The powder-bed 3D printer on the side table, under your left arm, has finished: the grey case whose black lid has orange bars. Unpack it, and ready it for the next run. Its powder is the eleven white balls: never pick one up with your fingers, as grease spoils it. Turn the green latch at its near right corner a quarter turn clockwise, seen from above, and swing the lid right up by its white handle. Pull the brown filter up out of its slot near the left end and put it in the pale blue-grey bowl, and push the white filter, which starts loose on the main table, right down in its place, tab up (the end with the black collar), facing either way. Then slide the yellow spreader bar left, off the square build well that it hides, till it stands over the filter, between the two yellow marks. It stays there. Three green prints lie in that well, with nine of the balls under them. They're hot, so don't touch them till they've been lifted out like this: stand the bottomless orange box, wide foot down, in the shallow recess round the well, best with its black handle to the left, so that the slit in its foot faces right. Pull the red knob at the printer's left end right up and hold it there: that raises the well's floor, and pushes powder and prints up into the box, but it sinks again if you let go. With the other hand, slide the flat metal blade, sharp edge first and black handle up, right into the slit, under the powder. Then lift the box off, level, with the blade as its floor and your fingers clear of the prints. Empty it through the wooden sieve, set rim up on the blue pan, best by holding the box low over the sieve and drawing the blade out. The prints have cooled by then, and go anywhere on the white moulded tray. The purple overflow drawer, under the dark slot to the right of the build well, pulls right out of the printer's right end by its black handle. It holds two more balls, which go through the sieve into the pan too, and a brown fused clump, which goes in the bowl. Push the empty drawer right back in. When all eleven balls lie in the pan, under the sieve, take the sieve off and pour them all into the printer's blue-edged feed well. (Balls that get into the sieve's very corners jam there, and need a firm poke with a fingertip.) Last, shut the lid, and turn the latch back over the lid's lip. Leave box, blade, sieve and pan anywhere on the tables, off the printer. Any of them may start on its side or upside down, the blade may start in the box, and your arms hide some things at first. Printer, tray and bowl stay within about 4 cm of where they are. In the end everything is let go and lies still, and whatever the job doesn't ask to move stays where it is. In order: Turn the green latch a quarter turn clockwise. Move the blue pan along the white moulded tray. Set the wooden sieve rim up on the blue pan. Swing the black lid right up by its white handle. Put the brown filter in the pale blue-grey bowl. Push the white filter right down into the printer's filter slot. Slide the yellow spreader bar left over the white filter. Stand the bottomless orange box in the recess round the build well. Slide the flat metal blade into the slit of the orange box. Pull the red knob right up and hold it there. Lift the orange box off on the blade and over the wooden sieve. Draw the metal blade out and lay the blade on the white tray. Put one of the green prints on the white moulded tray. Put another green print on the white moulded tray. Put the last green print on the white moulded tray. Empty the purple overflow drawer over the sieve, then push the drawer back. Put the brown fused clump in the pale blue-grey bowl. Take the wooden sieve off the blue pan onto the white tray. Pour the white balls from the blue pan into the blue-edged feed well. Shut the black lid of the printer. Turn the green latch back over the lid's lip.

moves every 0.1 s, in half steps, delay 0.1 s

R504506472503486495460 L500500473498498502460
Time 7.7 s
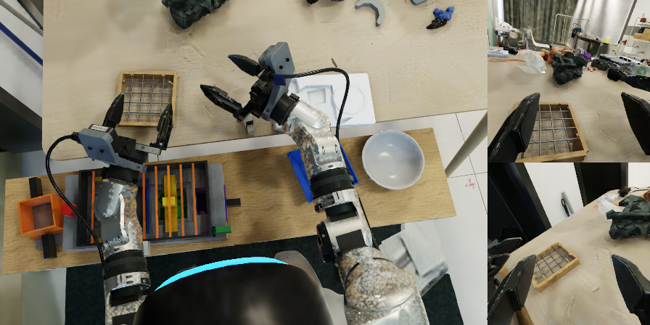C574 R488650332418502557554533577084e538644261 L458651320524487596595484474084e459649230

R510512445508474490460 L497502446493496505460
R511512429511466486460 L498494426492496507468
R510506428511464486460 L498486424494498509487
R507504442509470488461 L500486436496498507500
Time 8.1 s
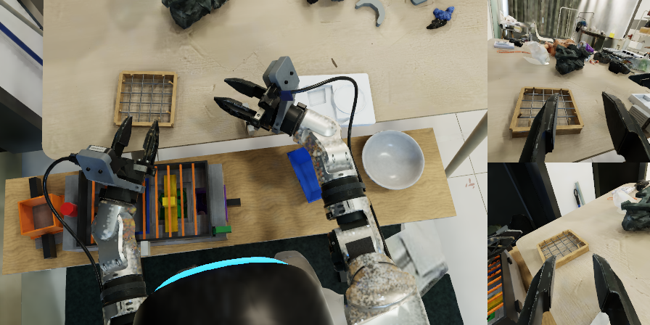C574 R491653322409506542542526587024e542645258 L457653308521494598596484478039e460649220

R508506444508474490477 L500488436496498507500
R508508444508474490500 L499490430494496509500
R510508443511474488500 L498492426494496509500
R510506443511472488500 L498490424494496509500
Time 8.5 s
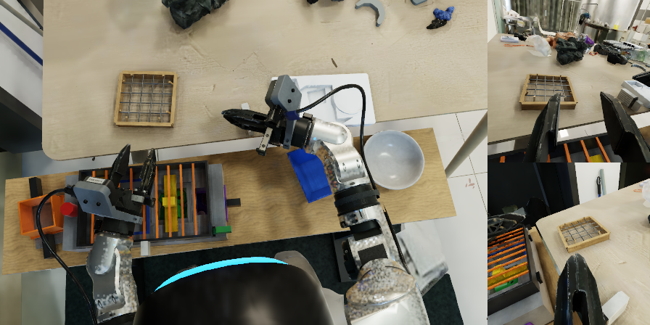C574 R492655311404512525527519595000e548645255 L457652294519500598597487481038e462646205

R511508441510472490500 L497492421494496509500
R512508445510472490500 L496490423494496509500
R512508443510472490500 L494492425494496509500
R514510444511472488500 L492492423494494511500
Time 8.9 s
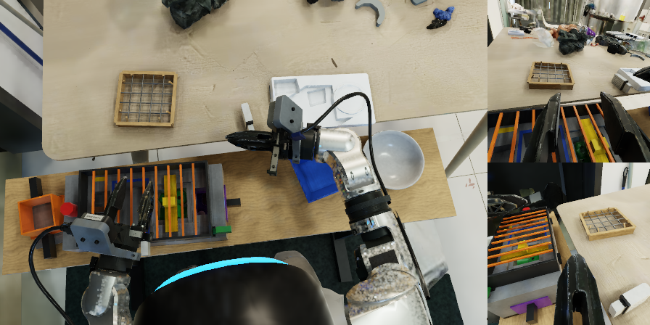C574 R494656302402517511513513598000e552645253 L457652282517505598598490484038e464640194

R514510444509474488500 L492494423494494509500
R512510443508474490500 L493494421494494509500
R513510441508474490500 L493494419494496509500
R514510444510474490500 L493494421492494508500
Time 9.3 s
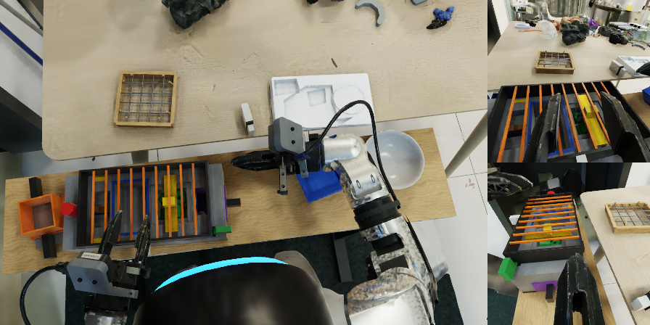C574 R496659290403524493495508600000e556644250 L456652266513512598599494488038e469630184

R514510446511474488500 L492504425494494509500
R513510450508476490500 L492514433494494509500
R512508455508478492500 L491524439492496508500
R512506464506482493500e527482500 L491524447490496506500
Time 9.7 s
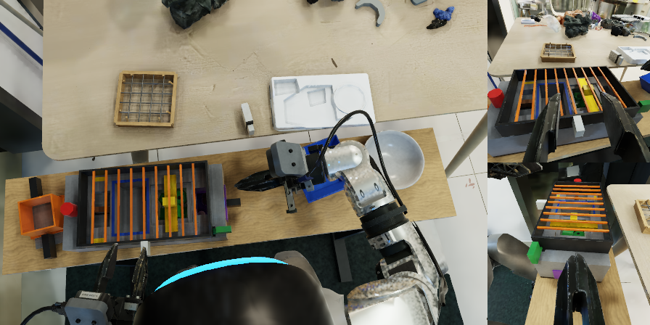C574 R498661282407531480480503598000e559642249 L455654256510515598599498490038e473625181

R509504479505490495500e526482504 L494516464493496503500
R507502479502492498500 L494518472493496503500
R501498478502492500500 L495522474493496503500
R507500479502490498500 L494524472493498503500
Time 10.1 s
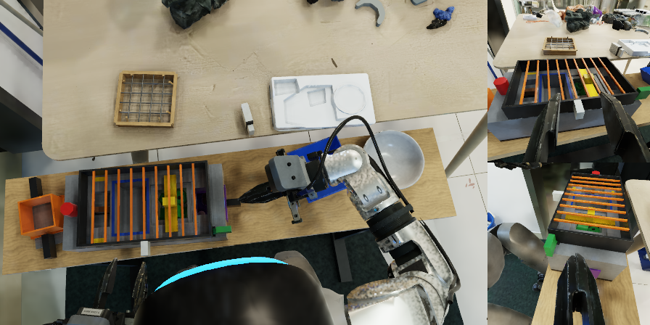C574 R498661277410534474473502596000e562640249 L455657252509516598600499491038e474624180

R508500481503492497500 L495522476493498503500
R508502483503494497500 L495520478495498503500
R507504485503494497500e518484502 L494518480496496501500
R507504485503494497500e517484506 L495518478494496501500
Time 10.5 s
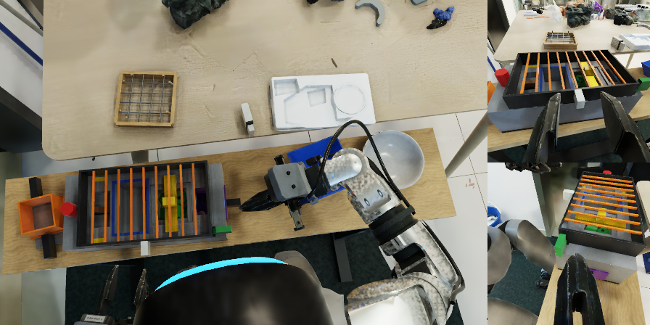C574 R499662274412537470469501595000e563640249 L455659251509516598600499491038e474624181

R507500487500494498500 L494516480494498501500
R501496494 L495512485
R502496498 L495508487
R503496503 L496506489
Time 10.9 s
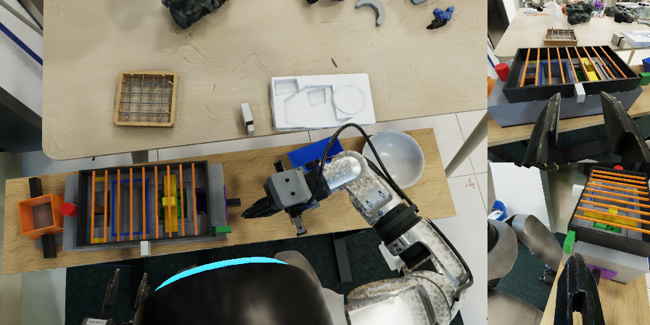C574 R500663272413538468465501594000e565638249 L455660249509517598600499491038e475625181

R503496505 L496506489
R503496505 L496506489
R503496505 L496506489
R503496505 L496504491
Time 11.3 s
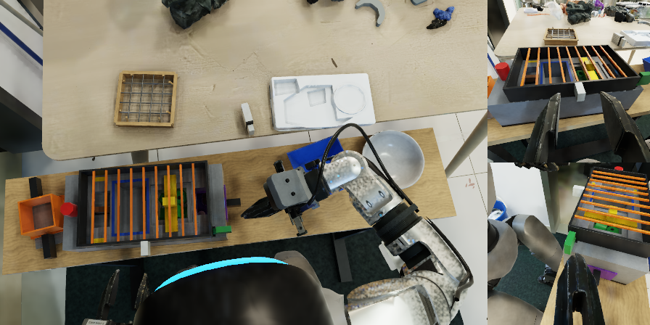C574 R500662272413538467465501594000e565638249 L455661249509518598600500491038e475624181

R503498505 L497504493
L499502496
hold
hold
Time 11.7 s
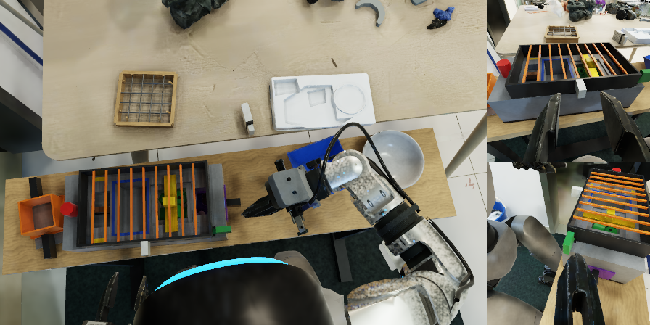C574 R500662273413537468466501594000e564638249 L454661248508519598600500492038e475624181

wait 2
R485522503
R471542504
R458550495
R458544485
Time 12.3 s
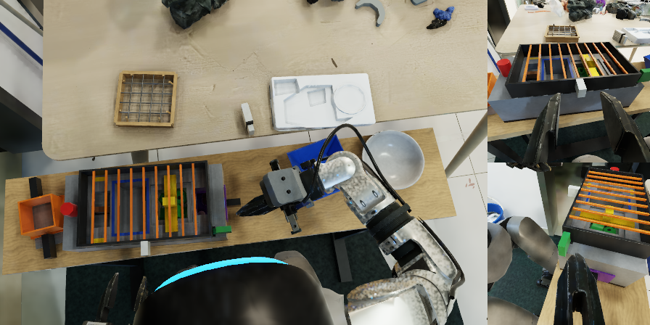C574 R495667273412536469467502594000e561641250 L454661248508519598600500492038e475624181

R470526485
R482516482
R488510479
R494506472
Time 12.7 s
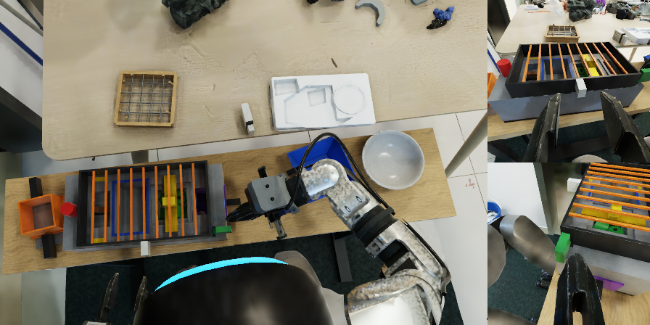C574 R492670271412537469467502595000e559642249 L454661248508519598600500492038e475624181

R499502469
R498500471
R494500472
R491502474
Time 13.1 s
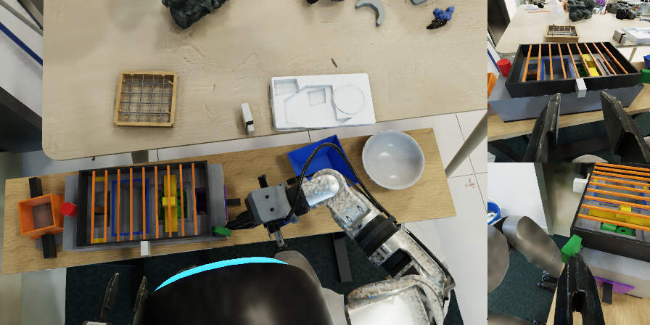C574 R492670267412537470468501595000e560642246 L454661248508519598600500492038e475624181

R491502476
R489502477
R487502477
R488502481
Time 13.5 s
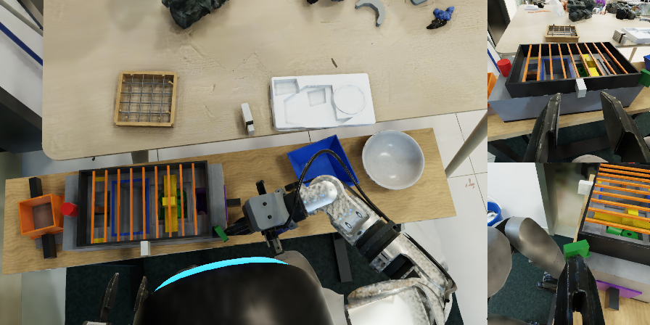C574 R491670265412537470468501595000e560642245 L454661248508519598600500492038e475624181

R491502486
R494502489
R494500489
R494500489
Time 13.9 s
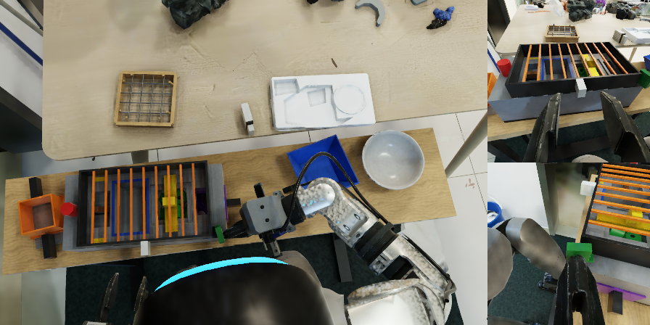C574 R491670265412537470468501595000e560642244 L454661248508519598600500492038e475624181

R494500490
R497500493
R499500496
hold
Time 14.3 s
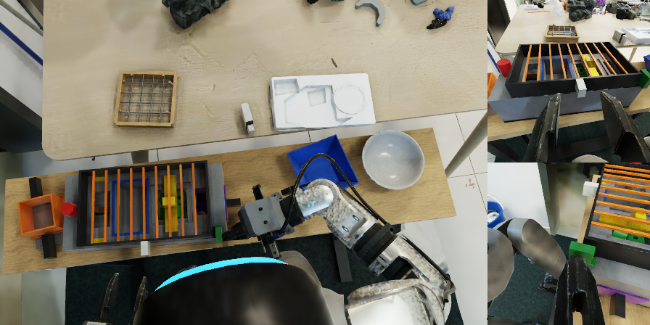C574 R490670264413538469467501594000e560642244 L454661248508519598600500492038e475624181

hold
R513494505
R526488510
R537484518
R538480523
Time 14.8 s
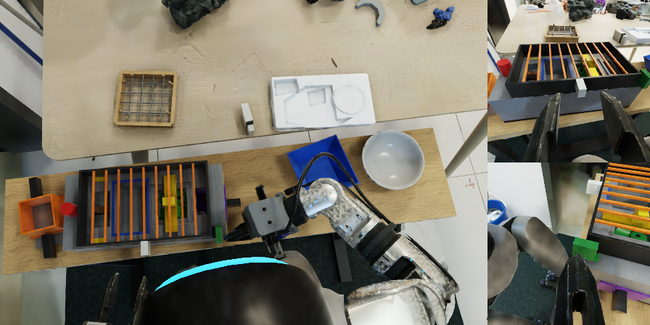C574 R494670264414538467465502594000e562641244 L454661248508519598600500492038e475624181

R553492530511506494532
R570504536521508486532
R555504530521506488523
R556506533523506487505
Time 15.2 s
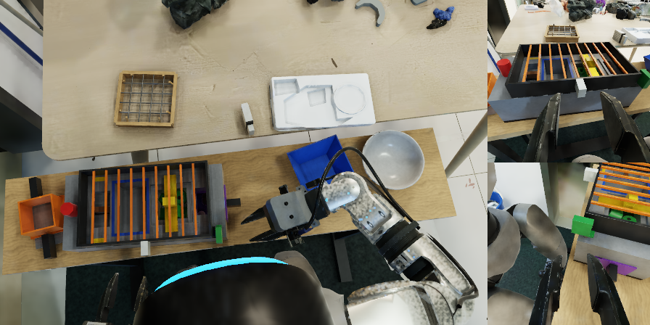C574 R503670268415545472467497594031e567637243 L454661248508519598600500492038e475624181

R564510535527506481500
R568512535527508481500
R570512538529508480500
R575512543529508480500
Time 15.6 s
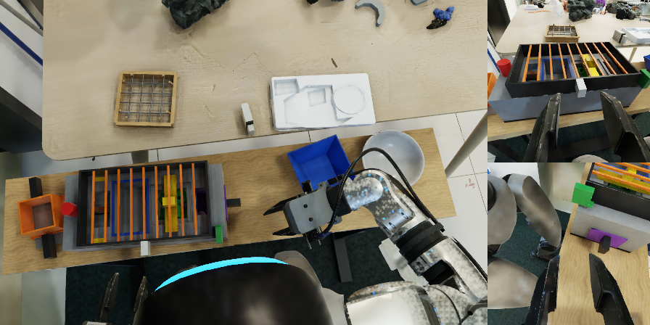C574 R513671271419556480468487594032e571633242 L454661248508519598600500492038e475624181

R573514541527508479500
R575512541527508479500
R579514542529508478500
R575512541527508479500
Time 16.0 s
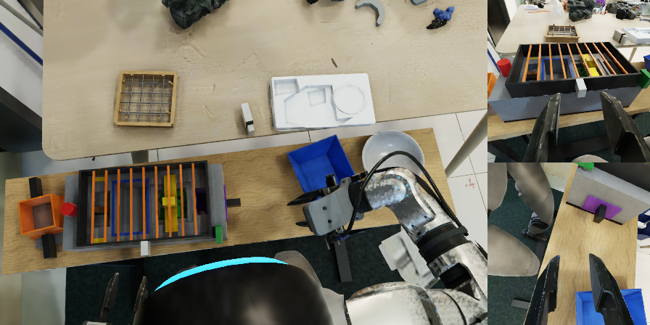C574 R525674276427567491468477592032e574630240 L454661248508519598600500492038e475624181

R573510539529506480500
R572510536527506481500
R570508536525506481500
R557506531519506486500
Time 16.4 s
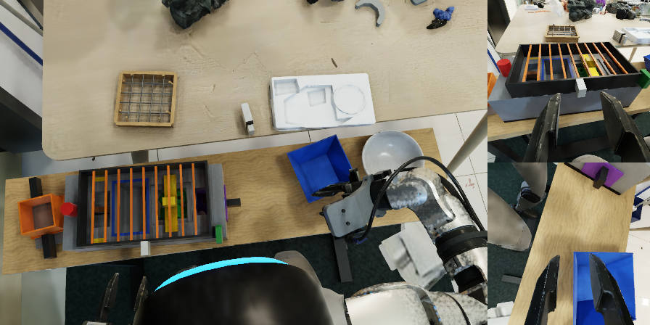C574 R535676281433575503467468589032e576627239 L454661248508519598600500492038e475624181

R550504525515506487500
R544502522513506488500
R540502521513506488500
R535500520512506490500
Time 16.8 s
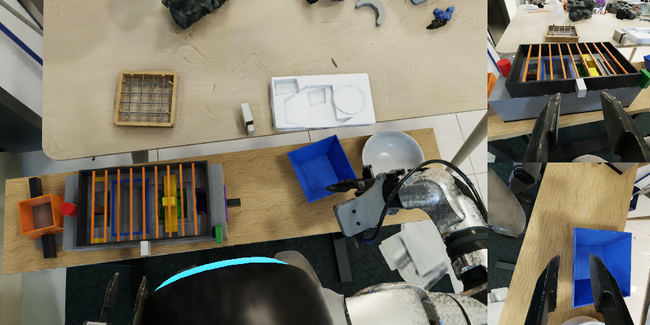C574 R541678283438578509467463587032e576626239 L454661248508519598600500492038e475624181

R533500517510506490500
R531500517508504492500
R531500517508504492500
R531500517508504492500
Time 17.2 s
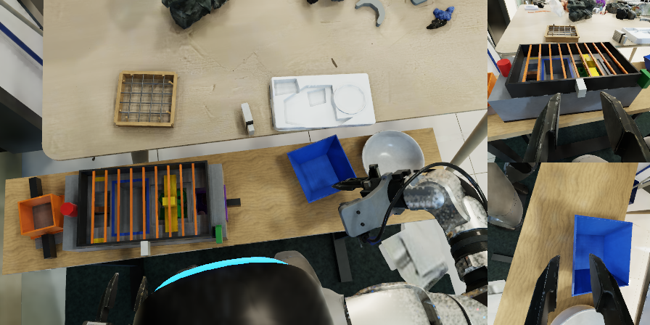C574 R544678284441579513466461585032e576626238 L454661248508519598600500492038e475624181

R527498516508504493500
R522496513505504495500
R518496512505504497500
R514494511505504497500
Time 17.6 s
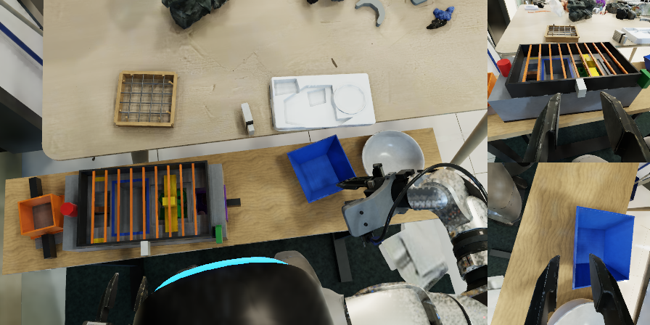C574 R545679285442580514466460585032e576626238 L454661248508519598600500492038e475624181

R514496509503504497500
R514496509503504497500
R510496508
R509498506
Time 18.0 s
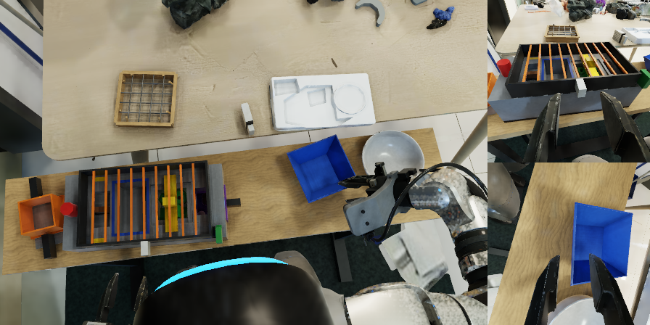C574 R546678286443580516466459585032e576625238 L454661248508519598600500492038e475624181

R505500503
hold
hold
hold
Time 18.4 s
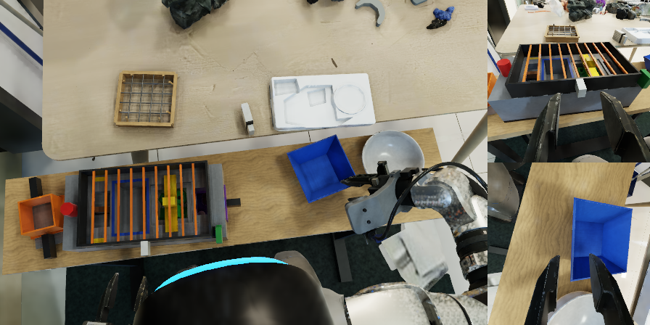C574 R547678286443581516466459585032e576626239 L454661248508519598600500492038e475624181

hold
R491516504
R484530507
R483532502
R486532497
R484528499
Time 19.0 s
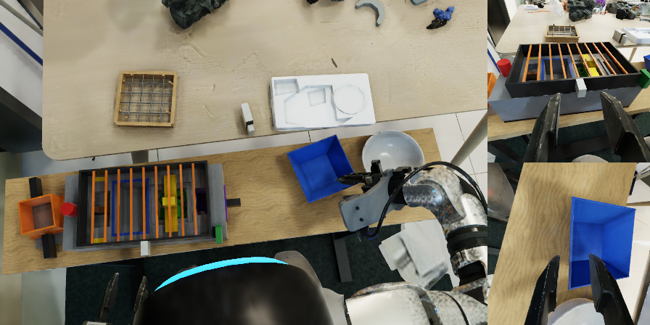C574 R544683288443581517467459585032e574629240 L454661248508519598600500492038e475624181

R482526500
R486520497
R488518497
R488516499
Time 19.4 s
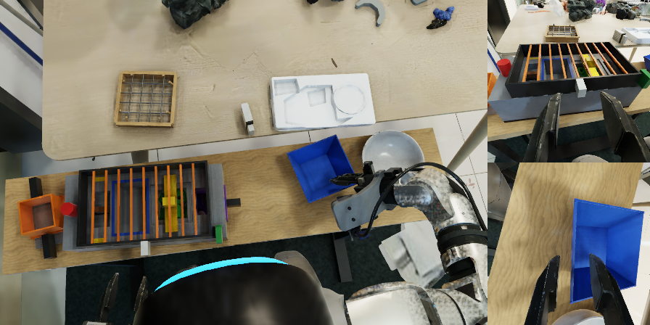C574 R543686288443581517467459585032e573631241 L454661248508519598600500492038e475624181

R485516501
R486516499
R488514497
R492510498
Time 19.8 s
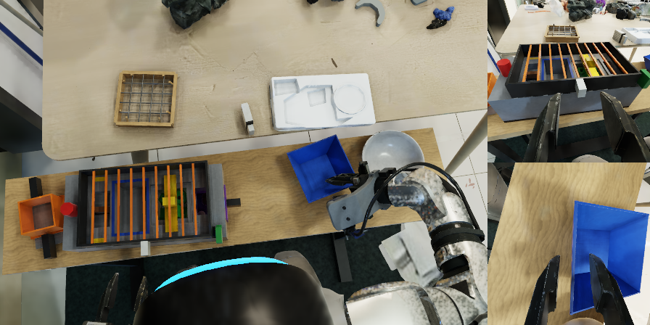C574 R541688288444581517467459585032e572632242 L454661248508519598600500492038e475624181

R494506499
R492504498500500502468
R493502496500500502468
R493502496500500502482
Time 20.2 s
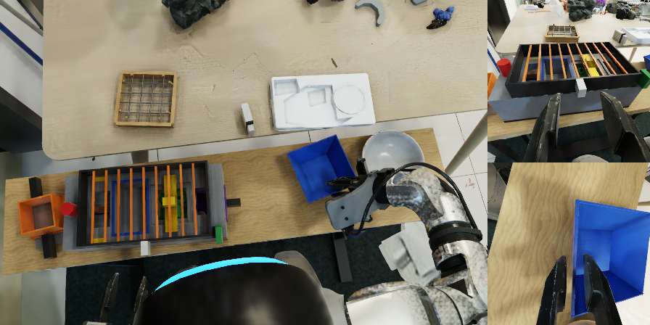C574 R541688289443581517467459585003e572632242 L454661248508519598600500492038e475624181

R495502497
R495502495
R495502495
R497502495
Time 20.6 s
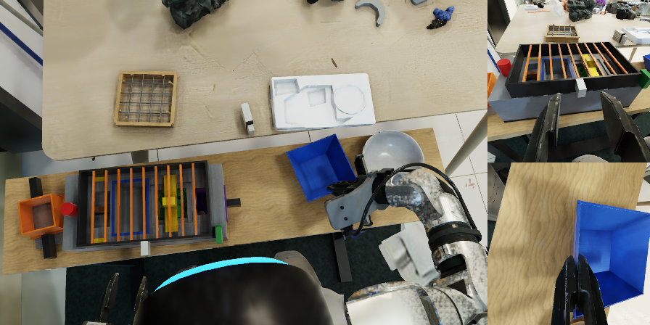C574 R541688289443580518468459585003e572633242 L454661248508519598600500492038e475624181

R498502498
hold
hold
R498486498
R498470498
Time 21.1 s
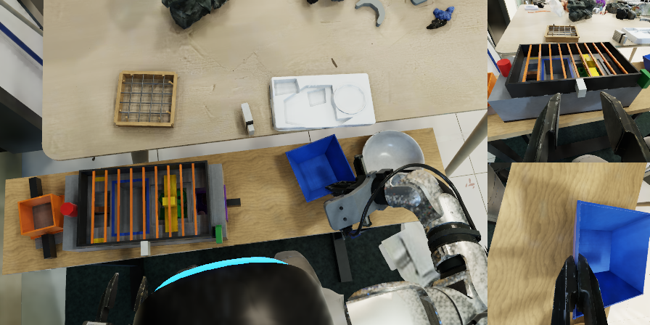C574 R541688288443580517467459585003e572632241 L454661248508519598600500492038e475624181

R498456502
R499446512
R495458497505512503498
R493474474505522503498
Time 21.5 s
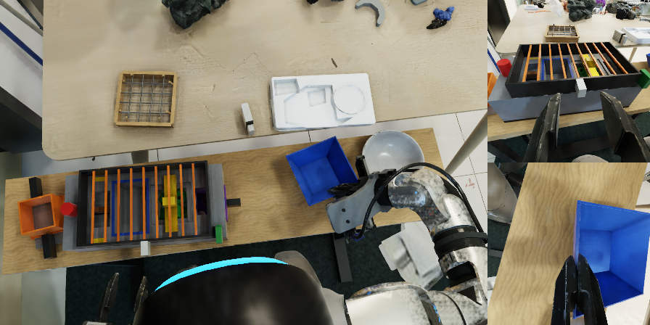C574 R541683284444582515468462587003e574629235 L454661248508519598600500492038e475624181

R489484467507528504498
R489484475510528502498
R494486482508524500498
R497488495508514500498
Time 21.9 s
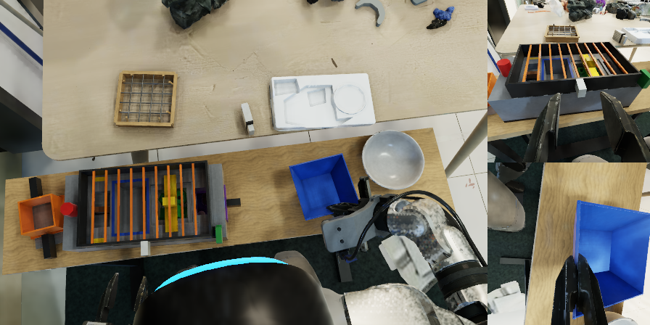C574 R539682276446581524482461591003e574628226 L454661248508519598600500492038e475624181

R499490496506512499498
R500492492506512499498
R499494487504512499498
R499492494506510499498
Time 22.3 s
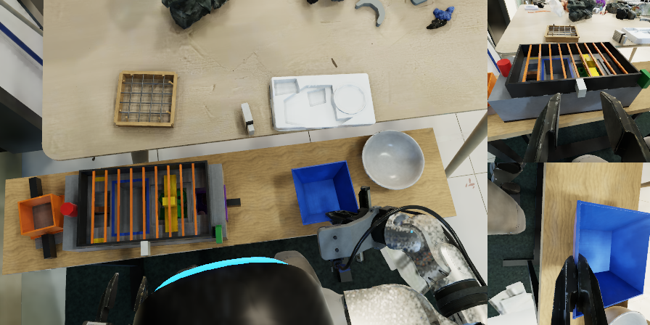C574 R538682274448581527487461591003e573627221 L454661248508519598600500492038e475624181

R499494494504508499498
R500494492504508501498
R500494492504508501498
R501494496504508501498
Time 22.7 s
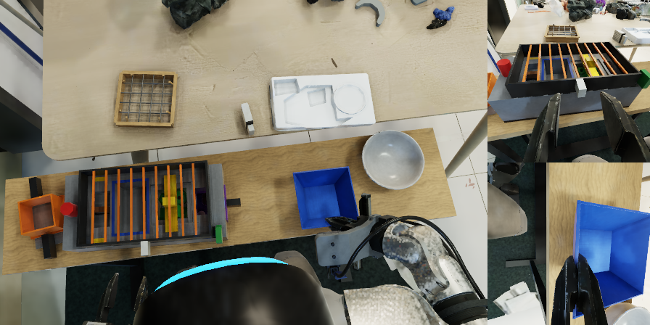C574 R538682271449581530492460591003e572626218 L454661248508519598600500492038e475624181

R502496502
R501496504
R501496504
R501496504
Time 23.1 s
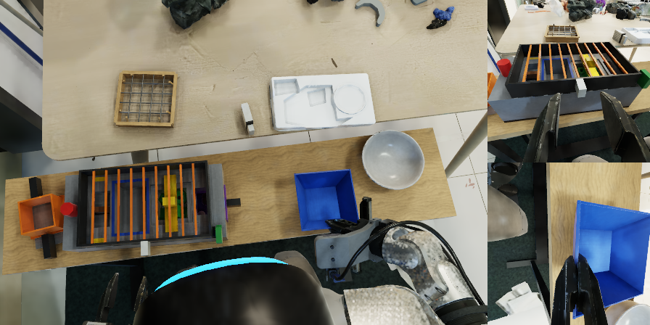C574 R538682271450580531493460591003e572626216 L454661248508519598600500492038e475624181

R501496504
R502496502
hold
hold
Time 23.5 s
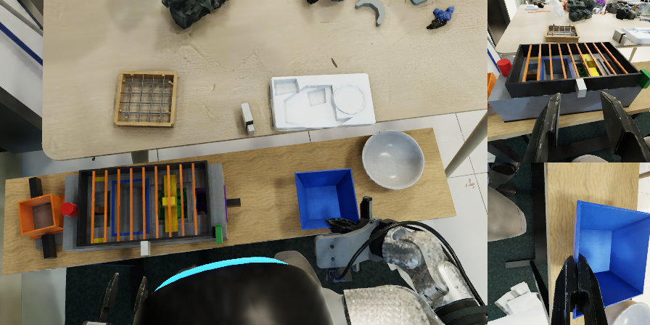C574 R538681271450580532493459591003e571626216 L454661248508519598600500492038e475624181

hold
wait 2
R502510500
R504520501502500498498
R504526501
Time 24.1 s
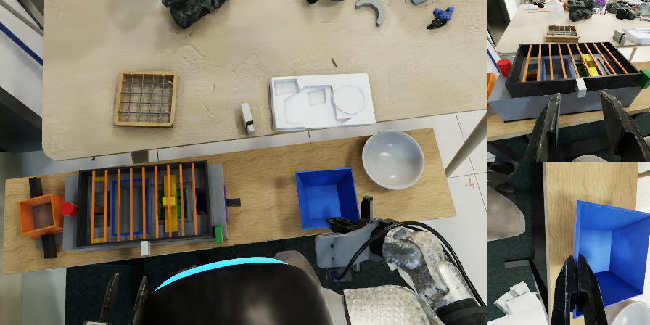C574 R539682272450580534494458591003e571626216 L454661248508519598600500492038e475624181

R501520496
R500516498
R498518498
R498514498
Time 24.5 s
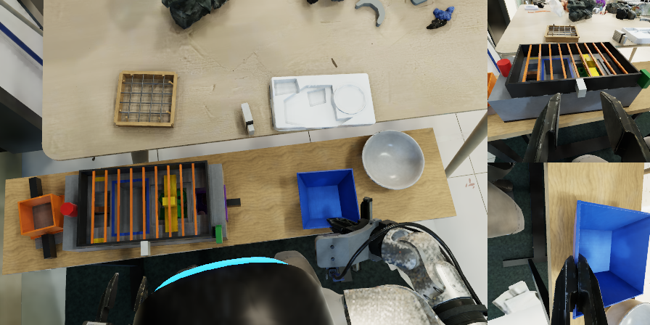C574 R539685272451580534494458590003e571627217 L454661248508519598600500492038e475624181

R497516495
R497516497
R497516497
R497510497
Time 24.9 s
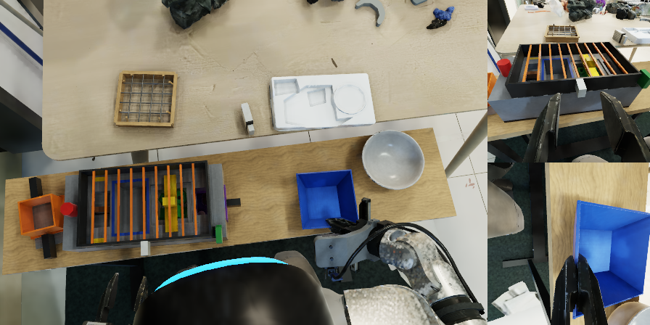C574 R539688272451580534494458590003e571628218 L454661248508519598600500492038e475624181

R497506495
R497502497
hold
R497502497
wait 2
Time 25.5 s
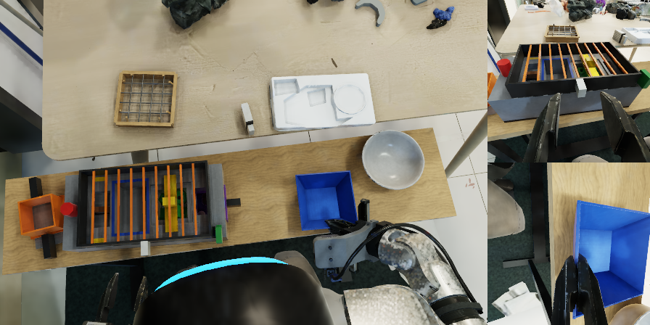C574 R539688272451580534493458590003e570629218 L454661248508519598600500492038e475624181

hold
hold
R500500500500500498518 L501500531494498501483
R500500500500500498518 L503500560485498501483
R500500500500500498514 L506500559487500501490
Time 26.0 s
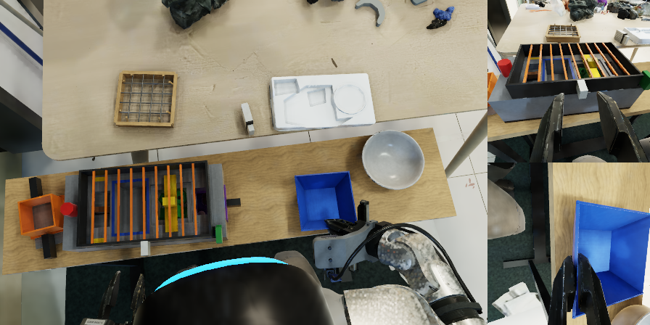C574 R539688272451580534493458590019e570628217 L454661253507523597600499493022e474625181

R505490495 L509502563485502501500
R508480490 L507502571484500500500
R511470488 L508500584479502502500
R510464492 L510502584477500501500
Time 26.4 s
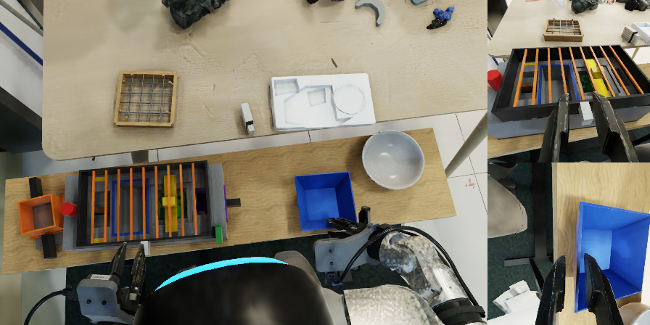C574 R540686270451581533492458591020e571626216 L455661264507531595600499493021e471629184

R510464492 L510504584475500501500
R510468492 L511504572477500501500
R507480497 L510504568475500503500
R504488501 L512504568473498502500
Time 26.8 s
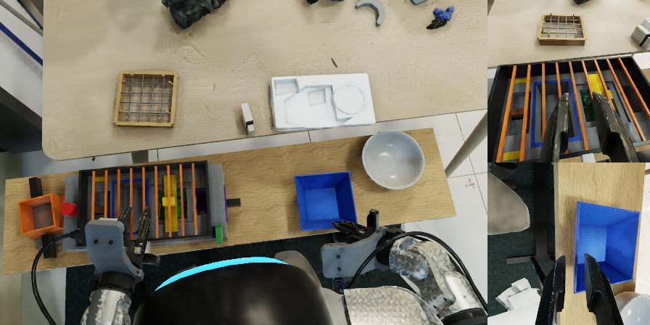C574 R541681268451581534493458590020e572623214 L456661280506544589600499493021e464641197

R502494502 L513504570471498502500
L513508564469498501500
L513512560467498501500
L515512563467498501500
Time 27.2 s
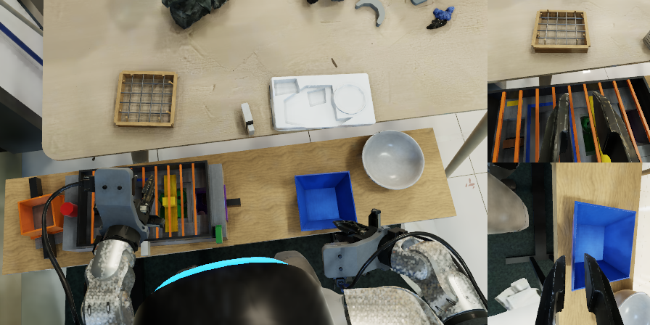C574 R541681269451580534493458590020e572622214 L457660293504557582600500495021e460648218

L516514565465498501500
L514514569463498500500
L513512570463498502500
L515508571465500501500
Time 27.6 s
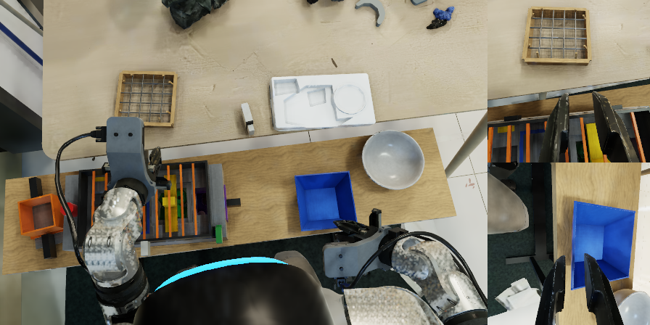C574 R541680268451580534493458590020e572622214 L458663305499572569600503498021e458646238

L525500546477506495500
L526498540477504495500
L520494541480500500500
L521488544484502500500
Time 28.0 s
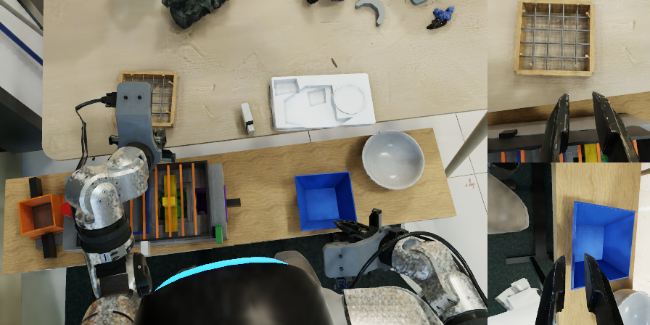C574 R542680268451580534493458590020e572622214 L460664312501581558600501497021e455641250

L517492534484500500500
L515490532485502501500
L517486532485502501500
L515486526491502502500
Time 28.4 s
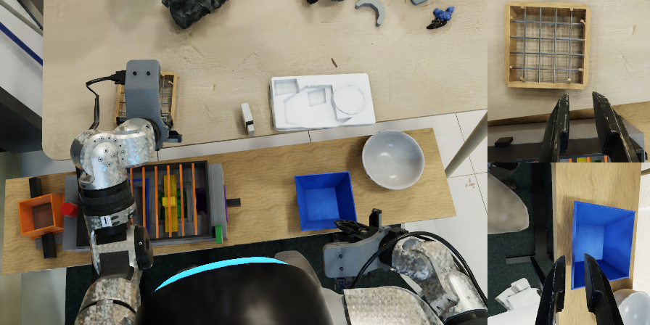C574 R542680268451580534493458590020e572622214 L463665316502588547600499497021e455634258

L511484525493500503500e490464528
L509482526495500503500e484462527
L518478529494504499500
L523480527494504501500
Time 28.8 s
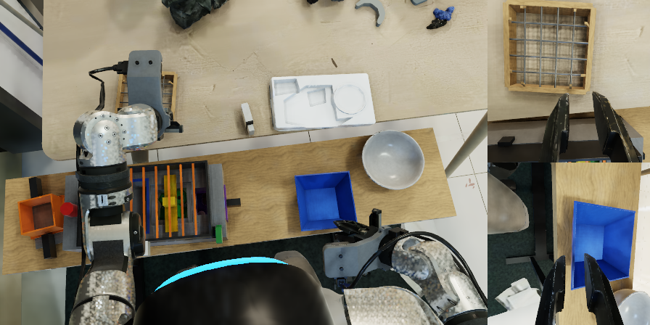C574 R542680268451580534493458590020e572622214 L464665318500591541600501499021e455630262

L513480523
L508480520
L504478517
L504474517506502501500
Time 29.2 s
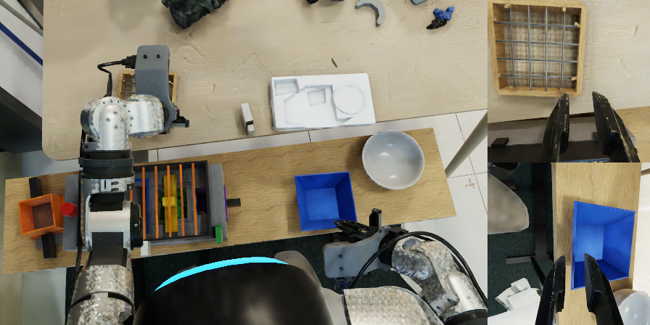C574 R542680268451580534493458590020e572622214 L465666318500593537600500499021e455627264

L504472517506502501500
L504472517508502502500
L503480513506502501500
L502488509
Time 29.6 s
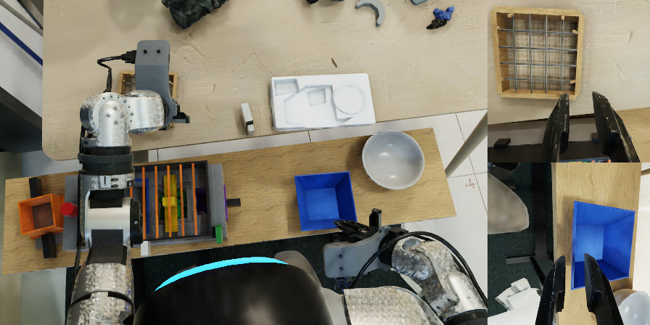C574 R542680268451580534493458590020e572622214 L465663320500592540600501498021e455626265

L501492504
hold
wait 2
L502518509
L503532515
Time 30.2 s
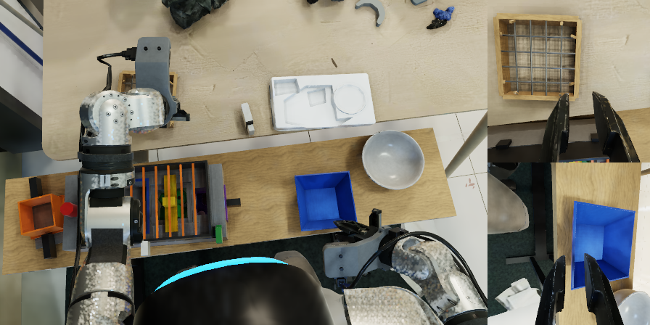C574 R542680268451580534493458590020e572622214 L466664321501592540600500497021e455625265

L497532514
L495530513
L495526511
L495524511
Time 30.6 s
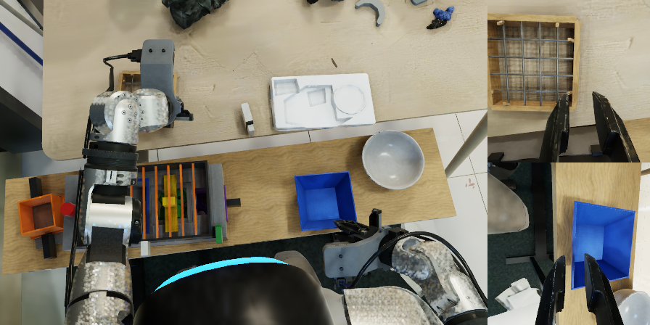C574 R542680268451580534493458590020e572622214 L466669323501592540600500497021e455624266

L494518509
L494514509
L496516507
L496516507
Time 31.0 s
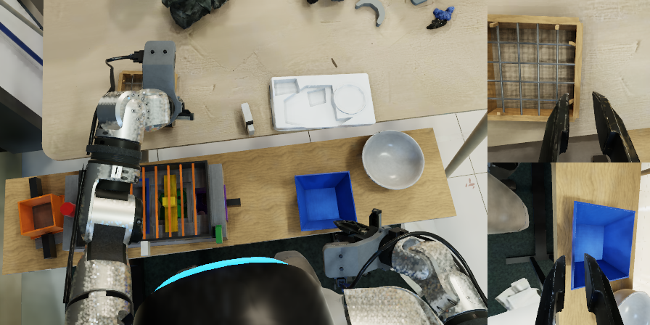C574 R541680268451580534493458590020e572622214 L466672324501592540600500497021e456623266

L498516508
L499514506
L498512502
L497508497
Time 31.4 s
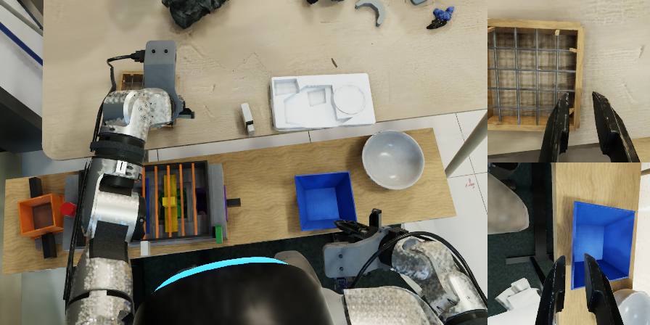C574 R541680268451580534493458590020e572622214 L466674326500592540600501498021e457622267

L498504498500502502479
L498504498500502502479
L499506496498500502488
L497506495498500502494
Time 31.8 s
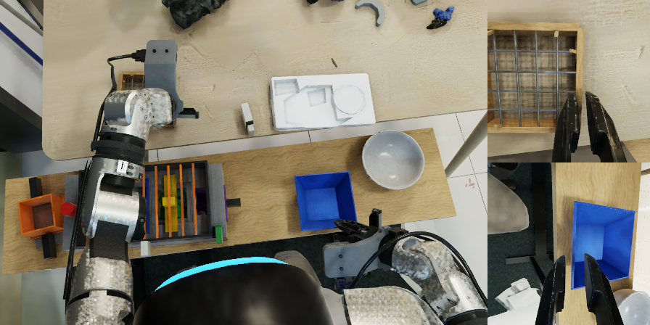C574 R541680268451580534493458590020e572622214 L466673326500591541600501497007e457622267

L497506495498500502494
L499506496498500500494
L497506497
L497506497
L497506495
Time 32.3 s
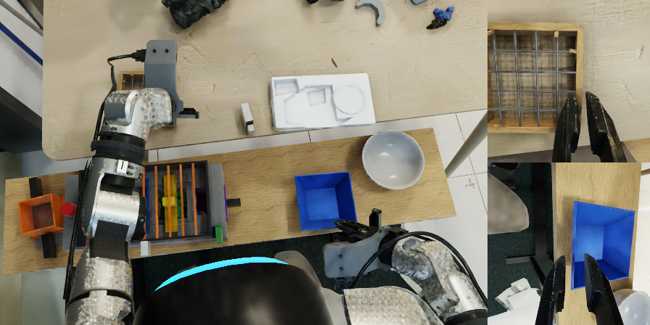C574 R541680268451580534493458590020e572622214 L466673326501591541600501497007e457622267

L497506495
L499504496
L499506496
L499506496
L499504496
L499504496
L499504496
L499504496
L499504496
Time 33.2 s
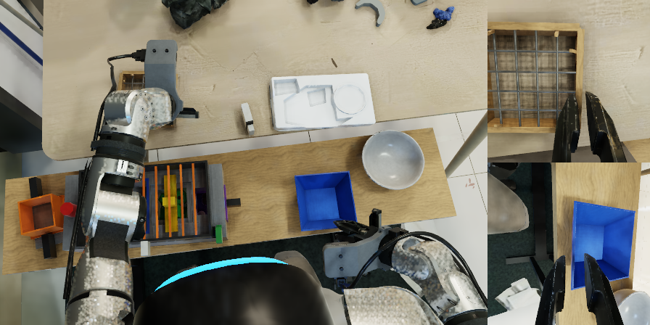C574 R541680268451580534493458590020e572622214 L466673326501591541600501497007e457622267

L501504496
R488480518497500512512 L501490496
R475458538495500521512 L499476496
R477458538497502522507 L500474498
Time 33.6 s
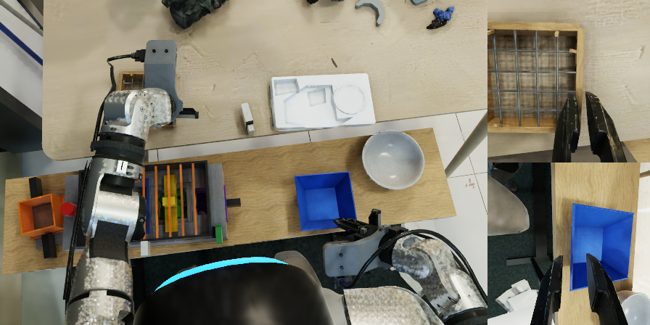C574 R539677272445577532495459591031e573623216 L465673324499593538600502497007e457622267

R477454540497502524500 L505466505
R474450545496502528500 L507458514507500497494
R470440555495502532500 L507454514507500497494
R472440555493504531500 L513452513507502487494
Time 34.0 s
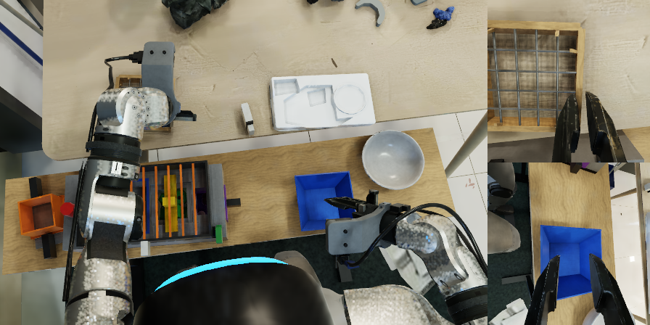C574 R534669278435570530500460592032e575624222 L465671323499593536600502497007e456622267

R472442555491504531500 L522450513508504475494
R473444556493504531500 L526450512509506469494
R472446555493502533500 L530450511507506467494
R469450557490502535500 L533448509508508465494
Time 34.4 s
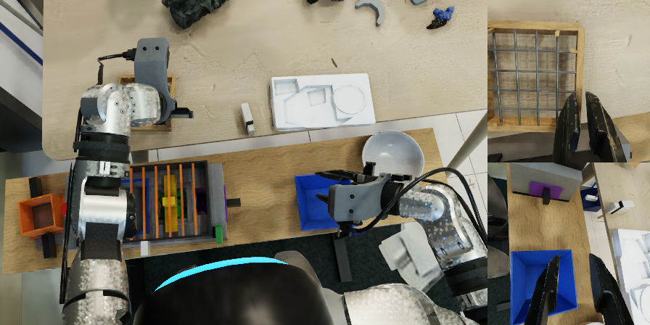C574 R529659288423557529507464593032e575627230 L467667322512593536599489496007e453621267

R472458551491502531500 L527454508507506469494
R472464553489502530500 L529452506507506467494
R469464559491502533500 L533448507508506463494
R472468551491502531500 L529452508507506467494
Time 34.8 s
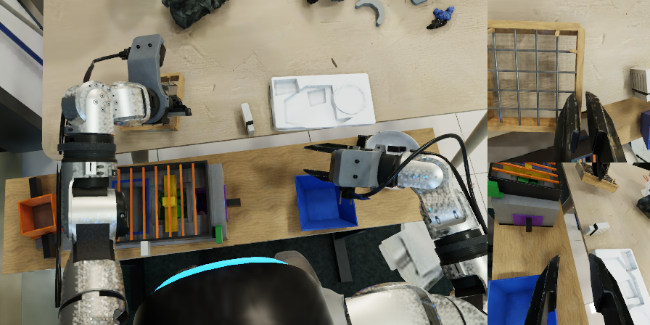C574 R523652298414543526514469594032e573630240 L471662321530589534595471493007e451620266

R474472552491502531500 L527452506507506467494
R471468559491502533500 L530452504506506464494
R474470554494502529500 L527452508507506469494e482478500
R474472552492500529500 L528450504506506464494e481476502
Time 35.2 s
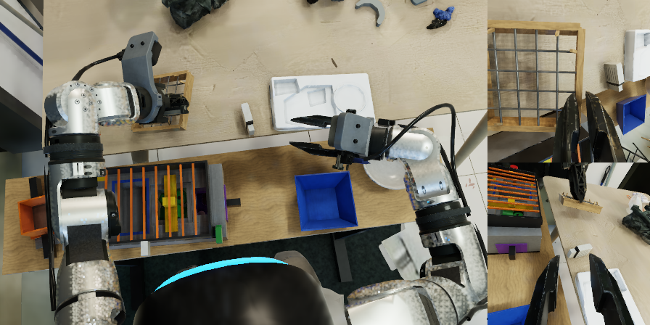C574 R518647307407527526519477595032e568634249 L474658319546583532588454491007e448619266

R471468557493500533500 L532446505507508460494
R476474544494500525500 L541442501506510452494
R491488521497500512500 L536440502504508452494
R499494506 L534440501504508452494
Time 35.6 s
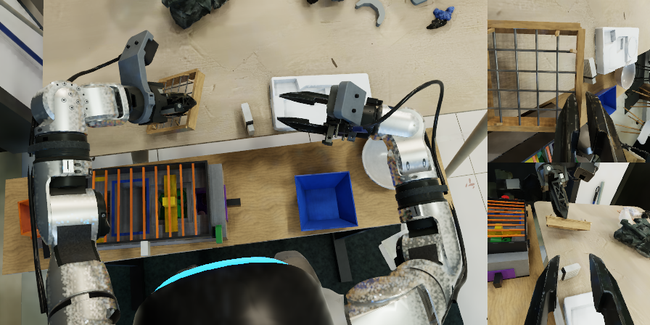C574 R514644313404515525522484596032e563636256 L479653318566569529574434489007e446617266

R496490507 L531442501506508454494
R496488507 L529444498506508456494
R496488507 L529442500506506456494
R497490503 L529442500506506456494
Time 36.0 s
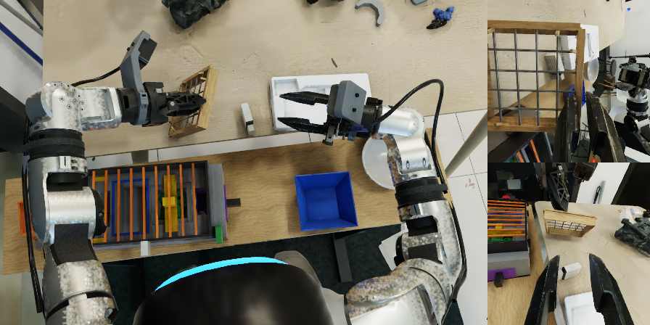C574 R514644313404515525522483596032e563636256 L484646316583549525553416487007e446615266

R500494502 L529444498506508454494
R500496502 L530446492506508454494
L532452486506508456494
L531452478506508454494
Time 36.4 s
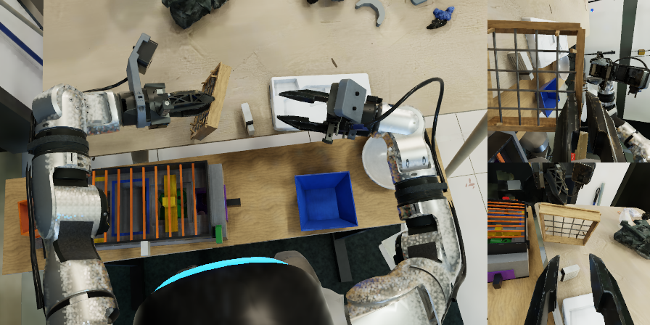C574 R514643314404514525522483596032e563636256 L488642313594528522531406488007e446617266

L537448469507508450494
L535452463506508452494
L532454464509506457494
L527456471510504465494
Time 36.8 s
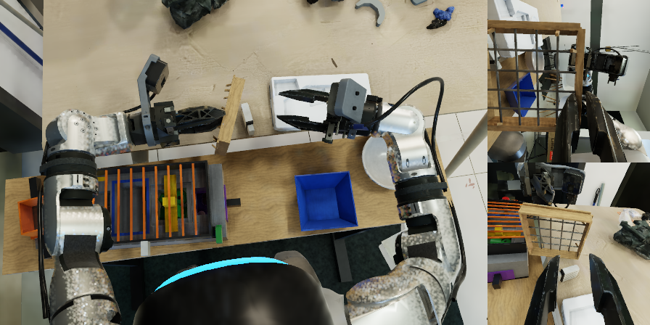C574 R514643314404514525522483596032e563636257 L494639304598503517504401490007e445625261

L518460483511502476494e491516484
L513462488511502480494e490508488
L511472488508502481494
L515476487506502481494
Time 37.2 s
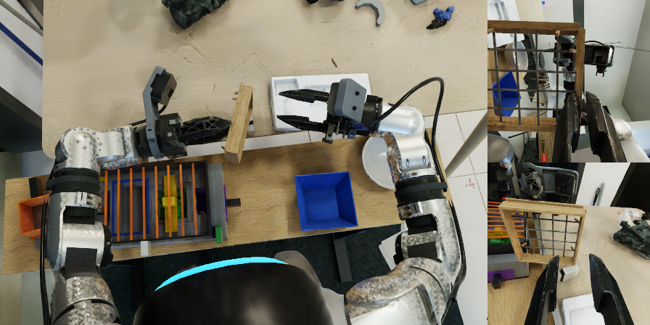C574 R514643314404514525522483596032e563636257 L496638301599494516496401489007e444629257

L510474490506500483494
L510472492508500483494
L508472493508500483494
L508474493508500483494
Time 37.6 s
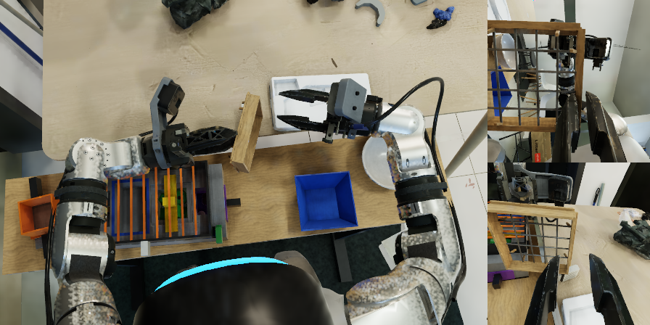C574 R514643314404514525522483596032e563636257 L498637298598487514488401489007e445633255

L505476497507500487494
L503476503506498491494
L501476506506498493494
L501476506506498493494
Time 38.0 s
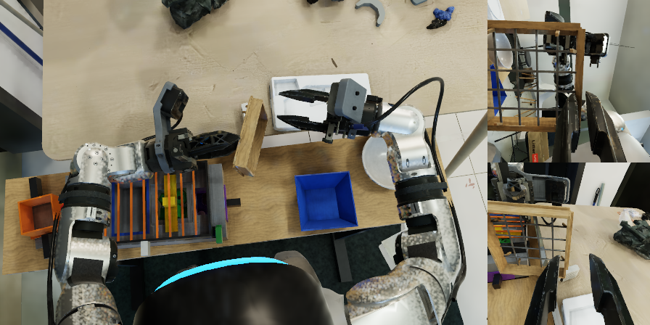C574 R514643314404514525522483596032e563636257 L498637297598485514486402489007e445634254

L499476506508498493494
L498478508508498493494
L499482506505498495494
L499488506
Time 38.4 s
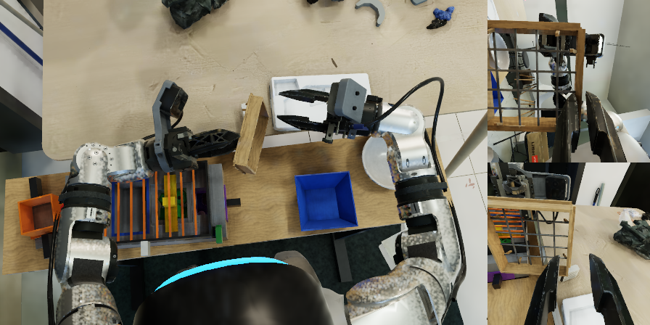C574 R514643314404514525522483596032e563636257 L498635297597482514484402487007e445634254

L499494504
L502496502
hold
hold
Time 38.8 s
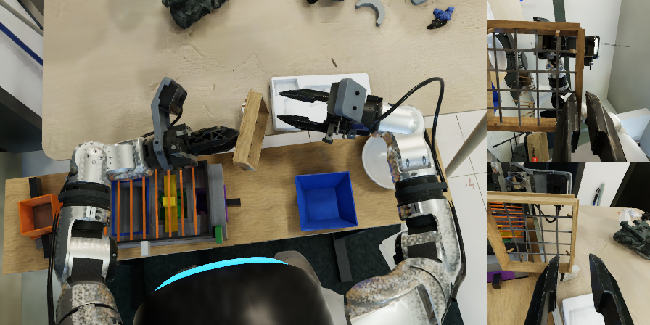C574 R514643314404514525522483596032e563636257 L498634297597481514483402486007e445633254

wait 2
R485504503
R472506504
R467512503
R471514500
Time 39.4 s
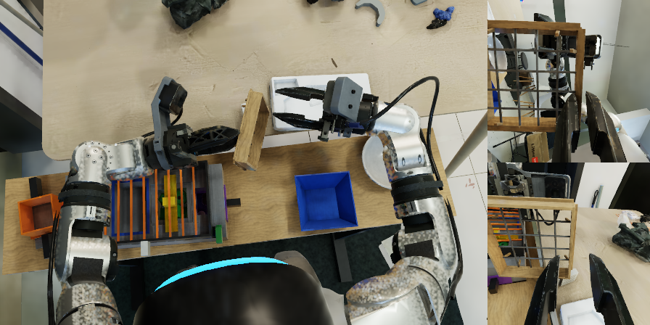C574 R511643315404513525523483596032e562637257 L498634298597482515484402486007e445633254

R475510501
R477508501
R479508502
R479510502
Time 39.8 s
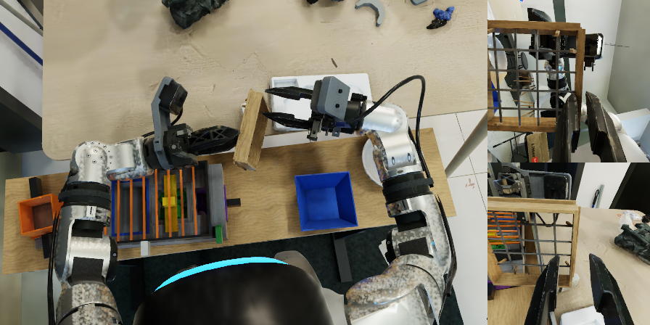C574 R507644315404513525523482596032e560637258 L498634298597482514484402486007e445633254

R479510502
R482510500
R488508499
R492506498
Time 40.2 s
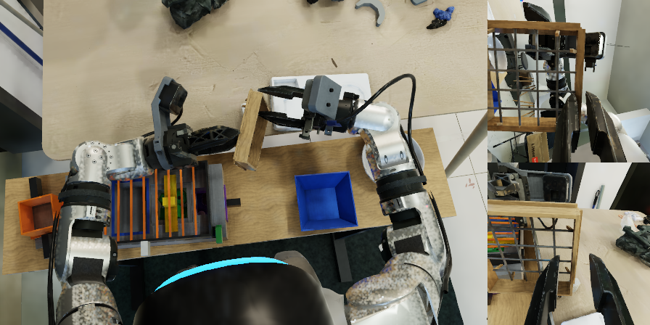C574 R506644316404514525523483596032e559638259 L498634298597482514484402486007e445633254

R495506497498498500468
R495506497498498500468
R495504497498498498482
R496504499
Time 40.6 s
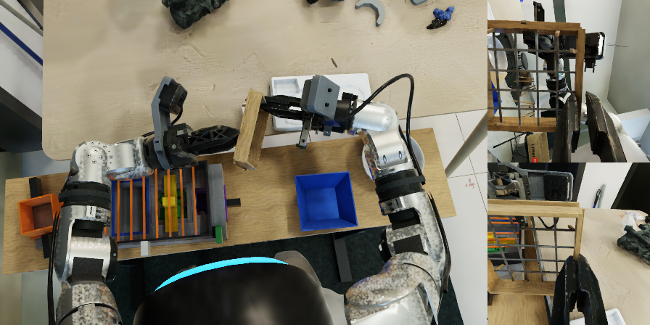C574 R505644316404514525522483596003e559638259 L498634298597482515484402486007e445633254

R496504499
hold
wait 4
L500498498500500498521
L500500498500500498521
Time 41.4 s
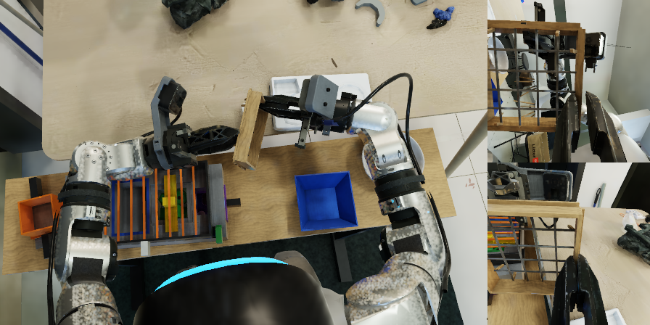C574 R505645316404515525522483596003e559638259 L498635298597482515484402486011e445633254

L500498498500500498515
R498494500 L502506500
R498494500 L502506500
R498494500 L500504500
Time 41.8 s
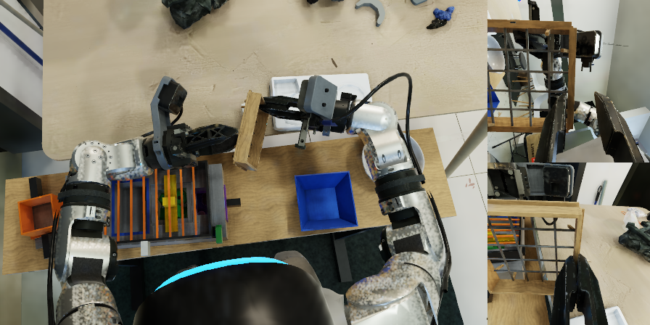C574 R505646316404516525522483596003e559638259 L498634297597480514482403486025e445633254

R500494500
R498494500 L478508497
R500496500 L454512494
L439518491
R503502503 L435510490
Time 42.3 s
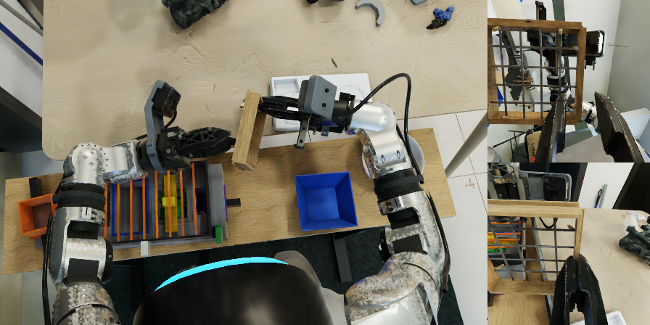C574 R504644315404514524521483596003e559637259 L491636296597481515483402486026e442632253

R517516496498500483498 L459506493
R530530486495500466498 L478502497
R535540479492498453498 L492496500
R534544475490496453498 L491494502
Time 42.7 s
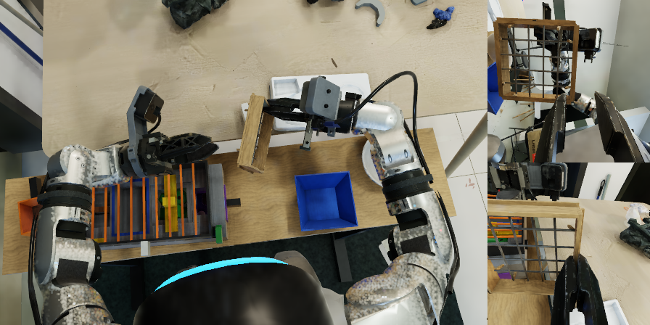C574 R509648313408532522517482597003e563634259 L488637295597481514483402487026e440630253

R536544477490496453498 L491494502
R538546478490498451498 L491494502
R540546476490498451498 L495496503e491486502
R542546476490500451498 L495496503e491488502
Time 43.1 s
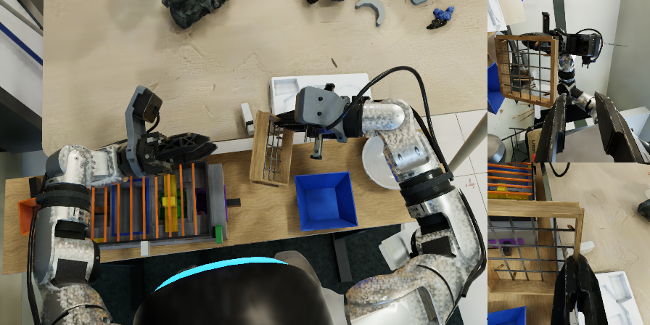C574 R514653309418554518510483598003e568630258 L487637295597482514484402486026e440630253

R542546476490500451498 L498496502
R544546479490500451498
R545546479491500449498
R545544479491498449498
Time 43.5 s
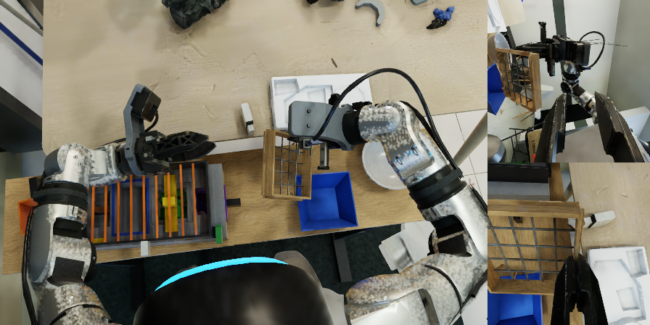C574 R520660305435575512503486599003e571625259 L487637296597481515483402486026e439629254

R547542480491498449498
R549542480493500449498
R551542481493500449498
R551542481493500449498
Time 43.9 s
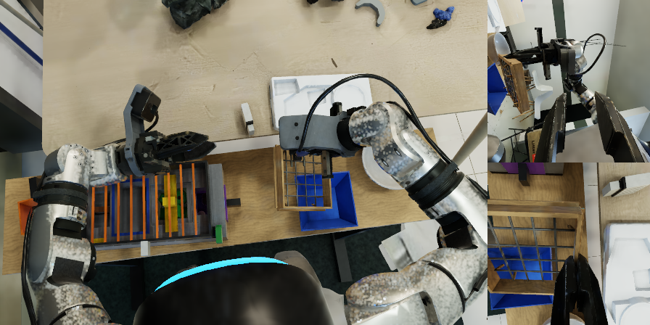C574 R527667301461592506496492600003e571621261 L487637296597481515483402486026e439629253

R539528490496502464498
R537526490497502467498
R537524492497502469498
R537524492497502467498
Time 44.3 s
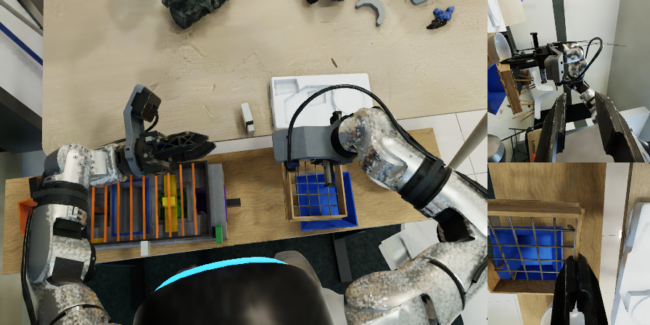C574 R531671298476597503494496600003e570620263 L487637296597481515483402486026e439629253

R529518496499502477498
R525514497500502482498
R523512499500502482498 Le493492503
R523512499500502480498 Le493492503
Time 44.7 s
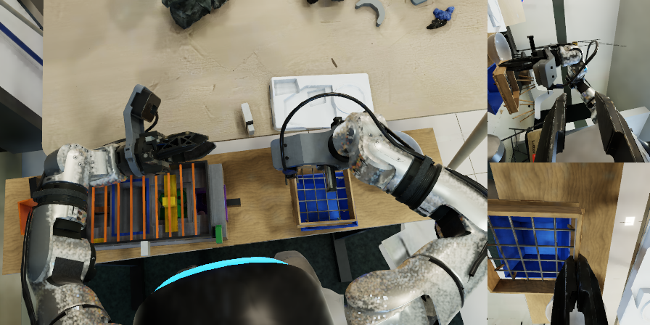C574 R534674296488599500492499600003e569620265 L487637296597481515483402487026e439628253

R523512499500502482498
R523512499500502482498 L504496501
R522512501502502482498 L500496502
R518508502503502486498 L500496502
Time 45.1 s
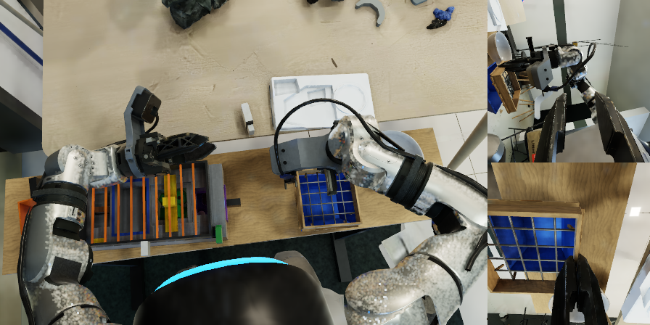C574 R536676295497600499491501600003e568620266 L487637296597481515483402487026e438628253

R513504505502502492498
R509500506
R508498508503504497498
R510500508505504497498
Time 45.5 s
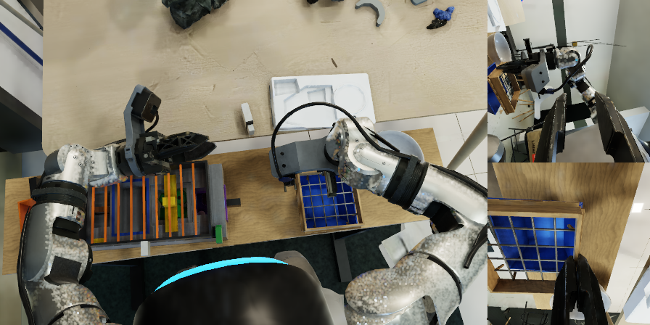C574 R536676295498600498491502600003e568620266 L487637296597481514483402486026e438628254

R510500508505504497498
R508500508
R505498505
R505500503
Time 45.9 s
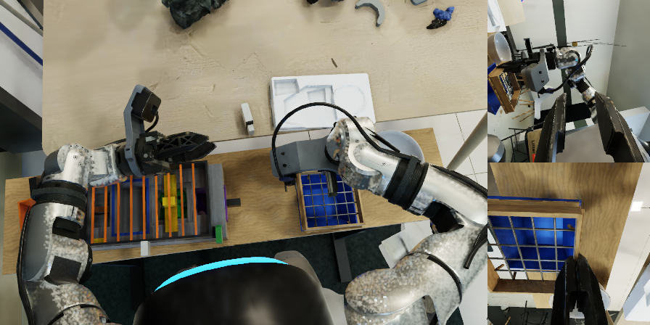C574 R537676295499600499492501600003e568620266 L487637296597481514483402486026e438628254

R503500503
hold
hold
hold
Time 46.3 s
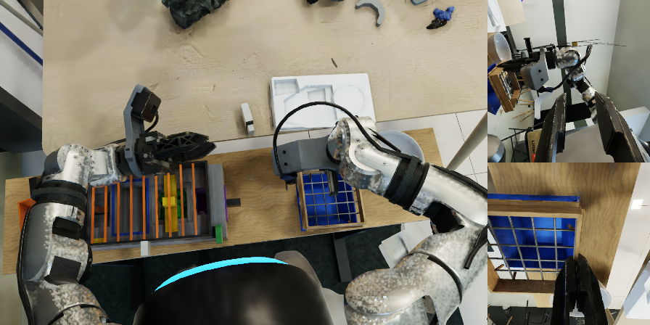C574 R538676295500600499493501600003e568620266 L487637296597481515483402486026e438628254

hold
R498508500498500498498
R496516501
R496520499
R498520500499498496498
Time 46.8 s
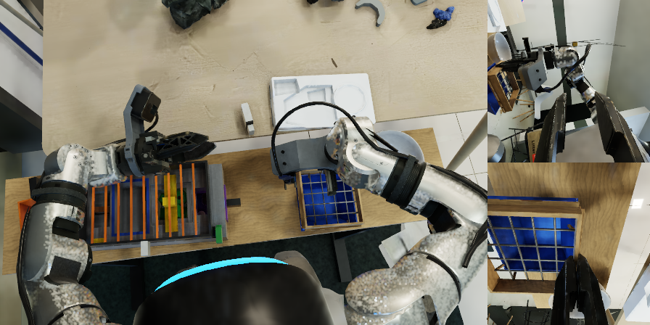C574 R537678296500600499493501600003e567621267 L487637296597481515483402486026e438628254

R498516500
R498516498
R498516500
R496516499
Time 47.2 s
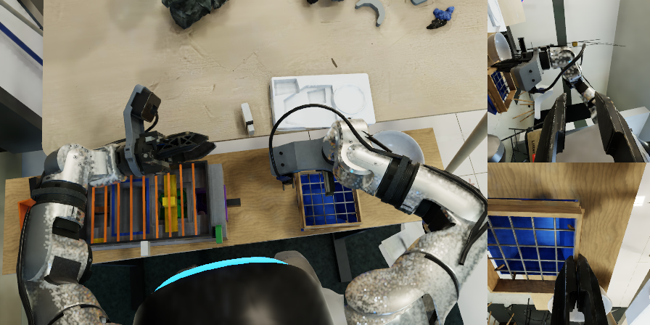C574 R537680296502600500493500600003e566623267 L487637296597481515483402486026e438628254

R497514495
R499508496
R499504496
R499504496
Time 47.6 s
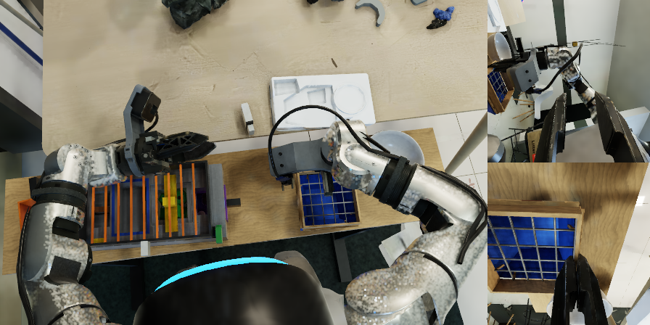C574 R537681296502600499493501600003e566623267 L487637296597481515483402486026e438628254

R499504496
R498504498
R498502498
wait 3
R498500498498500500519 L495506487506494510512
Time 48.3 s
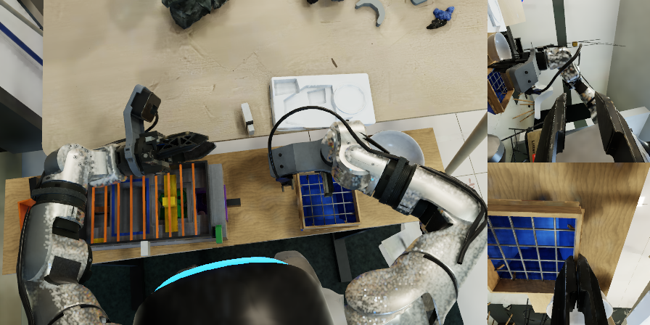C574 R537682296502600499493501600003e566623267 L487637296597481515483402486026e437628251

R498500498498500500519 L488514473512486519512
R498482500500502500514 L482510459517480524507
R500462502 L487504458523478527500
R498450502 L487500458525476528500e482528404
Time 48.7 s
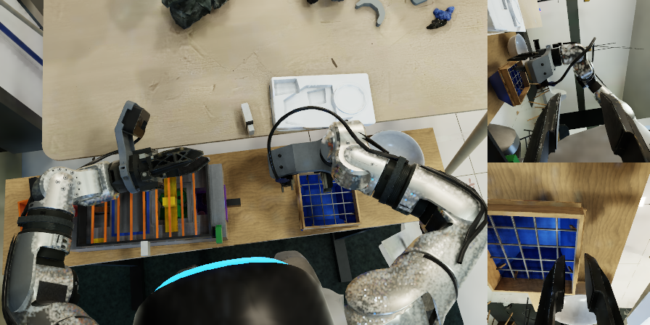C574 R537680296503600499492501600021e566622267 L484642289597495524500402480037e433631240

R496448501 L485502458527476528500e493526402
R496466499 L480502459528476531500
R496482499 L476510458527474537500
R496494499 L477512456525474536500
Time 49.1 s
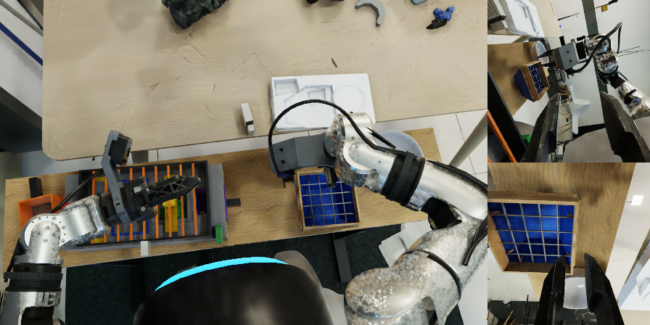C574 R537674296503600500492501600021e567619268 L481645280591510540523408469037e431633221

R498494502 L479512456525474536500
R498496502e501486504 L477514456527474537500e523494405
R498496502e503484505 L477516456526476539500e533492405
L475516456526476539500
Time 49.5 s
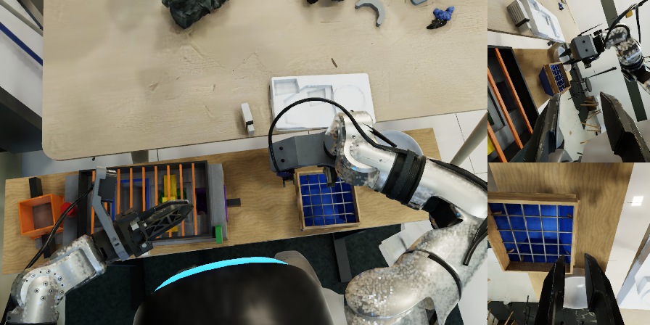C574 R537673297502600500493500600021e567618269 L478647272582519553543417464037e434631206

R499502494 L475518454524476540500
L475518454524474538500
L476518452522474538500
L476518452522476540500
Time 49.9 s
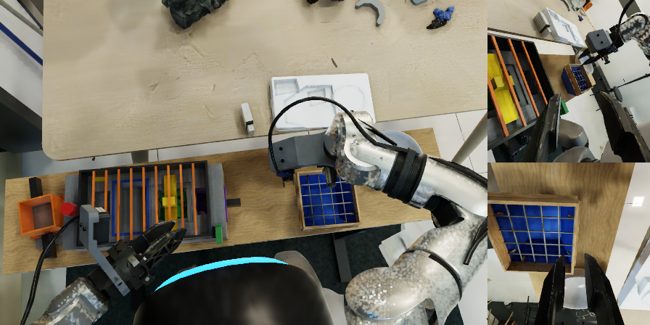C574 R537673296502600499493501600021e567617269 L473651264566527570566434464037e445627189

L476520450522478540500
L479520448520478539500
L481522445518478539500
L483526447519478537500
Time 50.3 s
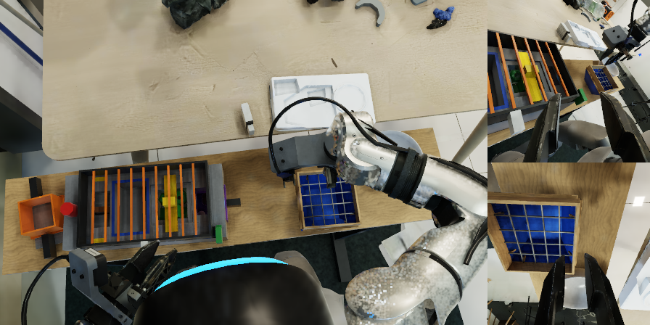C574 R537673296502600499493501600021e567617269 L468654256547529584584455469037e459622180

L482530451517480536500
L482536459515480536500
L481542465513478536500
L483546476511480533500
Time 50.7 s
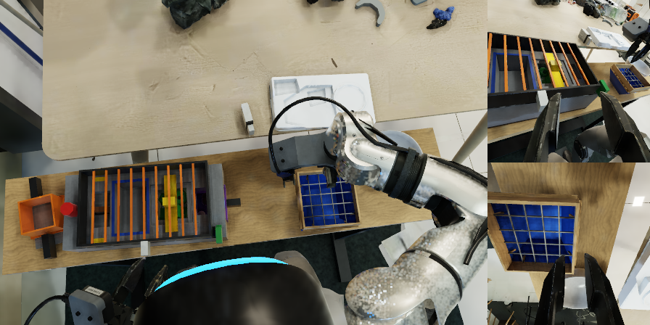C574 R537673296502600499493501600021e567617269 L462659252527525593595477479037e471622179

L487544483510482529500
L493538486507486522500
L500526484501492513500
L500522484498496510500
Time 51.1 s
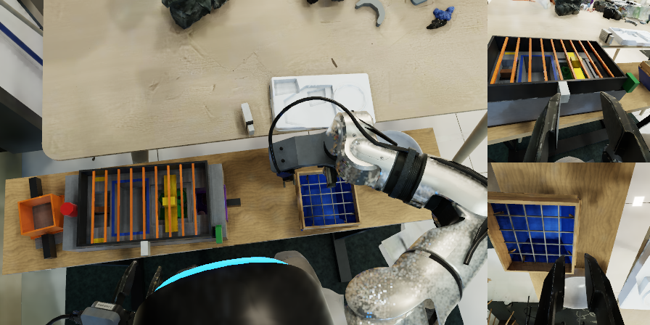C574 R537673296502600499493501600021e567617269 L460664252516521596598490486037e475627182

L499522487498496510500
L498522489500494510500
L499522487498492510500
Re502492502 L503518486497496505500e500498498
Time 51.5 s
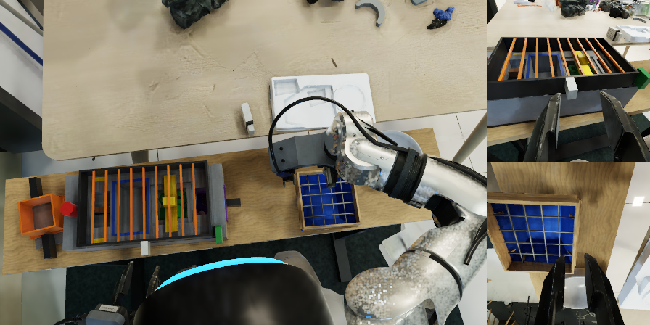C574 R537673296502600499493501600021e567617269 L458666252511519598599496489037e476629184

L503518486497496505500
Re500496502 L509512488e493494494
R498504498 L506514489497496503500
R500502500 L508514490497498503500
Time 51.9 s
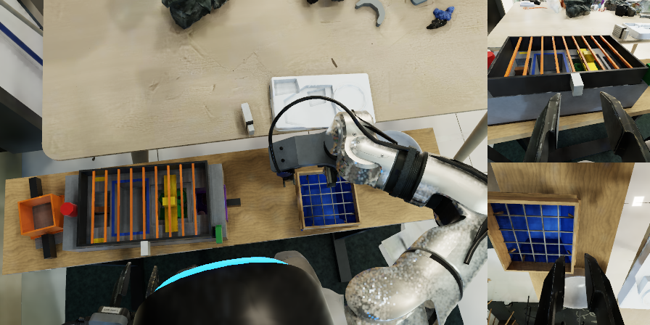C574 R537673296502600499493501600021e567616269 L457668252509518598600500491037e475630185

L509514488
L509510486
L509508486494500501500
L511506488
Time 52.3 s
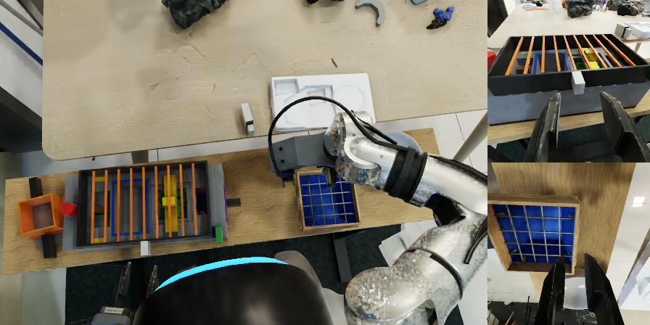C574 R537673296502600499493501600021e567616269 L457668252507517598600501492037e475631185

L511506488494500499500
L508504490
L505502495
L503502497
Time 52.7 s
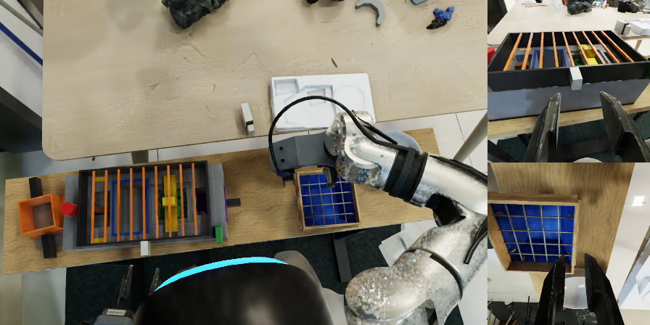C574 R537673296502600499493501600021e567616269 L458669251507519598600501493037e476630185

hold
hold
Re500500500 Le495498497
Re500500500 Le487496493
L501504513500494500500
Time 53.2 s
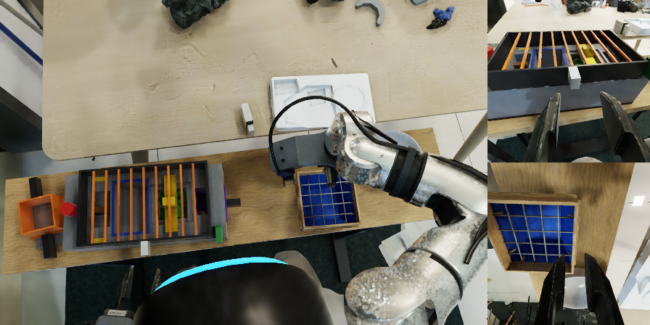C574 R537673296502600499493501600021e567616269 L458669251508519598600501492037e476630185

Re500500500 L501504513500494500500e498502502
L501504523500490500500
Re500500500 L500500518e496502501
L499500522500492500500
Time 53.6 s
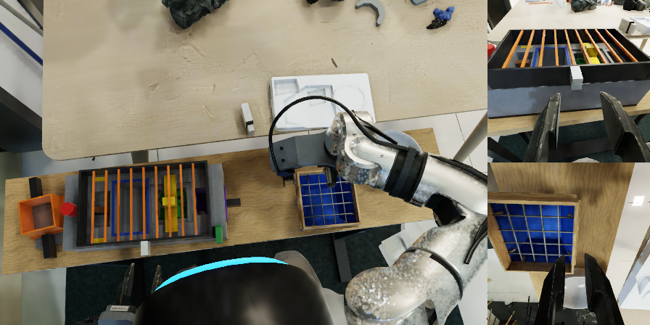C574 R537673296502600499493501600021e567616269 L458670253501520598600500499037e475630185

Re500500500 L503500515e492502500
L500500516502496500500
L502502519
Re500500500 L501500515e493506503
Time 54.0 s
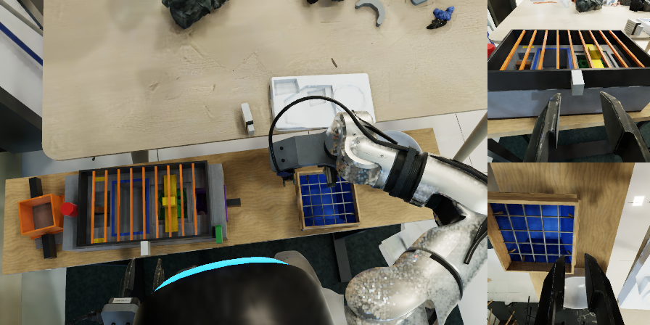C574 R537673296502600499493501600021e567616269 L458670256499520598600501501037e475631185

L501502515
L502502517
L502502521
L502502521500500500500
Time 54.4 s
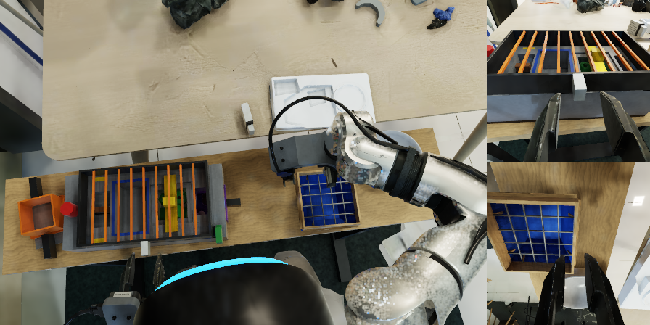C574 R537673296502600499493501600021e567616269 L458671258499520598600501501037e475632186

L500500516
L502498511
L503498507
L501496506502500500471
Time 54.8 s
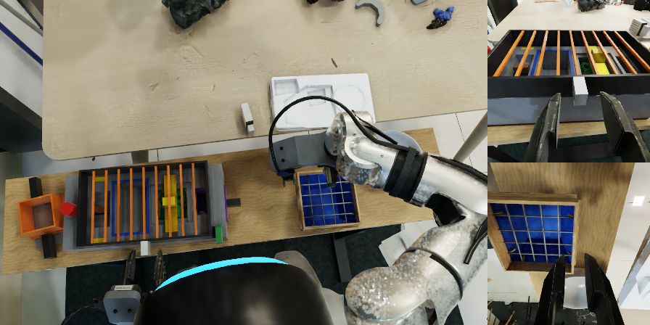C574 R537673296502600499493501600021e567616269 L458671259498521598600501501037e475632186

L501496506502500500471
L501496506502500500483
L501498504
L501498504
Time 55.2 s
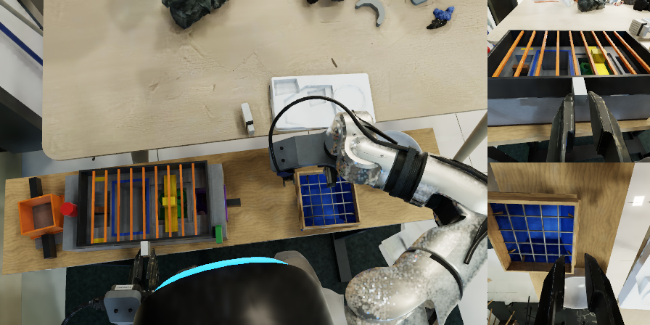C574 R537673296502600499493501600021e567616269 L458671259498521598600501501013e475632186

L501498504
L499498504502500500505
L499498504
L501498504
L501498504
L499498504
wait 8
L500468510508500500500
L500440518516502501500
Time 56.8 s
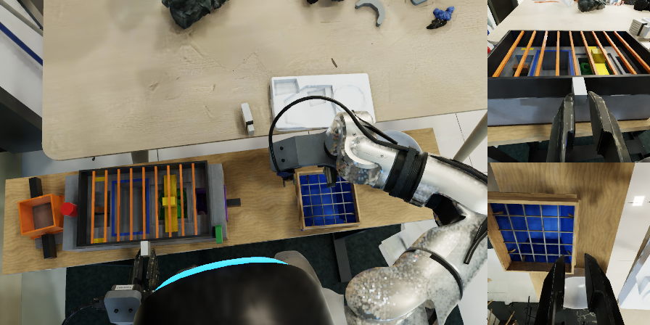C574 R537673296502600499493501600021e567616269 L458671259498521598600501502013e475632186

L499408534524502501500
L496392544531500501500
L496396556525500499500
L497404563519502498500
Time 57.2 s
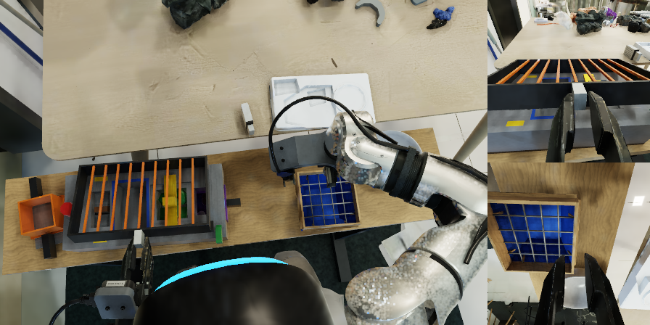C574 R537673296502600499493501600021e567616269 L457656265498508600600501502013e474631186

L497416571513502499500
L496426575508502500500
L495442577500500500500
L496456573492500500500
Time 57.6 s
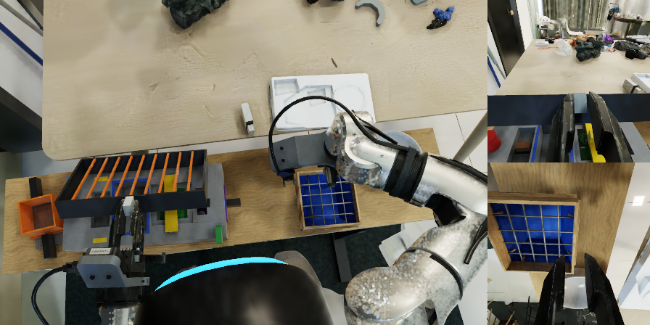C574 R537673296502600499493501600021e567616269 L456642279498501600600500502013e471636190

L498472557489500502500
L496482556485502501500
L496484565482502500500
L497492553484502500500
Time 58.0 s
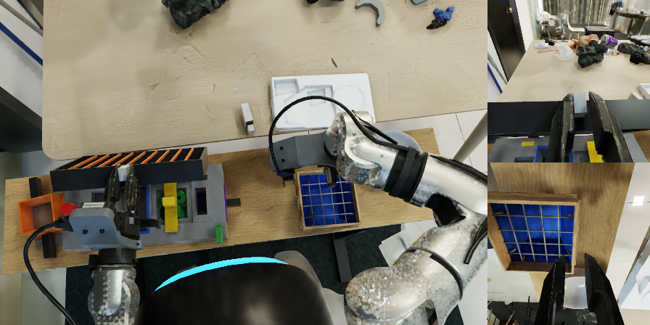C574 R537673296502600499493501600021e567616269 L455637291498508600600501502013e465644201

L498500549474500498500
L497504553469500499500
L497506540474500498500
L497512530472502498500
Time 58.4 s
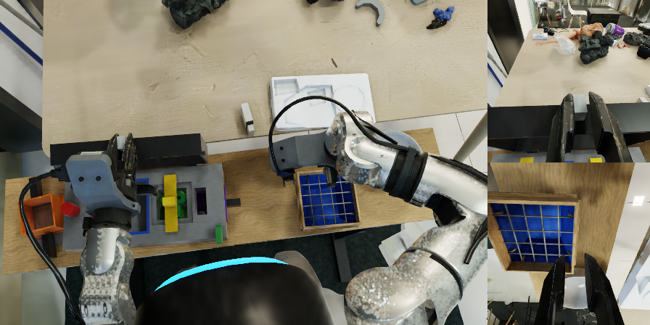C574 R537673296502600499493501600021e567616269 L454637301497523597600501502013e459649221

L497510530472502498500e475494587
L497514534469500499500e478488593
L499512522480500500500
L498512518482500498500
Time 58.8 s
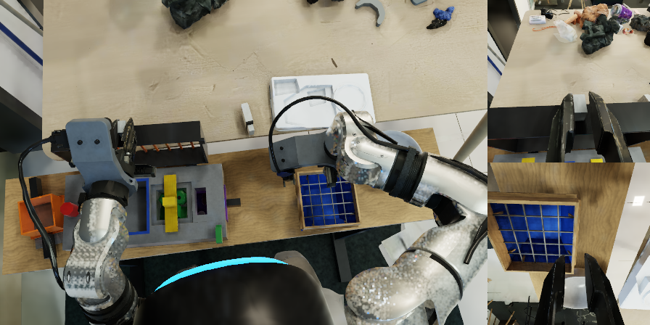C574 R537673296502600499493501600021e567616269 L454638306497535594600502502013e456648233

L500510516484502499500
L500512518482502498500
L499510516484502499500
L499510516486502499500
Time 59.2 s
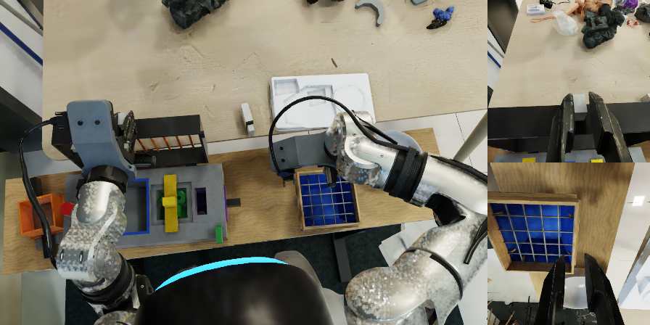C574 R537673296502600499493501600021e567616269 L454639309498543590600501502013e456646241

L501510515486502499500
L501510513486502499500
L503508507490502500500
L502506502494502499500
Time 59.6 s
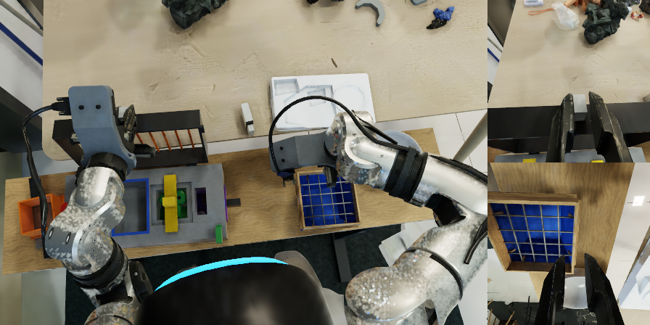C574 R537673296502600499493501600021e567616269 L454640311498548588600501502013e454644244

L502504500496502499523
L502504500496502499523
L502498500500502500515
L503494503
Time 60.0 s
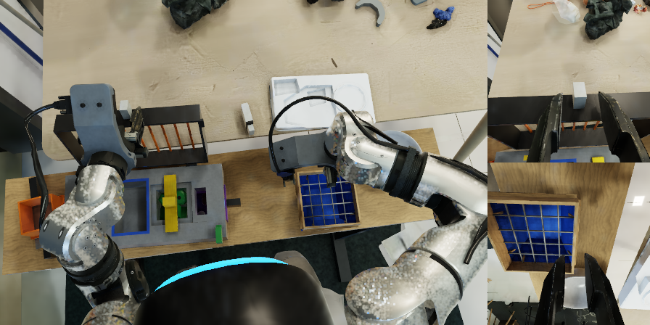C574 R537673296502600499493501600021e567616269 L454641310498550587600502502035e453644244

L502494502
L502496502
L502496502
hold
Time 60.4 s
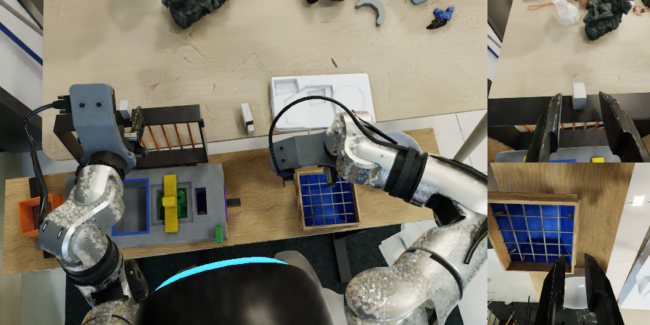C574 R537673296502600499493501600021e567616269 L454640311498549587600502502035e453644244

hold
hold
hold
L499494485
L500486471
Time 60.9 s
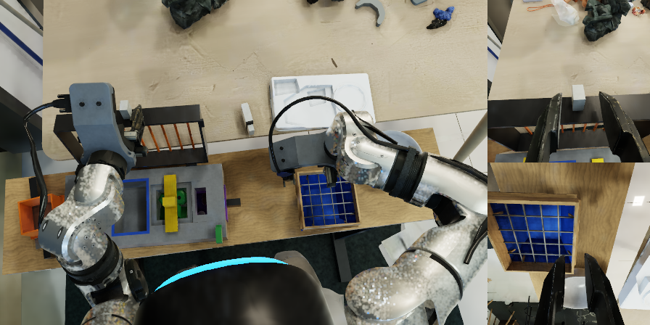C574 R537673296502600499493501600021e567616269 L454640310497549587600502502035e452643244

L502480464
L507482460
L501490466491514502494
L494498470484524509494
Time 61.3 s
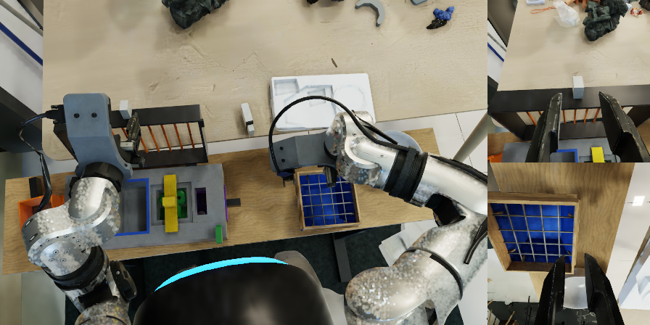C574 R537673296502600499493501600021e567616269 L453636305498549587600504499033e445641242

L487502475478532516500e409446478
L493504476476534515500e421442479
L491510476476534515500
L495514476477534511500
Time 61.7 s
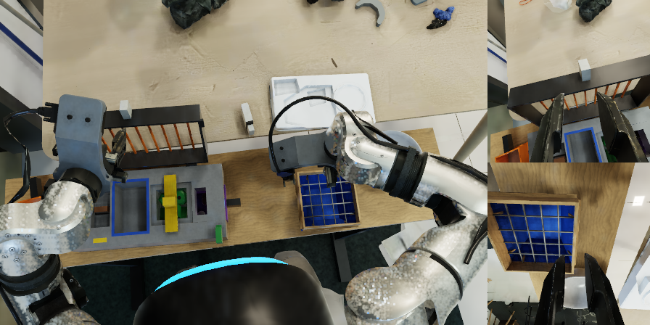C574 R537673296502600499493501600021e567616269 L451637300508561579597515479030e433632239

L485522476478532516500
L476524480479530520500
L476528480481530522500
L471530481481528522500
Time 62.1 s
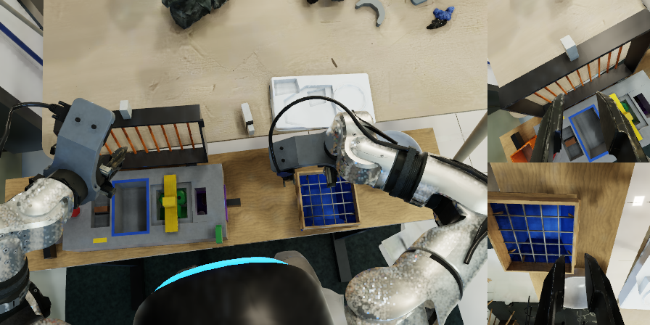C574 R537673296502600499493501600021e567616269 L449642295518574565587518455030e425623235

L475530482483528521500
L477530485484530519500e476430468
L479532483484532519500e484440478
L475532482481532520500
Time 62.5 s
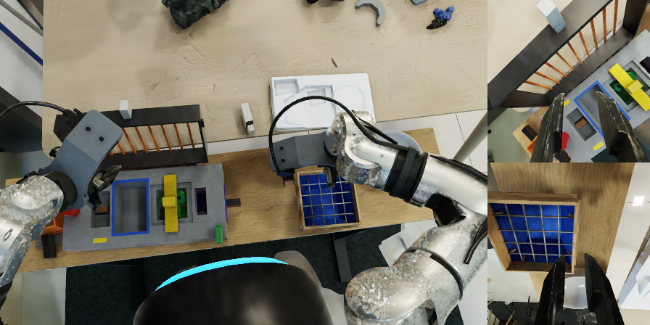C574 R537673296502600499493501600021e567616269 L445648290519584551575521437030e421613230

L479530485483532521500
L473530484483530523500
L471530481483530523500
L469530483483532523500
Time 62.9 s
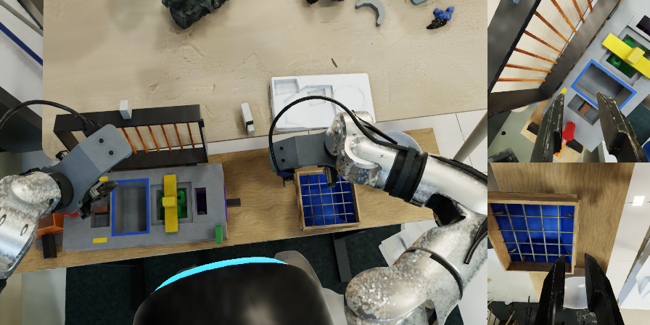C574 R537673296502600499493501600021e567616269 L444654286520591535557518420030e420607230

L469530483483532523500
L469530483482532525500
L469530481482532525500
L469528483482532525500
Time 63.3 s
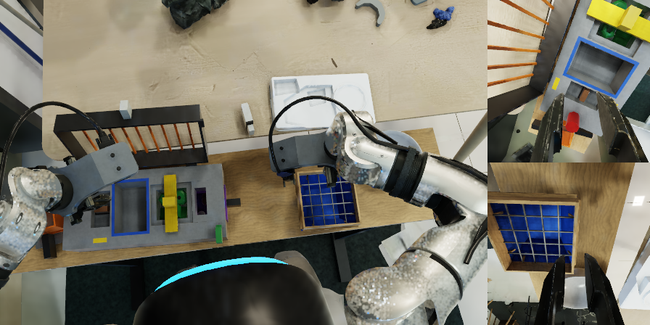C574 R537673296502600499493501600021e567616269 L440660281513597518535513407030e420605232

L477518491488520516500
L479514495491518514500
L481514494493518515500
L480514496492520517500
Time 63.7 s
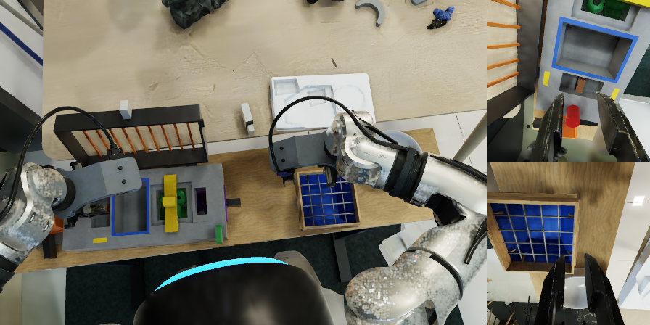C574 R537673296502600499493501600021e567616269 L437664278508599508521506402030e420606234

L484506500495512511500
L485504503498510510500
L485504503498510510500
L485506501498512510500
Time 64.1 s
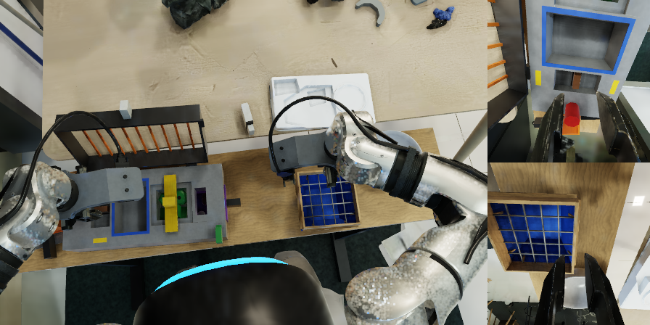C574 R537673296502600499493501600021e567616269 L436666276504600503513502401030e421607235

L485506503498512510500
L484506500496512509500
L487502505500508508500
L490496508503502507500
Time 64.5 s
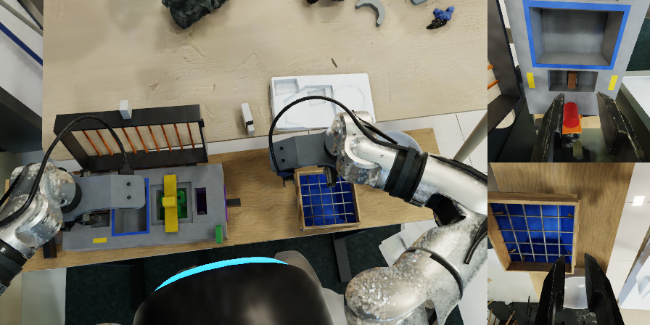C574 R537673296502600499493501600021e567616269 L435668275500600499507499400030e421607236

L492494510
L494492511
L494492511
L495492511
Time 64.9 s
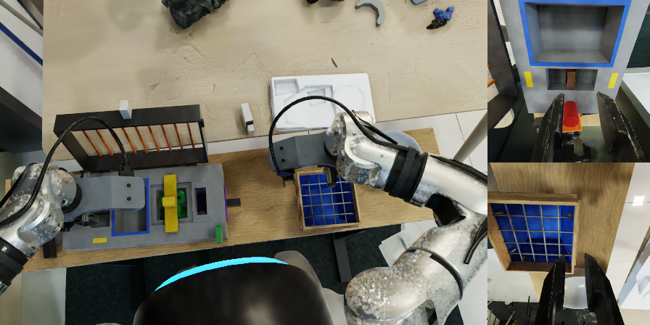C574 R537673296502600499493501600021e567616269 L434668275499600499507499400030e421607236

L495494511
L496496507
L499498504
hold
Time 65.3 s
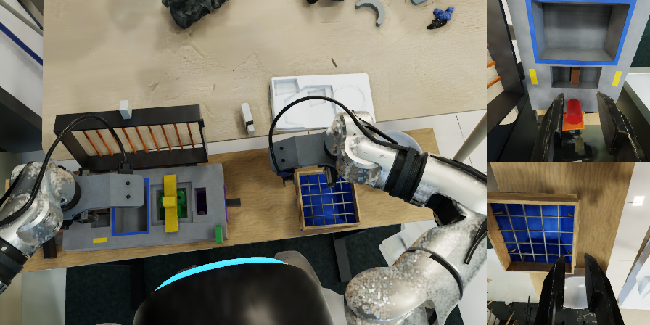C574 R537673296502600499493501600021e567616269 L434667276498600501507501400030e421607236

hold
hold
L500520500
L500536500
L500536498
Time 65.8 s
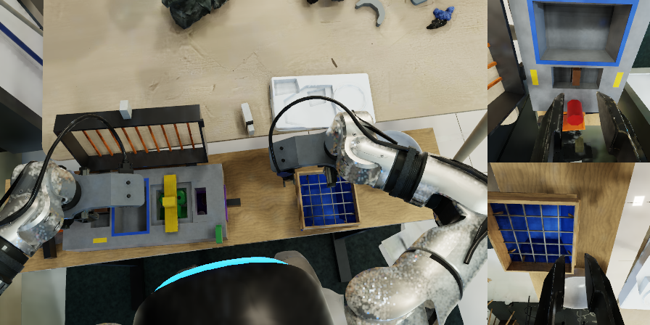C574 R537673296502600499493501600021e567616269 L434669277499600501507501400030e421608236

L499532496
L499530496
L499530496
L499524496
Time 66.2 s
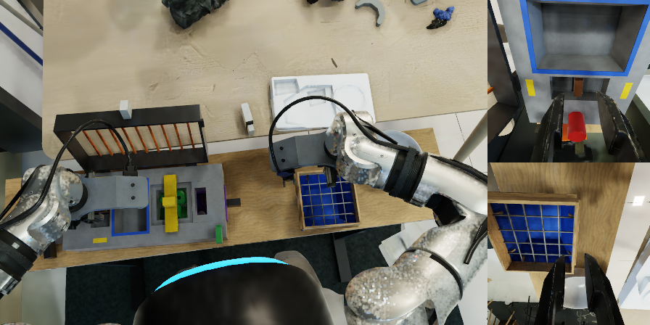C574 R537673296502600499493501600021e567616269 L434674277498600501508501400030e422611237

L499520496
L499520494
L499522494
L501522494
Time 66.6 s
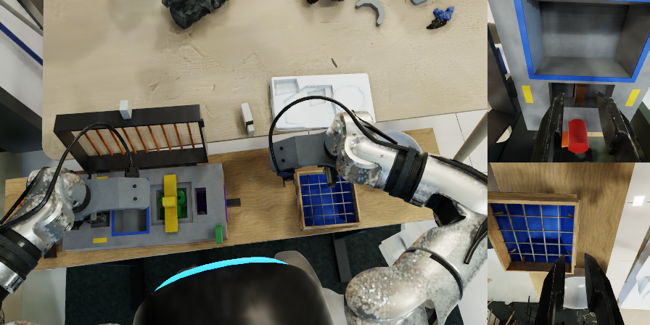C574 R537673296502600499493501600021e567616269 L434677277498600501508501400030e422613238

L501518494
L499512494
L499506494
L501506494498500498470
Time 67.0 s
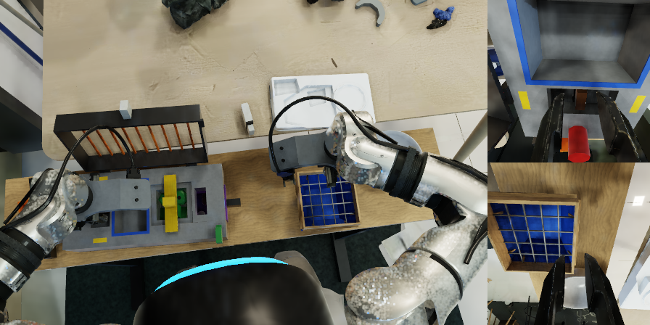C574 R537673296502600499493501600021e567616269 L434679277498600501508502400030e422614238

L501504494498500498470
L501504494498500498484
L501502496498500500490
L501502496498500500491
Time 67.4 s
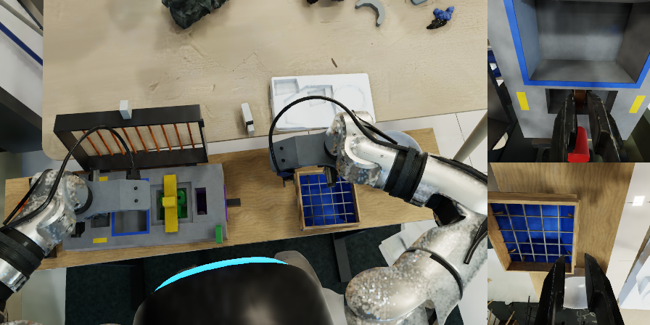C574 R537673296502600499493501600021e567616269 L434679277498600501507501400010e422614237

L501502496498500500491
L501502496
L501502496
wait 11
R488492508512502511533 L501480496
R476484515524506522533 L501460496
R465476521532508532520 L504438501
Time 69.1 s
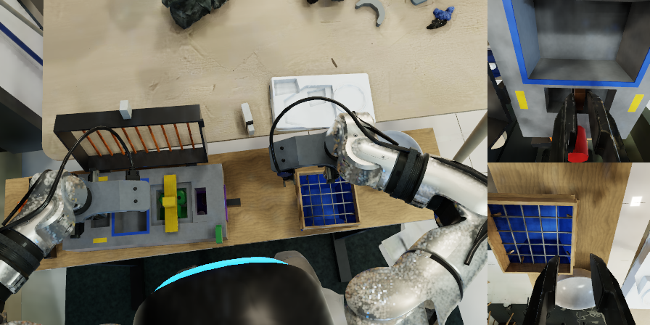C574 R536673296498600504494496600050e568617267 L434677276498600501507501400010e422612237

R461470528536508532500 L503430503
R463468531536508532500 L503430503
R461468530536508532500 L503432503
R461468528536508532500 L531442507502496490491
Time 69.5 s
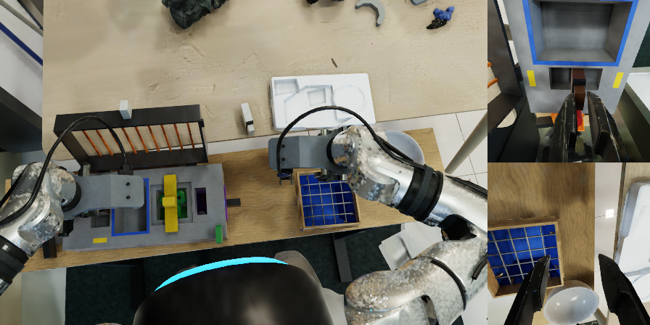C574 R531669300481595524504477597053e571620262 L434666276498600500507500400010e421607236

R461468526536506532500 L559450509504494482491
R471474520528504522500 L560466507504494482491
R474476517524504520500 L562466507502494482491
R477478513522504519500 L568462509502492480491
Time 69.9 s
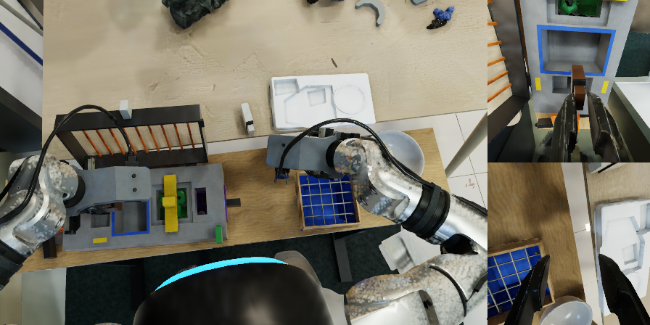C574 R526666303468586541513461591053e572624256 L444659276509600500512499401010e421606238

R476480509522504521500 L579456511503492476491
R481482510517502514500 L554468506501492484491
R482480508519502514500 L556468508501492484491
R482480506521504517500 L563464512502492482491
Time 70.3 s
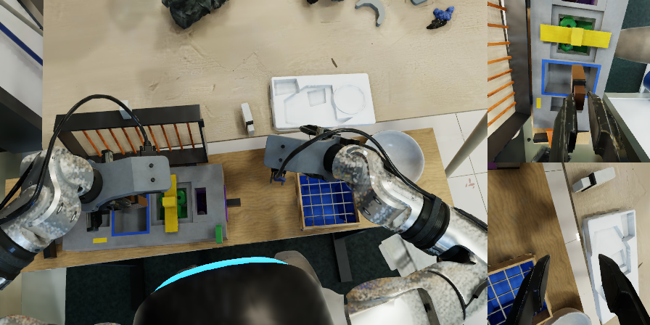C574 R523664305463579549519455587053e572627253 L453655277518598500517497401010e423607242

R479480504524504520500 L579458513503490476491
R482480506519502514500 L553468510503492484491
R483480502519502514500 L551472517504492482491
R482480500521502517500 L559472529504490480491
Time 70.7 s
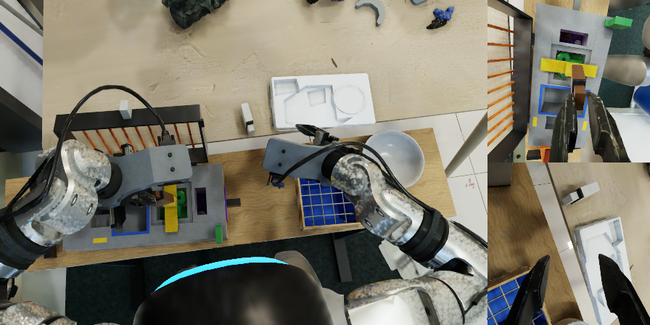C574 R520662305457569559527448581053e572630248 L466650279531595501521494402010e427610249

R479480495522504519500 L575470539503490476491
R484480499517502514500 L549476529501490484491
R484480497519502514500 L543482536501490484491
R483480492521502517500 L549482546504490482491e528502533
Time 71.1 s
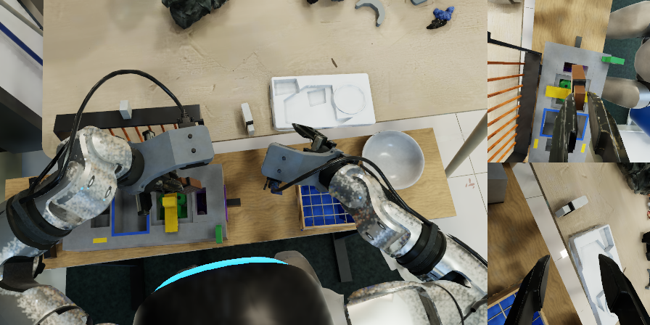C574 R518660305453560565533443575053e571632243 L474648283540592502525491404010e431613255

R478480487524504520500 L565480557505490479491e540506542
R481482492517502514500 L544484540501492484491
R480482487517500514500 L547488539501494484491
R479484483519502516500 L550482550504492480491
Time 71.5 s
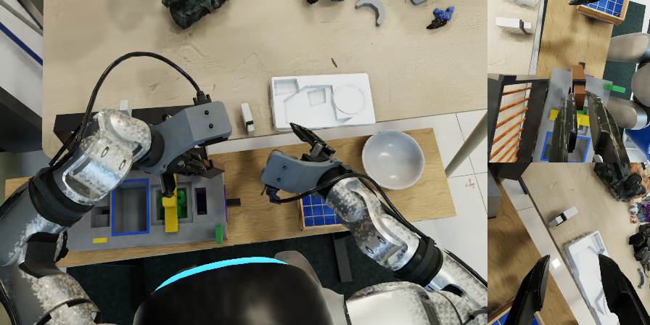C574 R516657304451548573541439568053e571634238 L483647290548587504530488405010e437615260

R478482479522502521500 L567480560505490477491
R481486484515500516500 L543482548505492485491
R482486482517500516500 L537482545507492487491
R480486481517502516500 L534482542507492487491
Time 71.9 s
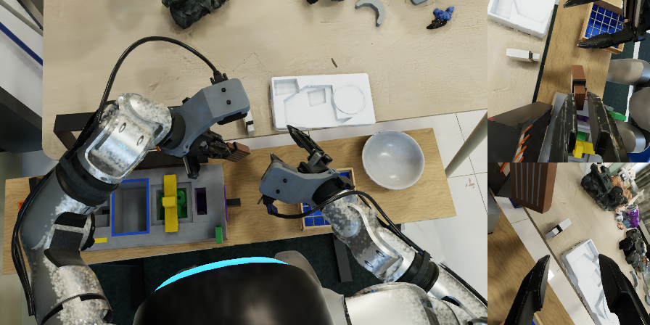C574 R514655302449533580550436558053e569635233 L494647297558581506532484407010e444617264

R480488477518502518500 L542480542507494485491
R482490482513502513500 L527480535506496489491e517488514
R480490479515502518500 L516482522507498495491e506484510
R478486477518502520500 L508486508
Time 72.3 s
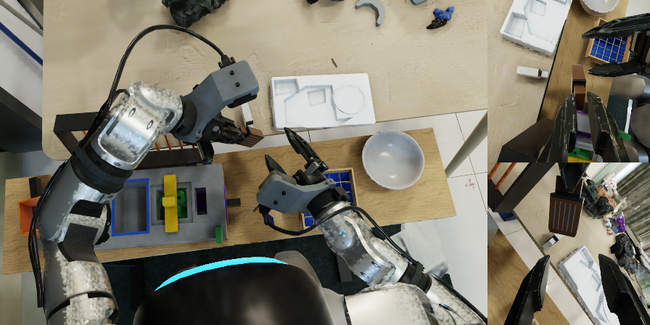C574 R512652301449519584557435550053e567637230 L498646302562578509535483408010e447617266

R479488475518502520500 L508488502
R482490478513500513500 L505486503
R482492480510500512500 L505486503
R484492480509500514500 L505486503
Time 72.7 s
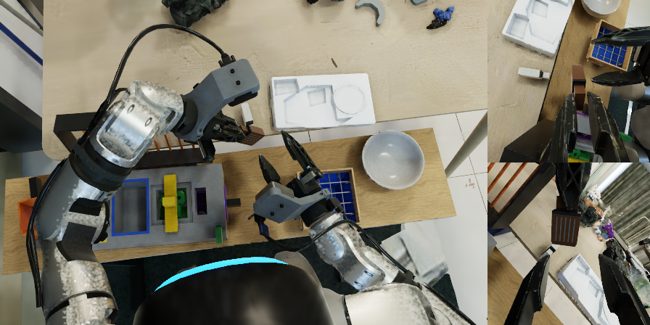C574 R510650299450507586563435542053e565638228 L498645302562578509535484408010e447616266

R482492478511500517500 L505488503
R483492476513500515500 L504492501
R482494478510500512500 L504496501
R485496482504498509500
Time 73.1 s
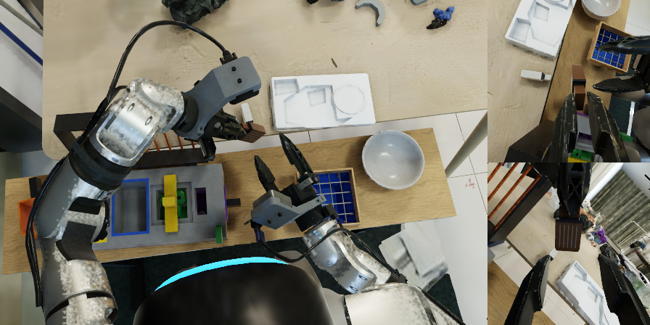C574 R509649297452497587569437536053e564639227 L499644303562578510534485407010e447616266

R489500485501498506500
R491502486
R491502486
R490500488
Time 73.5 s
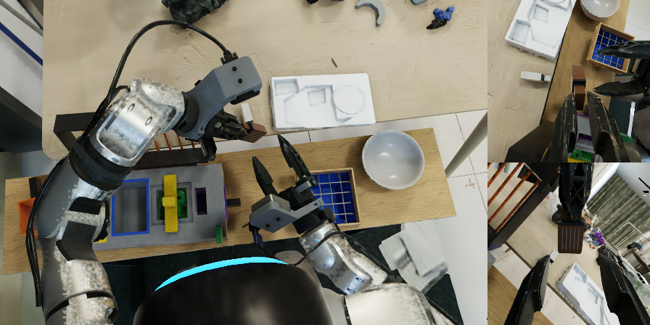C574 R508649297452496587569437535053e563640226 L499644303562578510534485407010e447616266

R493498492
R495498495
R497498495
hold
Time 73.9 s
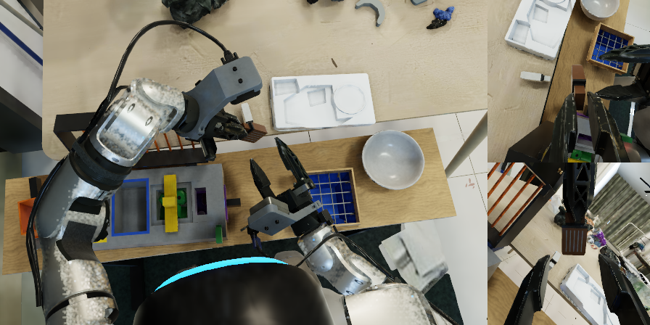C574 R507649296451496587570438536053e563640226 L499644303562578510534485407010e447616266

hold
hold
hold
R495502515
R490502526501500496500
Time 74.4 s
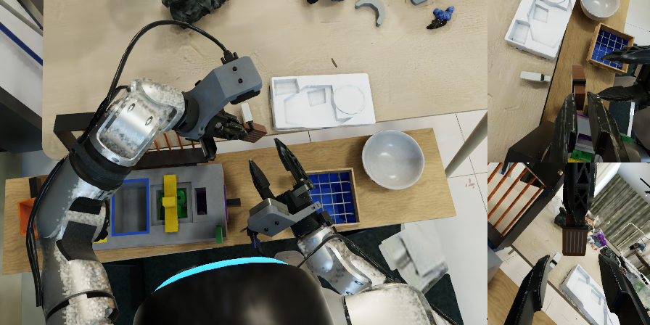C574 R507648297451495587570438536053e562640227 L499644303562578510534485407010e447616266

R489508532
R494512527497502495500
R495510523
R496506520
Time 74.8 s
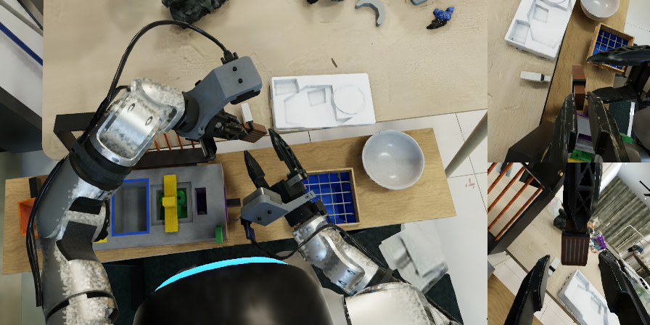C574 R505649301451495587568436536053e561642230 L499644303562578510534485407010e447616266

R496504520
R496504520
R496506520
R496506518
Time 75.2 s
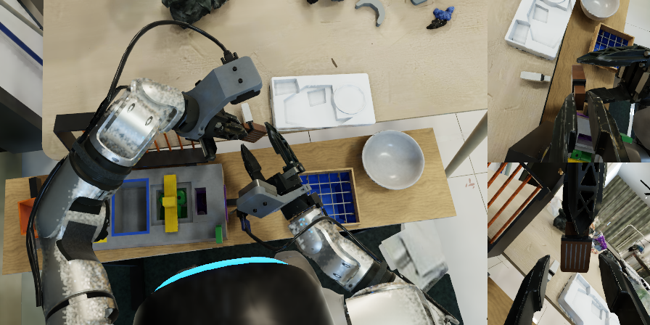C574 R503649303450496587568436536053e560643232 L499644303562578510534485407010e447616266

R499504512
R501504506
R501504504498502500460
R501502504500502500460
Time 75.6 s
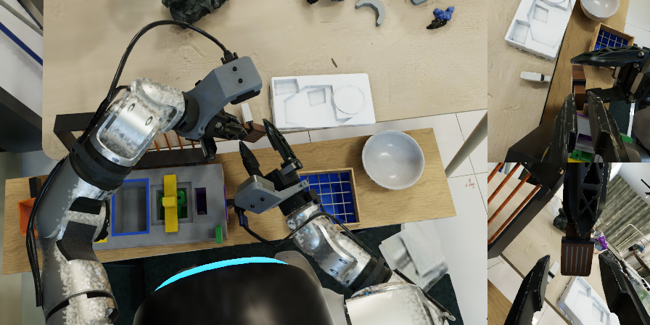C574 R503649304451496587568436536040e559644233 L499644303562578510534485407010e447616266

R501502504500500500460
R501502504500500500470
R502502502500500500470
R502502502498500500470
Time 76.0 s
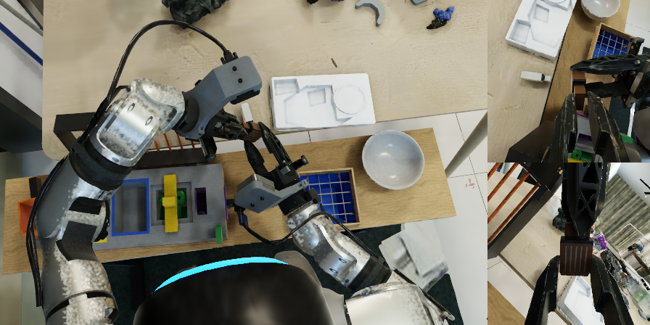C574 R503649304451496587569437535031e559644233 L499644303562578510534485407010e447616266

hold
hold
hold
hold
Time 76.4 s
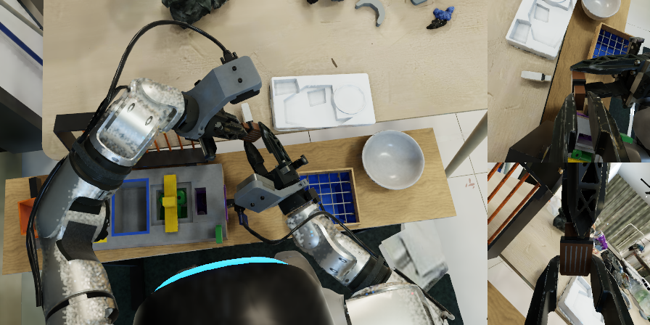C574 R503649304451497587569437536031e559644233 L499644303562578510534485407011e447616266

L500498498500500500520
L500498498500500500520
L500498500500500500515
R498494498
R498494498
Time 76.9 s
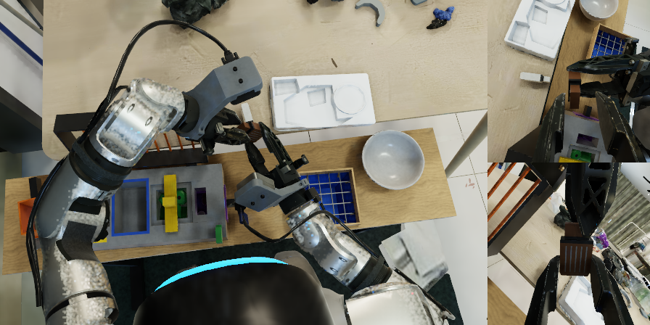C574 R503650305451498587568437537031e559644233 L499644302563577510533485407028e447616266

R498494498
R498496498
hold
hold
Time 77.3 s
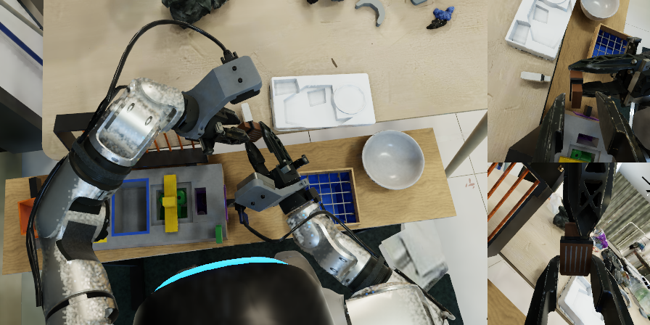C574 R503649305451497587569437536031e559644233 L499644303562577510534485407028e446615266

L484484497
L471466494
L463452492
L465450490
R525512499487500493490 L477468493
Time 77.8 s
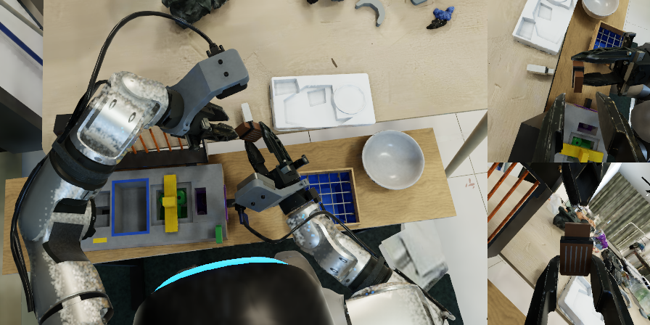C574 R504649304451498587568437537031e561642232 L492637302562578511535485407028e443612266

R551524499474500488490 L491484496
R575532502464504486490 L501494496
R581532505462504486490
R556520506473504492490
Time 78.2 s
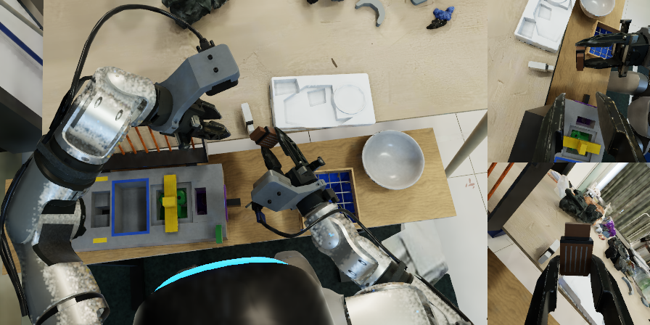C574 R513655303452517586563438547031e565639231 L492636301562578510534485407028e442610265

R558520507472504490490
R566526506468504489490
R558522505474504490490
R560520507474504490490 Le492490498
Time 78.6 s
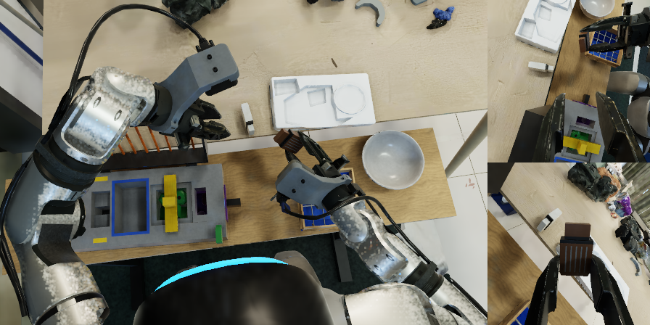C574 R524659303454536581559444558031e572632230 L492635302562578510534485407028e441609265

R567524504468504487490 Le492488498
R558520505474504488490
R560520505474506490490 L502504500
R571526503468506489490
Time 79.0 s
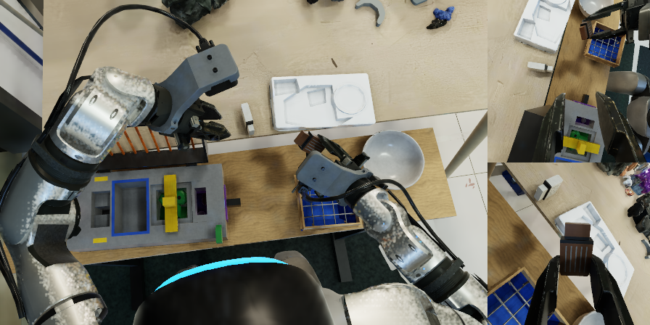C574 R532663303457552574555450567031e575627231 L492635301562577510534485407028e441609265

R565524504474506488490
R568524507472506488490
R575526504468506487490
R568520507474506488490
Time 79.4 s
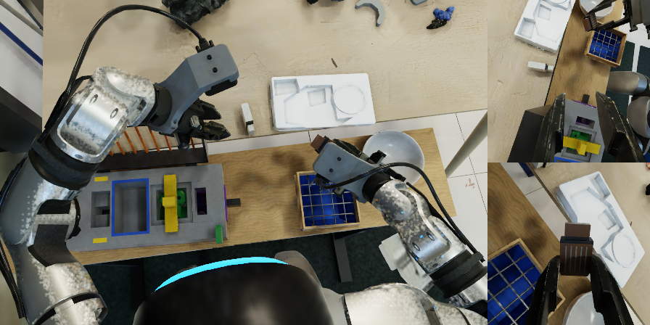C574 R543668302462568563552459575031e577623233 L492636301562578510534484407028e441608265

R570518507474508488490
R576522508470506487490
R568516509476506489490
R570518507474508488490
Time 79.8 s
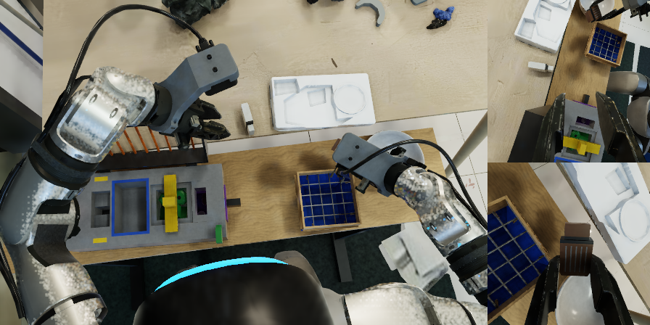C574 R551672302467578553550467580031e579620237 L492636302562578510534485407028e441608265

R577522505468508485490
R568516507476508487490
R572522499472508488490 Le495490497
R576524500468508487490 Le495488497
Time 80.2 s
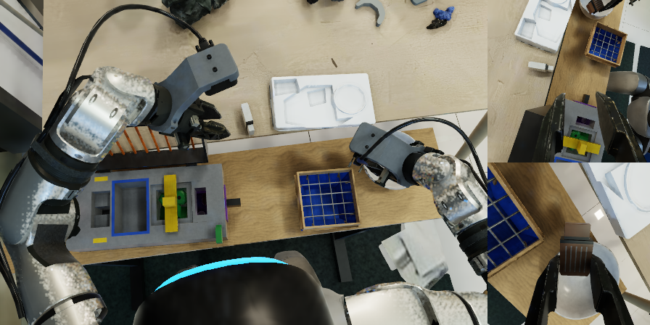C574 R561676302473589538549479584031e579618242 L491635302562578510534485407028e440608265

R567516504474506488490
R568524498474506486490 L503502497
R566526496476506487490 L500502500
R561522503480506487490
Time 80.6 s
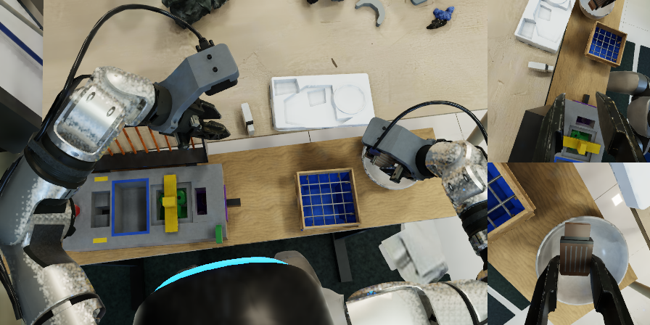C574 R569680302478594526549487586031e578618247 L492635302562578510534485407028e440607265

R548528498486506491490
R535528499493506494490
R528526502497506495490
R523512505499506496490
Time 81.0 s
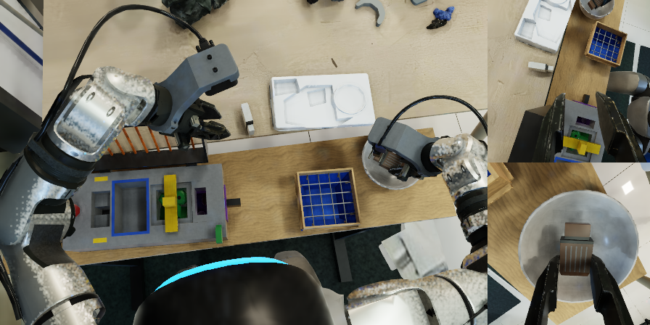C574 R573686301481596519549492587031e576621251 L492636301562578510534485407028e440607265

R519508506501504496490
R517506508
R514508509
R514508509502506498490
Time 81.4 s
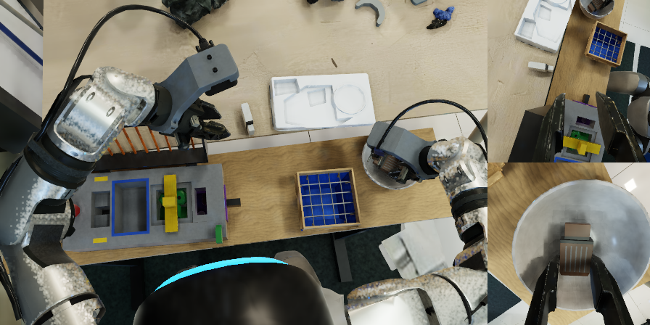C574 R573689300481597518548493587031e575623252 L492636302562578510534485407028e440607265

R515508507502506498490
R517508508503506497490
R516502510503504497490
R514496509
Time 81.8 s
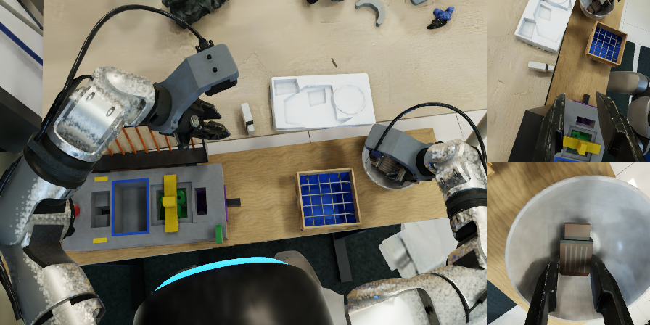C574 R573691301482597519549493587031e574624252 L492636302562578510534485407028e440607265

R515494507
R515492505500506498490
R515492505500506498490
R515492505500506498490
R513494507
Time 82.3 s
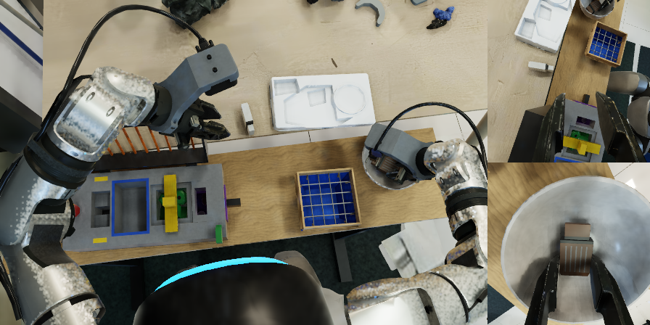C574 R574691301482597519549492587031e574625253 L492636302562578510534485407028e440607265

R509494506
R505496505
R502496502
hold
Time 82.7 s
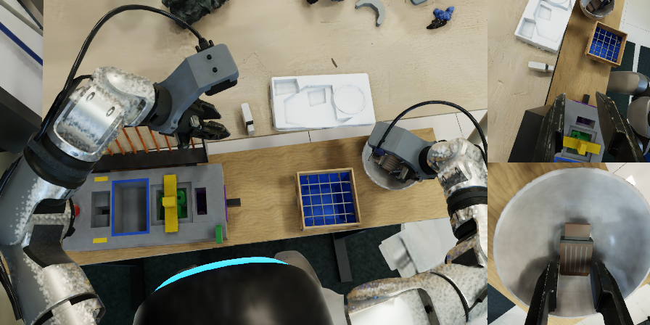C574 R576691301483597519551492586031e574624253 L492636302562578510534485407028e440607264

hold
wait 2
R498500500500500500520 L492512482
R498500500500500500520 L481524465
R500500500500500500517 L475534447
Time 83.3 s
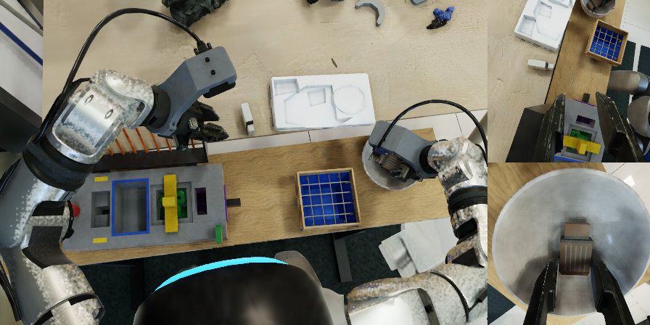C574 R575690302483597519550492586048e574624253 L489639298562578510535484408028e437610261

L474534441
L482524451
R500486498 L485520458
R500468498 L484520460
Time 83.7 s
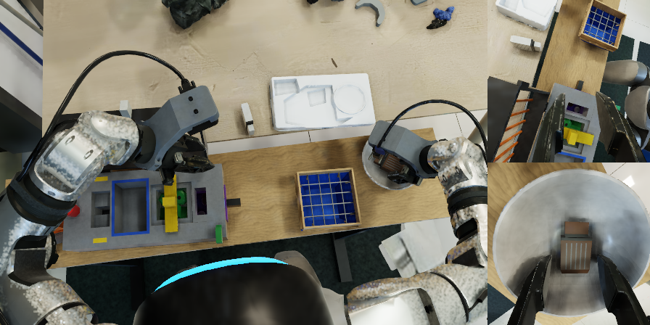C574 R576690301484597519550491586050e575623252 L485644290562578510535484408028e432614255

R496456501 L488514471
R491454504 L501502488
R488444518501500504492 L505496497
R487432530502500502492 Le496492499
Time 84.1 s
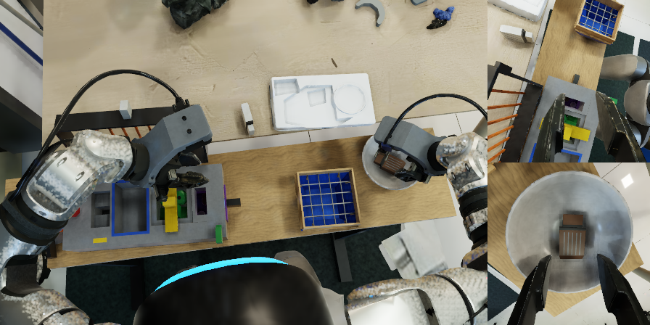C574 R576680303484597519550491586045e577618252 L483646287562578510534485407028e429616251

R488446528502500502495
R484446527502502502500
R479440530499504504500
R477426540
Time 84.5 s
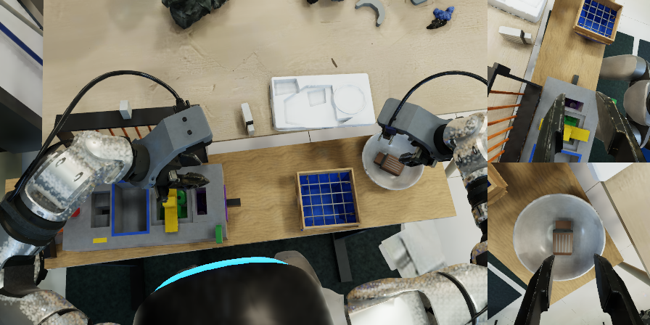C574 R574671307484597520550491586043e577615254 L483646286562577510534485407028e429615251

R483454523
R466476515496510501500
R445484519498514502500
R426478529500518502500
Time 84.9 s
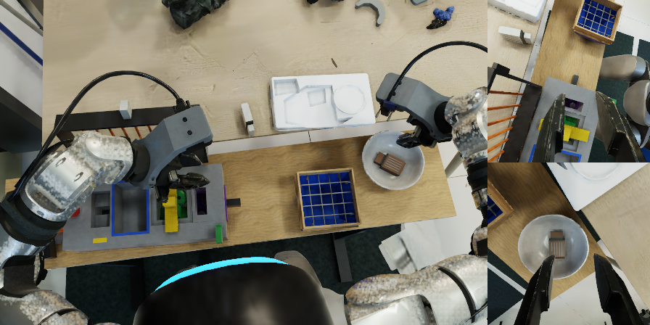C574 R566663313482596521555492583043e575613260 L484646286563577510534484407028e429615251

R425490523498518502500
R424498518496520501500
R425502516496520499500
R450502512497516497500
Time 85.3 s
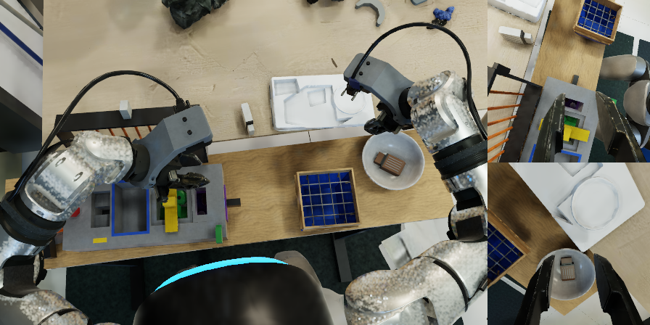C574 R553662317482596521563495577043e570616265 L483646286562577510534485407028e429615251

R450502512498516498500
R441500516498516500500
R420498521500518502500
R450498516500514498500
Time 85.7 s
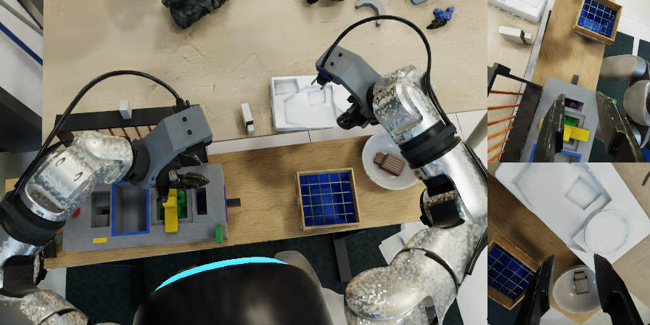C574 R541663319483596521571497571043e562619272 L483646286562577510534485407028e429615251

R452500514498516498500
R444496521500518498500
R421496524500518502500
R451496518500516498500
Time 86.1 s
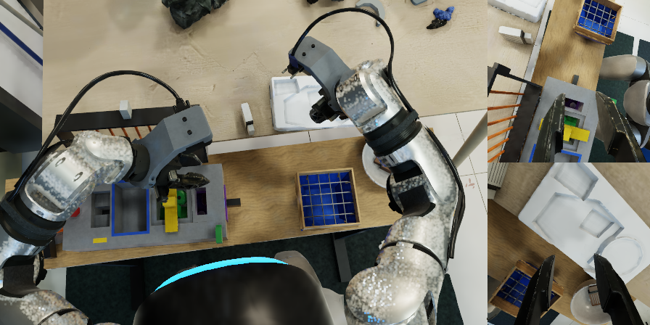C574 R531663323486597522577497563043e554620278 L483646286562577510534485407028e429615251

R448496513500516500500
R428496509497516503500
R401498505494516509500
R429498505497510505500
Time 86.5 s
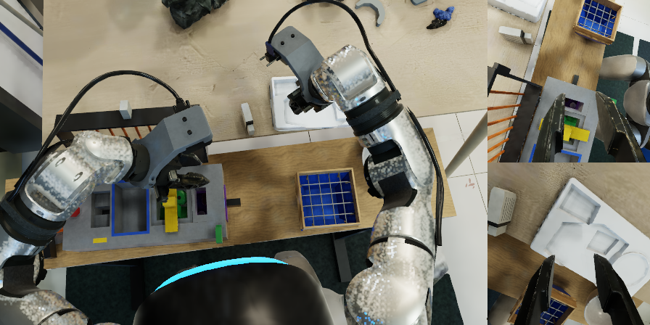C574 R522663325488597523583497556043e547618281 L483646286562577510534485407028e429615251

R439496497499512504500
R444490496502512502500
R425488488498510508500
R442486493501508504500
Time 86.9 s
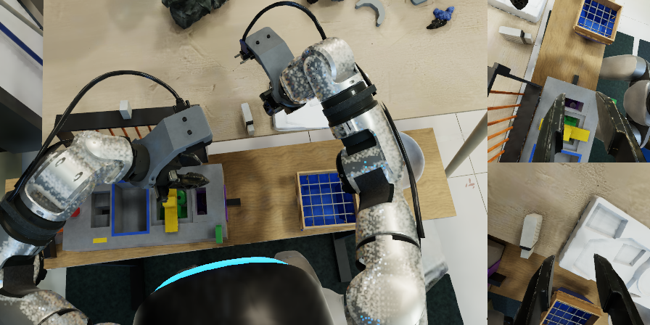C574 R513664323489597522588498548043e539619283 L483646286562577510534485407028e429615251

R451488491501506504500
R459486493502504502500
R463488492
R469490491502500502500
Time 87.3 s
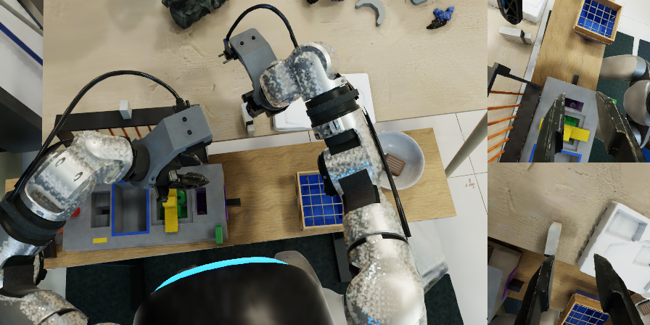C574 R507664322490597522590499543043e534621282 L483646286562577510534485407028e429615251

R469490493503500503500e498498502
R469490491e500496502
R469490493502500502500
R463490490
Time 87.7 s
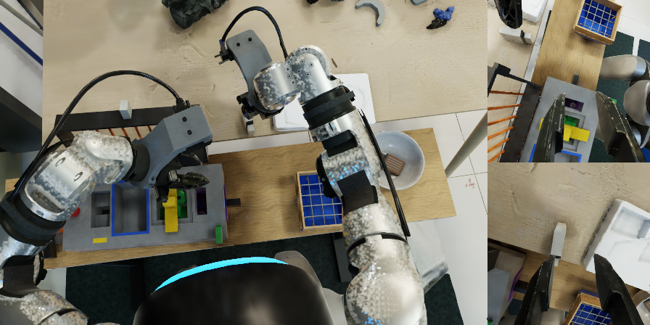C574 R505664321490597523591500541043e534621282 L483646286562577510534485407028e429615251

R473492494
R480490498
R484490500
R484492499
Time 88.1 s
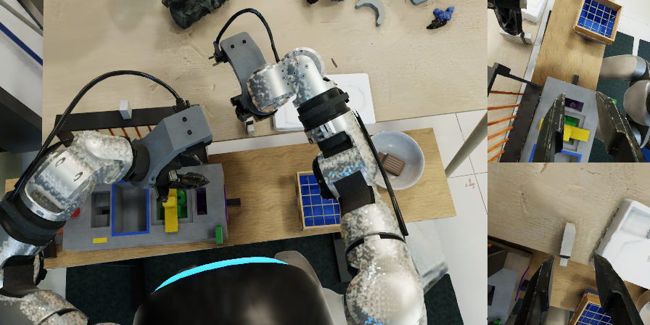C574 R504664320490597522592500540043e533622282 L483646286562577510534485407028e429615251

R484492500
R484492500
R487492501
R493494503
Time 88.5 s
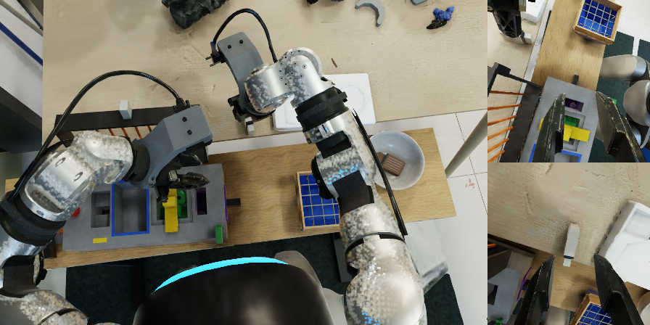C574 R502663320489597522591500541043e532621282 L483646286562577510534485407028e429615251

R496496501
R498496502
hold
hold
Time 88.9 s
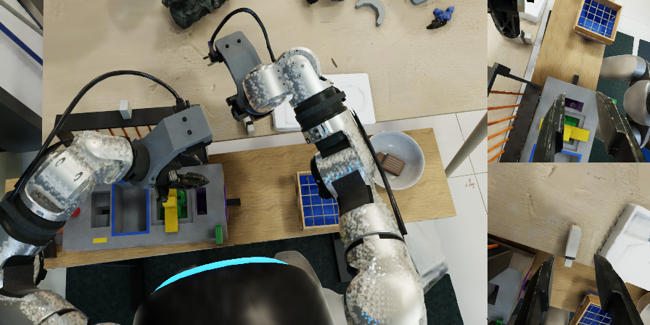C574 R502663320489597523591500542043e532621282 L483646286562577510534485407028e429615251

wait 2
R497520503
R496534507500496500500
R504536511
R506534510
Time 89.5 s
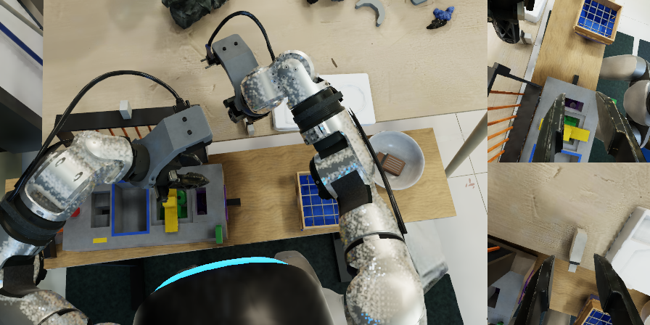C574 R500666321487597522590501544043e532621282 L483646286562577510534485407028e429615251

R504530509
R506528511
R506522510
R505518507
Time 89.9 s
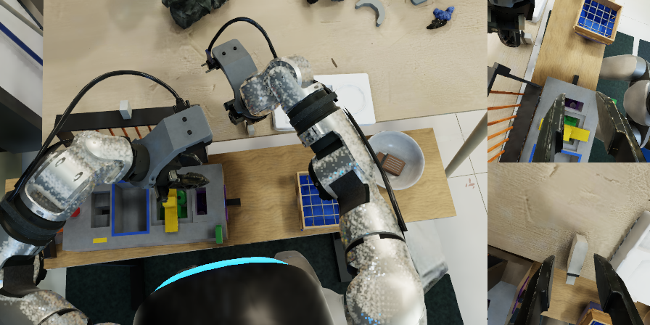C574 R500671322488597522590501544043e531621282 L483646286562577510534485407028e429615251

R503518505
R503518507e503494503
R505518507e502494502
R503516505
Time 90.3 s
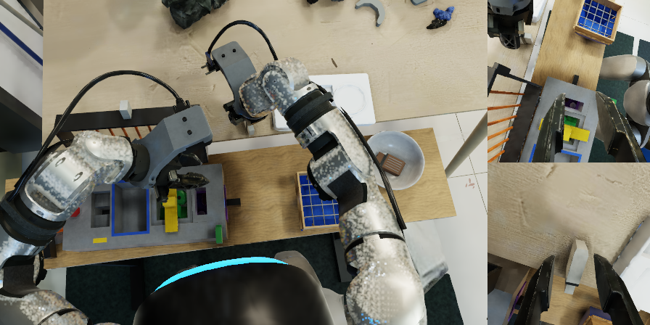C574 R500674323489597523590500544043e531620282 L483646286562577510534485407028e429615251

R502512500
R503506503
R505502503502500498460
R505502503502500498460
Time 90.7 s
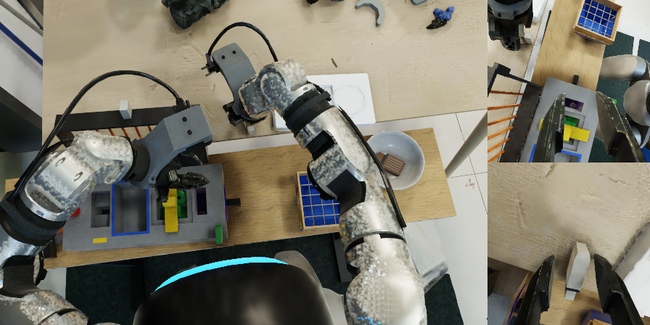C574 R500674322488597522590501544028e531620283 L483646286562577510534485407028e429615251

R505502503502500500472
R506504501500502500488
R506504501500502498488
R504502501500500498488
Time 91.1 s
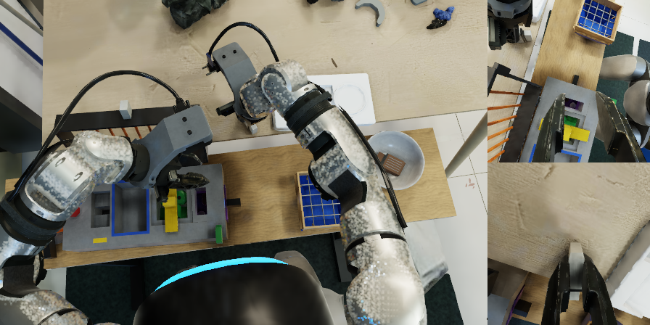C574 R500674323488596523590501544014e531620283 L483646286562577510534485407028e429615251

hold
hold
hold
hold
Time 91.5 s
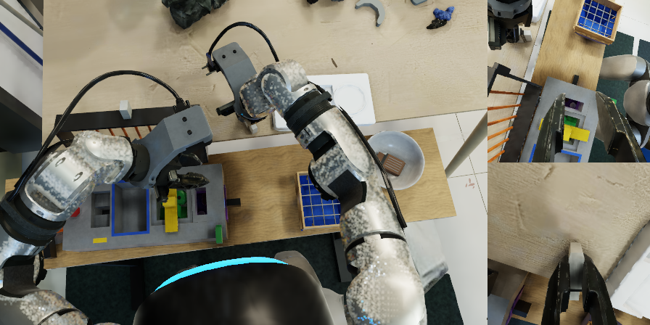C574 R500674323488596523590501544014e531620283 L483646286562577510534485407028e429615251

hold
R502486498 L502498511516502501500
R502470498 L504494519532502505500
R498458498 L505492524543504507500
R488452497499500506490 L505490526548504506500
R487456495502506521490 L504490528550504507500
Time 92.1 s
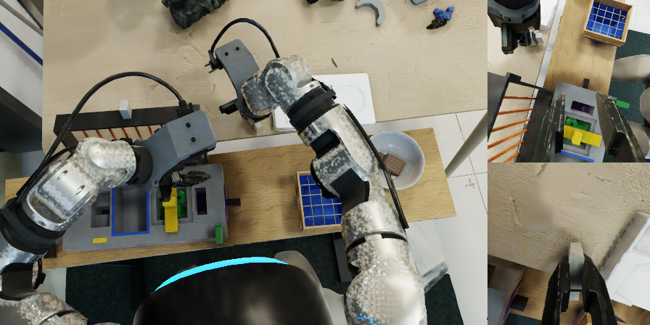C574 R502670323491597523590498543014e533621282 L484646289561576523532504405028e428616249

R488464489505512534490 L506490530550502507500
R487466487507516544490 L506488528550504507500
R482460490510516547490 L507492526548504506500
R481456494512518548490 L505492524548504506500
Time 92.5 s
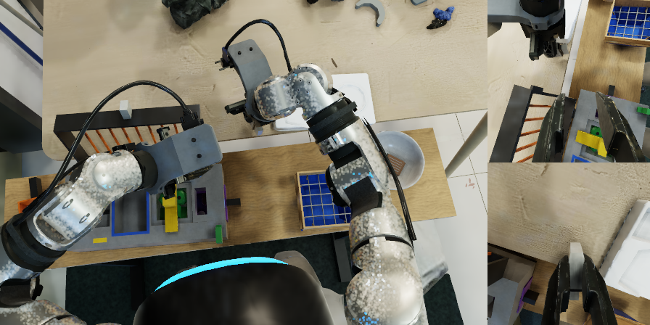C574 R503668320476594526593513535014e540627279 L485644294558569543530532410028e427618245

R485456495512518548490 L507492522548504506500
R485458493512518548490 L508494518547504508500
R489458494512518548490 L509496514547504508500
R489458494512518548490 L510498510547506508500
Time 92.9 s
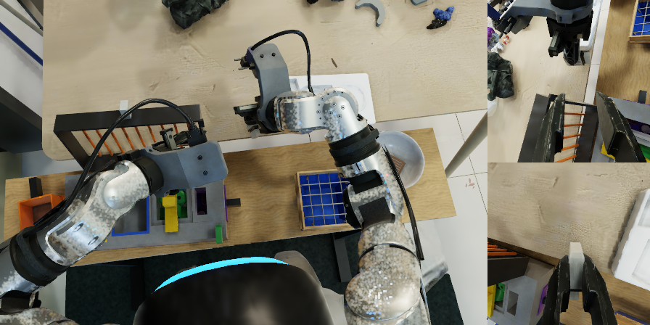C574 R502665317459584534591534525014e545635271 L486643298557557560527556422028e426620242

R491458494512518548490e502542453 L511500506549506509500
R491460494511518545490e493542449 L513502499549506509500
R495462493511518543490 L514506493548506506500
R507464495512520539490 L515508487548506506500
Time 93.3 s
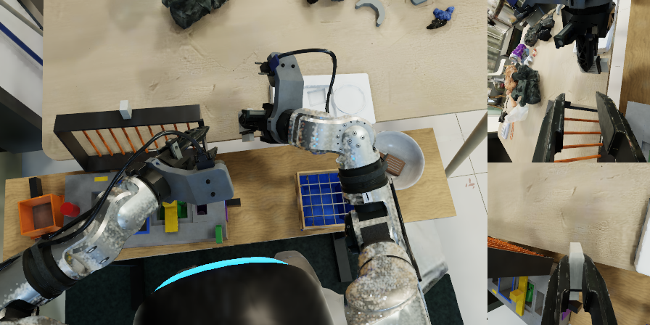C574 R501661315443570543582555517014e547642262 L487644300556540573523577440028e426623238

R502464492513520544490 L516510483548506506500
R500464492513520544490 L516512481547506508500
R500466492511520543490 L519512478547508508500
R500466492511520541490e477524444 L520514476546508506500
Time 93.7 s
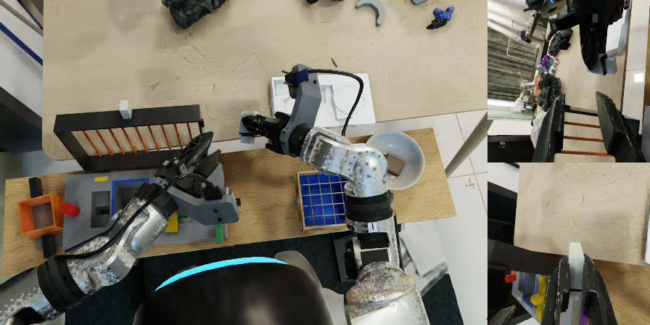C574 R501657313434551555565575510014e545647250 L488646298556518581517593467028e427627234

R500468490511520541490e474520443 L520516474546506506500
R503468488511520541490 L520516474546506506500
R505470489512520539490 L518516473545506508500
R501468488511518541490 L518516473543508507500
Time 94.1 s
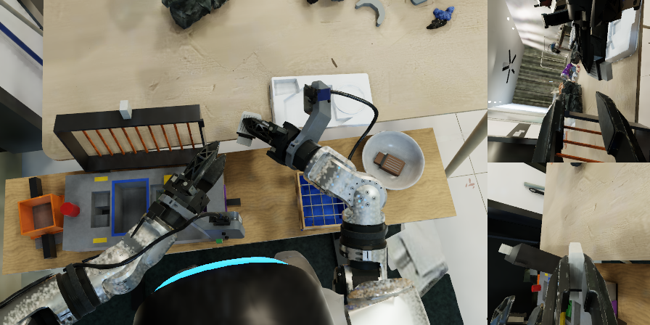C574 R501654311432532566547588506014e541650241 L490647296557498582513599494028e430631232

R501470488512518539490 L518518473541508507500
R500476492508512528490 L515514477528506504500
R500478492509510524490 L510510482512504503500
R499476487509510526490 L507506485
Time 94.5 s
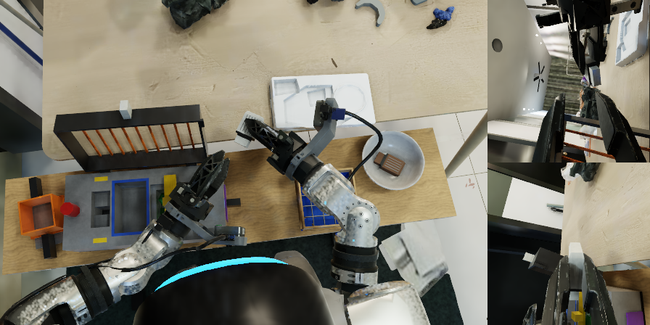C574 R502651310434517573531595506014e537650234 L492649294559486580510599510028e432634232

R497480485506510528490 L507504487
R496482491504506517490e493498478 L506504489e505508489
R493486494504500509490e508498492 L506504489e505508489
R492484490505502515490 L506500493
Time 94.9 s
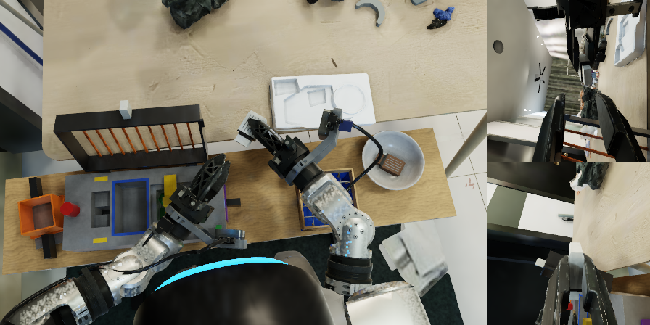C574 R503650309437511577524597507014e536650230 L492649293559487580510599509028e432634231

R492484488504502517490e502498482 L503498497e502502498
R490488490503502513490e505498485 Le502502498
R492484488504504517490
R490486488502502517490e500496484 Le502502500
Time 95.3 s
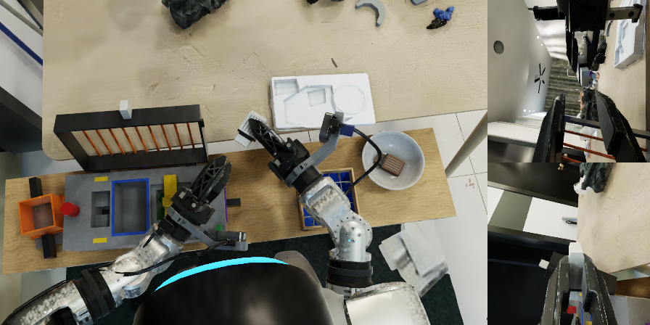C574 R503649308439505579518598507014e537650228 L492649293560487579510599509028e432635231

R492484488502504519490
R492486492503500513490
R493490492501500513490
R493492492501498506490
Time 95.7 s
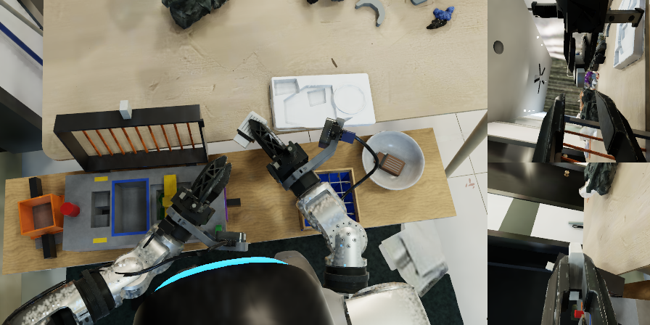C574 R503648308440502580514599508014e536650227 L493649293560487579510599509028e432635230

R493494492501498506490
R493492492501498506490
R492492492501498506490
R493494494
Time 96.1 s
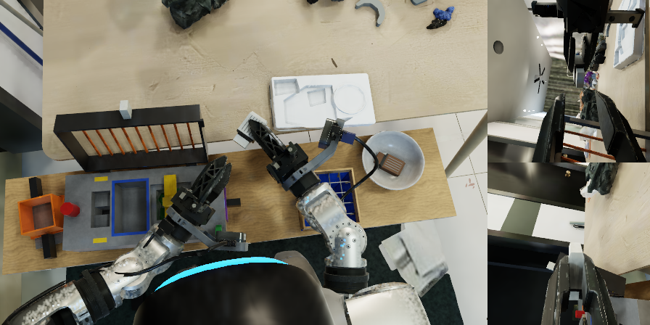C574 R502648307440501580512599508014e536649227 L493649292560487579510599509028e432635230

R497494497
R498496498
hold
hold
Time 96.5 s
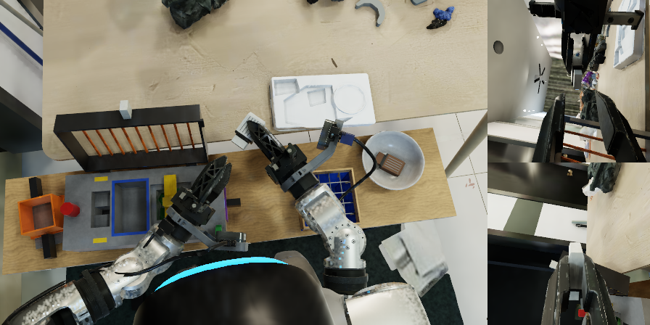C574 R502647307439500580511599508014e536649226 L493649292560487579510599509028e432635231

hold
hold
L509498514
L515496526502502498500
L517498532
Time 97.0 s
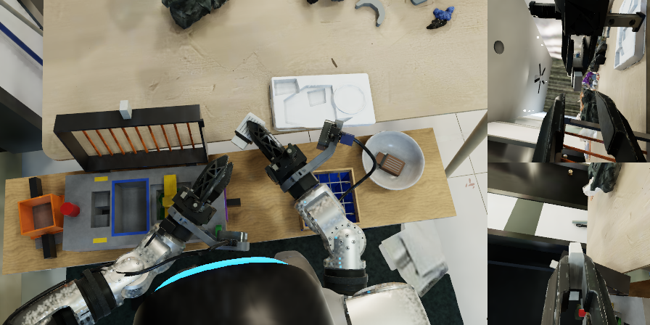C574 R502647307439500580511599509014e536649226 L495648295560485578511599510028e433635232

L510502529
L509500523
L508498520
L508498520
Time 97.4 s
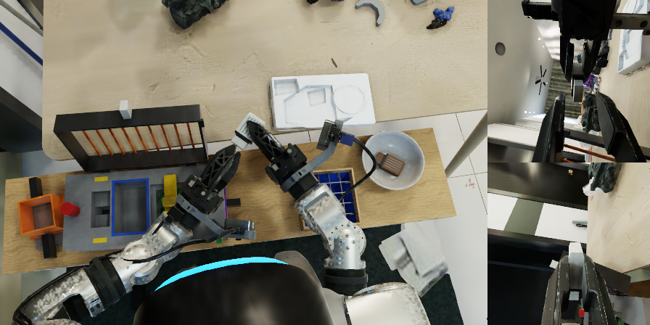C574 R502647307439500580511599508014e536649226 L497648297561485578511599510028e435637235

L506498520
L506498520
L506498518
L503498513
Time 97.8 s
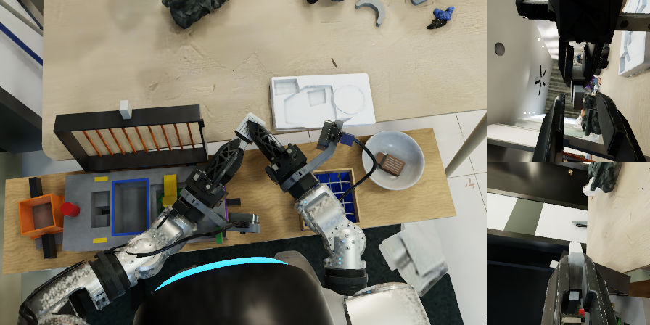C574 R502647307439500580511599508014e536649226 L498648300561485578511599510028e436637237

L500498508
L498498508500500502471
L498496508500500500471
L499496506500500500485
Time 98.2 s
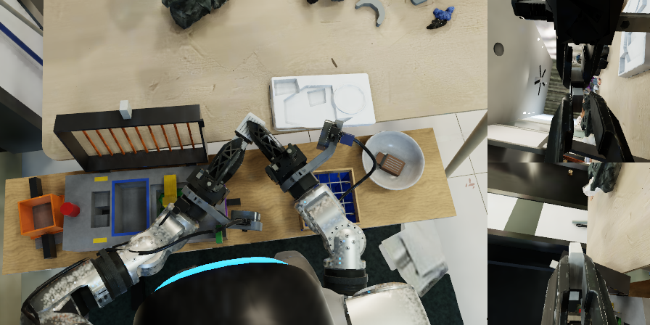C574 R502647307440500580511599508014e536649226 L499648300561486578511599510010e437637237

L497498505500498500491
L497498505502498502491
L497498505502498500491
hold
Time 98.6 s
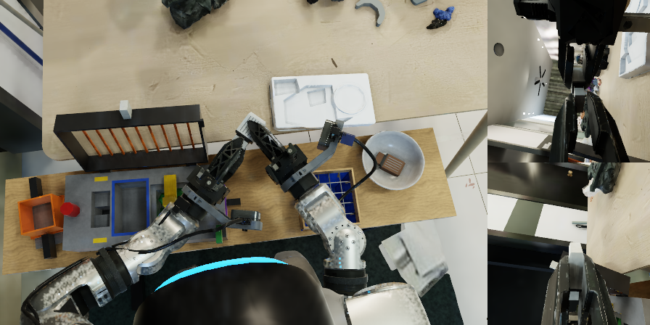C574 R502647307440500580511599509014e536649226 L499648300561486578511599509010e437637238

hold
hold
hold
R500500500500498500522
R500500500500498500522
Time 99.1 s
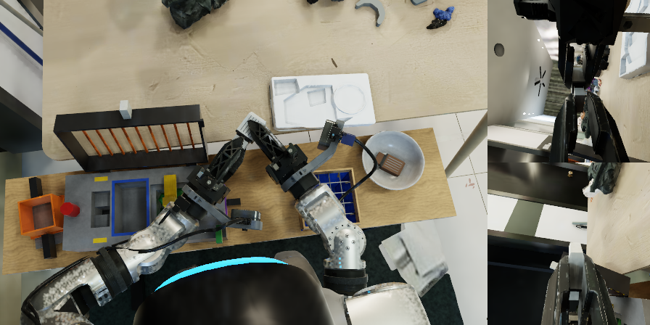C574 R502647307439500579511599509024e536649226 L498648301560485579511599510010e437637238

R500500502500500500517
R503500503 L505500495
R503500503 L505500495
L503500497
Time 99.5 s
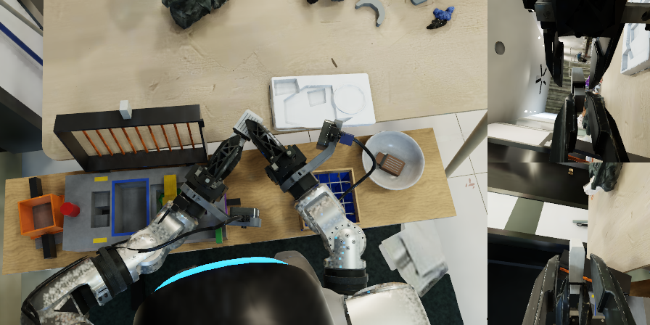C574 R502647307439500579511599509034e536649226 L498648301560485579511599510010e437637238

L503500497
L503500497
hold
R514502483
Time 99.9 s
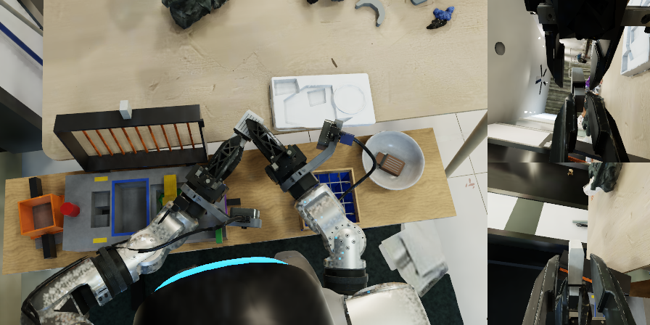C574 R502647307439500579511599509034e537649225 L498648301560485579511599510010e437637238

R529502463
R537496451
R535490450
R521490468 L477498483487496505491
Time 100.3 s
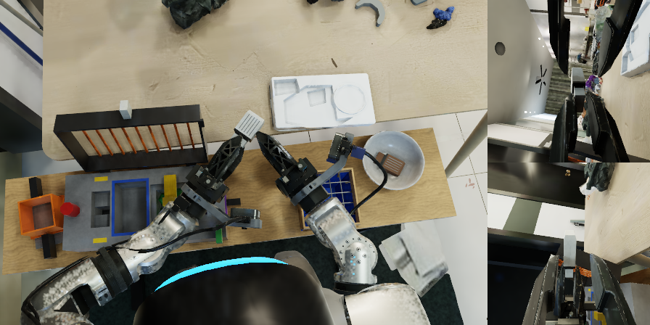C574 R508648300440501580512599507034e539647220 L498648301560485578511599510010e435636236

R509492486 L456494466474492509491
R501496496 L438486454465490511491
R501500496 L438478454463488508491
L459482471474492505491
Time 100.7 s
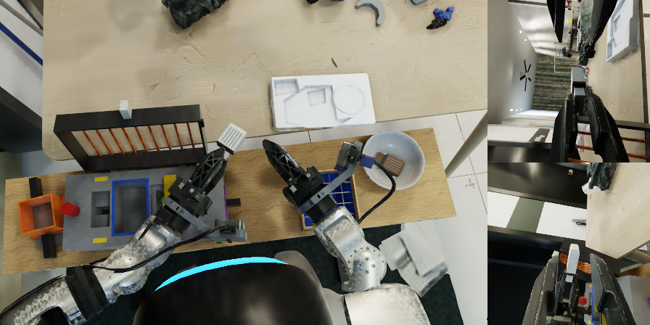C574 R508647299439499579511599509034e540646218 L487647293555507583502599490010e428629229

L462488477474490505491
L453496480468490507491
L435504478459486511491
L438502482459486509491
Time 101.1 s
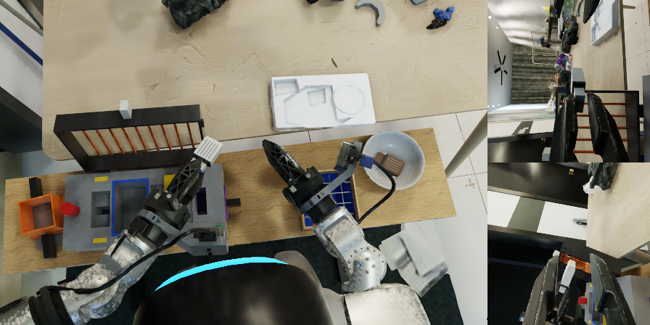C574 R508647298439499579511599509034e540646218 L479647289550524583498596473010e423620225

L439506489459484509491
L439510491459484511491
L439512491457484511491
L438510493457486511491
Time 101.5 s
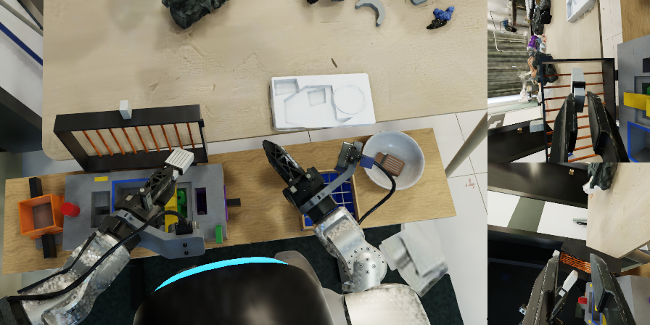C574 R508647298439499579511599509034e540646218 L467649287538551577494584446010e420606222

L440510493457486511491
L440512495459486511491
L438516493458484513491
L436518492458482513491
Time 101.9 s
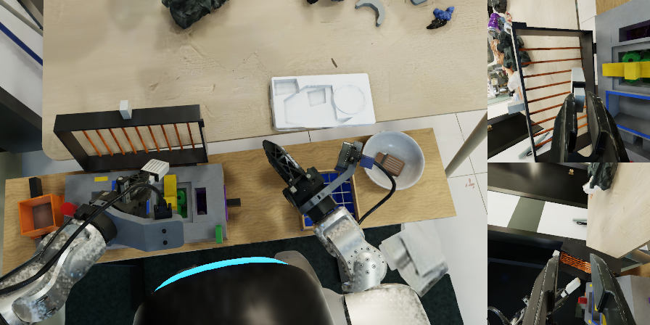C574 R508647298439499579511599509034e540646218 L459651285531570565493570429010e420599222

L437520490458482513491
L434520492458482515491
L437520490458482515491
L441522489460480516491
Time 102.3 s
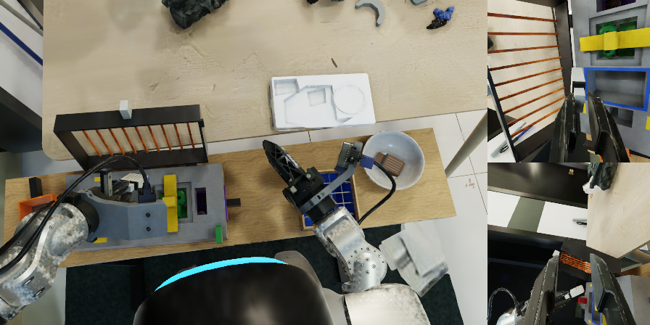C574 R508647298439499579511599509034e540646218 L450655282519588544494546411010e420599225

L441524487458480515491
L440526485457480517491
L452518494472486514491
L455516492477486513491e500522516
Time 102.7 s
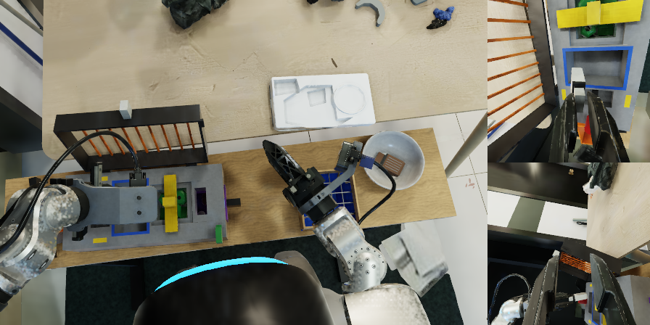C574 R508647298439499579511599509034e540646218 L444659279511596526498526403010e420603228

L459514493477486511491
L459510499479486512491
L465504502487490512491
L469506499488492510491
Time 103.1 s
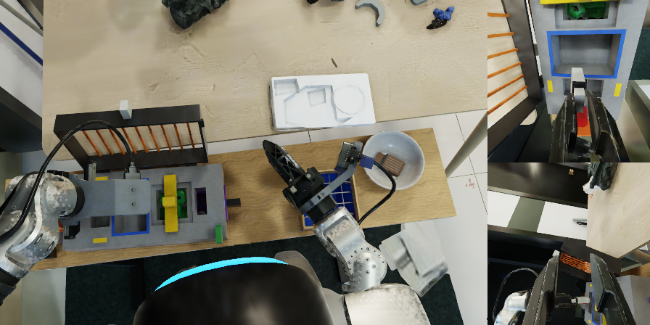C574 R508647298439499579511599509034e540646218 L440662277505599512502512401010e420606232

L474504498488492508491
L473504500488490508491
L471504500488490508491
L473506500488490508491
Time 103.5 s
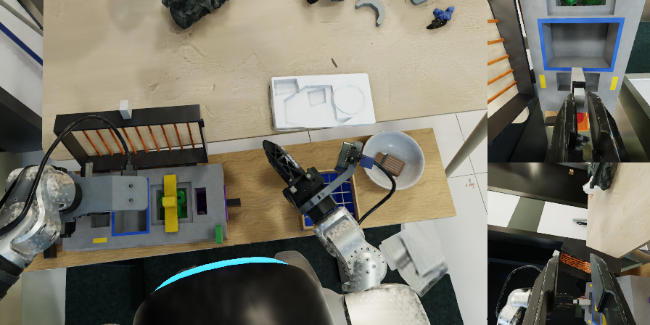C574 R508647298439499579511599509034e540646218 L437663276502600504504504400010e420607234

L475504501490492508491
L481500504495494505491
L483496504499496504491
L488496508
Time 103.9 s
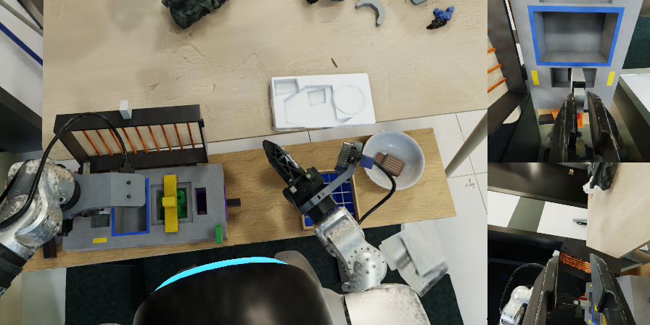C574 R508647298439499579511599509034e540646218 L436664276500600500506500400010e421608235

L490494508
L488494508
L488494508
L490494506
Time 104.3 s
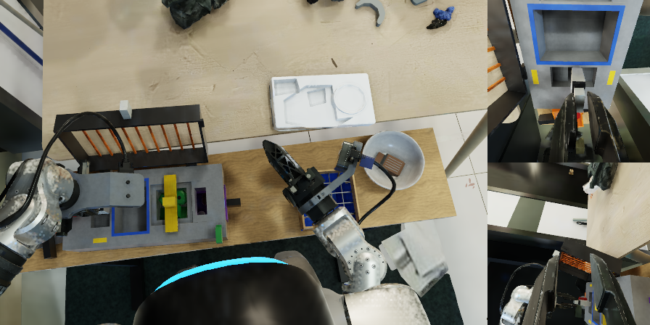C574 R508647298439499579511599509034e540646218 L435664276500600500506500400010e421608235

L493496505
L497496503
hold
hold
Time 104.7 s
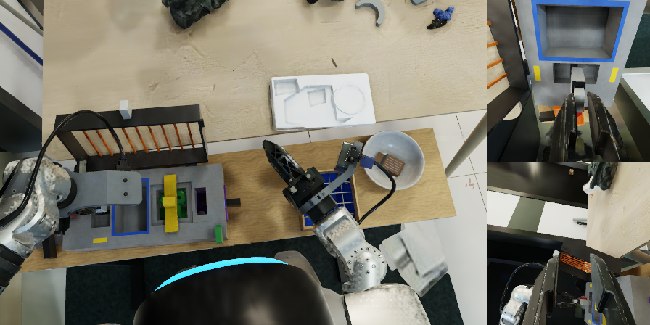C574 R508647298439499579511599509034e540646218 L434663277499600501507501400010e421608235

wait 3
L502500500498498498491
L502508500
L502516500
L502522498
L503524497
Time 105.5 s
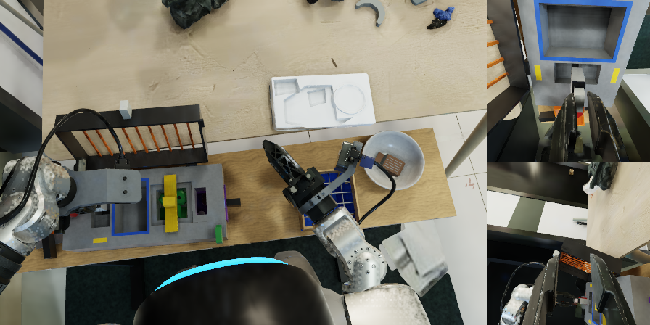C574 R508647298439499579511599509034e540646218 L434665277500600501508501400010e421609236

L501526496
L501526496
L501526494
L501524496
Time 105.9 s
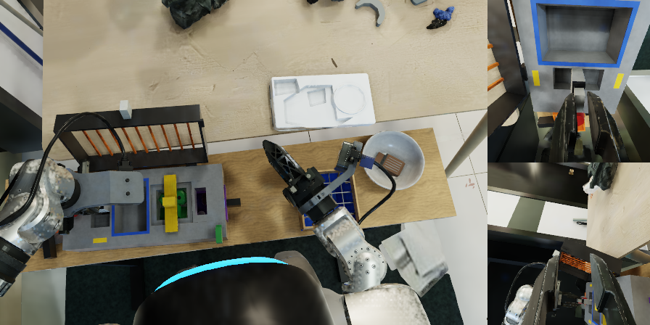C574 R508647298439499579511599509034e540646218 L434668277500600501508501400010e421610236

L501520496
L501520496
L501520494
L501518496
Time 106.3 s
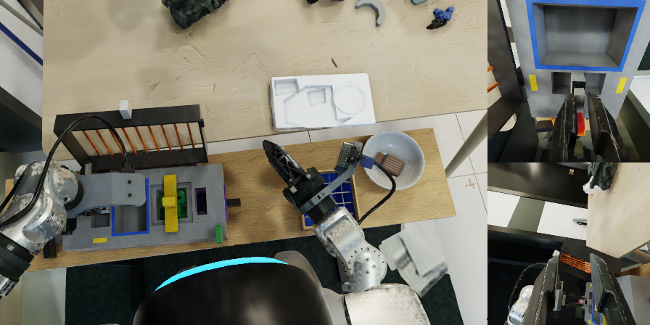C574 R508647298439499579511599509034e540646218 L435671277500600500508500400010e421611236

L501512496
L501508496
L501506496
L501506496
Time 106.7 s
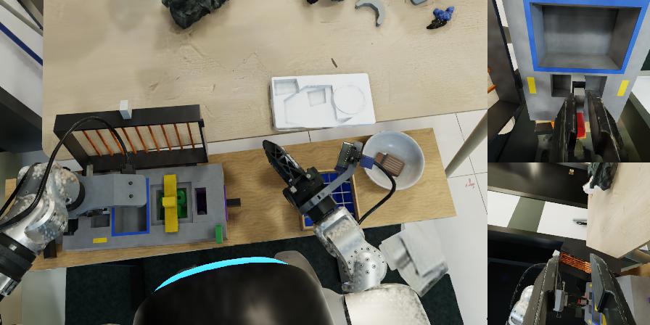C574 R508647298439499579511599509034e540646218 L435671277500600500508500400010e422612236

L501506496
L501506496
L501504496
hold
hold
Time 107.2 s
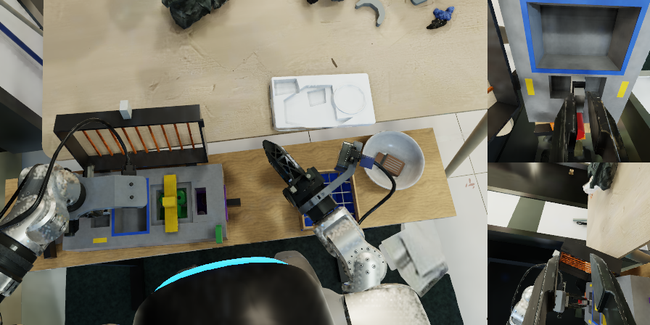C574 R508647298439499579511599509034e540646218 L435672276500600500508500400010e422612236

hold
L500514500
L500524500
L500528500
L498522500
L498520500
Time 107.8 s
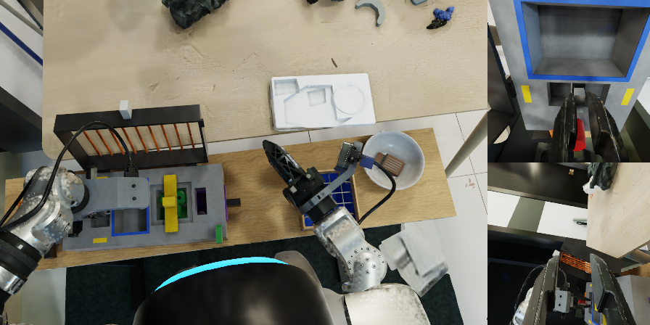C574 R508647298439499579511599509034e540646218 L435676276500600500508500400010e422614236

L500518500
L500518500
L500516500
L500510500
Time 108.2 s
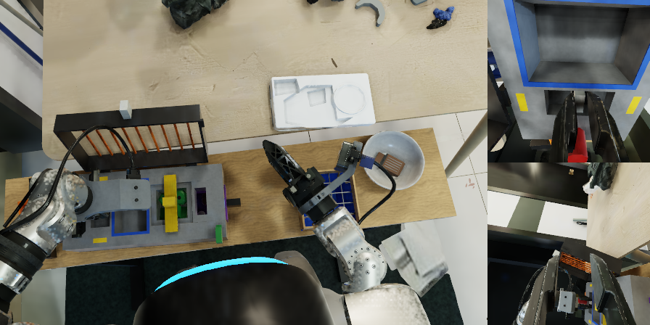C574 R508647298439499579511599509034e540646218 L435679276500600500508500400010e423616237

L500508500
L500506498500500500518
L500506498500500500517
L503504497500500500513
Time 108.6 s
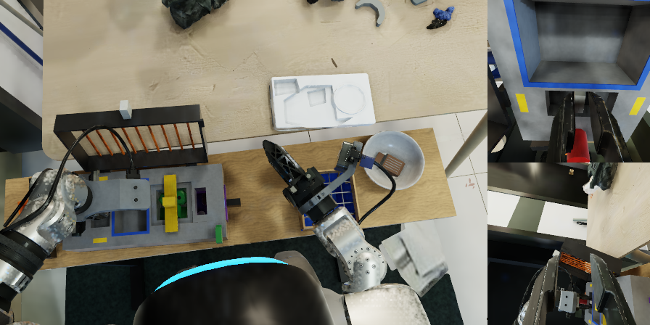C574 R508647298439499579511599509034e540646218 L434680276500600500508500400025e423616237

hold
hold
hold
hold
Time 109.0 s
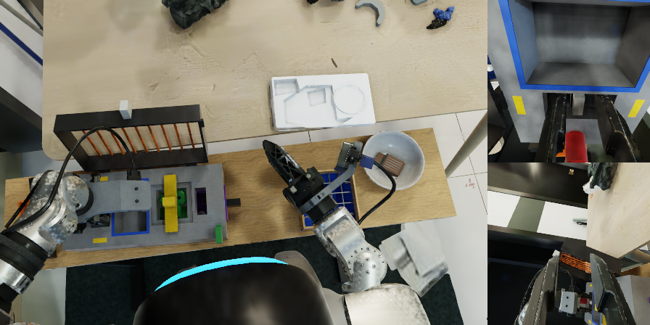C574 R508647298439499579511599509034e540646218 L435680276500600500508500400026e423616237

hold
L500498500
L500494500
L500494500
L498496502
L497496503
L497496503
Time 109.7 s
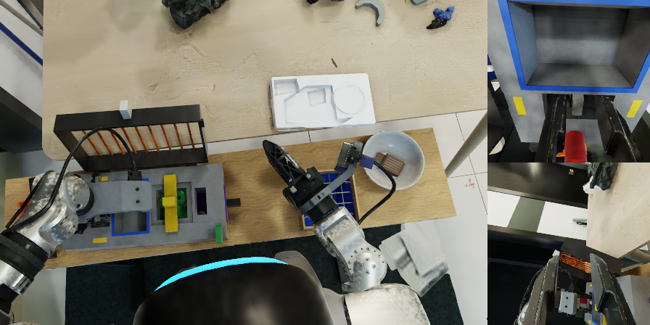C574 R508647298439499579511599509034e540646218 L434679276500600501508501400026e423616237

L497496503
L497496503
L497498503
L499498504
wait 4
L502468500
L502436498500502498500
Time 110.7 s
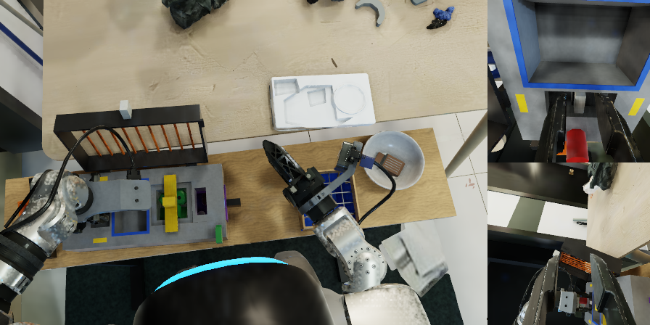C574 R508647298439499579511599509034e540646218 L434678277499600501508501400026e422615236

L533432501501502488514
L566450500499502475514
L571468501500502473508
L575480502502500472500
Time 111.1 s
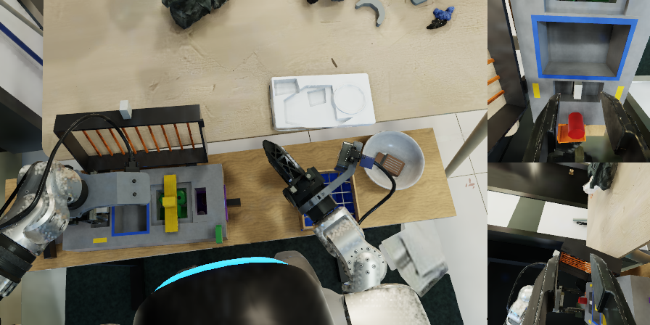C574 R508647298439499579511599509034e540646218 L442668277510599502508501400039e422612237

L583488504503500470500
L587492505501500467500
L584496502501500467500
L578496501501500469500
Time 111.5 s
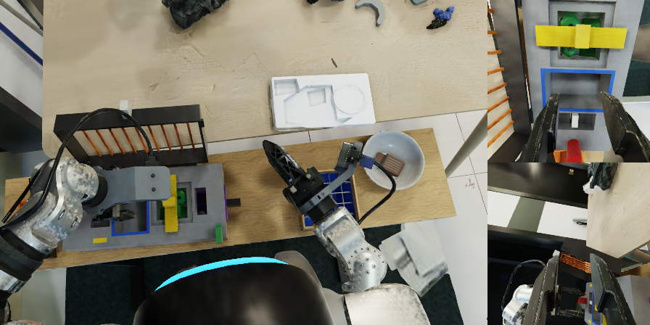C574 R508647298439499579511599509034e540646218 L454666279526597503508501400039e423615238

L569498501502500474500
L553498499500500480500
L537510498499500485500
L527518498498502489500
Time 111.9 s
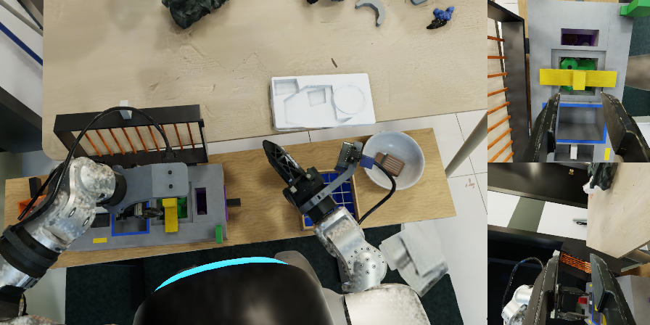C574 R508647298439499579511599509034e540646218 L464666279538593504508501400039e424618240

L523524497500502492500
L515518495
L508518493
L503518497
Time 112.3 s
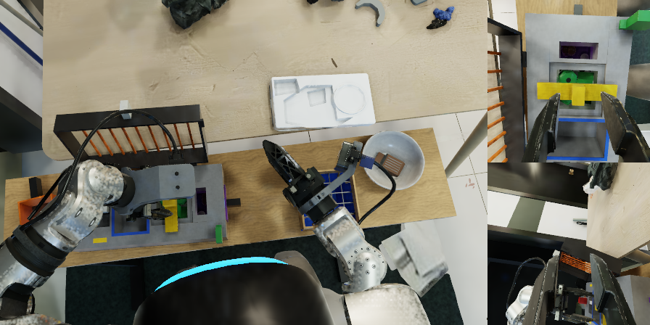C574 R508647298439499579511599509034e540646218 L467669279541591504508501400039e425621240

L503522497
L505522497
L503522495
L503518495
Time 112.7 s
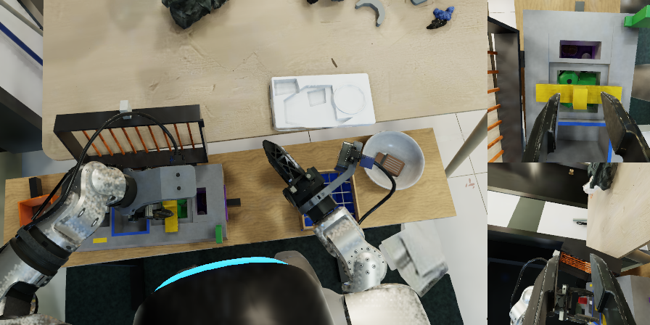C574 R508647298439499579511599509034e540646218 L467672279541591505508501400039e426622240

L503512495
L503508495
L503506495498500500460
L503506495498500500460
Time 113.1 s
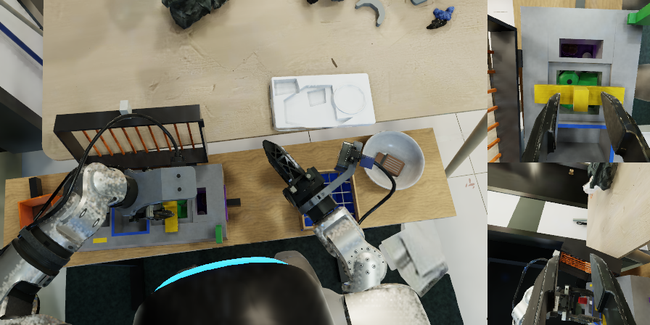C574 R508647298439499579511599509034e540646218 L467672279541591504508501400019e426622240

L503504497498500500475
L503502497500500500487
L502502498500500500486
L502502498500500500486
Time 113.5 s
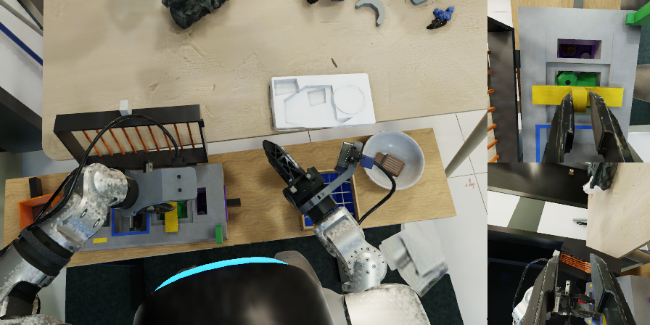C574 R508647298439499579511599509034e540646218 L467672279541591504508501400014e426622239

L502502498
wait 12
L477502495
L452502494
L428502492
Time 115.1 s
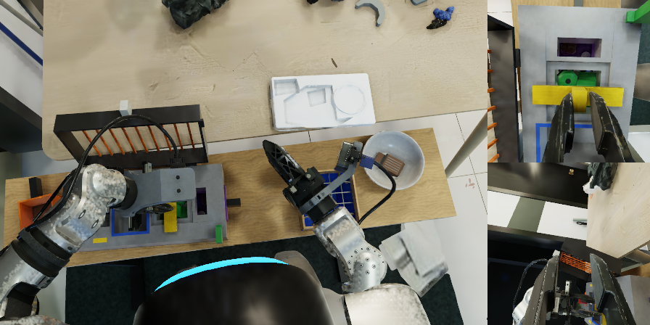C574 R508647298439499579511599509034e540646218 L464672279541591505507502400014e425621238

L420502493
L416500492
L418500492
L444502494
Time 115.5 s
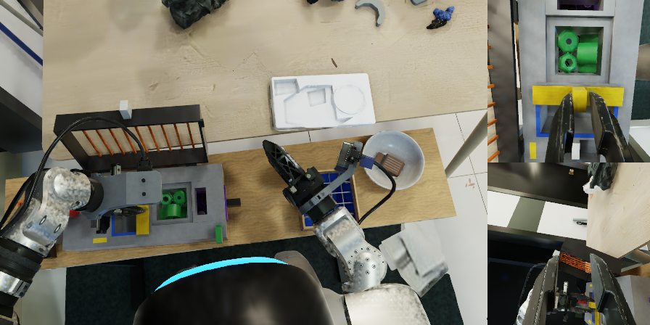C574 R508647298439499579511599509034e540646218 L449672278541591504507502400014e423618233

L450502495
L450502493
L446502494
L458502495
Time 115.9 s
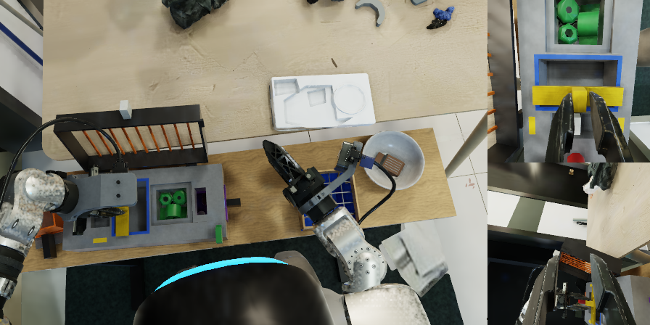C574 R508647298439499579511599509034e540646218 L443672277542591504506501400014e422617232

L466502495
L470502496
L470502496
L474502496
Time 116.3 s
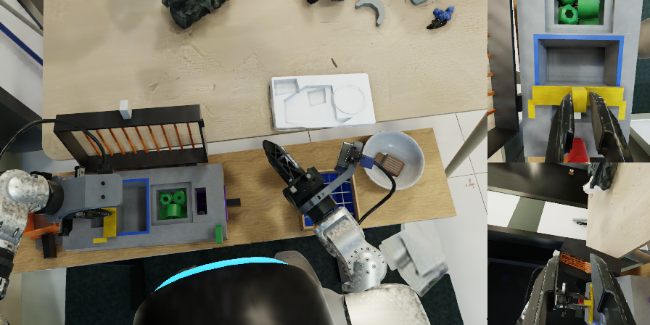C574 R508647298439499579511599509034e540646218 L439672277542591504506501400014e422616232

L474502496
L476502497
L476502497
L482502496
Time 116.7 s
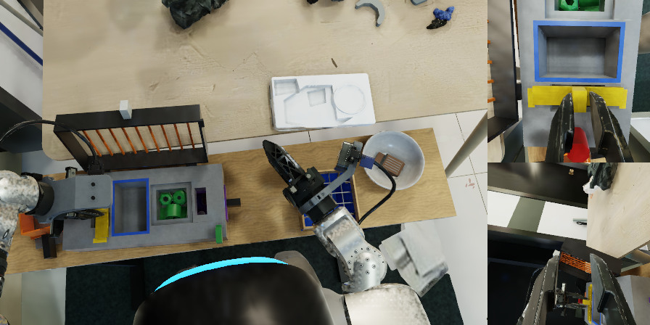C574 R508647298439499579511599509034e540646218 L435672277542591504506502400014e422616232

L488502497
L492502498
L492502498
L492502498
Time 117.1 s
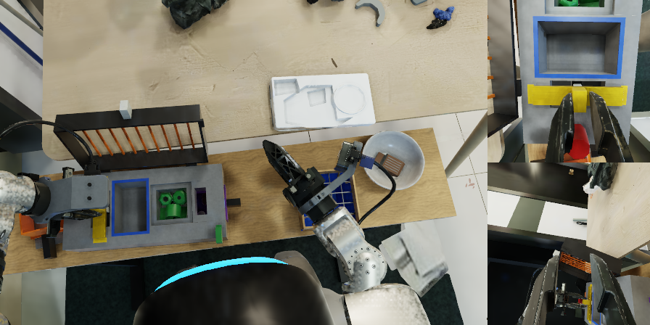C574 R508647298439499579511599509034e540646218 L435672277542591504506502400014e422616232

L492502498
L492502498
L492502498
L492502498
L492502498
L492502498
L492502498
L492502498
L492502498
L492502498498496502520
L492502498498496502520
L495500497498498502516
L498496500
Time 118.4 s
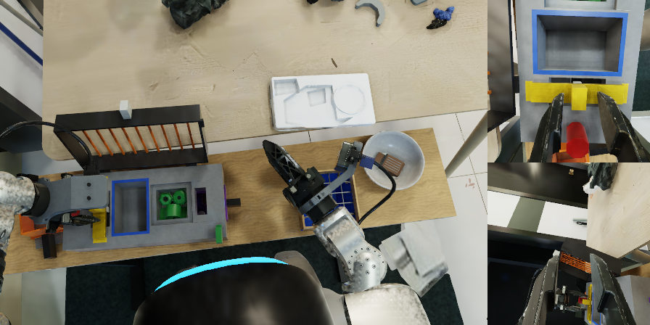C574 R508647298439499579511599509034e540646218 L434673276541591504508501400033e422616232

L498496500
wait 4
L502484502
L502470502
L502462502
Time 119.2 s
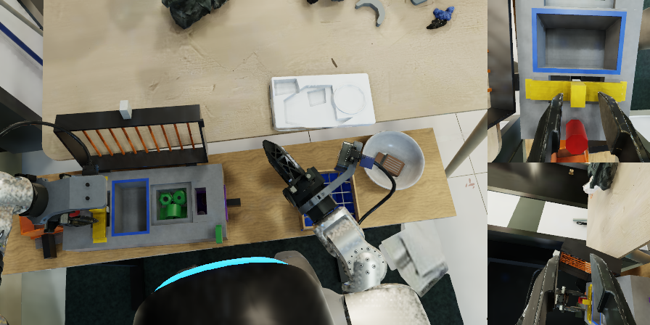C574 R508647298439499579511599509034e540646218 L433671276540591503508500400033e421615232

L503460503
L492466480505514503500
L481468457508528508500
L473474445512540513500
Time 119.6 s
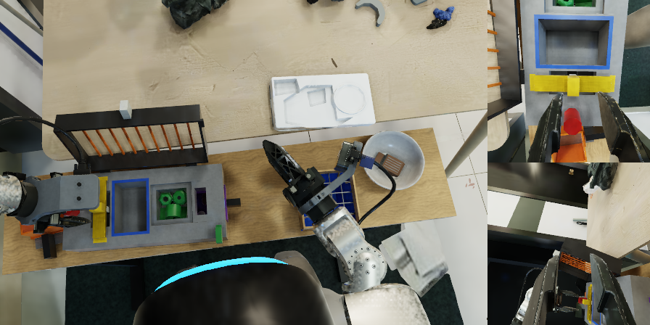C574 R508647298439499579511599509034e540646218 L431665272538593502502502400033e420610229

L474478451513546513500
L470488467513548513500
L462498477513548515500
L454508488511544517500e499502512
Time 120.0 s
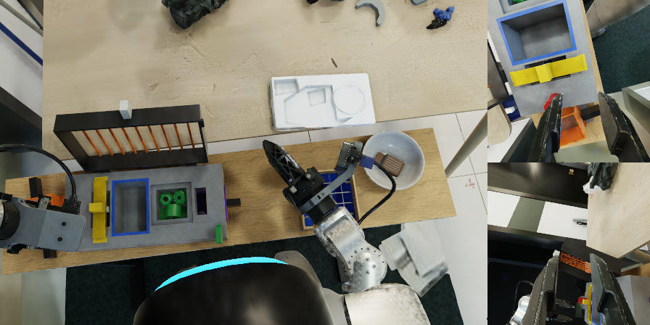C574 R508647298439499579511599509034e540646218 L425663265530595500471509405033e420606226

L452514496510544519500e502510521
L451522498508544518500
L450528493506544518500
L448524495506544518500
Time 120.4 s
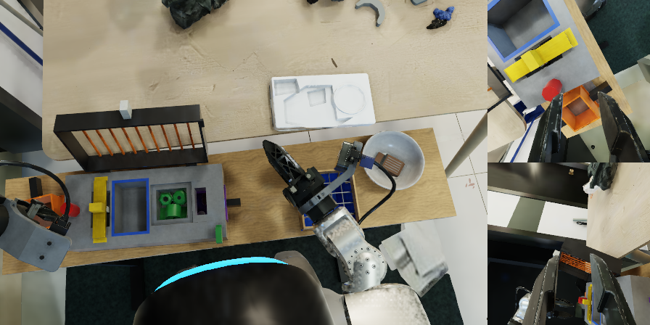C574 R508647298439499579511599509034e540646218 L418665267522598500449512415033e420608229

L446520496506544518500
L447520497506544518500
L447522490506542520500
L446524484504542519500
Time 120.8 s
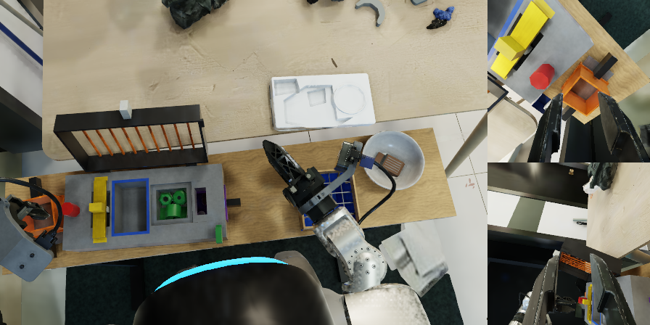C574 R508647298439499579511599509034e540646218 L410668270512599506425513435033e422611237

L442522483502542521500
L440520483499542522500
L441520479497538524500
L456518486498532518500
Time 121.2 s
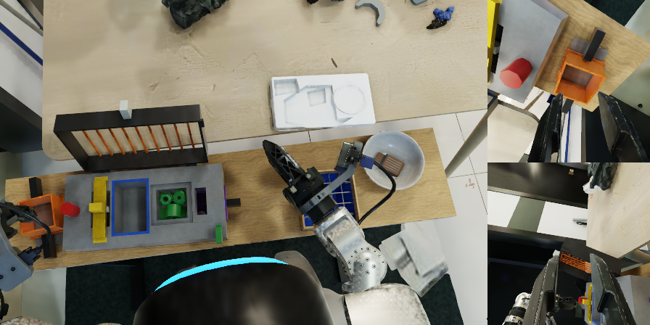C574 R508647298439499579511599509034e540646218 L402671269505599509412508454033e422609240

L471512492497520512500
L475508494497516512500
L477506495500514510500e498484500
L475508492500516510500e498484500
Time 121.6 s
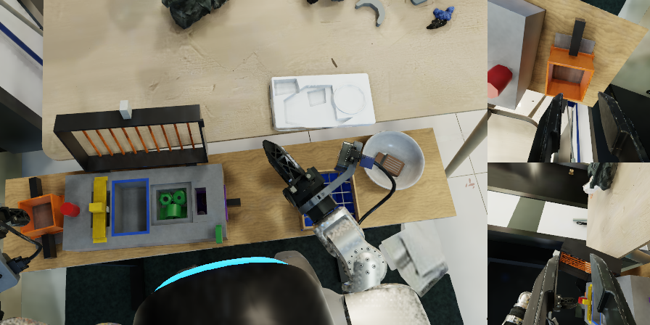C574 R508647298439499579511599509034e540646218 L398671270500599510407504464033e422608239

L481510494501516506500
L483514492498516508500
L481508494500514508500
L483504494498508508500
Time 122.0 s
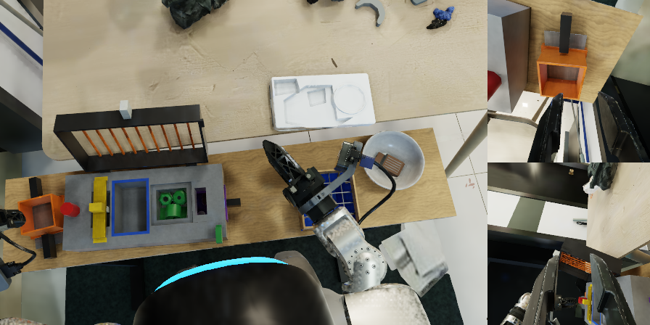C574 R508647298439499579511599509034e540646218 L397672271499599513404503472033e422607239

L488504491497504505500
L490504490495500503500
L492504492
L492504490495500503500
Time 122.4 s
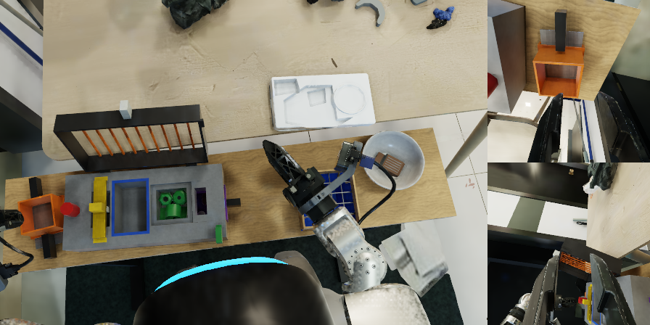C574 R508647298439499579511599509034e540646218 L396673270499599512404502472033e422607239

L493502492
L495502495
L497502497
L497500497
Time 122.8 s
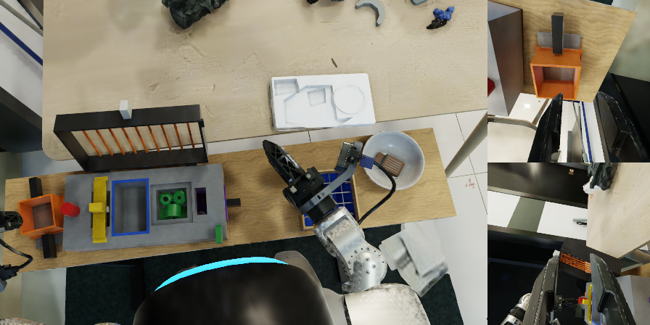C574 R508647298439499579511599509034e540646218 L396673269498599511404501473033e422607239

hold
hold
hold
L500520502
L497536503500502500500
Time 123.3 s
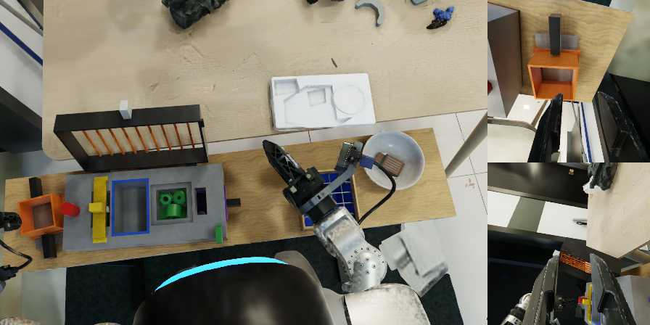C574 R508647298439499579511599509034e540646218 L396674269498599511404501473033e422608240

L498536502
L495530497
L493528494498502502500
L495530495
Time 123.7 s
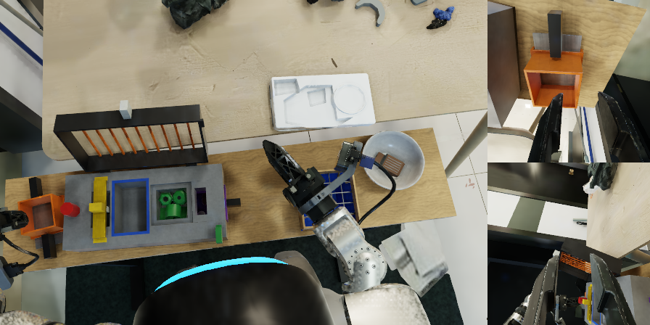C574 R508647298439499579511599509034e540646218 L396679271499599512404502474033e423611242

L493522494
L493516496
L495516497
L495516497
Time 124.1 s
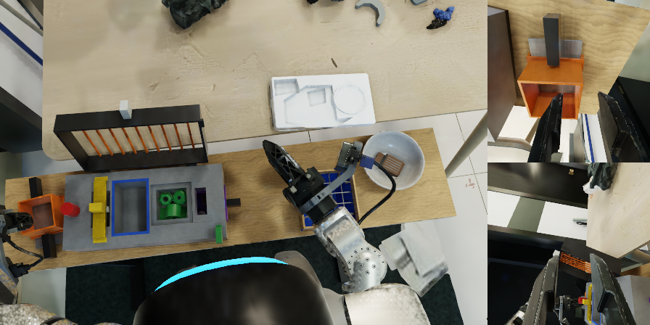C574 R508647298439499579511599509034e540646218 L396683271499599511403502474033e425614245

L495516497
L495514497
L495508497
L493502496
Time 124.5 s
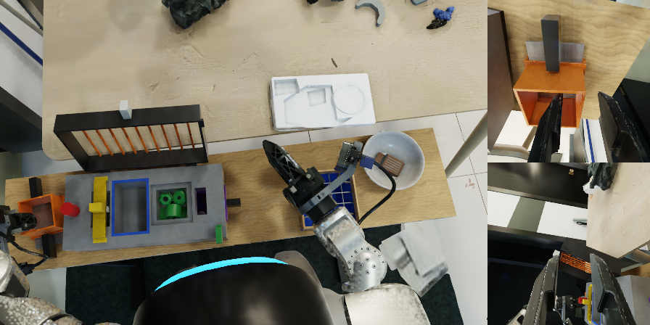C574 R508647298439499579511599509034e540646218 L395685271499599512403502474033e427616247

L495500497499500504467
L497500495497502503467
L500500498500502500481
L503504497
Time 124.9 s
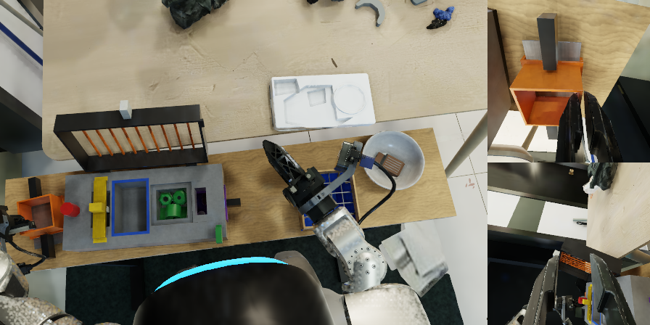C574 R508647298439499579511599509034e540646218 L395685271497599512403500475003e426616247

L503504497
L503504497
L502504498
L502502498
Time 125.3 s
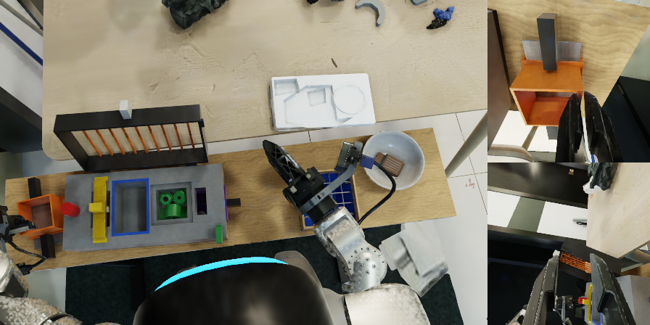C574 R508647298439499579511599509034e540646218 L394685271498599512403501475003e426616247

L500502498
L502502498
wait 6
L502486498
L502472498
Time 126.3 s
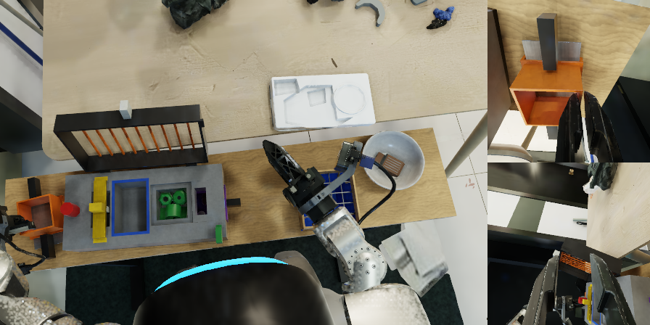C574 R508647298439499579511599509034e540646218 L395685270498599511403500476003e426615246

L504460501
L502452509
L504436501504494499497
L508422490504490499497
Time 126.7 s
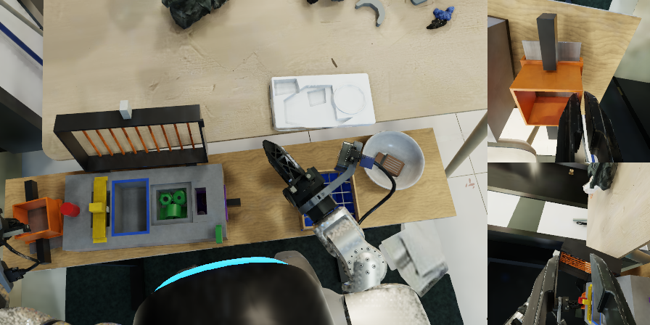C574 R508647298439499579511599509034e540646218 L395677267497600509403499474003e422607239

L514400474505486497497e481418438
L524388475507484495497e489416436
L527408477505474495497
L529436480499464494497
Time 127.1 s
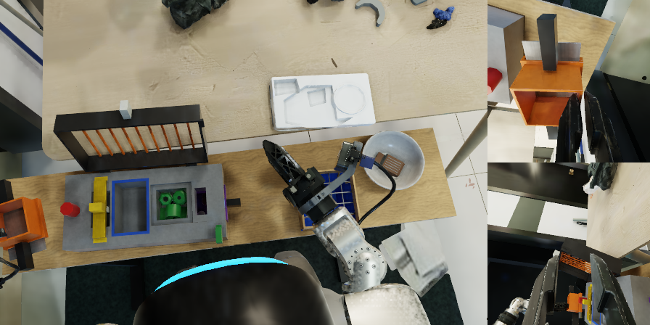C574 R508647298439499579511599509034e540646218 L395661262495599509407498464003e420597232

L526454504503458495497
L520456519509456496497
L526454530510454494497
L534446540511454494497
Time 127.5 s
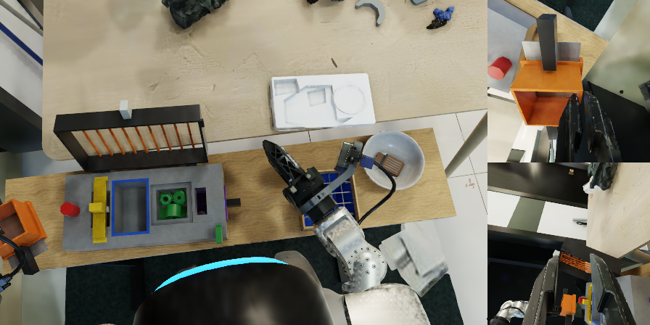C574 R508647298439499579511599509034e540646218 L399655261493600506418498442003e421594228

L552450544512458492497
L563460538510462494497
L575478533508470492498
L578490529508472493498
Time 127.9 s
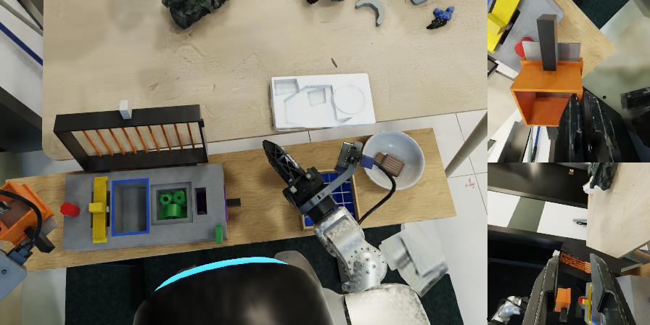C574 R508647298439499579511599509034e540646218 L408650265494600507433501426003e421591225

L580498526508472493497
L584500527509470496497
L586502527509470496497
L587500525509470496497
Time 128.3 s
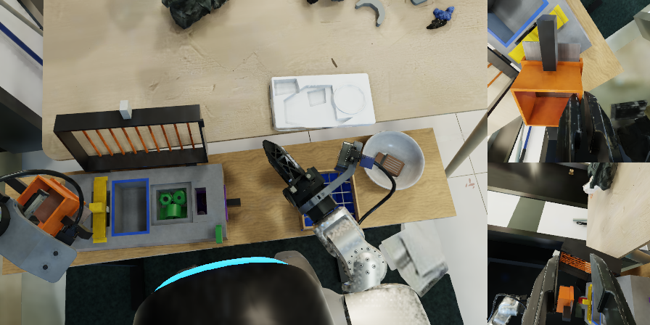C574 R508647298439499579511599509034e540646218 L422652268495600507446503416003e421591224

L565498522509476496497
L565496522509476498497
L568496525509474498497
L576496525509474496497
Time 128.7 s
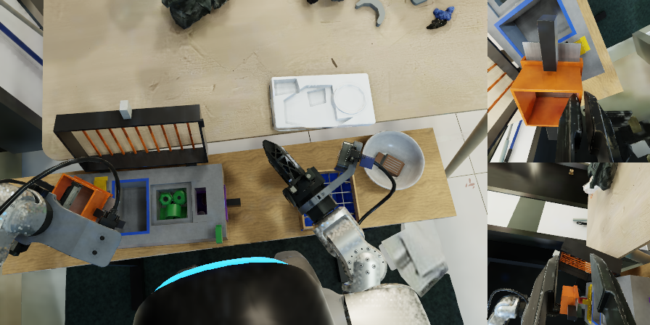C574 R508647298439499579511599509034e540646218 L434654269495600506459504409003e421592227

L569496521507474495497
L565496522509474498497
L566498525509474498497
L569498523509472498497
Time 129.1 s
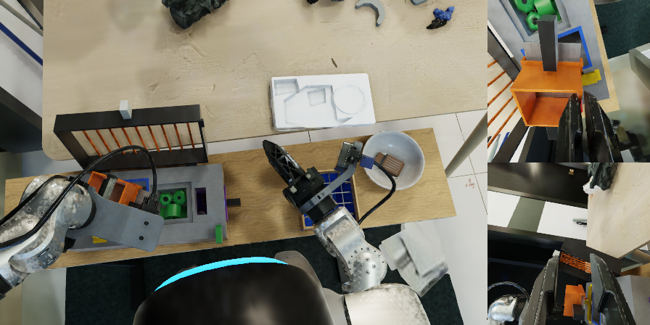C574 R508647298439499579511599509034e540646218 L447656271496600506472504404003e422596237

L573500522509468498498
L570504515509468498498e535550583
L561506511509468498498e539556572
L547506510511470498497
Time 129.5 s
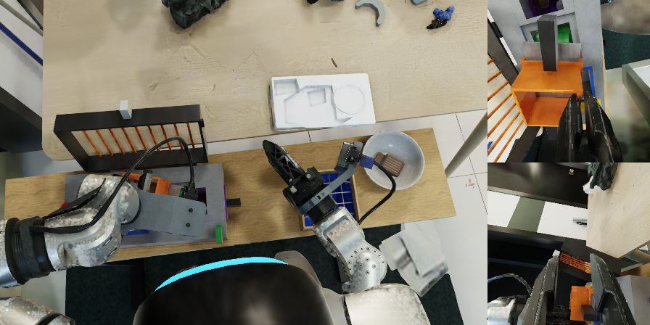C574 R508647298439499579511599509034e540646218 L460660271497600504487503401003e427603250

L531498517513478499497
L524498511509482498497
L520500511509484498497
L526502504505486497497
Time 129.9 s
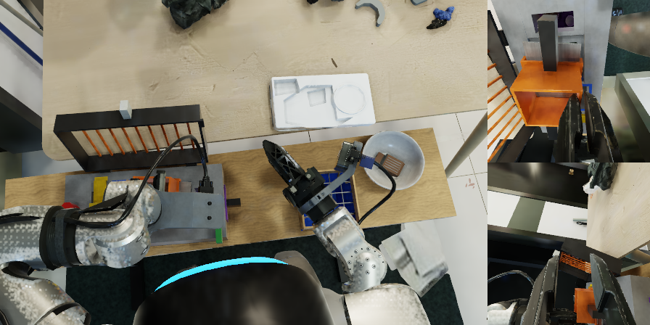C574 R508647298439499579511599509034e540646218 L465662273496599509499509400003e432608258

L526500493500488498497
L524500493499490496497
L520498500503492497497
L519496506503492497497
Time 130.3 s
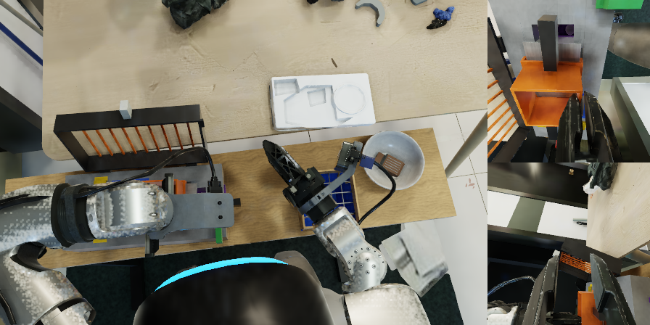C574 R508647298439499579511599509034e540646218 L468663271495600508505508400003e435607261

L520498504503492497497
L515496505503494497497
L511494506e503476505
L507492508e500474502
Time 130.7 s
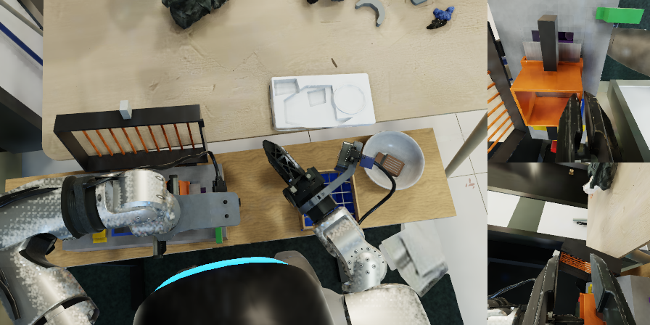C574 R508647298439499579511599509034e540646218 L469664270495600507508507401003e437607262

L506492510
L508492508
L507490514507502497497
L506490511507502497497
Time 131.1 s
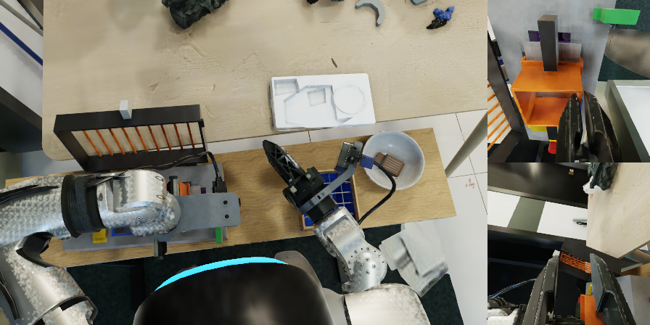C574 R508647298439499579511599509034e540646218 L470664270496600507508508401003e437605262

L505494507
L501496504
L501498504
hold
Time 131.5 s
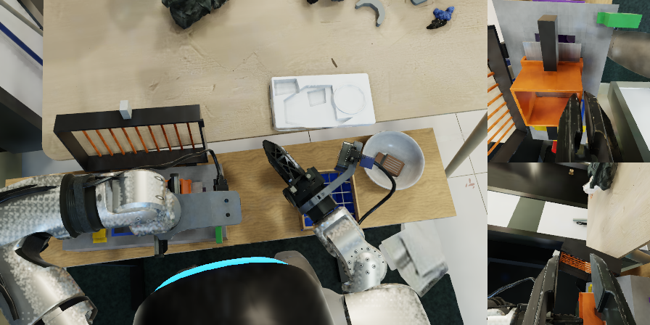C574 R508647298439499579511599509034e540646218 L470663271497600509508509401003e437605262

hold
hold
hold
L500508502
L501516504500498500497
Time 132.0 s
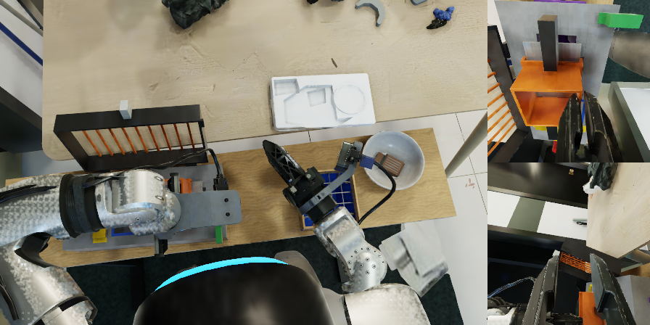C574 R508647298439499579511599509034e540646218 L470663271497600509507509401003e437605262

L502518502
L500516498e503486505
L497510497e503476505
L497508495
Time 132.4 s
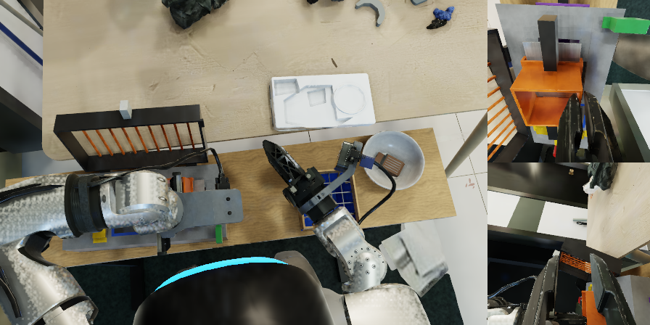C574 R508647298439499579511599509034e540646218 L471665273497599511508511401003e437604263

L497510487
L497504487
L498504483e502482500
L498504481e502480502
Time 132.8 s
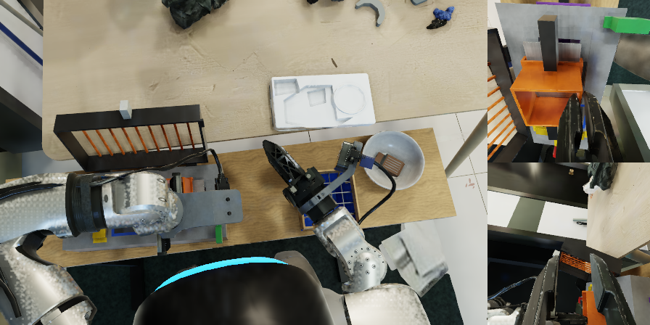C574 R508647298439499579511599509034e540646218 L471665272497599511508512401003e437602263

L496506481
L494506482494498501497
L490504490
L488504489493498503497
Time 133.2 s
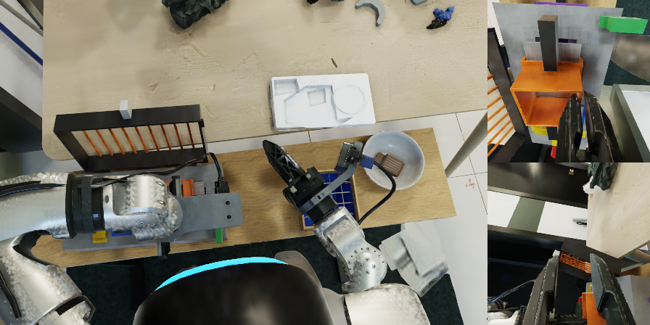C574 R508647298439499579511599509034e540646218 L470665271497599511508511401003e437600263

L485504493495498503497
L485504495495500505497e498486498
L488506497492500507497e507486506
L497506497490500506497
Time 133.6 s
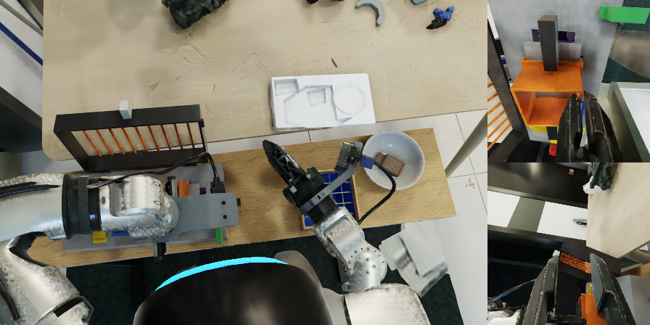C574 R508647298439499579511599509034e540646218 L469665270495600509508509401003e437599263

L498508498490498508497
L498506500490498510497
L498506500488498510497
L497506497488498510497
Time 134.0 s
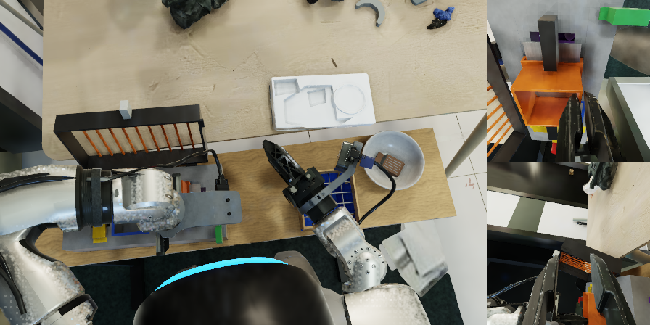C574 R508647298439499579511599509034e540646218 L469666271491600503508504400003e441598265

L496504499492498507518
L494504499495498505518e509490504
L495502497498498502513e504490501
L497504495
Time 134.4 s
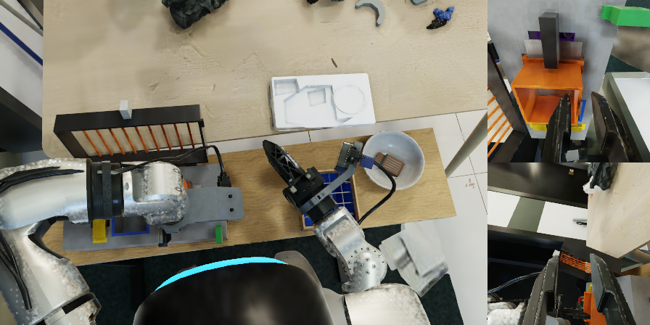C574 R508647298439499579511599509034e540646218 L469666272489599502508503400019e442597266

L498504491
L497504493
L497502493
L502486498
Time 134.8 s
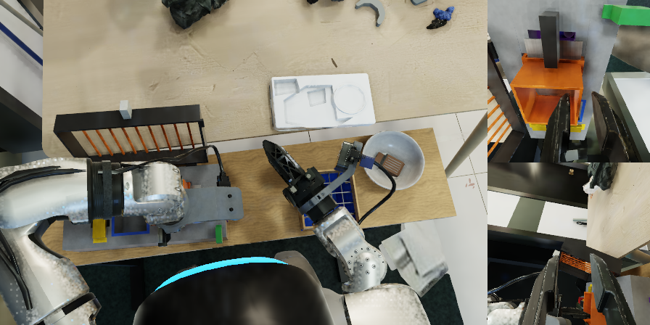C574 R508647298439499579511599509034e540646218 L469666271489599501508502400019e443596266

L507468504
L509456506
L510454508
L507470506
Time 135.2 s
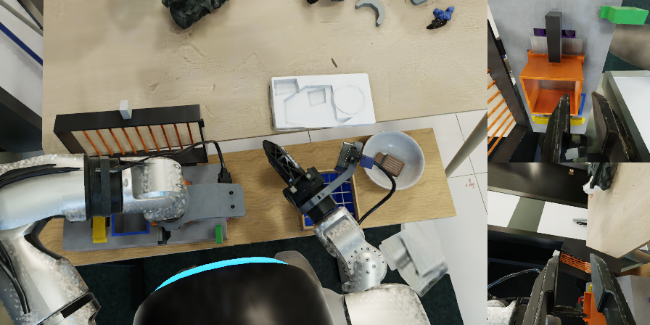C574 R508647298439499579511599509034e540646218 L470660272488599501508502400019e443593266

L503484503
L502494502
L501496504
L501496504
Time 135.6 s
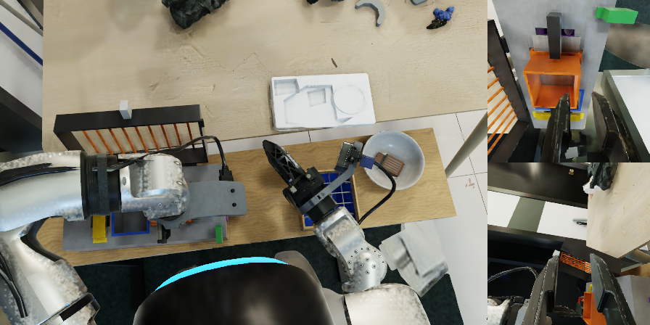C574 R508647298439499579511599509034e540646218 L470659272488599500508501400019e443591266

L501496506e504488499
L501496504
hold
hold
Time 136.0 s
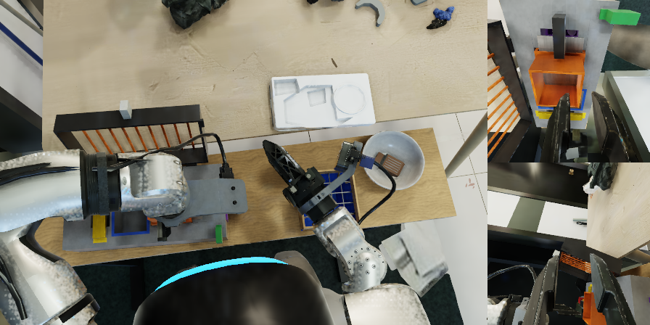C574 R508647298439499579511599509034e540646218 L470658273489599501508502400019e444590266

hold
hold
R495506495512492492506 L476502499504490493526
R490512492521484486506 L453500500507480485526
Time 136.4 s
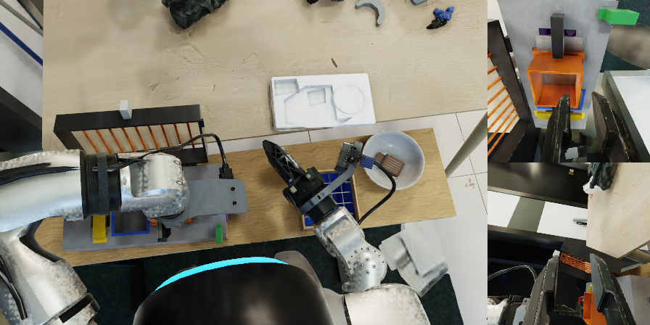C574 R508646298439497579510599511036e541646218 L470659272491600500511501401031e440590263

R485522486529478480500 L432500503513474480515
R481522486531476480500 L434500504515478479500
R481522486533476479500 L435500506515480479500
R480522487533476479500 L439500505514482481500
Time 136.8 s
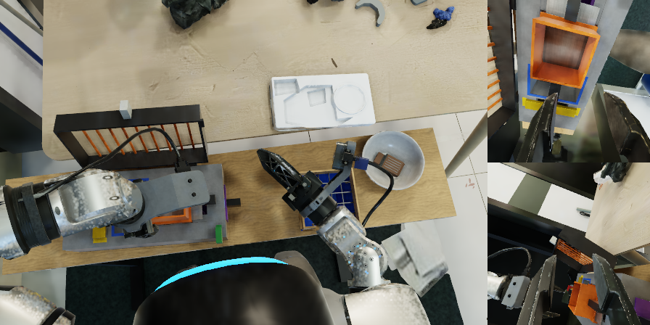C574 R505650295426491567519592534040e545647221 L455658272504600507533506406045e427590248

R483522486533476479500 L450500505512484484500
R483522486533478479500 L456502503509488488500
R483522486533478479500 L463502502509490488500
R483522486533478479500 L460502504508488490500
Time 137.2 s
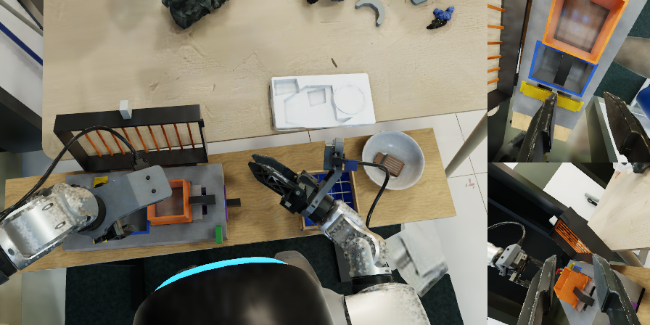C574 R502653293416488554523581554040e549647225 L448658271512598513543507410045e422590235

R483522486533476479500 L460500506508488490500
R483522486533478479500 L462500504506488489500
R485522486533478479500 L456502503506486489500
R485524486533478479500 L454502502509484488500
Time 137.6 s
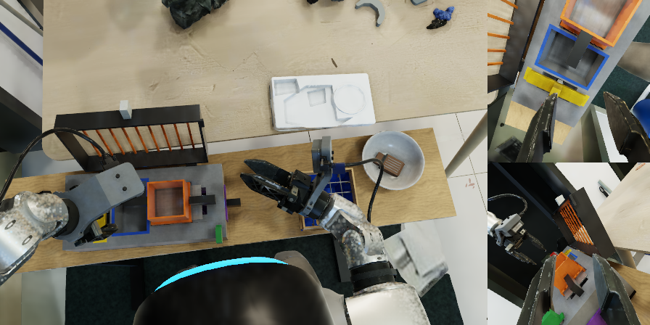C574 R499656290409488539522566571040e550647229 L441658272518597518552507415045e421590228

R485524486535476479500 L444502504510480484500
R485524486535476479500 L436504502512476482500
R485524486536476477500 L425508504513474478500
R485522486534478477500 L424510502513472478500
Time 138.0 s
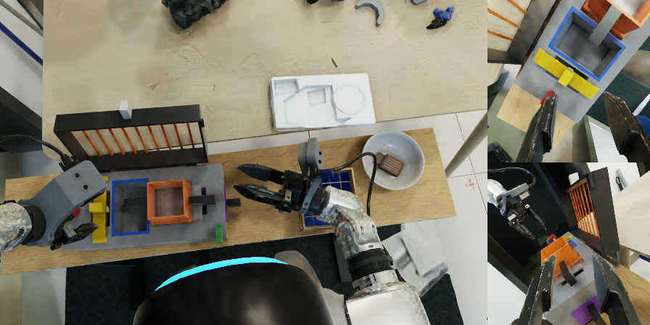C574 R496659288404492525518550584040e551648233 L432659272524594526563505423045e421591223

R492516492524486485500 L448506505510480484500
R491516494521486486500 L452506502509480486500
R491514494523486487500 L455508500509482486500
R491514494523486487500 L455510500507482485500
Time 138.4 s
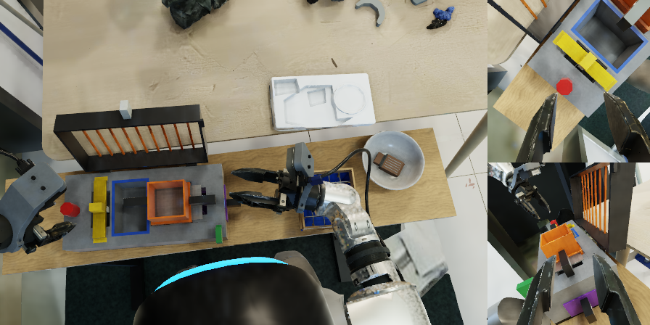C574 R494662286401498514512535593040e551648237 L422661272530589535573502432045e421592222

R492516492526484483500 L473504502506490491500
R490518492531480482500 L485500501503494497500
R493514496524486485500 L494500499
R493514496521486486500 L497502497
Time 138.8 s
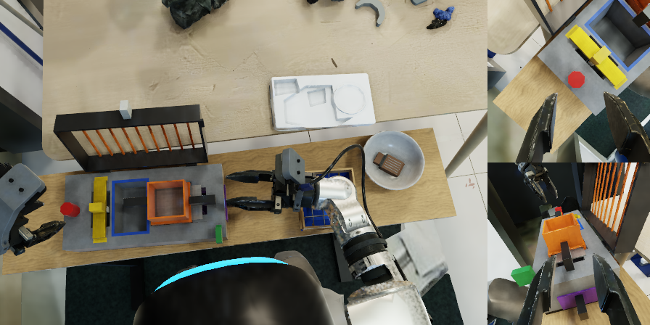C574 R492664284400505504505521598040e551648240 L420661273531587538575501434045e421592223

R493514494521486486500 L497502497
R493514494523486487500 L497502497
R493514494521486486500 L497502497
R493514496521486486500 L497502497
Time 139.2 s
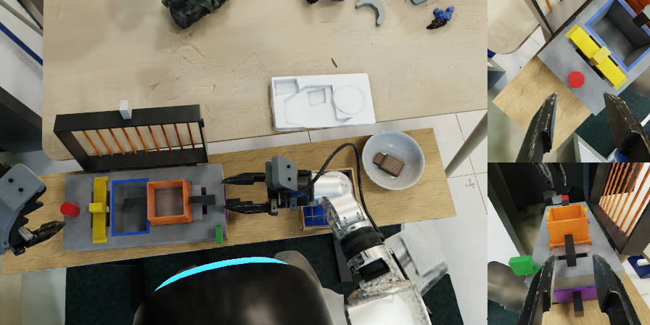C574 R491666282401510498499511599040e551648242 L420662272531587538576501435045e421592223

R493514496523486487500
R494510499519490490500
R500506502511494494500
R501502506505498497500
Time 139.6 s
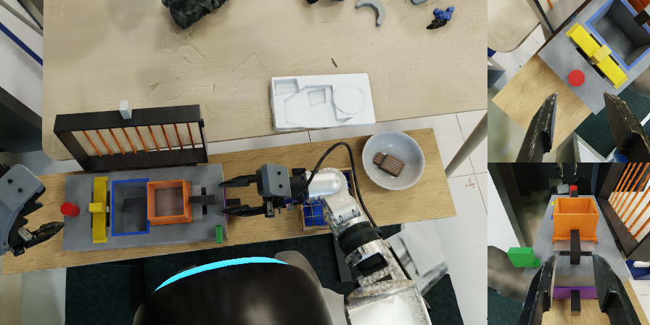C574 R489668281402516492492502600040e551648243 L420662272531587538576501435045e421592223

R503500507
R503500507
R503500507
R501500506
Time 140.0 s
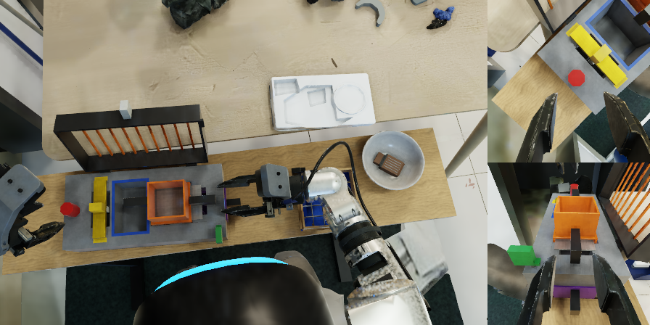C574 R489668281402517492492502600040e551647244 L420662272531587538576501435045e421592223

R501500504
R501498504
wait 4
R484508499
R472516498
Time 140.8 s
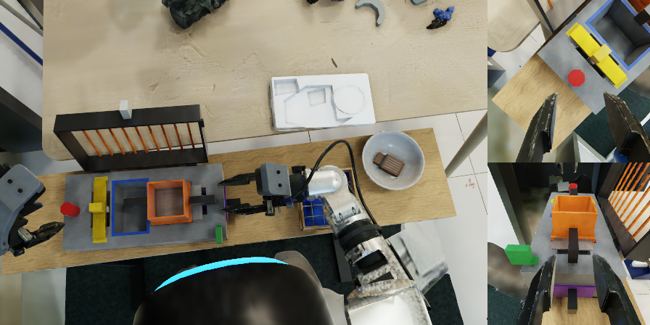C574 R489668282402517492492501600040e550648244 L420662272531587538576501435045e421592223

R473518494
R475516492
R475512492
R473508492
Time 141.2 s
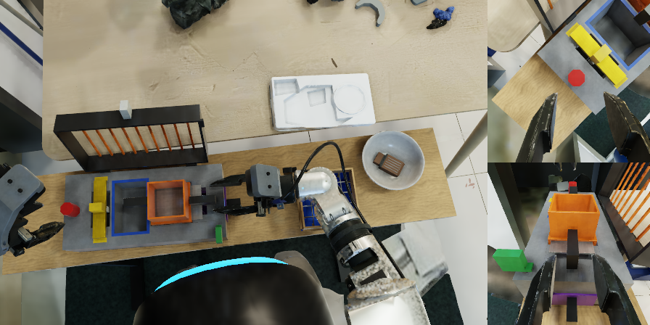C574 R485670282402517492492501600040e547648245 L420662272531587538576501435045e421592223

R481508494
R483506494
R483504494
R479504493
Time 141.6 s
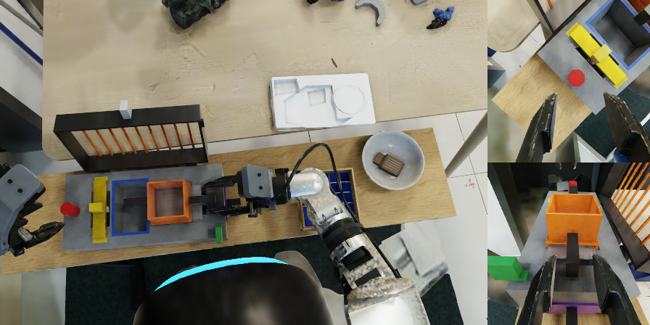C574 R482671281402517492492501600040e545649246 L420662272531587538576501435045e421592223

R479504493
R483504494
R489502494
R495502495
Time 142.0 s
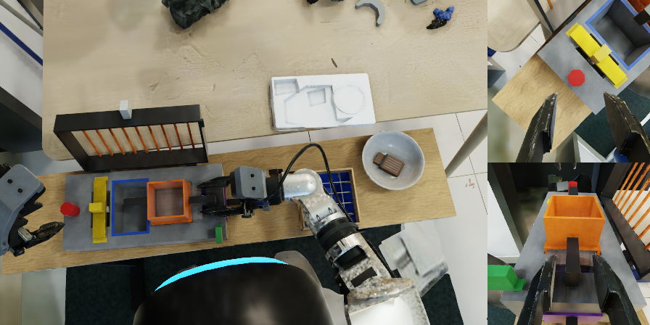C574 R480672281402518492492501600040e544649246 L420662272531587538576501435045e421592223

R495502495500498500460
R495500495500498500460
R495500495500498500474
R497500497500500500489
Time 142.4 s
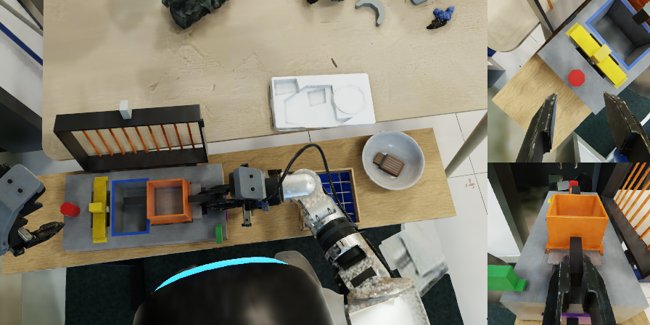C574 R480672281402518492492501600013e544649246 L420662272531587538576501435045e421592223

R498498498500500500488
R498500498500500500488
hold
hold
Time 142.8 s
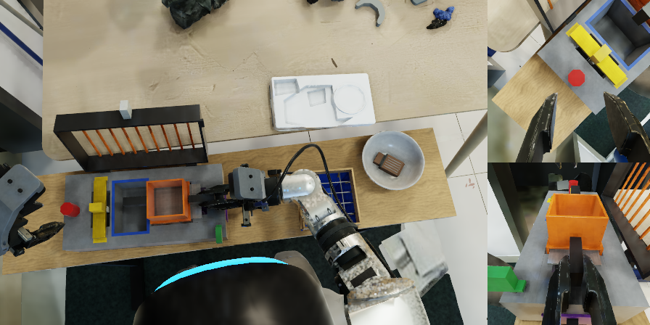C574 R480672281402518492492501600013e544649246 L420662272531587538576501435045e421593224

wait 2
R515500499 L505518507
R529500500 L510536512
R538500502 L515544518
R543500507 L512540519
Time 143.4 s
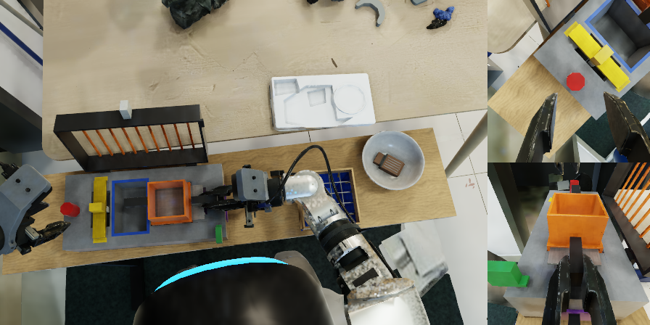C574 R482672281402518492492500600013e546649246 L421667273532587537576500434045e420594226

R545500508 L510534519
R546500506 L509530516
R534500505 L506518511
R529498506 L503508507
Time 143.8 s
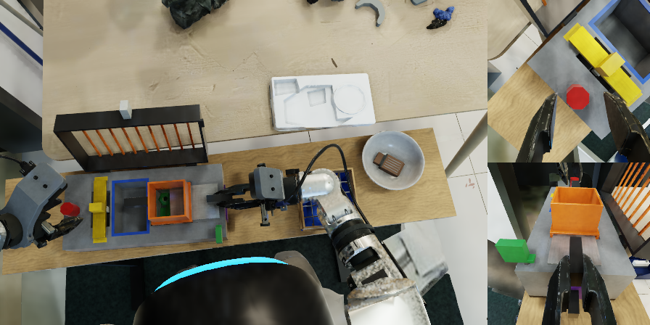C574 R489672281402518492492500600013e549648245 L423672276531587537576500435045e420597230

R527498506500502500490
R529500506
R521500505
R521498505498502498490 L502502500500500498460
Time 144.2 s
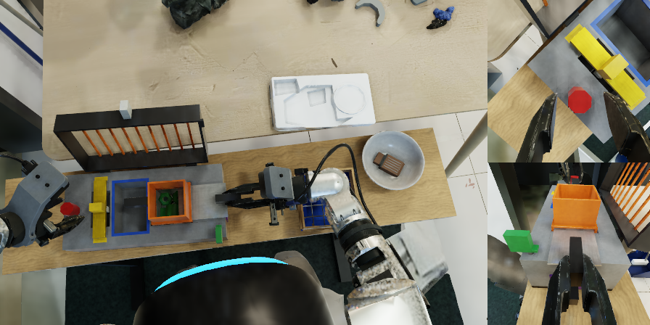C574 R492672281402518492492500600013e551647245 L423672276531587537576501435039e420598231

R521498505 L502500500500500498460
R523498505 L500500500500500498468
R521498505498502498490e521490505 L500500500500500500478
R518498504e519490506 L500500500500500500478
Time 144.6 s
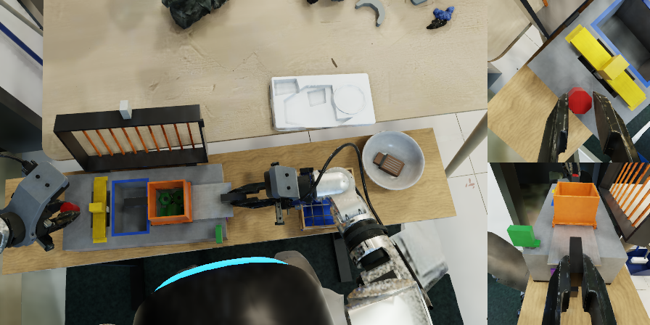C574 R495672282402519492491500600013e552647245 L423673276532587538576500435022e420598231

R512498503 L500500500500500500478
R503500503
R505500505
R505500505
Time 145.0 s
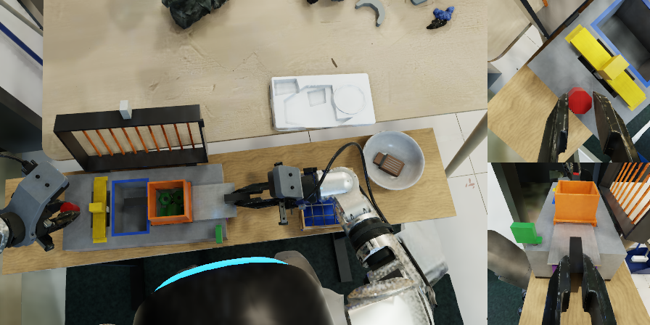C574 R495672282402520492492500600013e554646245 L423673276532587538576500435022e420598231

R507500506
R505500505
R503498505
R503498503
R503498503
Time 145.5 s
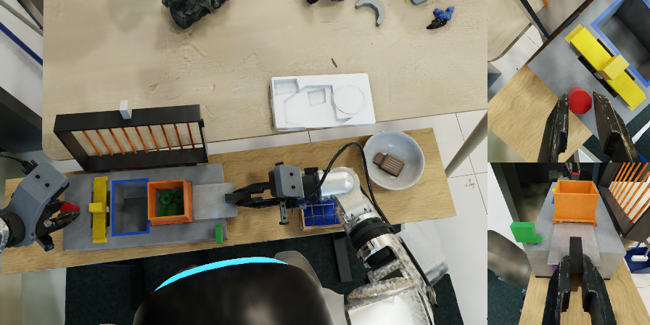C574 R496672282402520492492501600013e554646245 L423673276532587538576500435022e420598231

hold
hold
hold
hold
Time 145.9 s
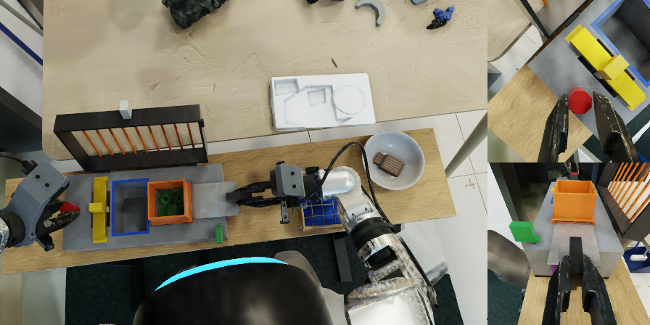C574 R496672282402520493492501600013e554646245 L423673276532587538576500435022e420598231

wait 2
L500484500
L500466500
L500454500
L500452500
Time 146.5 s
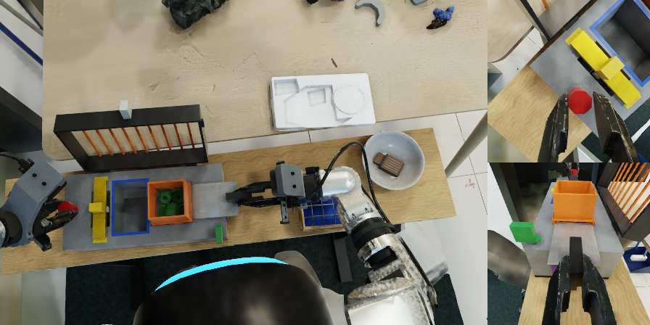C574 R496671282402520493492501600013e554646245 L423668276532587538576500435022e420596229

L500452500
L500452500
L500468500
L500484500
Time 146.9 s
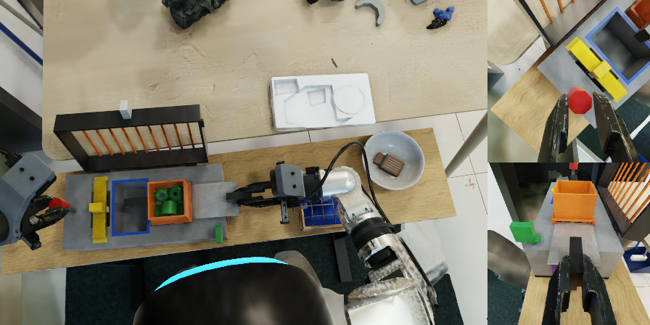C574 R496671282402520493493501600013e554646245 L423661276532587538576500435022e421593226

R490500500 L500494502
R480498498 L500494502
R466500497 L500494502
R457502493 L500494502
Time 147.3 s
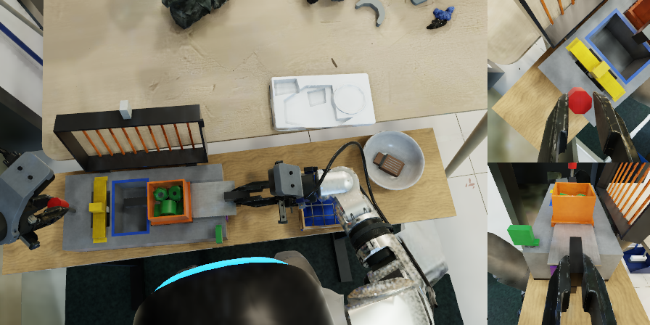C574 R494671282402519493493501600013e553646245 L423661276531587538577500436022e421592225

R452502494 L500494502
R452502494 L500494502
R454502494 L500494502
R460502493 L500494502
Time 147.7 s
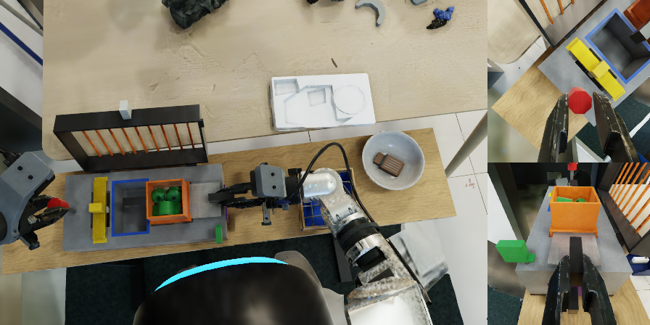C574 R487672282402520493493502600013e550647246 L423661276531587537577500436022e421592225

R466500495 L500494502
R477500495 L501494504
R479500495 L501496504
R479500495 L501496504
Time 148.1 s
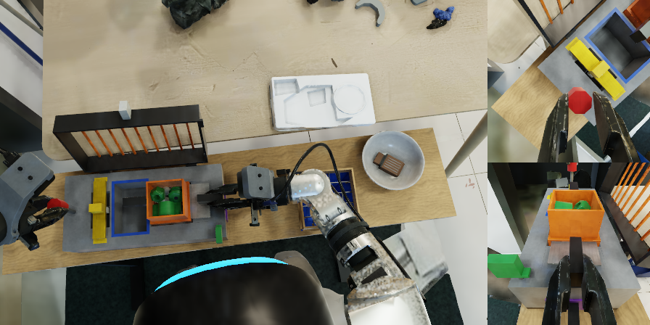C574 R483672281402520493493501600013e548648246 L423661276531588537576500435022e421592225

R477500495 L499496504
R477500495 L499496504
R477500495 L501496504
R480500496 L501496504
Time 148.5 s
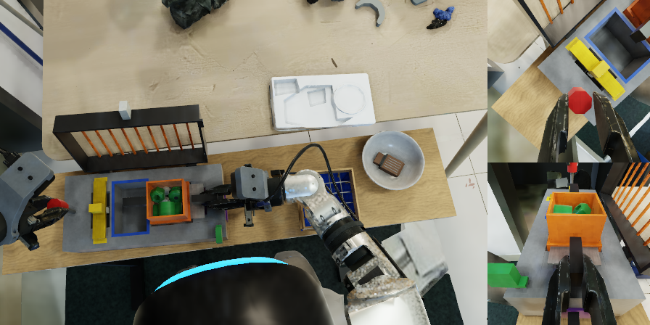C574 R480672281402520493493501600013e547648246 L423661276531588537576500435022e421592225

R489500495 L499496504
R493500496 L499496504
R493500496 L500496502
R493500496 L500498502
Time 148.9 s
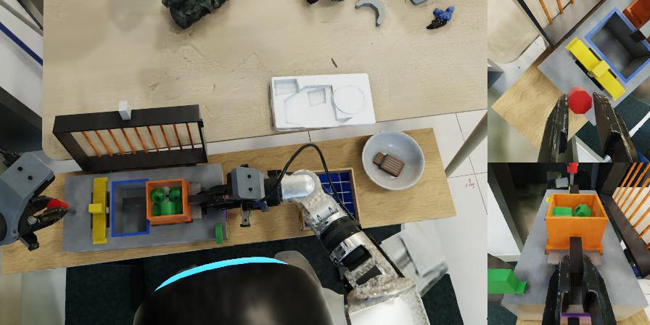C574 R479672281402520493493501600013e546648247 L423661276531588536576500435022e421593225

R493500496 L499498504
R493500496 L501498504
R494500499 L501498504
R495500497 L501498504
R494500499 L501498504
R495500497 L501498504
R495500497
R494500499
R494498499
R495500497
R495500497
R498500500 L500522502
R500500500 L500546502
R500500500500500500522 L502566502
R500502500500500500522 L500578500
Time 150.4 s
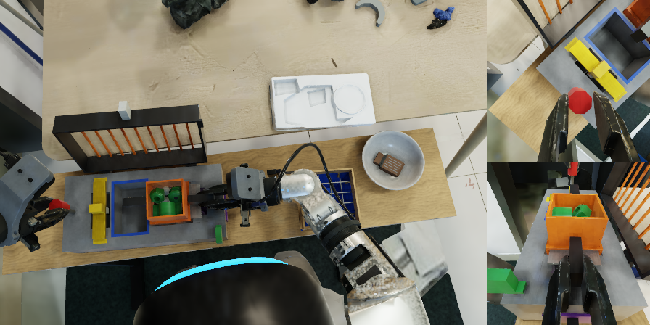C574 R479672281402520493493501600024e546648247 L423667276533587537576499435022e420594227

R500502498500500498517 L502556500
L500534498
R527492500 L502518498498498502522
R553482501 L502514498498498502522
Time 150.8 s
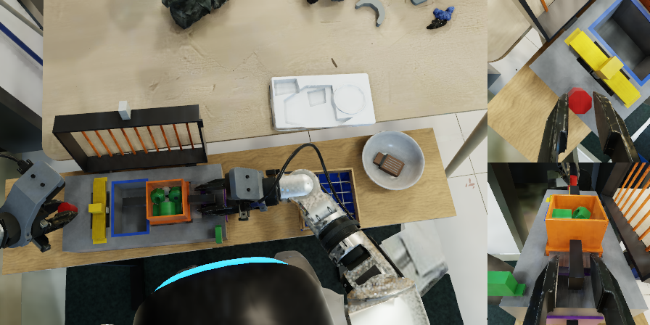C574 R480672281403521493492500600033e548648246 L423670277533586539576500434025e420597230

R574474506499502496500 L499516494495498503518
R578470507500504492500 L497534467483498502500
R564476506500504492500 L497530467485498503500
R564480506501504488500 L495508474489500502500
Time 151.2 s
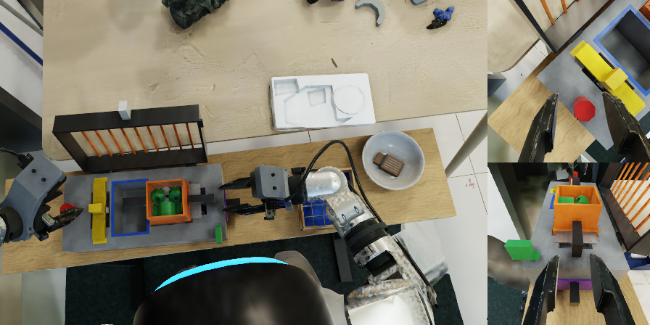C574 R494668281404528493493500600033e557644244 L423671278532586540576502436043e420597230

R572482506500504484500 L498488483494502501500
R585484506499504477500 L497474487
R585482506501504478500 L500472492
R585482506501506478500 L499472494
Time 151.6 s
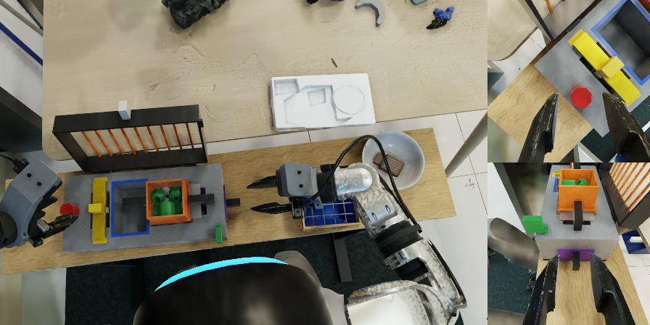C574 R506667281408540494494502600033e565639242 L422667276531587538577501436043e420595228

R587484507501506478500 L501472494
R587482507501506478500 L513480497500512498500
R586482509503506478500 L527488500501522496500
R586482509503506476500 L536492504503528495500
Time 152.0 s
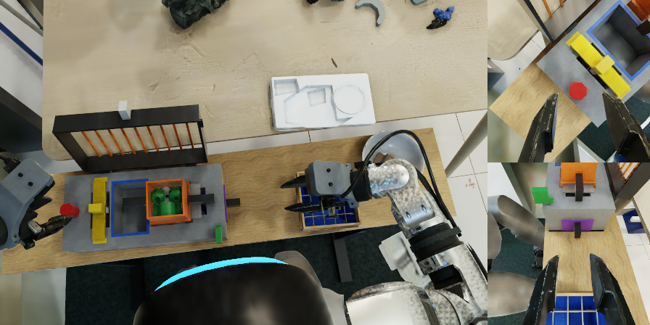C574 R522665281416555495496503600033e573631239 L424664275535587536572500431043e421594227

R588482509503506476500 L537490508505530495500
R590482509503506476500 L537490508505532495500
R590482509503506476500e530440494 L537490508505532495500
R592482510505506477500e527438498 L533490507505530495500
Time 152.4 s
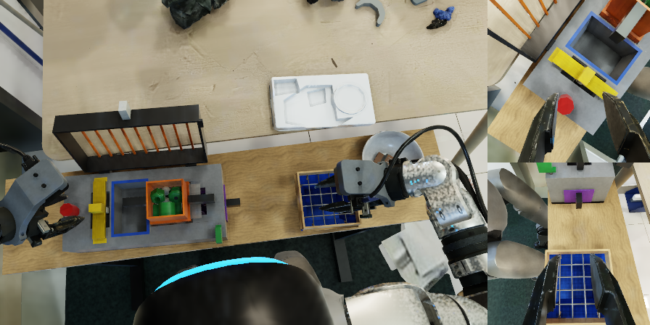C574 R535664281424565496497503600033e577624238 L429663275543585531561499420043e420594228

R592482510505506477500 L533490507505530495500
R587480513507508479500 L533490507505530495500
R591480514505506477500 L533488507505530495500
R594480512506506475500e511450506 L534488505505530495500
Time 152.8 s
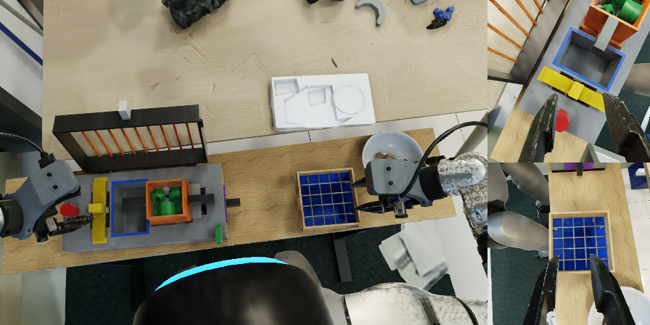C574 R550662281434575497499503600033e580616237 L435661276551582525546498411043e420595230

R592482512506506475500e510448508 L534490505505530495500
R563484512504504482500 L523492505503520497500
R550484515507506487500 L523492507503520497500
R549486511505506487500 L523492505505520497500
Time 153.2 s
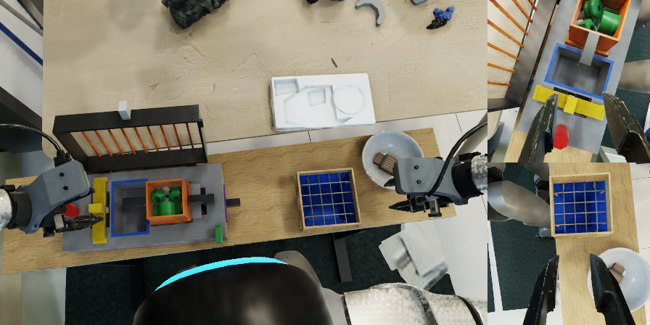C574 R561661281443582498500502600033e581610238 L439660276556581519534498406043e421596233

R551486509505504487500 L525492506505522495500
R547488510505502487500e501466515 L521492505505520495500
R539490509503502488500e501464515 L517492506503516497500
R523490507503504495500 L515494505502514498500
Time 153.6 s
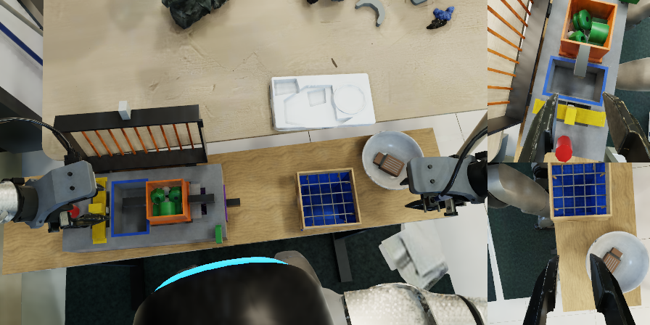C574 R568660281450587498500502600033e581607239 L443660277560579513523499403043e421596235

R510494508504506501500 L518494504502514498500
R508494508 L521492507505516497500
R508492510 L520492504505518497500
R507494506e498478510 L519492506505518497500
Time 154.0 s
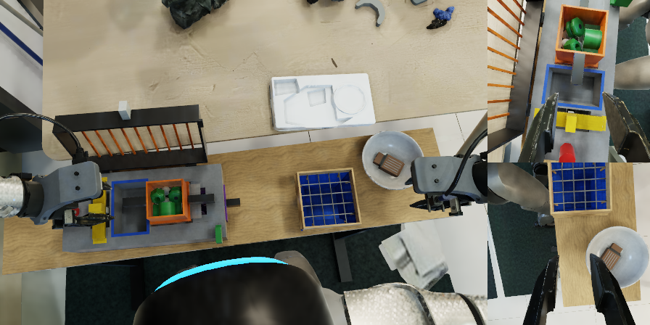C574 R568660281450586499501502600033e581604240 L446659277562578508514499401043e421597237

R507492508e498476510 L517492506505514497500
R505494505 L511494506502508498500
R501498504 L505494505
R503498503 L503496505
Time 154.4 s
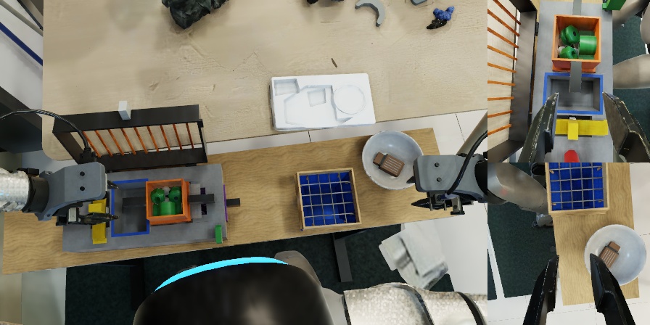C574 R569659282450586501502501600033e581603241 L447659277563577506509500400043e421597238

L503496503
L503496505
L503496505
L503498503
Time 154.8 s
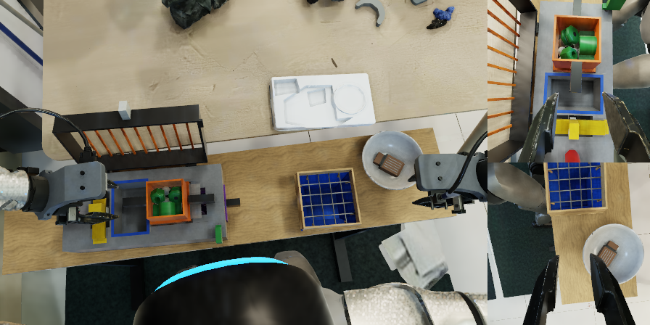C574 R569659282450586501502500600033e581603241 L447658277563577506509500400043e421597238

hold
hold
hold
L510516500
L518530500
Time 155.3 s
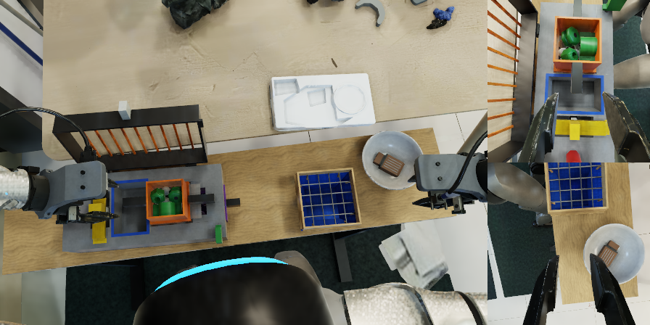C574 R569659282450586501502501600033e581602241 L448659278563577506509501400043e422598239

L517530498
L513528497
L513526497
L513526495497500497500
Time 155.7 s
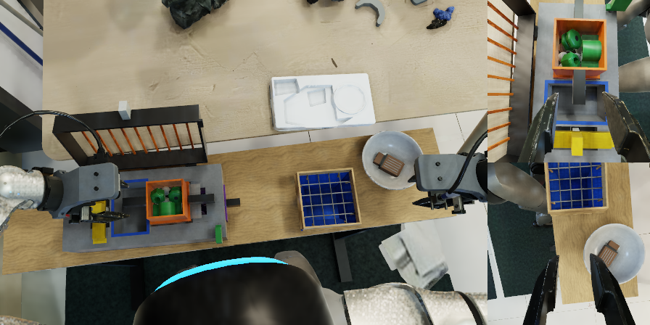C574 R569659282450586501502501600033e581602241 L451664278564577506508501400043e422600241

L508520493
L505518495
L505516497
L509518496
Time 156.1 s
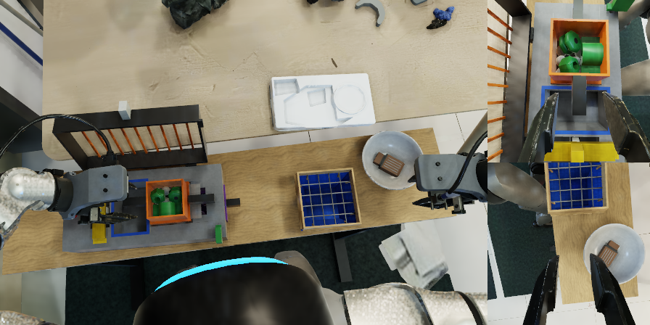C574 R569659282450586501502501600033e581602241 L453666278564576505508501400043e422601242

L507518495
L505516495
L501512494
L499508494
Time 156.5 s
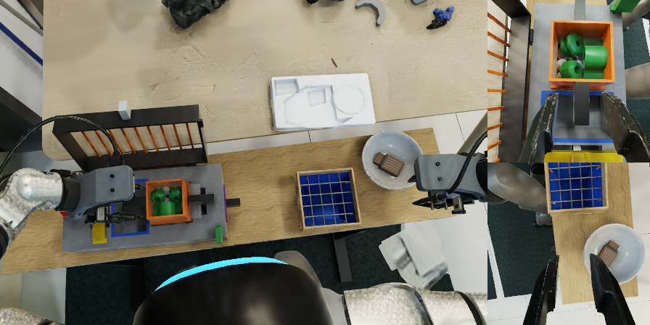C574 R569659282450586501502501600033e581602241 L455667279565576506508501400043e423602243

L497508493498498502460
L497508493498498502460
L498506491498498502470
L497504495500498502486
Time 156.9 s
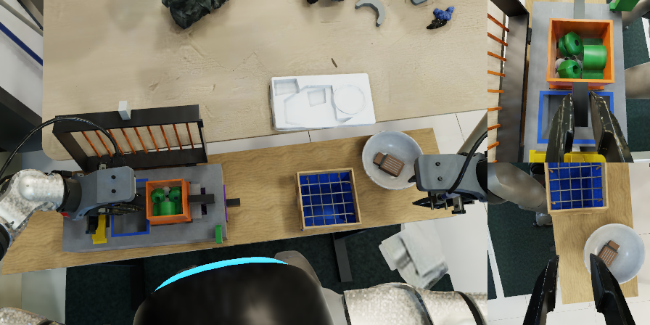C574 R569659282450586501502501600033e581602241 L455668278564576506508500400014e423602243

L497504497498498502486
L497504497498500502486
L498504498
L498502498
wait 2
L500488498
L500476498
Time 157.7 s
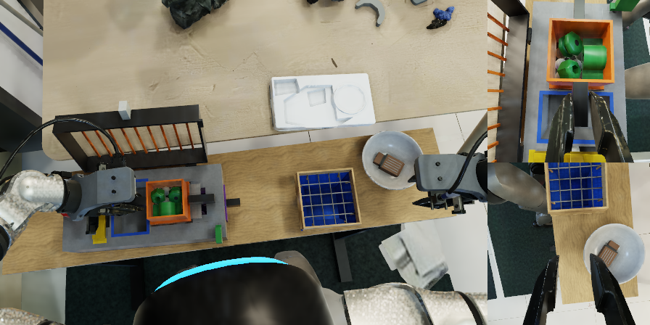C574 R569659282450586501502501600033e581602241 L455668278564577505509500400014e422601242

L500464500
L498456502
L527448508505502497490
Re498486508 L557440510506504493490
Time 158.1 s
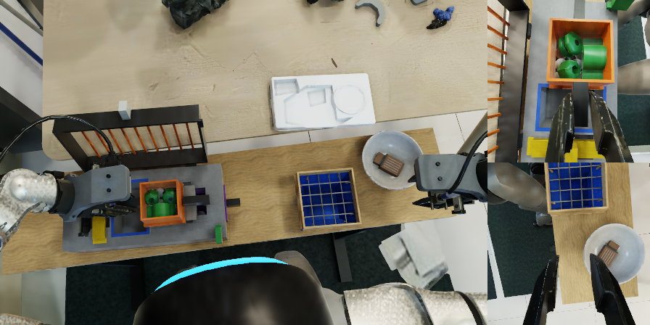C574 R569659282450587501502501600033e581602242 L454662277561579504509498400014e422598241

Re498486508 L579448511506504493490
L589458513506504493490
L570472509505504495490
L573478512505506495490
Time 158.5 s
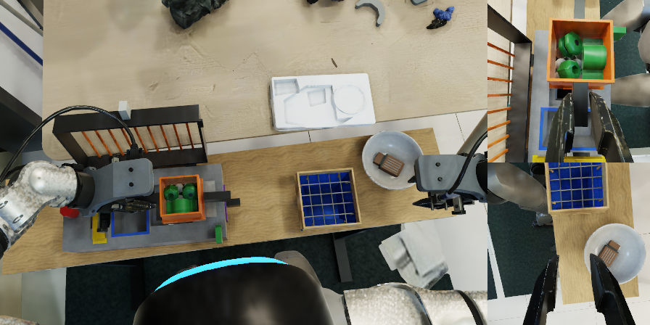C574 R569659282450586501502501600033e581601242 L466658278561579503508498400014e423595243

L579482513505504495490
L571482513506504493490
L571480511506504493490
L579482515506504493490
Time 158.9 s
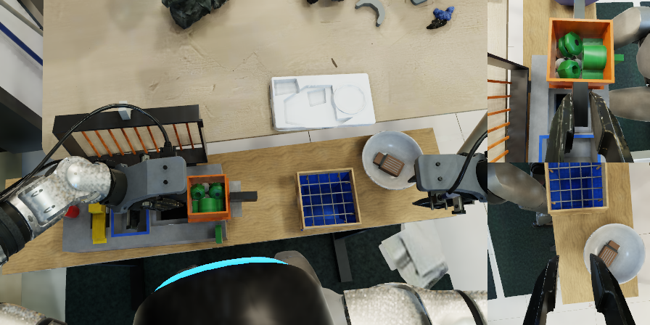C574 R569659282450586501502501600033e581600242 L474658278561579502507498400014e425595247

Re498488508 L571480513506504493490
Re498488508 L571480511506504493490
L579478515507502495490
L573478512506504493490e523510534
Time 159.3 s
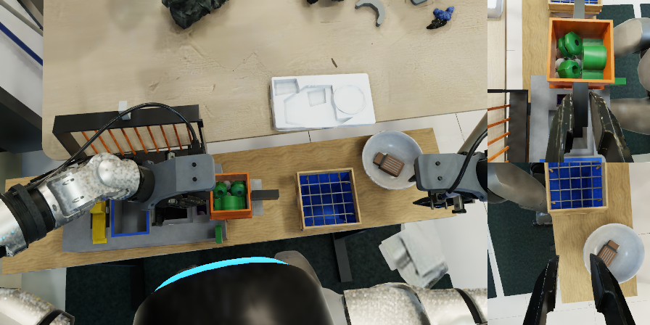C574 R569659282450586501502501600033e581599243 L488658280561579501504498400014e430597254

L573478512506504493490e526514532
L579478515506502493490
L573476514506504493490
L571478513504502493490
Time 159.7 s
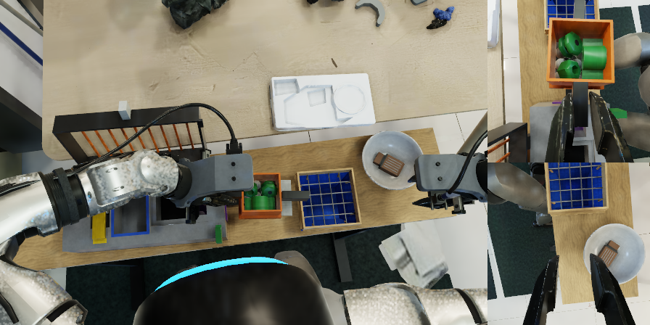C574 R569659282450586501502501600033e581599243 L498659279561579499501498400014e435599261

L576478519506502493490
L570476515506502491490
L572476516506502491490
L578476519506500493490
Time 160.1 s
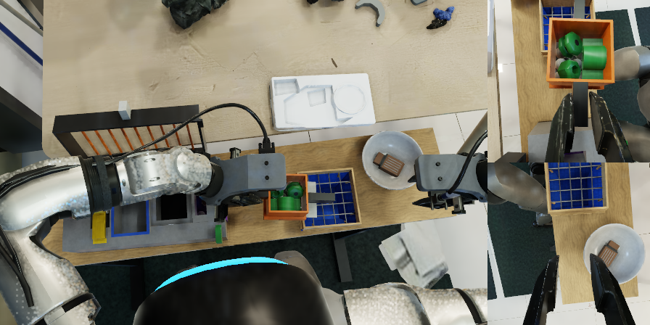C574 R569659282450586501502501600033e581599243 L509659281560580499500499400014e444601267

L573474514506502491490
L568488515504500491490
L570502517506500491490
L567502513504502491490
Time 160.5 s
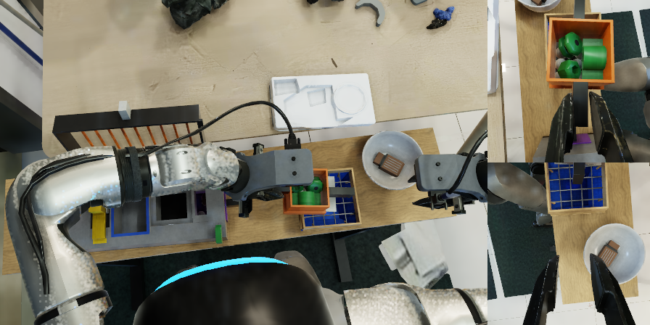C574 R569659282450586501502501600033e581599244 L518661281560580498498499400014e450603270

R481510502e496490507 L550508513504500491490
R467518503e496490509 L539512517504500491490
R459522499 L539516511504502491490
R472518498 L531504509504502491490
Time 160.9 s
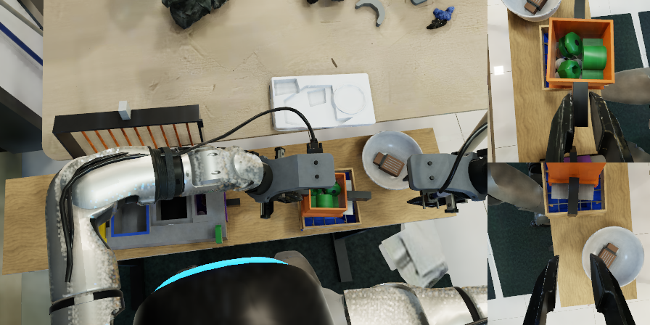C574 R565661283450586502503500600033e580598244 L524666282561579498498498400014e457607272

R478514499 L520498511506500493490
R480512500 L517494508504502493490
R480514498 L517496506504502491490
R482512498 L518494504504502491490
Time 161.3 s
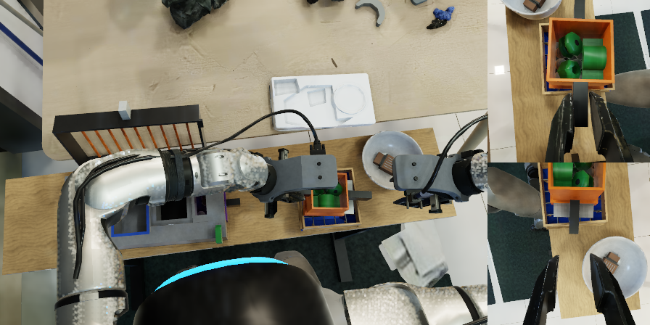C574 R561663283450586502504500600033e580598245 L525670283561579499499499400014e459610272

R484512499 L518492504504502491490
R484512497 L518492504504502493490
R484512499 L516494503504502493490
R488510497 L516490503504502493490
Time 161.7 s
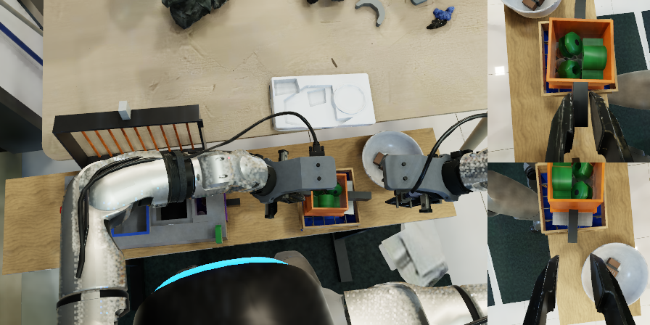C574 R559664283450586502504500600033e580599245 L525671283561579499499500400014e459611271

R493506496 L514488503504502493490
R497504495 L514486503502502492490
L514486501501502494490
L514486501501502494490
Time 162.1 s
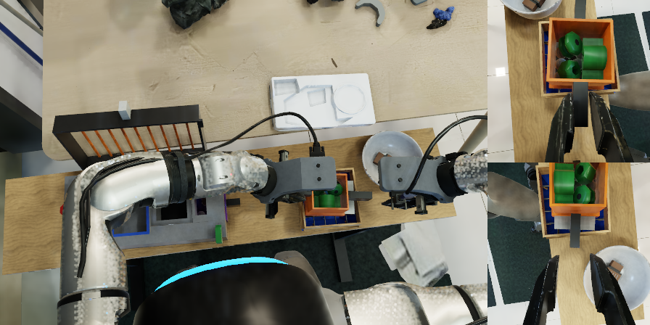C574 R559665283450586501504501600033e580599245 L525671283562579499499500400014e460612271

L512486503503502495490
L512486503503502495490
L510486502503502495490
L508488502
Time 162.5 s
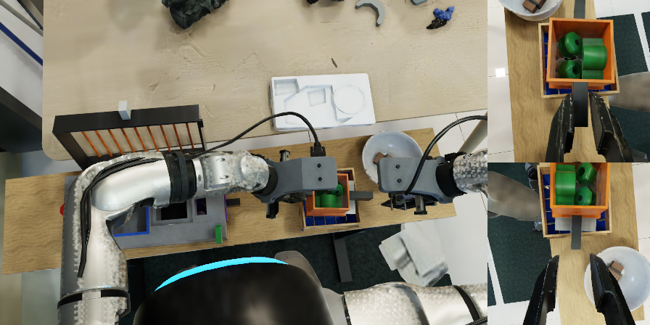C574 R558665282450587501503501600033e580599245 L526671283562578499498500400014e460612271

L506492501
L503494503
hold
hold
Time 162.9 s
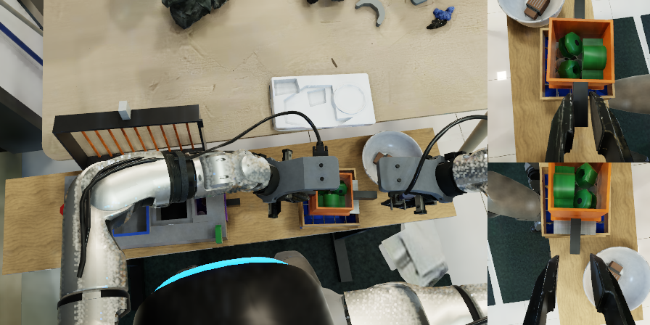C574 R558665283450587501503501600033e581600245 L527670283564577499498501400014e460611271

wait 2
R489516502500500502507
R483528504500500502507
R485532495
R493534486494500499500
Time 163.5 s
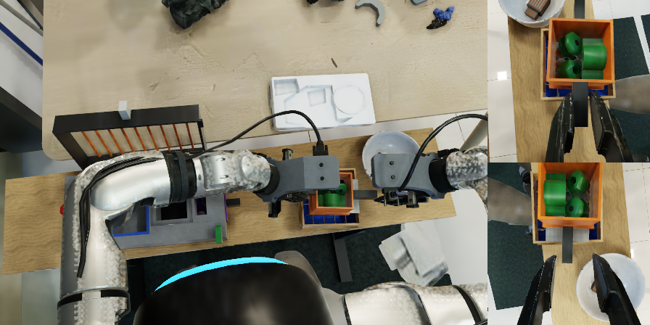C574 R555668285448585503503498600040e581604245 L527670283564577499498501400014e460611271

R492528490
R491524494
R497518493
R497518493
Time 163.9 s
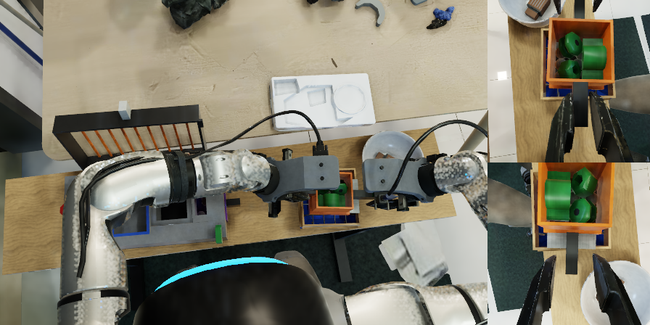C574 R554671284448585502503499600040e581607245 L527670283564577499498501400014e460611271

R495516495
R493518496
R493518494
R495514495
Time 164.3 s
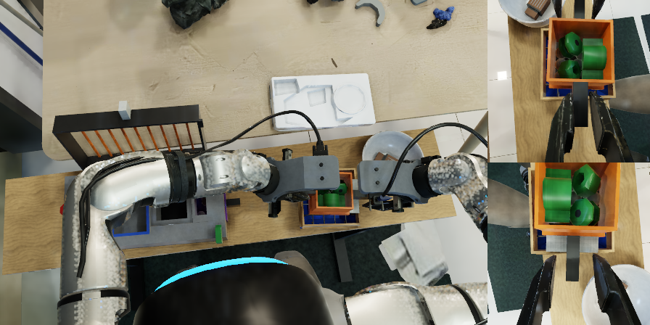C574 R552674284448585502503499600040e580609245 L527670283564577499498501400014e460611271

R499508494
R499504496
R501502496498498500460
R499502496498498500460
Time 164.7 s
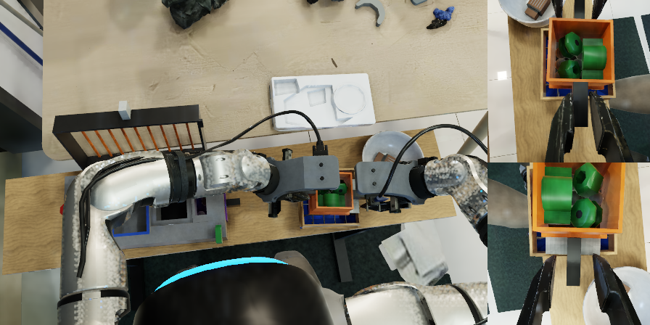C574 R552675284448586502503500600019e580610245 L527670283563577500498501400014e460611271

R501502496498500500475
R500502498500500500488
R500502498500500500488
R500502498498500500488
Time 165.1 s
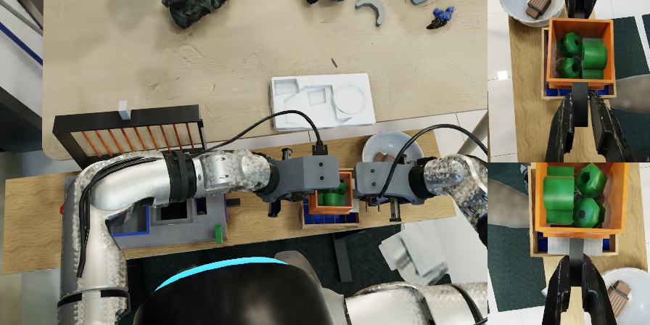C574 R552675284448586501503500600013e580610245 L527670283563577500498501400014e460611271

hold
hold
hold
hold
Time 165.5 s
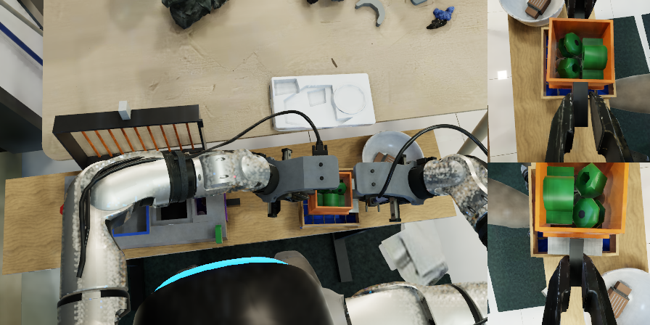C574 R552675284448586501503500600013e580610245 L527670283563578499498501400014e460611271

hold
R512500501
R525500499
R535500499
R539500500
R539500500
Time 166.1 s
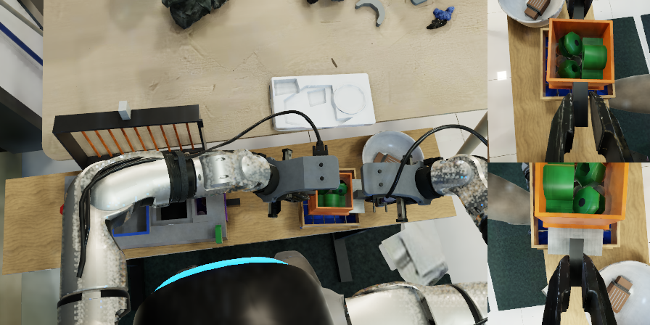C574 R556675283448585501502501600013e580611245 L527669283564577499497501400014e460611271

R539500500
R541498501
R541498501
R541498501
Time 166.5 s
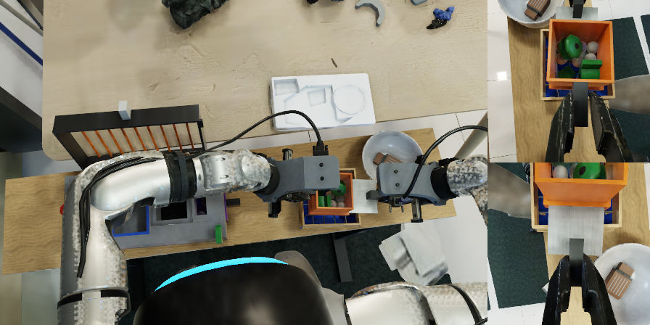C574 R562675283448585500503501600013e580613245 L527669283564577499497501400014e460611271

R541498501
R539498498
R539498498
R527498500
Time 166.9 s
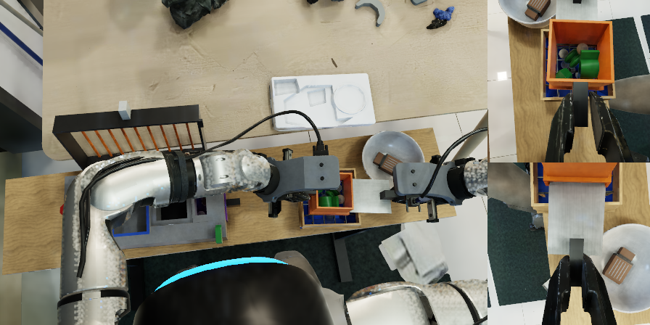C574 R569676283448585500503501600013e579616246 L527669283564577499498501400014e460611271

R516498500
R506496499
R502496502
R502496502
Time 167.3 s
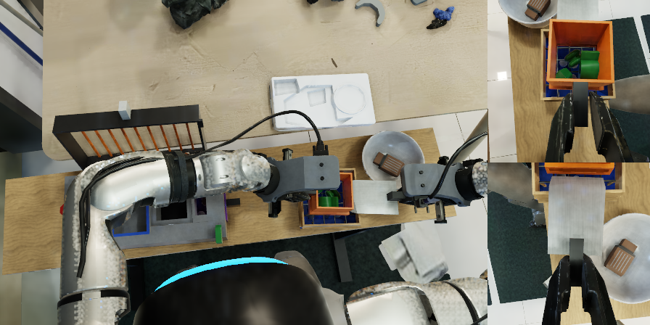C574 R570676283448586500503502600013e579617247 L527669283564577499498501400014e460611271

R502496502
R502496502 L498488500
L500476500
L500470500
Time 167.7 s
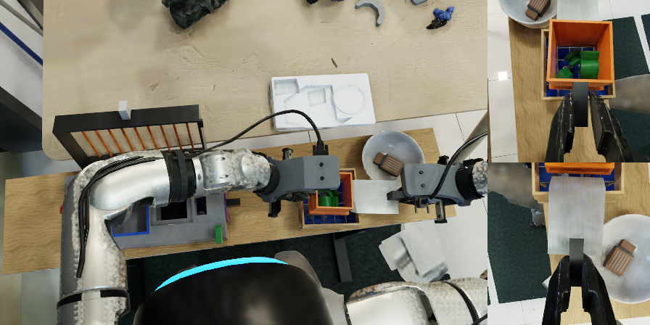C574 R570675283448585500502501600013e579617247 L527668284563577500497502400014e459610272

L503480497
L500484498
L500484498
L500482500
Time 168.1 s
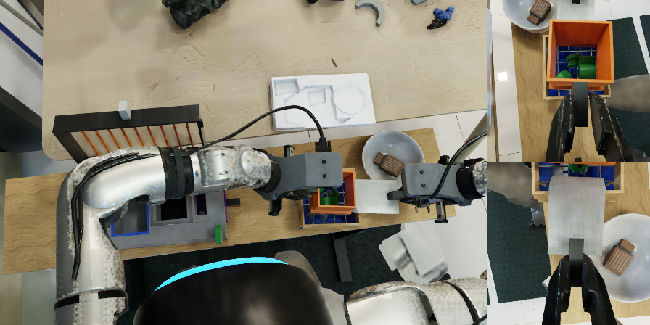C574 R571675283448586501502501600013e579616247 L527664283563577499497502400014e459607272

L500482498
Re501488504 L500482498
Re501488504 L500482498
L500490498
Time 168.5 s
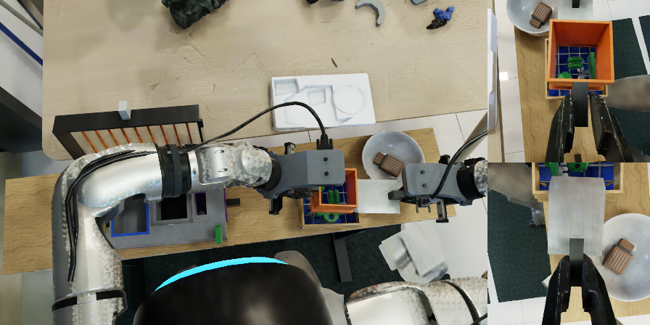C574 R571675283448586500502501600013e579616247 L527661283563577499497501400014e458606272

R497504497 L500496500
hold
hold
hold
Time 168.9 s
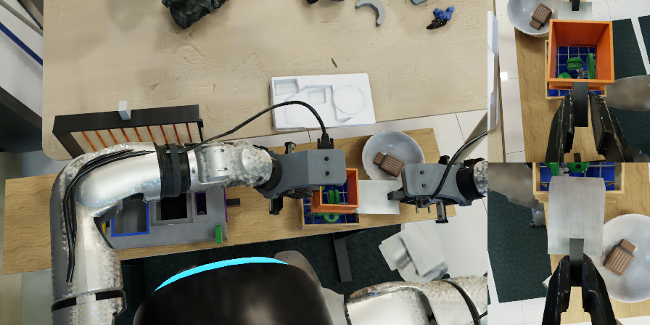C574 R571675283448585500502501600013e579615247 L527661283563577499497501400014e458605272

hold
hold
L474486498498486500490
L446472494500474500490
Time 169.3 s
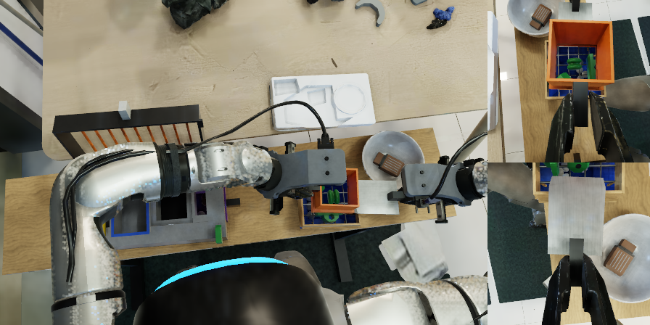C574 R570675283448585500502501600013e579615247 L526660284564577501499501400014e456605272

L453476490498480500490
R488492508502502498490 L454488476498484500490
R477484513 L443496481498480498490
R466478517500504500490 L422498483498474500490
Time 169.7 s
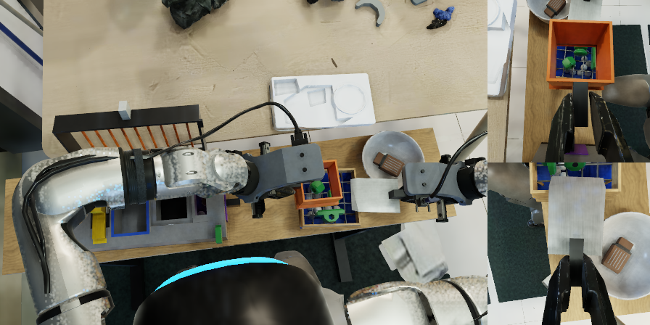C574 R569674284450586501503500600013e579613247 L512657284562577513518502402014e445602268

R470484516 L449500479498484500490
R468480517 L452500477498486498490
R463474521500506502490 L441502479498480498490
R456468525500506502490 L420502481498474500490
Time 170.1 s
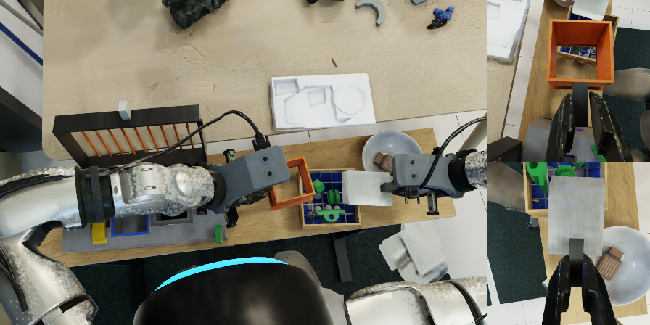C574 R565670287450586502505500600013e580609247 L503656282560577521530502405014e436601262

R463478519500506502490 L449504479498484500490
R456478523500506502490 L449504479498484500490
R446474531500508502490 L439504480498482500490
R437468537500508502490 L418504482498476500490
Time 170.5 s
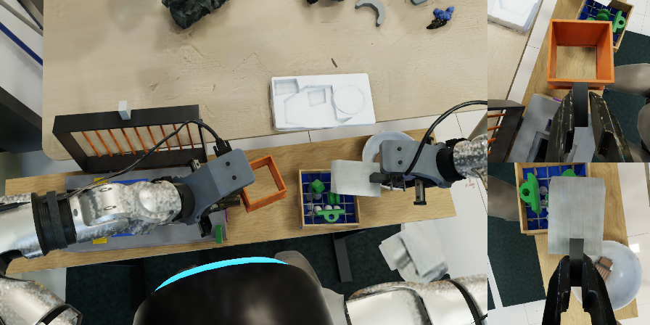C574 R556665292449586505510500600013e580605249 L489655281556577531545502411014e427600251

R454478525500506502490 L449504481498486498490e470500442
R452486524498508500490 L453506480498486498490e476500443
R442490530498508500490 L447502482500484500490
R437492533500508500490 L439500487502480500490
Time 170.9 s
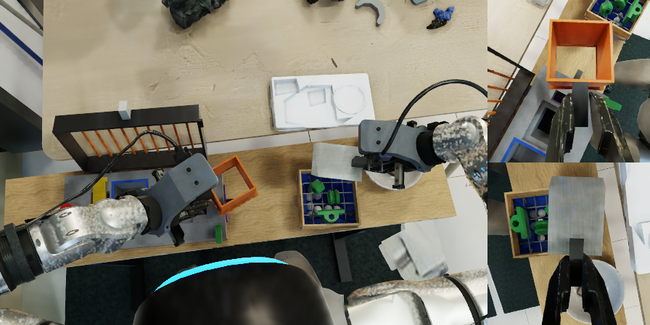C574 R548662298448585507514500599013e579605252 L479655279552577537555502417014e422598240

R440502530497508497490 L447500482498484498490
R439506534497510495490 L445504480497484497490
R448504530499508496490 L453506481496486499490
R451508528497508493490 L457508482496486499490
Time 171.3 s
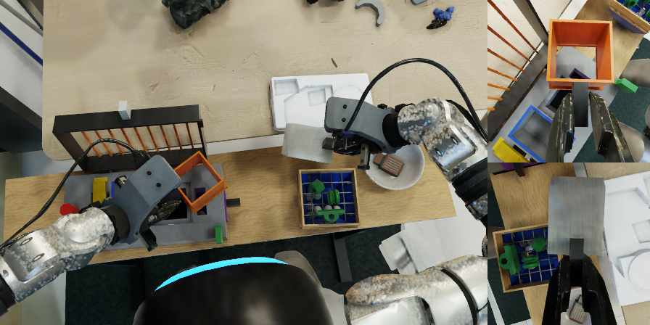C574 R536661304448585509519501598013e576611258 L469654278548576544565503424014e421594230

R445504535499508496490 L455508482496486499490
R441502536500508498490 L451508481496484499490
R447506537501510496490 L447508482496482499490
R442506541501510496490 L443508481497482497490
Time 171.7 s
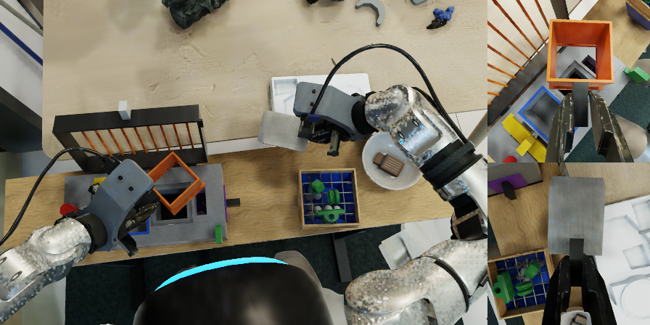C574 R527662309449586510524502597013e570616266 L461654276544576548572503431014e421591222

R433504545501510496490 L437508480496480499490
R439510546501512494490 L431508479496476499490
R439514546501512494490 L423508477496474499490
R441516546503510497490 L417508478497472497490
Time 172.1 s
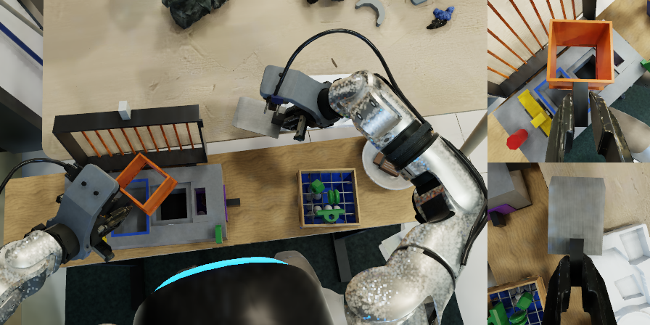C574 R514664316451586512529503596013e561619273 L449653275536576554581503442014e423589216

R460508534503506497490 L441510481497480497490
R462508533505506497490 L441510481495480497490
R455508535505506497490 L433510477495476497490
R440510538504506499490 L413508475494468499490
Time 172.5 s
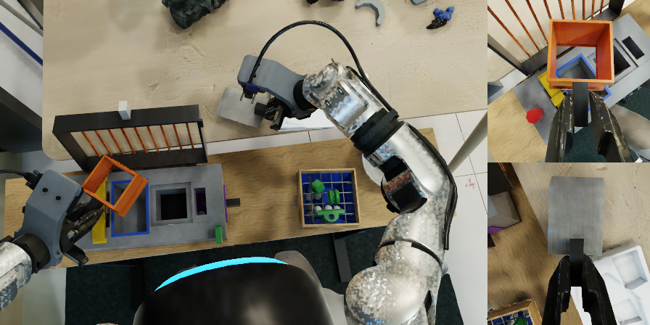C574 R506667321452587514533503594013e552621278 L437653274530575559588503452014e425587213

R460504532505506497490 L437510478494476499490
R474510523506502499490 L437510478495476497490
R482516518506500499490 L429510476495474497490
R474522517506498499490 L411508474495468497490
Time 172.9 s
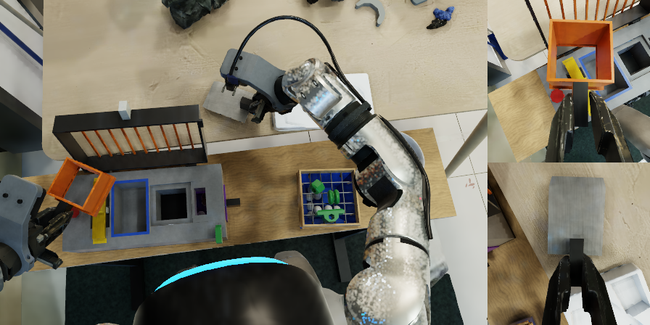C574 R502672325453587516538503593013e545622280 L424652272520575563594502467014e425586211

R481516512506498499490 L433510477494476499490
R485508511506496499490 L434516475494474499490
R488502510508496500490 L428522472495470497490
R489508506504496499490 L418524472495466497490
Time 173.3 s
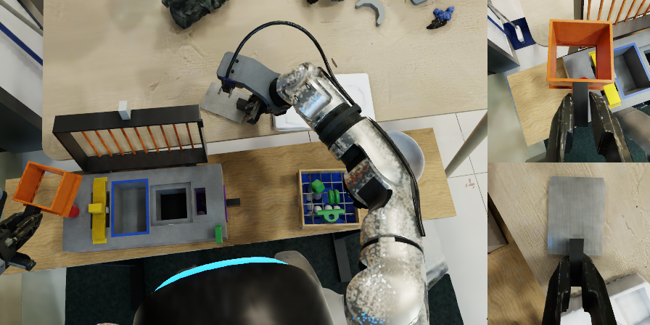C574 R501674327453587517538502592013e542624280 L413653270511575565598501481014e424587213

R487504501 L431548470496466499490
R490504500 L447570470496466499490
R493504496 L458584468494466499490
R493504496 L464584468496468501490
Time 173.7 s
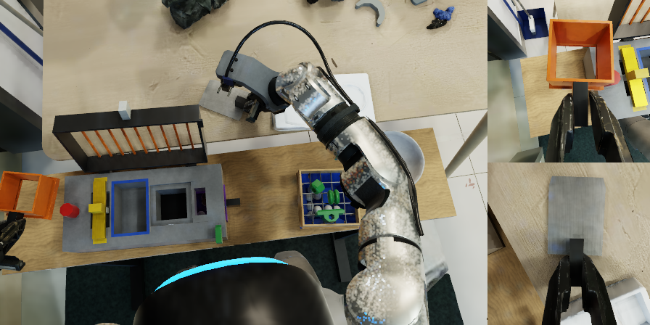C574 R500674327452586518538502592013e542624280 L406664269502575566600499498014e422593218

R493504494 L472586467495470503490
R493504494 L478580469495474503490
R495502495 L478562471495480503490
R495502495 L477550473495484503490e498540500
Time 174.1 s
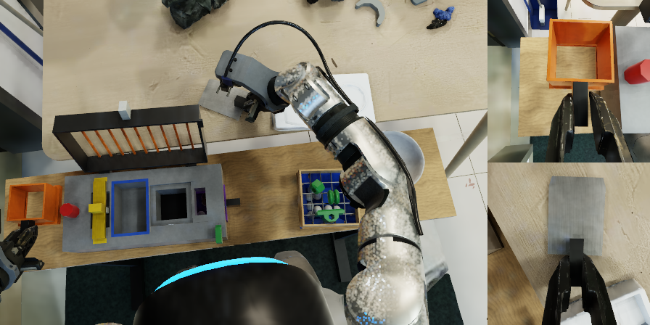C574 R500674328453586519538501593013e541624280 L405675268495575566600498509014e420600223

R495502495 L481544473495490505490e499536494
R497502497 L487534487497494503490
R497502497 L490522500
R498502498 L489524483495496503490
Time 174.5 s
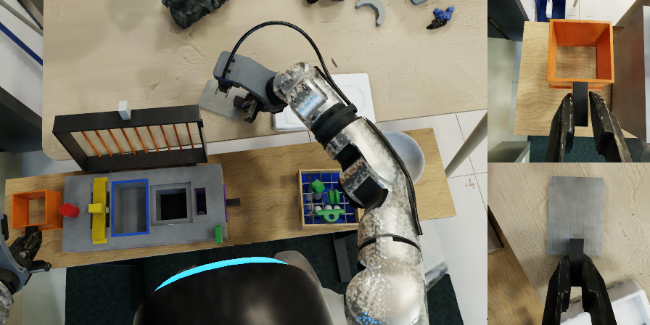C574 R500674327453586519537500593013e541624280 L404682267492575566599499513014e420606224

L489524475495494503490
L489522475495496503490
L489524475493498503490
L489524477493498503490e502518482
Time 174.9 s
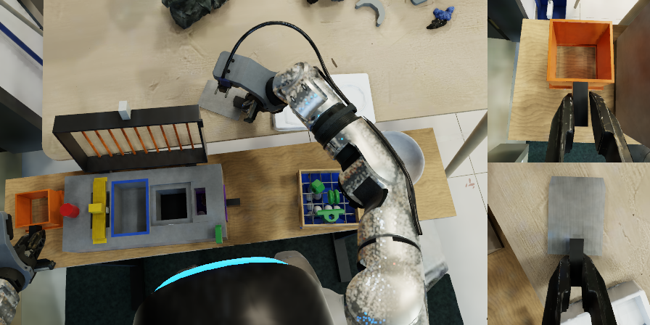C574 R500674327453586519537500593013e541624280 L403685267491574566599499515014e420609224

L491522476493498503490e502516480
L494514482493502503490
L495506493
L496508481493502503490
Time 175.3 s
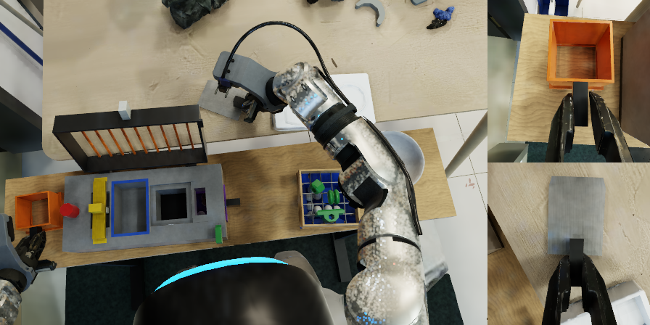C574 R500674327453586519537500593013e541624280 L403686267490574566599499516014e420611223

L496508479493502503490
L496508479493500503490
L497510477493500503490
L498508479493500503490
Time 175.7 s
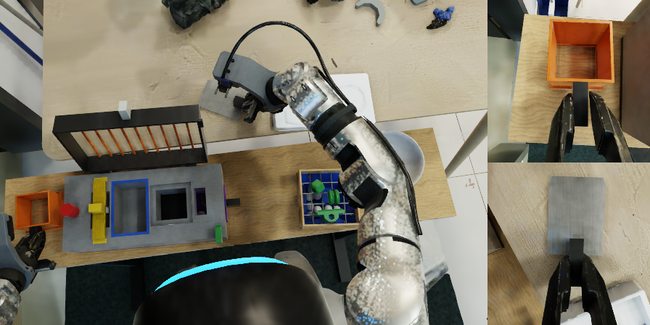C574 R500674327453586519537500593013e541624280 L403686266490575565599500515014e420611223

L499506485
L500504490
L499504494
L499504494
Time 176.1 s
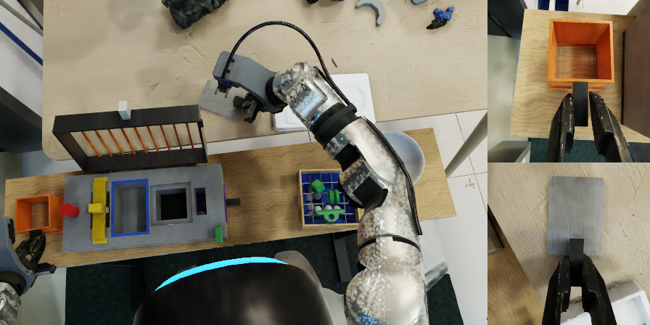C574 R500674327453586519537500593013e541624280 L403686265490575565599500515014e420611223

L499504494
L499504494
L499502496
L499502496
L499502496
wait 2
R498502498500500500518 L500502498498500500518
R498502498500500500518 L500502498500500500518
R498500500500500502514 L502500502500500500515
R496486509505498503500 L499490514506502501500
R496488509 L501492513
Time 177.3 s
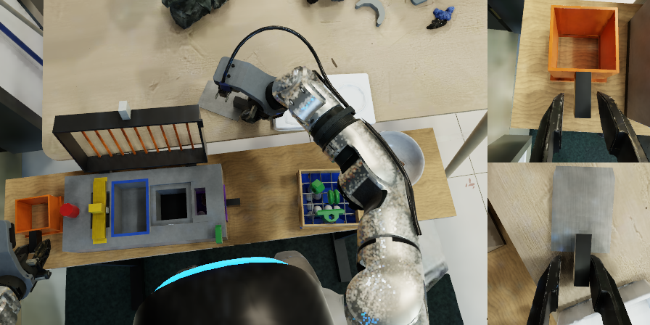C574 R500676326454587517537501593029e541624280 L402688263489577563599501516031e420611222

R498488508 L502494511
R498490508 L500494508
R497494503 L499496506
hold
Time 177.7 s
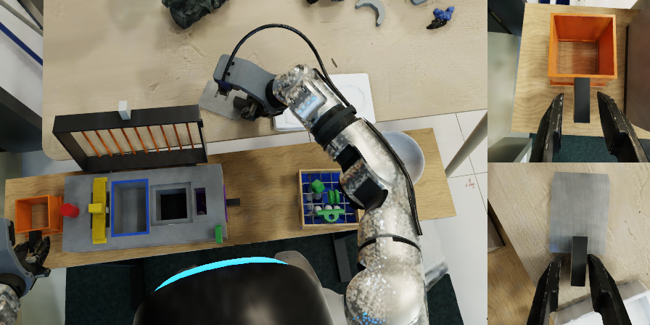C574 R500675327453587518536500593029e542624280 L402687264489576564599501515031e420610222

R504484499 L501482494
R509466496 L501466488
R511454494 L506456483
R508452492 L512460484
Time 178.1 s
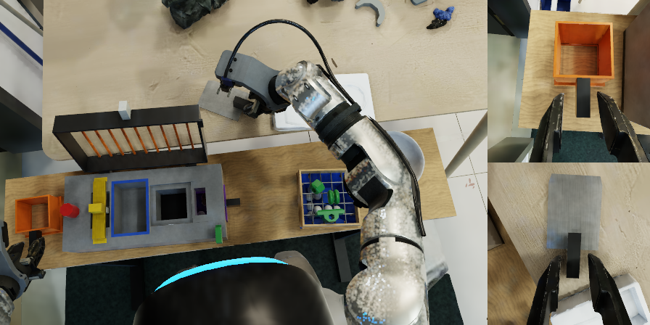C574 R502670327455587519536498593029e545623280 L402681262489576564599501515031e420606221

R518466473496506501521 L511476488
R530478455494512499521 L510494492
R542486440495514497512 L507504497
R545484434495516497500 L501504496
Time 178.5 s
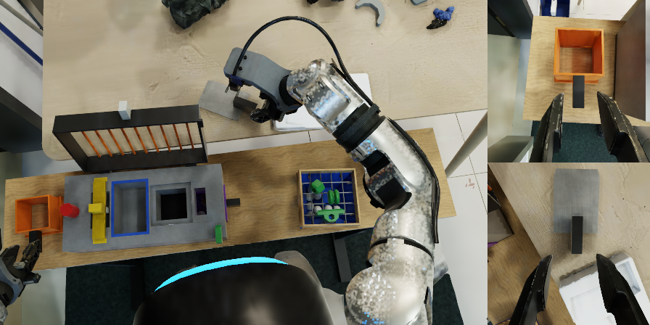C574 R507666321457588520541499591050e551622278 L403678262489576564599501515031e420602220

R533486452496512499500 L501504494
R531488452496512499500 L501504494
R541496445495514497500 L501502496
R551498437495516497500
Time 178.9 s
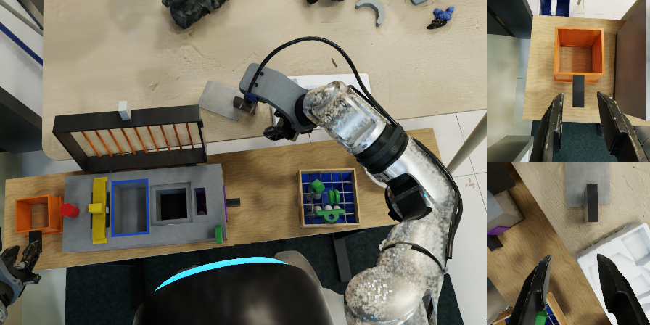C574 R514665312461589521548500587050e558625272 L403678261489576564599501515031e420602220

R551502437495516497500
R551508437497518495500
R550512441497516495500 Le501504488
R546514447497516495500e530514449 Le501504488
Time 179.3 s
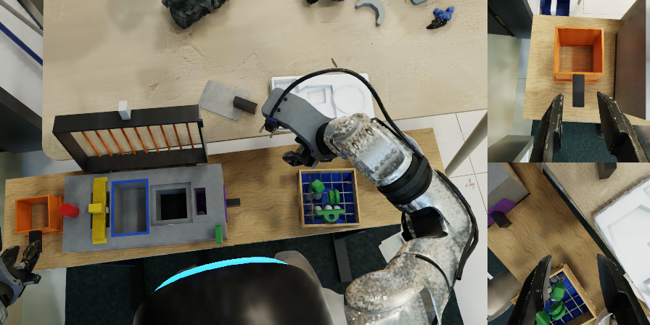C574 R523666301465591523557501582050e564629264 L403679260489577563599501516031e420602220

R541514454497512495500 L499494512
R534516456497510497500 L498490520508502502500
R526514467497508497500
R522512472497506497500 L499502496
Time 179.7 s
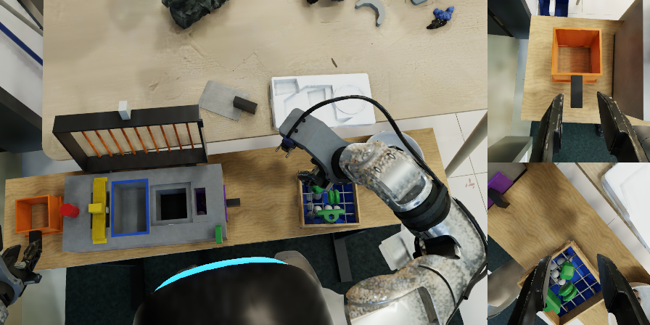C574 R529668295469592525562500578050e568631257 L403678261490576564599501515031e420602219

R520512476497506497500
R518514473494504499500
R515512479e521484480
R513510480496504499500e522480482
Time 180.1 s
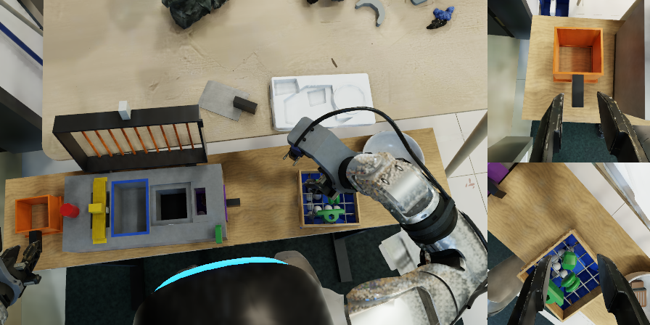C574 R532669292472592526564498576050e570630252 L403679261490576565599501515031e420603218

R509512477494504501500
R508514473493504503500
R511512480494504499500
R507508485
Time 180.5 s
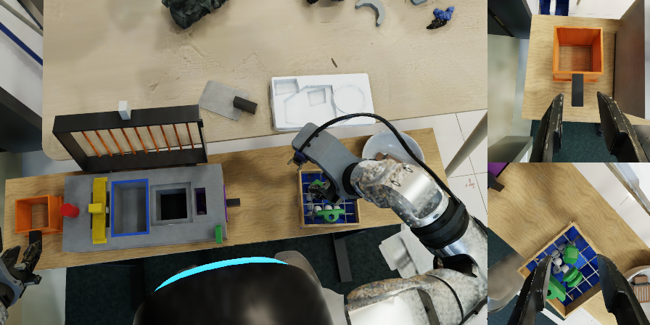C574 R533671290472592526566499575050e573628251 L403679261490576565599500515031e420603218

R503506488e507490495
R505506489e509488496
R503508488
R501510488493500503500
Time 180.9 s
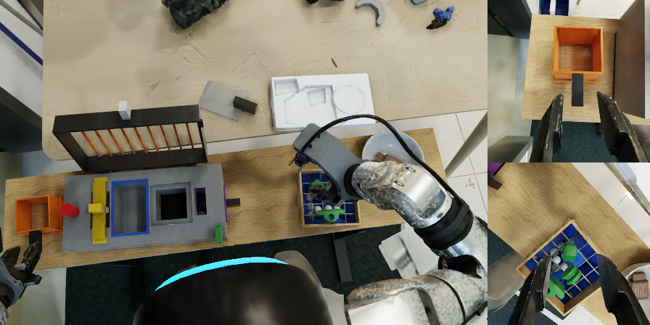C574 R533670290472592526566499575050e573627250 L403679261490576564599500515031e420603218

R504508491
R505504495
R503502497
hold
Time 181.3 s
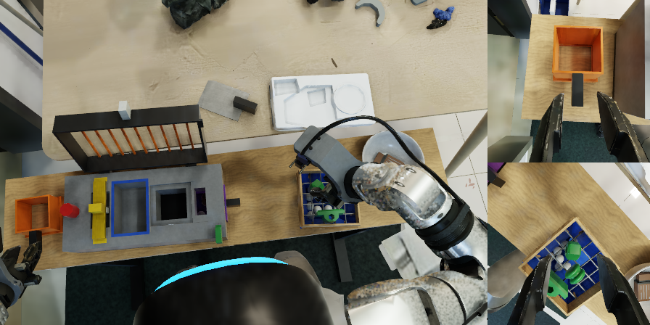C574 R534671289472593524566501575050e574627250 L403679261490576564599500515031e420603218

hold
hold
hold
R498512500500516500489
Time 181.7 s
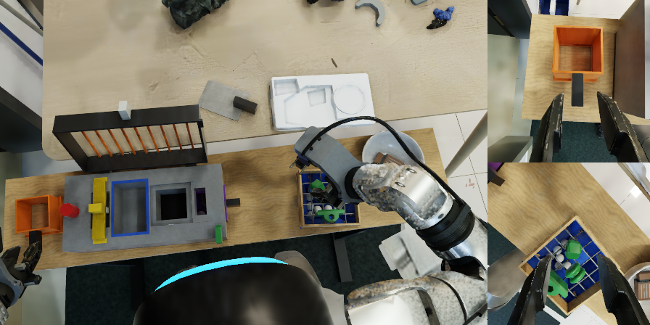C574 R534671289471593524566501575050e573629249 L403679261490576564599500515031e420603218

R498522502500532500489
R502530500500532500494
R510530500499520496500
R512526503501510494500e514486493
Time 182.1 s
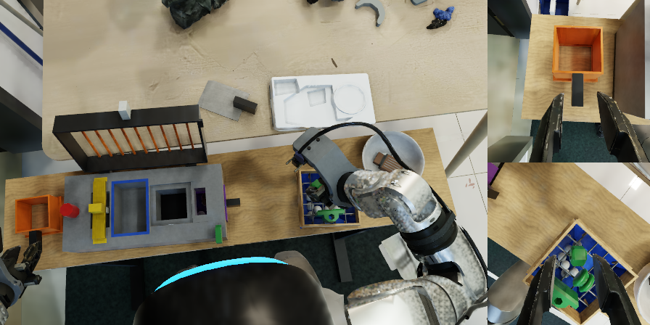C574 R534676289476593528577501564040e570633247 L403679261490576564599500515031e420603218

R501518504e516480500
R497516497
R489516495
R496518499
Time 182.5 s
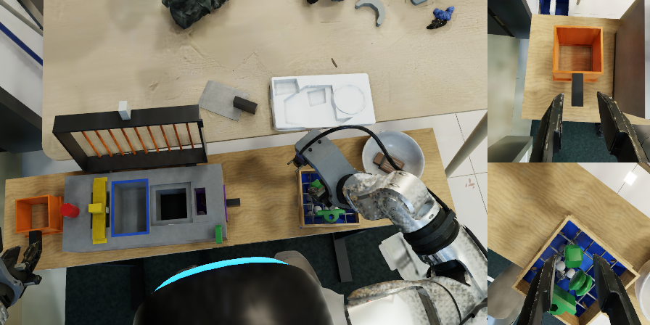C574 R534679289476593529578501562040e571632247 L403679261490576564599500515031e420603218

R500518502
R502518500
R502512500e506492501
R502506502e505492503
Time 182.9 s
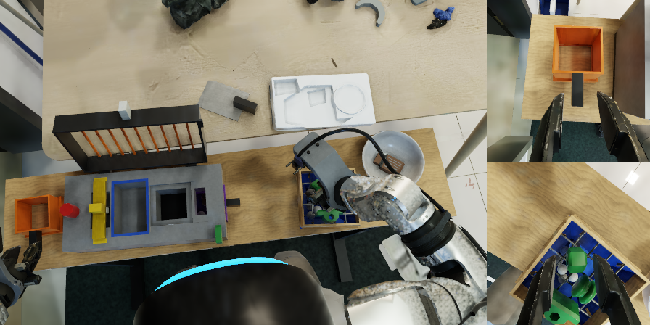C574 R534682289477593529578500562040e571632246 L403679261490576564599500515031e420603218

hold
R494500499500500502461
R496500499500500502461
R496500501500500502475
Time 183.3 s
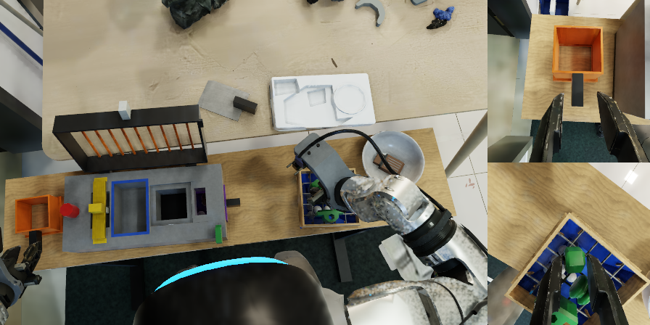C574 R534682289477593529578500562018e572631247 L403679261490576564599500515031e420603218

R498500502500500500483
R498500500500500500483
R498500500500500500483
hold
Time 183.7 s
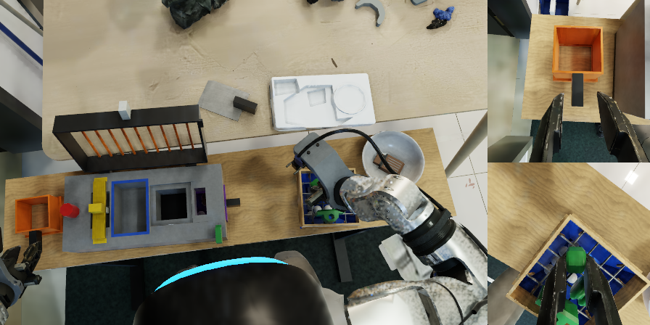C574 R534682289477593529578500562018e572631247 L403679261490576564599500515031e420603218

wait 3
R502480498
R505462495
R505448495
R507448495
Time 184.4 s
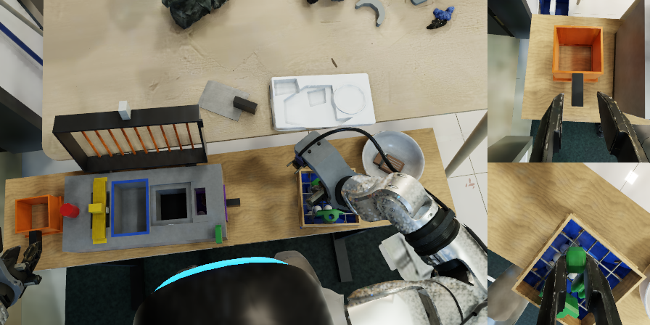C574 R534677288477593529579500562018e572629248 L403679261490576564599500515031e420603218

R507458524500498500490e516460530
R506466557502498502490e512452550
R506484548
R500494545497502505490
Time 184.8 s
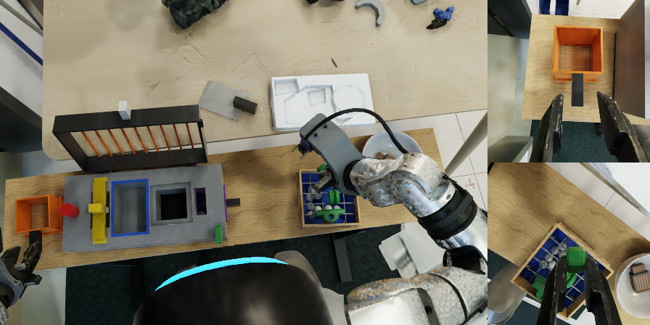C574 R534670295475592529577501564018e573624255 L403679261490576564599500515031e420603218

R509488561500500500490
R514482577
R519488574500502498490
R518488576500502498490
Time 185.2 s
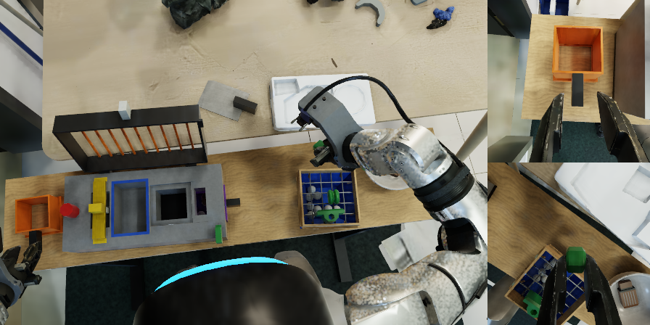C574 R534667306473592529576502565018e571621261 L403679261490576564599500515031e420603218

R518486578
R520486578502502498490
R521488572
R518490567502502498490
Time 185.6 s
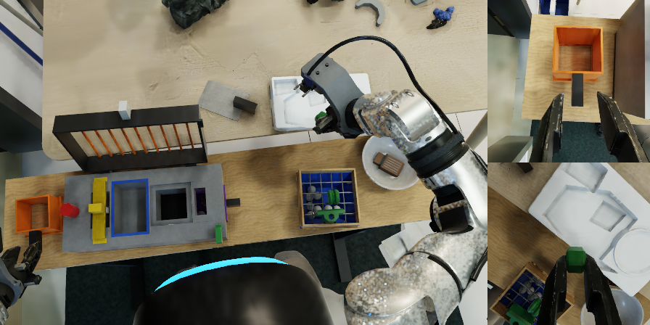C574 R535664319472591530576502565018e567617269 L403679261490576564599500515031e420603218

R515494542
R515504536
R511508535504500499490
R510508539506500499490
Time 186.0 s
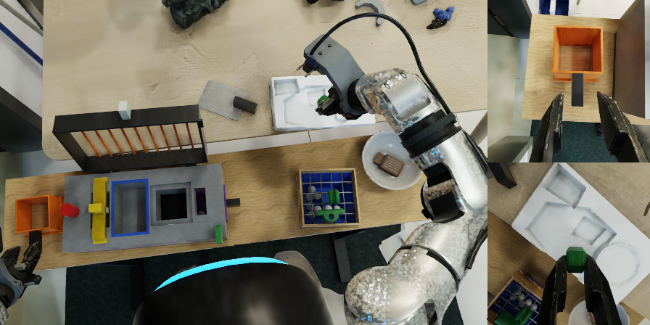C574 R536665326472591530576502565018e564615273 L403679261490576564599500515031e420603218

R510504529
R508504520
R505506513
R506508511
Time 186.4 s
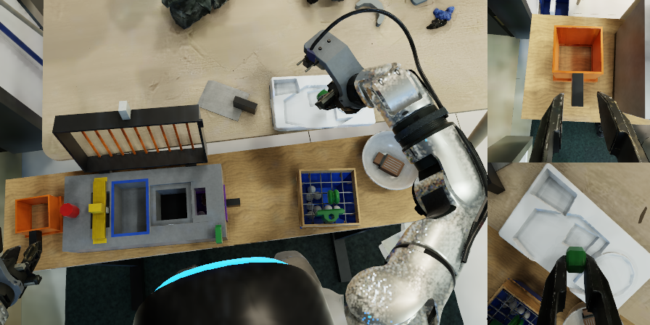C574 R536667327472591530576502565018e562616274 L403679261490576564599500515031e420603218

R506510510
R506510510
R506508510
R507504508
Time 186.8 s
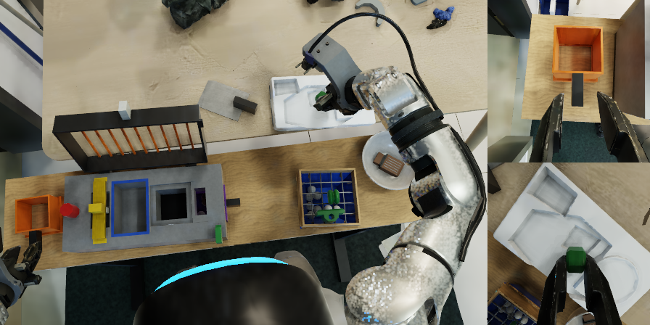C574 R536670328471591530576502565018e562617274 L403679261490576564599500515031e420603218

R507500508
R507496508
R506494510
R507494508
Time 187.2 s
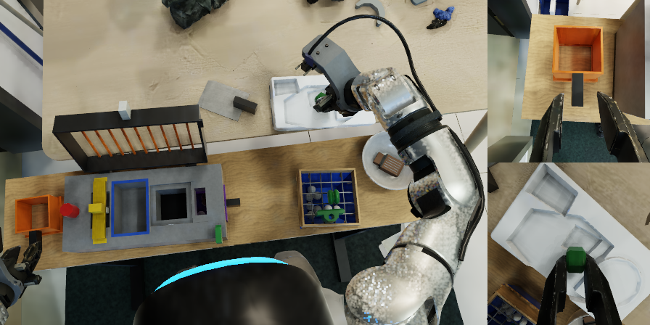C574 R536670328471591530576502566018e561618274 L403679261490576564599500515031e420603218

R507494508
R503494507
R503494507
R501494506
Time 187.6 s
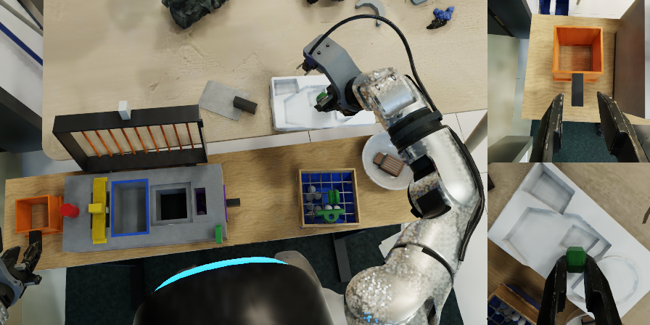C574 R537670328472591531576501565018e561617274 L403679261490576564599500515031e420603218

R501496504
hold
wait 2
R500500500500500500518
R500500500500500500518
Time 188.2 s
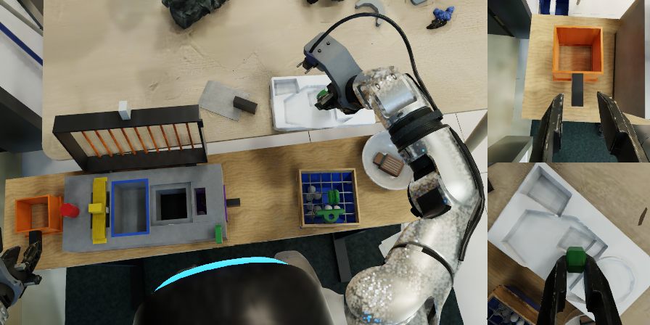C574 R537670329472591532576500565020e561617274 L403679261490576564599500515031e420603218

R500500500500500500515
hold
hold
hold
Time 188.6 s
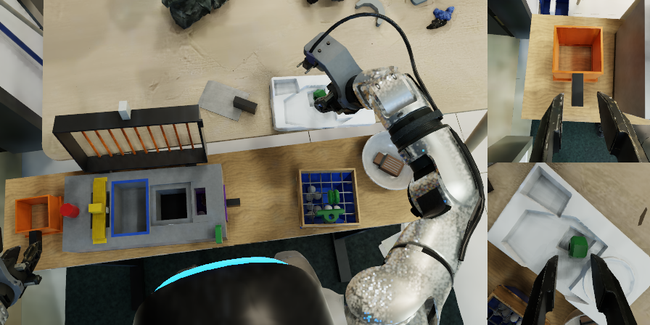C574 R537670329472591532576500565035e562617274 L403679261490576564599500515031e420603218

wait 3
R500476500
R500452500
R502458474500508500515
R499478449499516504515
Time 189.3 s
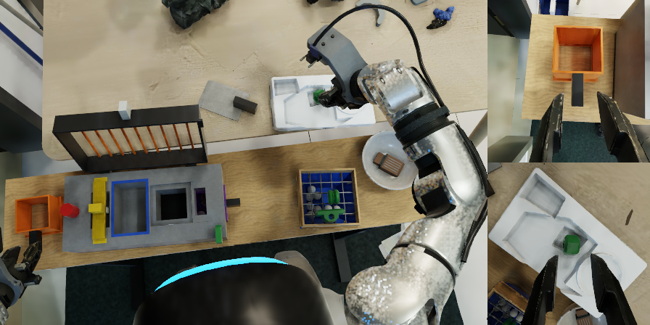C574 R539664329474591534577498564041e564616272 L403679261490576564599500515031e420603218

R497488428503522507509
R494482425507524508500
R494478425508524508500
R497478432509524506500
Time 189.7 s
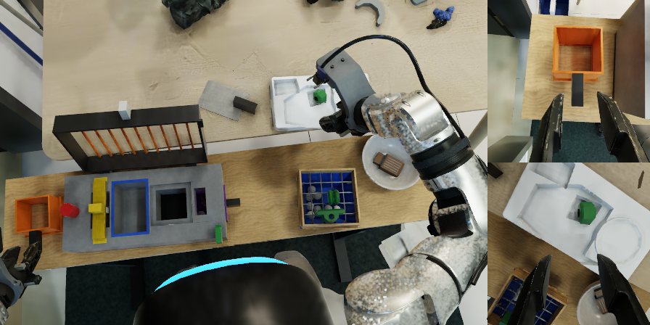C574 R540664314480590539587499549050e570622262 L403679261490576564599500515031e420603218

R498486432507524506500
R501494431507522506500e529512433
R501504429507522506500e533500423
R497510430507522506500
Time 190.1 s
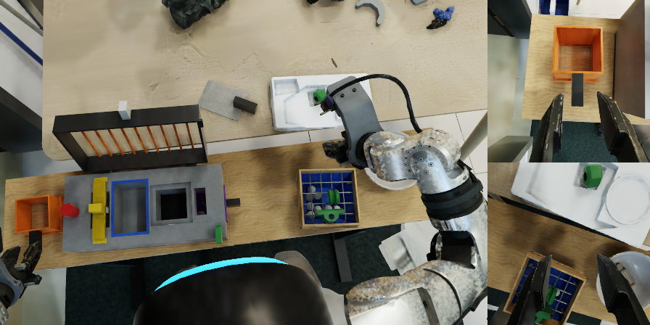C574 R543665303487588545593496536050e572628252 L403679261490576564599500515031e420603218

R488516434506520511500
R496514444507518508500
R500514455507516504500
R503510470506512499500
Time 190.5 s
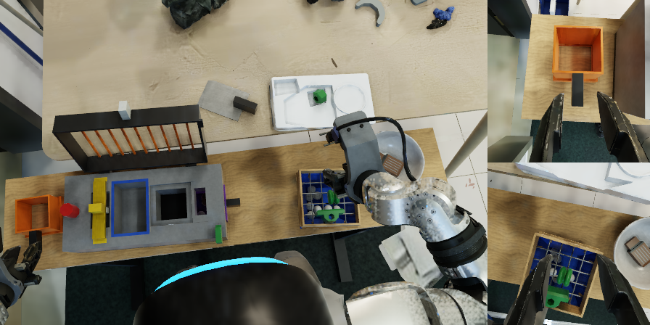C574 R542668292487586549597500524050e574630239 L403679261490576564599500515031e420603218

R502510472502508500500
R502510472500508500500
R501512469500506502500
R500512473500506500500
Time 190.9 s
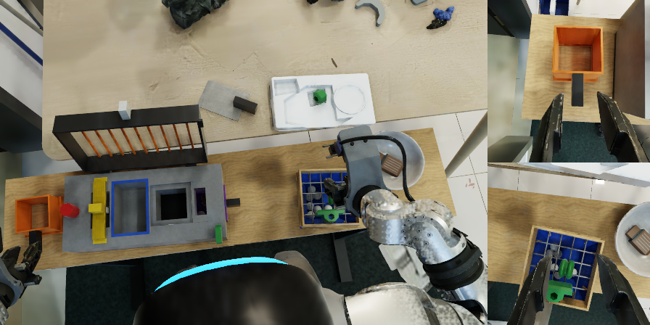C574 R543669289490585552598500519050e573631233 L403679261490576564599500515031e420603218

R499512475
R497512475498504502500
R498514473498504502500
R497512475
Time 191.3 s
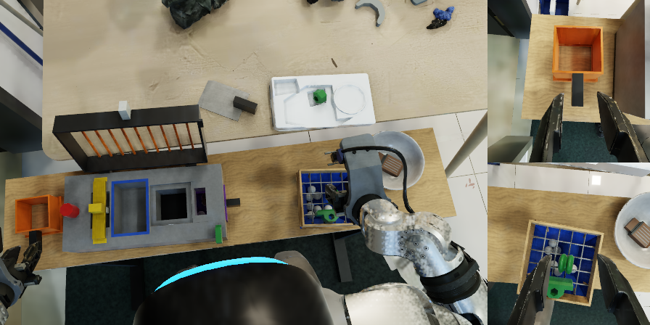C574 R543670287492584553599500515050e572632229 L403679261490576564599500515031e420603218

R496508481
R495506485
R495506487
R495508485
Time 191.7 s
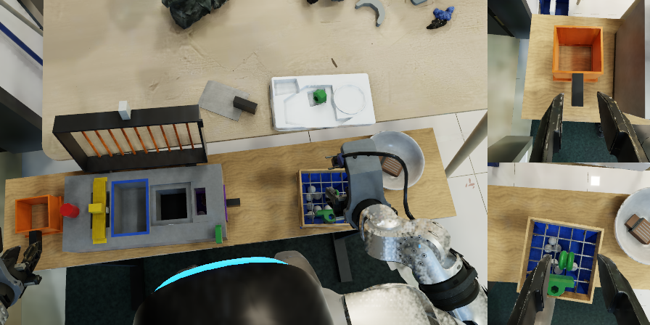C574 R543670286492584554599500515050e571632228 L403679261490576564599500515031e420603218

R495508485
R494506489
R495504493
R497502495
hold
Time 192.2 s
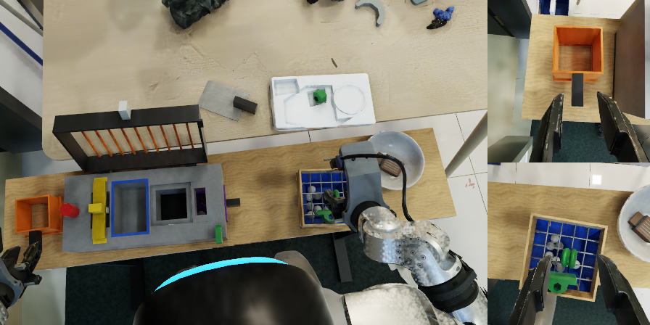C574 R543671285492584553599500516050e571632227 L403679261490576564599500515031e420603218

hold
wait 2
R498512498500518500489
R495526495500532502489
R495534495500530502493
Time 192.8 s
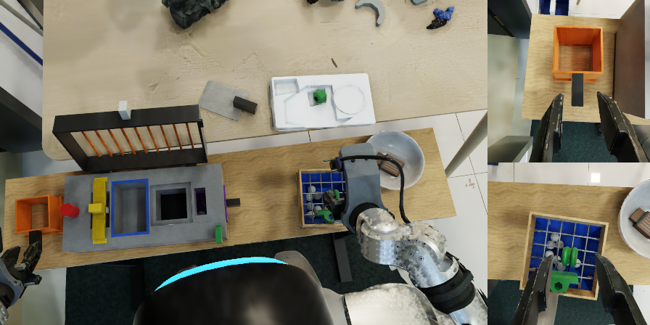C574 R541673284495585552600502507041e569634226 L403679261490576564599500515031e420603218

R504532501501518496500
R505528503501510496500
R504520501501506496500
R502516500
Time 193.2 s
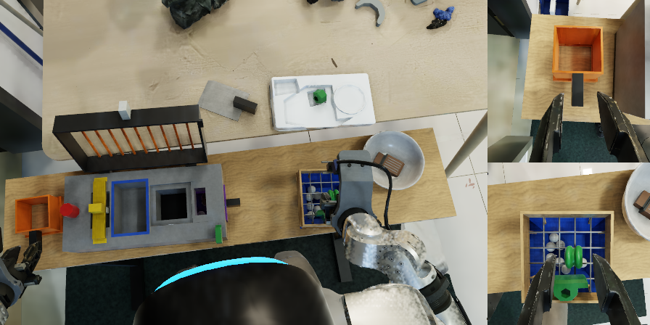C574 R542677284500585553600501498039e565638224 L403679261490576564599500515031e420603218

R502516500
R502518502
R502520500
R502520500
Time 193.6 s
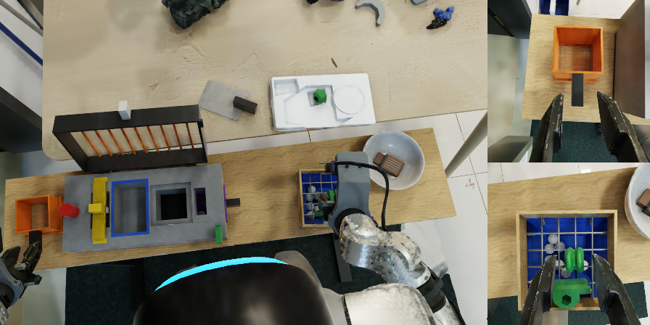C574 R542680284501584553600501498039e564638223 L403679261490576564599500515031e420603218

R502514500
R502508500
hold
R502502500500500500461
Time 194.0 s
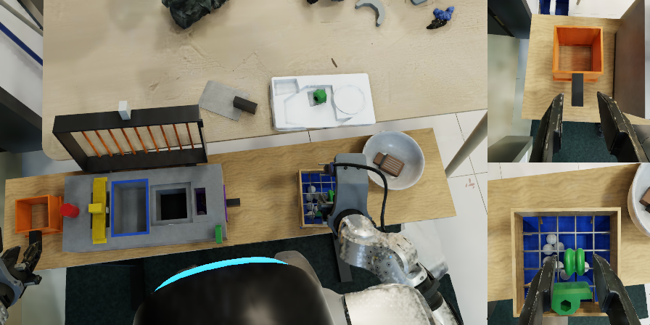C574 R542681284501584554600500498039e564638223 L403679261490576564599500515031e420603218

R500502500498500500461
R502502500498500500475
R500502498498500500481
R501502496498500500481
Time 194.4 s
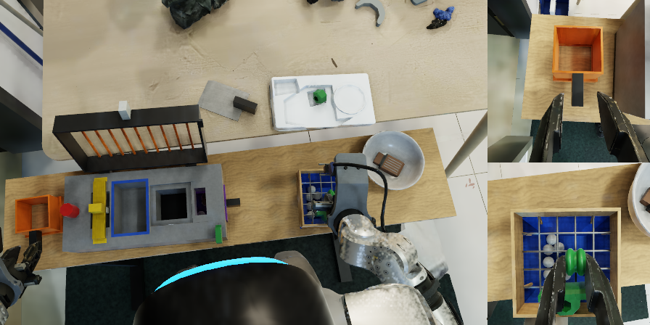C574 R542681284501585553600500498020e564638223 L403679261490576564599500515031e420603218

R500502498498500500481
hold
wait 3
R500482500
R498464500
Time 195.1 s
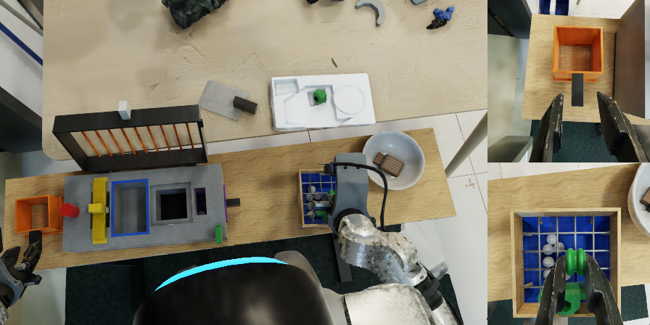C574 R542681284501585552600500497020e564638224 L403679261490576564599500515031e420603218

R496448501
R492440507
R504446529505494503490
R517454553505488503490
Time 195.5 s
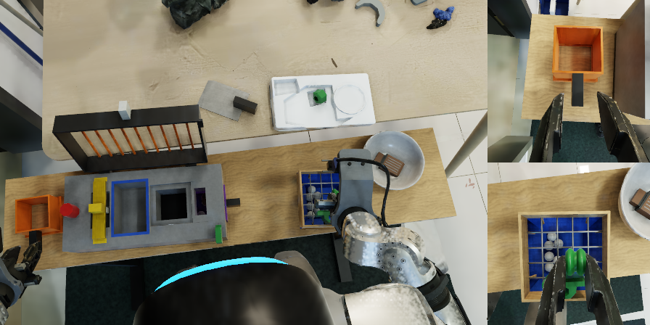C574 R543673286501585552600499500020e567637229 L403679261490576564599500515031e420603218

R523462571503488503490
R525470575502490502490
R520474570499492504490
R517478573500494502490
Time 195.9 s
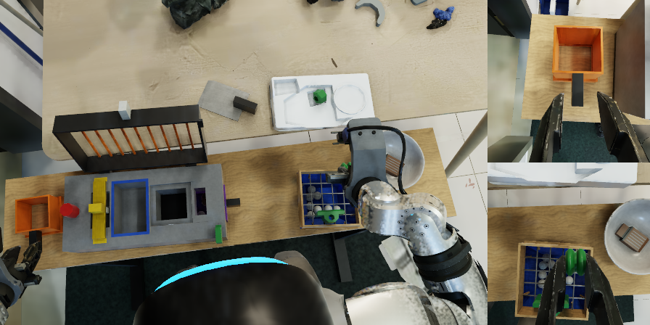C574 R547668298497585553600499507020e571633241 L403679261490576564599500515031e420603218

R512480578502494502490
R508486567
R510490566500498500490
R512486574500498498490
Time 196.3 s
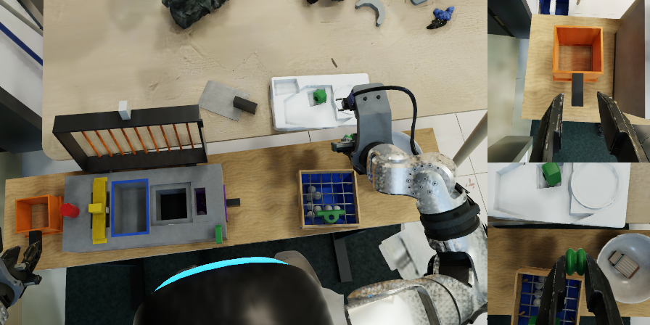C574 R547666310493585552599501511020e570630252 L403679261490576564599500515031e420603218

R511484570
R514488569502498498490
R512488566502496498490
R514484569
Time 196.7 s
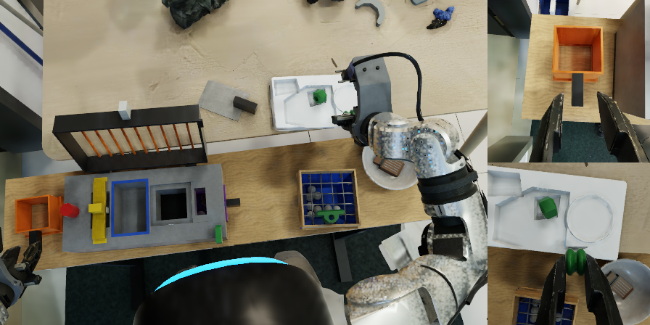C574 R547664321491586551599502514020e568627260 L403679261490576564599500515031e420603218

R513488544
R513500536
R509502535506500499490
R507500541509500498490
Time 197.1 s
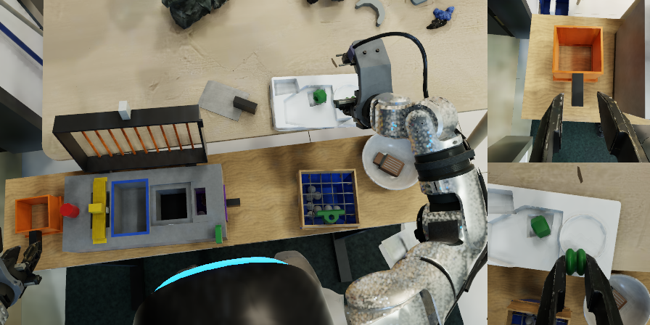C574 R549667326492587549599501515020e567625265 L403679261490576564599500515031e420603218

R505496534508500500490
R503496525508500500490
R500496520508500500490
R498496518510500500490
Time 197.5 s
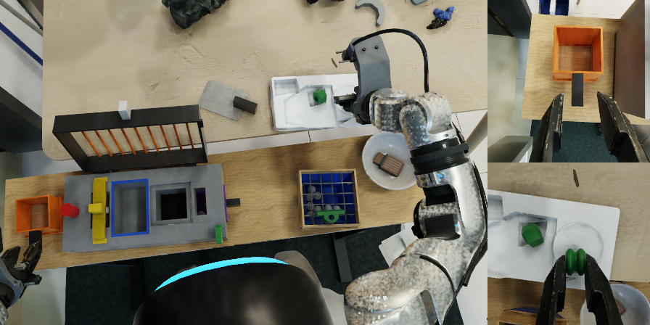C574 R549669327492587549599501515020e566625266 L403679261490576564599500515031e420603218

R500500516508500500490
R500498516508502500490
R501500515506500499490
R499498512
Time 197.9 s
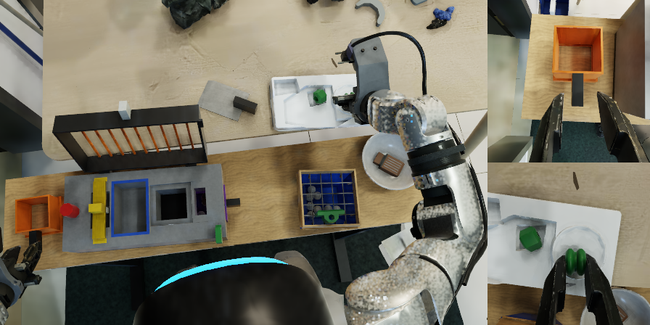C574 R549670328492586551599501515019e566625266 L403679261490576564599500515031e420603218

R500498508
R501496506
R499496506
R501496504
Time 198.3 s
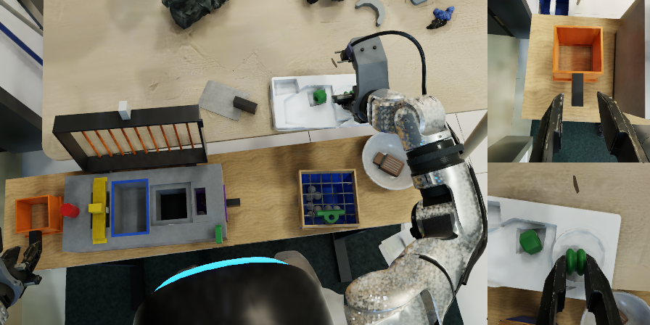C574 R549670329492585552599501515019e565625266 L403679261490576564599500515031e420603218

R501496504
R501496504
R501496504
R501498504
R501496504
R501496504
R501498504
R501498504
R501498504502500498519
R501496504502500498519
R501496506502502498515
R501486513506502501500
R501486513
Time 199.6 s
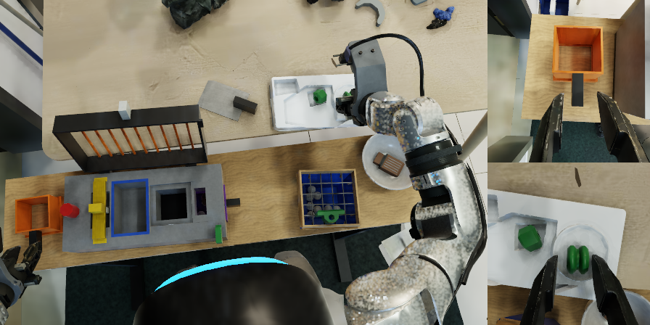C574 R549671328492586550599500515036e565626266 L403679261490576564599500515031e420603218

R500488510
R500490508
R501494504
R500496502
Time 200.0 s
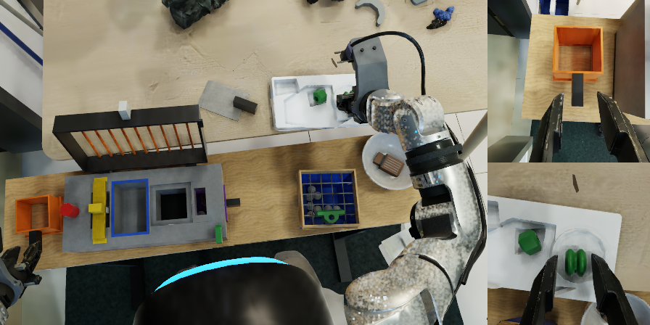C574 R549670329492585552599501515036e565625266 L403679261490576564599500515031e420603218

R500474502
R498454500
R490452473500484500514
R483464447498468502514
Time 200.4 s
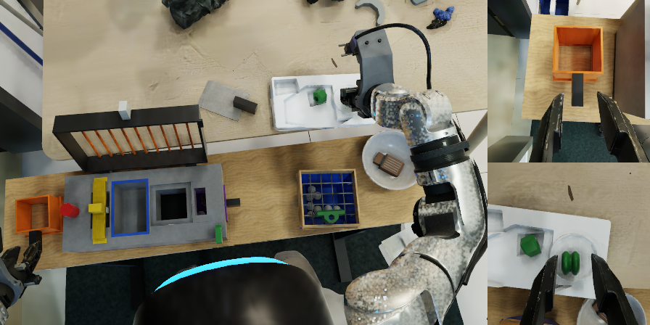C574 R550663328491585553598499518046e568622264 L403679261490576564599500515031e420603218

R478474432498456502508
R471480428497452503500
R469494428499452504500
R470500430502452502500
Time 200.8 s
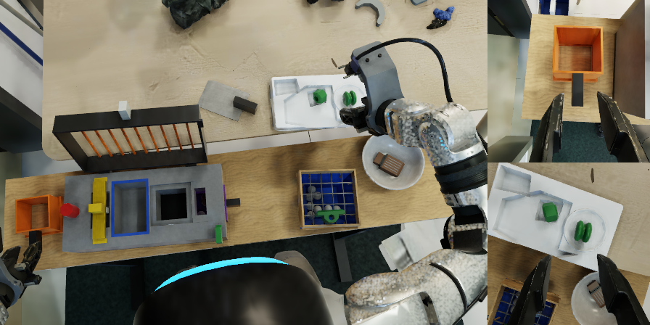C574 R547662315478586546590500544050e575618257 L403679261490576564599500515031e420603218

R473506435504452501500
R475508435504452501500
R475512435503454503500
R477512436503454503500
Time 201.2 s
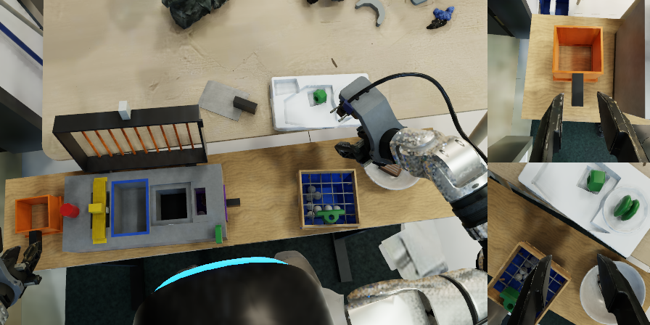C574 R545664304467586539577501564050e579613249 L403679261490576564599500515031e420603218

R477512436503454503500
R479512436504452501500
R482512435504452501500
R482512435504454501500
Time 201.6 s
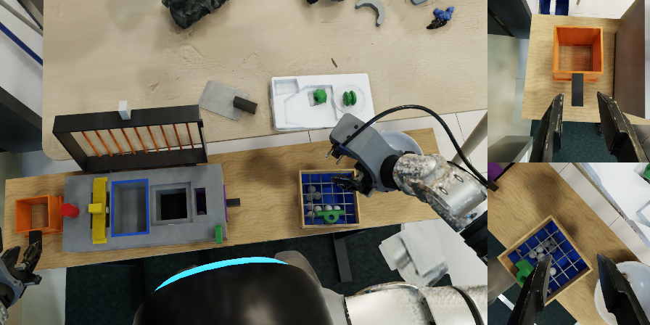C574 R541667290456585527554501584050e581609243 L403679261490576564599500515031e420603218

R487508458504470501500
R488508463502472500500
R493512459500474500500
R495516450498474500500
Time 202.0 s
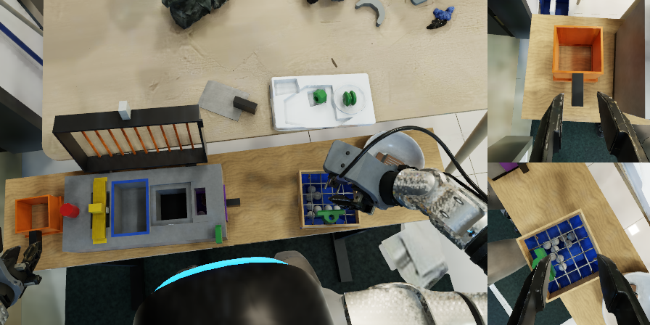C574 R539668284451585520538500592050e581607240 L403679261490576564599500515031e420603218

R496512464498482500500
R496508471498486500500
R496510472496488499500
R497512469496488501500
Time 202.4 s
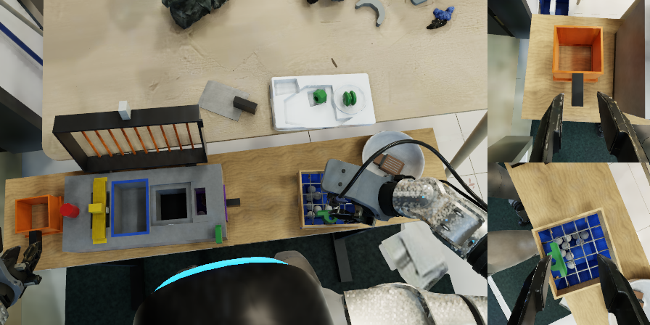C574 R538669280449585516529499596050e582606239 L403679261490576564599500515031e420603218

R498512471496488501500
R499512469496490501500
R500512471494492499500
R500512471494492499500
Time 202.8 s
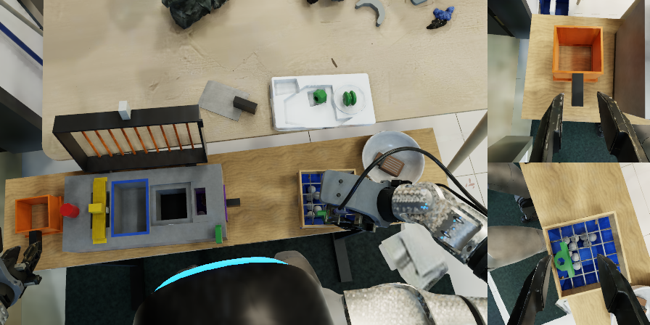C574 R538670278448585514523498597050e582606238 L403679261490576564599500515031e420603218

R499510475494494501500e500506490
R501510478494496501500e500508490
R501508484
R503508488
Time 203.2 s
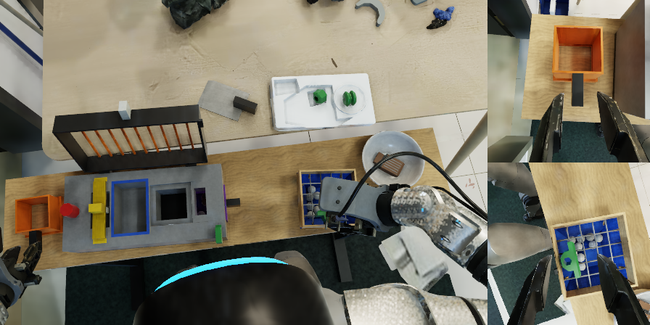C574 R537670276448584511519499598050e582607237 L403679261490576564599500515031e420603218

R503506488
R503508488
R505506489
R501504494
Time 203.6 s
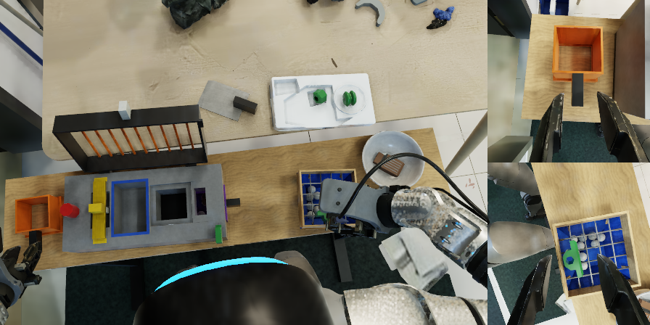C574 R537671275448585510520500598050e582607237 L403679261490576564599500515031e420603218

R501502496
hold
hold
R516508503499486494471
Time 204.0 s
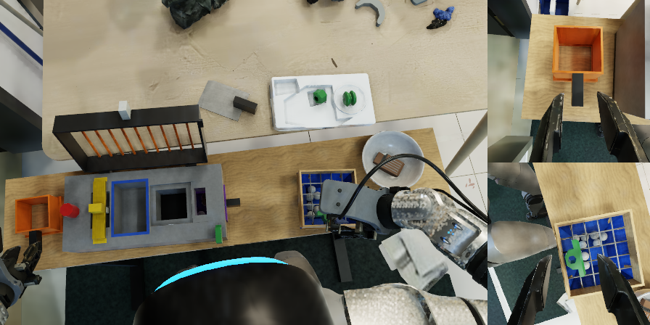C574 R537671274448585510520501598050e582607238 L403679261490576564599500515031e420603218

R531516507499472487471
R545524510500462484483
R544528506498462483500
R533522499497474487500
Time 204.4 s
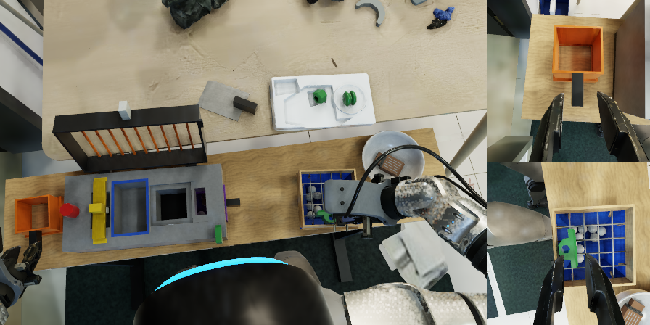C574 R542673277453588501501499600022e581608241 L403679261490576564599500515031e420603218

R519524496498486491500
R510524494499494496500
R502524500
R504516499
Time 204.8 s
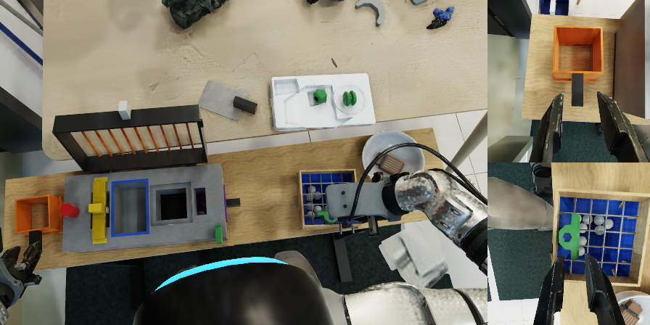C574 R544677276456590497495500600022e581611242 L403679261490576564599500515031e420603218

R502514500
R502514500
R500516502
R502516500
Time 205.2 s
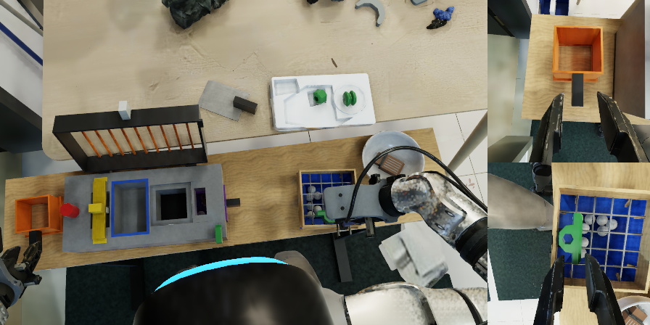C574 R544680276456590497495501600022e580613242 L403679261490576564599500515031e420603218

R502512500
R502508500
hold
R502500502500500500478
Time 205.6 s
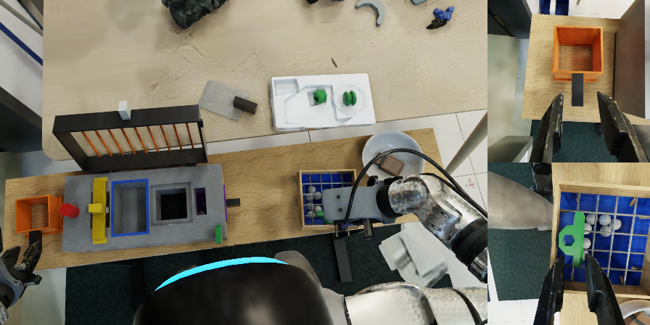C574 R544682276456590497494501600022e580615242 L403679261490576564599500515031e420603218

R501500504500500500478
R501498504500500500491
R500498502500500500493
R500498500500500500493
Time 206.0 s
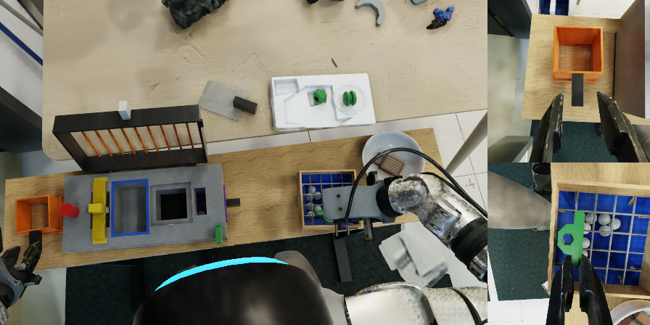C574 R544682276456590497494501600008e580615242 L403679261490576564599500515031e420603218

R502500500500500500493
hold
hold
hold
hold
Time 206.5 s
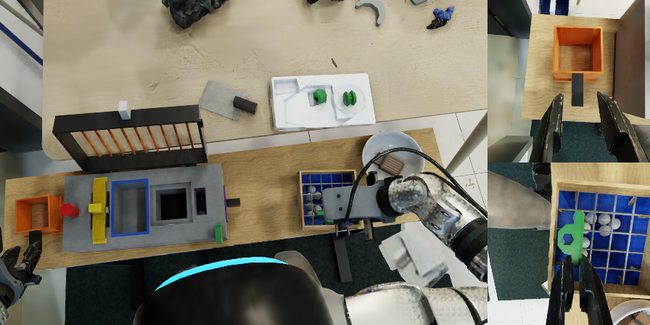C574 R544682276456590497494501600008e580614242 L403679261490576564599500515031e420603218

R499482504
R498462508
R494448511
R491446512
R484454533502502500493
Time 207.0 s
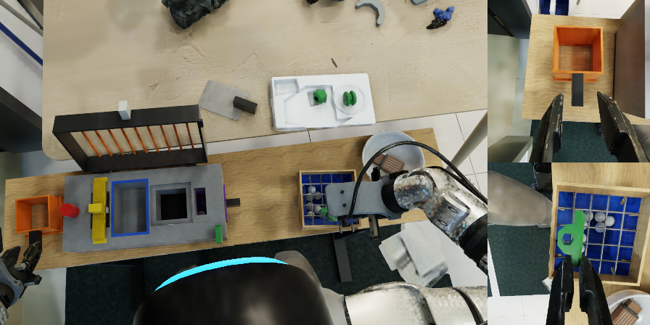C574 R545674278458591496494501600008e580610245 L403679261490576564599500515031e420603218

R480464555504504499493
R479472569503506497493
R485482558497508495493
R491484559495508493493
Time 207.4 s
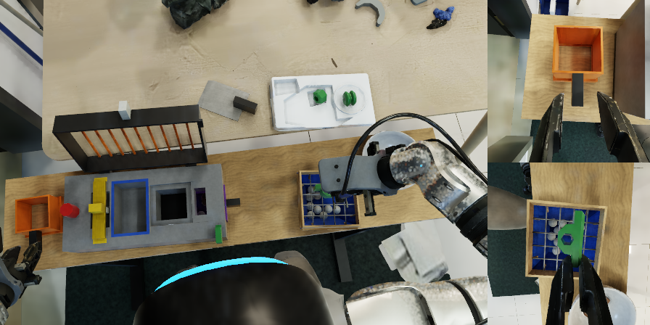C574 R540668289457590501495497600008e579611250 L403679261490576564599500515031e420603218

R493486558496508491493
R493486562498508491493
R494484566500508492493
R493482570500510492493
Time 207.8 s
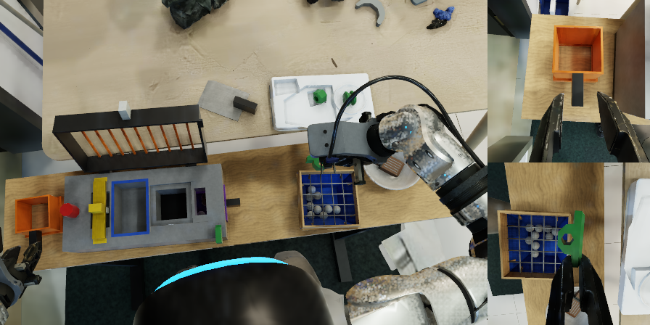C574 R537665300460592502498497600008e575615259 L403679261490576564599500515031e420603218

R492480574500510490493
R498490549500508492493
R497494551500508490493
R490490563503508488493
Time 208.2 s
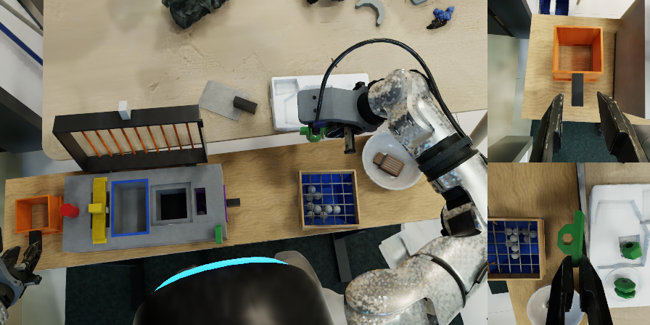C574 R535662312465593503502497600008e568616268 L403679261490576564599500515031e420603218

R483486566504508491493
R490494563503512486493
R489498561505512487493
R484496562507512487493
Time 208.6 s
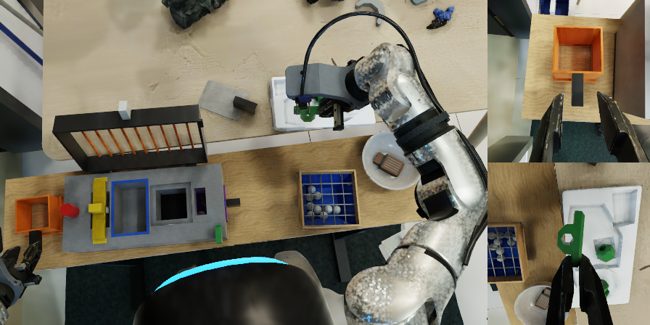C574 R531661322470595507507495600008e560616275 L403679261490576564599500515031e420603218

R494508548505510489493e459484530
R494514538504506491493e466486523
R494516529504504493493
R489510520
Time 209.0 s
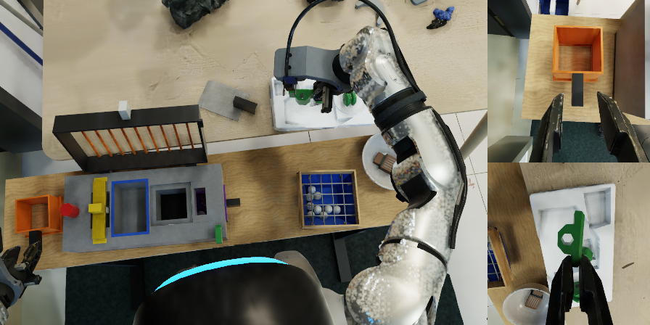C574 R531664328476597509510494599008e555615279 L403679261490576564599500515031e420603218

R493504515
R494504511
R492506510
R492508508
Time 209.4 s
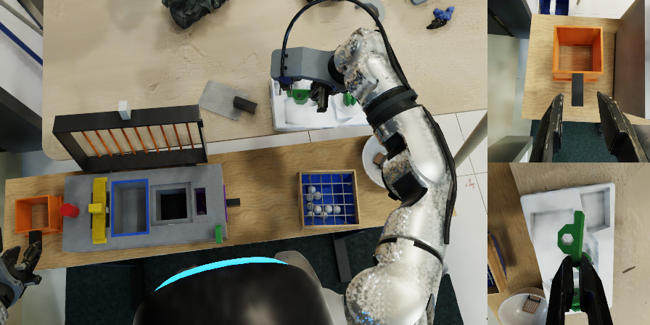C574 R531666329477597509511493599008e553616280 L403679261490576564599500515031e420603218

R492508507
R494506507
R494500507
R494496507
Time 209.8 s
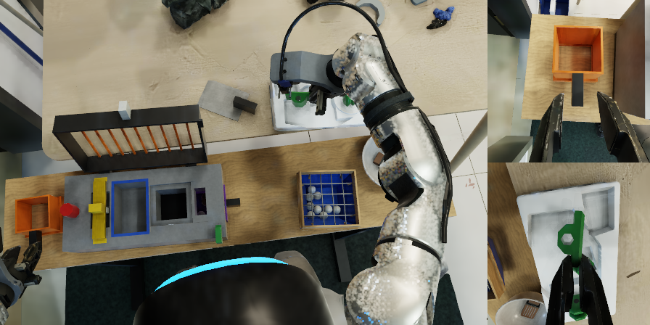C574 R531669329477597509511493599008e552617280 L403679261490576564599500515031e420603218

R492494507
R492492507
R492492507
R492492507
R494492507
R495494505
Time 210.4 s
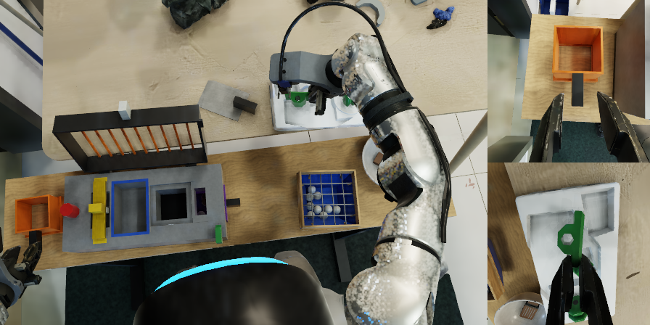C574 R530668329477597510511492599008e552617280 L403679261490576564599500515031e420603218

R497496503
hold
hold
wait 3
R500500500500500500518
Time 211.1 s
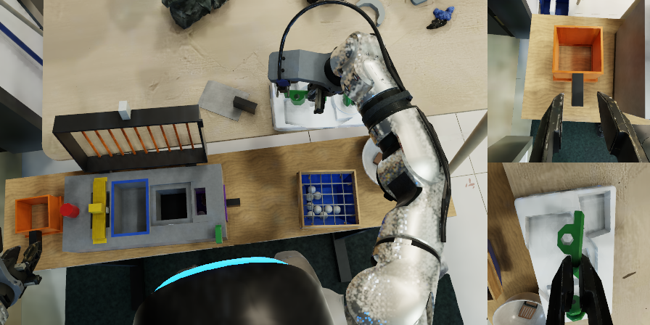C574 R530668329477597510511492599010e551616280 L403679261490576564599500515031e420603218

R500500500500500500518
R500500500500500500514
hold
hold
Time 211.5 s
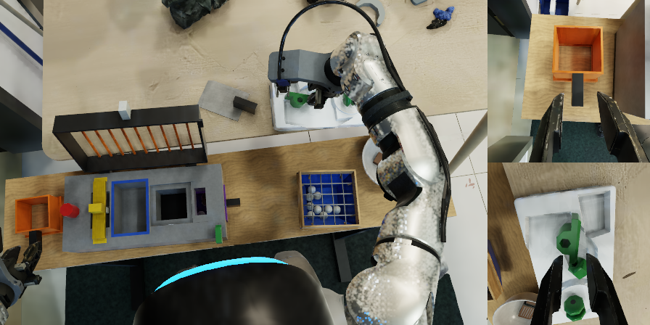C574 R530668329477597510511492599025e552616281 L403679261490576564599500515031e420603218

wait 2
R500474500
R500450500
R490452481499498504515
R478470462496496509515
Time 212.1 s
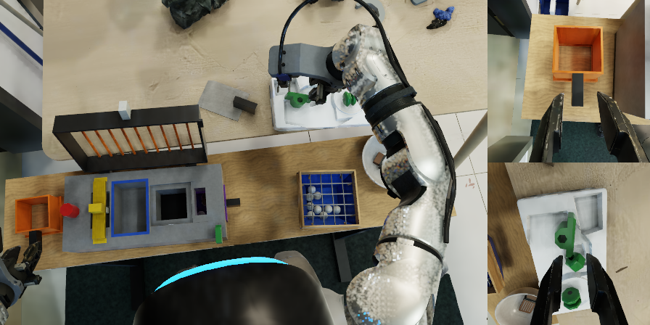C574 R530662329477597511510491599035e554615280 L403679261490576564599500515031e420603218

R461484444495494515508
R452486438496494518500
R449500432496494518500
R449510432496492520500
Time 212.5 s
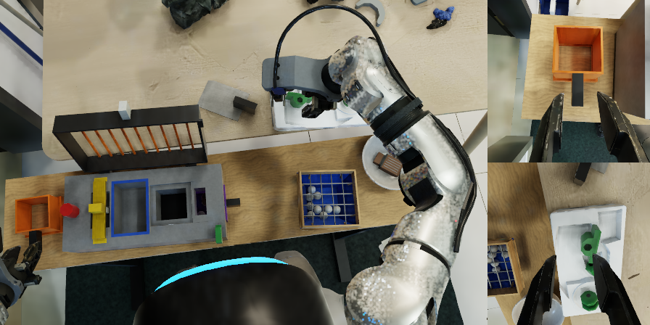C574 R523662317469595507506495600039e559616276 L403679261490576564599500515031e420603218

R456514441496494518500
R459516446499494516500
R459520444499494516500
R458522442497494516500
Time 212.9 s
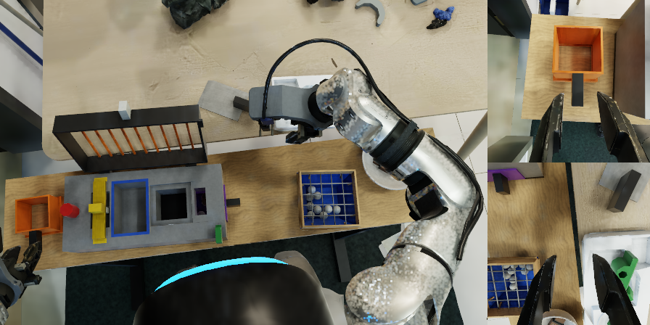C574 R516666307461592504502497600039e562621272 L403679261490576564599500515031e420603218

R456522439496494518500
R454524437496494518500
R458524440496494518500
R458522442497494516500
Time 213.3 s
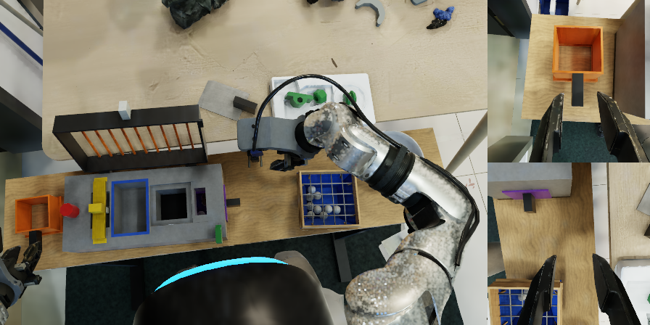C574 R508671296453588500498499600039e562627268 L403679261490576564599500515031e420603218

R463522445497494514500
R466522450497494514500
R473520455496494509500
R482512469498496508500
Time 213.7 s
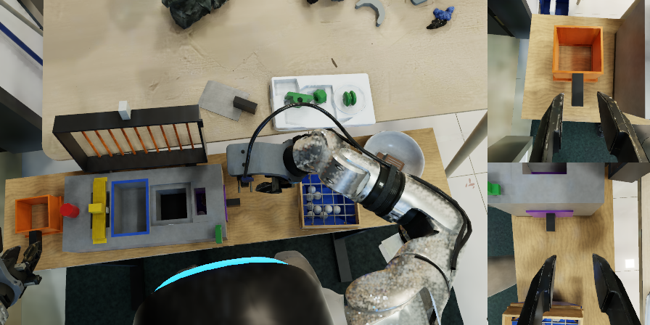C574 R503674290448585498495500600039e562631265 L403679261490576564599500515031e420603218

R485510474499496506500
R489512475
R487512475497498505500
R491512476497498505500
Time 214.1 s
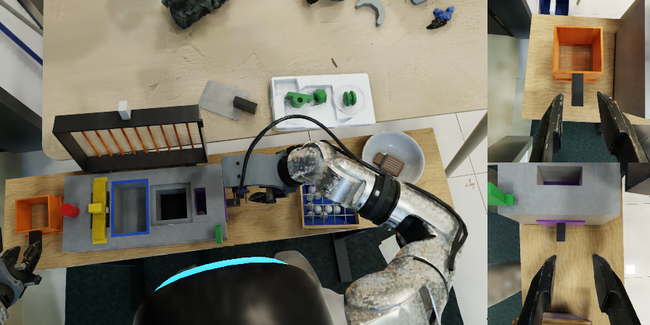C574 R501675286445583497494500600039e562633263 L403679261490576564599500515031e420603218

R490510479
R490510479
R491510477497496503500
R495510478
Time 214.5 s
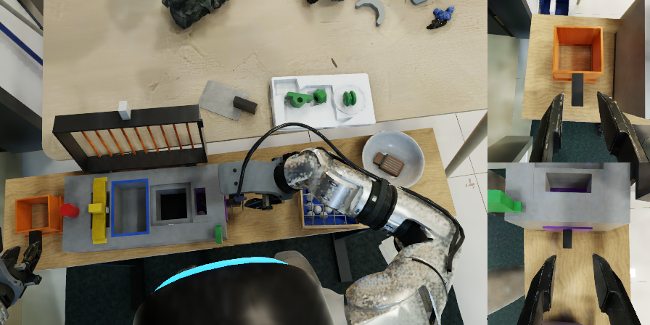C574 R499676284444583496493500600039e561634262 L403679261490576564599500515031e420603218

R495506485
R498506489
R500504490
R500504490
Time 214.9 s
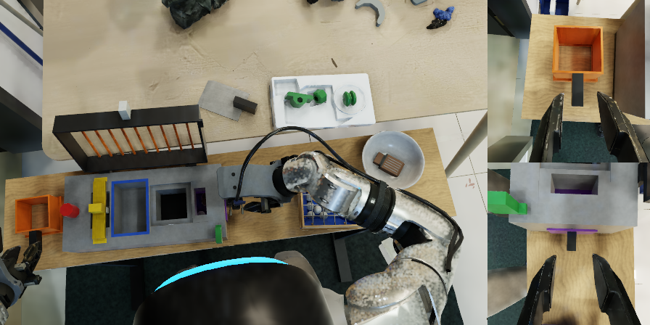C574 R499676283443582496492500600039e561634261 L403679261490576564599500515031e420603218

R500504490
R500504490
R499502494
R499502496
hold
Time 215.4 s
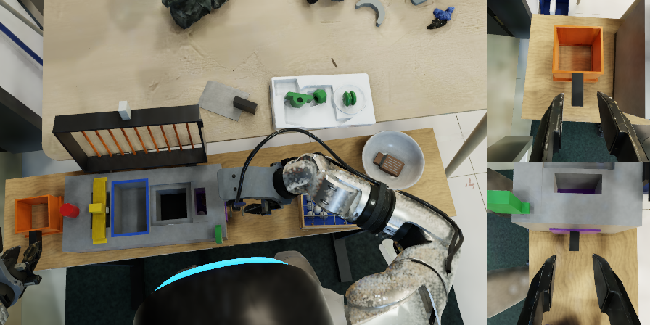C574 R499677282443582495492501600039e561635261 L403679261490576564599500515031e420603218

hold
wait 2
R492518500
R485532501
R487532501
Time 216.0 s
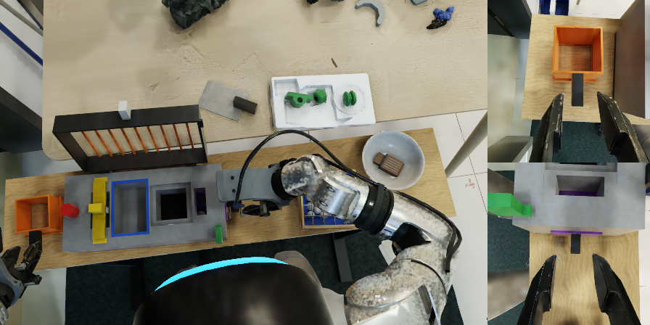C574 R496680282442582494492501600039e560636261 L403679261490576564599500515031e420603218

R491530502
R491526502
R489526502
R493518503
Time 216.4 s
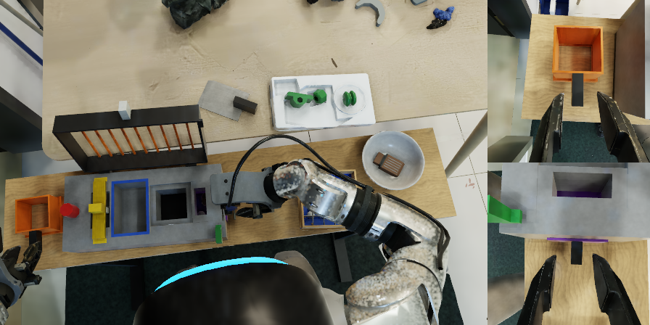C574 R495684282443582494492501600039e558638260 L403679261490576564599500515031e420603218

R493514503
R493514503
R491514504
R491514504
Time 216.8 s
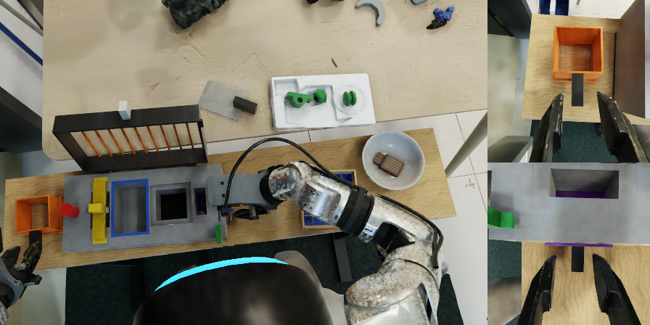C574 R493686281443582494492501600039e556639260 L403679261490576564599500515031e420603218

R493512503
R497508503
R499502504
R502500502500500500461
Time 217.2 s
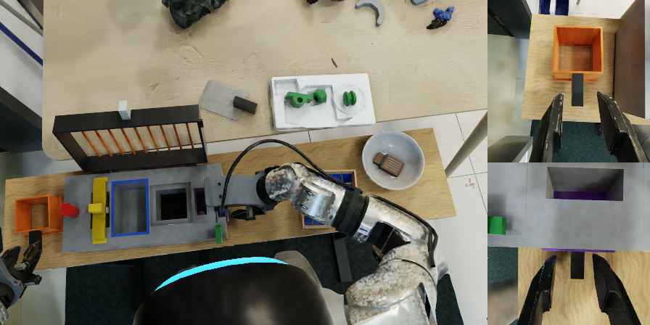C574 R493688281443582494492501600032e555639260 L403679261490576564599500515031e420603218

R500500502500500500461
R500500502500500500475
R500500500500500500488
R500500502500500500488
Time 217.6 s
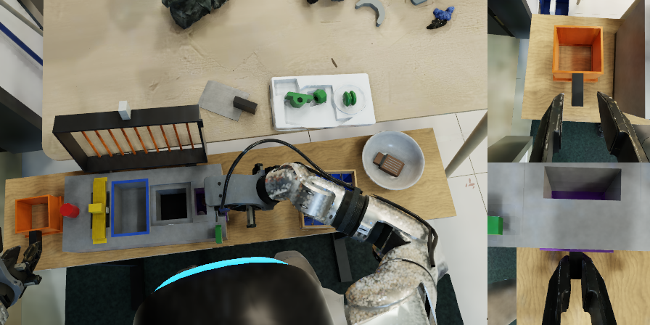C574 R492688282443582495492501600013e555639260 L403679261490576564599500515031e420603218

R500500502500500500488
hold
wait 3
R522500501
R544500504
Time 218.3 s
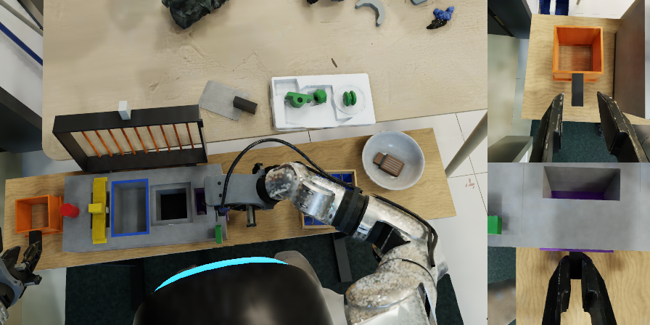C574 R493688282443582495492500600013e557638260 L403679261490576564599500515031e420603218

R562500505
R566500506
R560498505
R554496506
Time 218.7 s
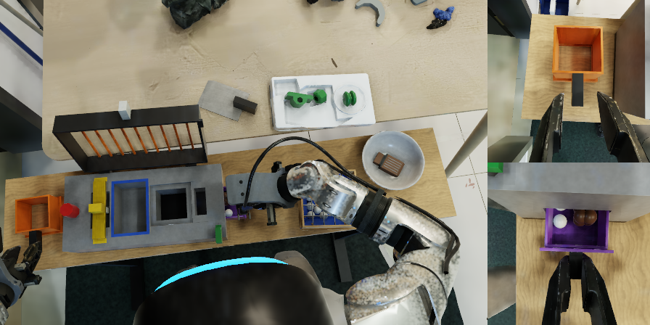C574 R505688283444583495492500600013e563635257 L403679261490576564599500515031e420603218

R538490504
R528484504
R512472503
R504460501
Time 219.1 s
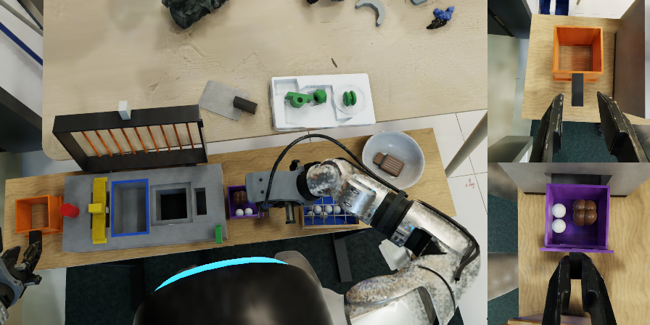C574 R510686284444583495492500600013e567632256 L403679261490576564599500515031e420603218

R500444500
R502434500
R515426514511500496490
R533426528523500491490
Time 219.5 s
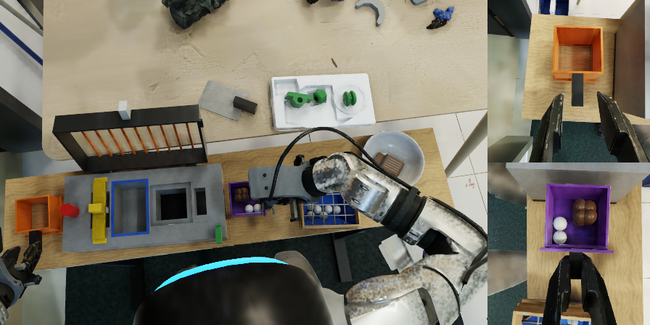C574 R511677284444583496492499600013e570627257 L403679261490576564599500515031e420603218

R549420539532498485490
R552414544536498483490
R554414545539498482490
R554414545541498482490
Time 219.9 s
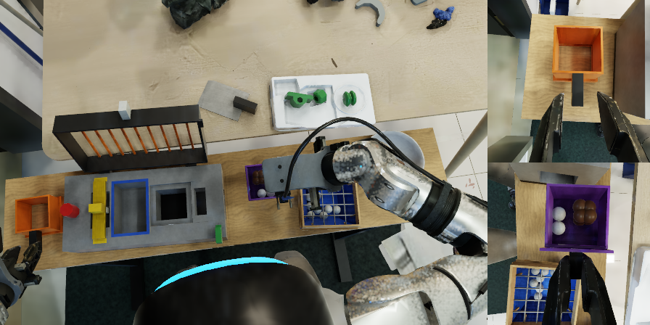C574 R521663291454588512489480597013e575617256 L403679261490576564599500515031e420603218

R555432537539498482490
R557446531541496482490
R550468517538496486490
R544478514540494486490
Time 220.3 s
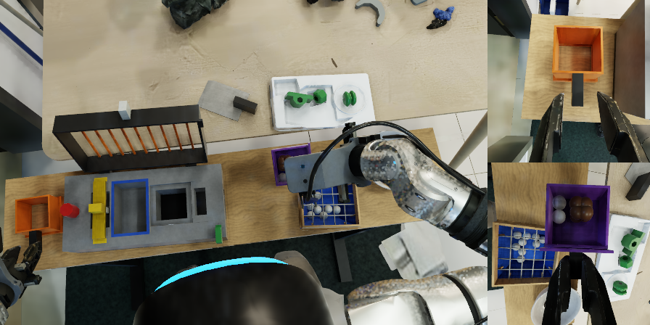C574 R532657293466590528485465592013e579607249 L403679261490576564599500515031e420603218

R543490511542492487490
R548496513547492484490
R549502511547492484490
R545504510543492483490
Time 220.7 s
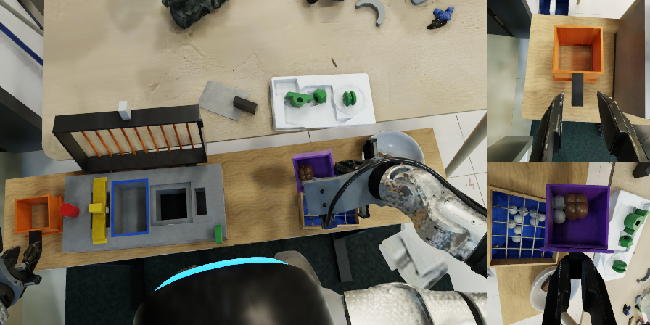C574 R541660291472585544480450584013e581604239 L403679261490576564599500515031e420603218

R538506506534494485490
R532508503525494487490
R524506503514496491490
R519506498512498490490
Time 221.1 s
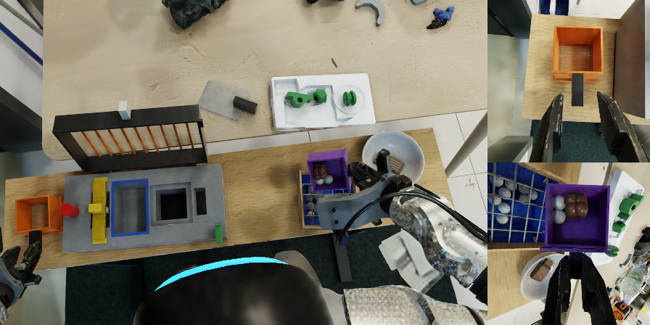C574 R546661292475579557474438574013e582605231 L403679261490576564599500515031e420603218

R517508496512500490490
R520512492512500490490
R516510491512498492490
R518510492512498492490
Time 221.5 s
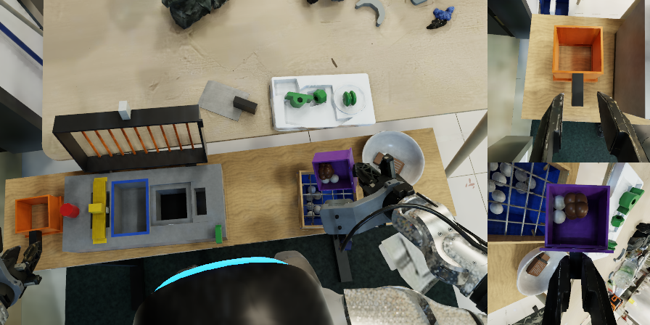C574 R548662291478575562471434570013e581606229 L403679261490576564599500515031e420603218

R519512490510500492490
R516510491508500492490
R511508494505500495490
R507504495
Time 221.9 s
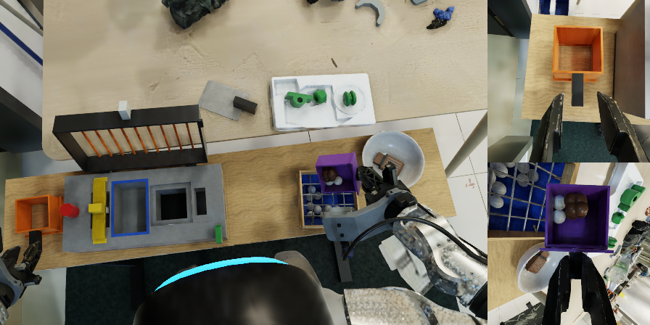C574 R550663290479572566469431566013e581606227 L403679261490576564599500515031e420603218

R507504495
R507504495
R505502495
R505502497
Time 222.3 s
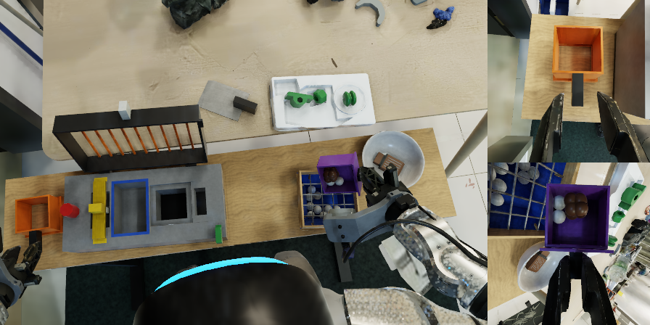C574 R550663290480572566469431566013e581606227 L403679261490576564599500515031e420603218

hold
hold
hold
R499500496510500494490
R498502491521500488490
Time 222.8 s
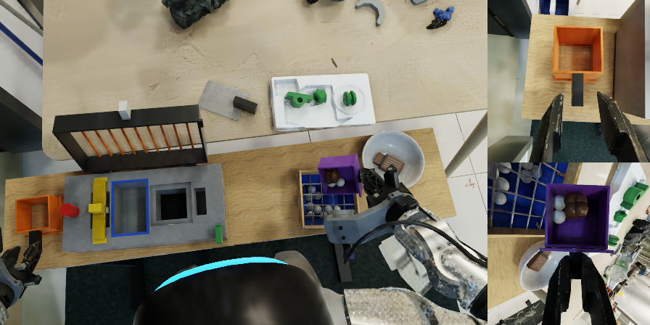C574 R551663290481571567468431564013e581607226 L403679261490576564599500515031e420603218

R493504484528500486490
R491504484530498484490
R487502483532498485490
R485500482530498484490
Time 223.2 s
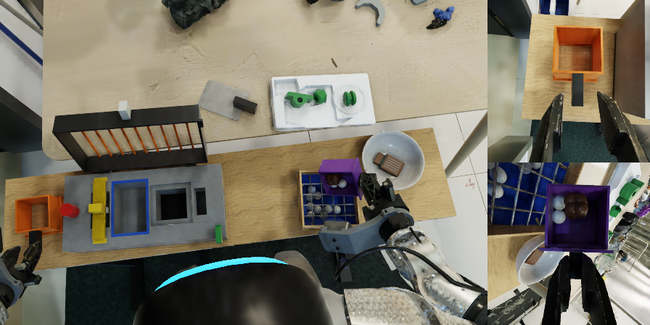C574 R550664287488558581461422550013e578612220 L403679261490576564599500515031e420603218

R488502481530498484490
R488502481531496482490
R488504481531496482490
R486502481530496484490
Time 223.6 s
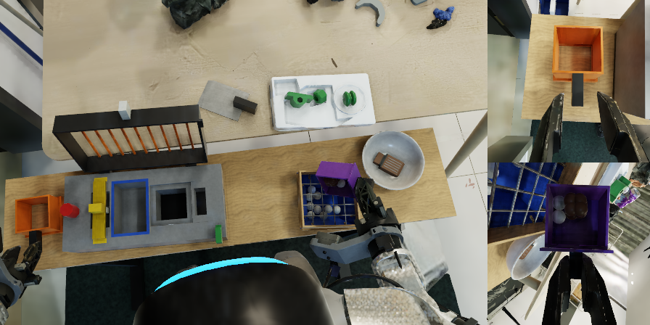C574 R549664285492545589455419537013e575618215 L403679261490576564599500515031e420603218

R486502481530496484490
R486502481530496484490
R486502479530496484490
R484502478528498484490
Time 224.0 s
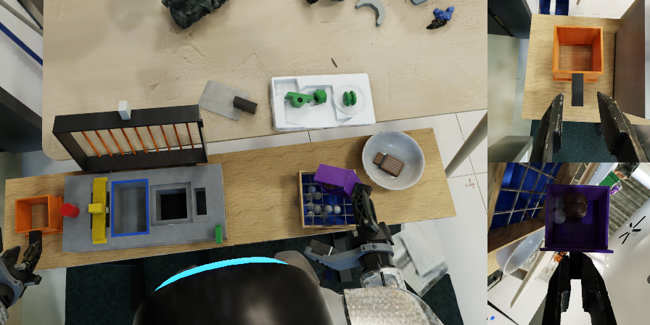C574 R548664283496527596447418521013e569624210 L403679261490576564599500515031e420603218

R484502478528498484490
R482504480530496484490
R484506478530496484490
R484508478528496484490
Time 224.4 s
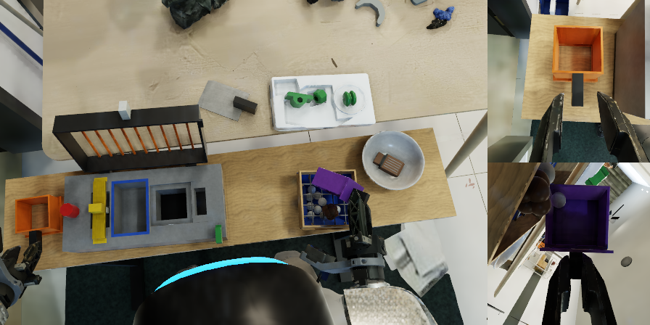C574 R546664280498506600438421504013e561630208 L403679261490576564599500515031e420603218

R484510478526496483490
R484510478526496485490
R488510481519498490490e482524515
R494510482517500489490e484524517
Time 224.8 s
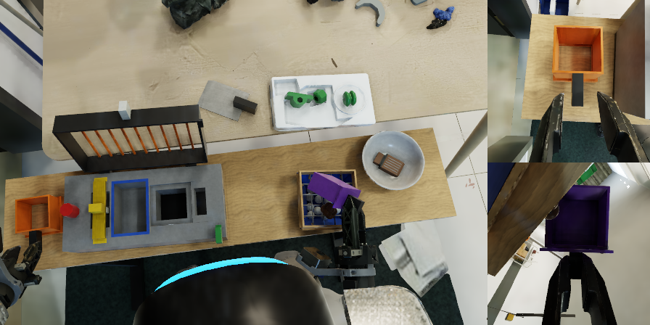C574 R544665278496492600432427491013e556635208 L403679261490576564599500515031e420603218

R492512482519500490490
R490514481514500493490
R495510487507500495490
R500506492
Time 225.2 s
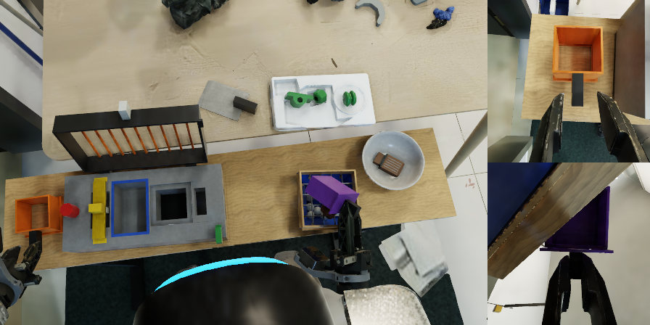C574 R544666276496482598429432485013e553639211 L403679261490576564599500515031e420603218

R497504495
R497504497
R497504497
R494502499
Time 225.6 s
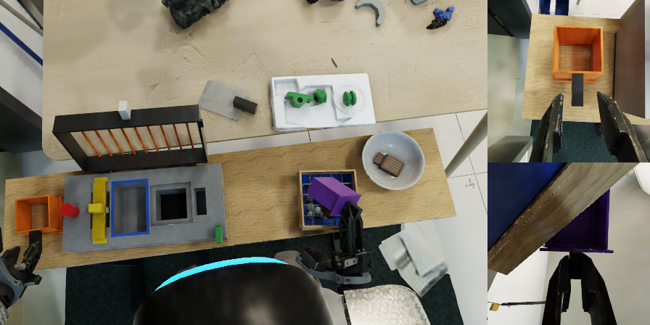C574 R544666275496482598428432485013e552639211 L403679261490576564599500515031e420603218

R494502499
hold
hold
hold
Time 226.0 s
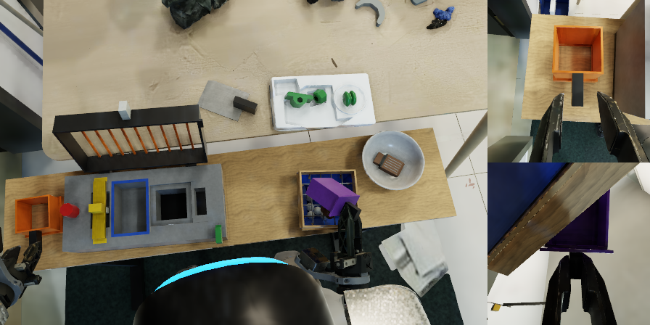C574 R543666275496482598429432485013e554638210 L403679261490576564599500515031e420603218

hold
R495494505486494509490
R491486512472488516490
R478476518466482523490
R469474518465482527490
R471474518463484527490
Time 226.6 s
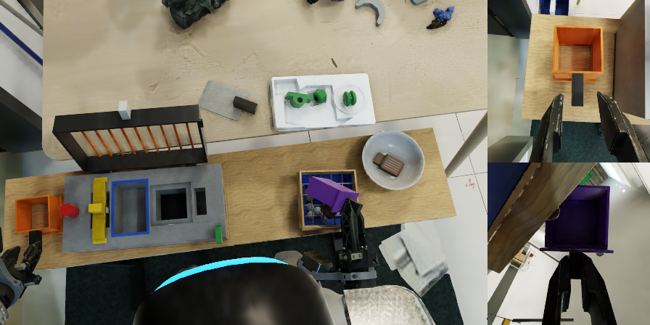C574 R543664278491501600437423495013e563631211 L403679261490576564599500515031e420603218

R474474517464482525490e565448531
R473474519463484527490e561448540
R476478515461486528490
R476480515461488528490
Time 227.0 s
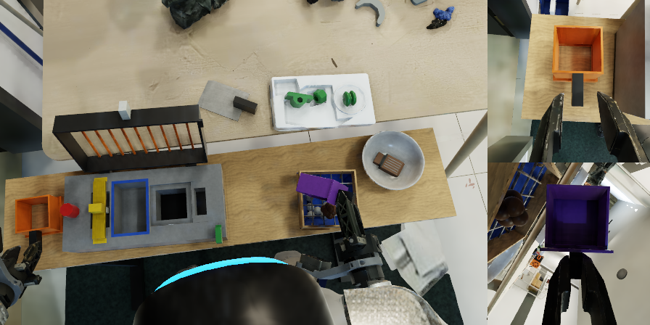C574 R539661280479521595447415507013e573622216 L403679261490576564599500515031e420603218

R478482516461488526490
R478484518462490524490
R476488517460490524490
R474494517460492524490
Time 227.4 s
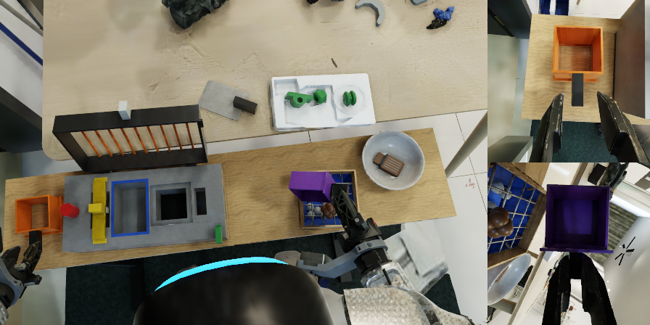C574 R536659283468543584458413528013e580612226 L403679261490576564599500515031e420603218

R472498516458494524490
R470502516458496522490
R468504515458496522490
R466508515459496520490
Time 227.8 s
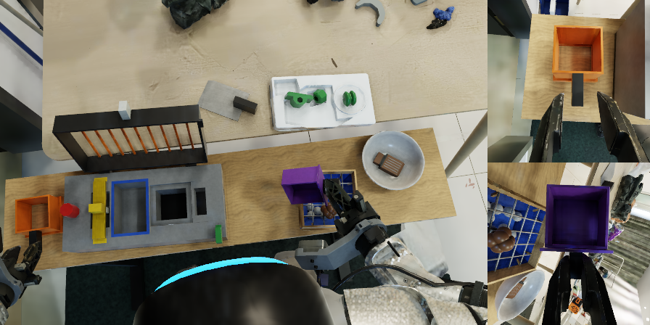C574 R533661285462558572466419547013e581608233 L403679261490576564599500515031e420603218

R464512515457496519490e499510524
R464514513457496517490e498524520
R469518510455496517490
R470520506456496515490
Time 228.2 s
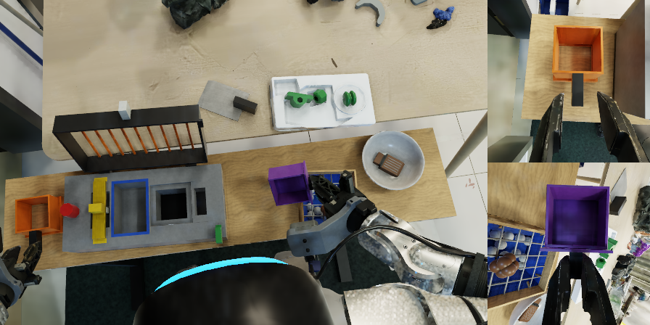C574 R527664287455570555473431567013e581611238 L403679261490576564599500515031e420603218

R471522504454498514490
R469524499454498513490
R472526496452498512490
R473528494452500512490
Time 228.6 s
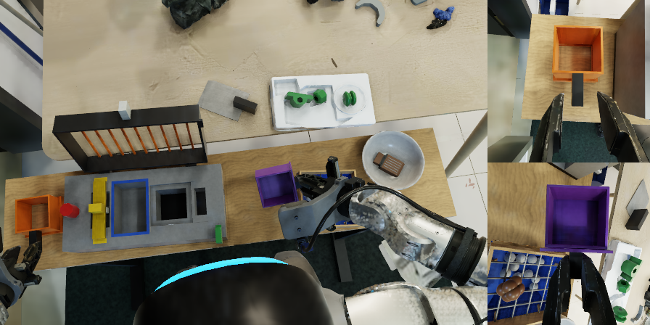C574 R522669287448578534478449583013e579617244 L403679261490576564599500515031e420603218

R473528494452500512490
R471526494455500511490
R473526494455500511490
R472524496455500511490
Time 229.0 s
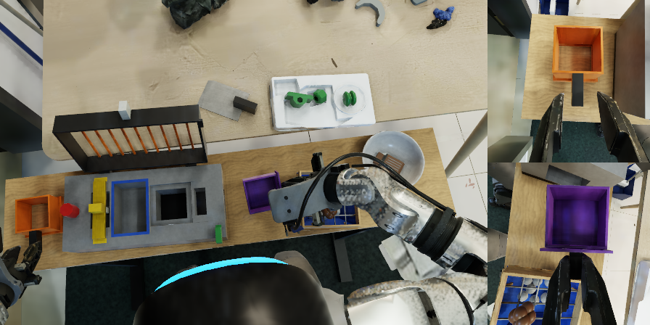C574 R515675285442581507480477595013e574625250 L403679261490576564599500515031e420603218

R474524498455502511490
R478528499463502508490
R483530502474502507490
R489526506482500506490
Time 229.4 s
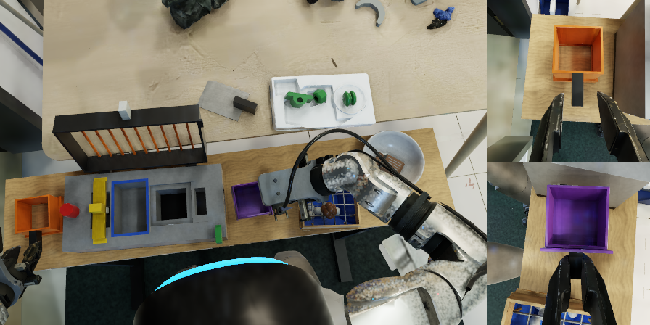C574 R512681283439579491482497598013e570630254 L403679261490576564599500515031e420603218

R492510510490500506490
R495506513
R495504515
R494504517505500503490
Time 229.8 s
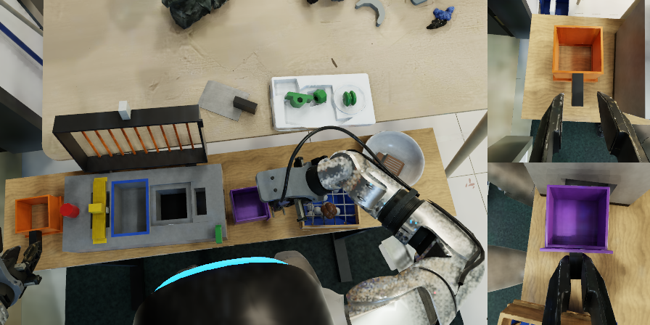C574 R511685282438577486482504598013e567633255 L403679261490576564599500515031e420603218

R496504520507500504490
R498504520508500502490
R496504520507500504490
R496502518508500502490
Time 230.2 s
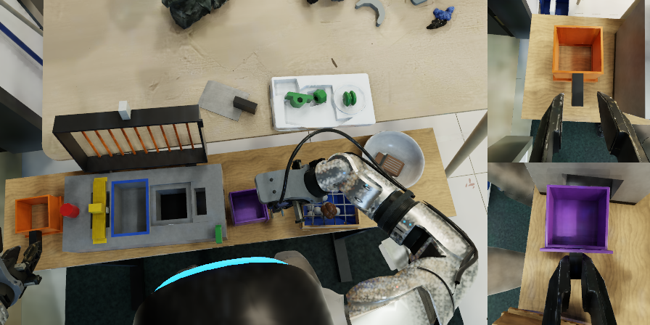C574 R511688282438577485481504598013e566634255 L403679261490576564599500515031e420603218

R496496520507500504490
R498490520507500504490
R498488520505500503490
R496486520506500501490
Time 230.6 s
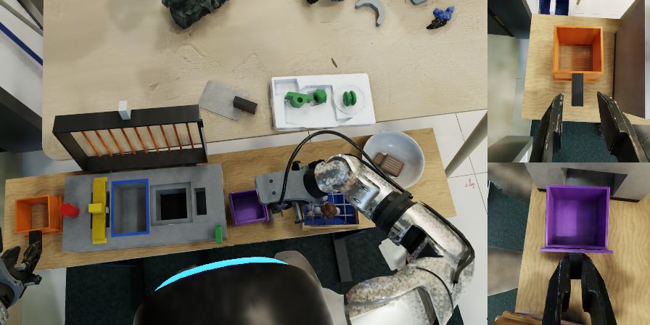C574 R511689282438577485481504598013e565635255 L403679261490576564599500515031e420603218

R496486520506502501490
R497490514
R498492510
R501496506
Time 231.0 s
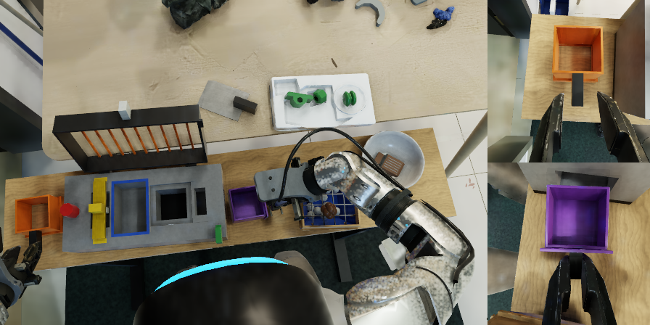C574 R510688284437577487482502598013e565634256 L403679261490576564599500515031e420603218

R501496504
hold
hold
hold
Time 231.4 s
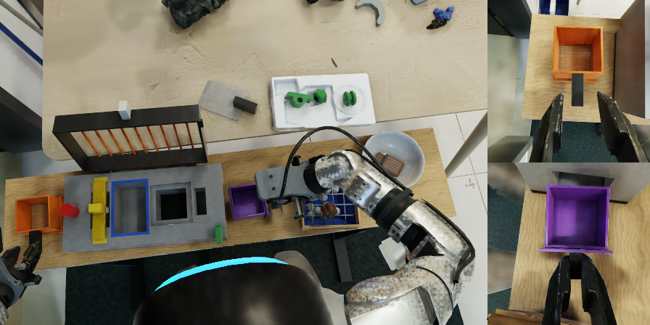C574 R510687284437577488482501598013e565634256 L403679261490576564599500515031e420603218

hold
R494502501
R490502500500498498490
R488504499
R491506494
R489504494
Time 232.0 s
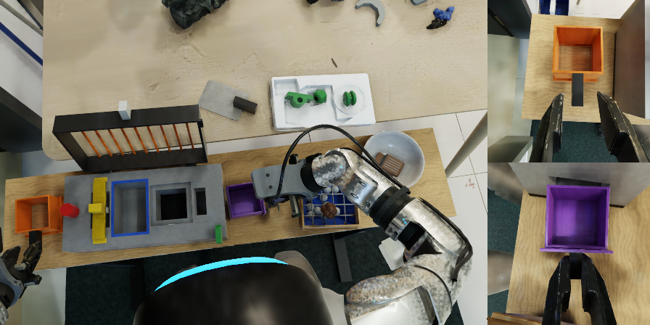C574 R509687285437577488482501598013e564635257 L403679261490576564599500515031e420603218

R489504494
R493504494
R497504495
R496504499
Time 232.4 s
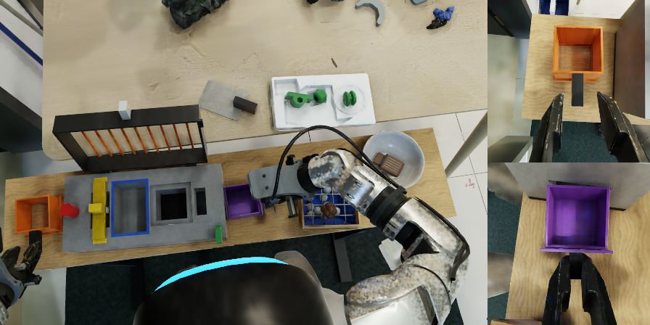C574 R508687285438577488482501598013e564635257 L403679261490576564599500515031e420603218

R496504501
R495506503498502498490
R495506503
R492504498501508494490
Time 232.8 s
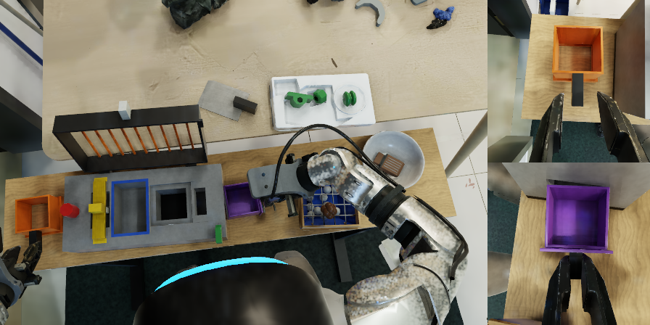C574 R507688285439578487482502598013e563635257 L403679261490576564599500515031e420603218

R491502494502512492490
R491500494502512492490
R491500494502510492490
R491498494502510492490
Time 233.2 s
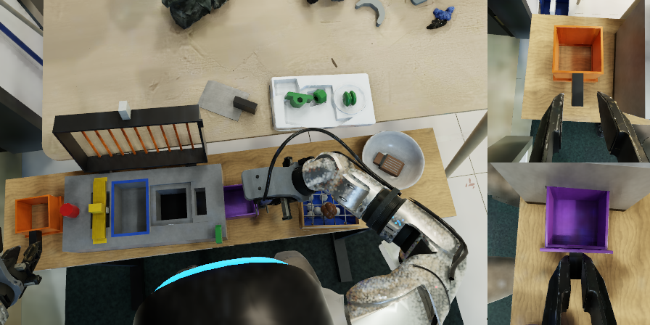C574 R506687284441580491487502599013e563636256 L403679261490576564599500515031e420603218

R493500494503508495490
R495502497
R496502499
hold
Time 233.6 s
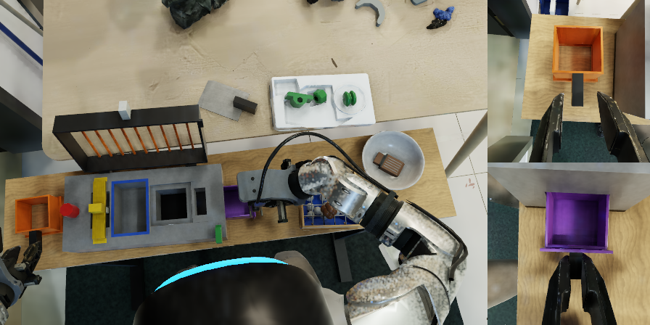C574 R505687283442581493490502600013e563636256 L403679261490576564599500515031e420603218

hold
hold
hold
hold
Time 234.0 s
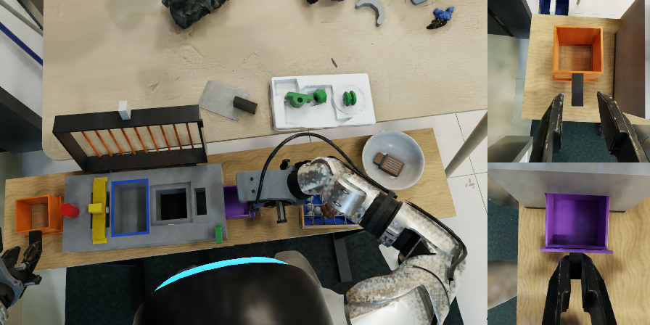C574 R505687283442581494490501600013e563636256 L403679261490576564599500515031e420603218

R488502497
R477502495498502498490
R465502492
R462500494
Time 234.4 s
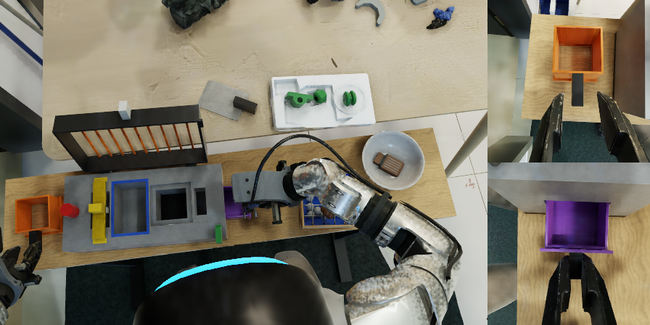C574 R501687283443582494492501600013e560638257 L403679261490576564599500515031e420603218

R464500494
R470502496
R475502494
R484502497
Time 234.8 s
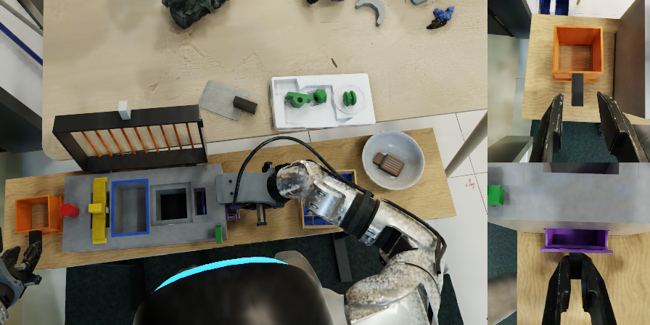C574 R496687282443582494492501600013e557639258 L403679261490576564599500515031e420603218

R489502495
R488502497
R484502497
R484502497
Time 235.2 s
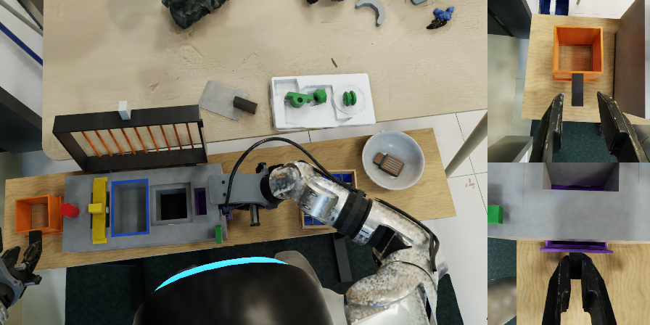C574 R493687282443582494492501600013e555640259 L403679261490576564599500515031e420603218

R484502497
R491502496
R493502496
R495502497
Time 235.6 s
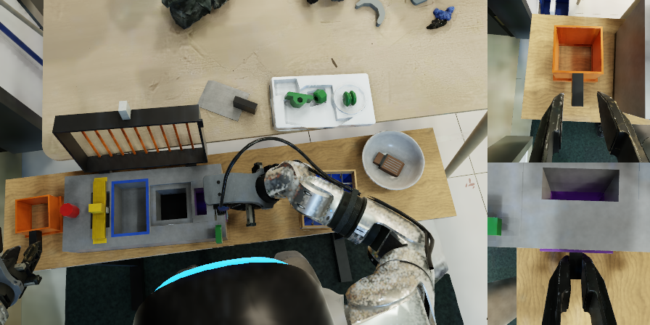C574 R492687282444582494492502600013e554641259 L403679261490576564599500515031e420603218

R495502497
R495502497
R495502497
R495502497
R495502497
R493502496
R495502497
R495502497
R495502497
R495502497
R495502497500498500522
R495502497500498500522
R495500495500498500517
hold
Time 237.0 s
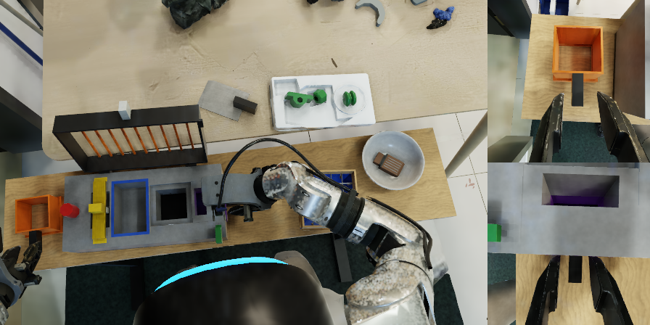C574 R491688282443582495492501600033e553641259 L403679261490576564599500515031e420603218

hold
hold
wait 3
R504484501
R510466502
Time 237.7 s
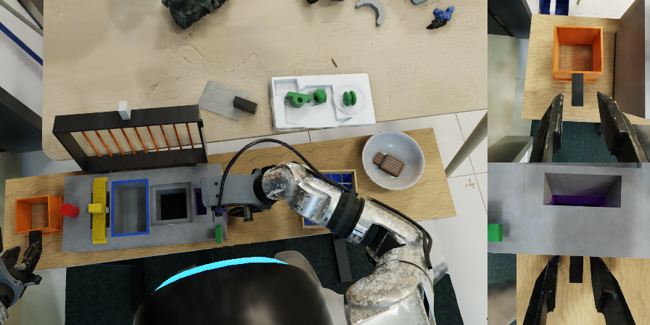C574 R492686282444583495491500600033e554640260 L403679261490576564599500515031e420603218

R514454503
R514450503
R529456498498516502517
R546462498498532502517
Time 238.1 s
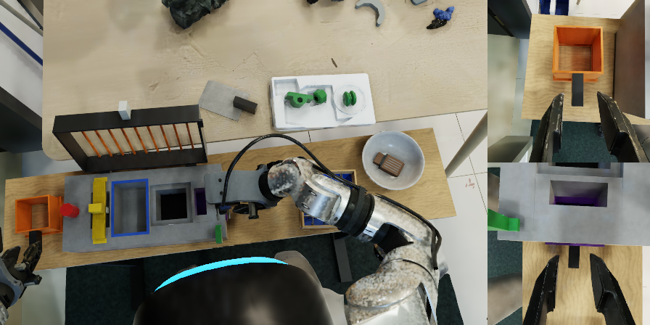C574 R496679282444583497496500600044e558639258 L403679261490576564599500515031e420603218

R560466497498542502510
R562464499498544500500
R563464502500546500500
R564466500500546500500
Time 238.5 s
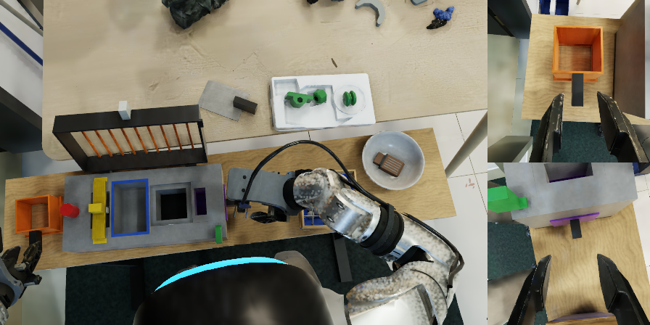C574 R505675281445583509518502598050e563638251 L403679261490576564599500515031e420603218

R567472500500546498500
R569476501500546498500
R568482498500546498500
R568488498500546498500
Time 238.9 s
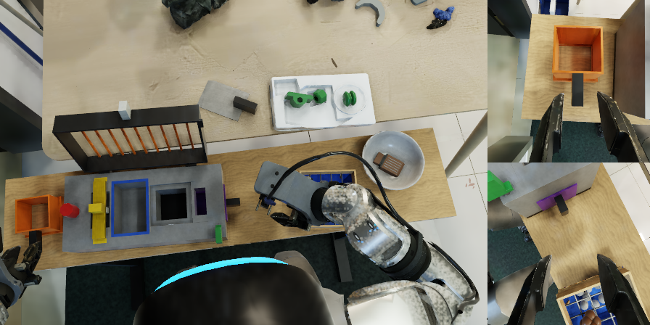C574 R517671280450584523544502590050e566638241 L403679261490576564599500515031e420603218

R568494498500544498500
R570498499500544498500
R543496499500528500500
R531492499502524500500
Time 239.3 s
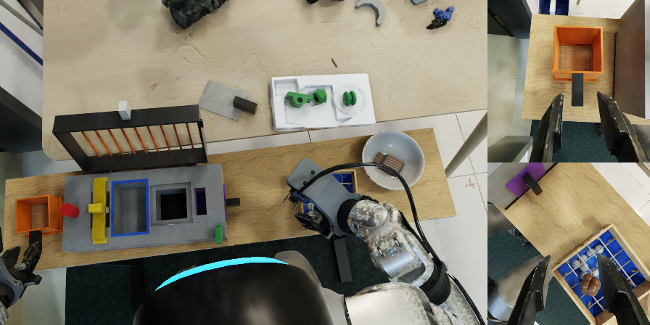C574 R528671279459585534566501575050e568637231 L403679261490576564599500515031e420603218

R530496494502524500500
R535500489500524502500
R521498496502516502500
R518498500502512502500
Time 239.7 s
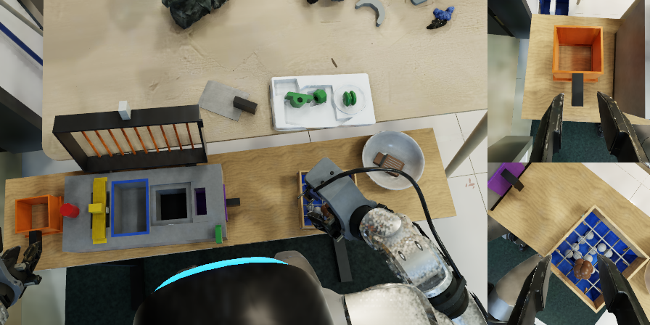C574 R533670279464584540575500566050e569634226 L403679261490576564599500515031e420603218

R519502496498512500500
R522502493498514500500
R520504492496514499500
R521504490496512499500
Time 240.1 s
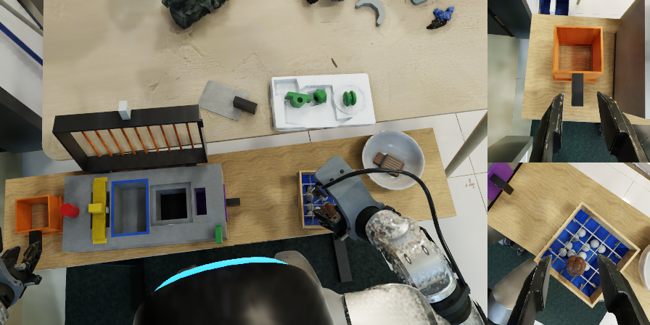C574 R537670280468584543580500560050e569634224 L403679261490576564599500515031e420603218

R518504492498512500500e510482484
R516504491498510500500e514478485
R508502493498506502500
R505504495
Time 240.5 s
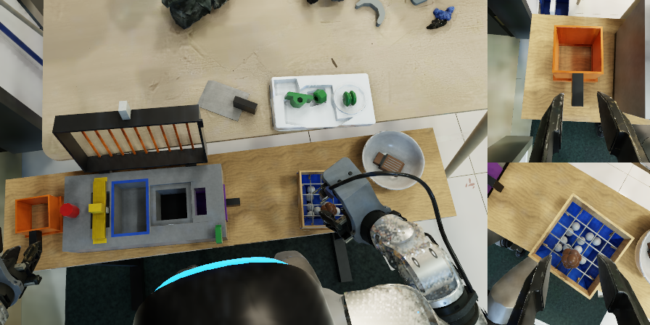C574 R539670279470584545583499556050e569632222 L403679261490576564599500515031e420603218

R506506493
R506506493
R506506493
R504506493
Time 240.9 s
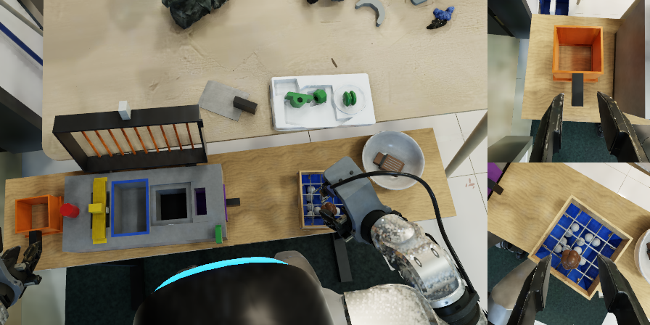C574 R539670279470584545583500556050e570632222 L403679261490576564599500515031e420603218

R503504495
R503502497
R503502497
hold
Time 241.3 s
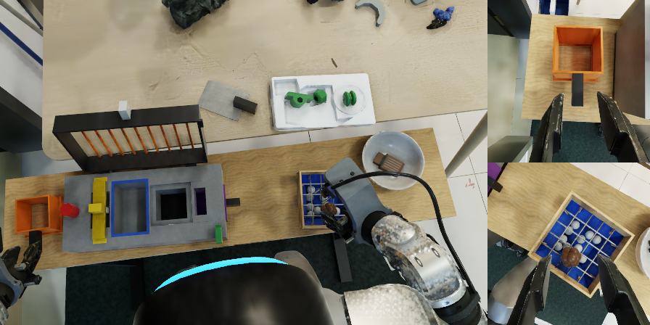C574 R539670279470585544583500555050e570632222 L403679261490576564599500515031e420603218

hold
hold
hold
R498508500491506496493
R498518500482510490493
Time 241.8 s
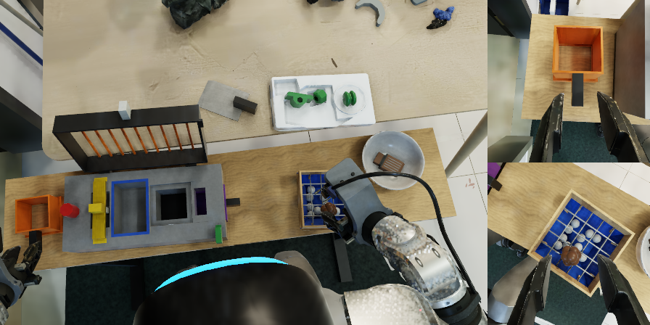C574 R539671279472585544584500554048e569633224 L403679261490576564599500515031e420603218

R497528493474512486500
R503536484471512483500
R500538482477506491500
R491532484485502501500
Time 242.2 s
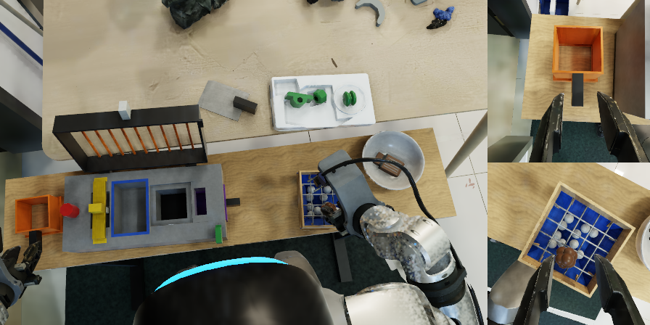C574 R540676279483592534588499548044e568637231 L403679261490576564599500515031e420603218

R491524494
R495516503e520478502
R497512503e523474507
R496514501
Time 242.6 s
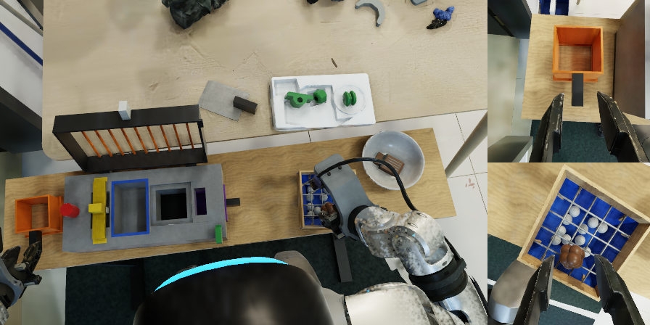C574 R540679278483593533588499548044e570634231 L403679261490576564599500515031e420603218

R490518498
R496518501
R500512502
R500506502
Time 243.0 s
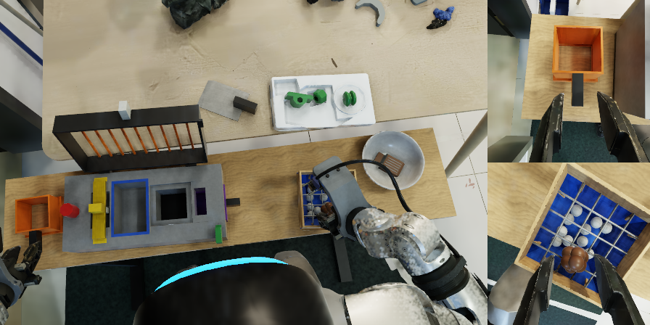C574 R539682278481593532588501547044e572632231 L403679261490576564599500515031e420603218

Re507492506
R500500502500498498460e507492506
R498500500500500500460
R494500499500500502471
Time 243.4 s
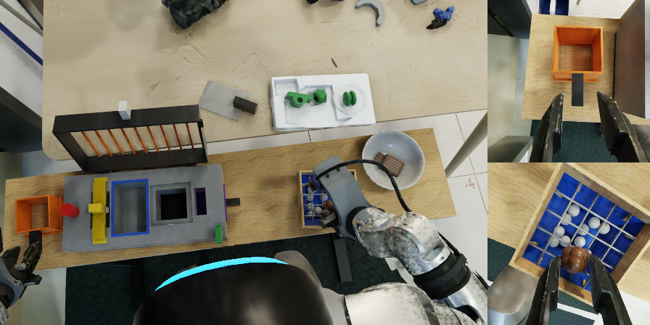C574 R540682278482593533588500548029e572632232 L403679261490576564599500515031e420603218

R496500499500500500472
R498500500500500500472
R498500500500498502472
hold
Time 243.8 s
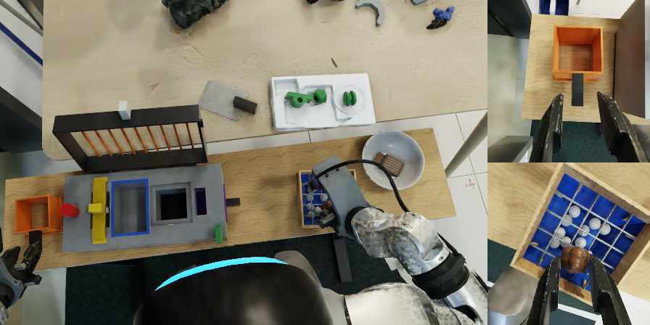C574 R539682278481593533588501548029e572632232 L403679261490576564599500515031e420603218

hold
hold
hold
R503482503
R503464505
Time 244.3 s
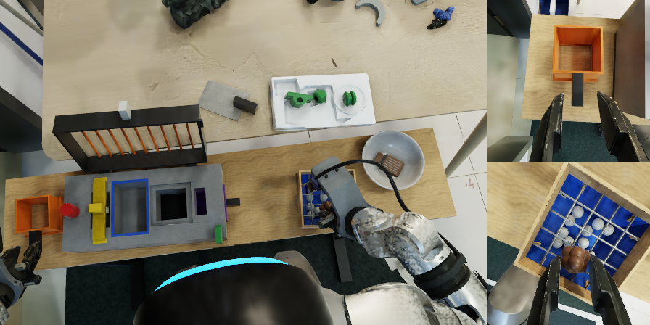C574 R539682278481593532588501548029e573631232 L403679261490576564599500515031e420603218

R499448506
R494444507
R515462524496500501490e527460537
R538480541493504503490e532446542
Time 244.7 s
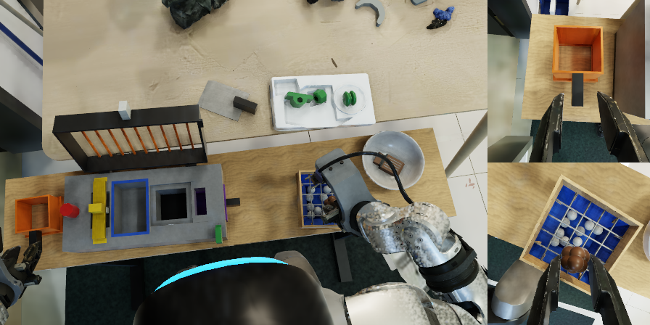C574 R542673281483593531588500548029e574629236 L403679261490576564599500515031e420603218

R536494541495506503490
R533498544494508507490
R546498553495506503490
R558498562494508499490
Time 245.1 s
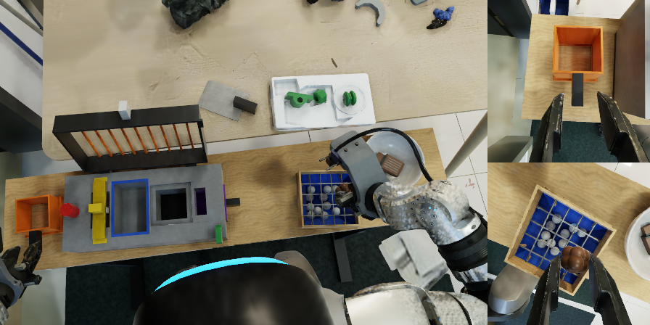C574 R547673287481594528589504546029e577623242 L403679261490576564599500515031e420603218

R562500561494508499490
R562498563494508501490e504460546
R558500554494508501490
R556506553494508501490
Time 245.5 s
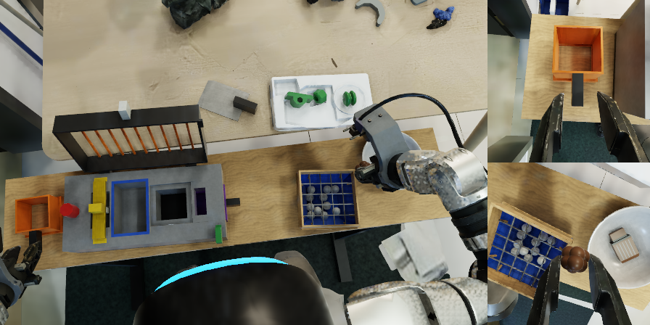C574 R557673297482595524591506542029e578618249 L403679261490576564599500515031e420603218

R558514554494508501490
R550510542497506497490
R550518533495506497490
R546518535495506497490
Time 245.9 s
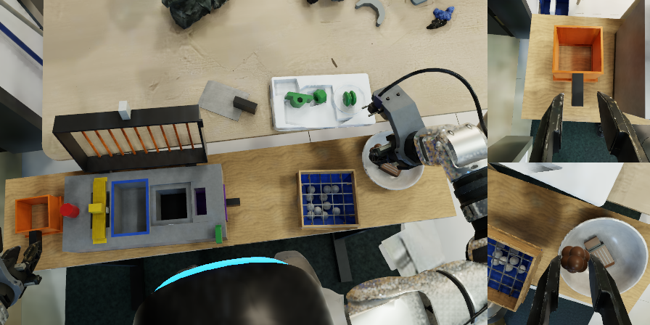C574 R563676303481596520591509539029e576616256 L403679261490576564599500515031e420603218

R539514535498506498490
R533522519497504497490
R523524517
R518522520
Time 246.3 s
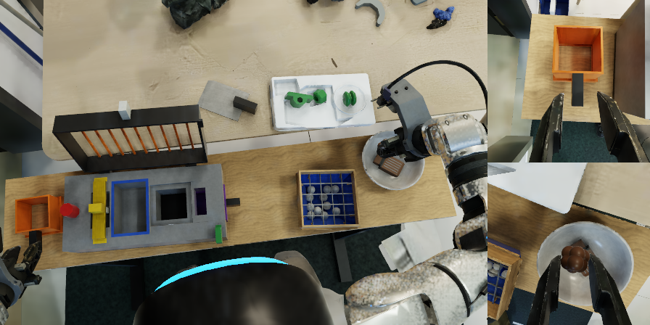C574 R568681308482597518592510537029e573618260 L403679261490576564599500515031e420603218

R517512516503502497490
R512508513
R505506513
R503508513
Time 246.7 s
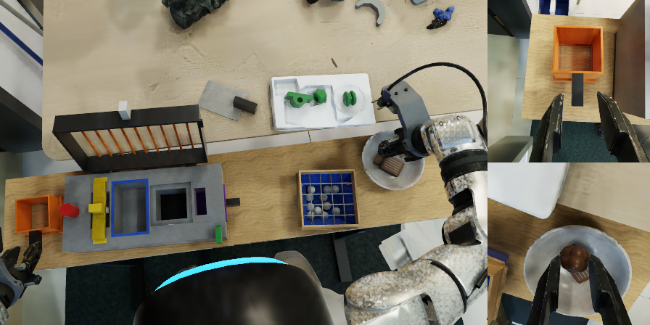C574 R570684308483597518593509536029e571620262 L403679261490576564599500515031e420603218

R503506513
R503506513
R503506513
R503500513
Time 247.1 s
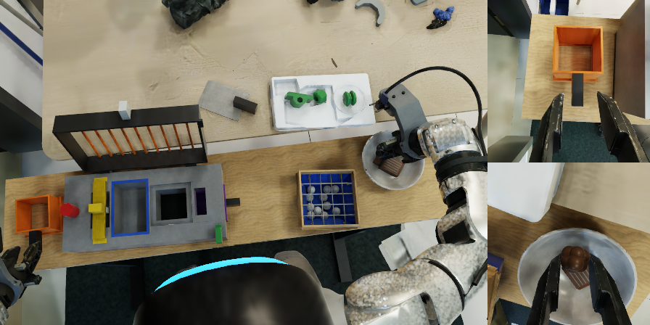C574 R570687308483597518593509536029e570621262 L403679261490576564599500515031e420603218

R503494513
R501490513
R501490513
R499490512
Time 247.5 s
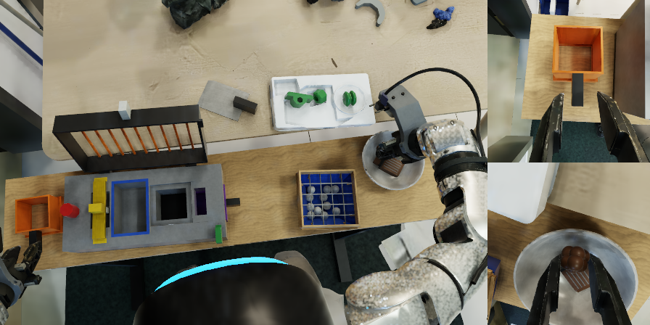C574 R570687308483597518593509536029e570622263 L403679261490576564599500515031e420603218

R501490513
R502492509
R503494507
R501496504
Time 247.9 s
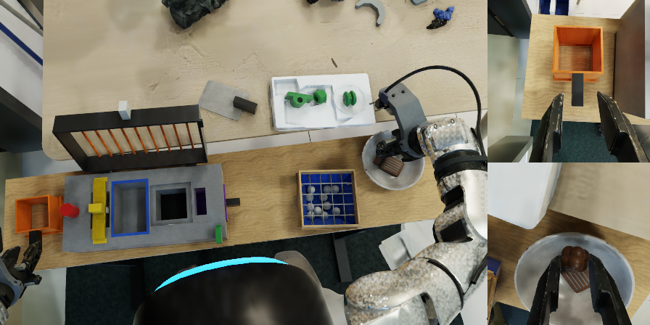C574 R570687309483597519593509536029e570622263 L403679261490576564599500515031e420603218

R501496504
hold
hold
hold
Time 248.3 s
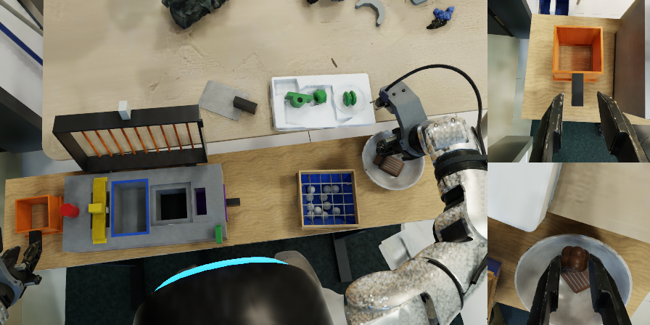C574 R570686310483597520593509536029e570621263 L403679261490576564599500515031e420603218

hold
R500500500500500500518
R500500500500500500518
R500500500500500500515
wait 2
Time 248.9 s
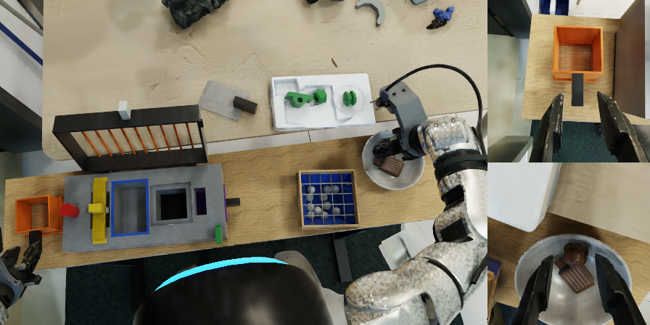C574 R570686310483597520593509536045e570621263 L403679261490576564599500515031e420603218

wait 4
R500476500
R500452500
R490452490505504503487
R477470474511506506487
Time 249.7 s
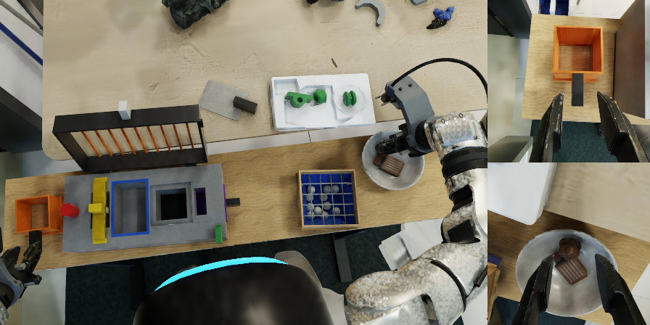C574 R572681308486597521593506535037e573619259 L403679261490576564599500515031e420603218

R468476470517508508492
R463466480525508508500
R461464481529510508500
R462462479531510509500
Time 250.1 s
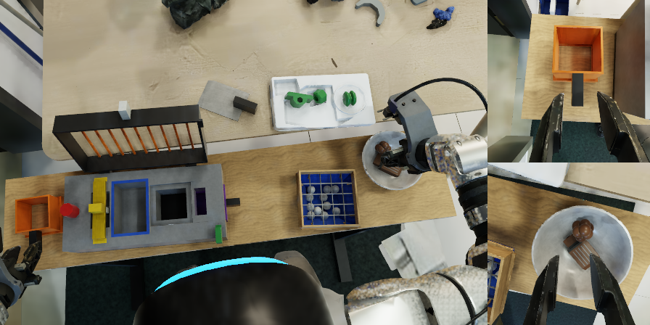C574 R569679300487594531595504530033e578618247 L403679261490576564599500515031e420603218

R459464481535512508500
R458470475537514508500
R458474466541516507500
R461476463544516506500
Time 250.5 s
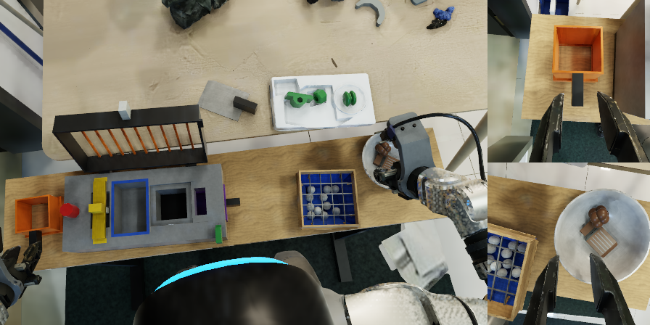C574 R564677293487588546597503522033e578619233 L403679261490576564599500515031e420603218

R462478459544516504500
R467482456545516502500
R476484470531510501500
R476488470527508500500
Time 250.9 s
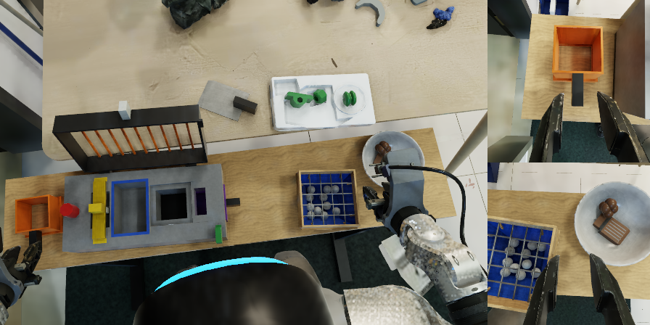C574 R558674286492573568599500512033e572623215 L403679261490576564599500515031e420603218

R476494468522508501500
R474500458520510502500
R477496473516504501500
R479496473512504503500
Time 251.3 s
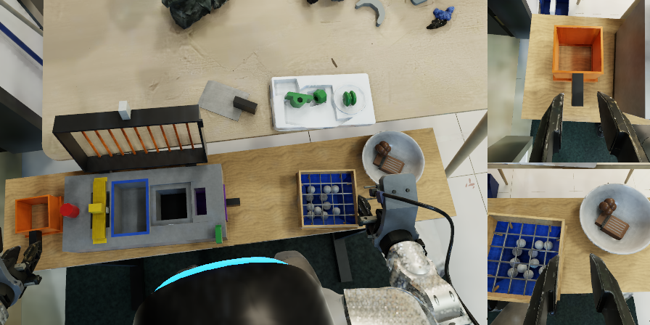C574 R556674282496565576600499507033e567623208 L403679261490576564599500515031e420603218

R483498474510504502500
R484502472507506504500
R485502474507504504500
R486502472507504504500
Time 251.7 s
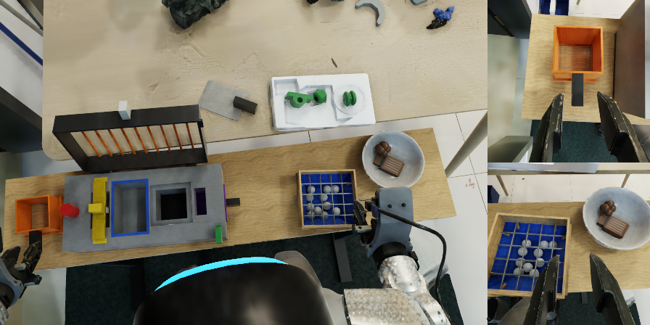C574 R554673280497559581600499504033e563623203 L403679261490576564599500515031e420603218

R488502473507504504500
R487502475505506503500
R488502479
R491504484
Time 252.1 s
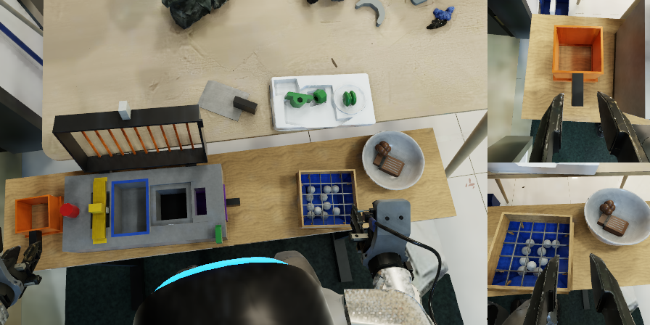C574 R553673278498555584600499502033e561623201 L403679261490576564599500515031e420603218

R493504486
R495504487
R495504487
R495504487
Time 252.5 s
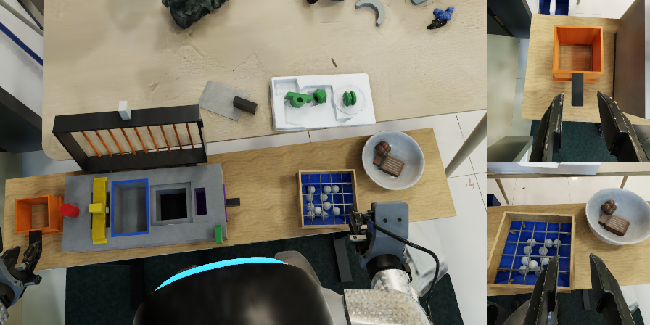C574 R553673277499555583600500502033e560623201 L403679261490576564599500515031e420603218

R496502491
R497500495
R497498497
hold
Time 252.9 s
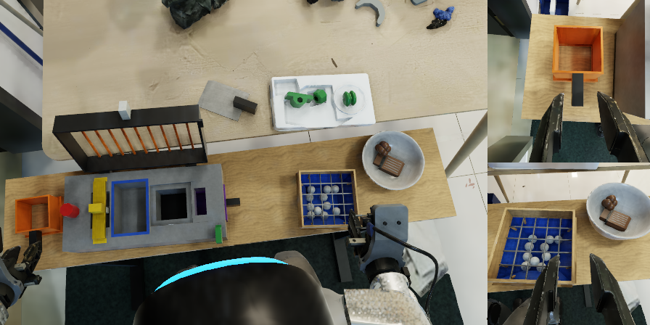C574 R552673276498556583600501502033e560622200 L403679261490576564599500515031e420603218

hold
hold
hold
R499514512
R499526522
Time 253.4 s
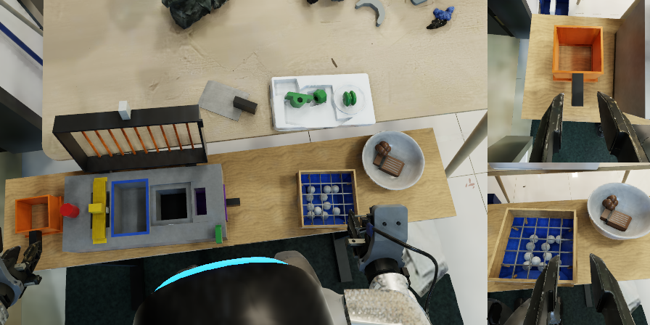C574 R552674278498555584600501502033e560624201 L403679261490576564599500515031e420603218

R502528521
R503528513
R503524515
R502522517
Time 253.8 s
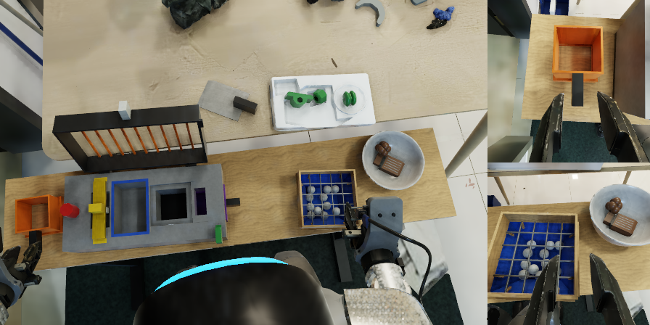C574 R552677281498555584600501502033e560628204 L403679261490576564599500515031e420603218

R502518511
R502516509
R502514511
R501514513
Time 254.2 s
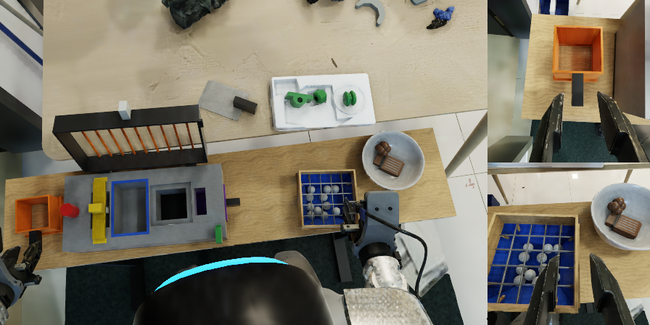C574 R552679283498555583600500502033e560630206 L403679261490576564599500515031e420603218

R501514513
R502512509
R501510504
R502506500
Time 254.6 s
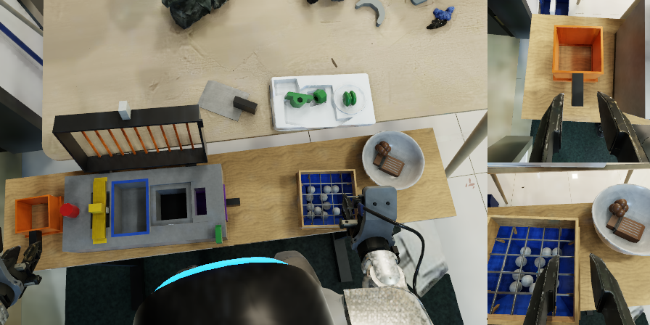C574 R552681284498556583600500502033e560631207 L403679261490576564599500515031e420603218

R500504502500500500468
R500504502500500500468
R500504502500500502481
hold
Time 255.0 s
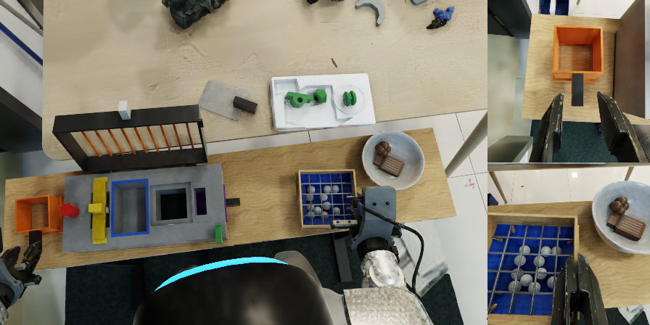C574 R552681285499556583600500502003e560632207 L403679261490576564599500515031e420603218

hold
hold
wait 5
R500486500
R500472500
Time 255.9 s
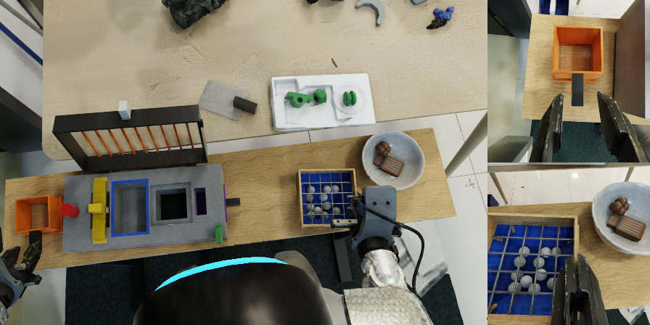C574 R552681284498556583600501502003e560631207 L403679261490576564599500515031e420603218

R500460500
R499456504
R525454516502510498498
R549450527502520500498
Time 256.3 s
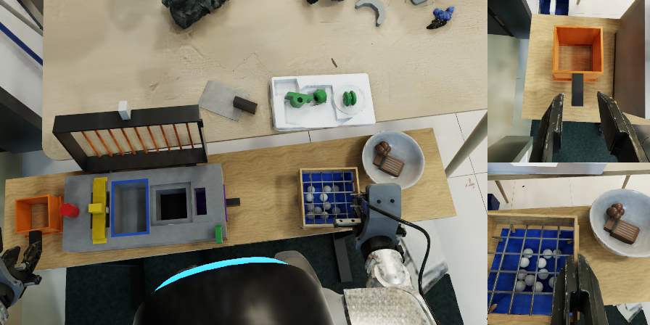C574 R553675285499557582600500501003e562629207 L403679261490576564599500515031e420603218

R577440539502532500498
R592432547504538501498
R588438546502536500498
R581448540502532500498
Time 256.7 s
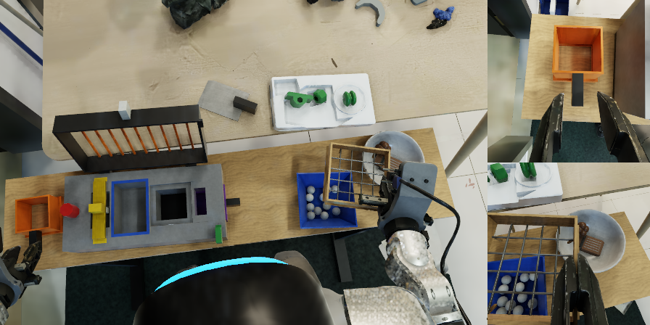C574 R568665293517556581598500479003e566629212 L403679261490576564599500515031e420603218

R574456537502528500498
R572468544502528498498
R570480552500530498498
R566488553500528498498
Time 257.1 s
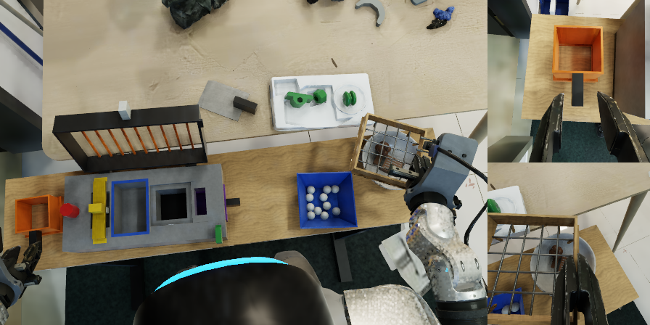C574 R578661301528556578594501466003e569631220 L403679261490576564599500515031e420603218

R564500555500526498498
R561506558500526498498
R555510557498524498498
R554514555497522497498
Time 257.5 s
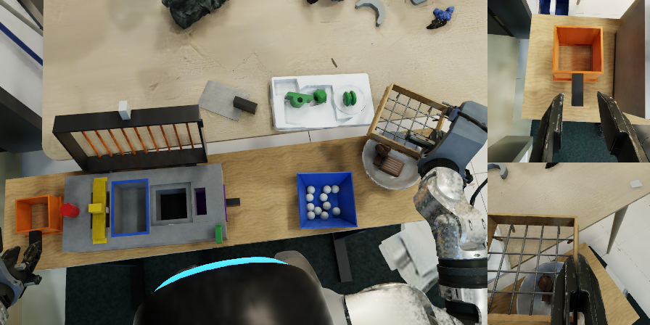C574 R586661311537556574589502454003e570634233 L403679261490576564599500515031e420603218

R557514558499522496498
R549510548499518496498
R549508548501520496498
R548504551501520494498
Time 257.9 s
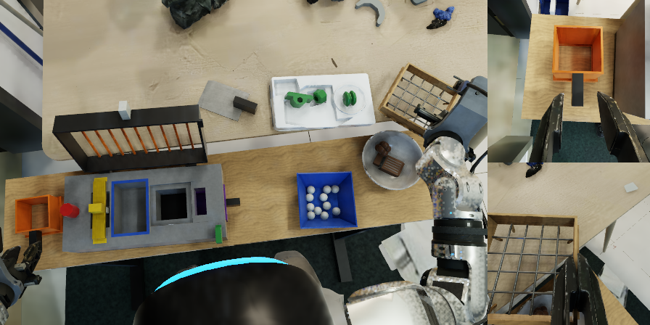C574 R594665322546558567582502443003e569635246 L403679261490576564599500515031e420603218

R538500541501514494498
R538502533501512494498
R535498534501512494498
R531492537503512495498
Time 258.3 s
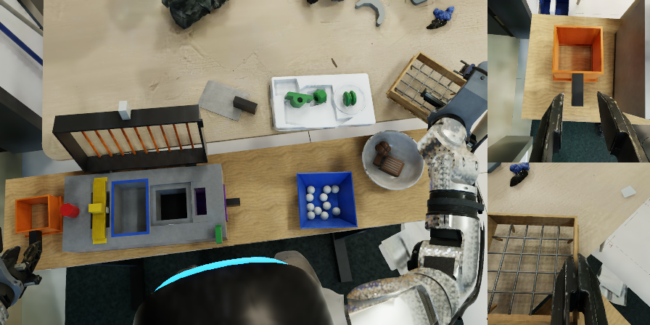C574 R598667328551558563577501437003e566634254 L403679261490576564599500515031e420603218

R525502524501508494498
R519508514503504495498
R515508514505504495498
R509504514505502495498
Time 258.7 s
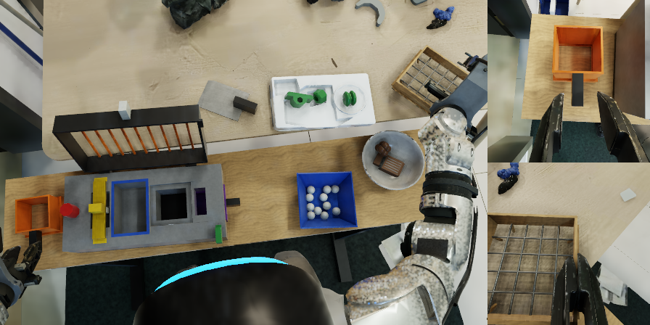C574 R601671330553558561575500434003e564633259 L403679261490576564599500515031e420603218

R507498516503502495498
R505496513503500495498
R503498513505500495498
R502504509
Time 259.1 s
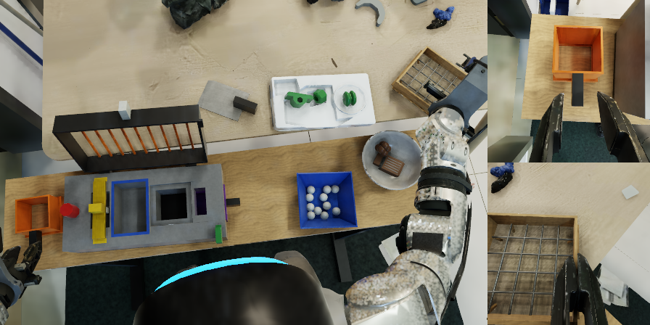C574 R602672331555557562574501433003e563633261 L403679261490576564599500515031e420603218

R498504508
R497502505
R495502503
R495502503
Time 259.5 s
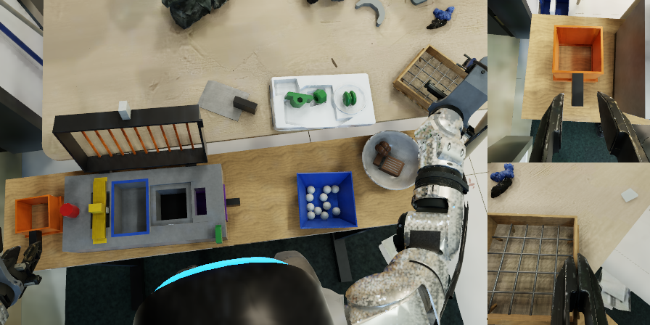C574 R603672331555555562574501433003e563633261 L403679261490576564599500515031e420603218

R495502503
R495502503
R496502501
R496502501
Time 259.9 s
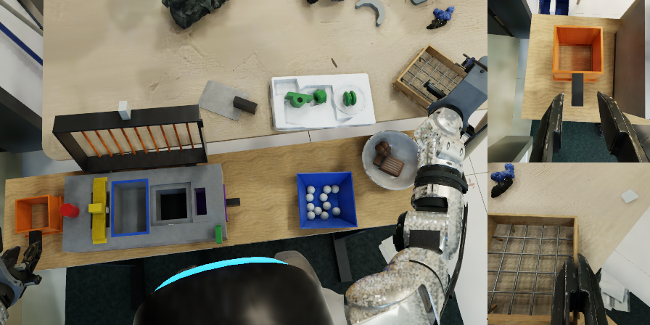C574 R603672331556555562574500433003e562633261 L403679261490576564599500515031e420603218

R496502501
R496502501
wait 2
R498500502500498500519
R498500502500498500519
R503494503502500498513
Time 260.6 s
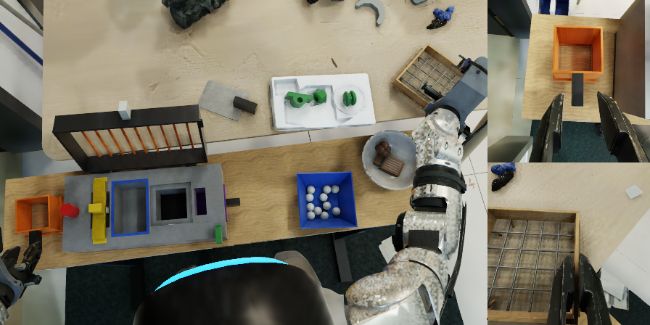C574 R601674331554557562576500435020e562634261 L403679261490576564599500515031e420603218

R510490500
R510488500
R510490502
R508490502
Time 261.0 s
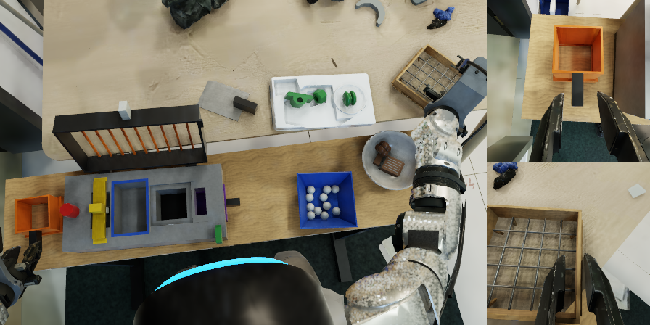C574 R601674331554556562575499434020e563634261 L403679261490576564599500515031e420603218

R501478496
R492466490
R482454488
R478450489
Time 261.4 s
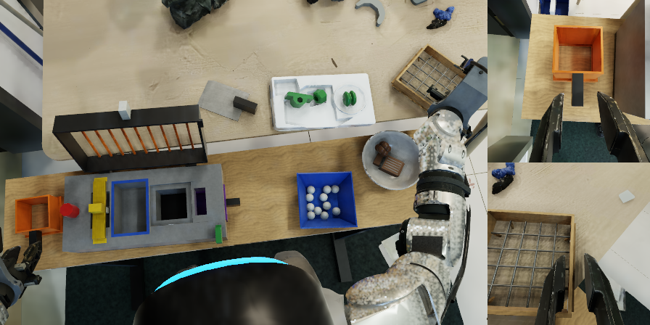C574 R601670329556555562575498434020e565634257 L403679261490576564599500515031e420603218

R470458479500484500512
R464472470497470493512
R454478465496460489507
R451476471496456489500
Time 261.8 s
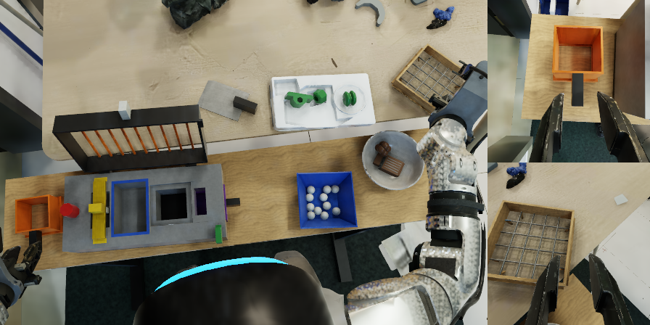C574 R596665322548555568585491448032e570633247 L403679261490576564599500515031e420603218

R452478469496456489500
R454482467496456489500
R452488465496456489500
R456488466499456487500
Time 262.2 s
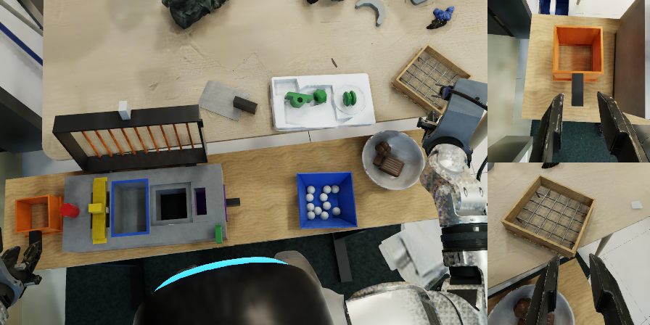C574 R587664315531556576595483473032e574630236 L403679261490576564599500515031e420603218

R460490467499458485500
R460494467499458485500
R460498467499458485500
R461504465497456485500
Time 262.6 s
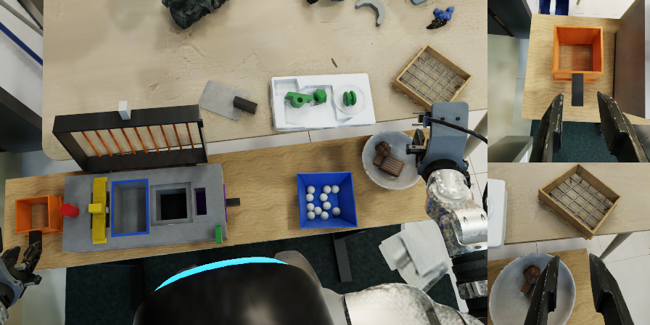C574 R580665309515557581597475499032e576625228 L403679261490576564599500515031e420603218

R461508463497456485500
R461508461495456485500
R462510459495458485500
R460510457495458485500
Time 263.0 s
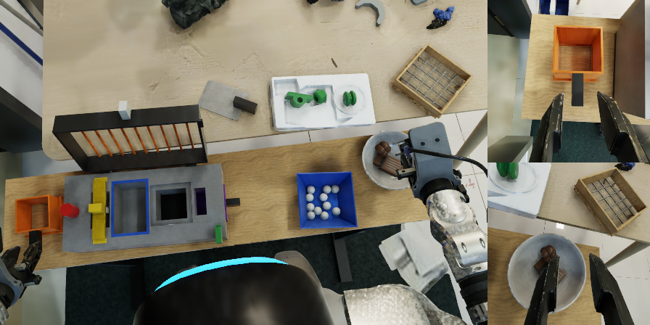C574 R573667302498559581591468525032e577620224 L403679261490576564599500515031e420603218

R460512457495458485500
R460512457495456485500
R463514455495456485500
R463516453493458484500
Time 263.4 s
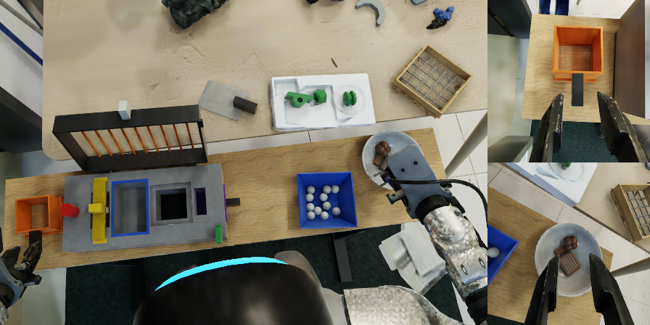C574 R566668296484561578580462547032e578616221 L403679261490576564599500515031e420603218

R466518452493458484500
R466518452493458484500
R464518451493458484500
R468520448491460484500
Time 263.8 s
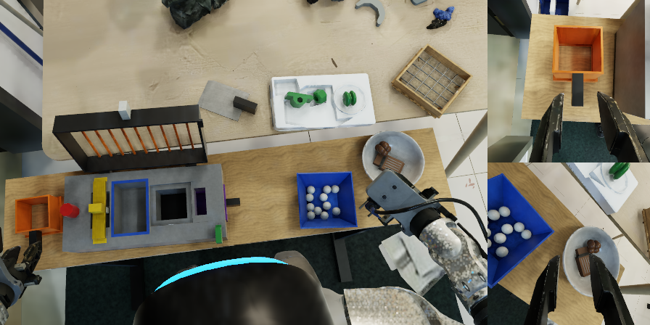C574 R559671288470565570561457567032e578613220 L403679261490576564599500515031e420603218

R466520448491460484500
R464520447491458486500e501490496
R464520447491458486500e501492496
R464520447491460486500
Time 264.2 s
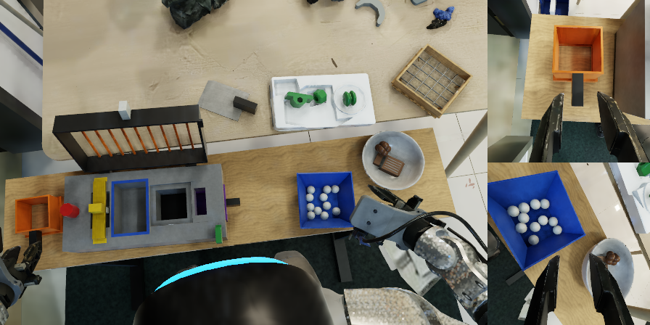C574 R552673281460571558537455581032e579610221 L403679261490576564599500515031e420603218

R478514460492474488500
R481514463492478490500
R483514466492478490500
R483516464492478490500
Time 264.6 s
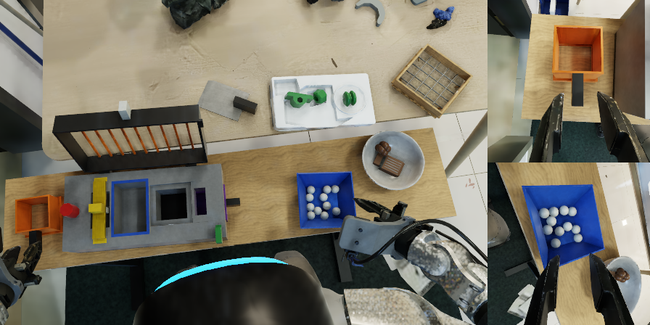C574 R547675276455575548519455587032e579609222 L403679261490576564599500515031e420603218

R492512472493486492500
R493512476495490495500
R495512476495490495500
R493512476493490494500
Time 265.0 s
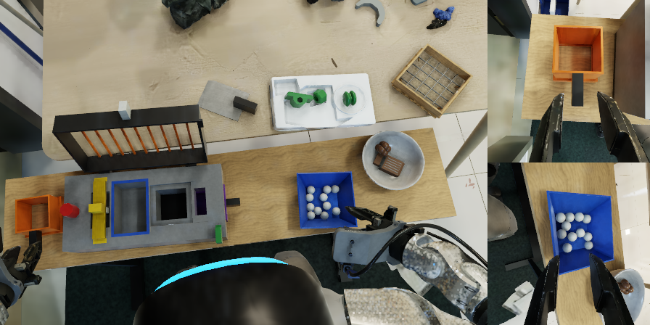C574 R545676272453577543508456589032e580609223 L403679261490576564599500515031e420603218

R493510478493490494500
R492508480495490495500
R494510480495492495500
R498508483495494495500
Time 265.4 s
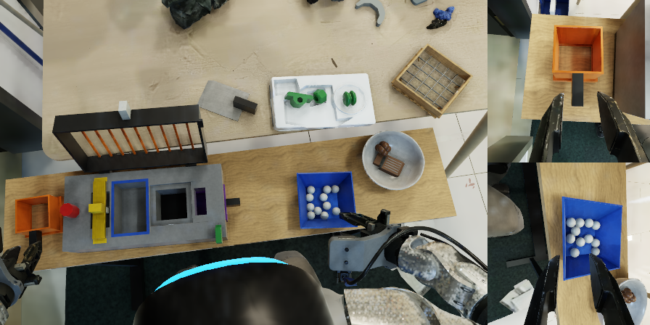C574 R543677270452579538500457590032e580608224 L403679261490576564599500515031e420603218

R501506488
R504506491
R504506491
R504506491
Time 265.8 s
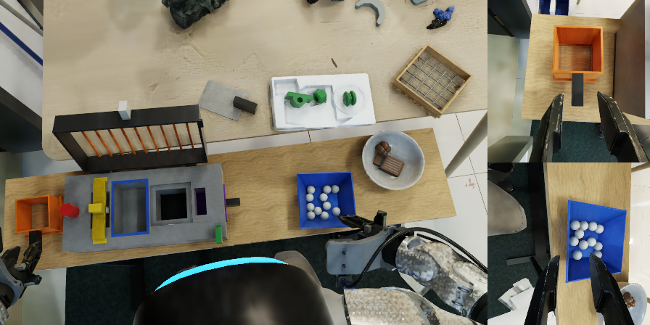C574 R542677269452580536498458591032e580608224 L403679261490576564599500515031e420603218

R506504493
R503504495
R503502497
hold
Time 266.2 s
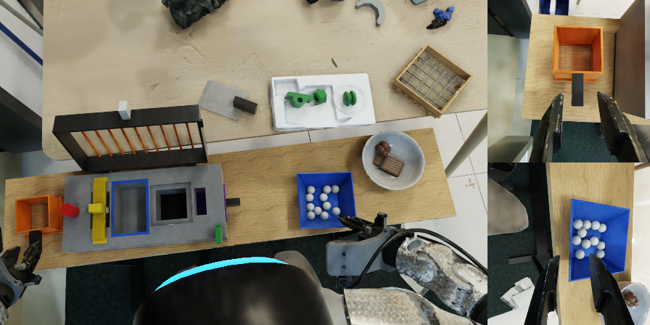C574 R543678268453581536498458591032e580608224 L403679261490576564599500515031e420603218

hold
hold
hold
R493518505
R488532510
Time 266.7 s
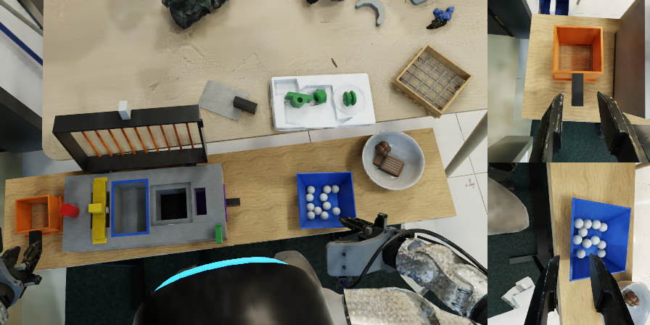C574 R542678268452580536499459591032e580610224 L403679261490576564599500515031e420603218

R491536504498498500500
R495534497
R494530501
R491526504
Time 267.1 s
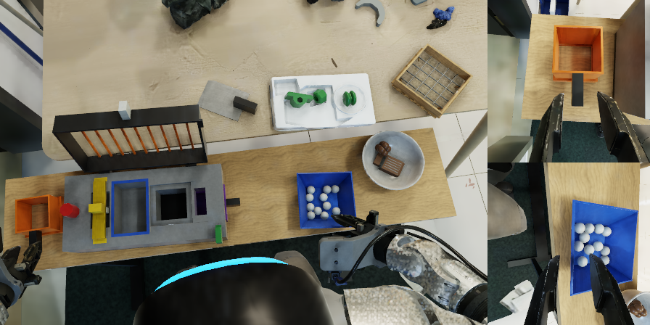C574 R540683271451580536499458591032e579615225 L403679261490576564599500515031e420603218

R496520501
R496516501
R495516503
R495516505
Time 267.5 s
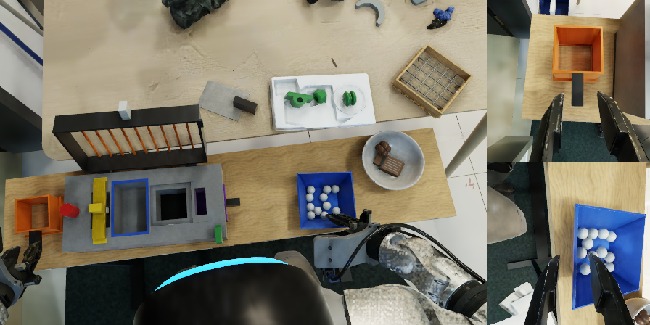C574 R538686271452580535499459591032e578618226 L403679261490576564599500515031e420603218

R495516505
R495514505
R498510502
R502504500
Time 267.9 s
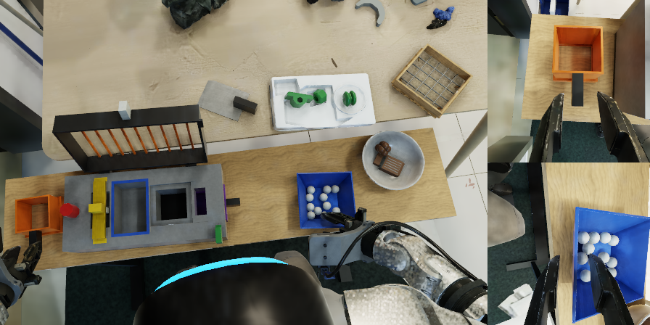C574 R537688272452580535499459591032e578621226 L403679261490576564599501515031e420603218

R502502500502500498468
R502500502502500498468
R502500502502498498482
hold
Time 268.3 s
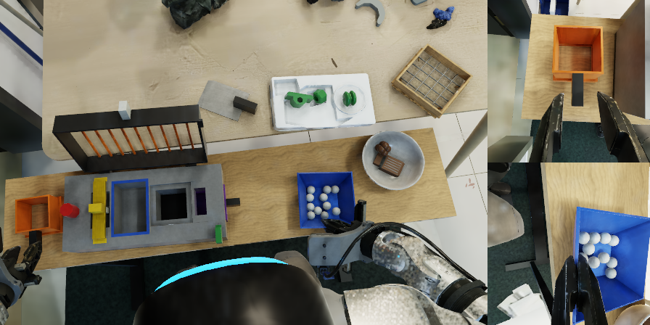C574 R537688272452580536499458591003e577621226 L403679261490576564599501515031e420603218

hold
hold
hold
hold
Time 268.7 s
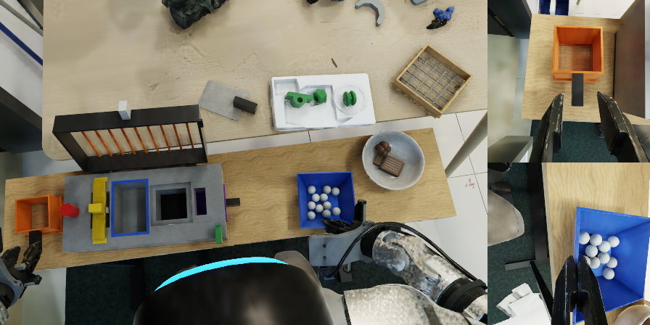C574 R538688272452580536498458591003e578621226 L403679261490576564599501515031e420603218

hold
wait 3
R500486500
R500470500
R498456502
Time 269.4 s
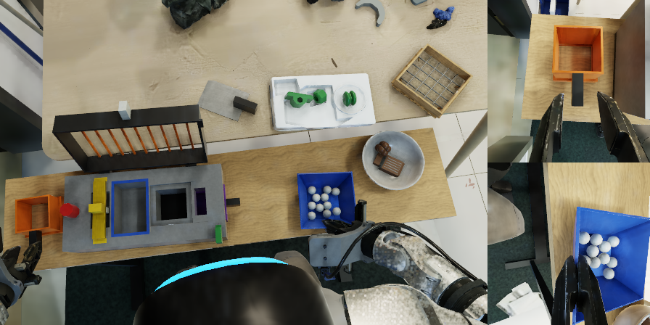C574 R539687270454582533496460592003e578619226 L403679261490576564599501515031e420603218

R492448510503502505498
R461442518501490506498
R436438523498478508498
R409432521496468507498
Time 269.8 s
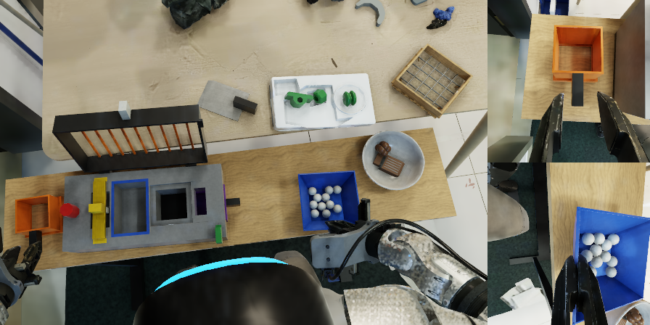C574 R533678273450582528488462592003e579616231 L403679261490576564599501515031e420603218

R400430517492464507498
R405438506490466506498
R416446498489468506498
R429456495487472505498
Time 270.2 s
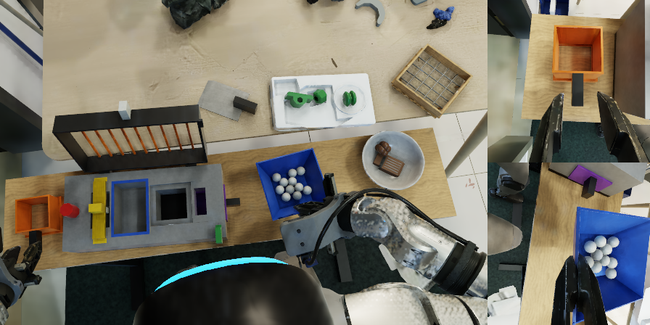C574 R519669276445582516472464589003e578620240 L403679261490576564599501515031e420603218

R433456498489474506498
R438460495489476504498
R440462495491476504498
R437464490491474504498
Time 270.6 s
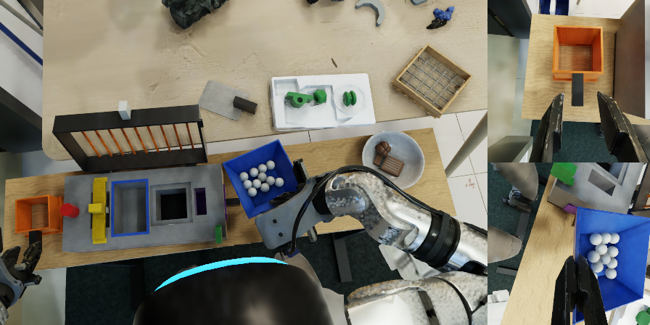C574 R508662277442581503459467585003e573625252 L403679261490576564599501515031e420603218

R433466487491472504498
R429474478489472502498
R427480468489472502498
R439486468492476500498
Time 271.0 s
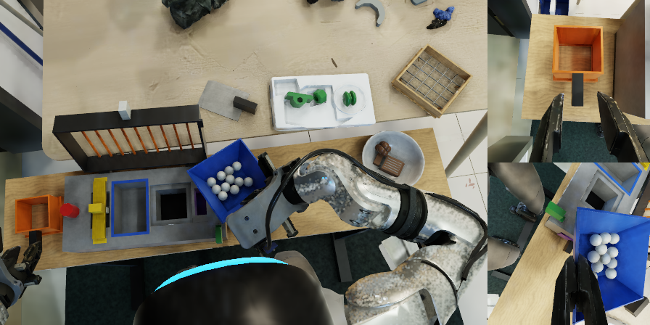C574 R496657274441580488445471578003e564629263 L403679261490576564599501515031e420603218

R442490467494478501498
R436492464495478503498
R432490463497476503498
R431490469495480503498
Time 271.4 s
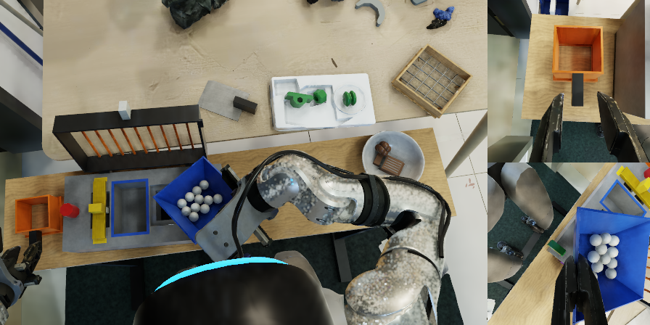C574 R484656266444579474433475570003e551631271 L403679261490576564599501515031e420603218

R426486474495482503498
R427486478495486503498
R427490476497494503498
R426492474495502503498
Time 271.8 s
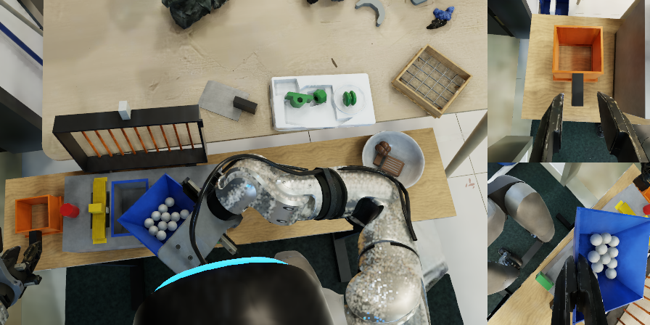C574 R472655260446577466428479566003e538633274 L403679261490576564599501515031e420603218

R427492476497506505498
R432502475497514503498
R439510472499520504498
R443510469501520504498
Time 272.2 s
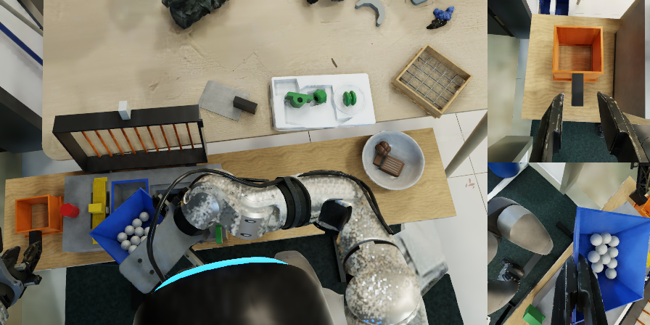C574 R461657254444575467433482572003e528635272 L403679261490576564599501515031e420603218

R458510478501516504498
R465504484501514504498
R468502485501512506498
R468496485503508507498
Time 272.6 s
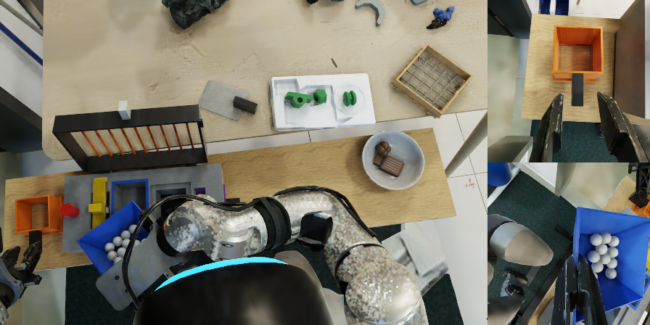C574 R457660250442576470439483577003e523637269 L403679261490576564599501515031e420603218

R474496490503506507498
R475492491503506507498
R477492491501506506498
R476492489503504507498
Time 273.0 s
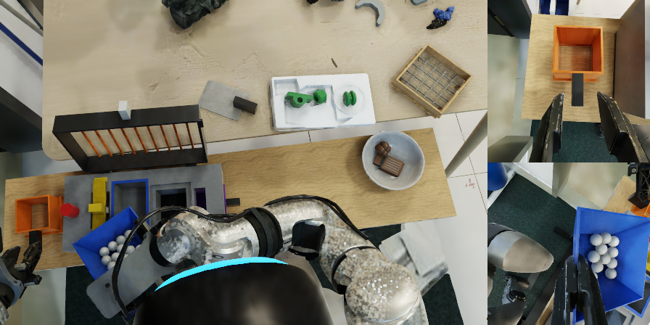C574 R454661248441575472442483580003e521639266 L403679261490576564599501515031e420603218

R477492491503504507498
R479490493503504507498
R484488497503502507498
R488486499503500507498
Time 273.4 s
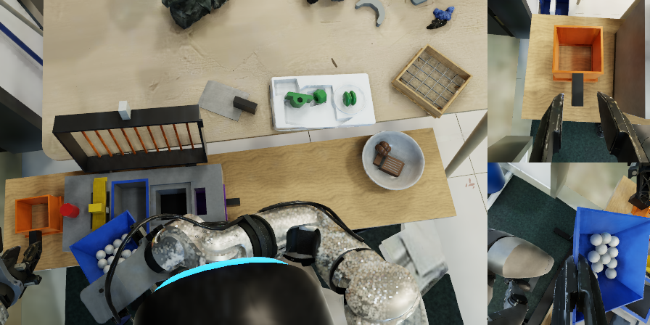C574 R452662247440576474444484581003e519639264 L403679261490576564599501515031e420603218

R488484497503498507498
R488484497503498507498
R488484497503498507498
R492486500503500507498
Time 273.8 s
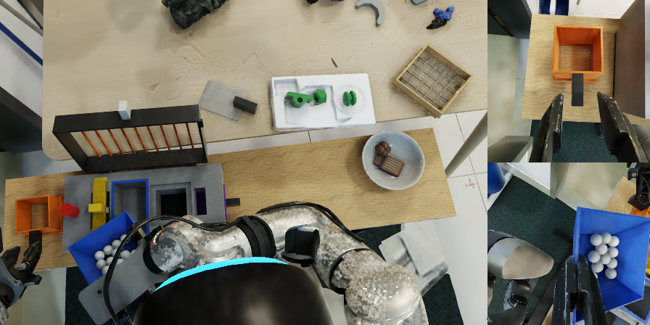C574 R452662247440575474444483581003e519639264 L403679261490576564599501515031e420603218

R494490501
R496492501
R498494500
R498496500
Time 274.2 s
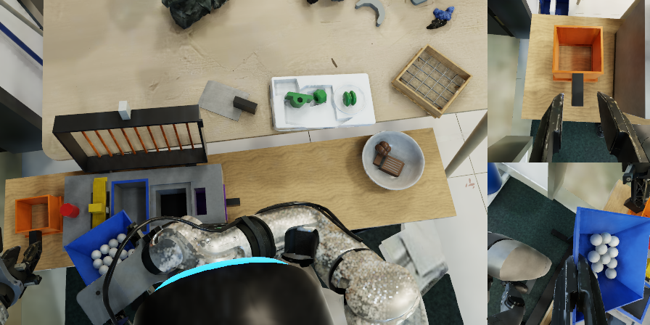C574 R451661247438574475444481581003e519639264 L403679261490576564599501515031e420603218

hold
hold
hold
R499492504483500502498
R500484508469500503498
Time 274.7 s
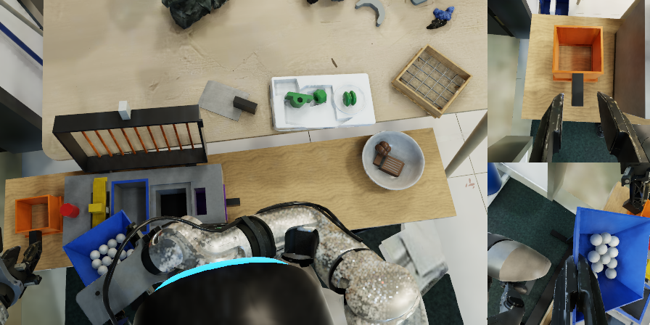C574 R451660248437573474445481581003e519639264 L403679261490576564599501515031e420603218

R502480511456498505498
R504480509452498504498
R503480513450498505498
R505480513450498505498
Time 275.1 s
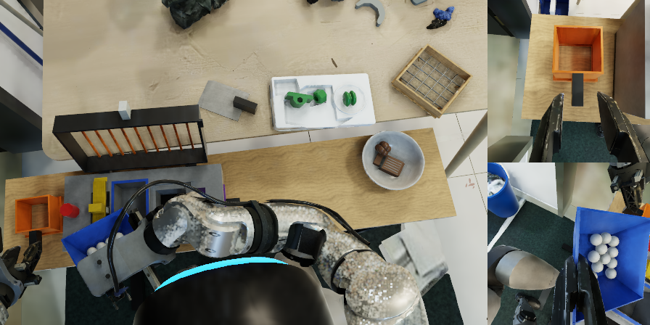C574 R451656250435562457445500584003e521640264 L403679261490576564599501515031e420603218

R504482519450498505498
R506484520450498505498
R506488518456498505498
R505488513462496504498
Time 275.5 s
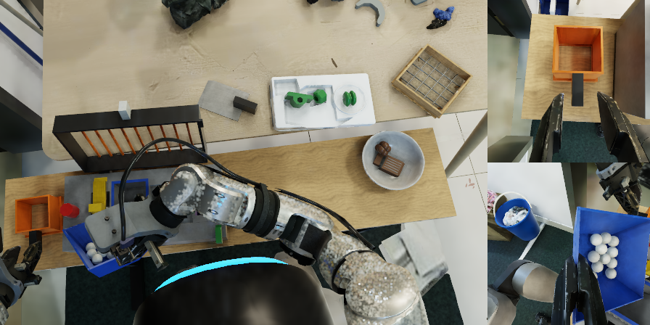C574 R451654255432546442446522581003e522640265 L403679261490576564599501515031e420603218

R506490511469496503498
R504490511471498504498
R504488509472498504498
R502488511474496505498
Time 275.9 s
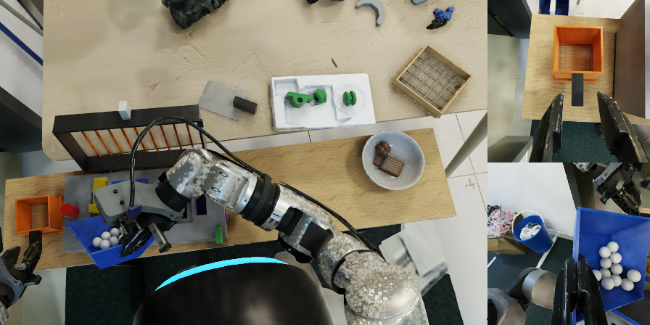C574 R451653258432537437446533578003e522640265 L403679261490576564599501515031e420603218

R502488511474496505498
R502490511474496505498
R503492505481496502498
R503490505481496502498
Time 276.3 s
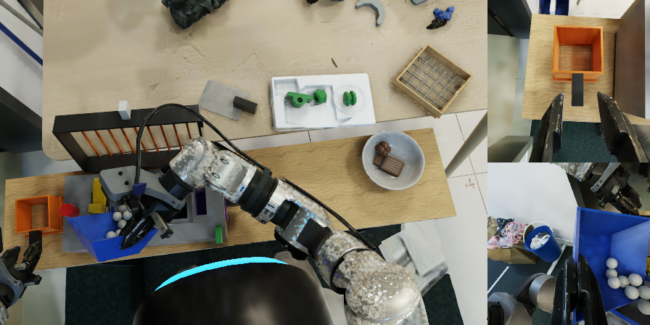C574 R452653260431528433445541573003e521638266 L403679261490576564599501515031e420603218

R505488507479498504498
R503490505483498504498e503490515
R502492500489498504498e505492513
R501494494496496501498
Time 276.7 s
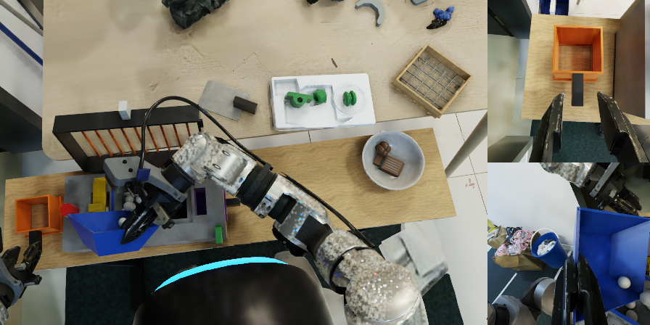C574 R452652262431522431445545570003e520637267 L403679261490576564599501515031e420603218

R502494492496496501498
R503496497
R503496497
R503498497
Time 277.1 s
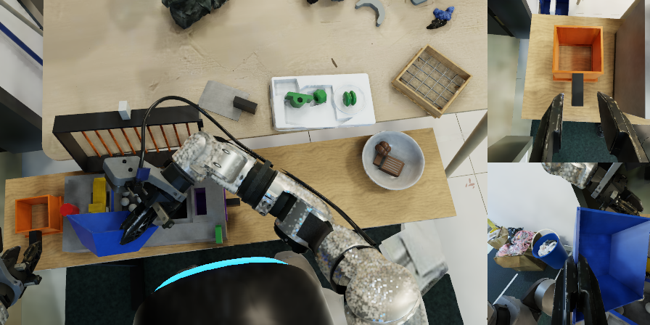C574 R452651261432521430444546569003e521637268 L403679261490576564599501515031e420603218

hold
hold
hold
hold
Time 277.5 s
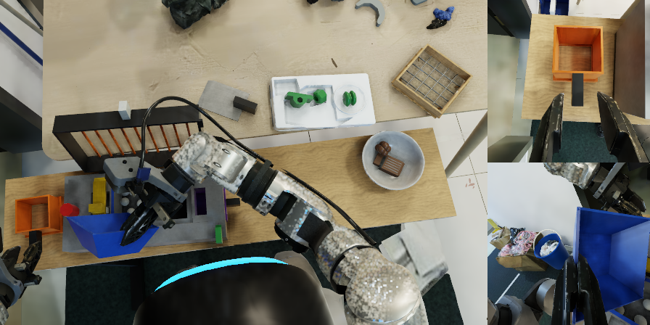C574 R452651261432521430443546568003e521637268 L403679261490576564599501515031e420603218

hold
hold
hold
hold
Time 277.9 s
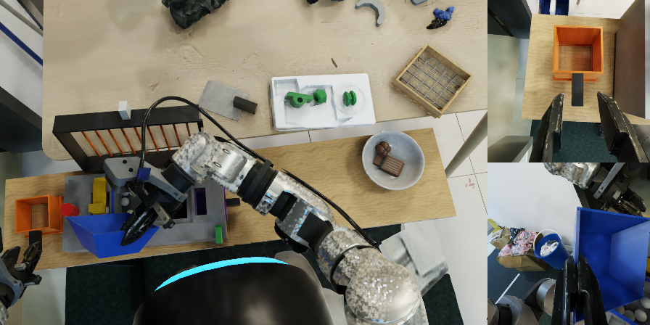C574 R452651261432521430443546568003e521637268 L403679261490576564599501515031e420603218

hold
hold
hold
hold
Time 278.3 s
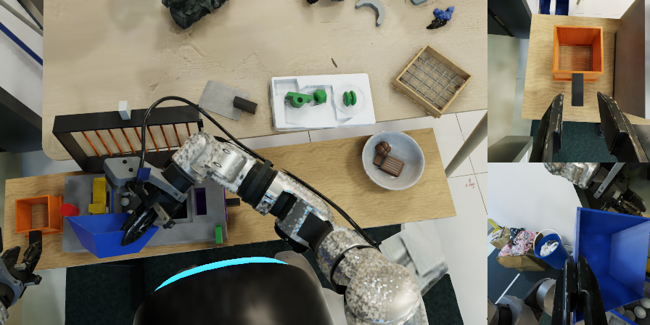C574 R452651261432521430443546569003e523637269 L403678261490576564599501515032e420601218

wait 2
R520492504509502498498 L521480509502502500506
R539484509517502496498 L542458515506504499506
R532486505515502497498 L539464517506506499500
R531482501515502497498 L547462520509506498500
R536484506517502498498 L552456524508506500500
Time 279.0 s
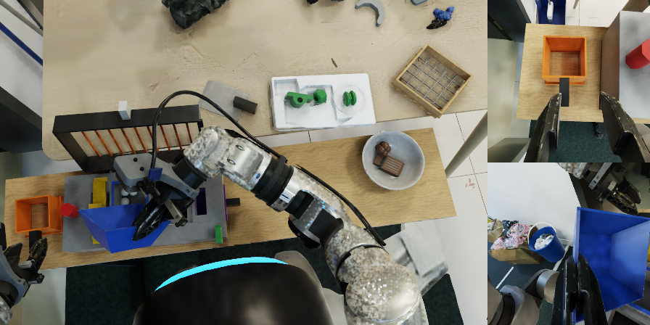C574 R457649263432528433445540573003e527637270 L408673262490574566599501514037e421596218

R545482510519504496498 L560444525511508498500
R547478510521504496498 L565444529513510499500
R551474511523506497498 L566444527513510499500
R554474514526506495498e554482516 L567442529513510499500
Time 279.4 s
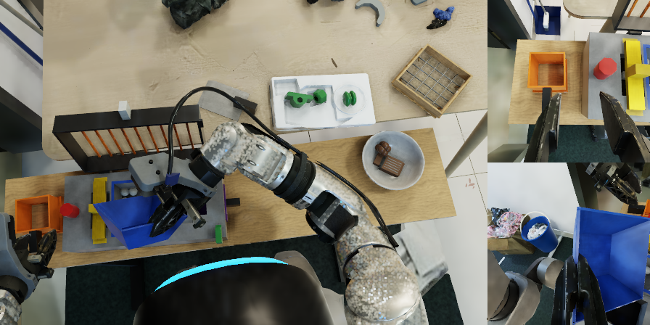C574 R468645265432541440447530580003e536636272 L418662267492570571600501510037e423589217

R556474514528506496498e556478516 L568442533511510498500
R560474515528506496498 L570444538511510496500
R558472515529506496498 L568448537511510496500
R559478519529506496498 L566454545511510498500
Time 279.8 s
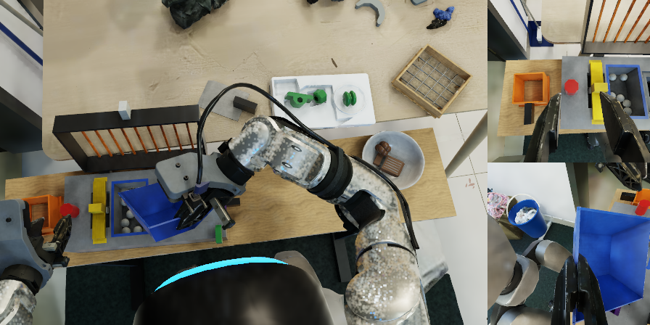C574 R477642267433552448449519584003e545632274 L427654272495566575600500506037e425584217

R561486520529506496498 L564458553511510498500
R561492522529508496498 L561462556511510498500
R561514522531508497498 L554468555509508498500
R562532524533508497498 L549470556509506498500
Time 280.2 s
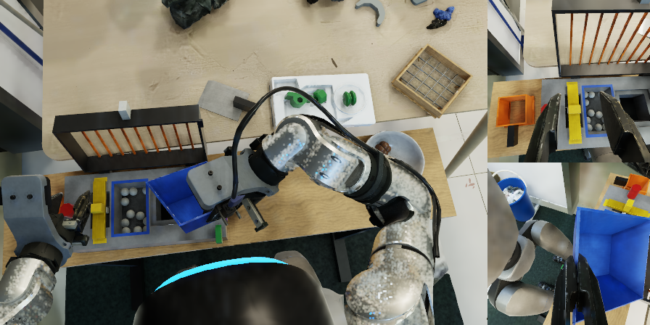C574 R488641269434562458451507587003e555629272 L436647281499561579600500501037e424585217

R558540527533508497498 L544474551506506499500
R551544530533508497498 L543474548506506499500
R547552529531506497498e555488446 L539474545506506499500
R547556529529506496498e550488448 L539474545508506500500
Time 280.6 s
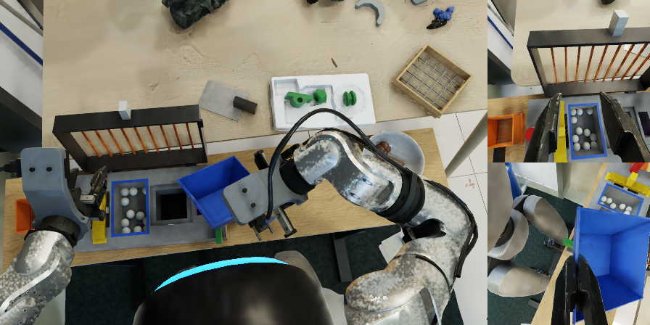C574 R499651271435571471453493588003e566628262 L443643290502558581600500498037e422591220

R549560529529506496498 L537474547508506502500
R549564527529506496498 L538472551508506502500
R549560529529506496498 L533472546508506502500
R550558532532506495498 L529474543508506502500
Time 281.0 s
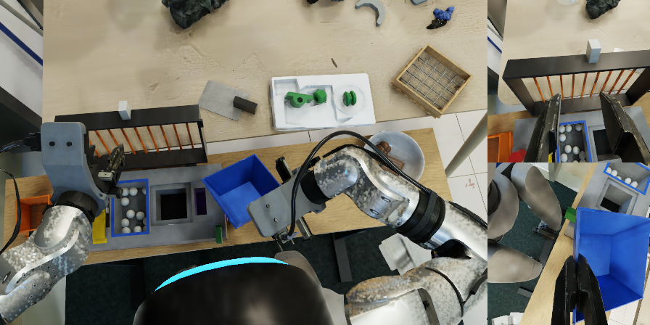C574 R506660272436574480454483587003e572627254 L449640298504555583600500495037e420598225

R553560530532506495498 L528474541508504502500
R559566529532506493498 L531472544508504500500
R542546524524504495498 L520478529506504501500
R546546522524504493498 L509484514
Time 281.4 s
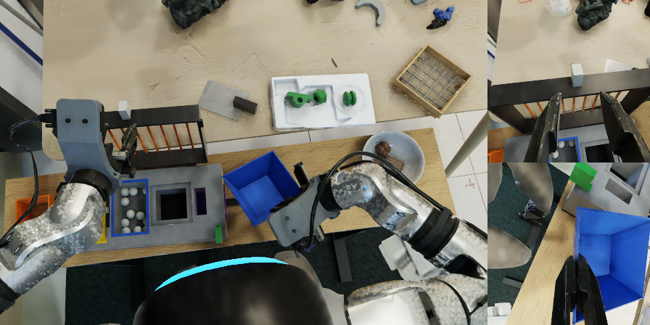C574 R514671276437577494456470584003e575626246 L453638304505554584600501493037e420602231

R549552521524506493498 L505488507
R557560519524506491498 L507486506
R548548517520504492498 L507484508
R534544512514502493498 L507484506
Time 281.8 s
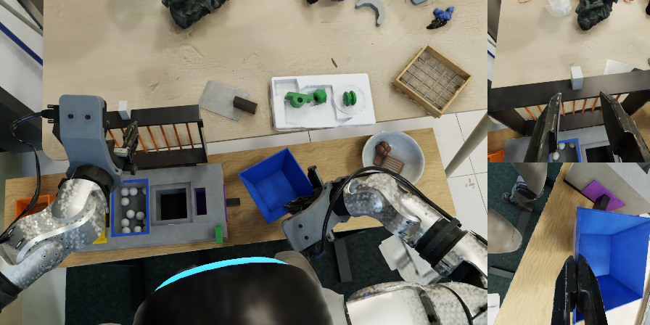C574 R520678278439579504456462581003e576626243 L453638304505554584600501493037e420603232

R525540508510502494498 L505486505
R522540501505502495498 L503492503
R522534501505502495498 L504496501e500510500
R520530500503502495498 Le500512500
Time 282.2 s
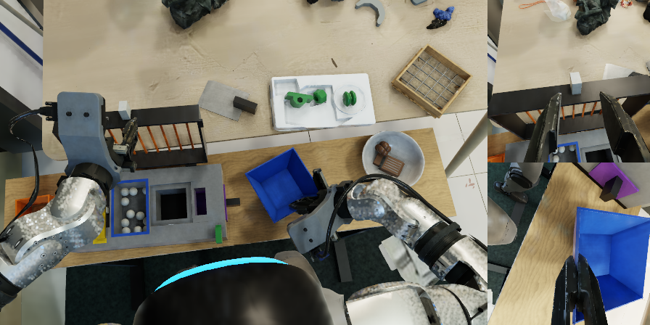C574 R522684279439579508456458580003e575628243 L454636304506552585600501492037e420603232

R516522501
R514522501
R513522499
R513524499
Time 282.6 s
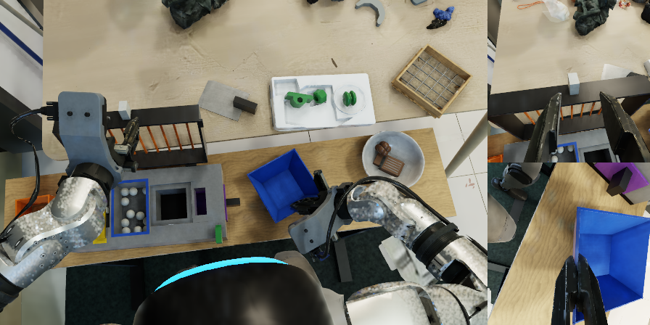C574 R523686279439579508456458580003e574629243 L454636305506552585600501492037e420604231

R513522499
R513516499
R513510497
R511508498
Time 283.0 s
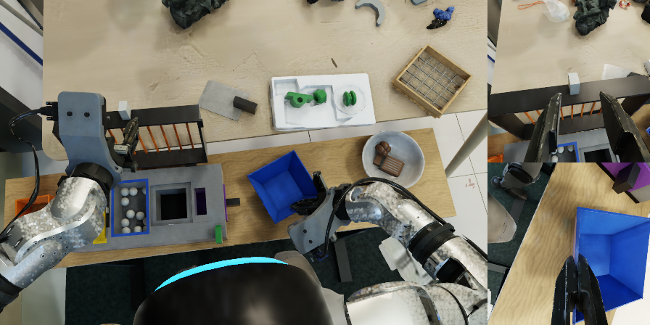C574 R523688279440579508456458579003e574630243 L454636304506552585600501492037e420604231

R511506498
R511506498
R509504498
R506504499
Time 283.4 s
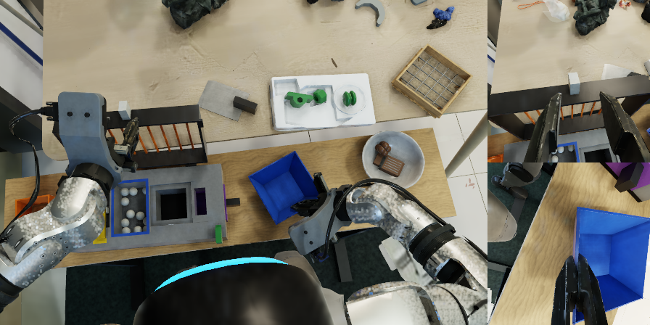C574 R523688279440580509456458579003e574629243 L454636304506552585600501492037e420604231

R506502499
R506502499
R504502501
hold
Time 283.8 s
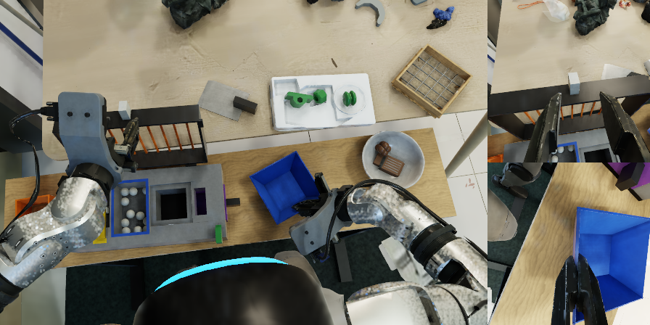C574 R524688279440580509456458580003e574629242 L454636304506552585600501492037e420605232

hold
R502502500500502500518 L498510518500490498500
R502502500500502500518 L496520536500480498500
R505482495500500502513 L493526543500482500500
R512462490 L485524540499486504500
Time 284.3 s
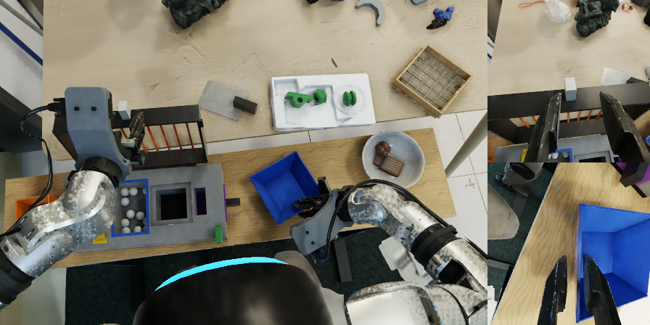C574 R526689279442581509456459580019e575628242 L455639309501552585600499499037e421609236

R513450488 L487514524499494504500
R506452493 L493506513
R503458497503500505500 L495500503
R500468498 L497496503
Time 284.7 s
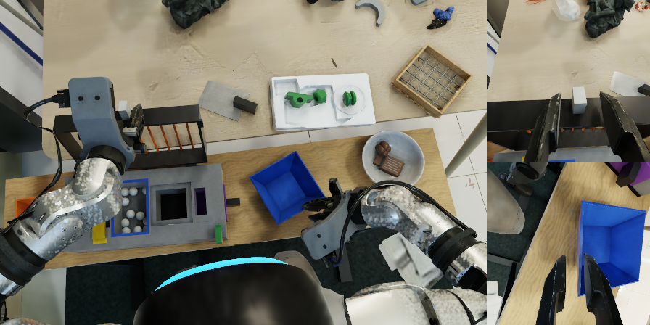C574 R529682276442581509455460580019e578622240 L453641312498553585600501502037e422612239

R498472498 L500496502502500500472
R498476498 L500496502502500500472
R498478498 L500496502502500500483
R498478498 Le502510498
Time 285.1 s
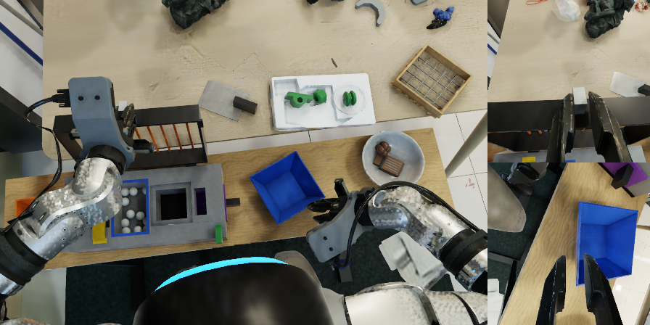C574 R531679276443581509455459580019e579619239 L453641312498552585600500502013e422612239

R498478498 Le502512498
R499478496 L498496502
R496482499 L498498502500500500505
R494488499
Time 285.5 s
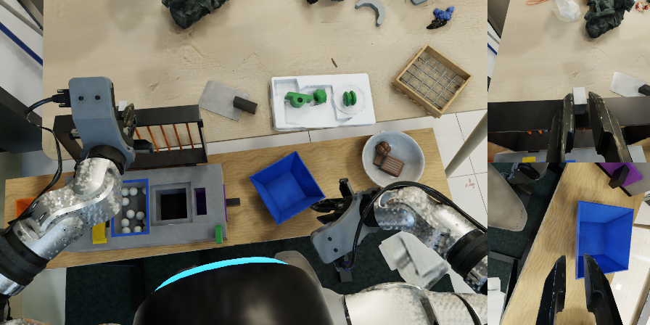C574 R532676275443581509456460580019e580617239 L453641312498552585600501502013e423613239

R492492500
R492494498
R494494499
R494494499
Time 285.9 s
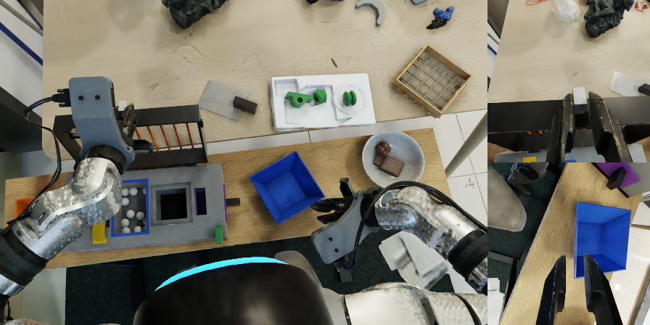C574 R531676276442581510456459580019e580616239 L453641312498553585600501501013e422613239

R496496499
R496498499
hold
hold
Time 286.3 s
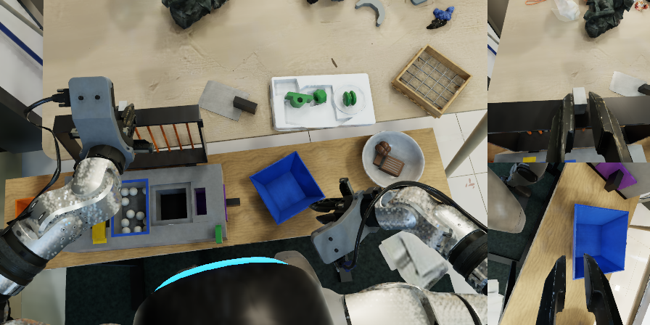C574 R531675275441580509456458580019e580616239 L453641312498553585600501501013e422614237

L503490478516500501500
L505484458533500501500
L507478440546500504500
L508480436548502504500
L509486430546502504500
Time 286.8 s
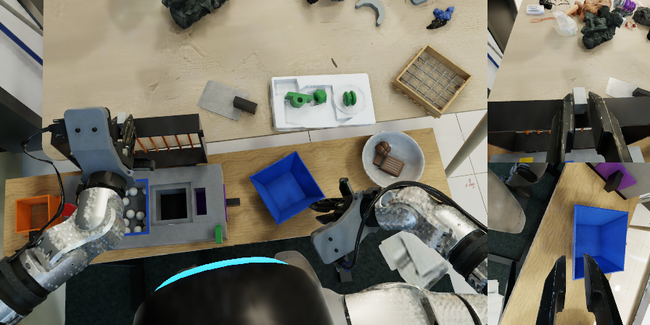C574 R531675275441580509456458580019e580616239 L454638302499529596600499502013e422616227

L510490426544502506500
L511500421536500504500
L510508416528500502500
L510508437518502502500
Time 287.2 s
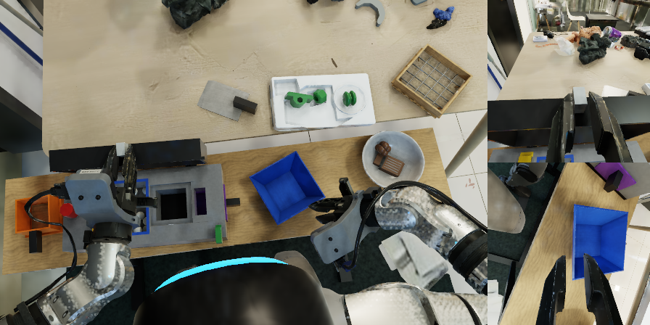C574 R531675276441580510456458580019e580616239 L455638290498509600600502502013e423619217

L510518437512502501500
L509528430509500498500
L509530432507500495500
L509540432
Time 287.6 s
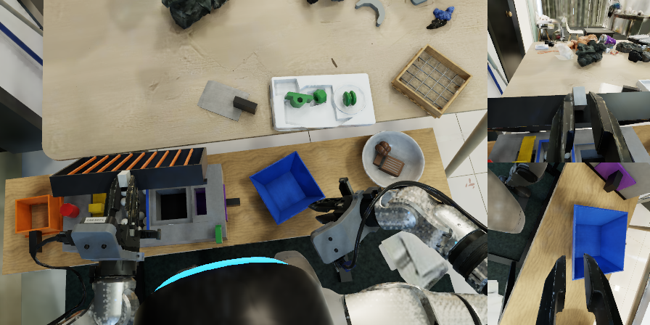C574 R531675275441580509456458580019e580616239 L456642280499500600600503501013e426621210

L509550430495500497500
L510548437493500496500
L509558441488500497500
L509570439484500497500
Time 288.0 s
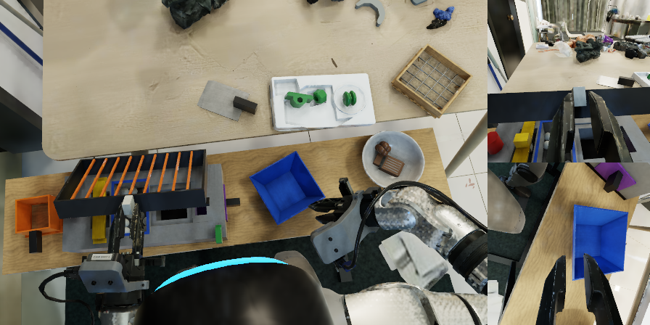C574 R531675275441580509456458580019e580616239 L456646273499498600600503501013e428623205

L509570442482500496500
L508576446476500497500e525514471
L508576453474500498500e524514475
L507576457474498498500
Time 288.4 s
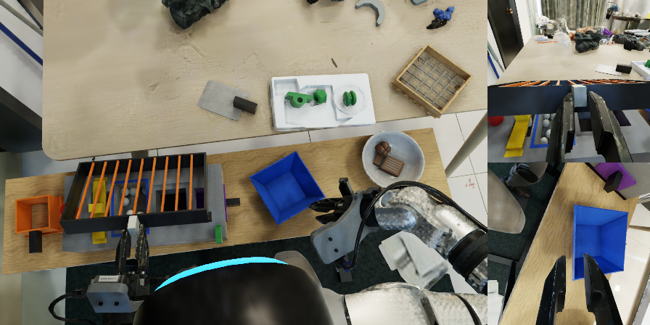C574 R531675275441580509456458580019e580616239 L457656265499504600600501501013e432627202

L507562467478500499500
L507560469478500499500
L506554473478500499500
L505548477480498498500
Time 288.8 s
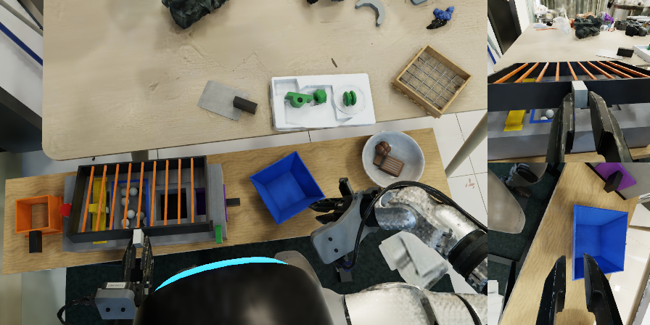C574 R531675275441580509456458580019e580616239 L457663263500509600600502500014e434629200

L505544479480498498500
L507540479482498496500
L507538479482498496500
L507538479484498497500
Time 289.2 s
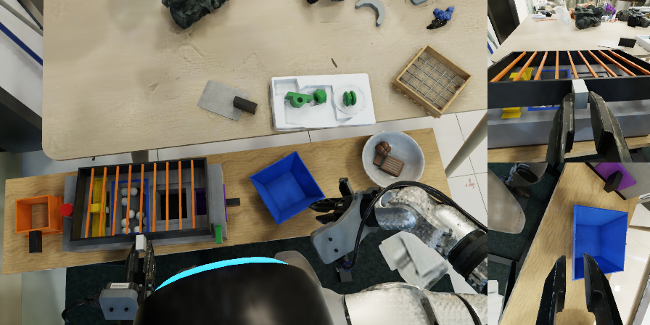C574 R531675275441580509456458580019e580616239 L457666262499513599600502500014e435630200

L505536479484498499500
L506530481486498499500
L506524483486498497500
L506522483486498497523
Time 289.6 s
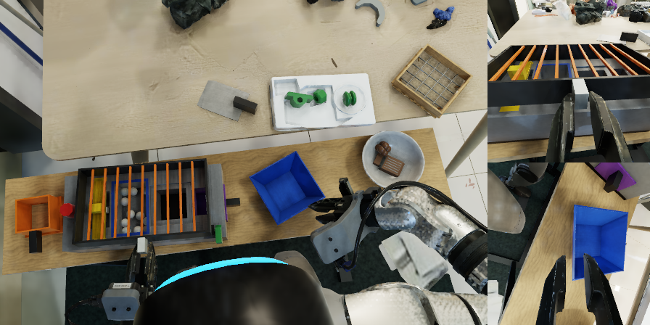C574 R531675275441580509456458580019e580616239 L457668262499515599600502501017e435631201

L506520483488498497523
L510516484491502496514
L510514484491500496500
L511512486491502496500
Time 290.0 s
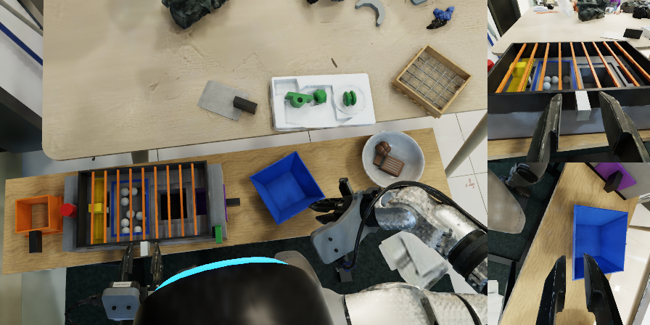C574 R531675275441580509456458580019e580616239 L457669261498517599600502502035e436631201

L508508490495502497500
L506506493
L501502494
hold
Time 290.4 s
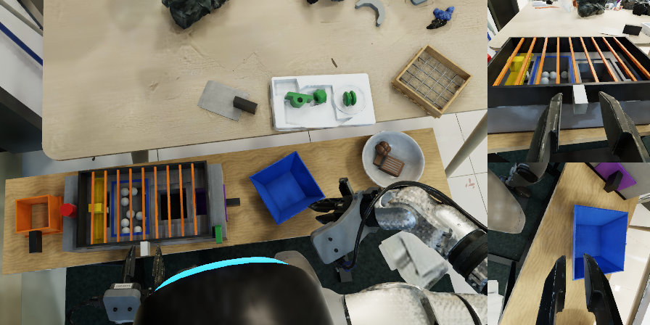C574 R531675275441580509456458580019e580616239 L457670260498518598600501502035e436630200

hold
hold
hold
L501498486
L501494469
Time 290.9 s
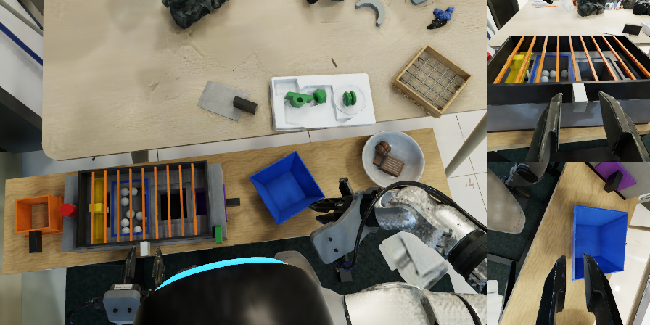C574 R531675275441580509456458580019e580616239 L457670259498519598600501502035e436630199

L503492460
L502488462
L509468479499510504464
L515448495495518505464
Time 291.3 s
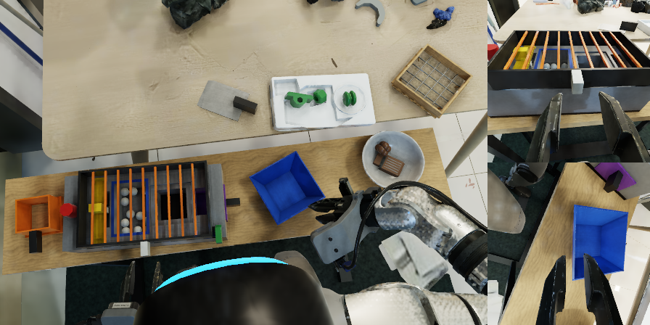C574 R531675275441580509456458580019e580616239 L458667252501521598600502499011e434625198

L525442509490528506479
L533452516489534506500
L535474516484538507500
L536490514484538509500
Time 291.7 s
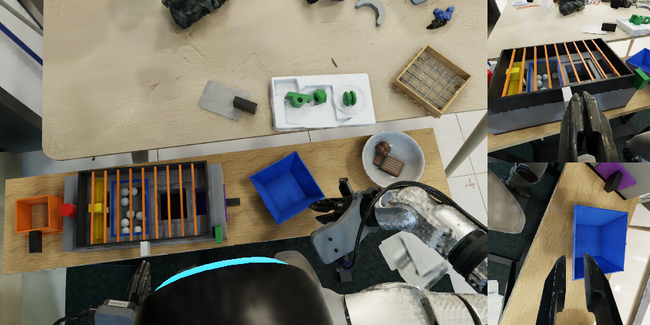C574 R531675275441580509456458580019e580616239 L462660254517528595598506480000e428616200

L536498514482538508500
L534500512482538508500
L534502512482540508500
L534502512482540508500
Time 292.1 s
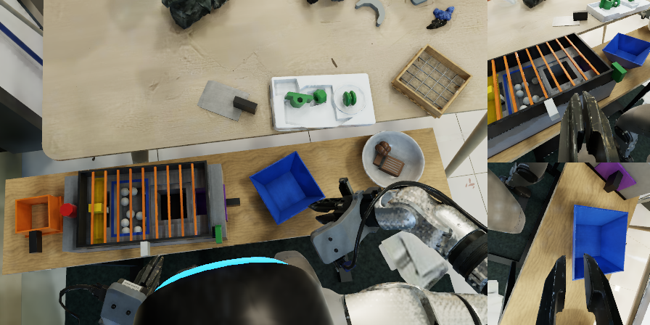C574 R531675275441580509456458580019e580616239 L468660256539540583588509454000e423609207

L534502512482540508500
L532502511482538508500
L532502511482538508500
L532500513482540508500
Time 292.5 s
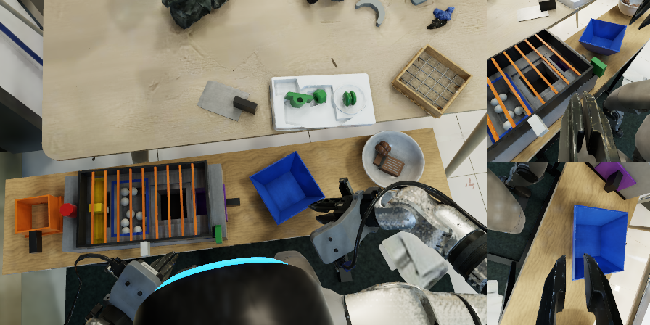C574 R531675275441580509456458580019e580616239 L473661257553550568576507435000e421605212

L532504513484540509500
L530508513484540509500
L520506511490526508500
L513510507493516505500
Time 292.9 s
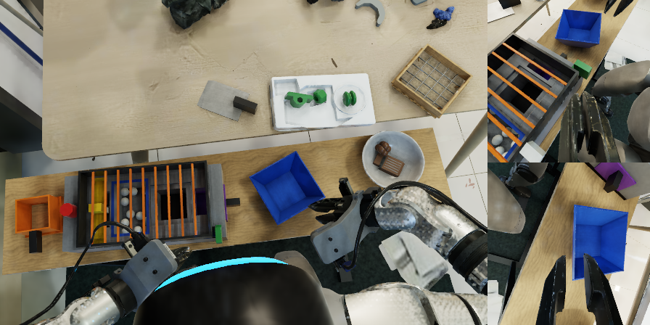C574 R531675275441580509456458580019e580616239 L478663258564559549559503419000e420605216

L509512506495510503500
L508512510500510502500
L502514511499510504500
L502514511499510504500
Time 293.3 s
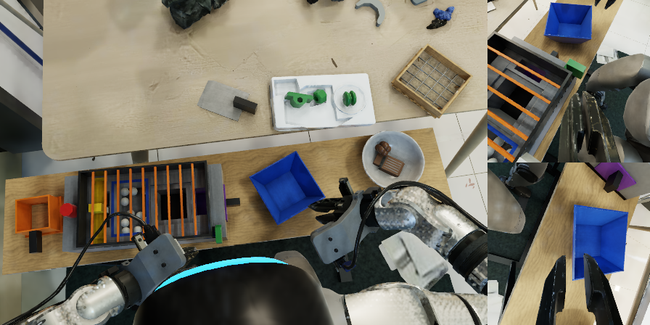C574 R531675275441580509456458580019e580616239 L480665258567561542553500415000e420608217

L501514513499510504500
L503510513501508504500
L500504510
L498500510
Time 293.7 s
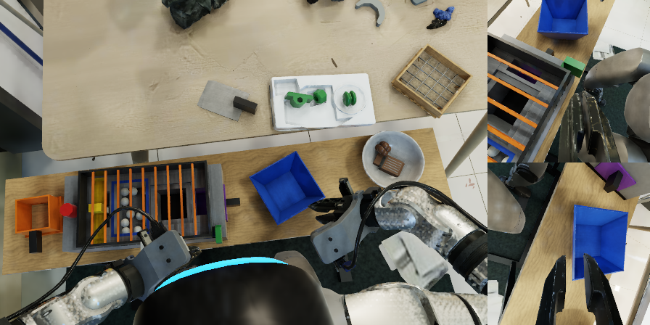C574 R531675275441580509456458580019e580616239 L480667258568562539550499413000e420610218

L498496510
L498496510
L500494510
L500494510
L500494508
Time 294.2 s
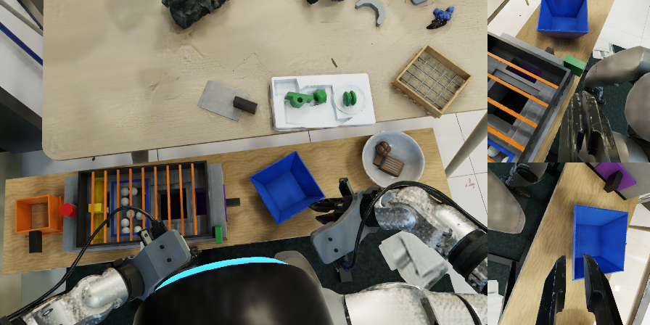C574 R531675275441580509456458580019e580616239 L480668259567563539550500413000e420610218

L501496506
L501496504
hold
hold
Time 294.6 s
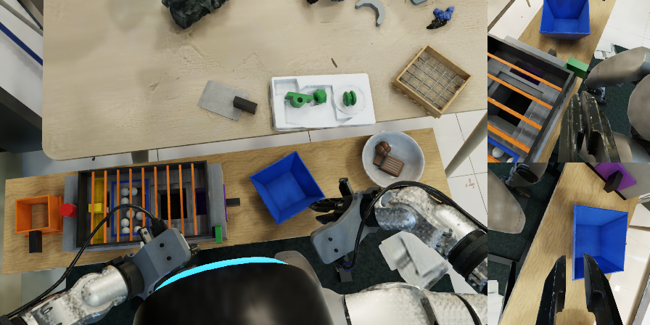C574 R531675275441580509456458580019e580616239 L480667259567562540550501413000e421611218

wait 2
L511510506498500498500
L524520511
L530524513
L527526508
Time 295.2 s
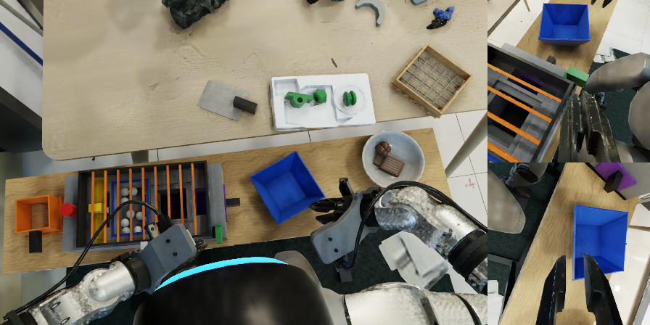C574 R531675275441580509456458580019e580616239 L484668261570560539549500413000e421615219

L522518501
L521512496
L521508496
L527502498
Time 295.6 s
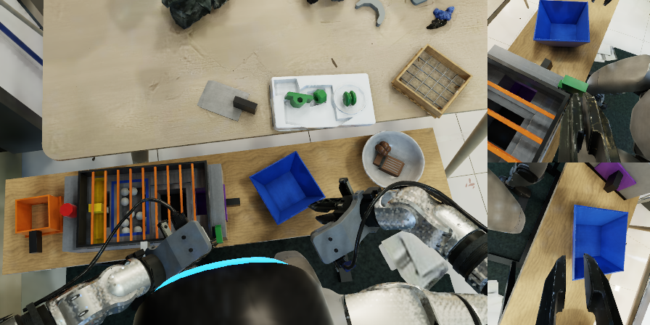C574 R531675275441580509456458580019e580616239 L488671262568562539550500413000e423621221

L524500501
L520500504
L517498506
L515498507
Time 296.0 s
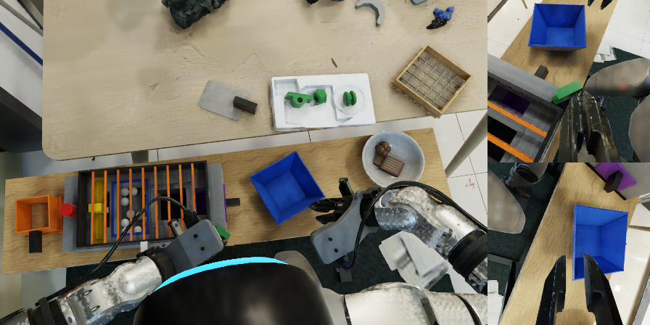C574 R531675275441580509456458580019e580616239 L491671263568562539549501413000e424623223

L514498509
L514498511
L508500508
L503502505
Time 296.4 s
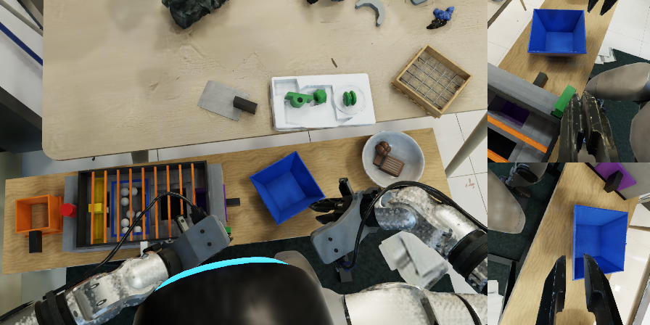C574 R531675275441580509456458580019e580616239 L494671264569562538548500412000e425625224

hold
hold
hold
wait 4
R500500500500500500521 L486486491
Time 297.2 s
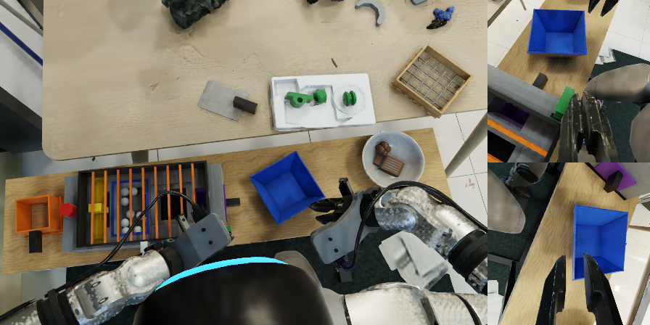C574 R531675275441580509456458580019e580616239 L494671264569562538549500413000e425624224

R500500500500500500521 L475476484
R500500500500500500512 L472470479
L489474483
L498474489
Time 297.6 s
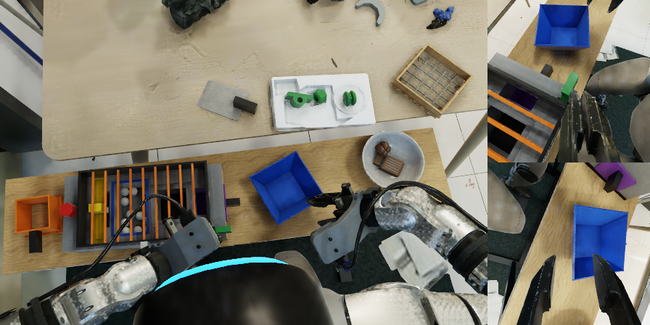C574 R531675275441580509456458580040e580616239 L488668263567563540550502414000e422619222

L504472493
L502474492
L502476492
L501480494
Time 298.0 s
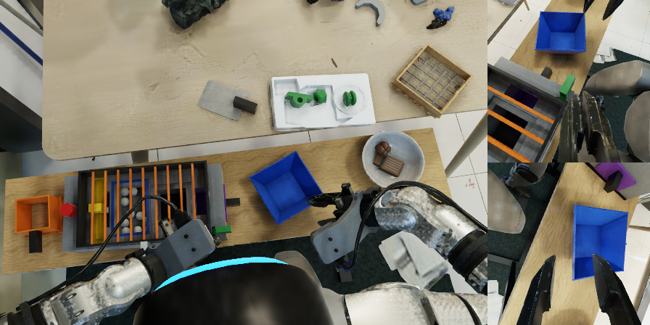C574 R531675275441580509456458580040e580616239 L488663262568562539550501413000e421616221

L501480494
L501480494
L501484494
L501490496500502498536
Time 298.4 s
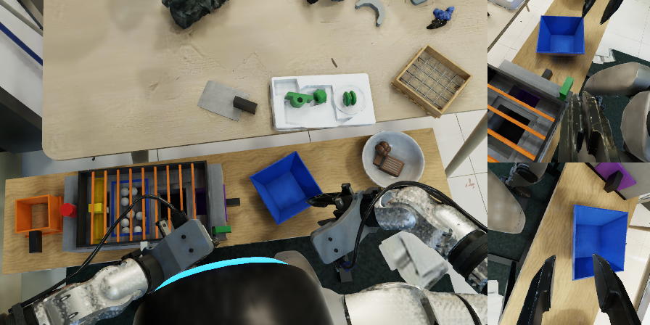C574 R531675275441580509456458580040e580616239 L488661261568562539550501413005e421613221

L501494496500500498536
L501496496500500498526
L501500496498502500506
L503498495
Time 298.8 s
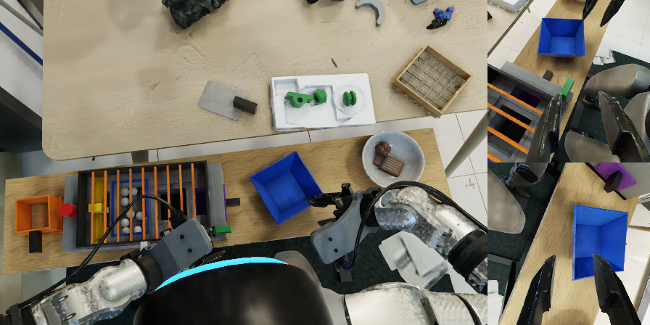C574 R531675275441580509456458580040e580616239 L488660262568561540550501414035e421613221

L501500496
L501500496
hold
hold
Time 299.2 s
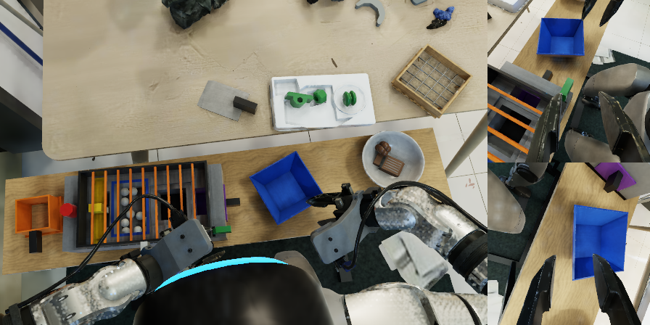C574 R531675275441580509456458580040e580616239 L488660261568562539550501413035e421613221

hold
hold
hold
hold
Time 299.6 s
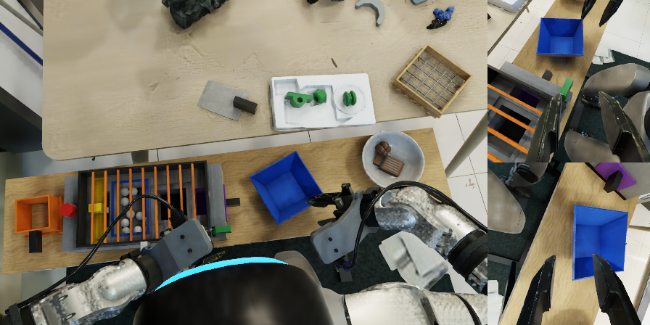C574 R531675275441580509456458580040e580616239 L488660261568562539550500413035e421613221

hold
hold
hold
hold
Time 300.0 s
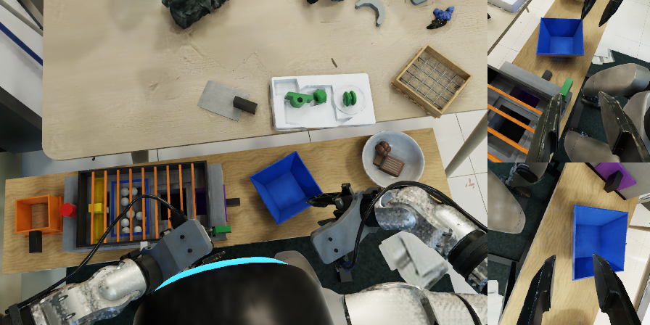C574 R531675275441580509456458580040e580616239 L488660261568562539550500413035e421613221

hold
hold
hold
hold
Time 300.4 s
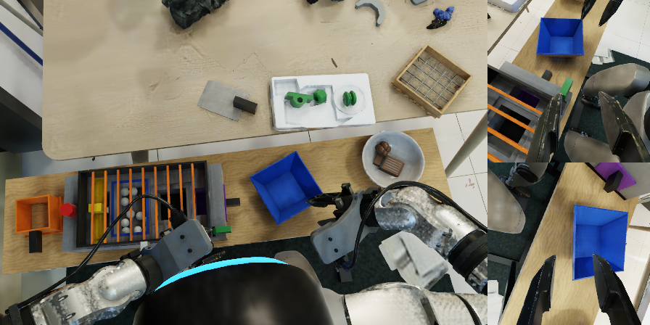C574 R531675275441580509456458580040e580616239 L488660261568562539550500413035e421613221

done
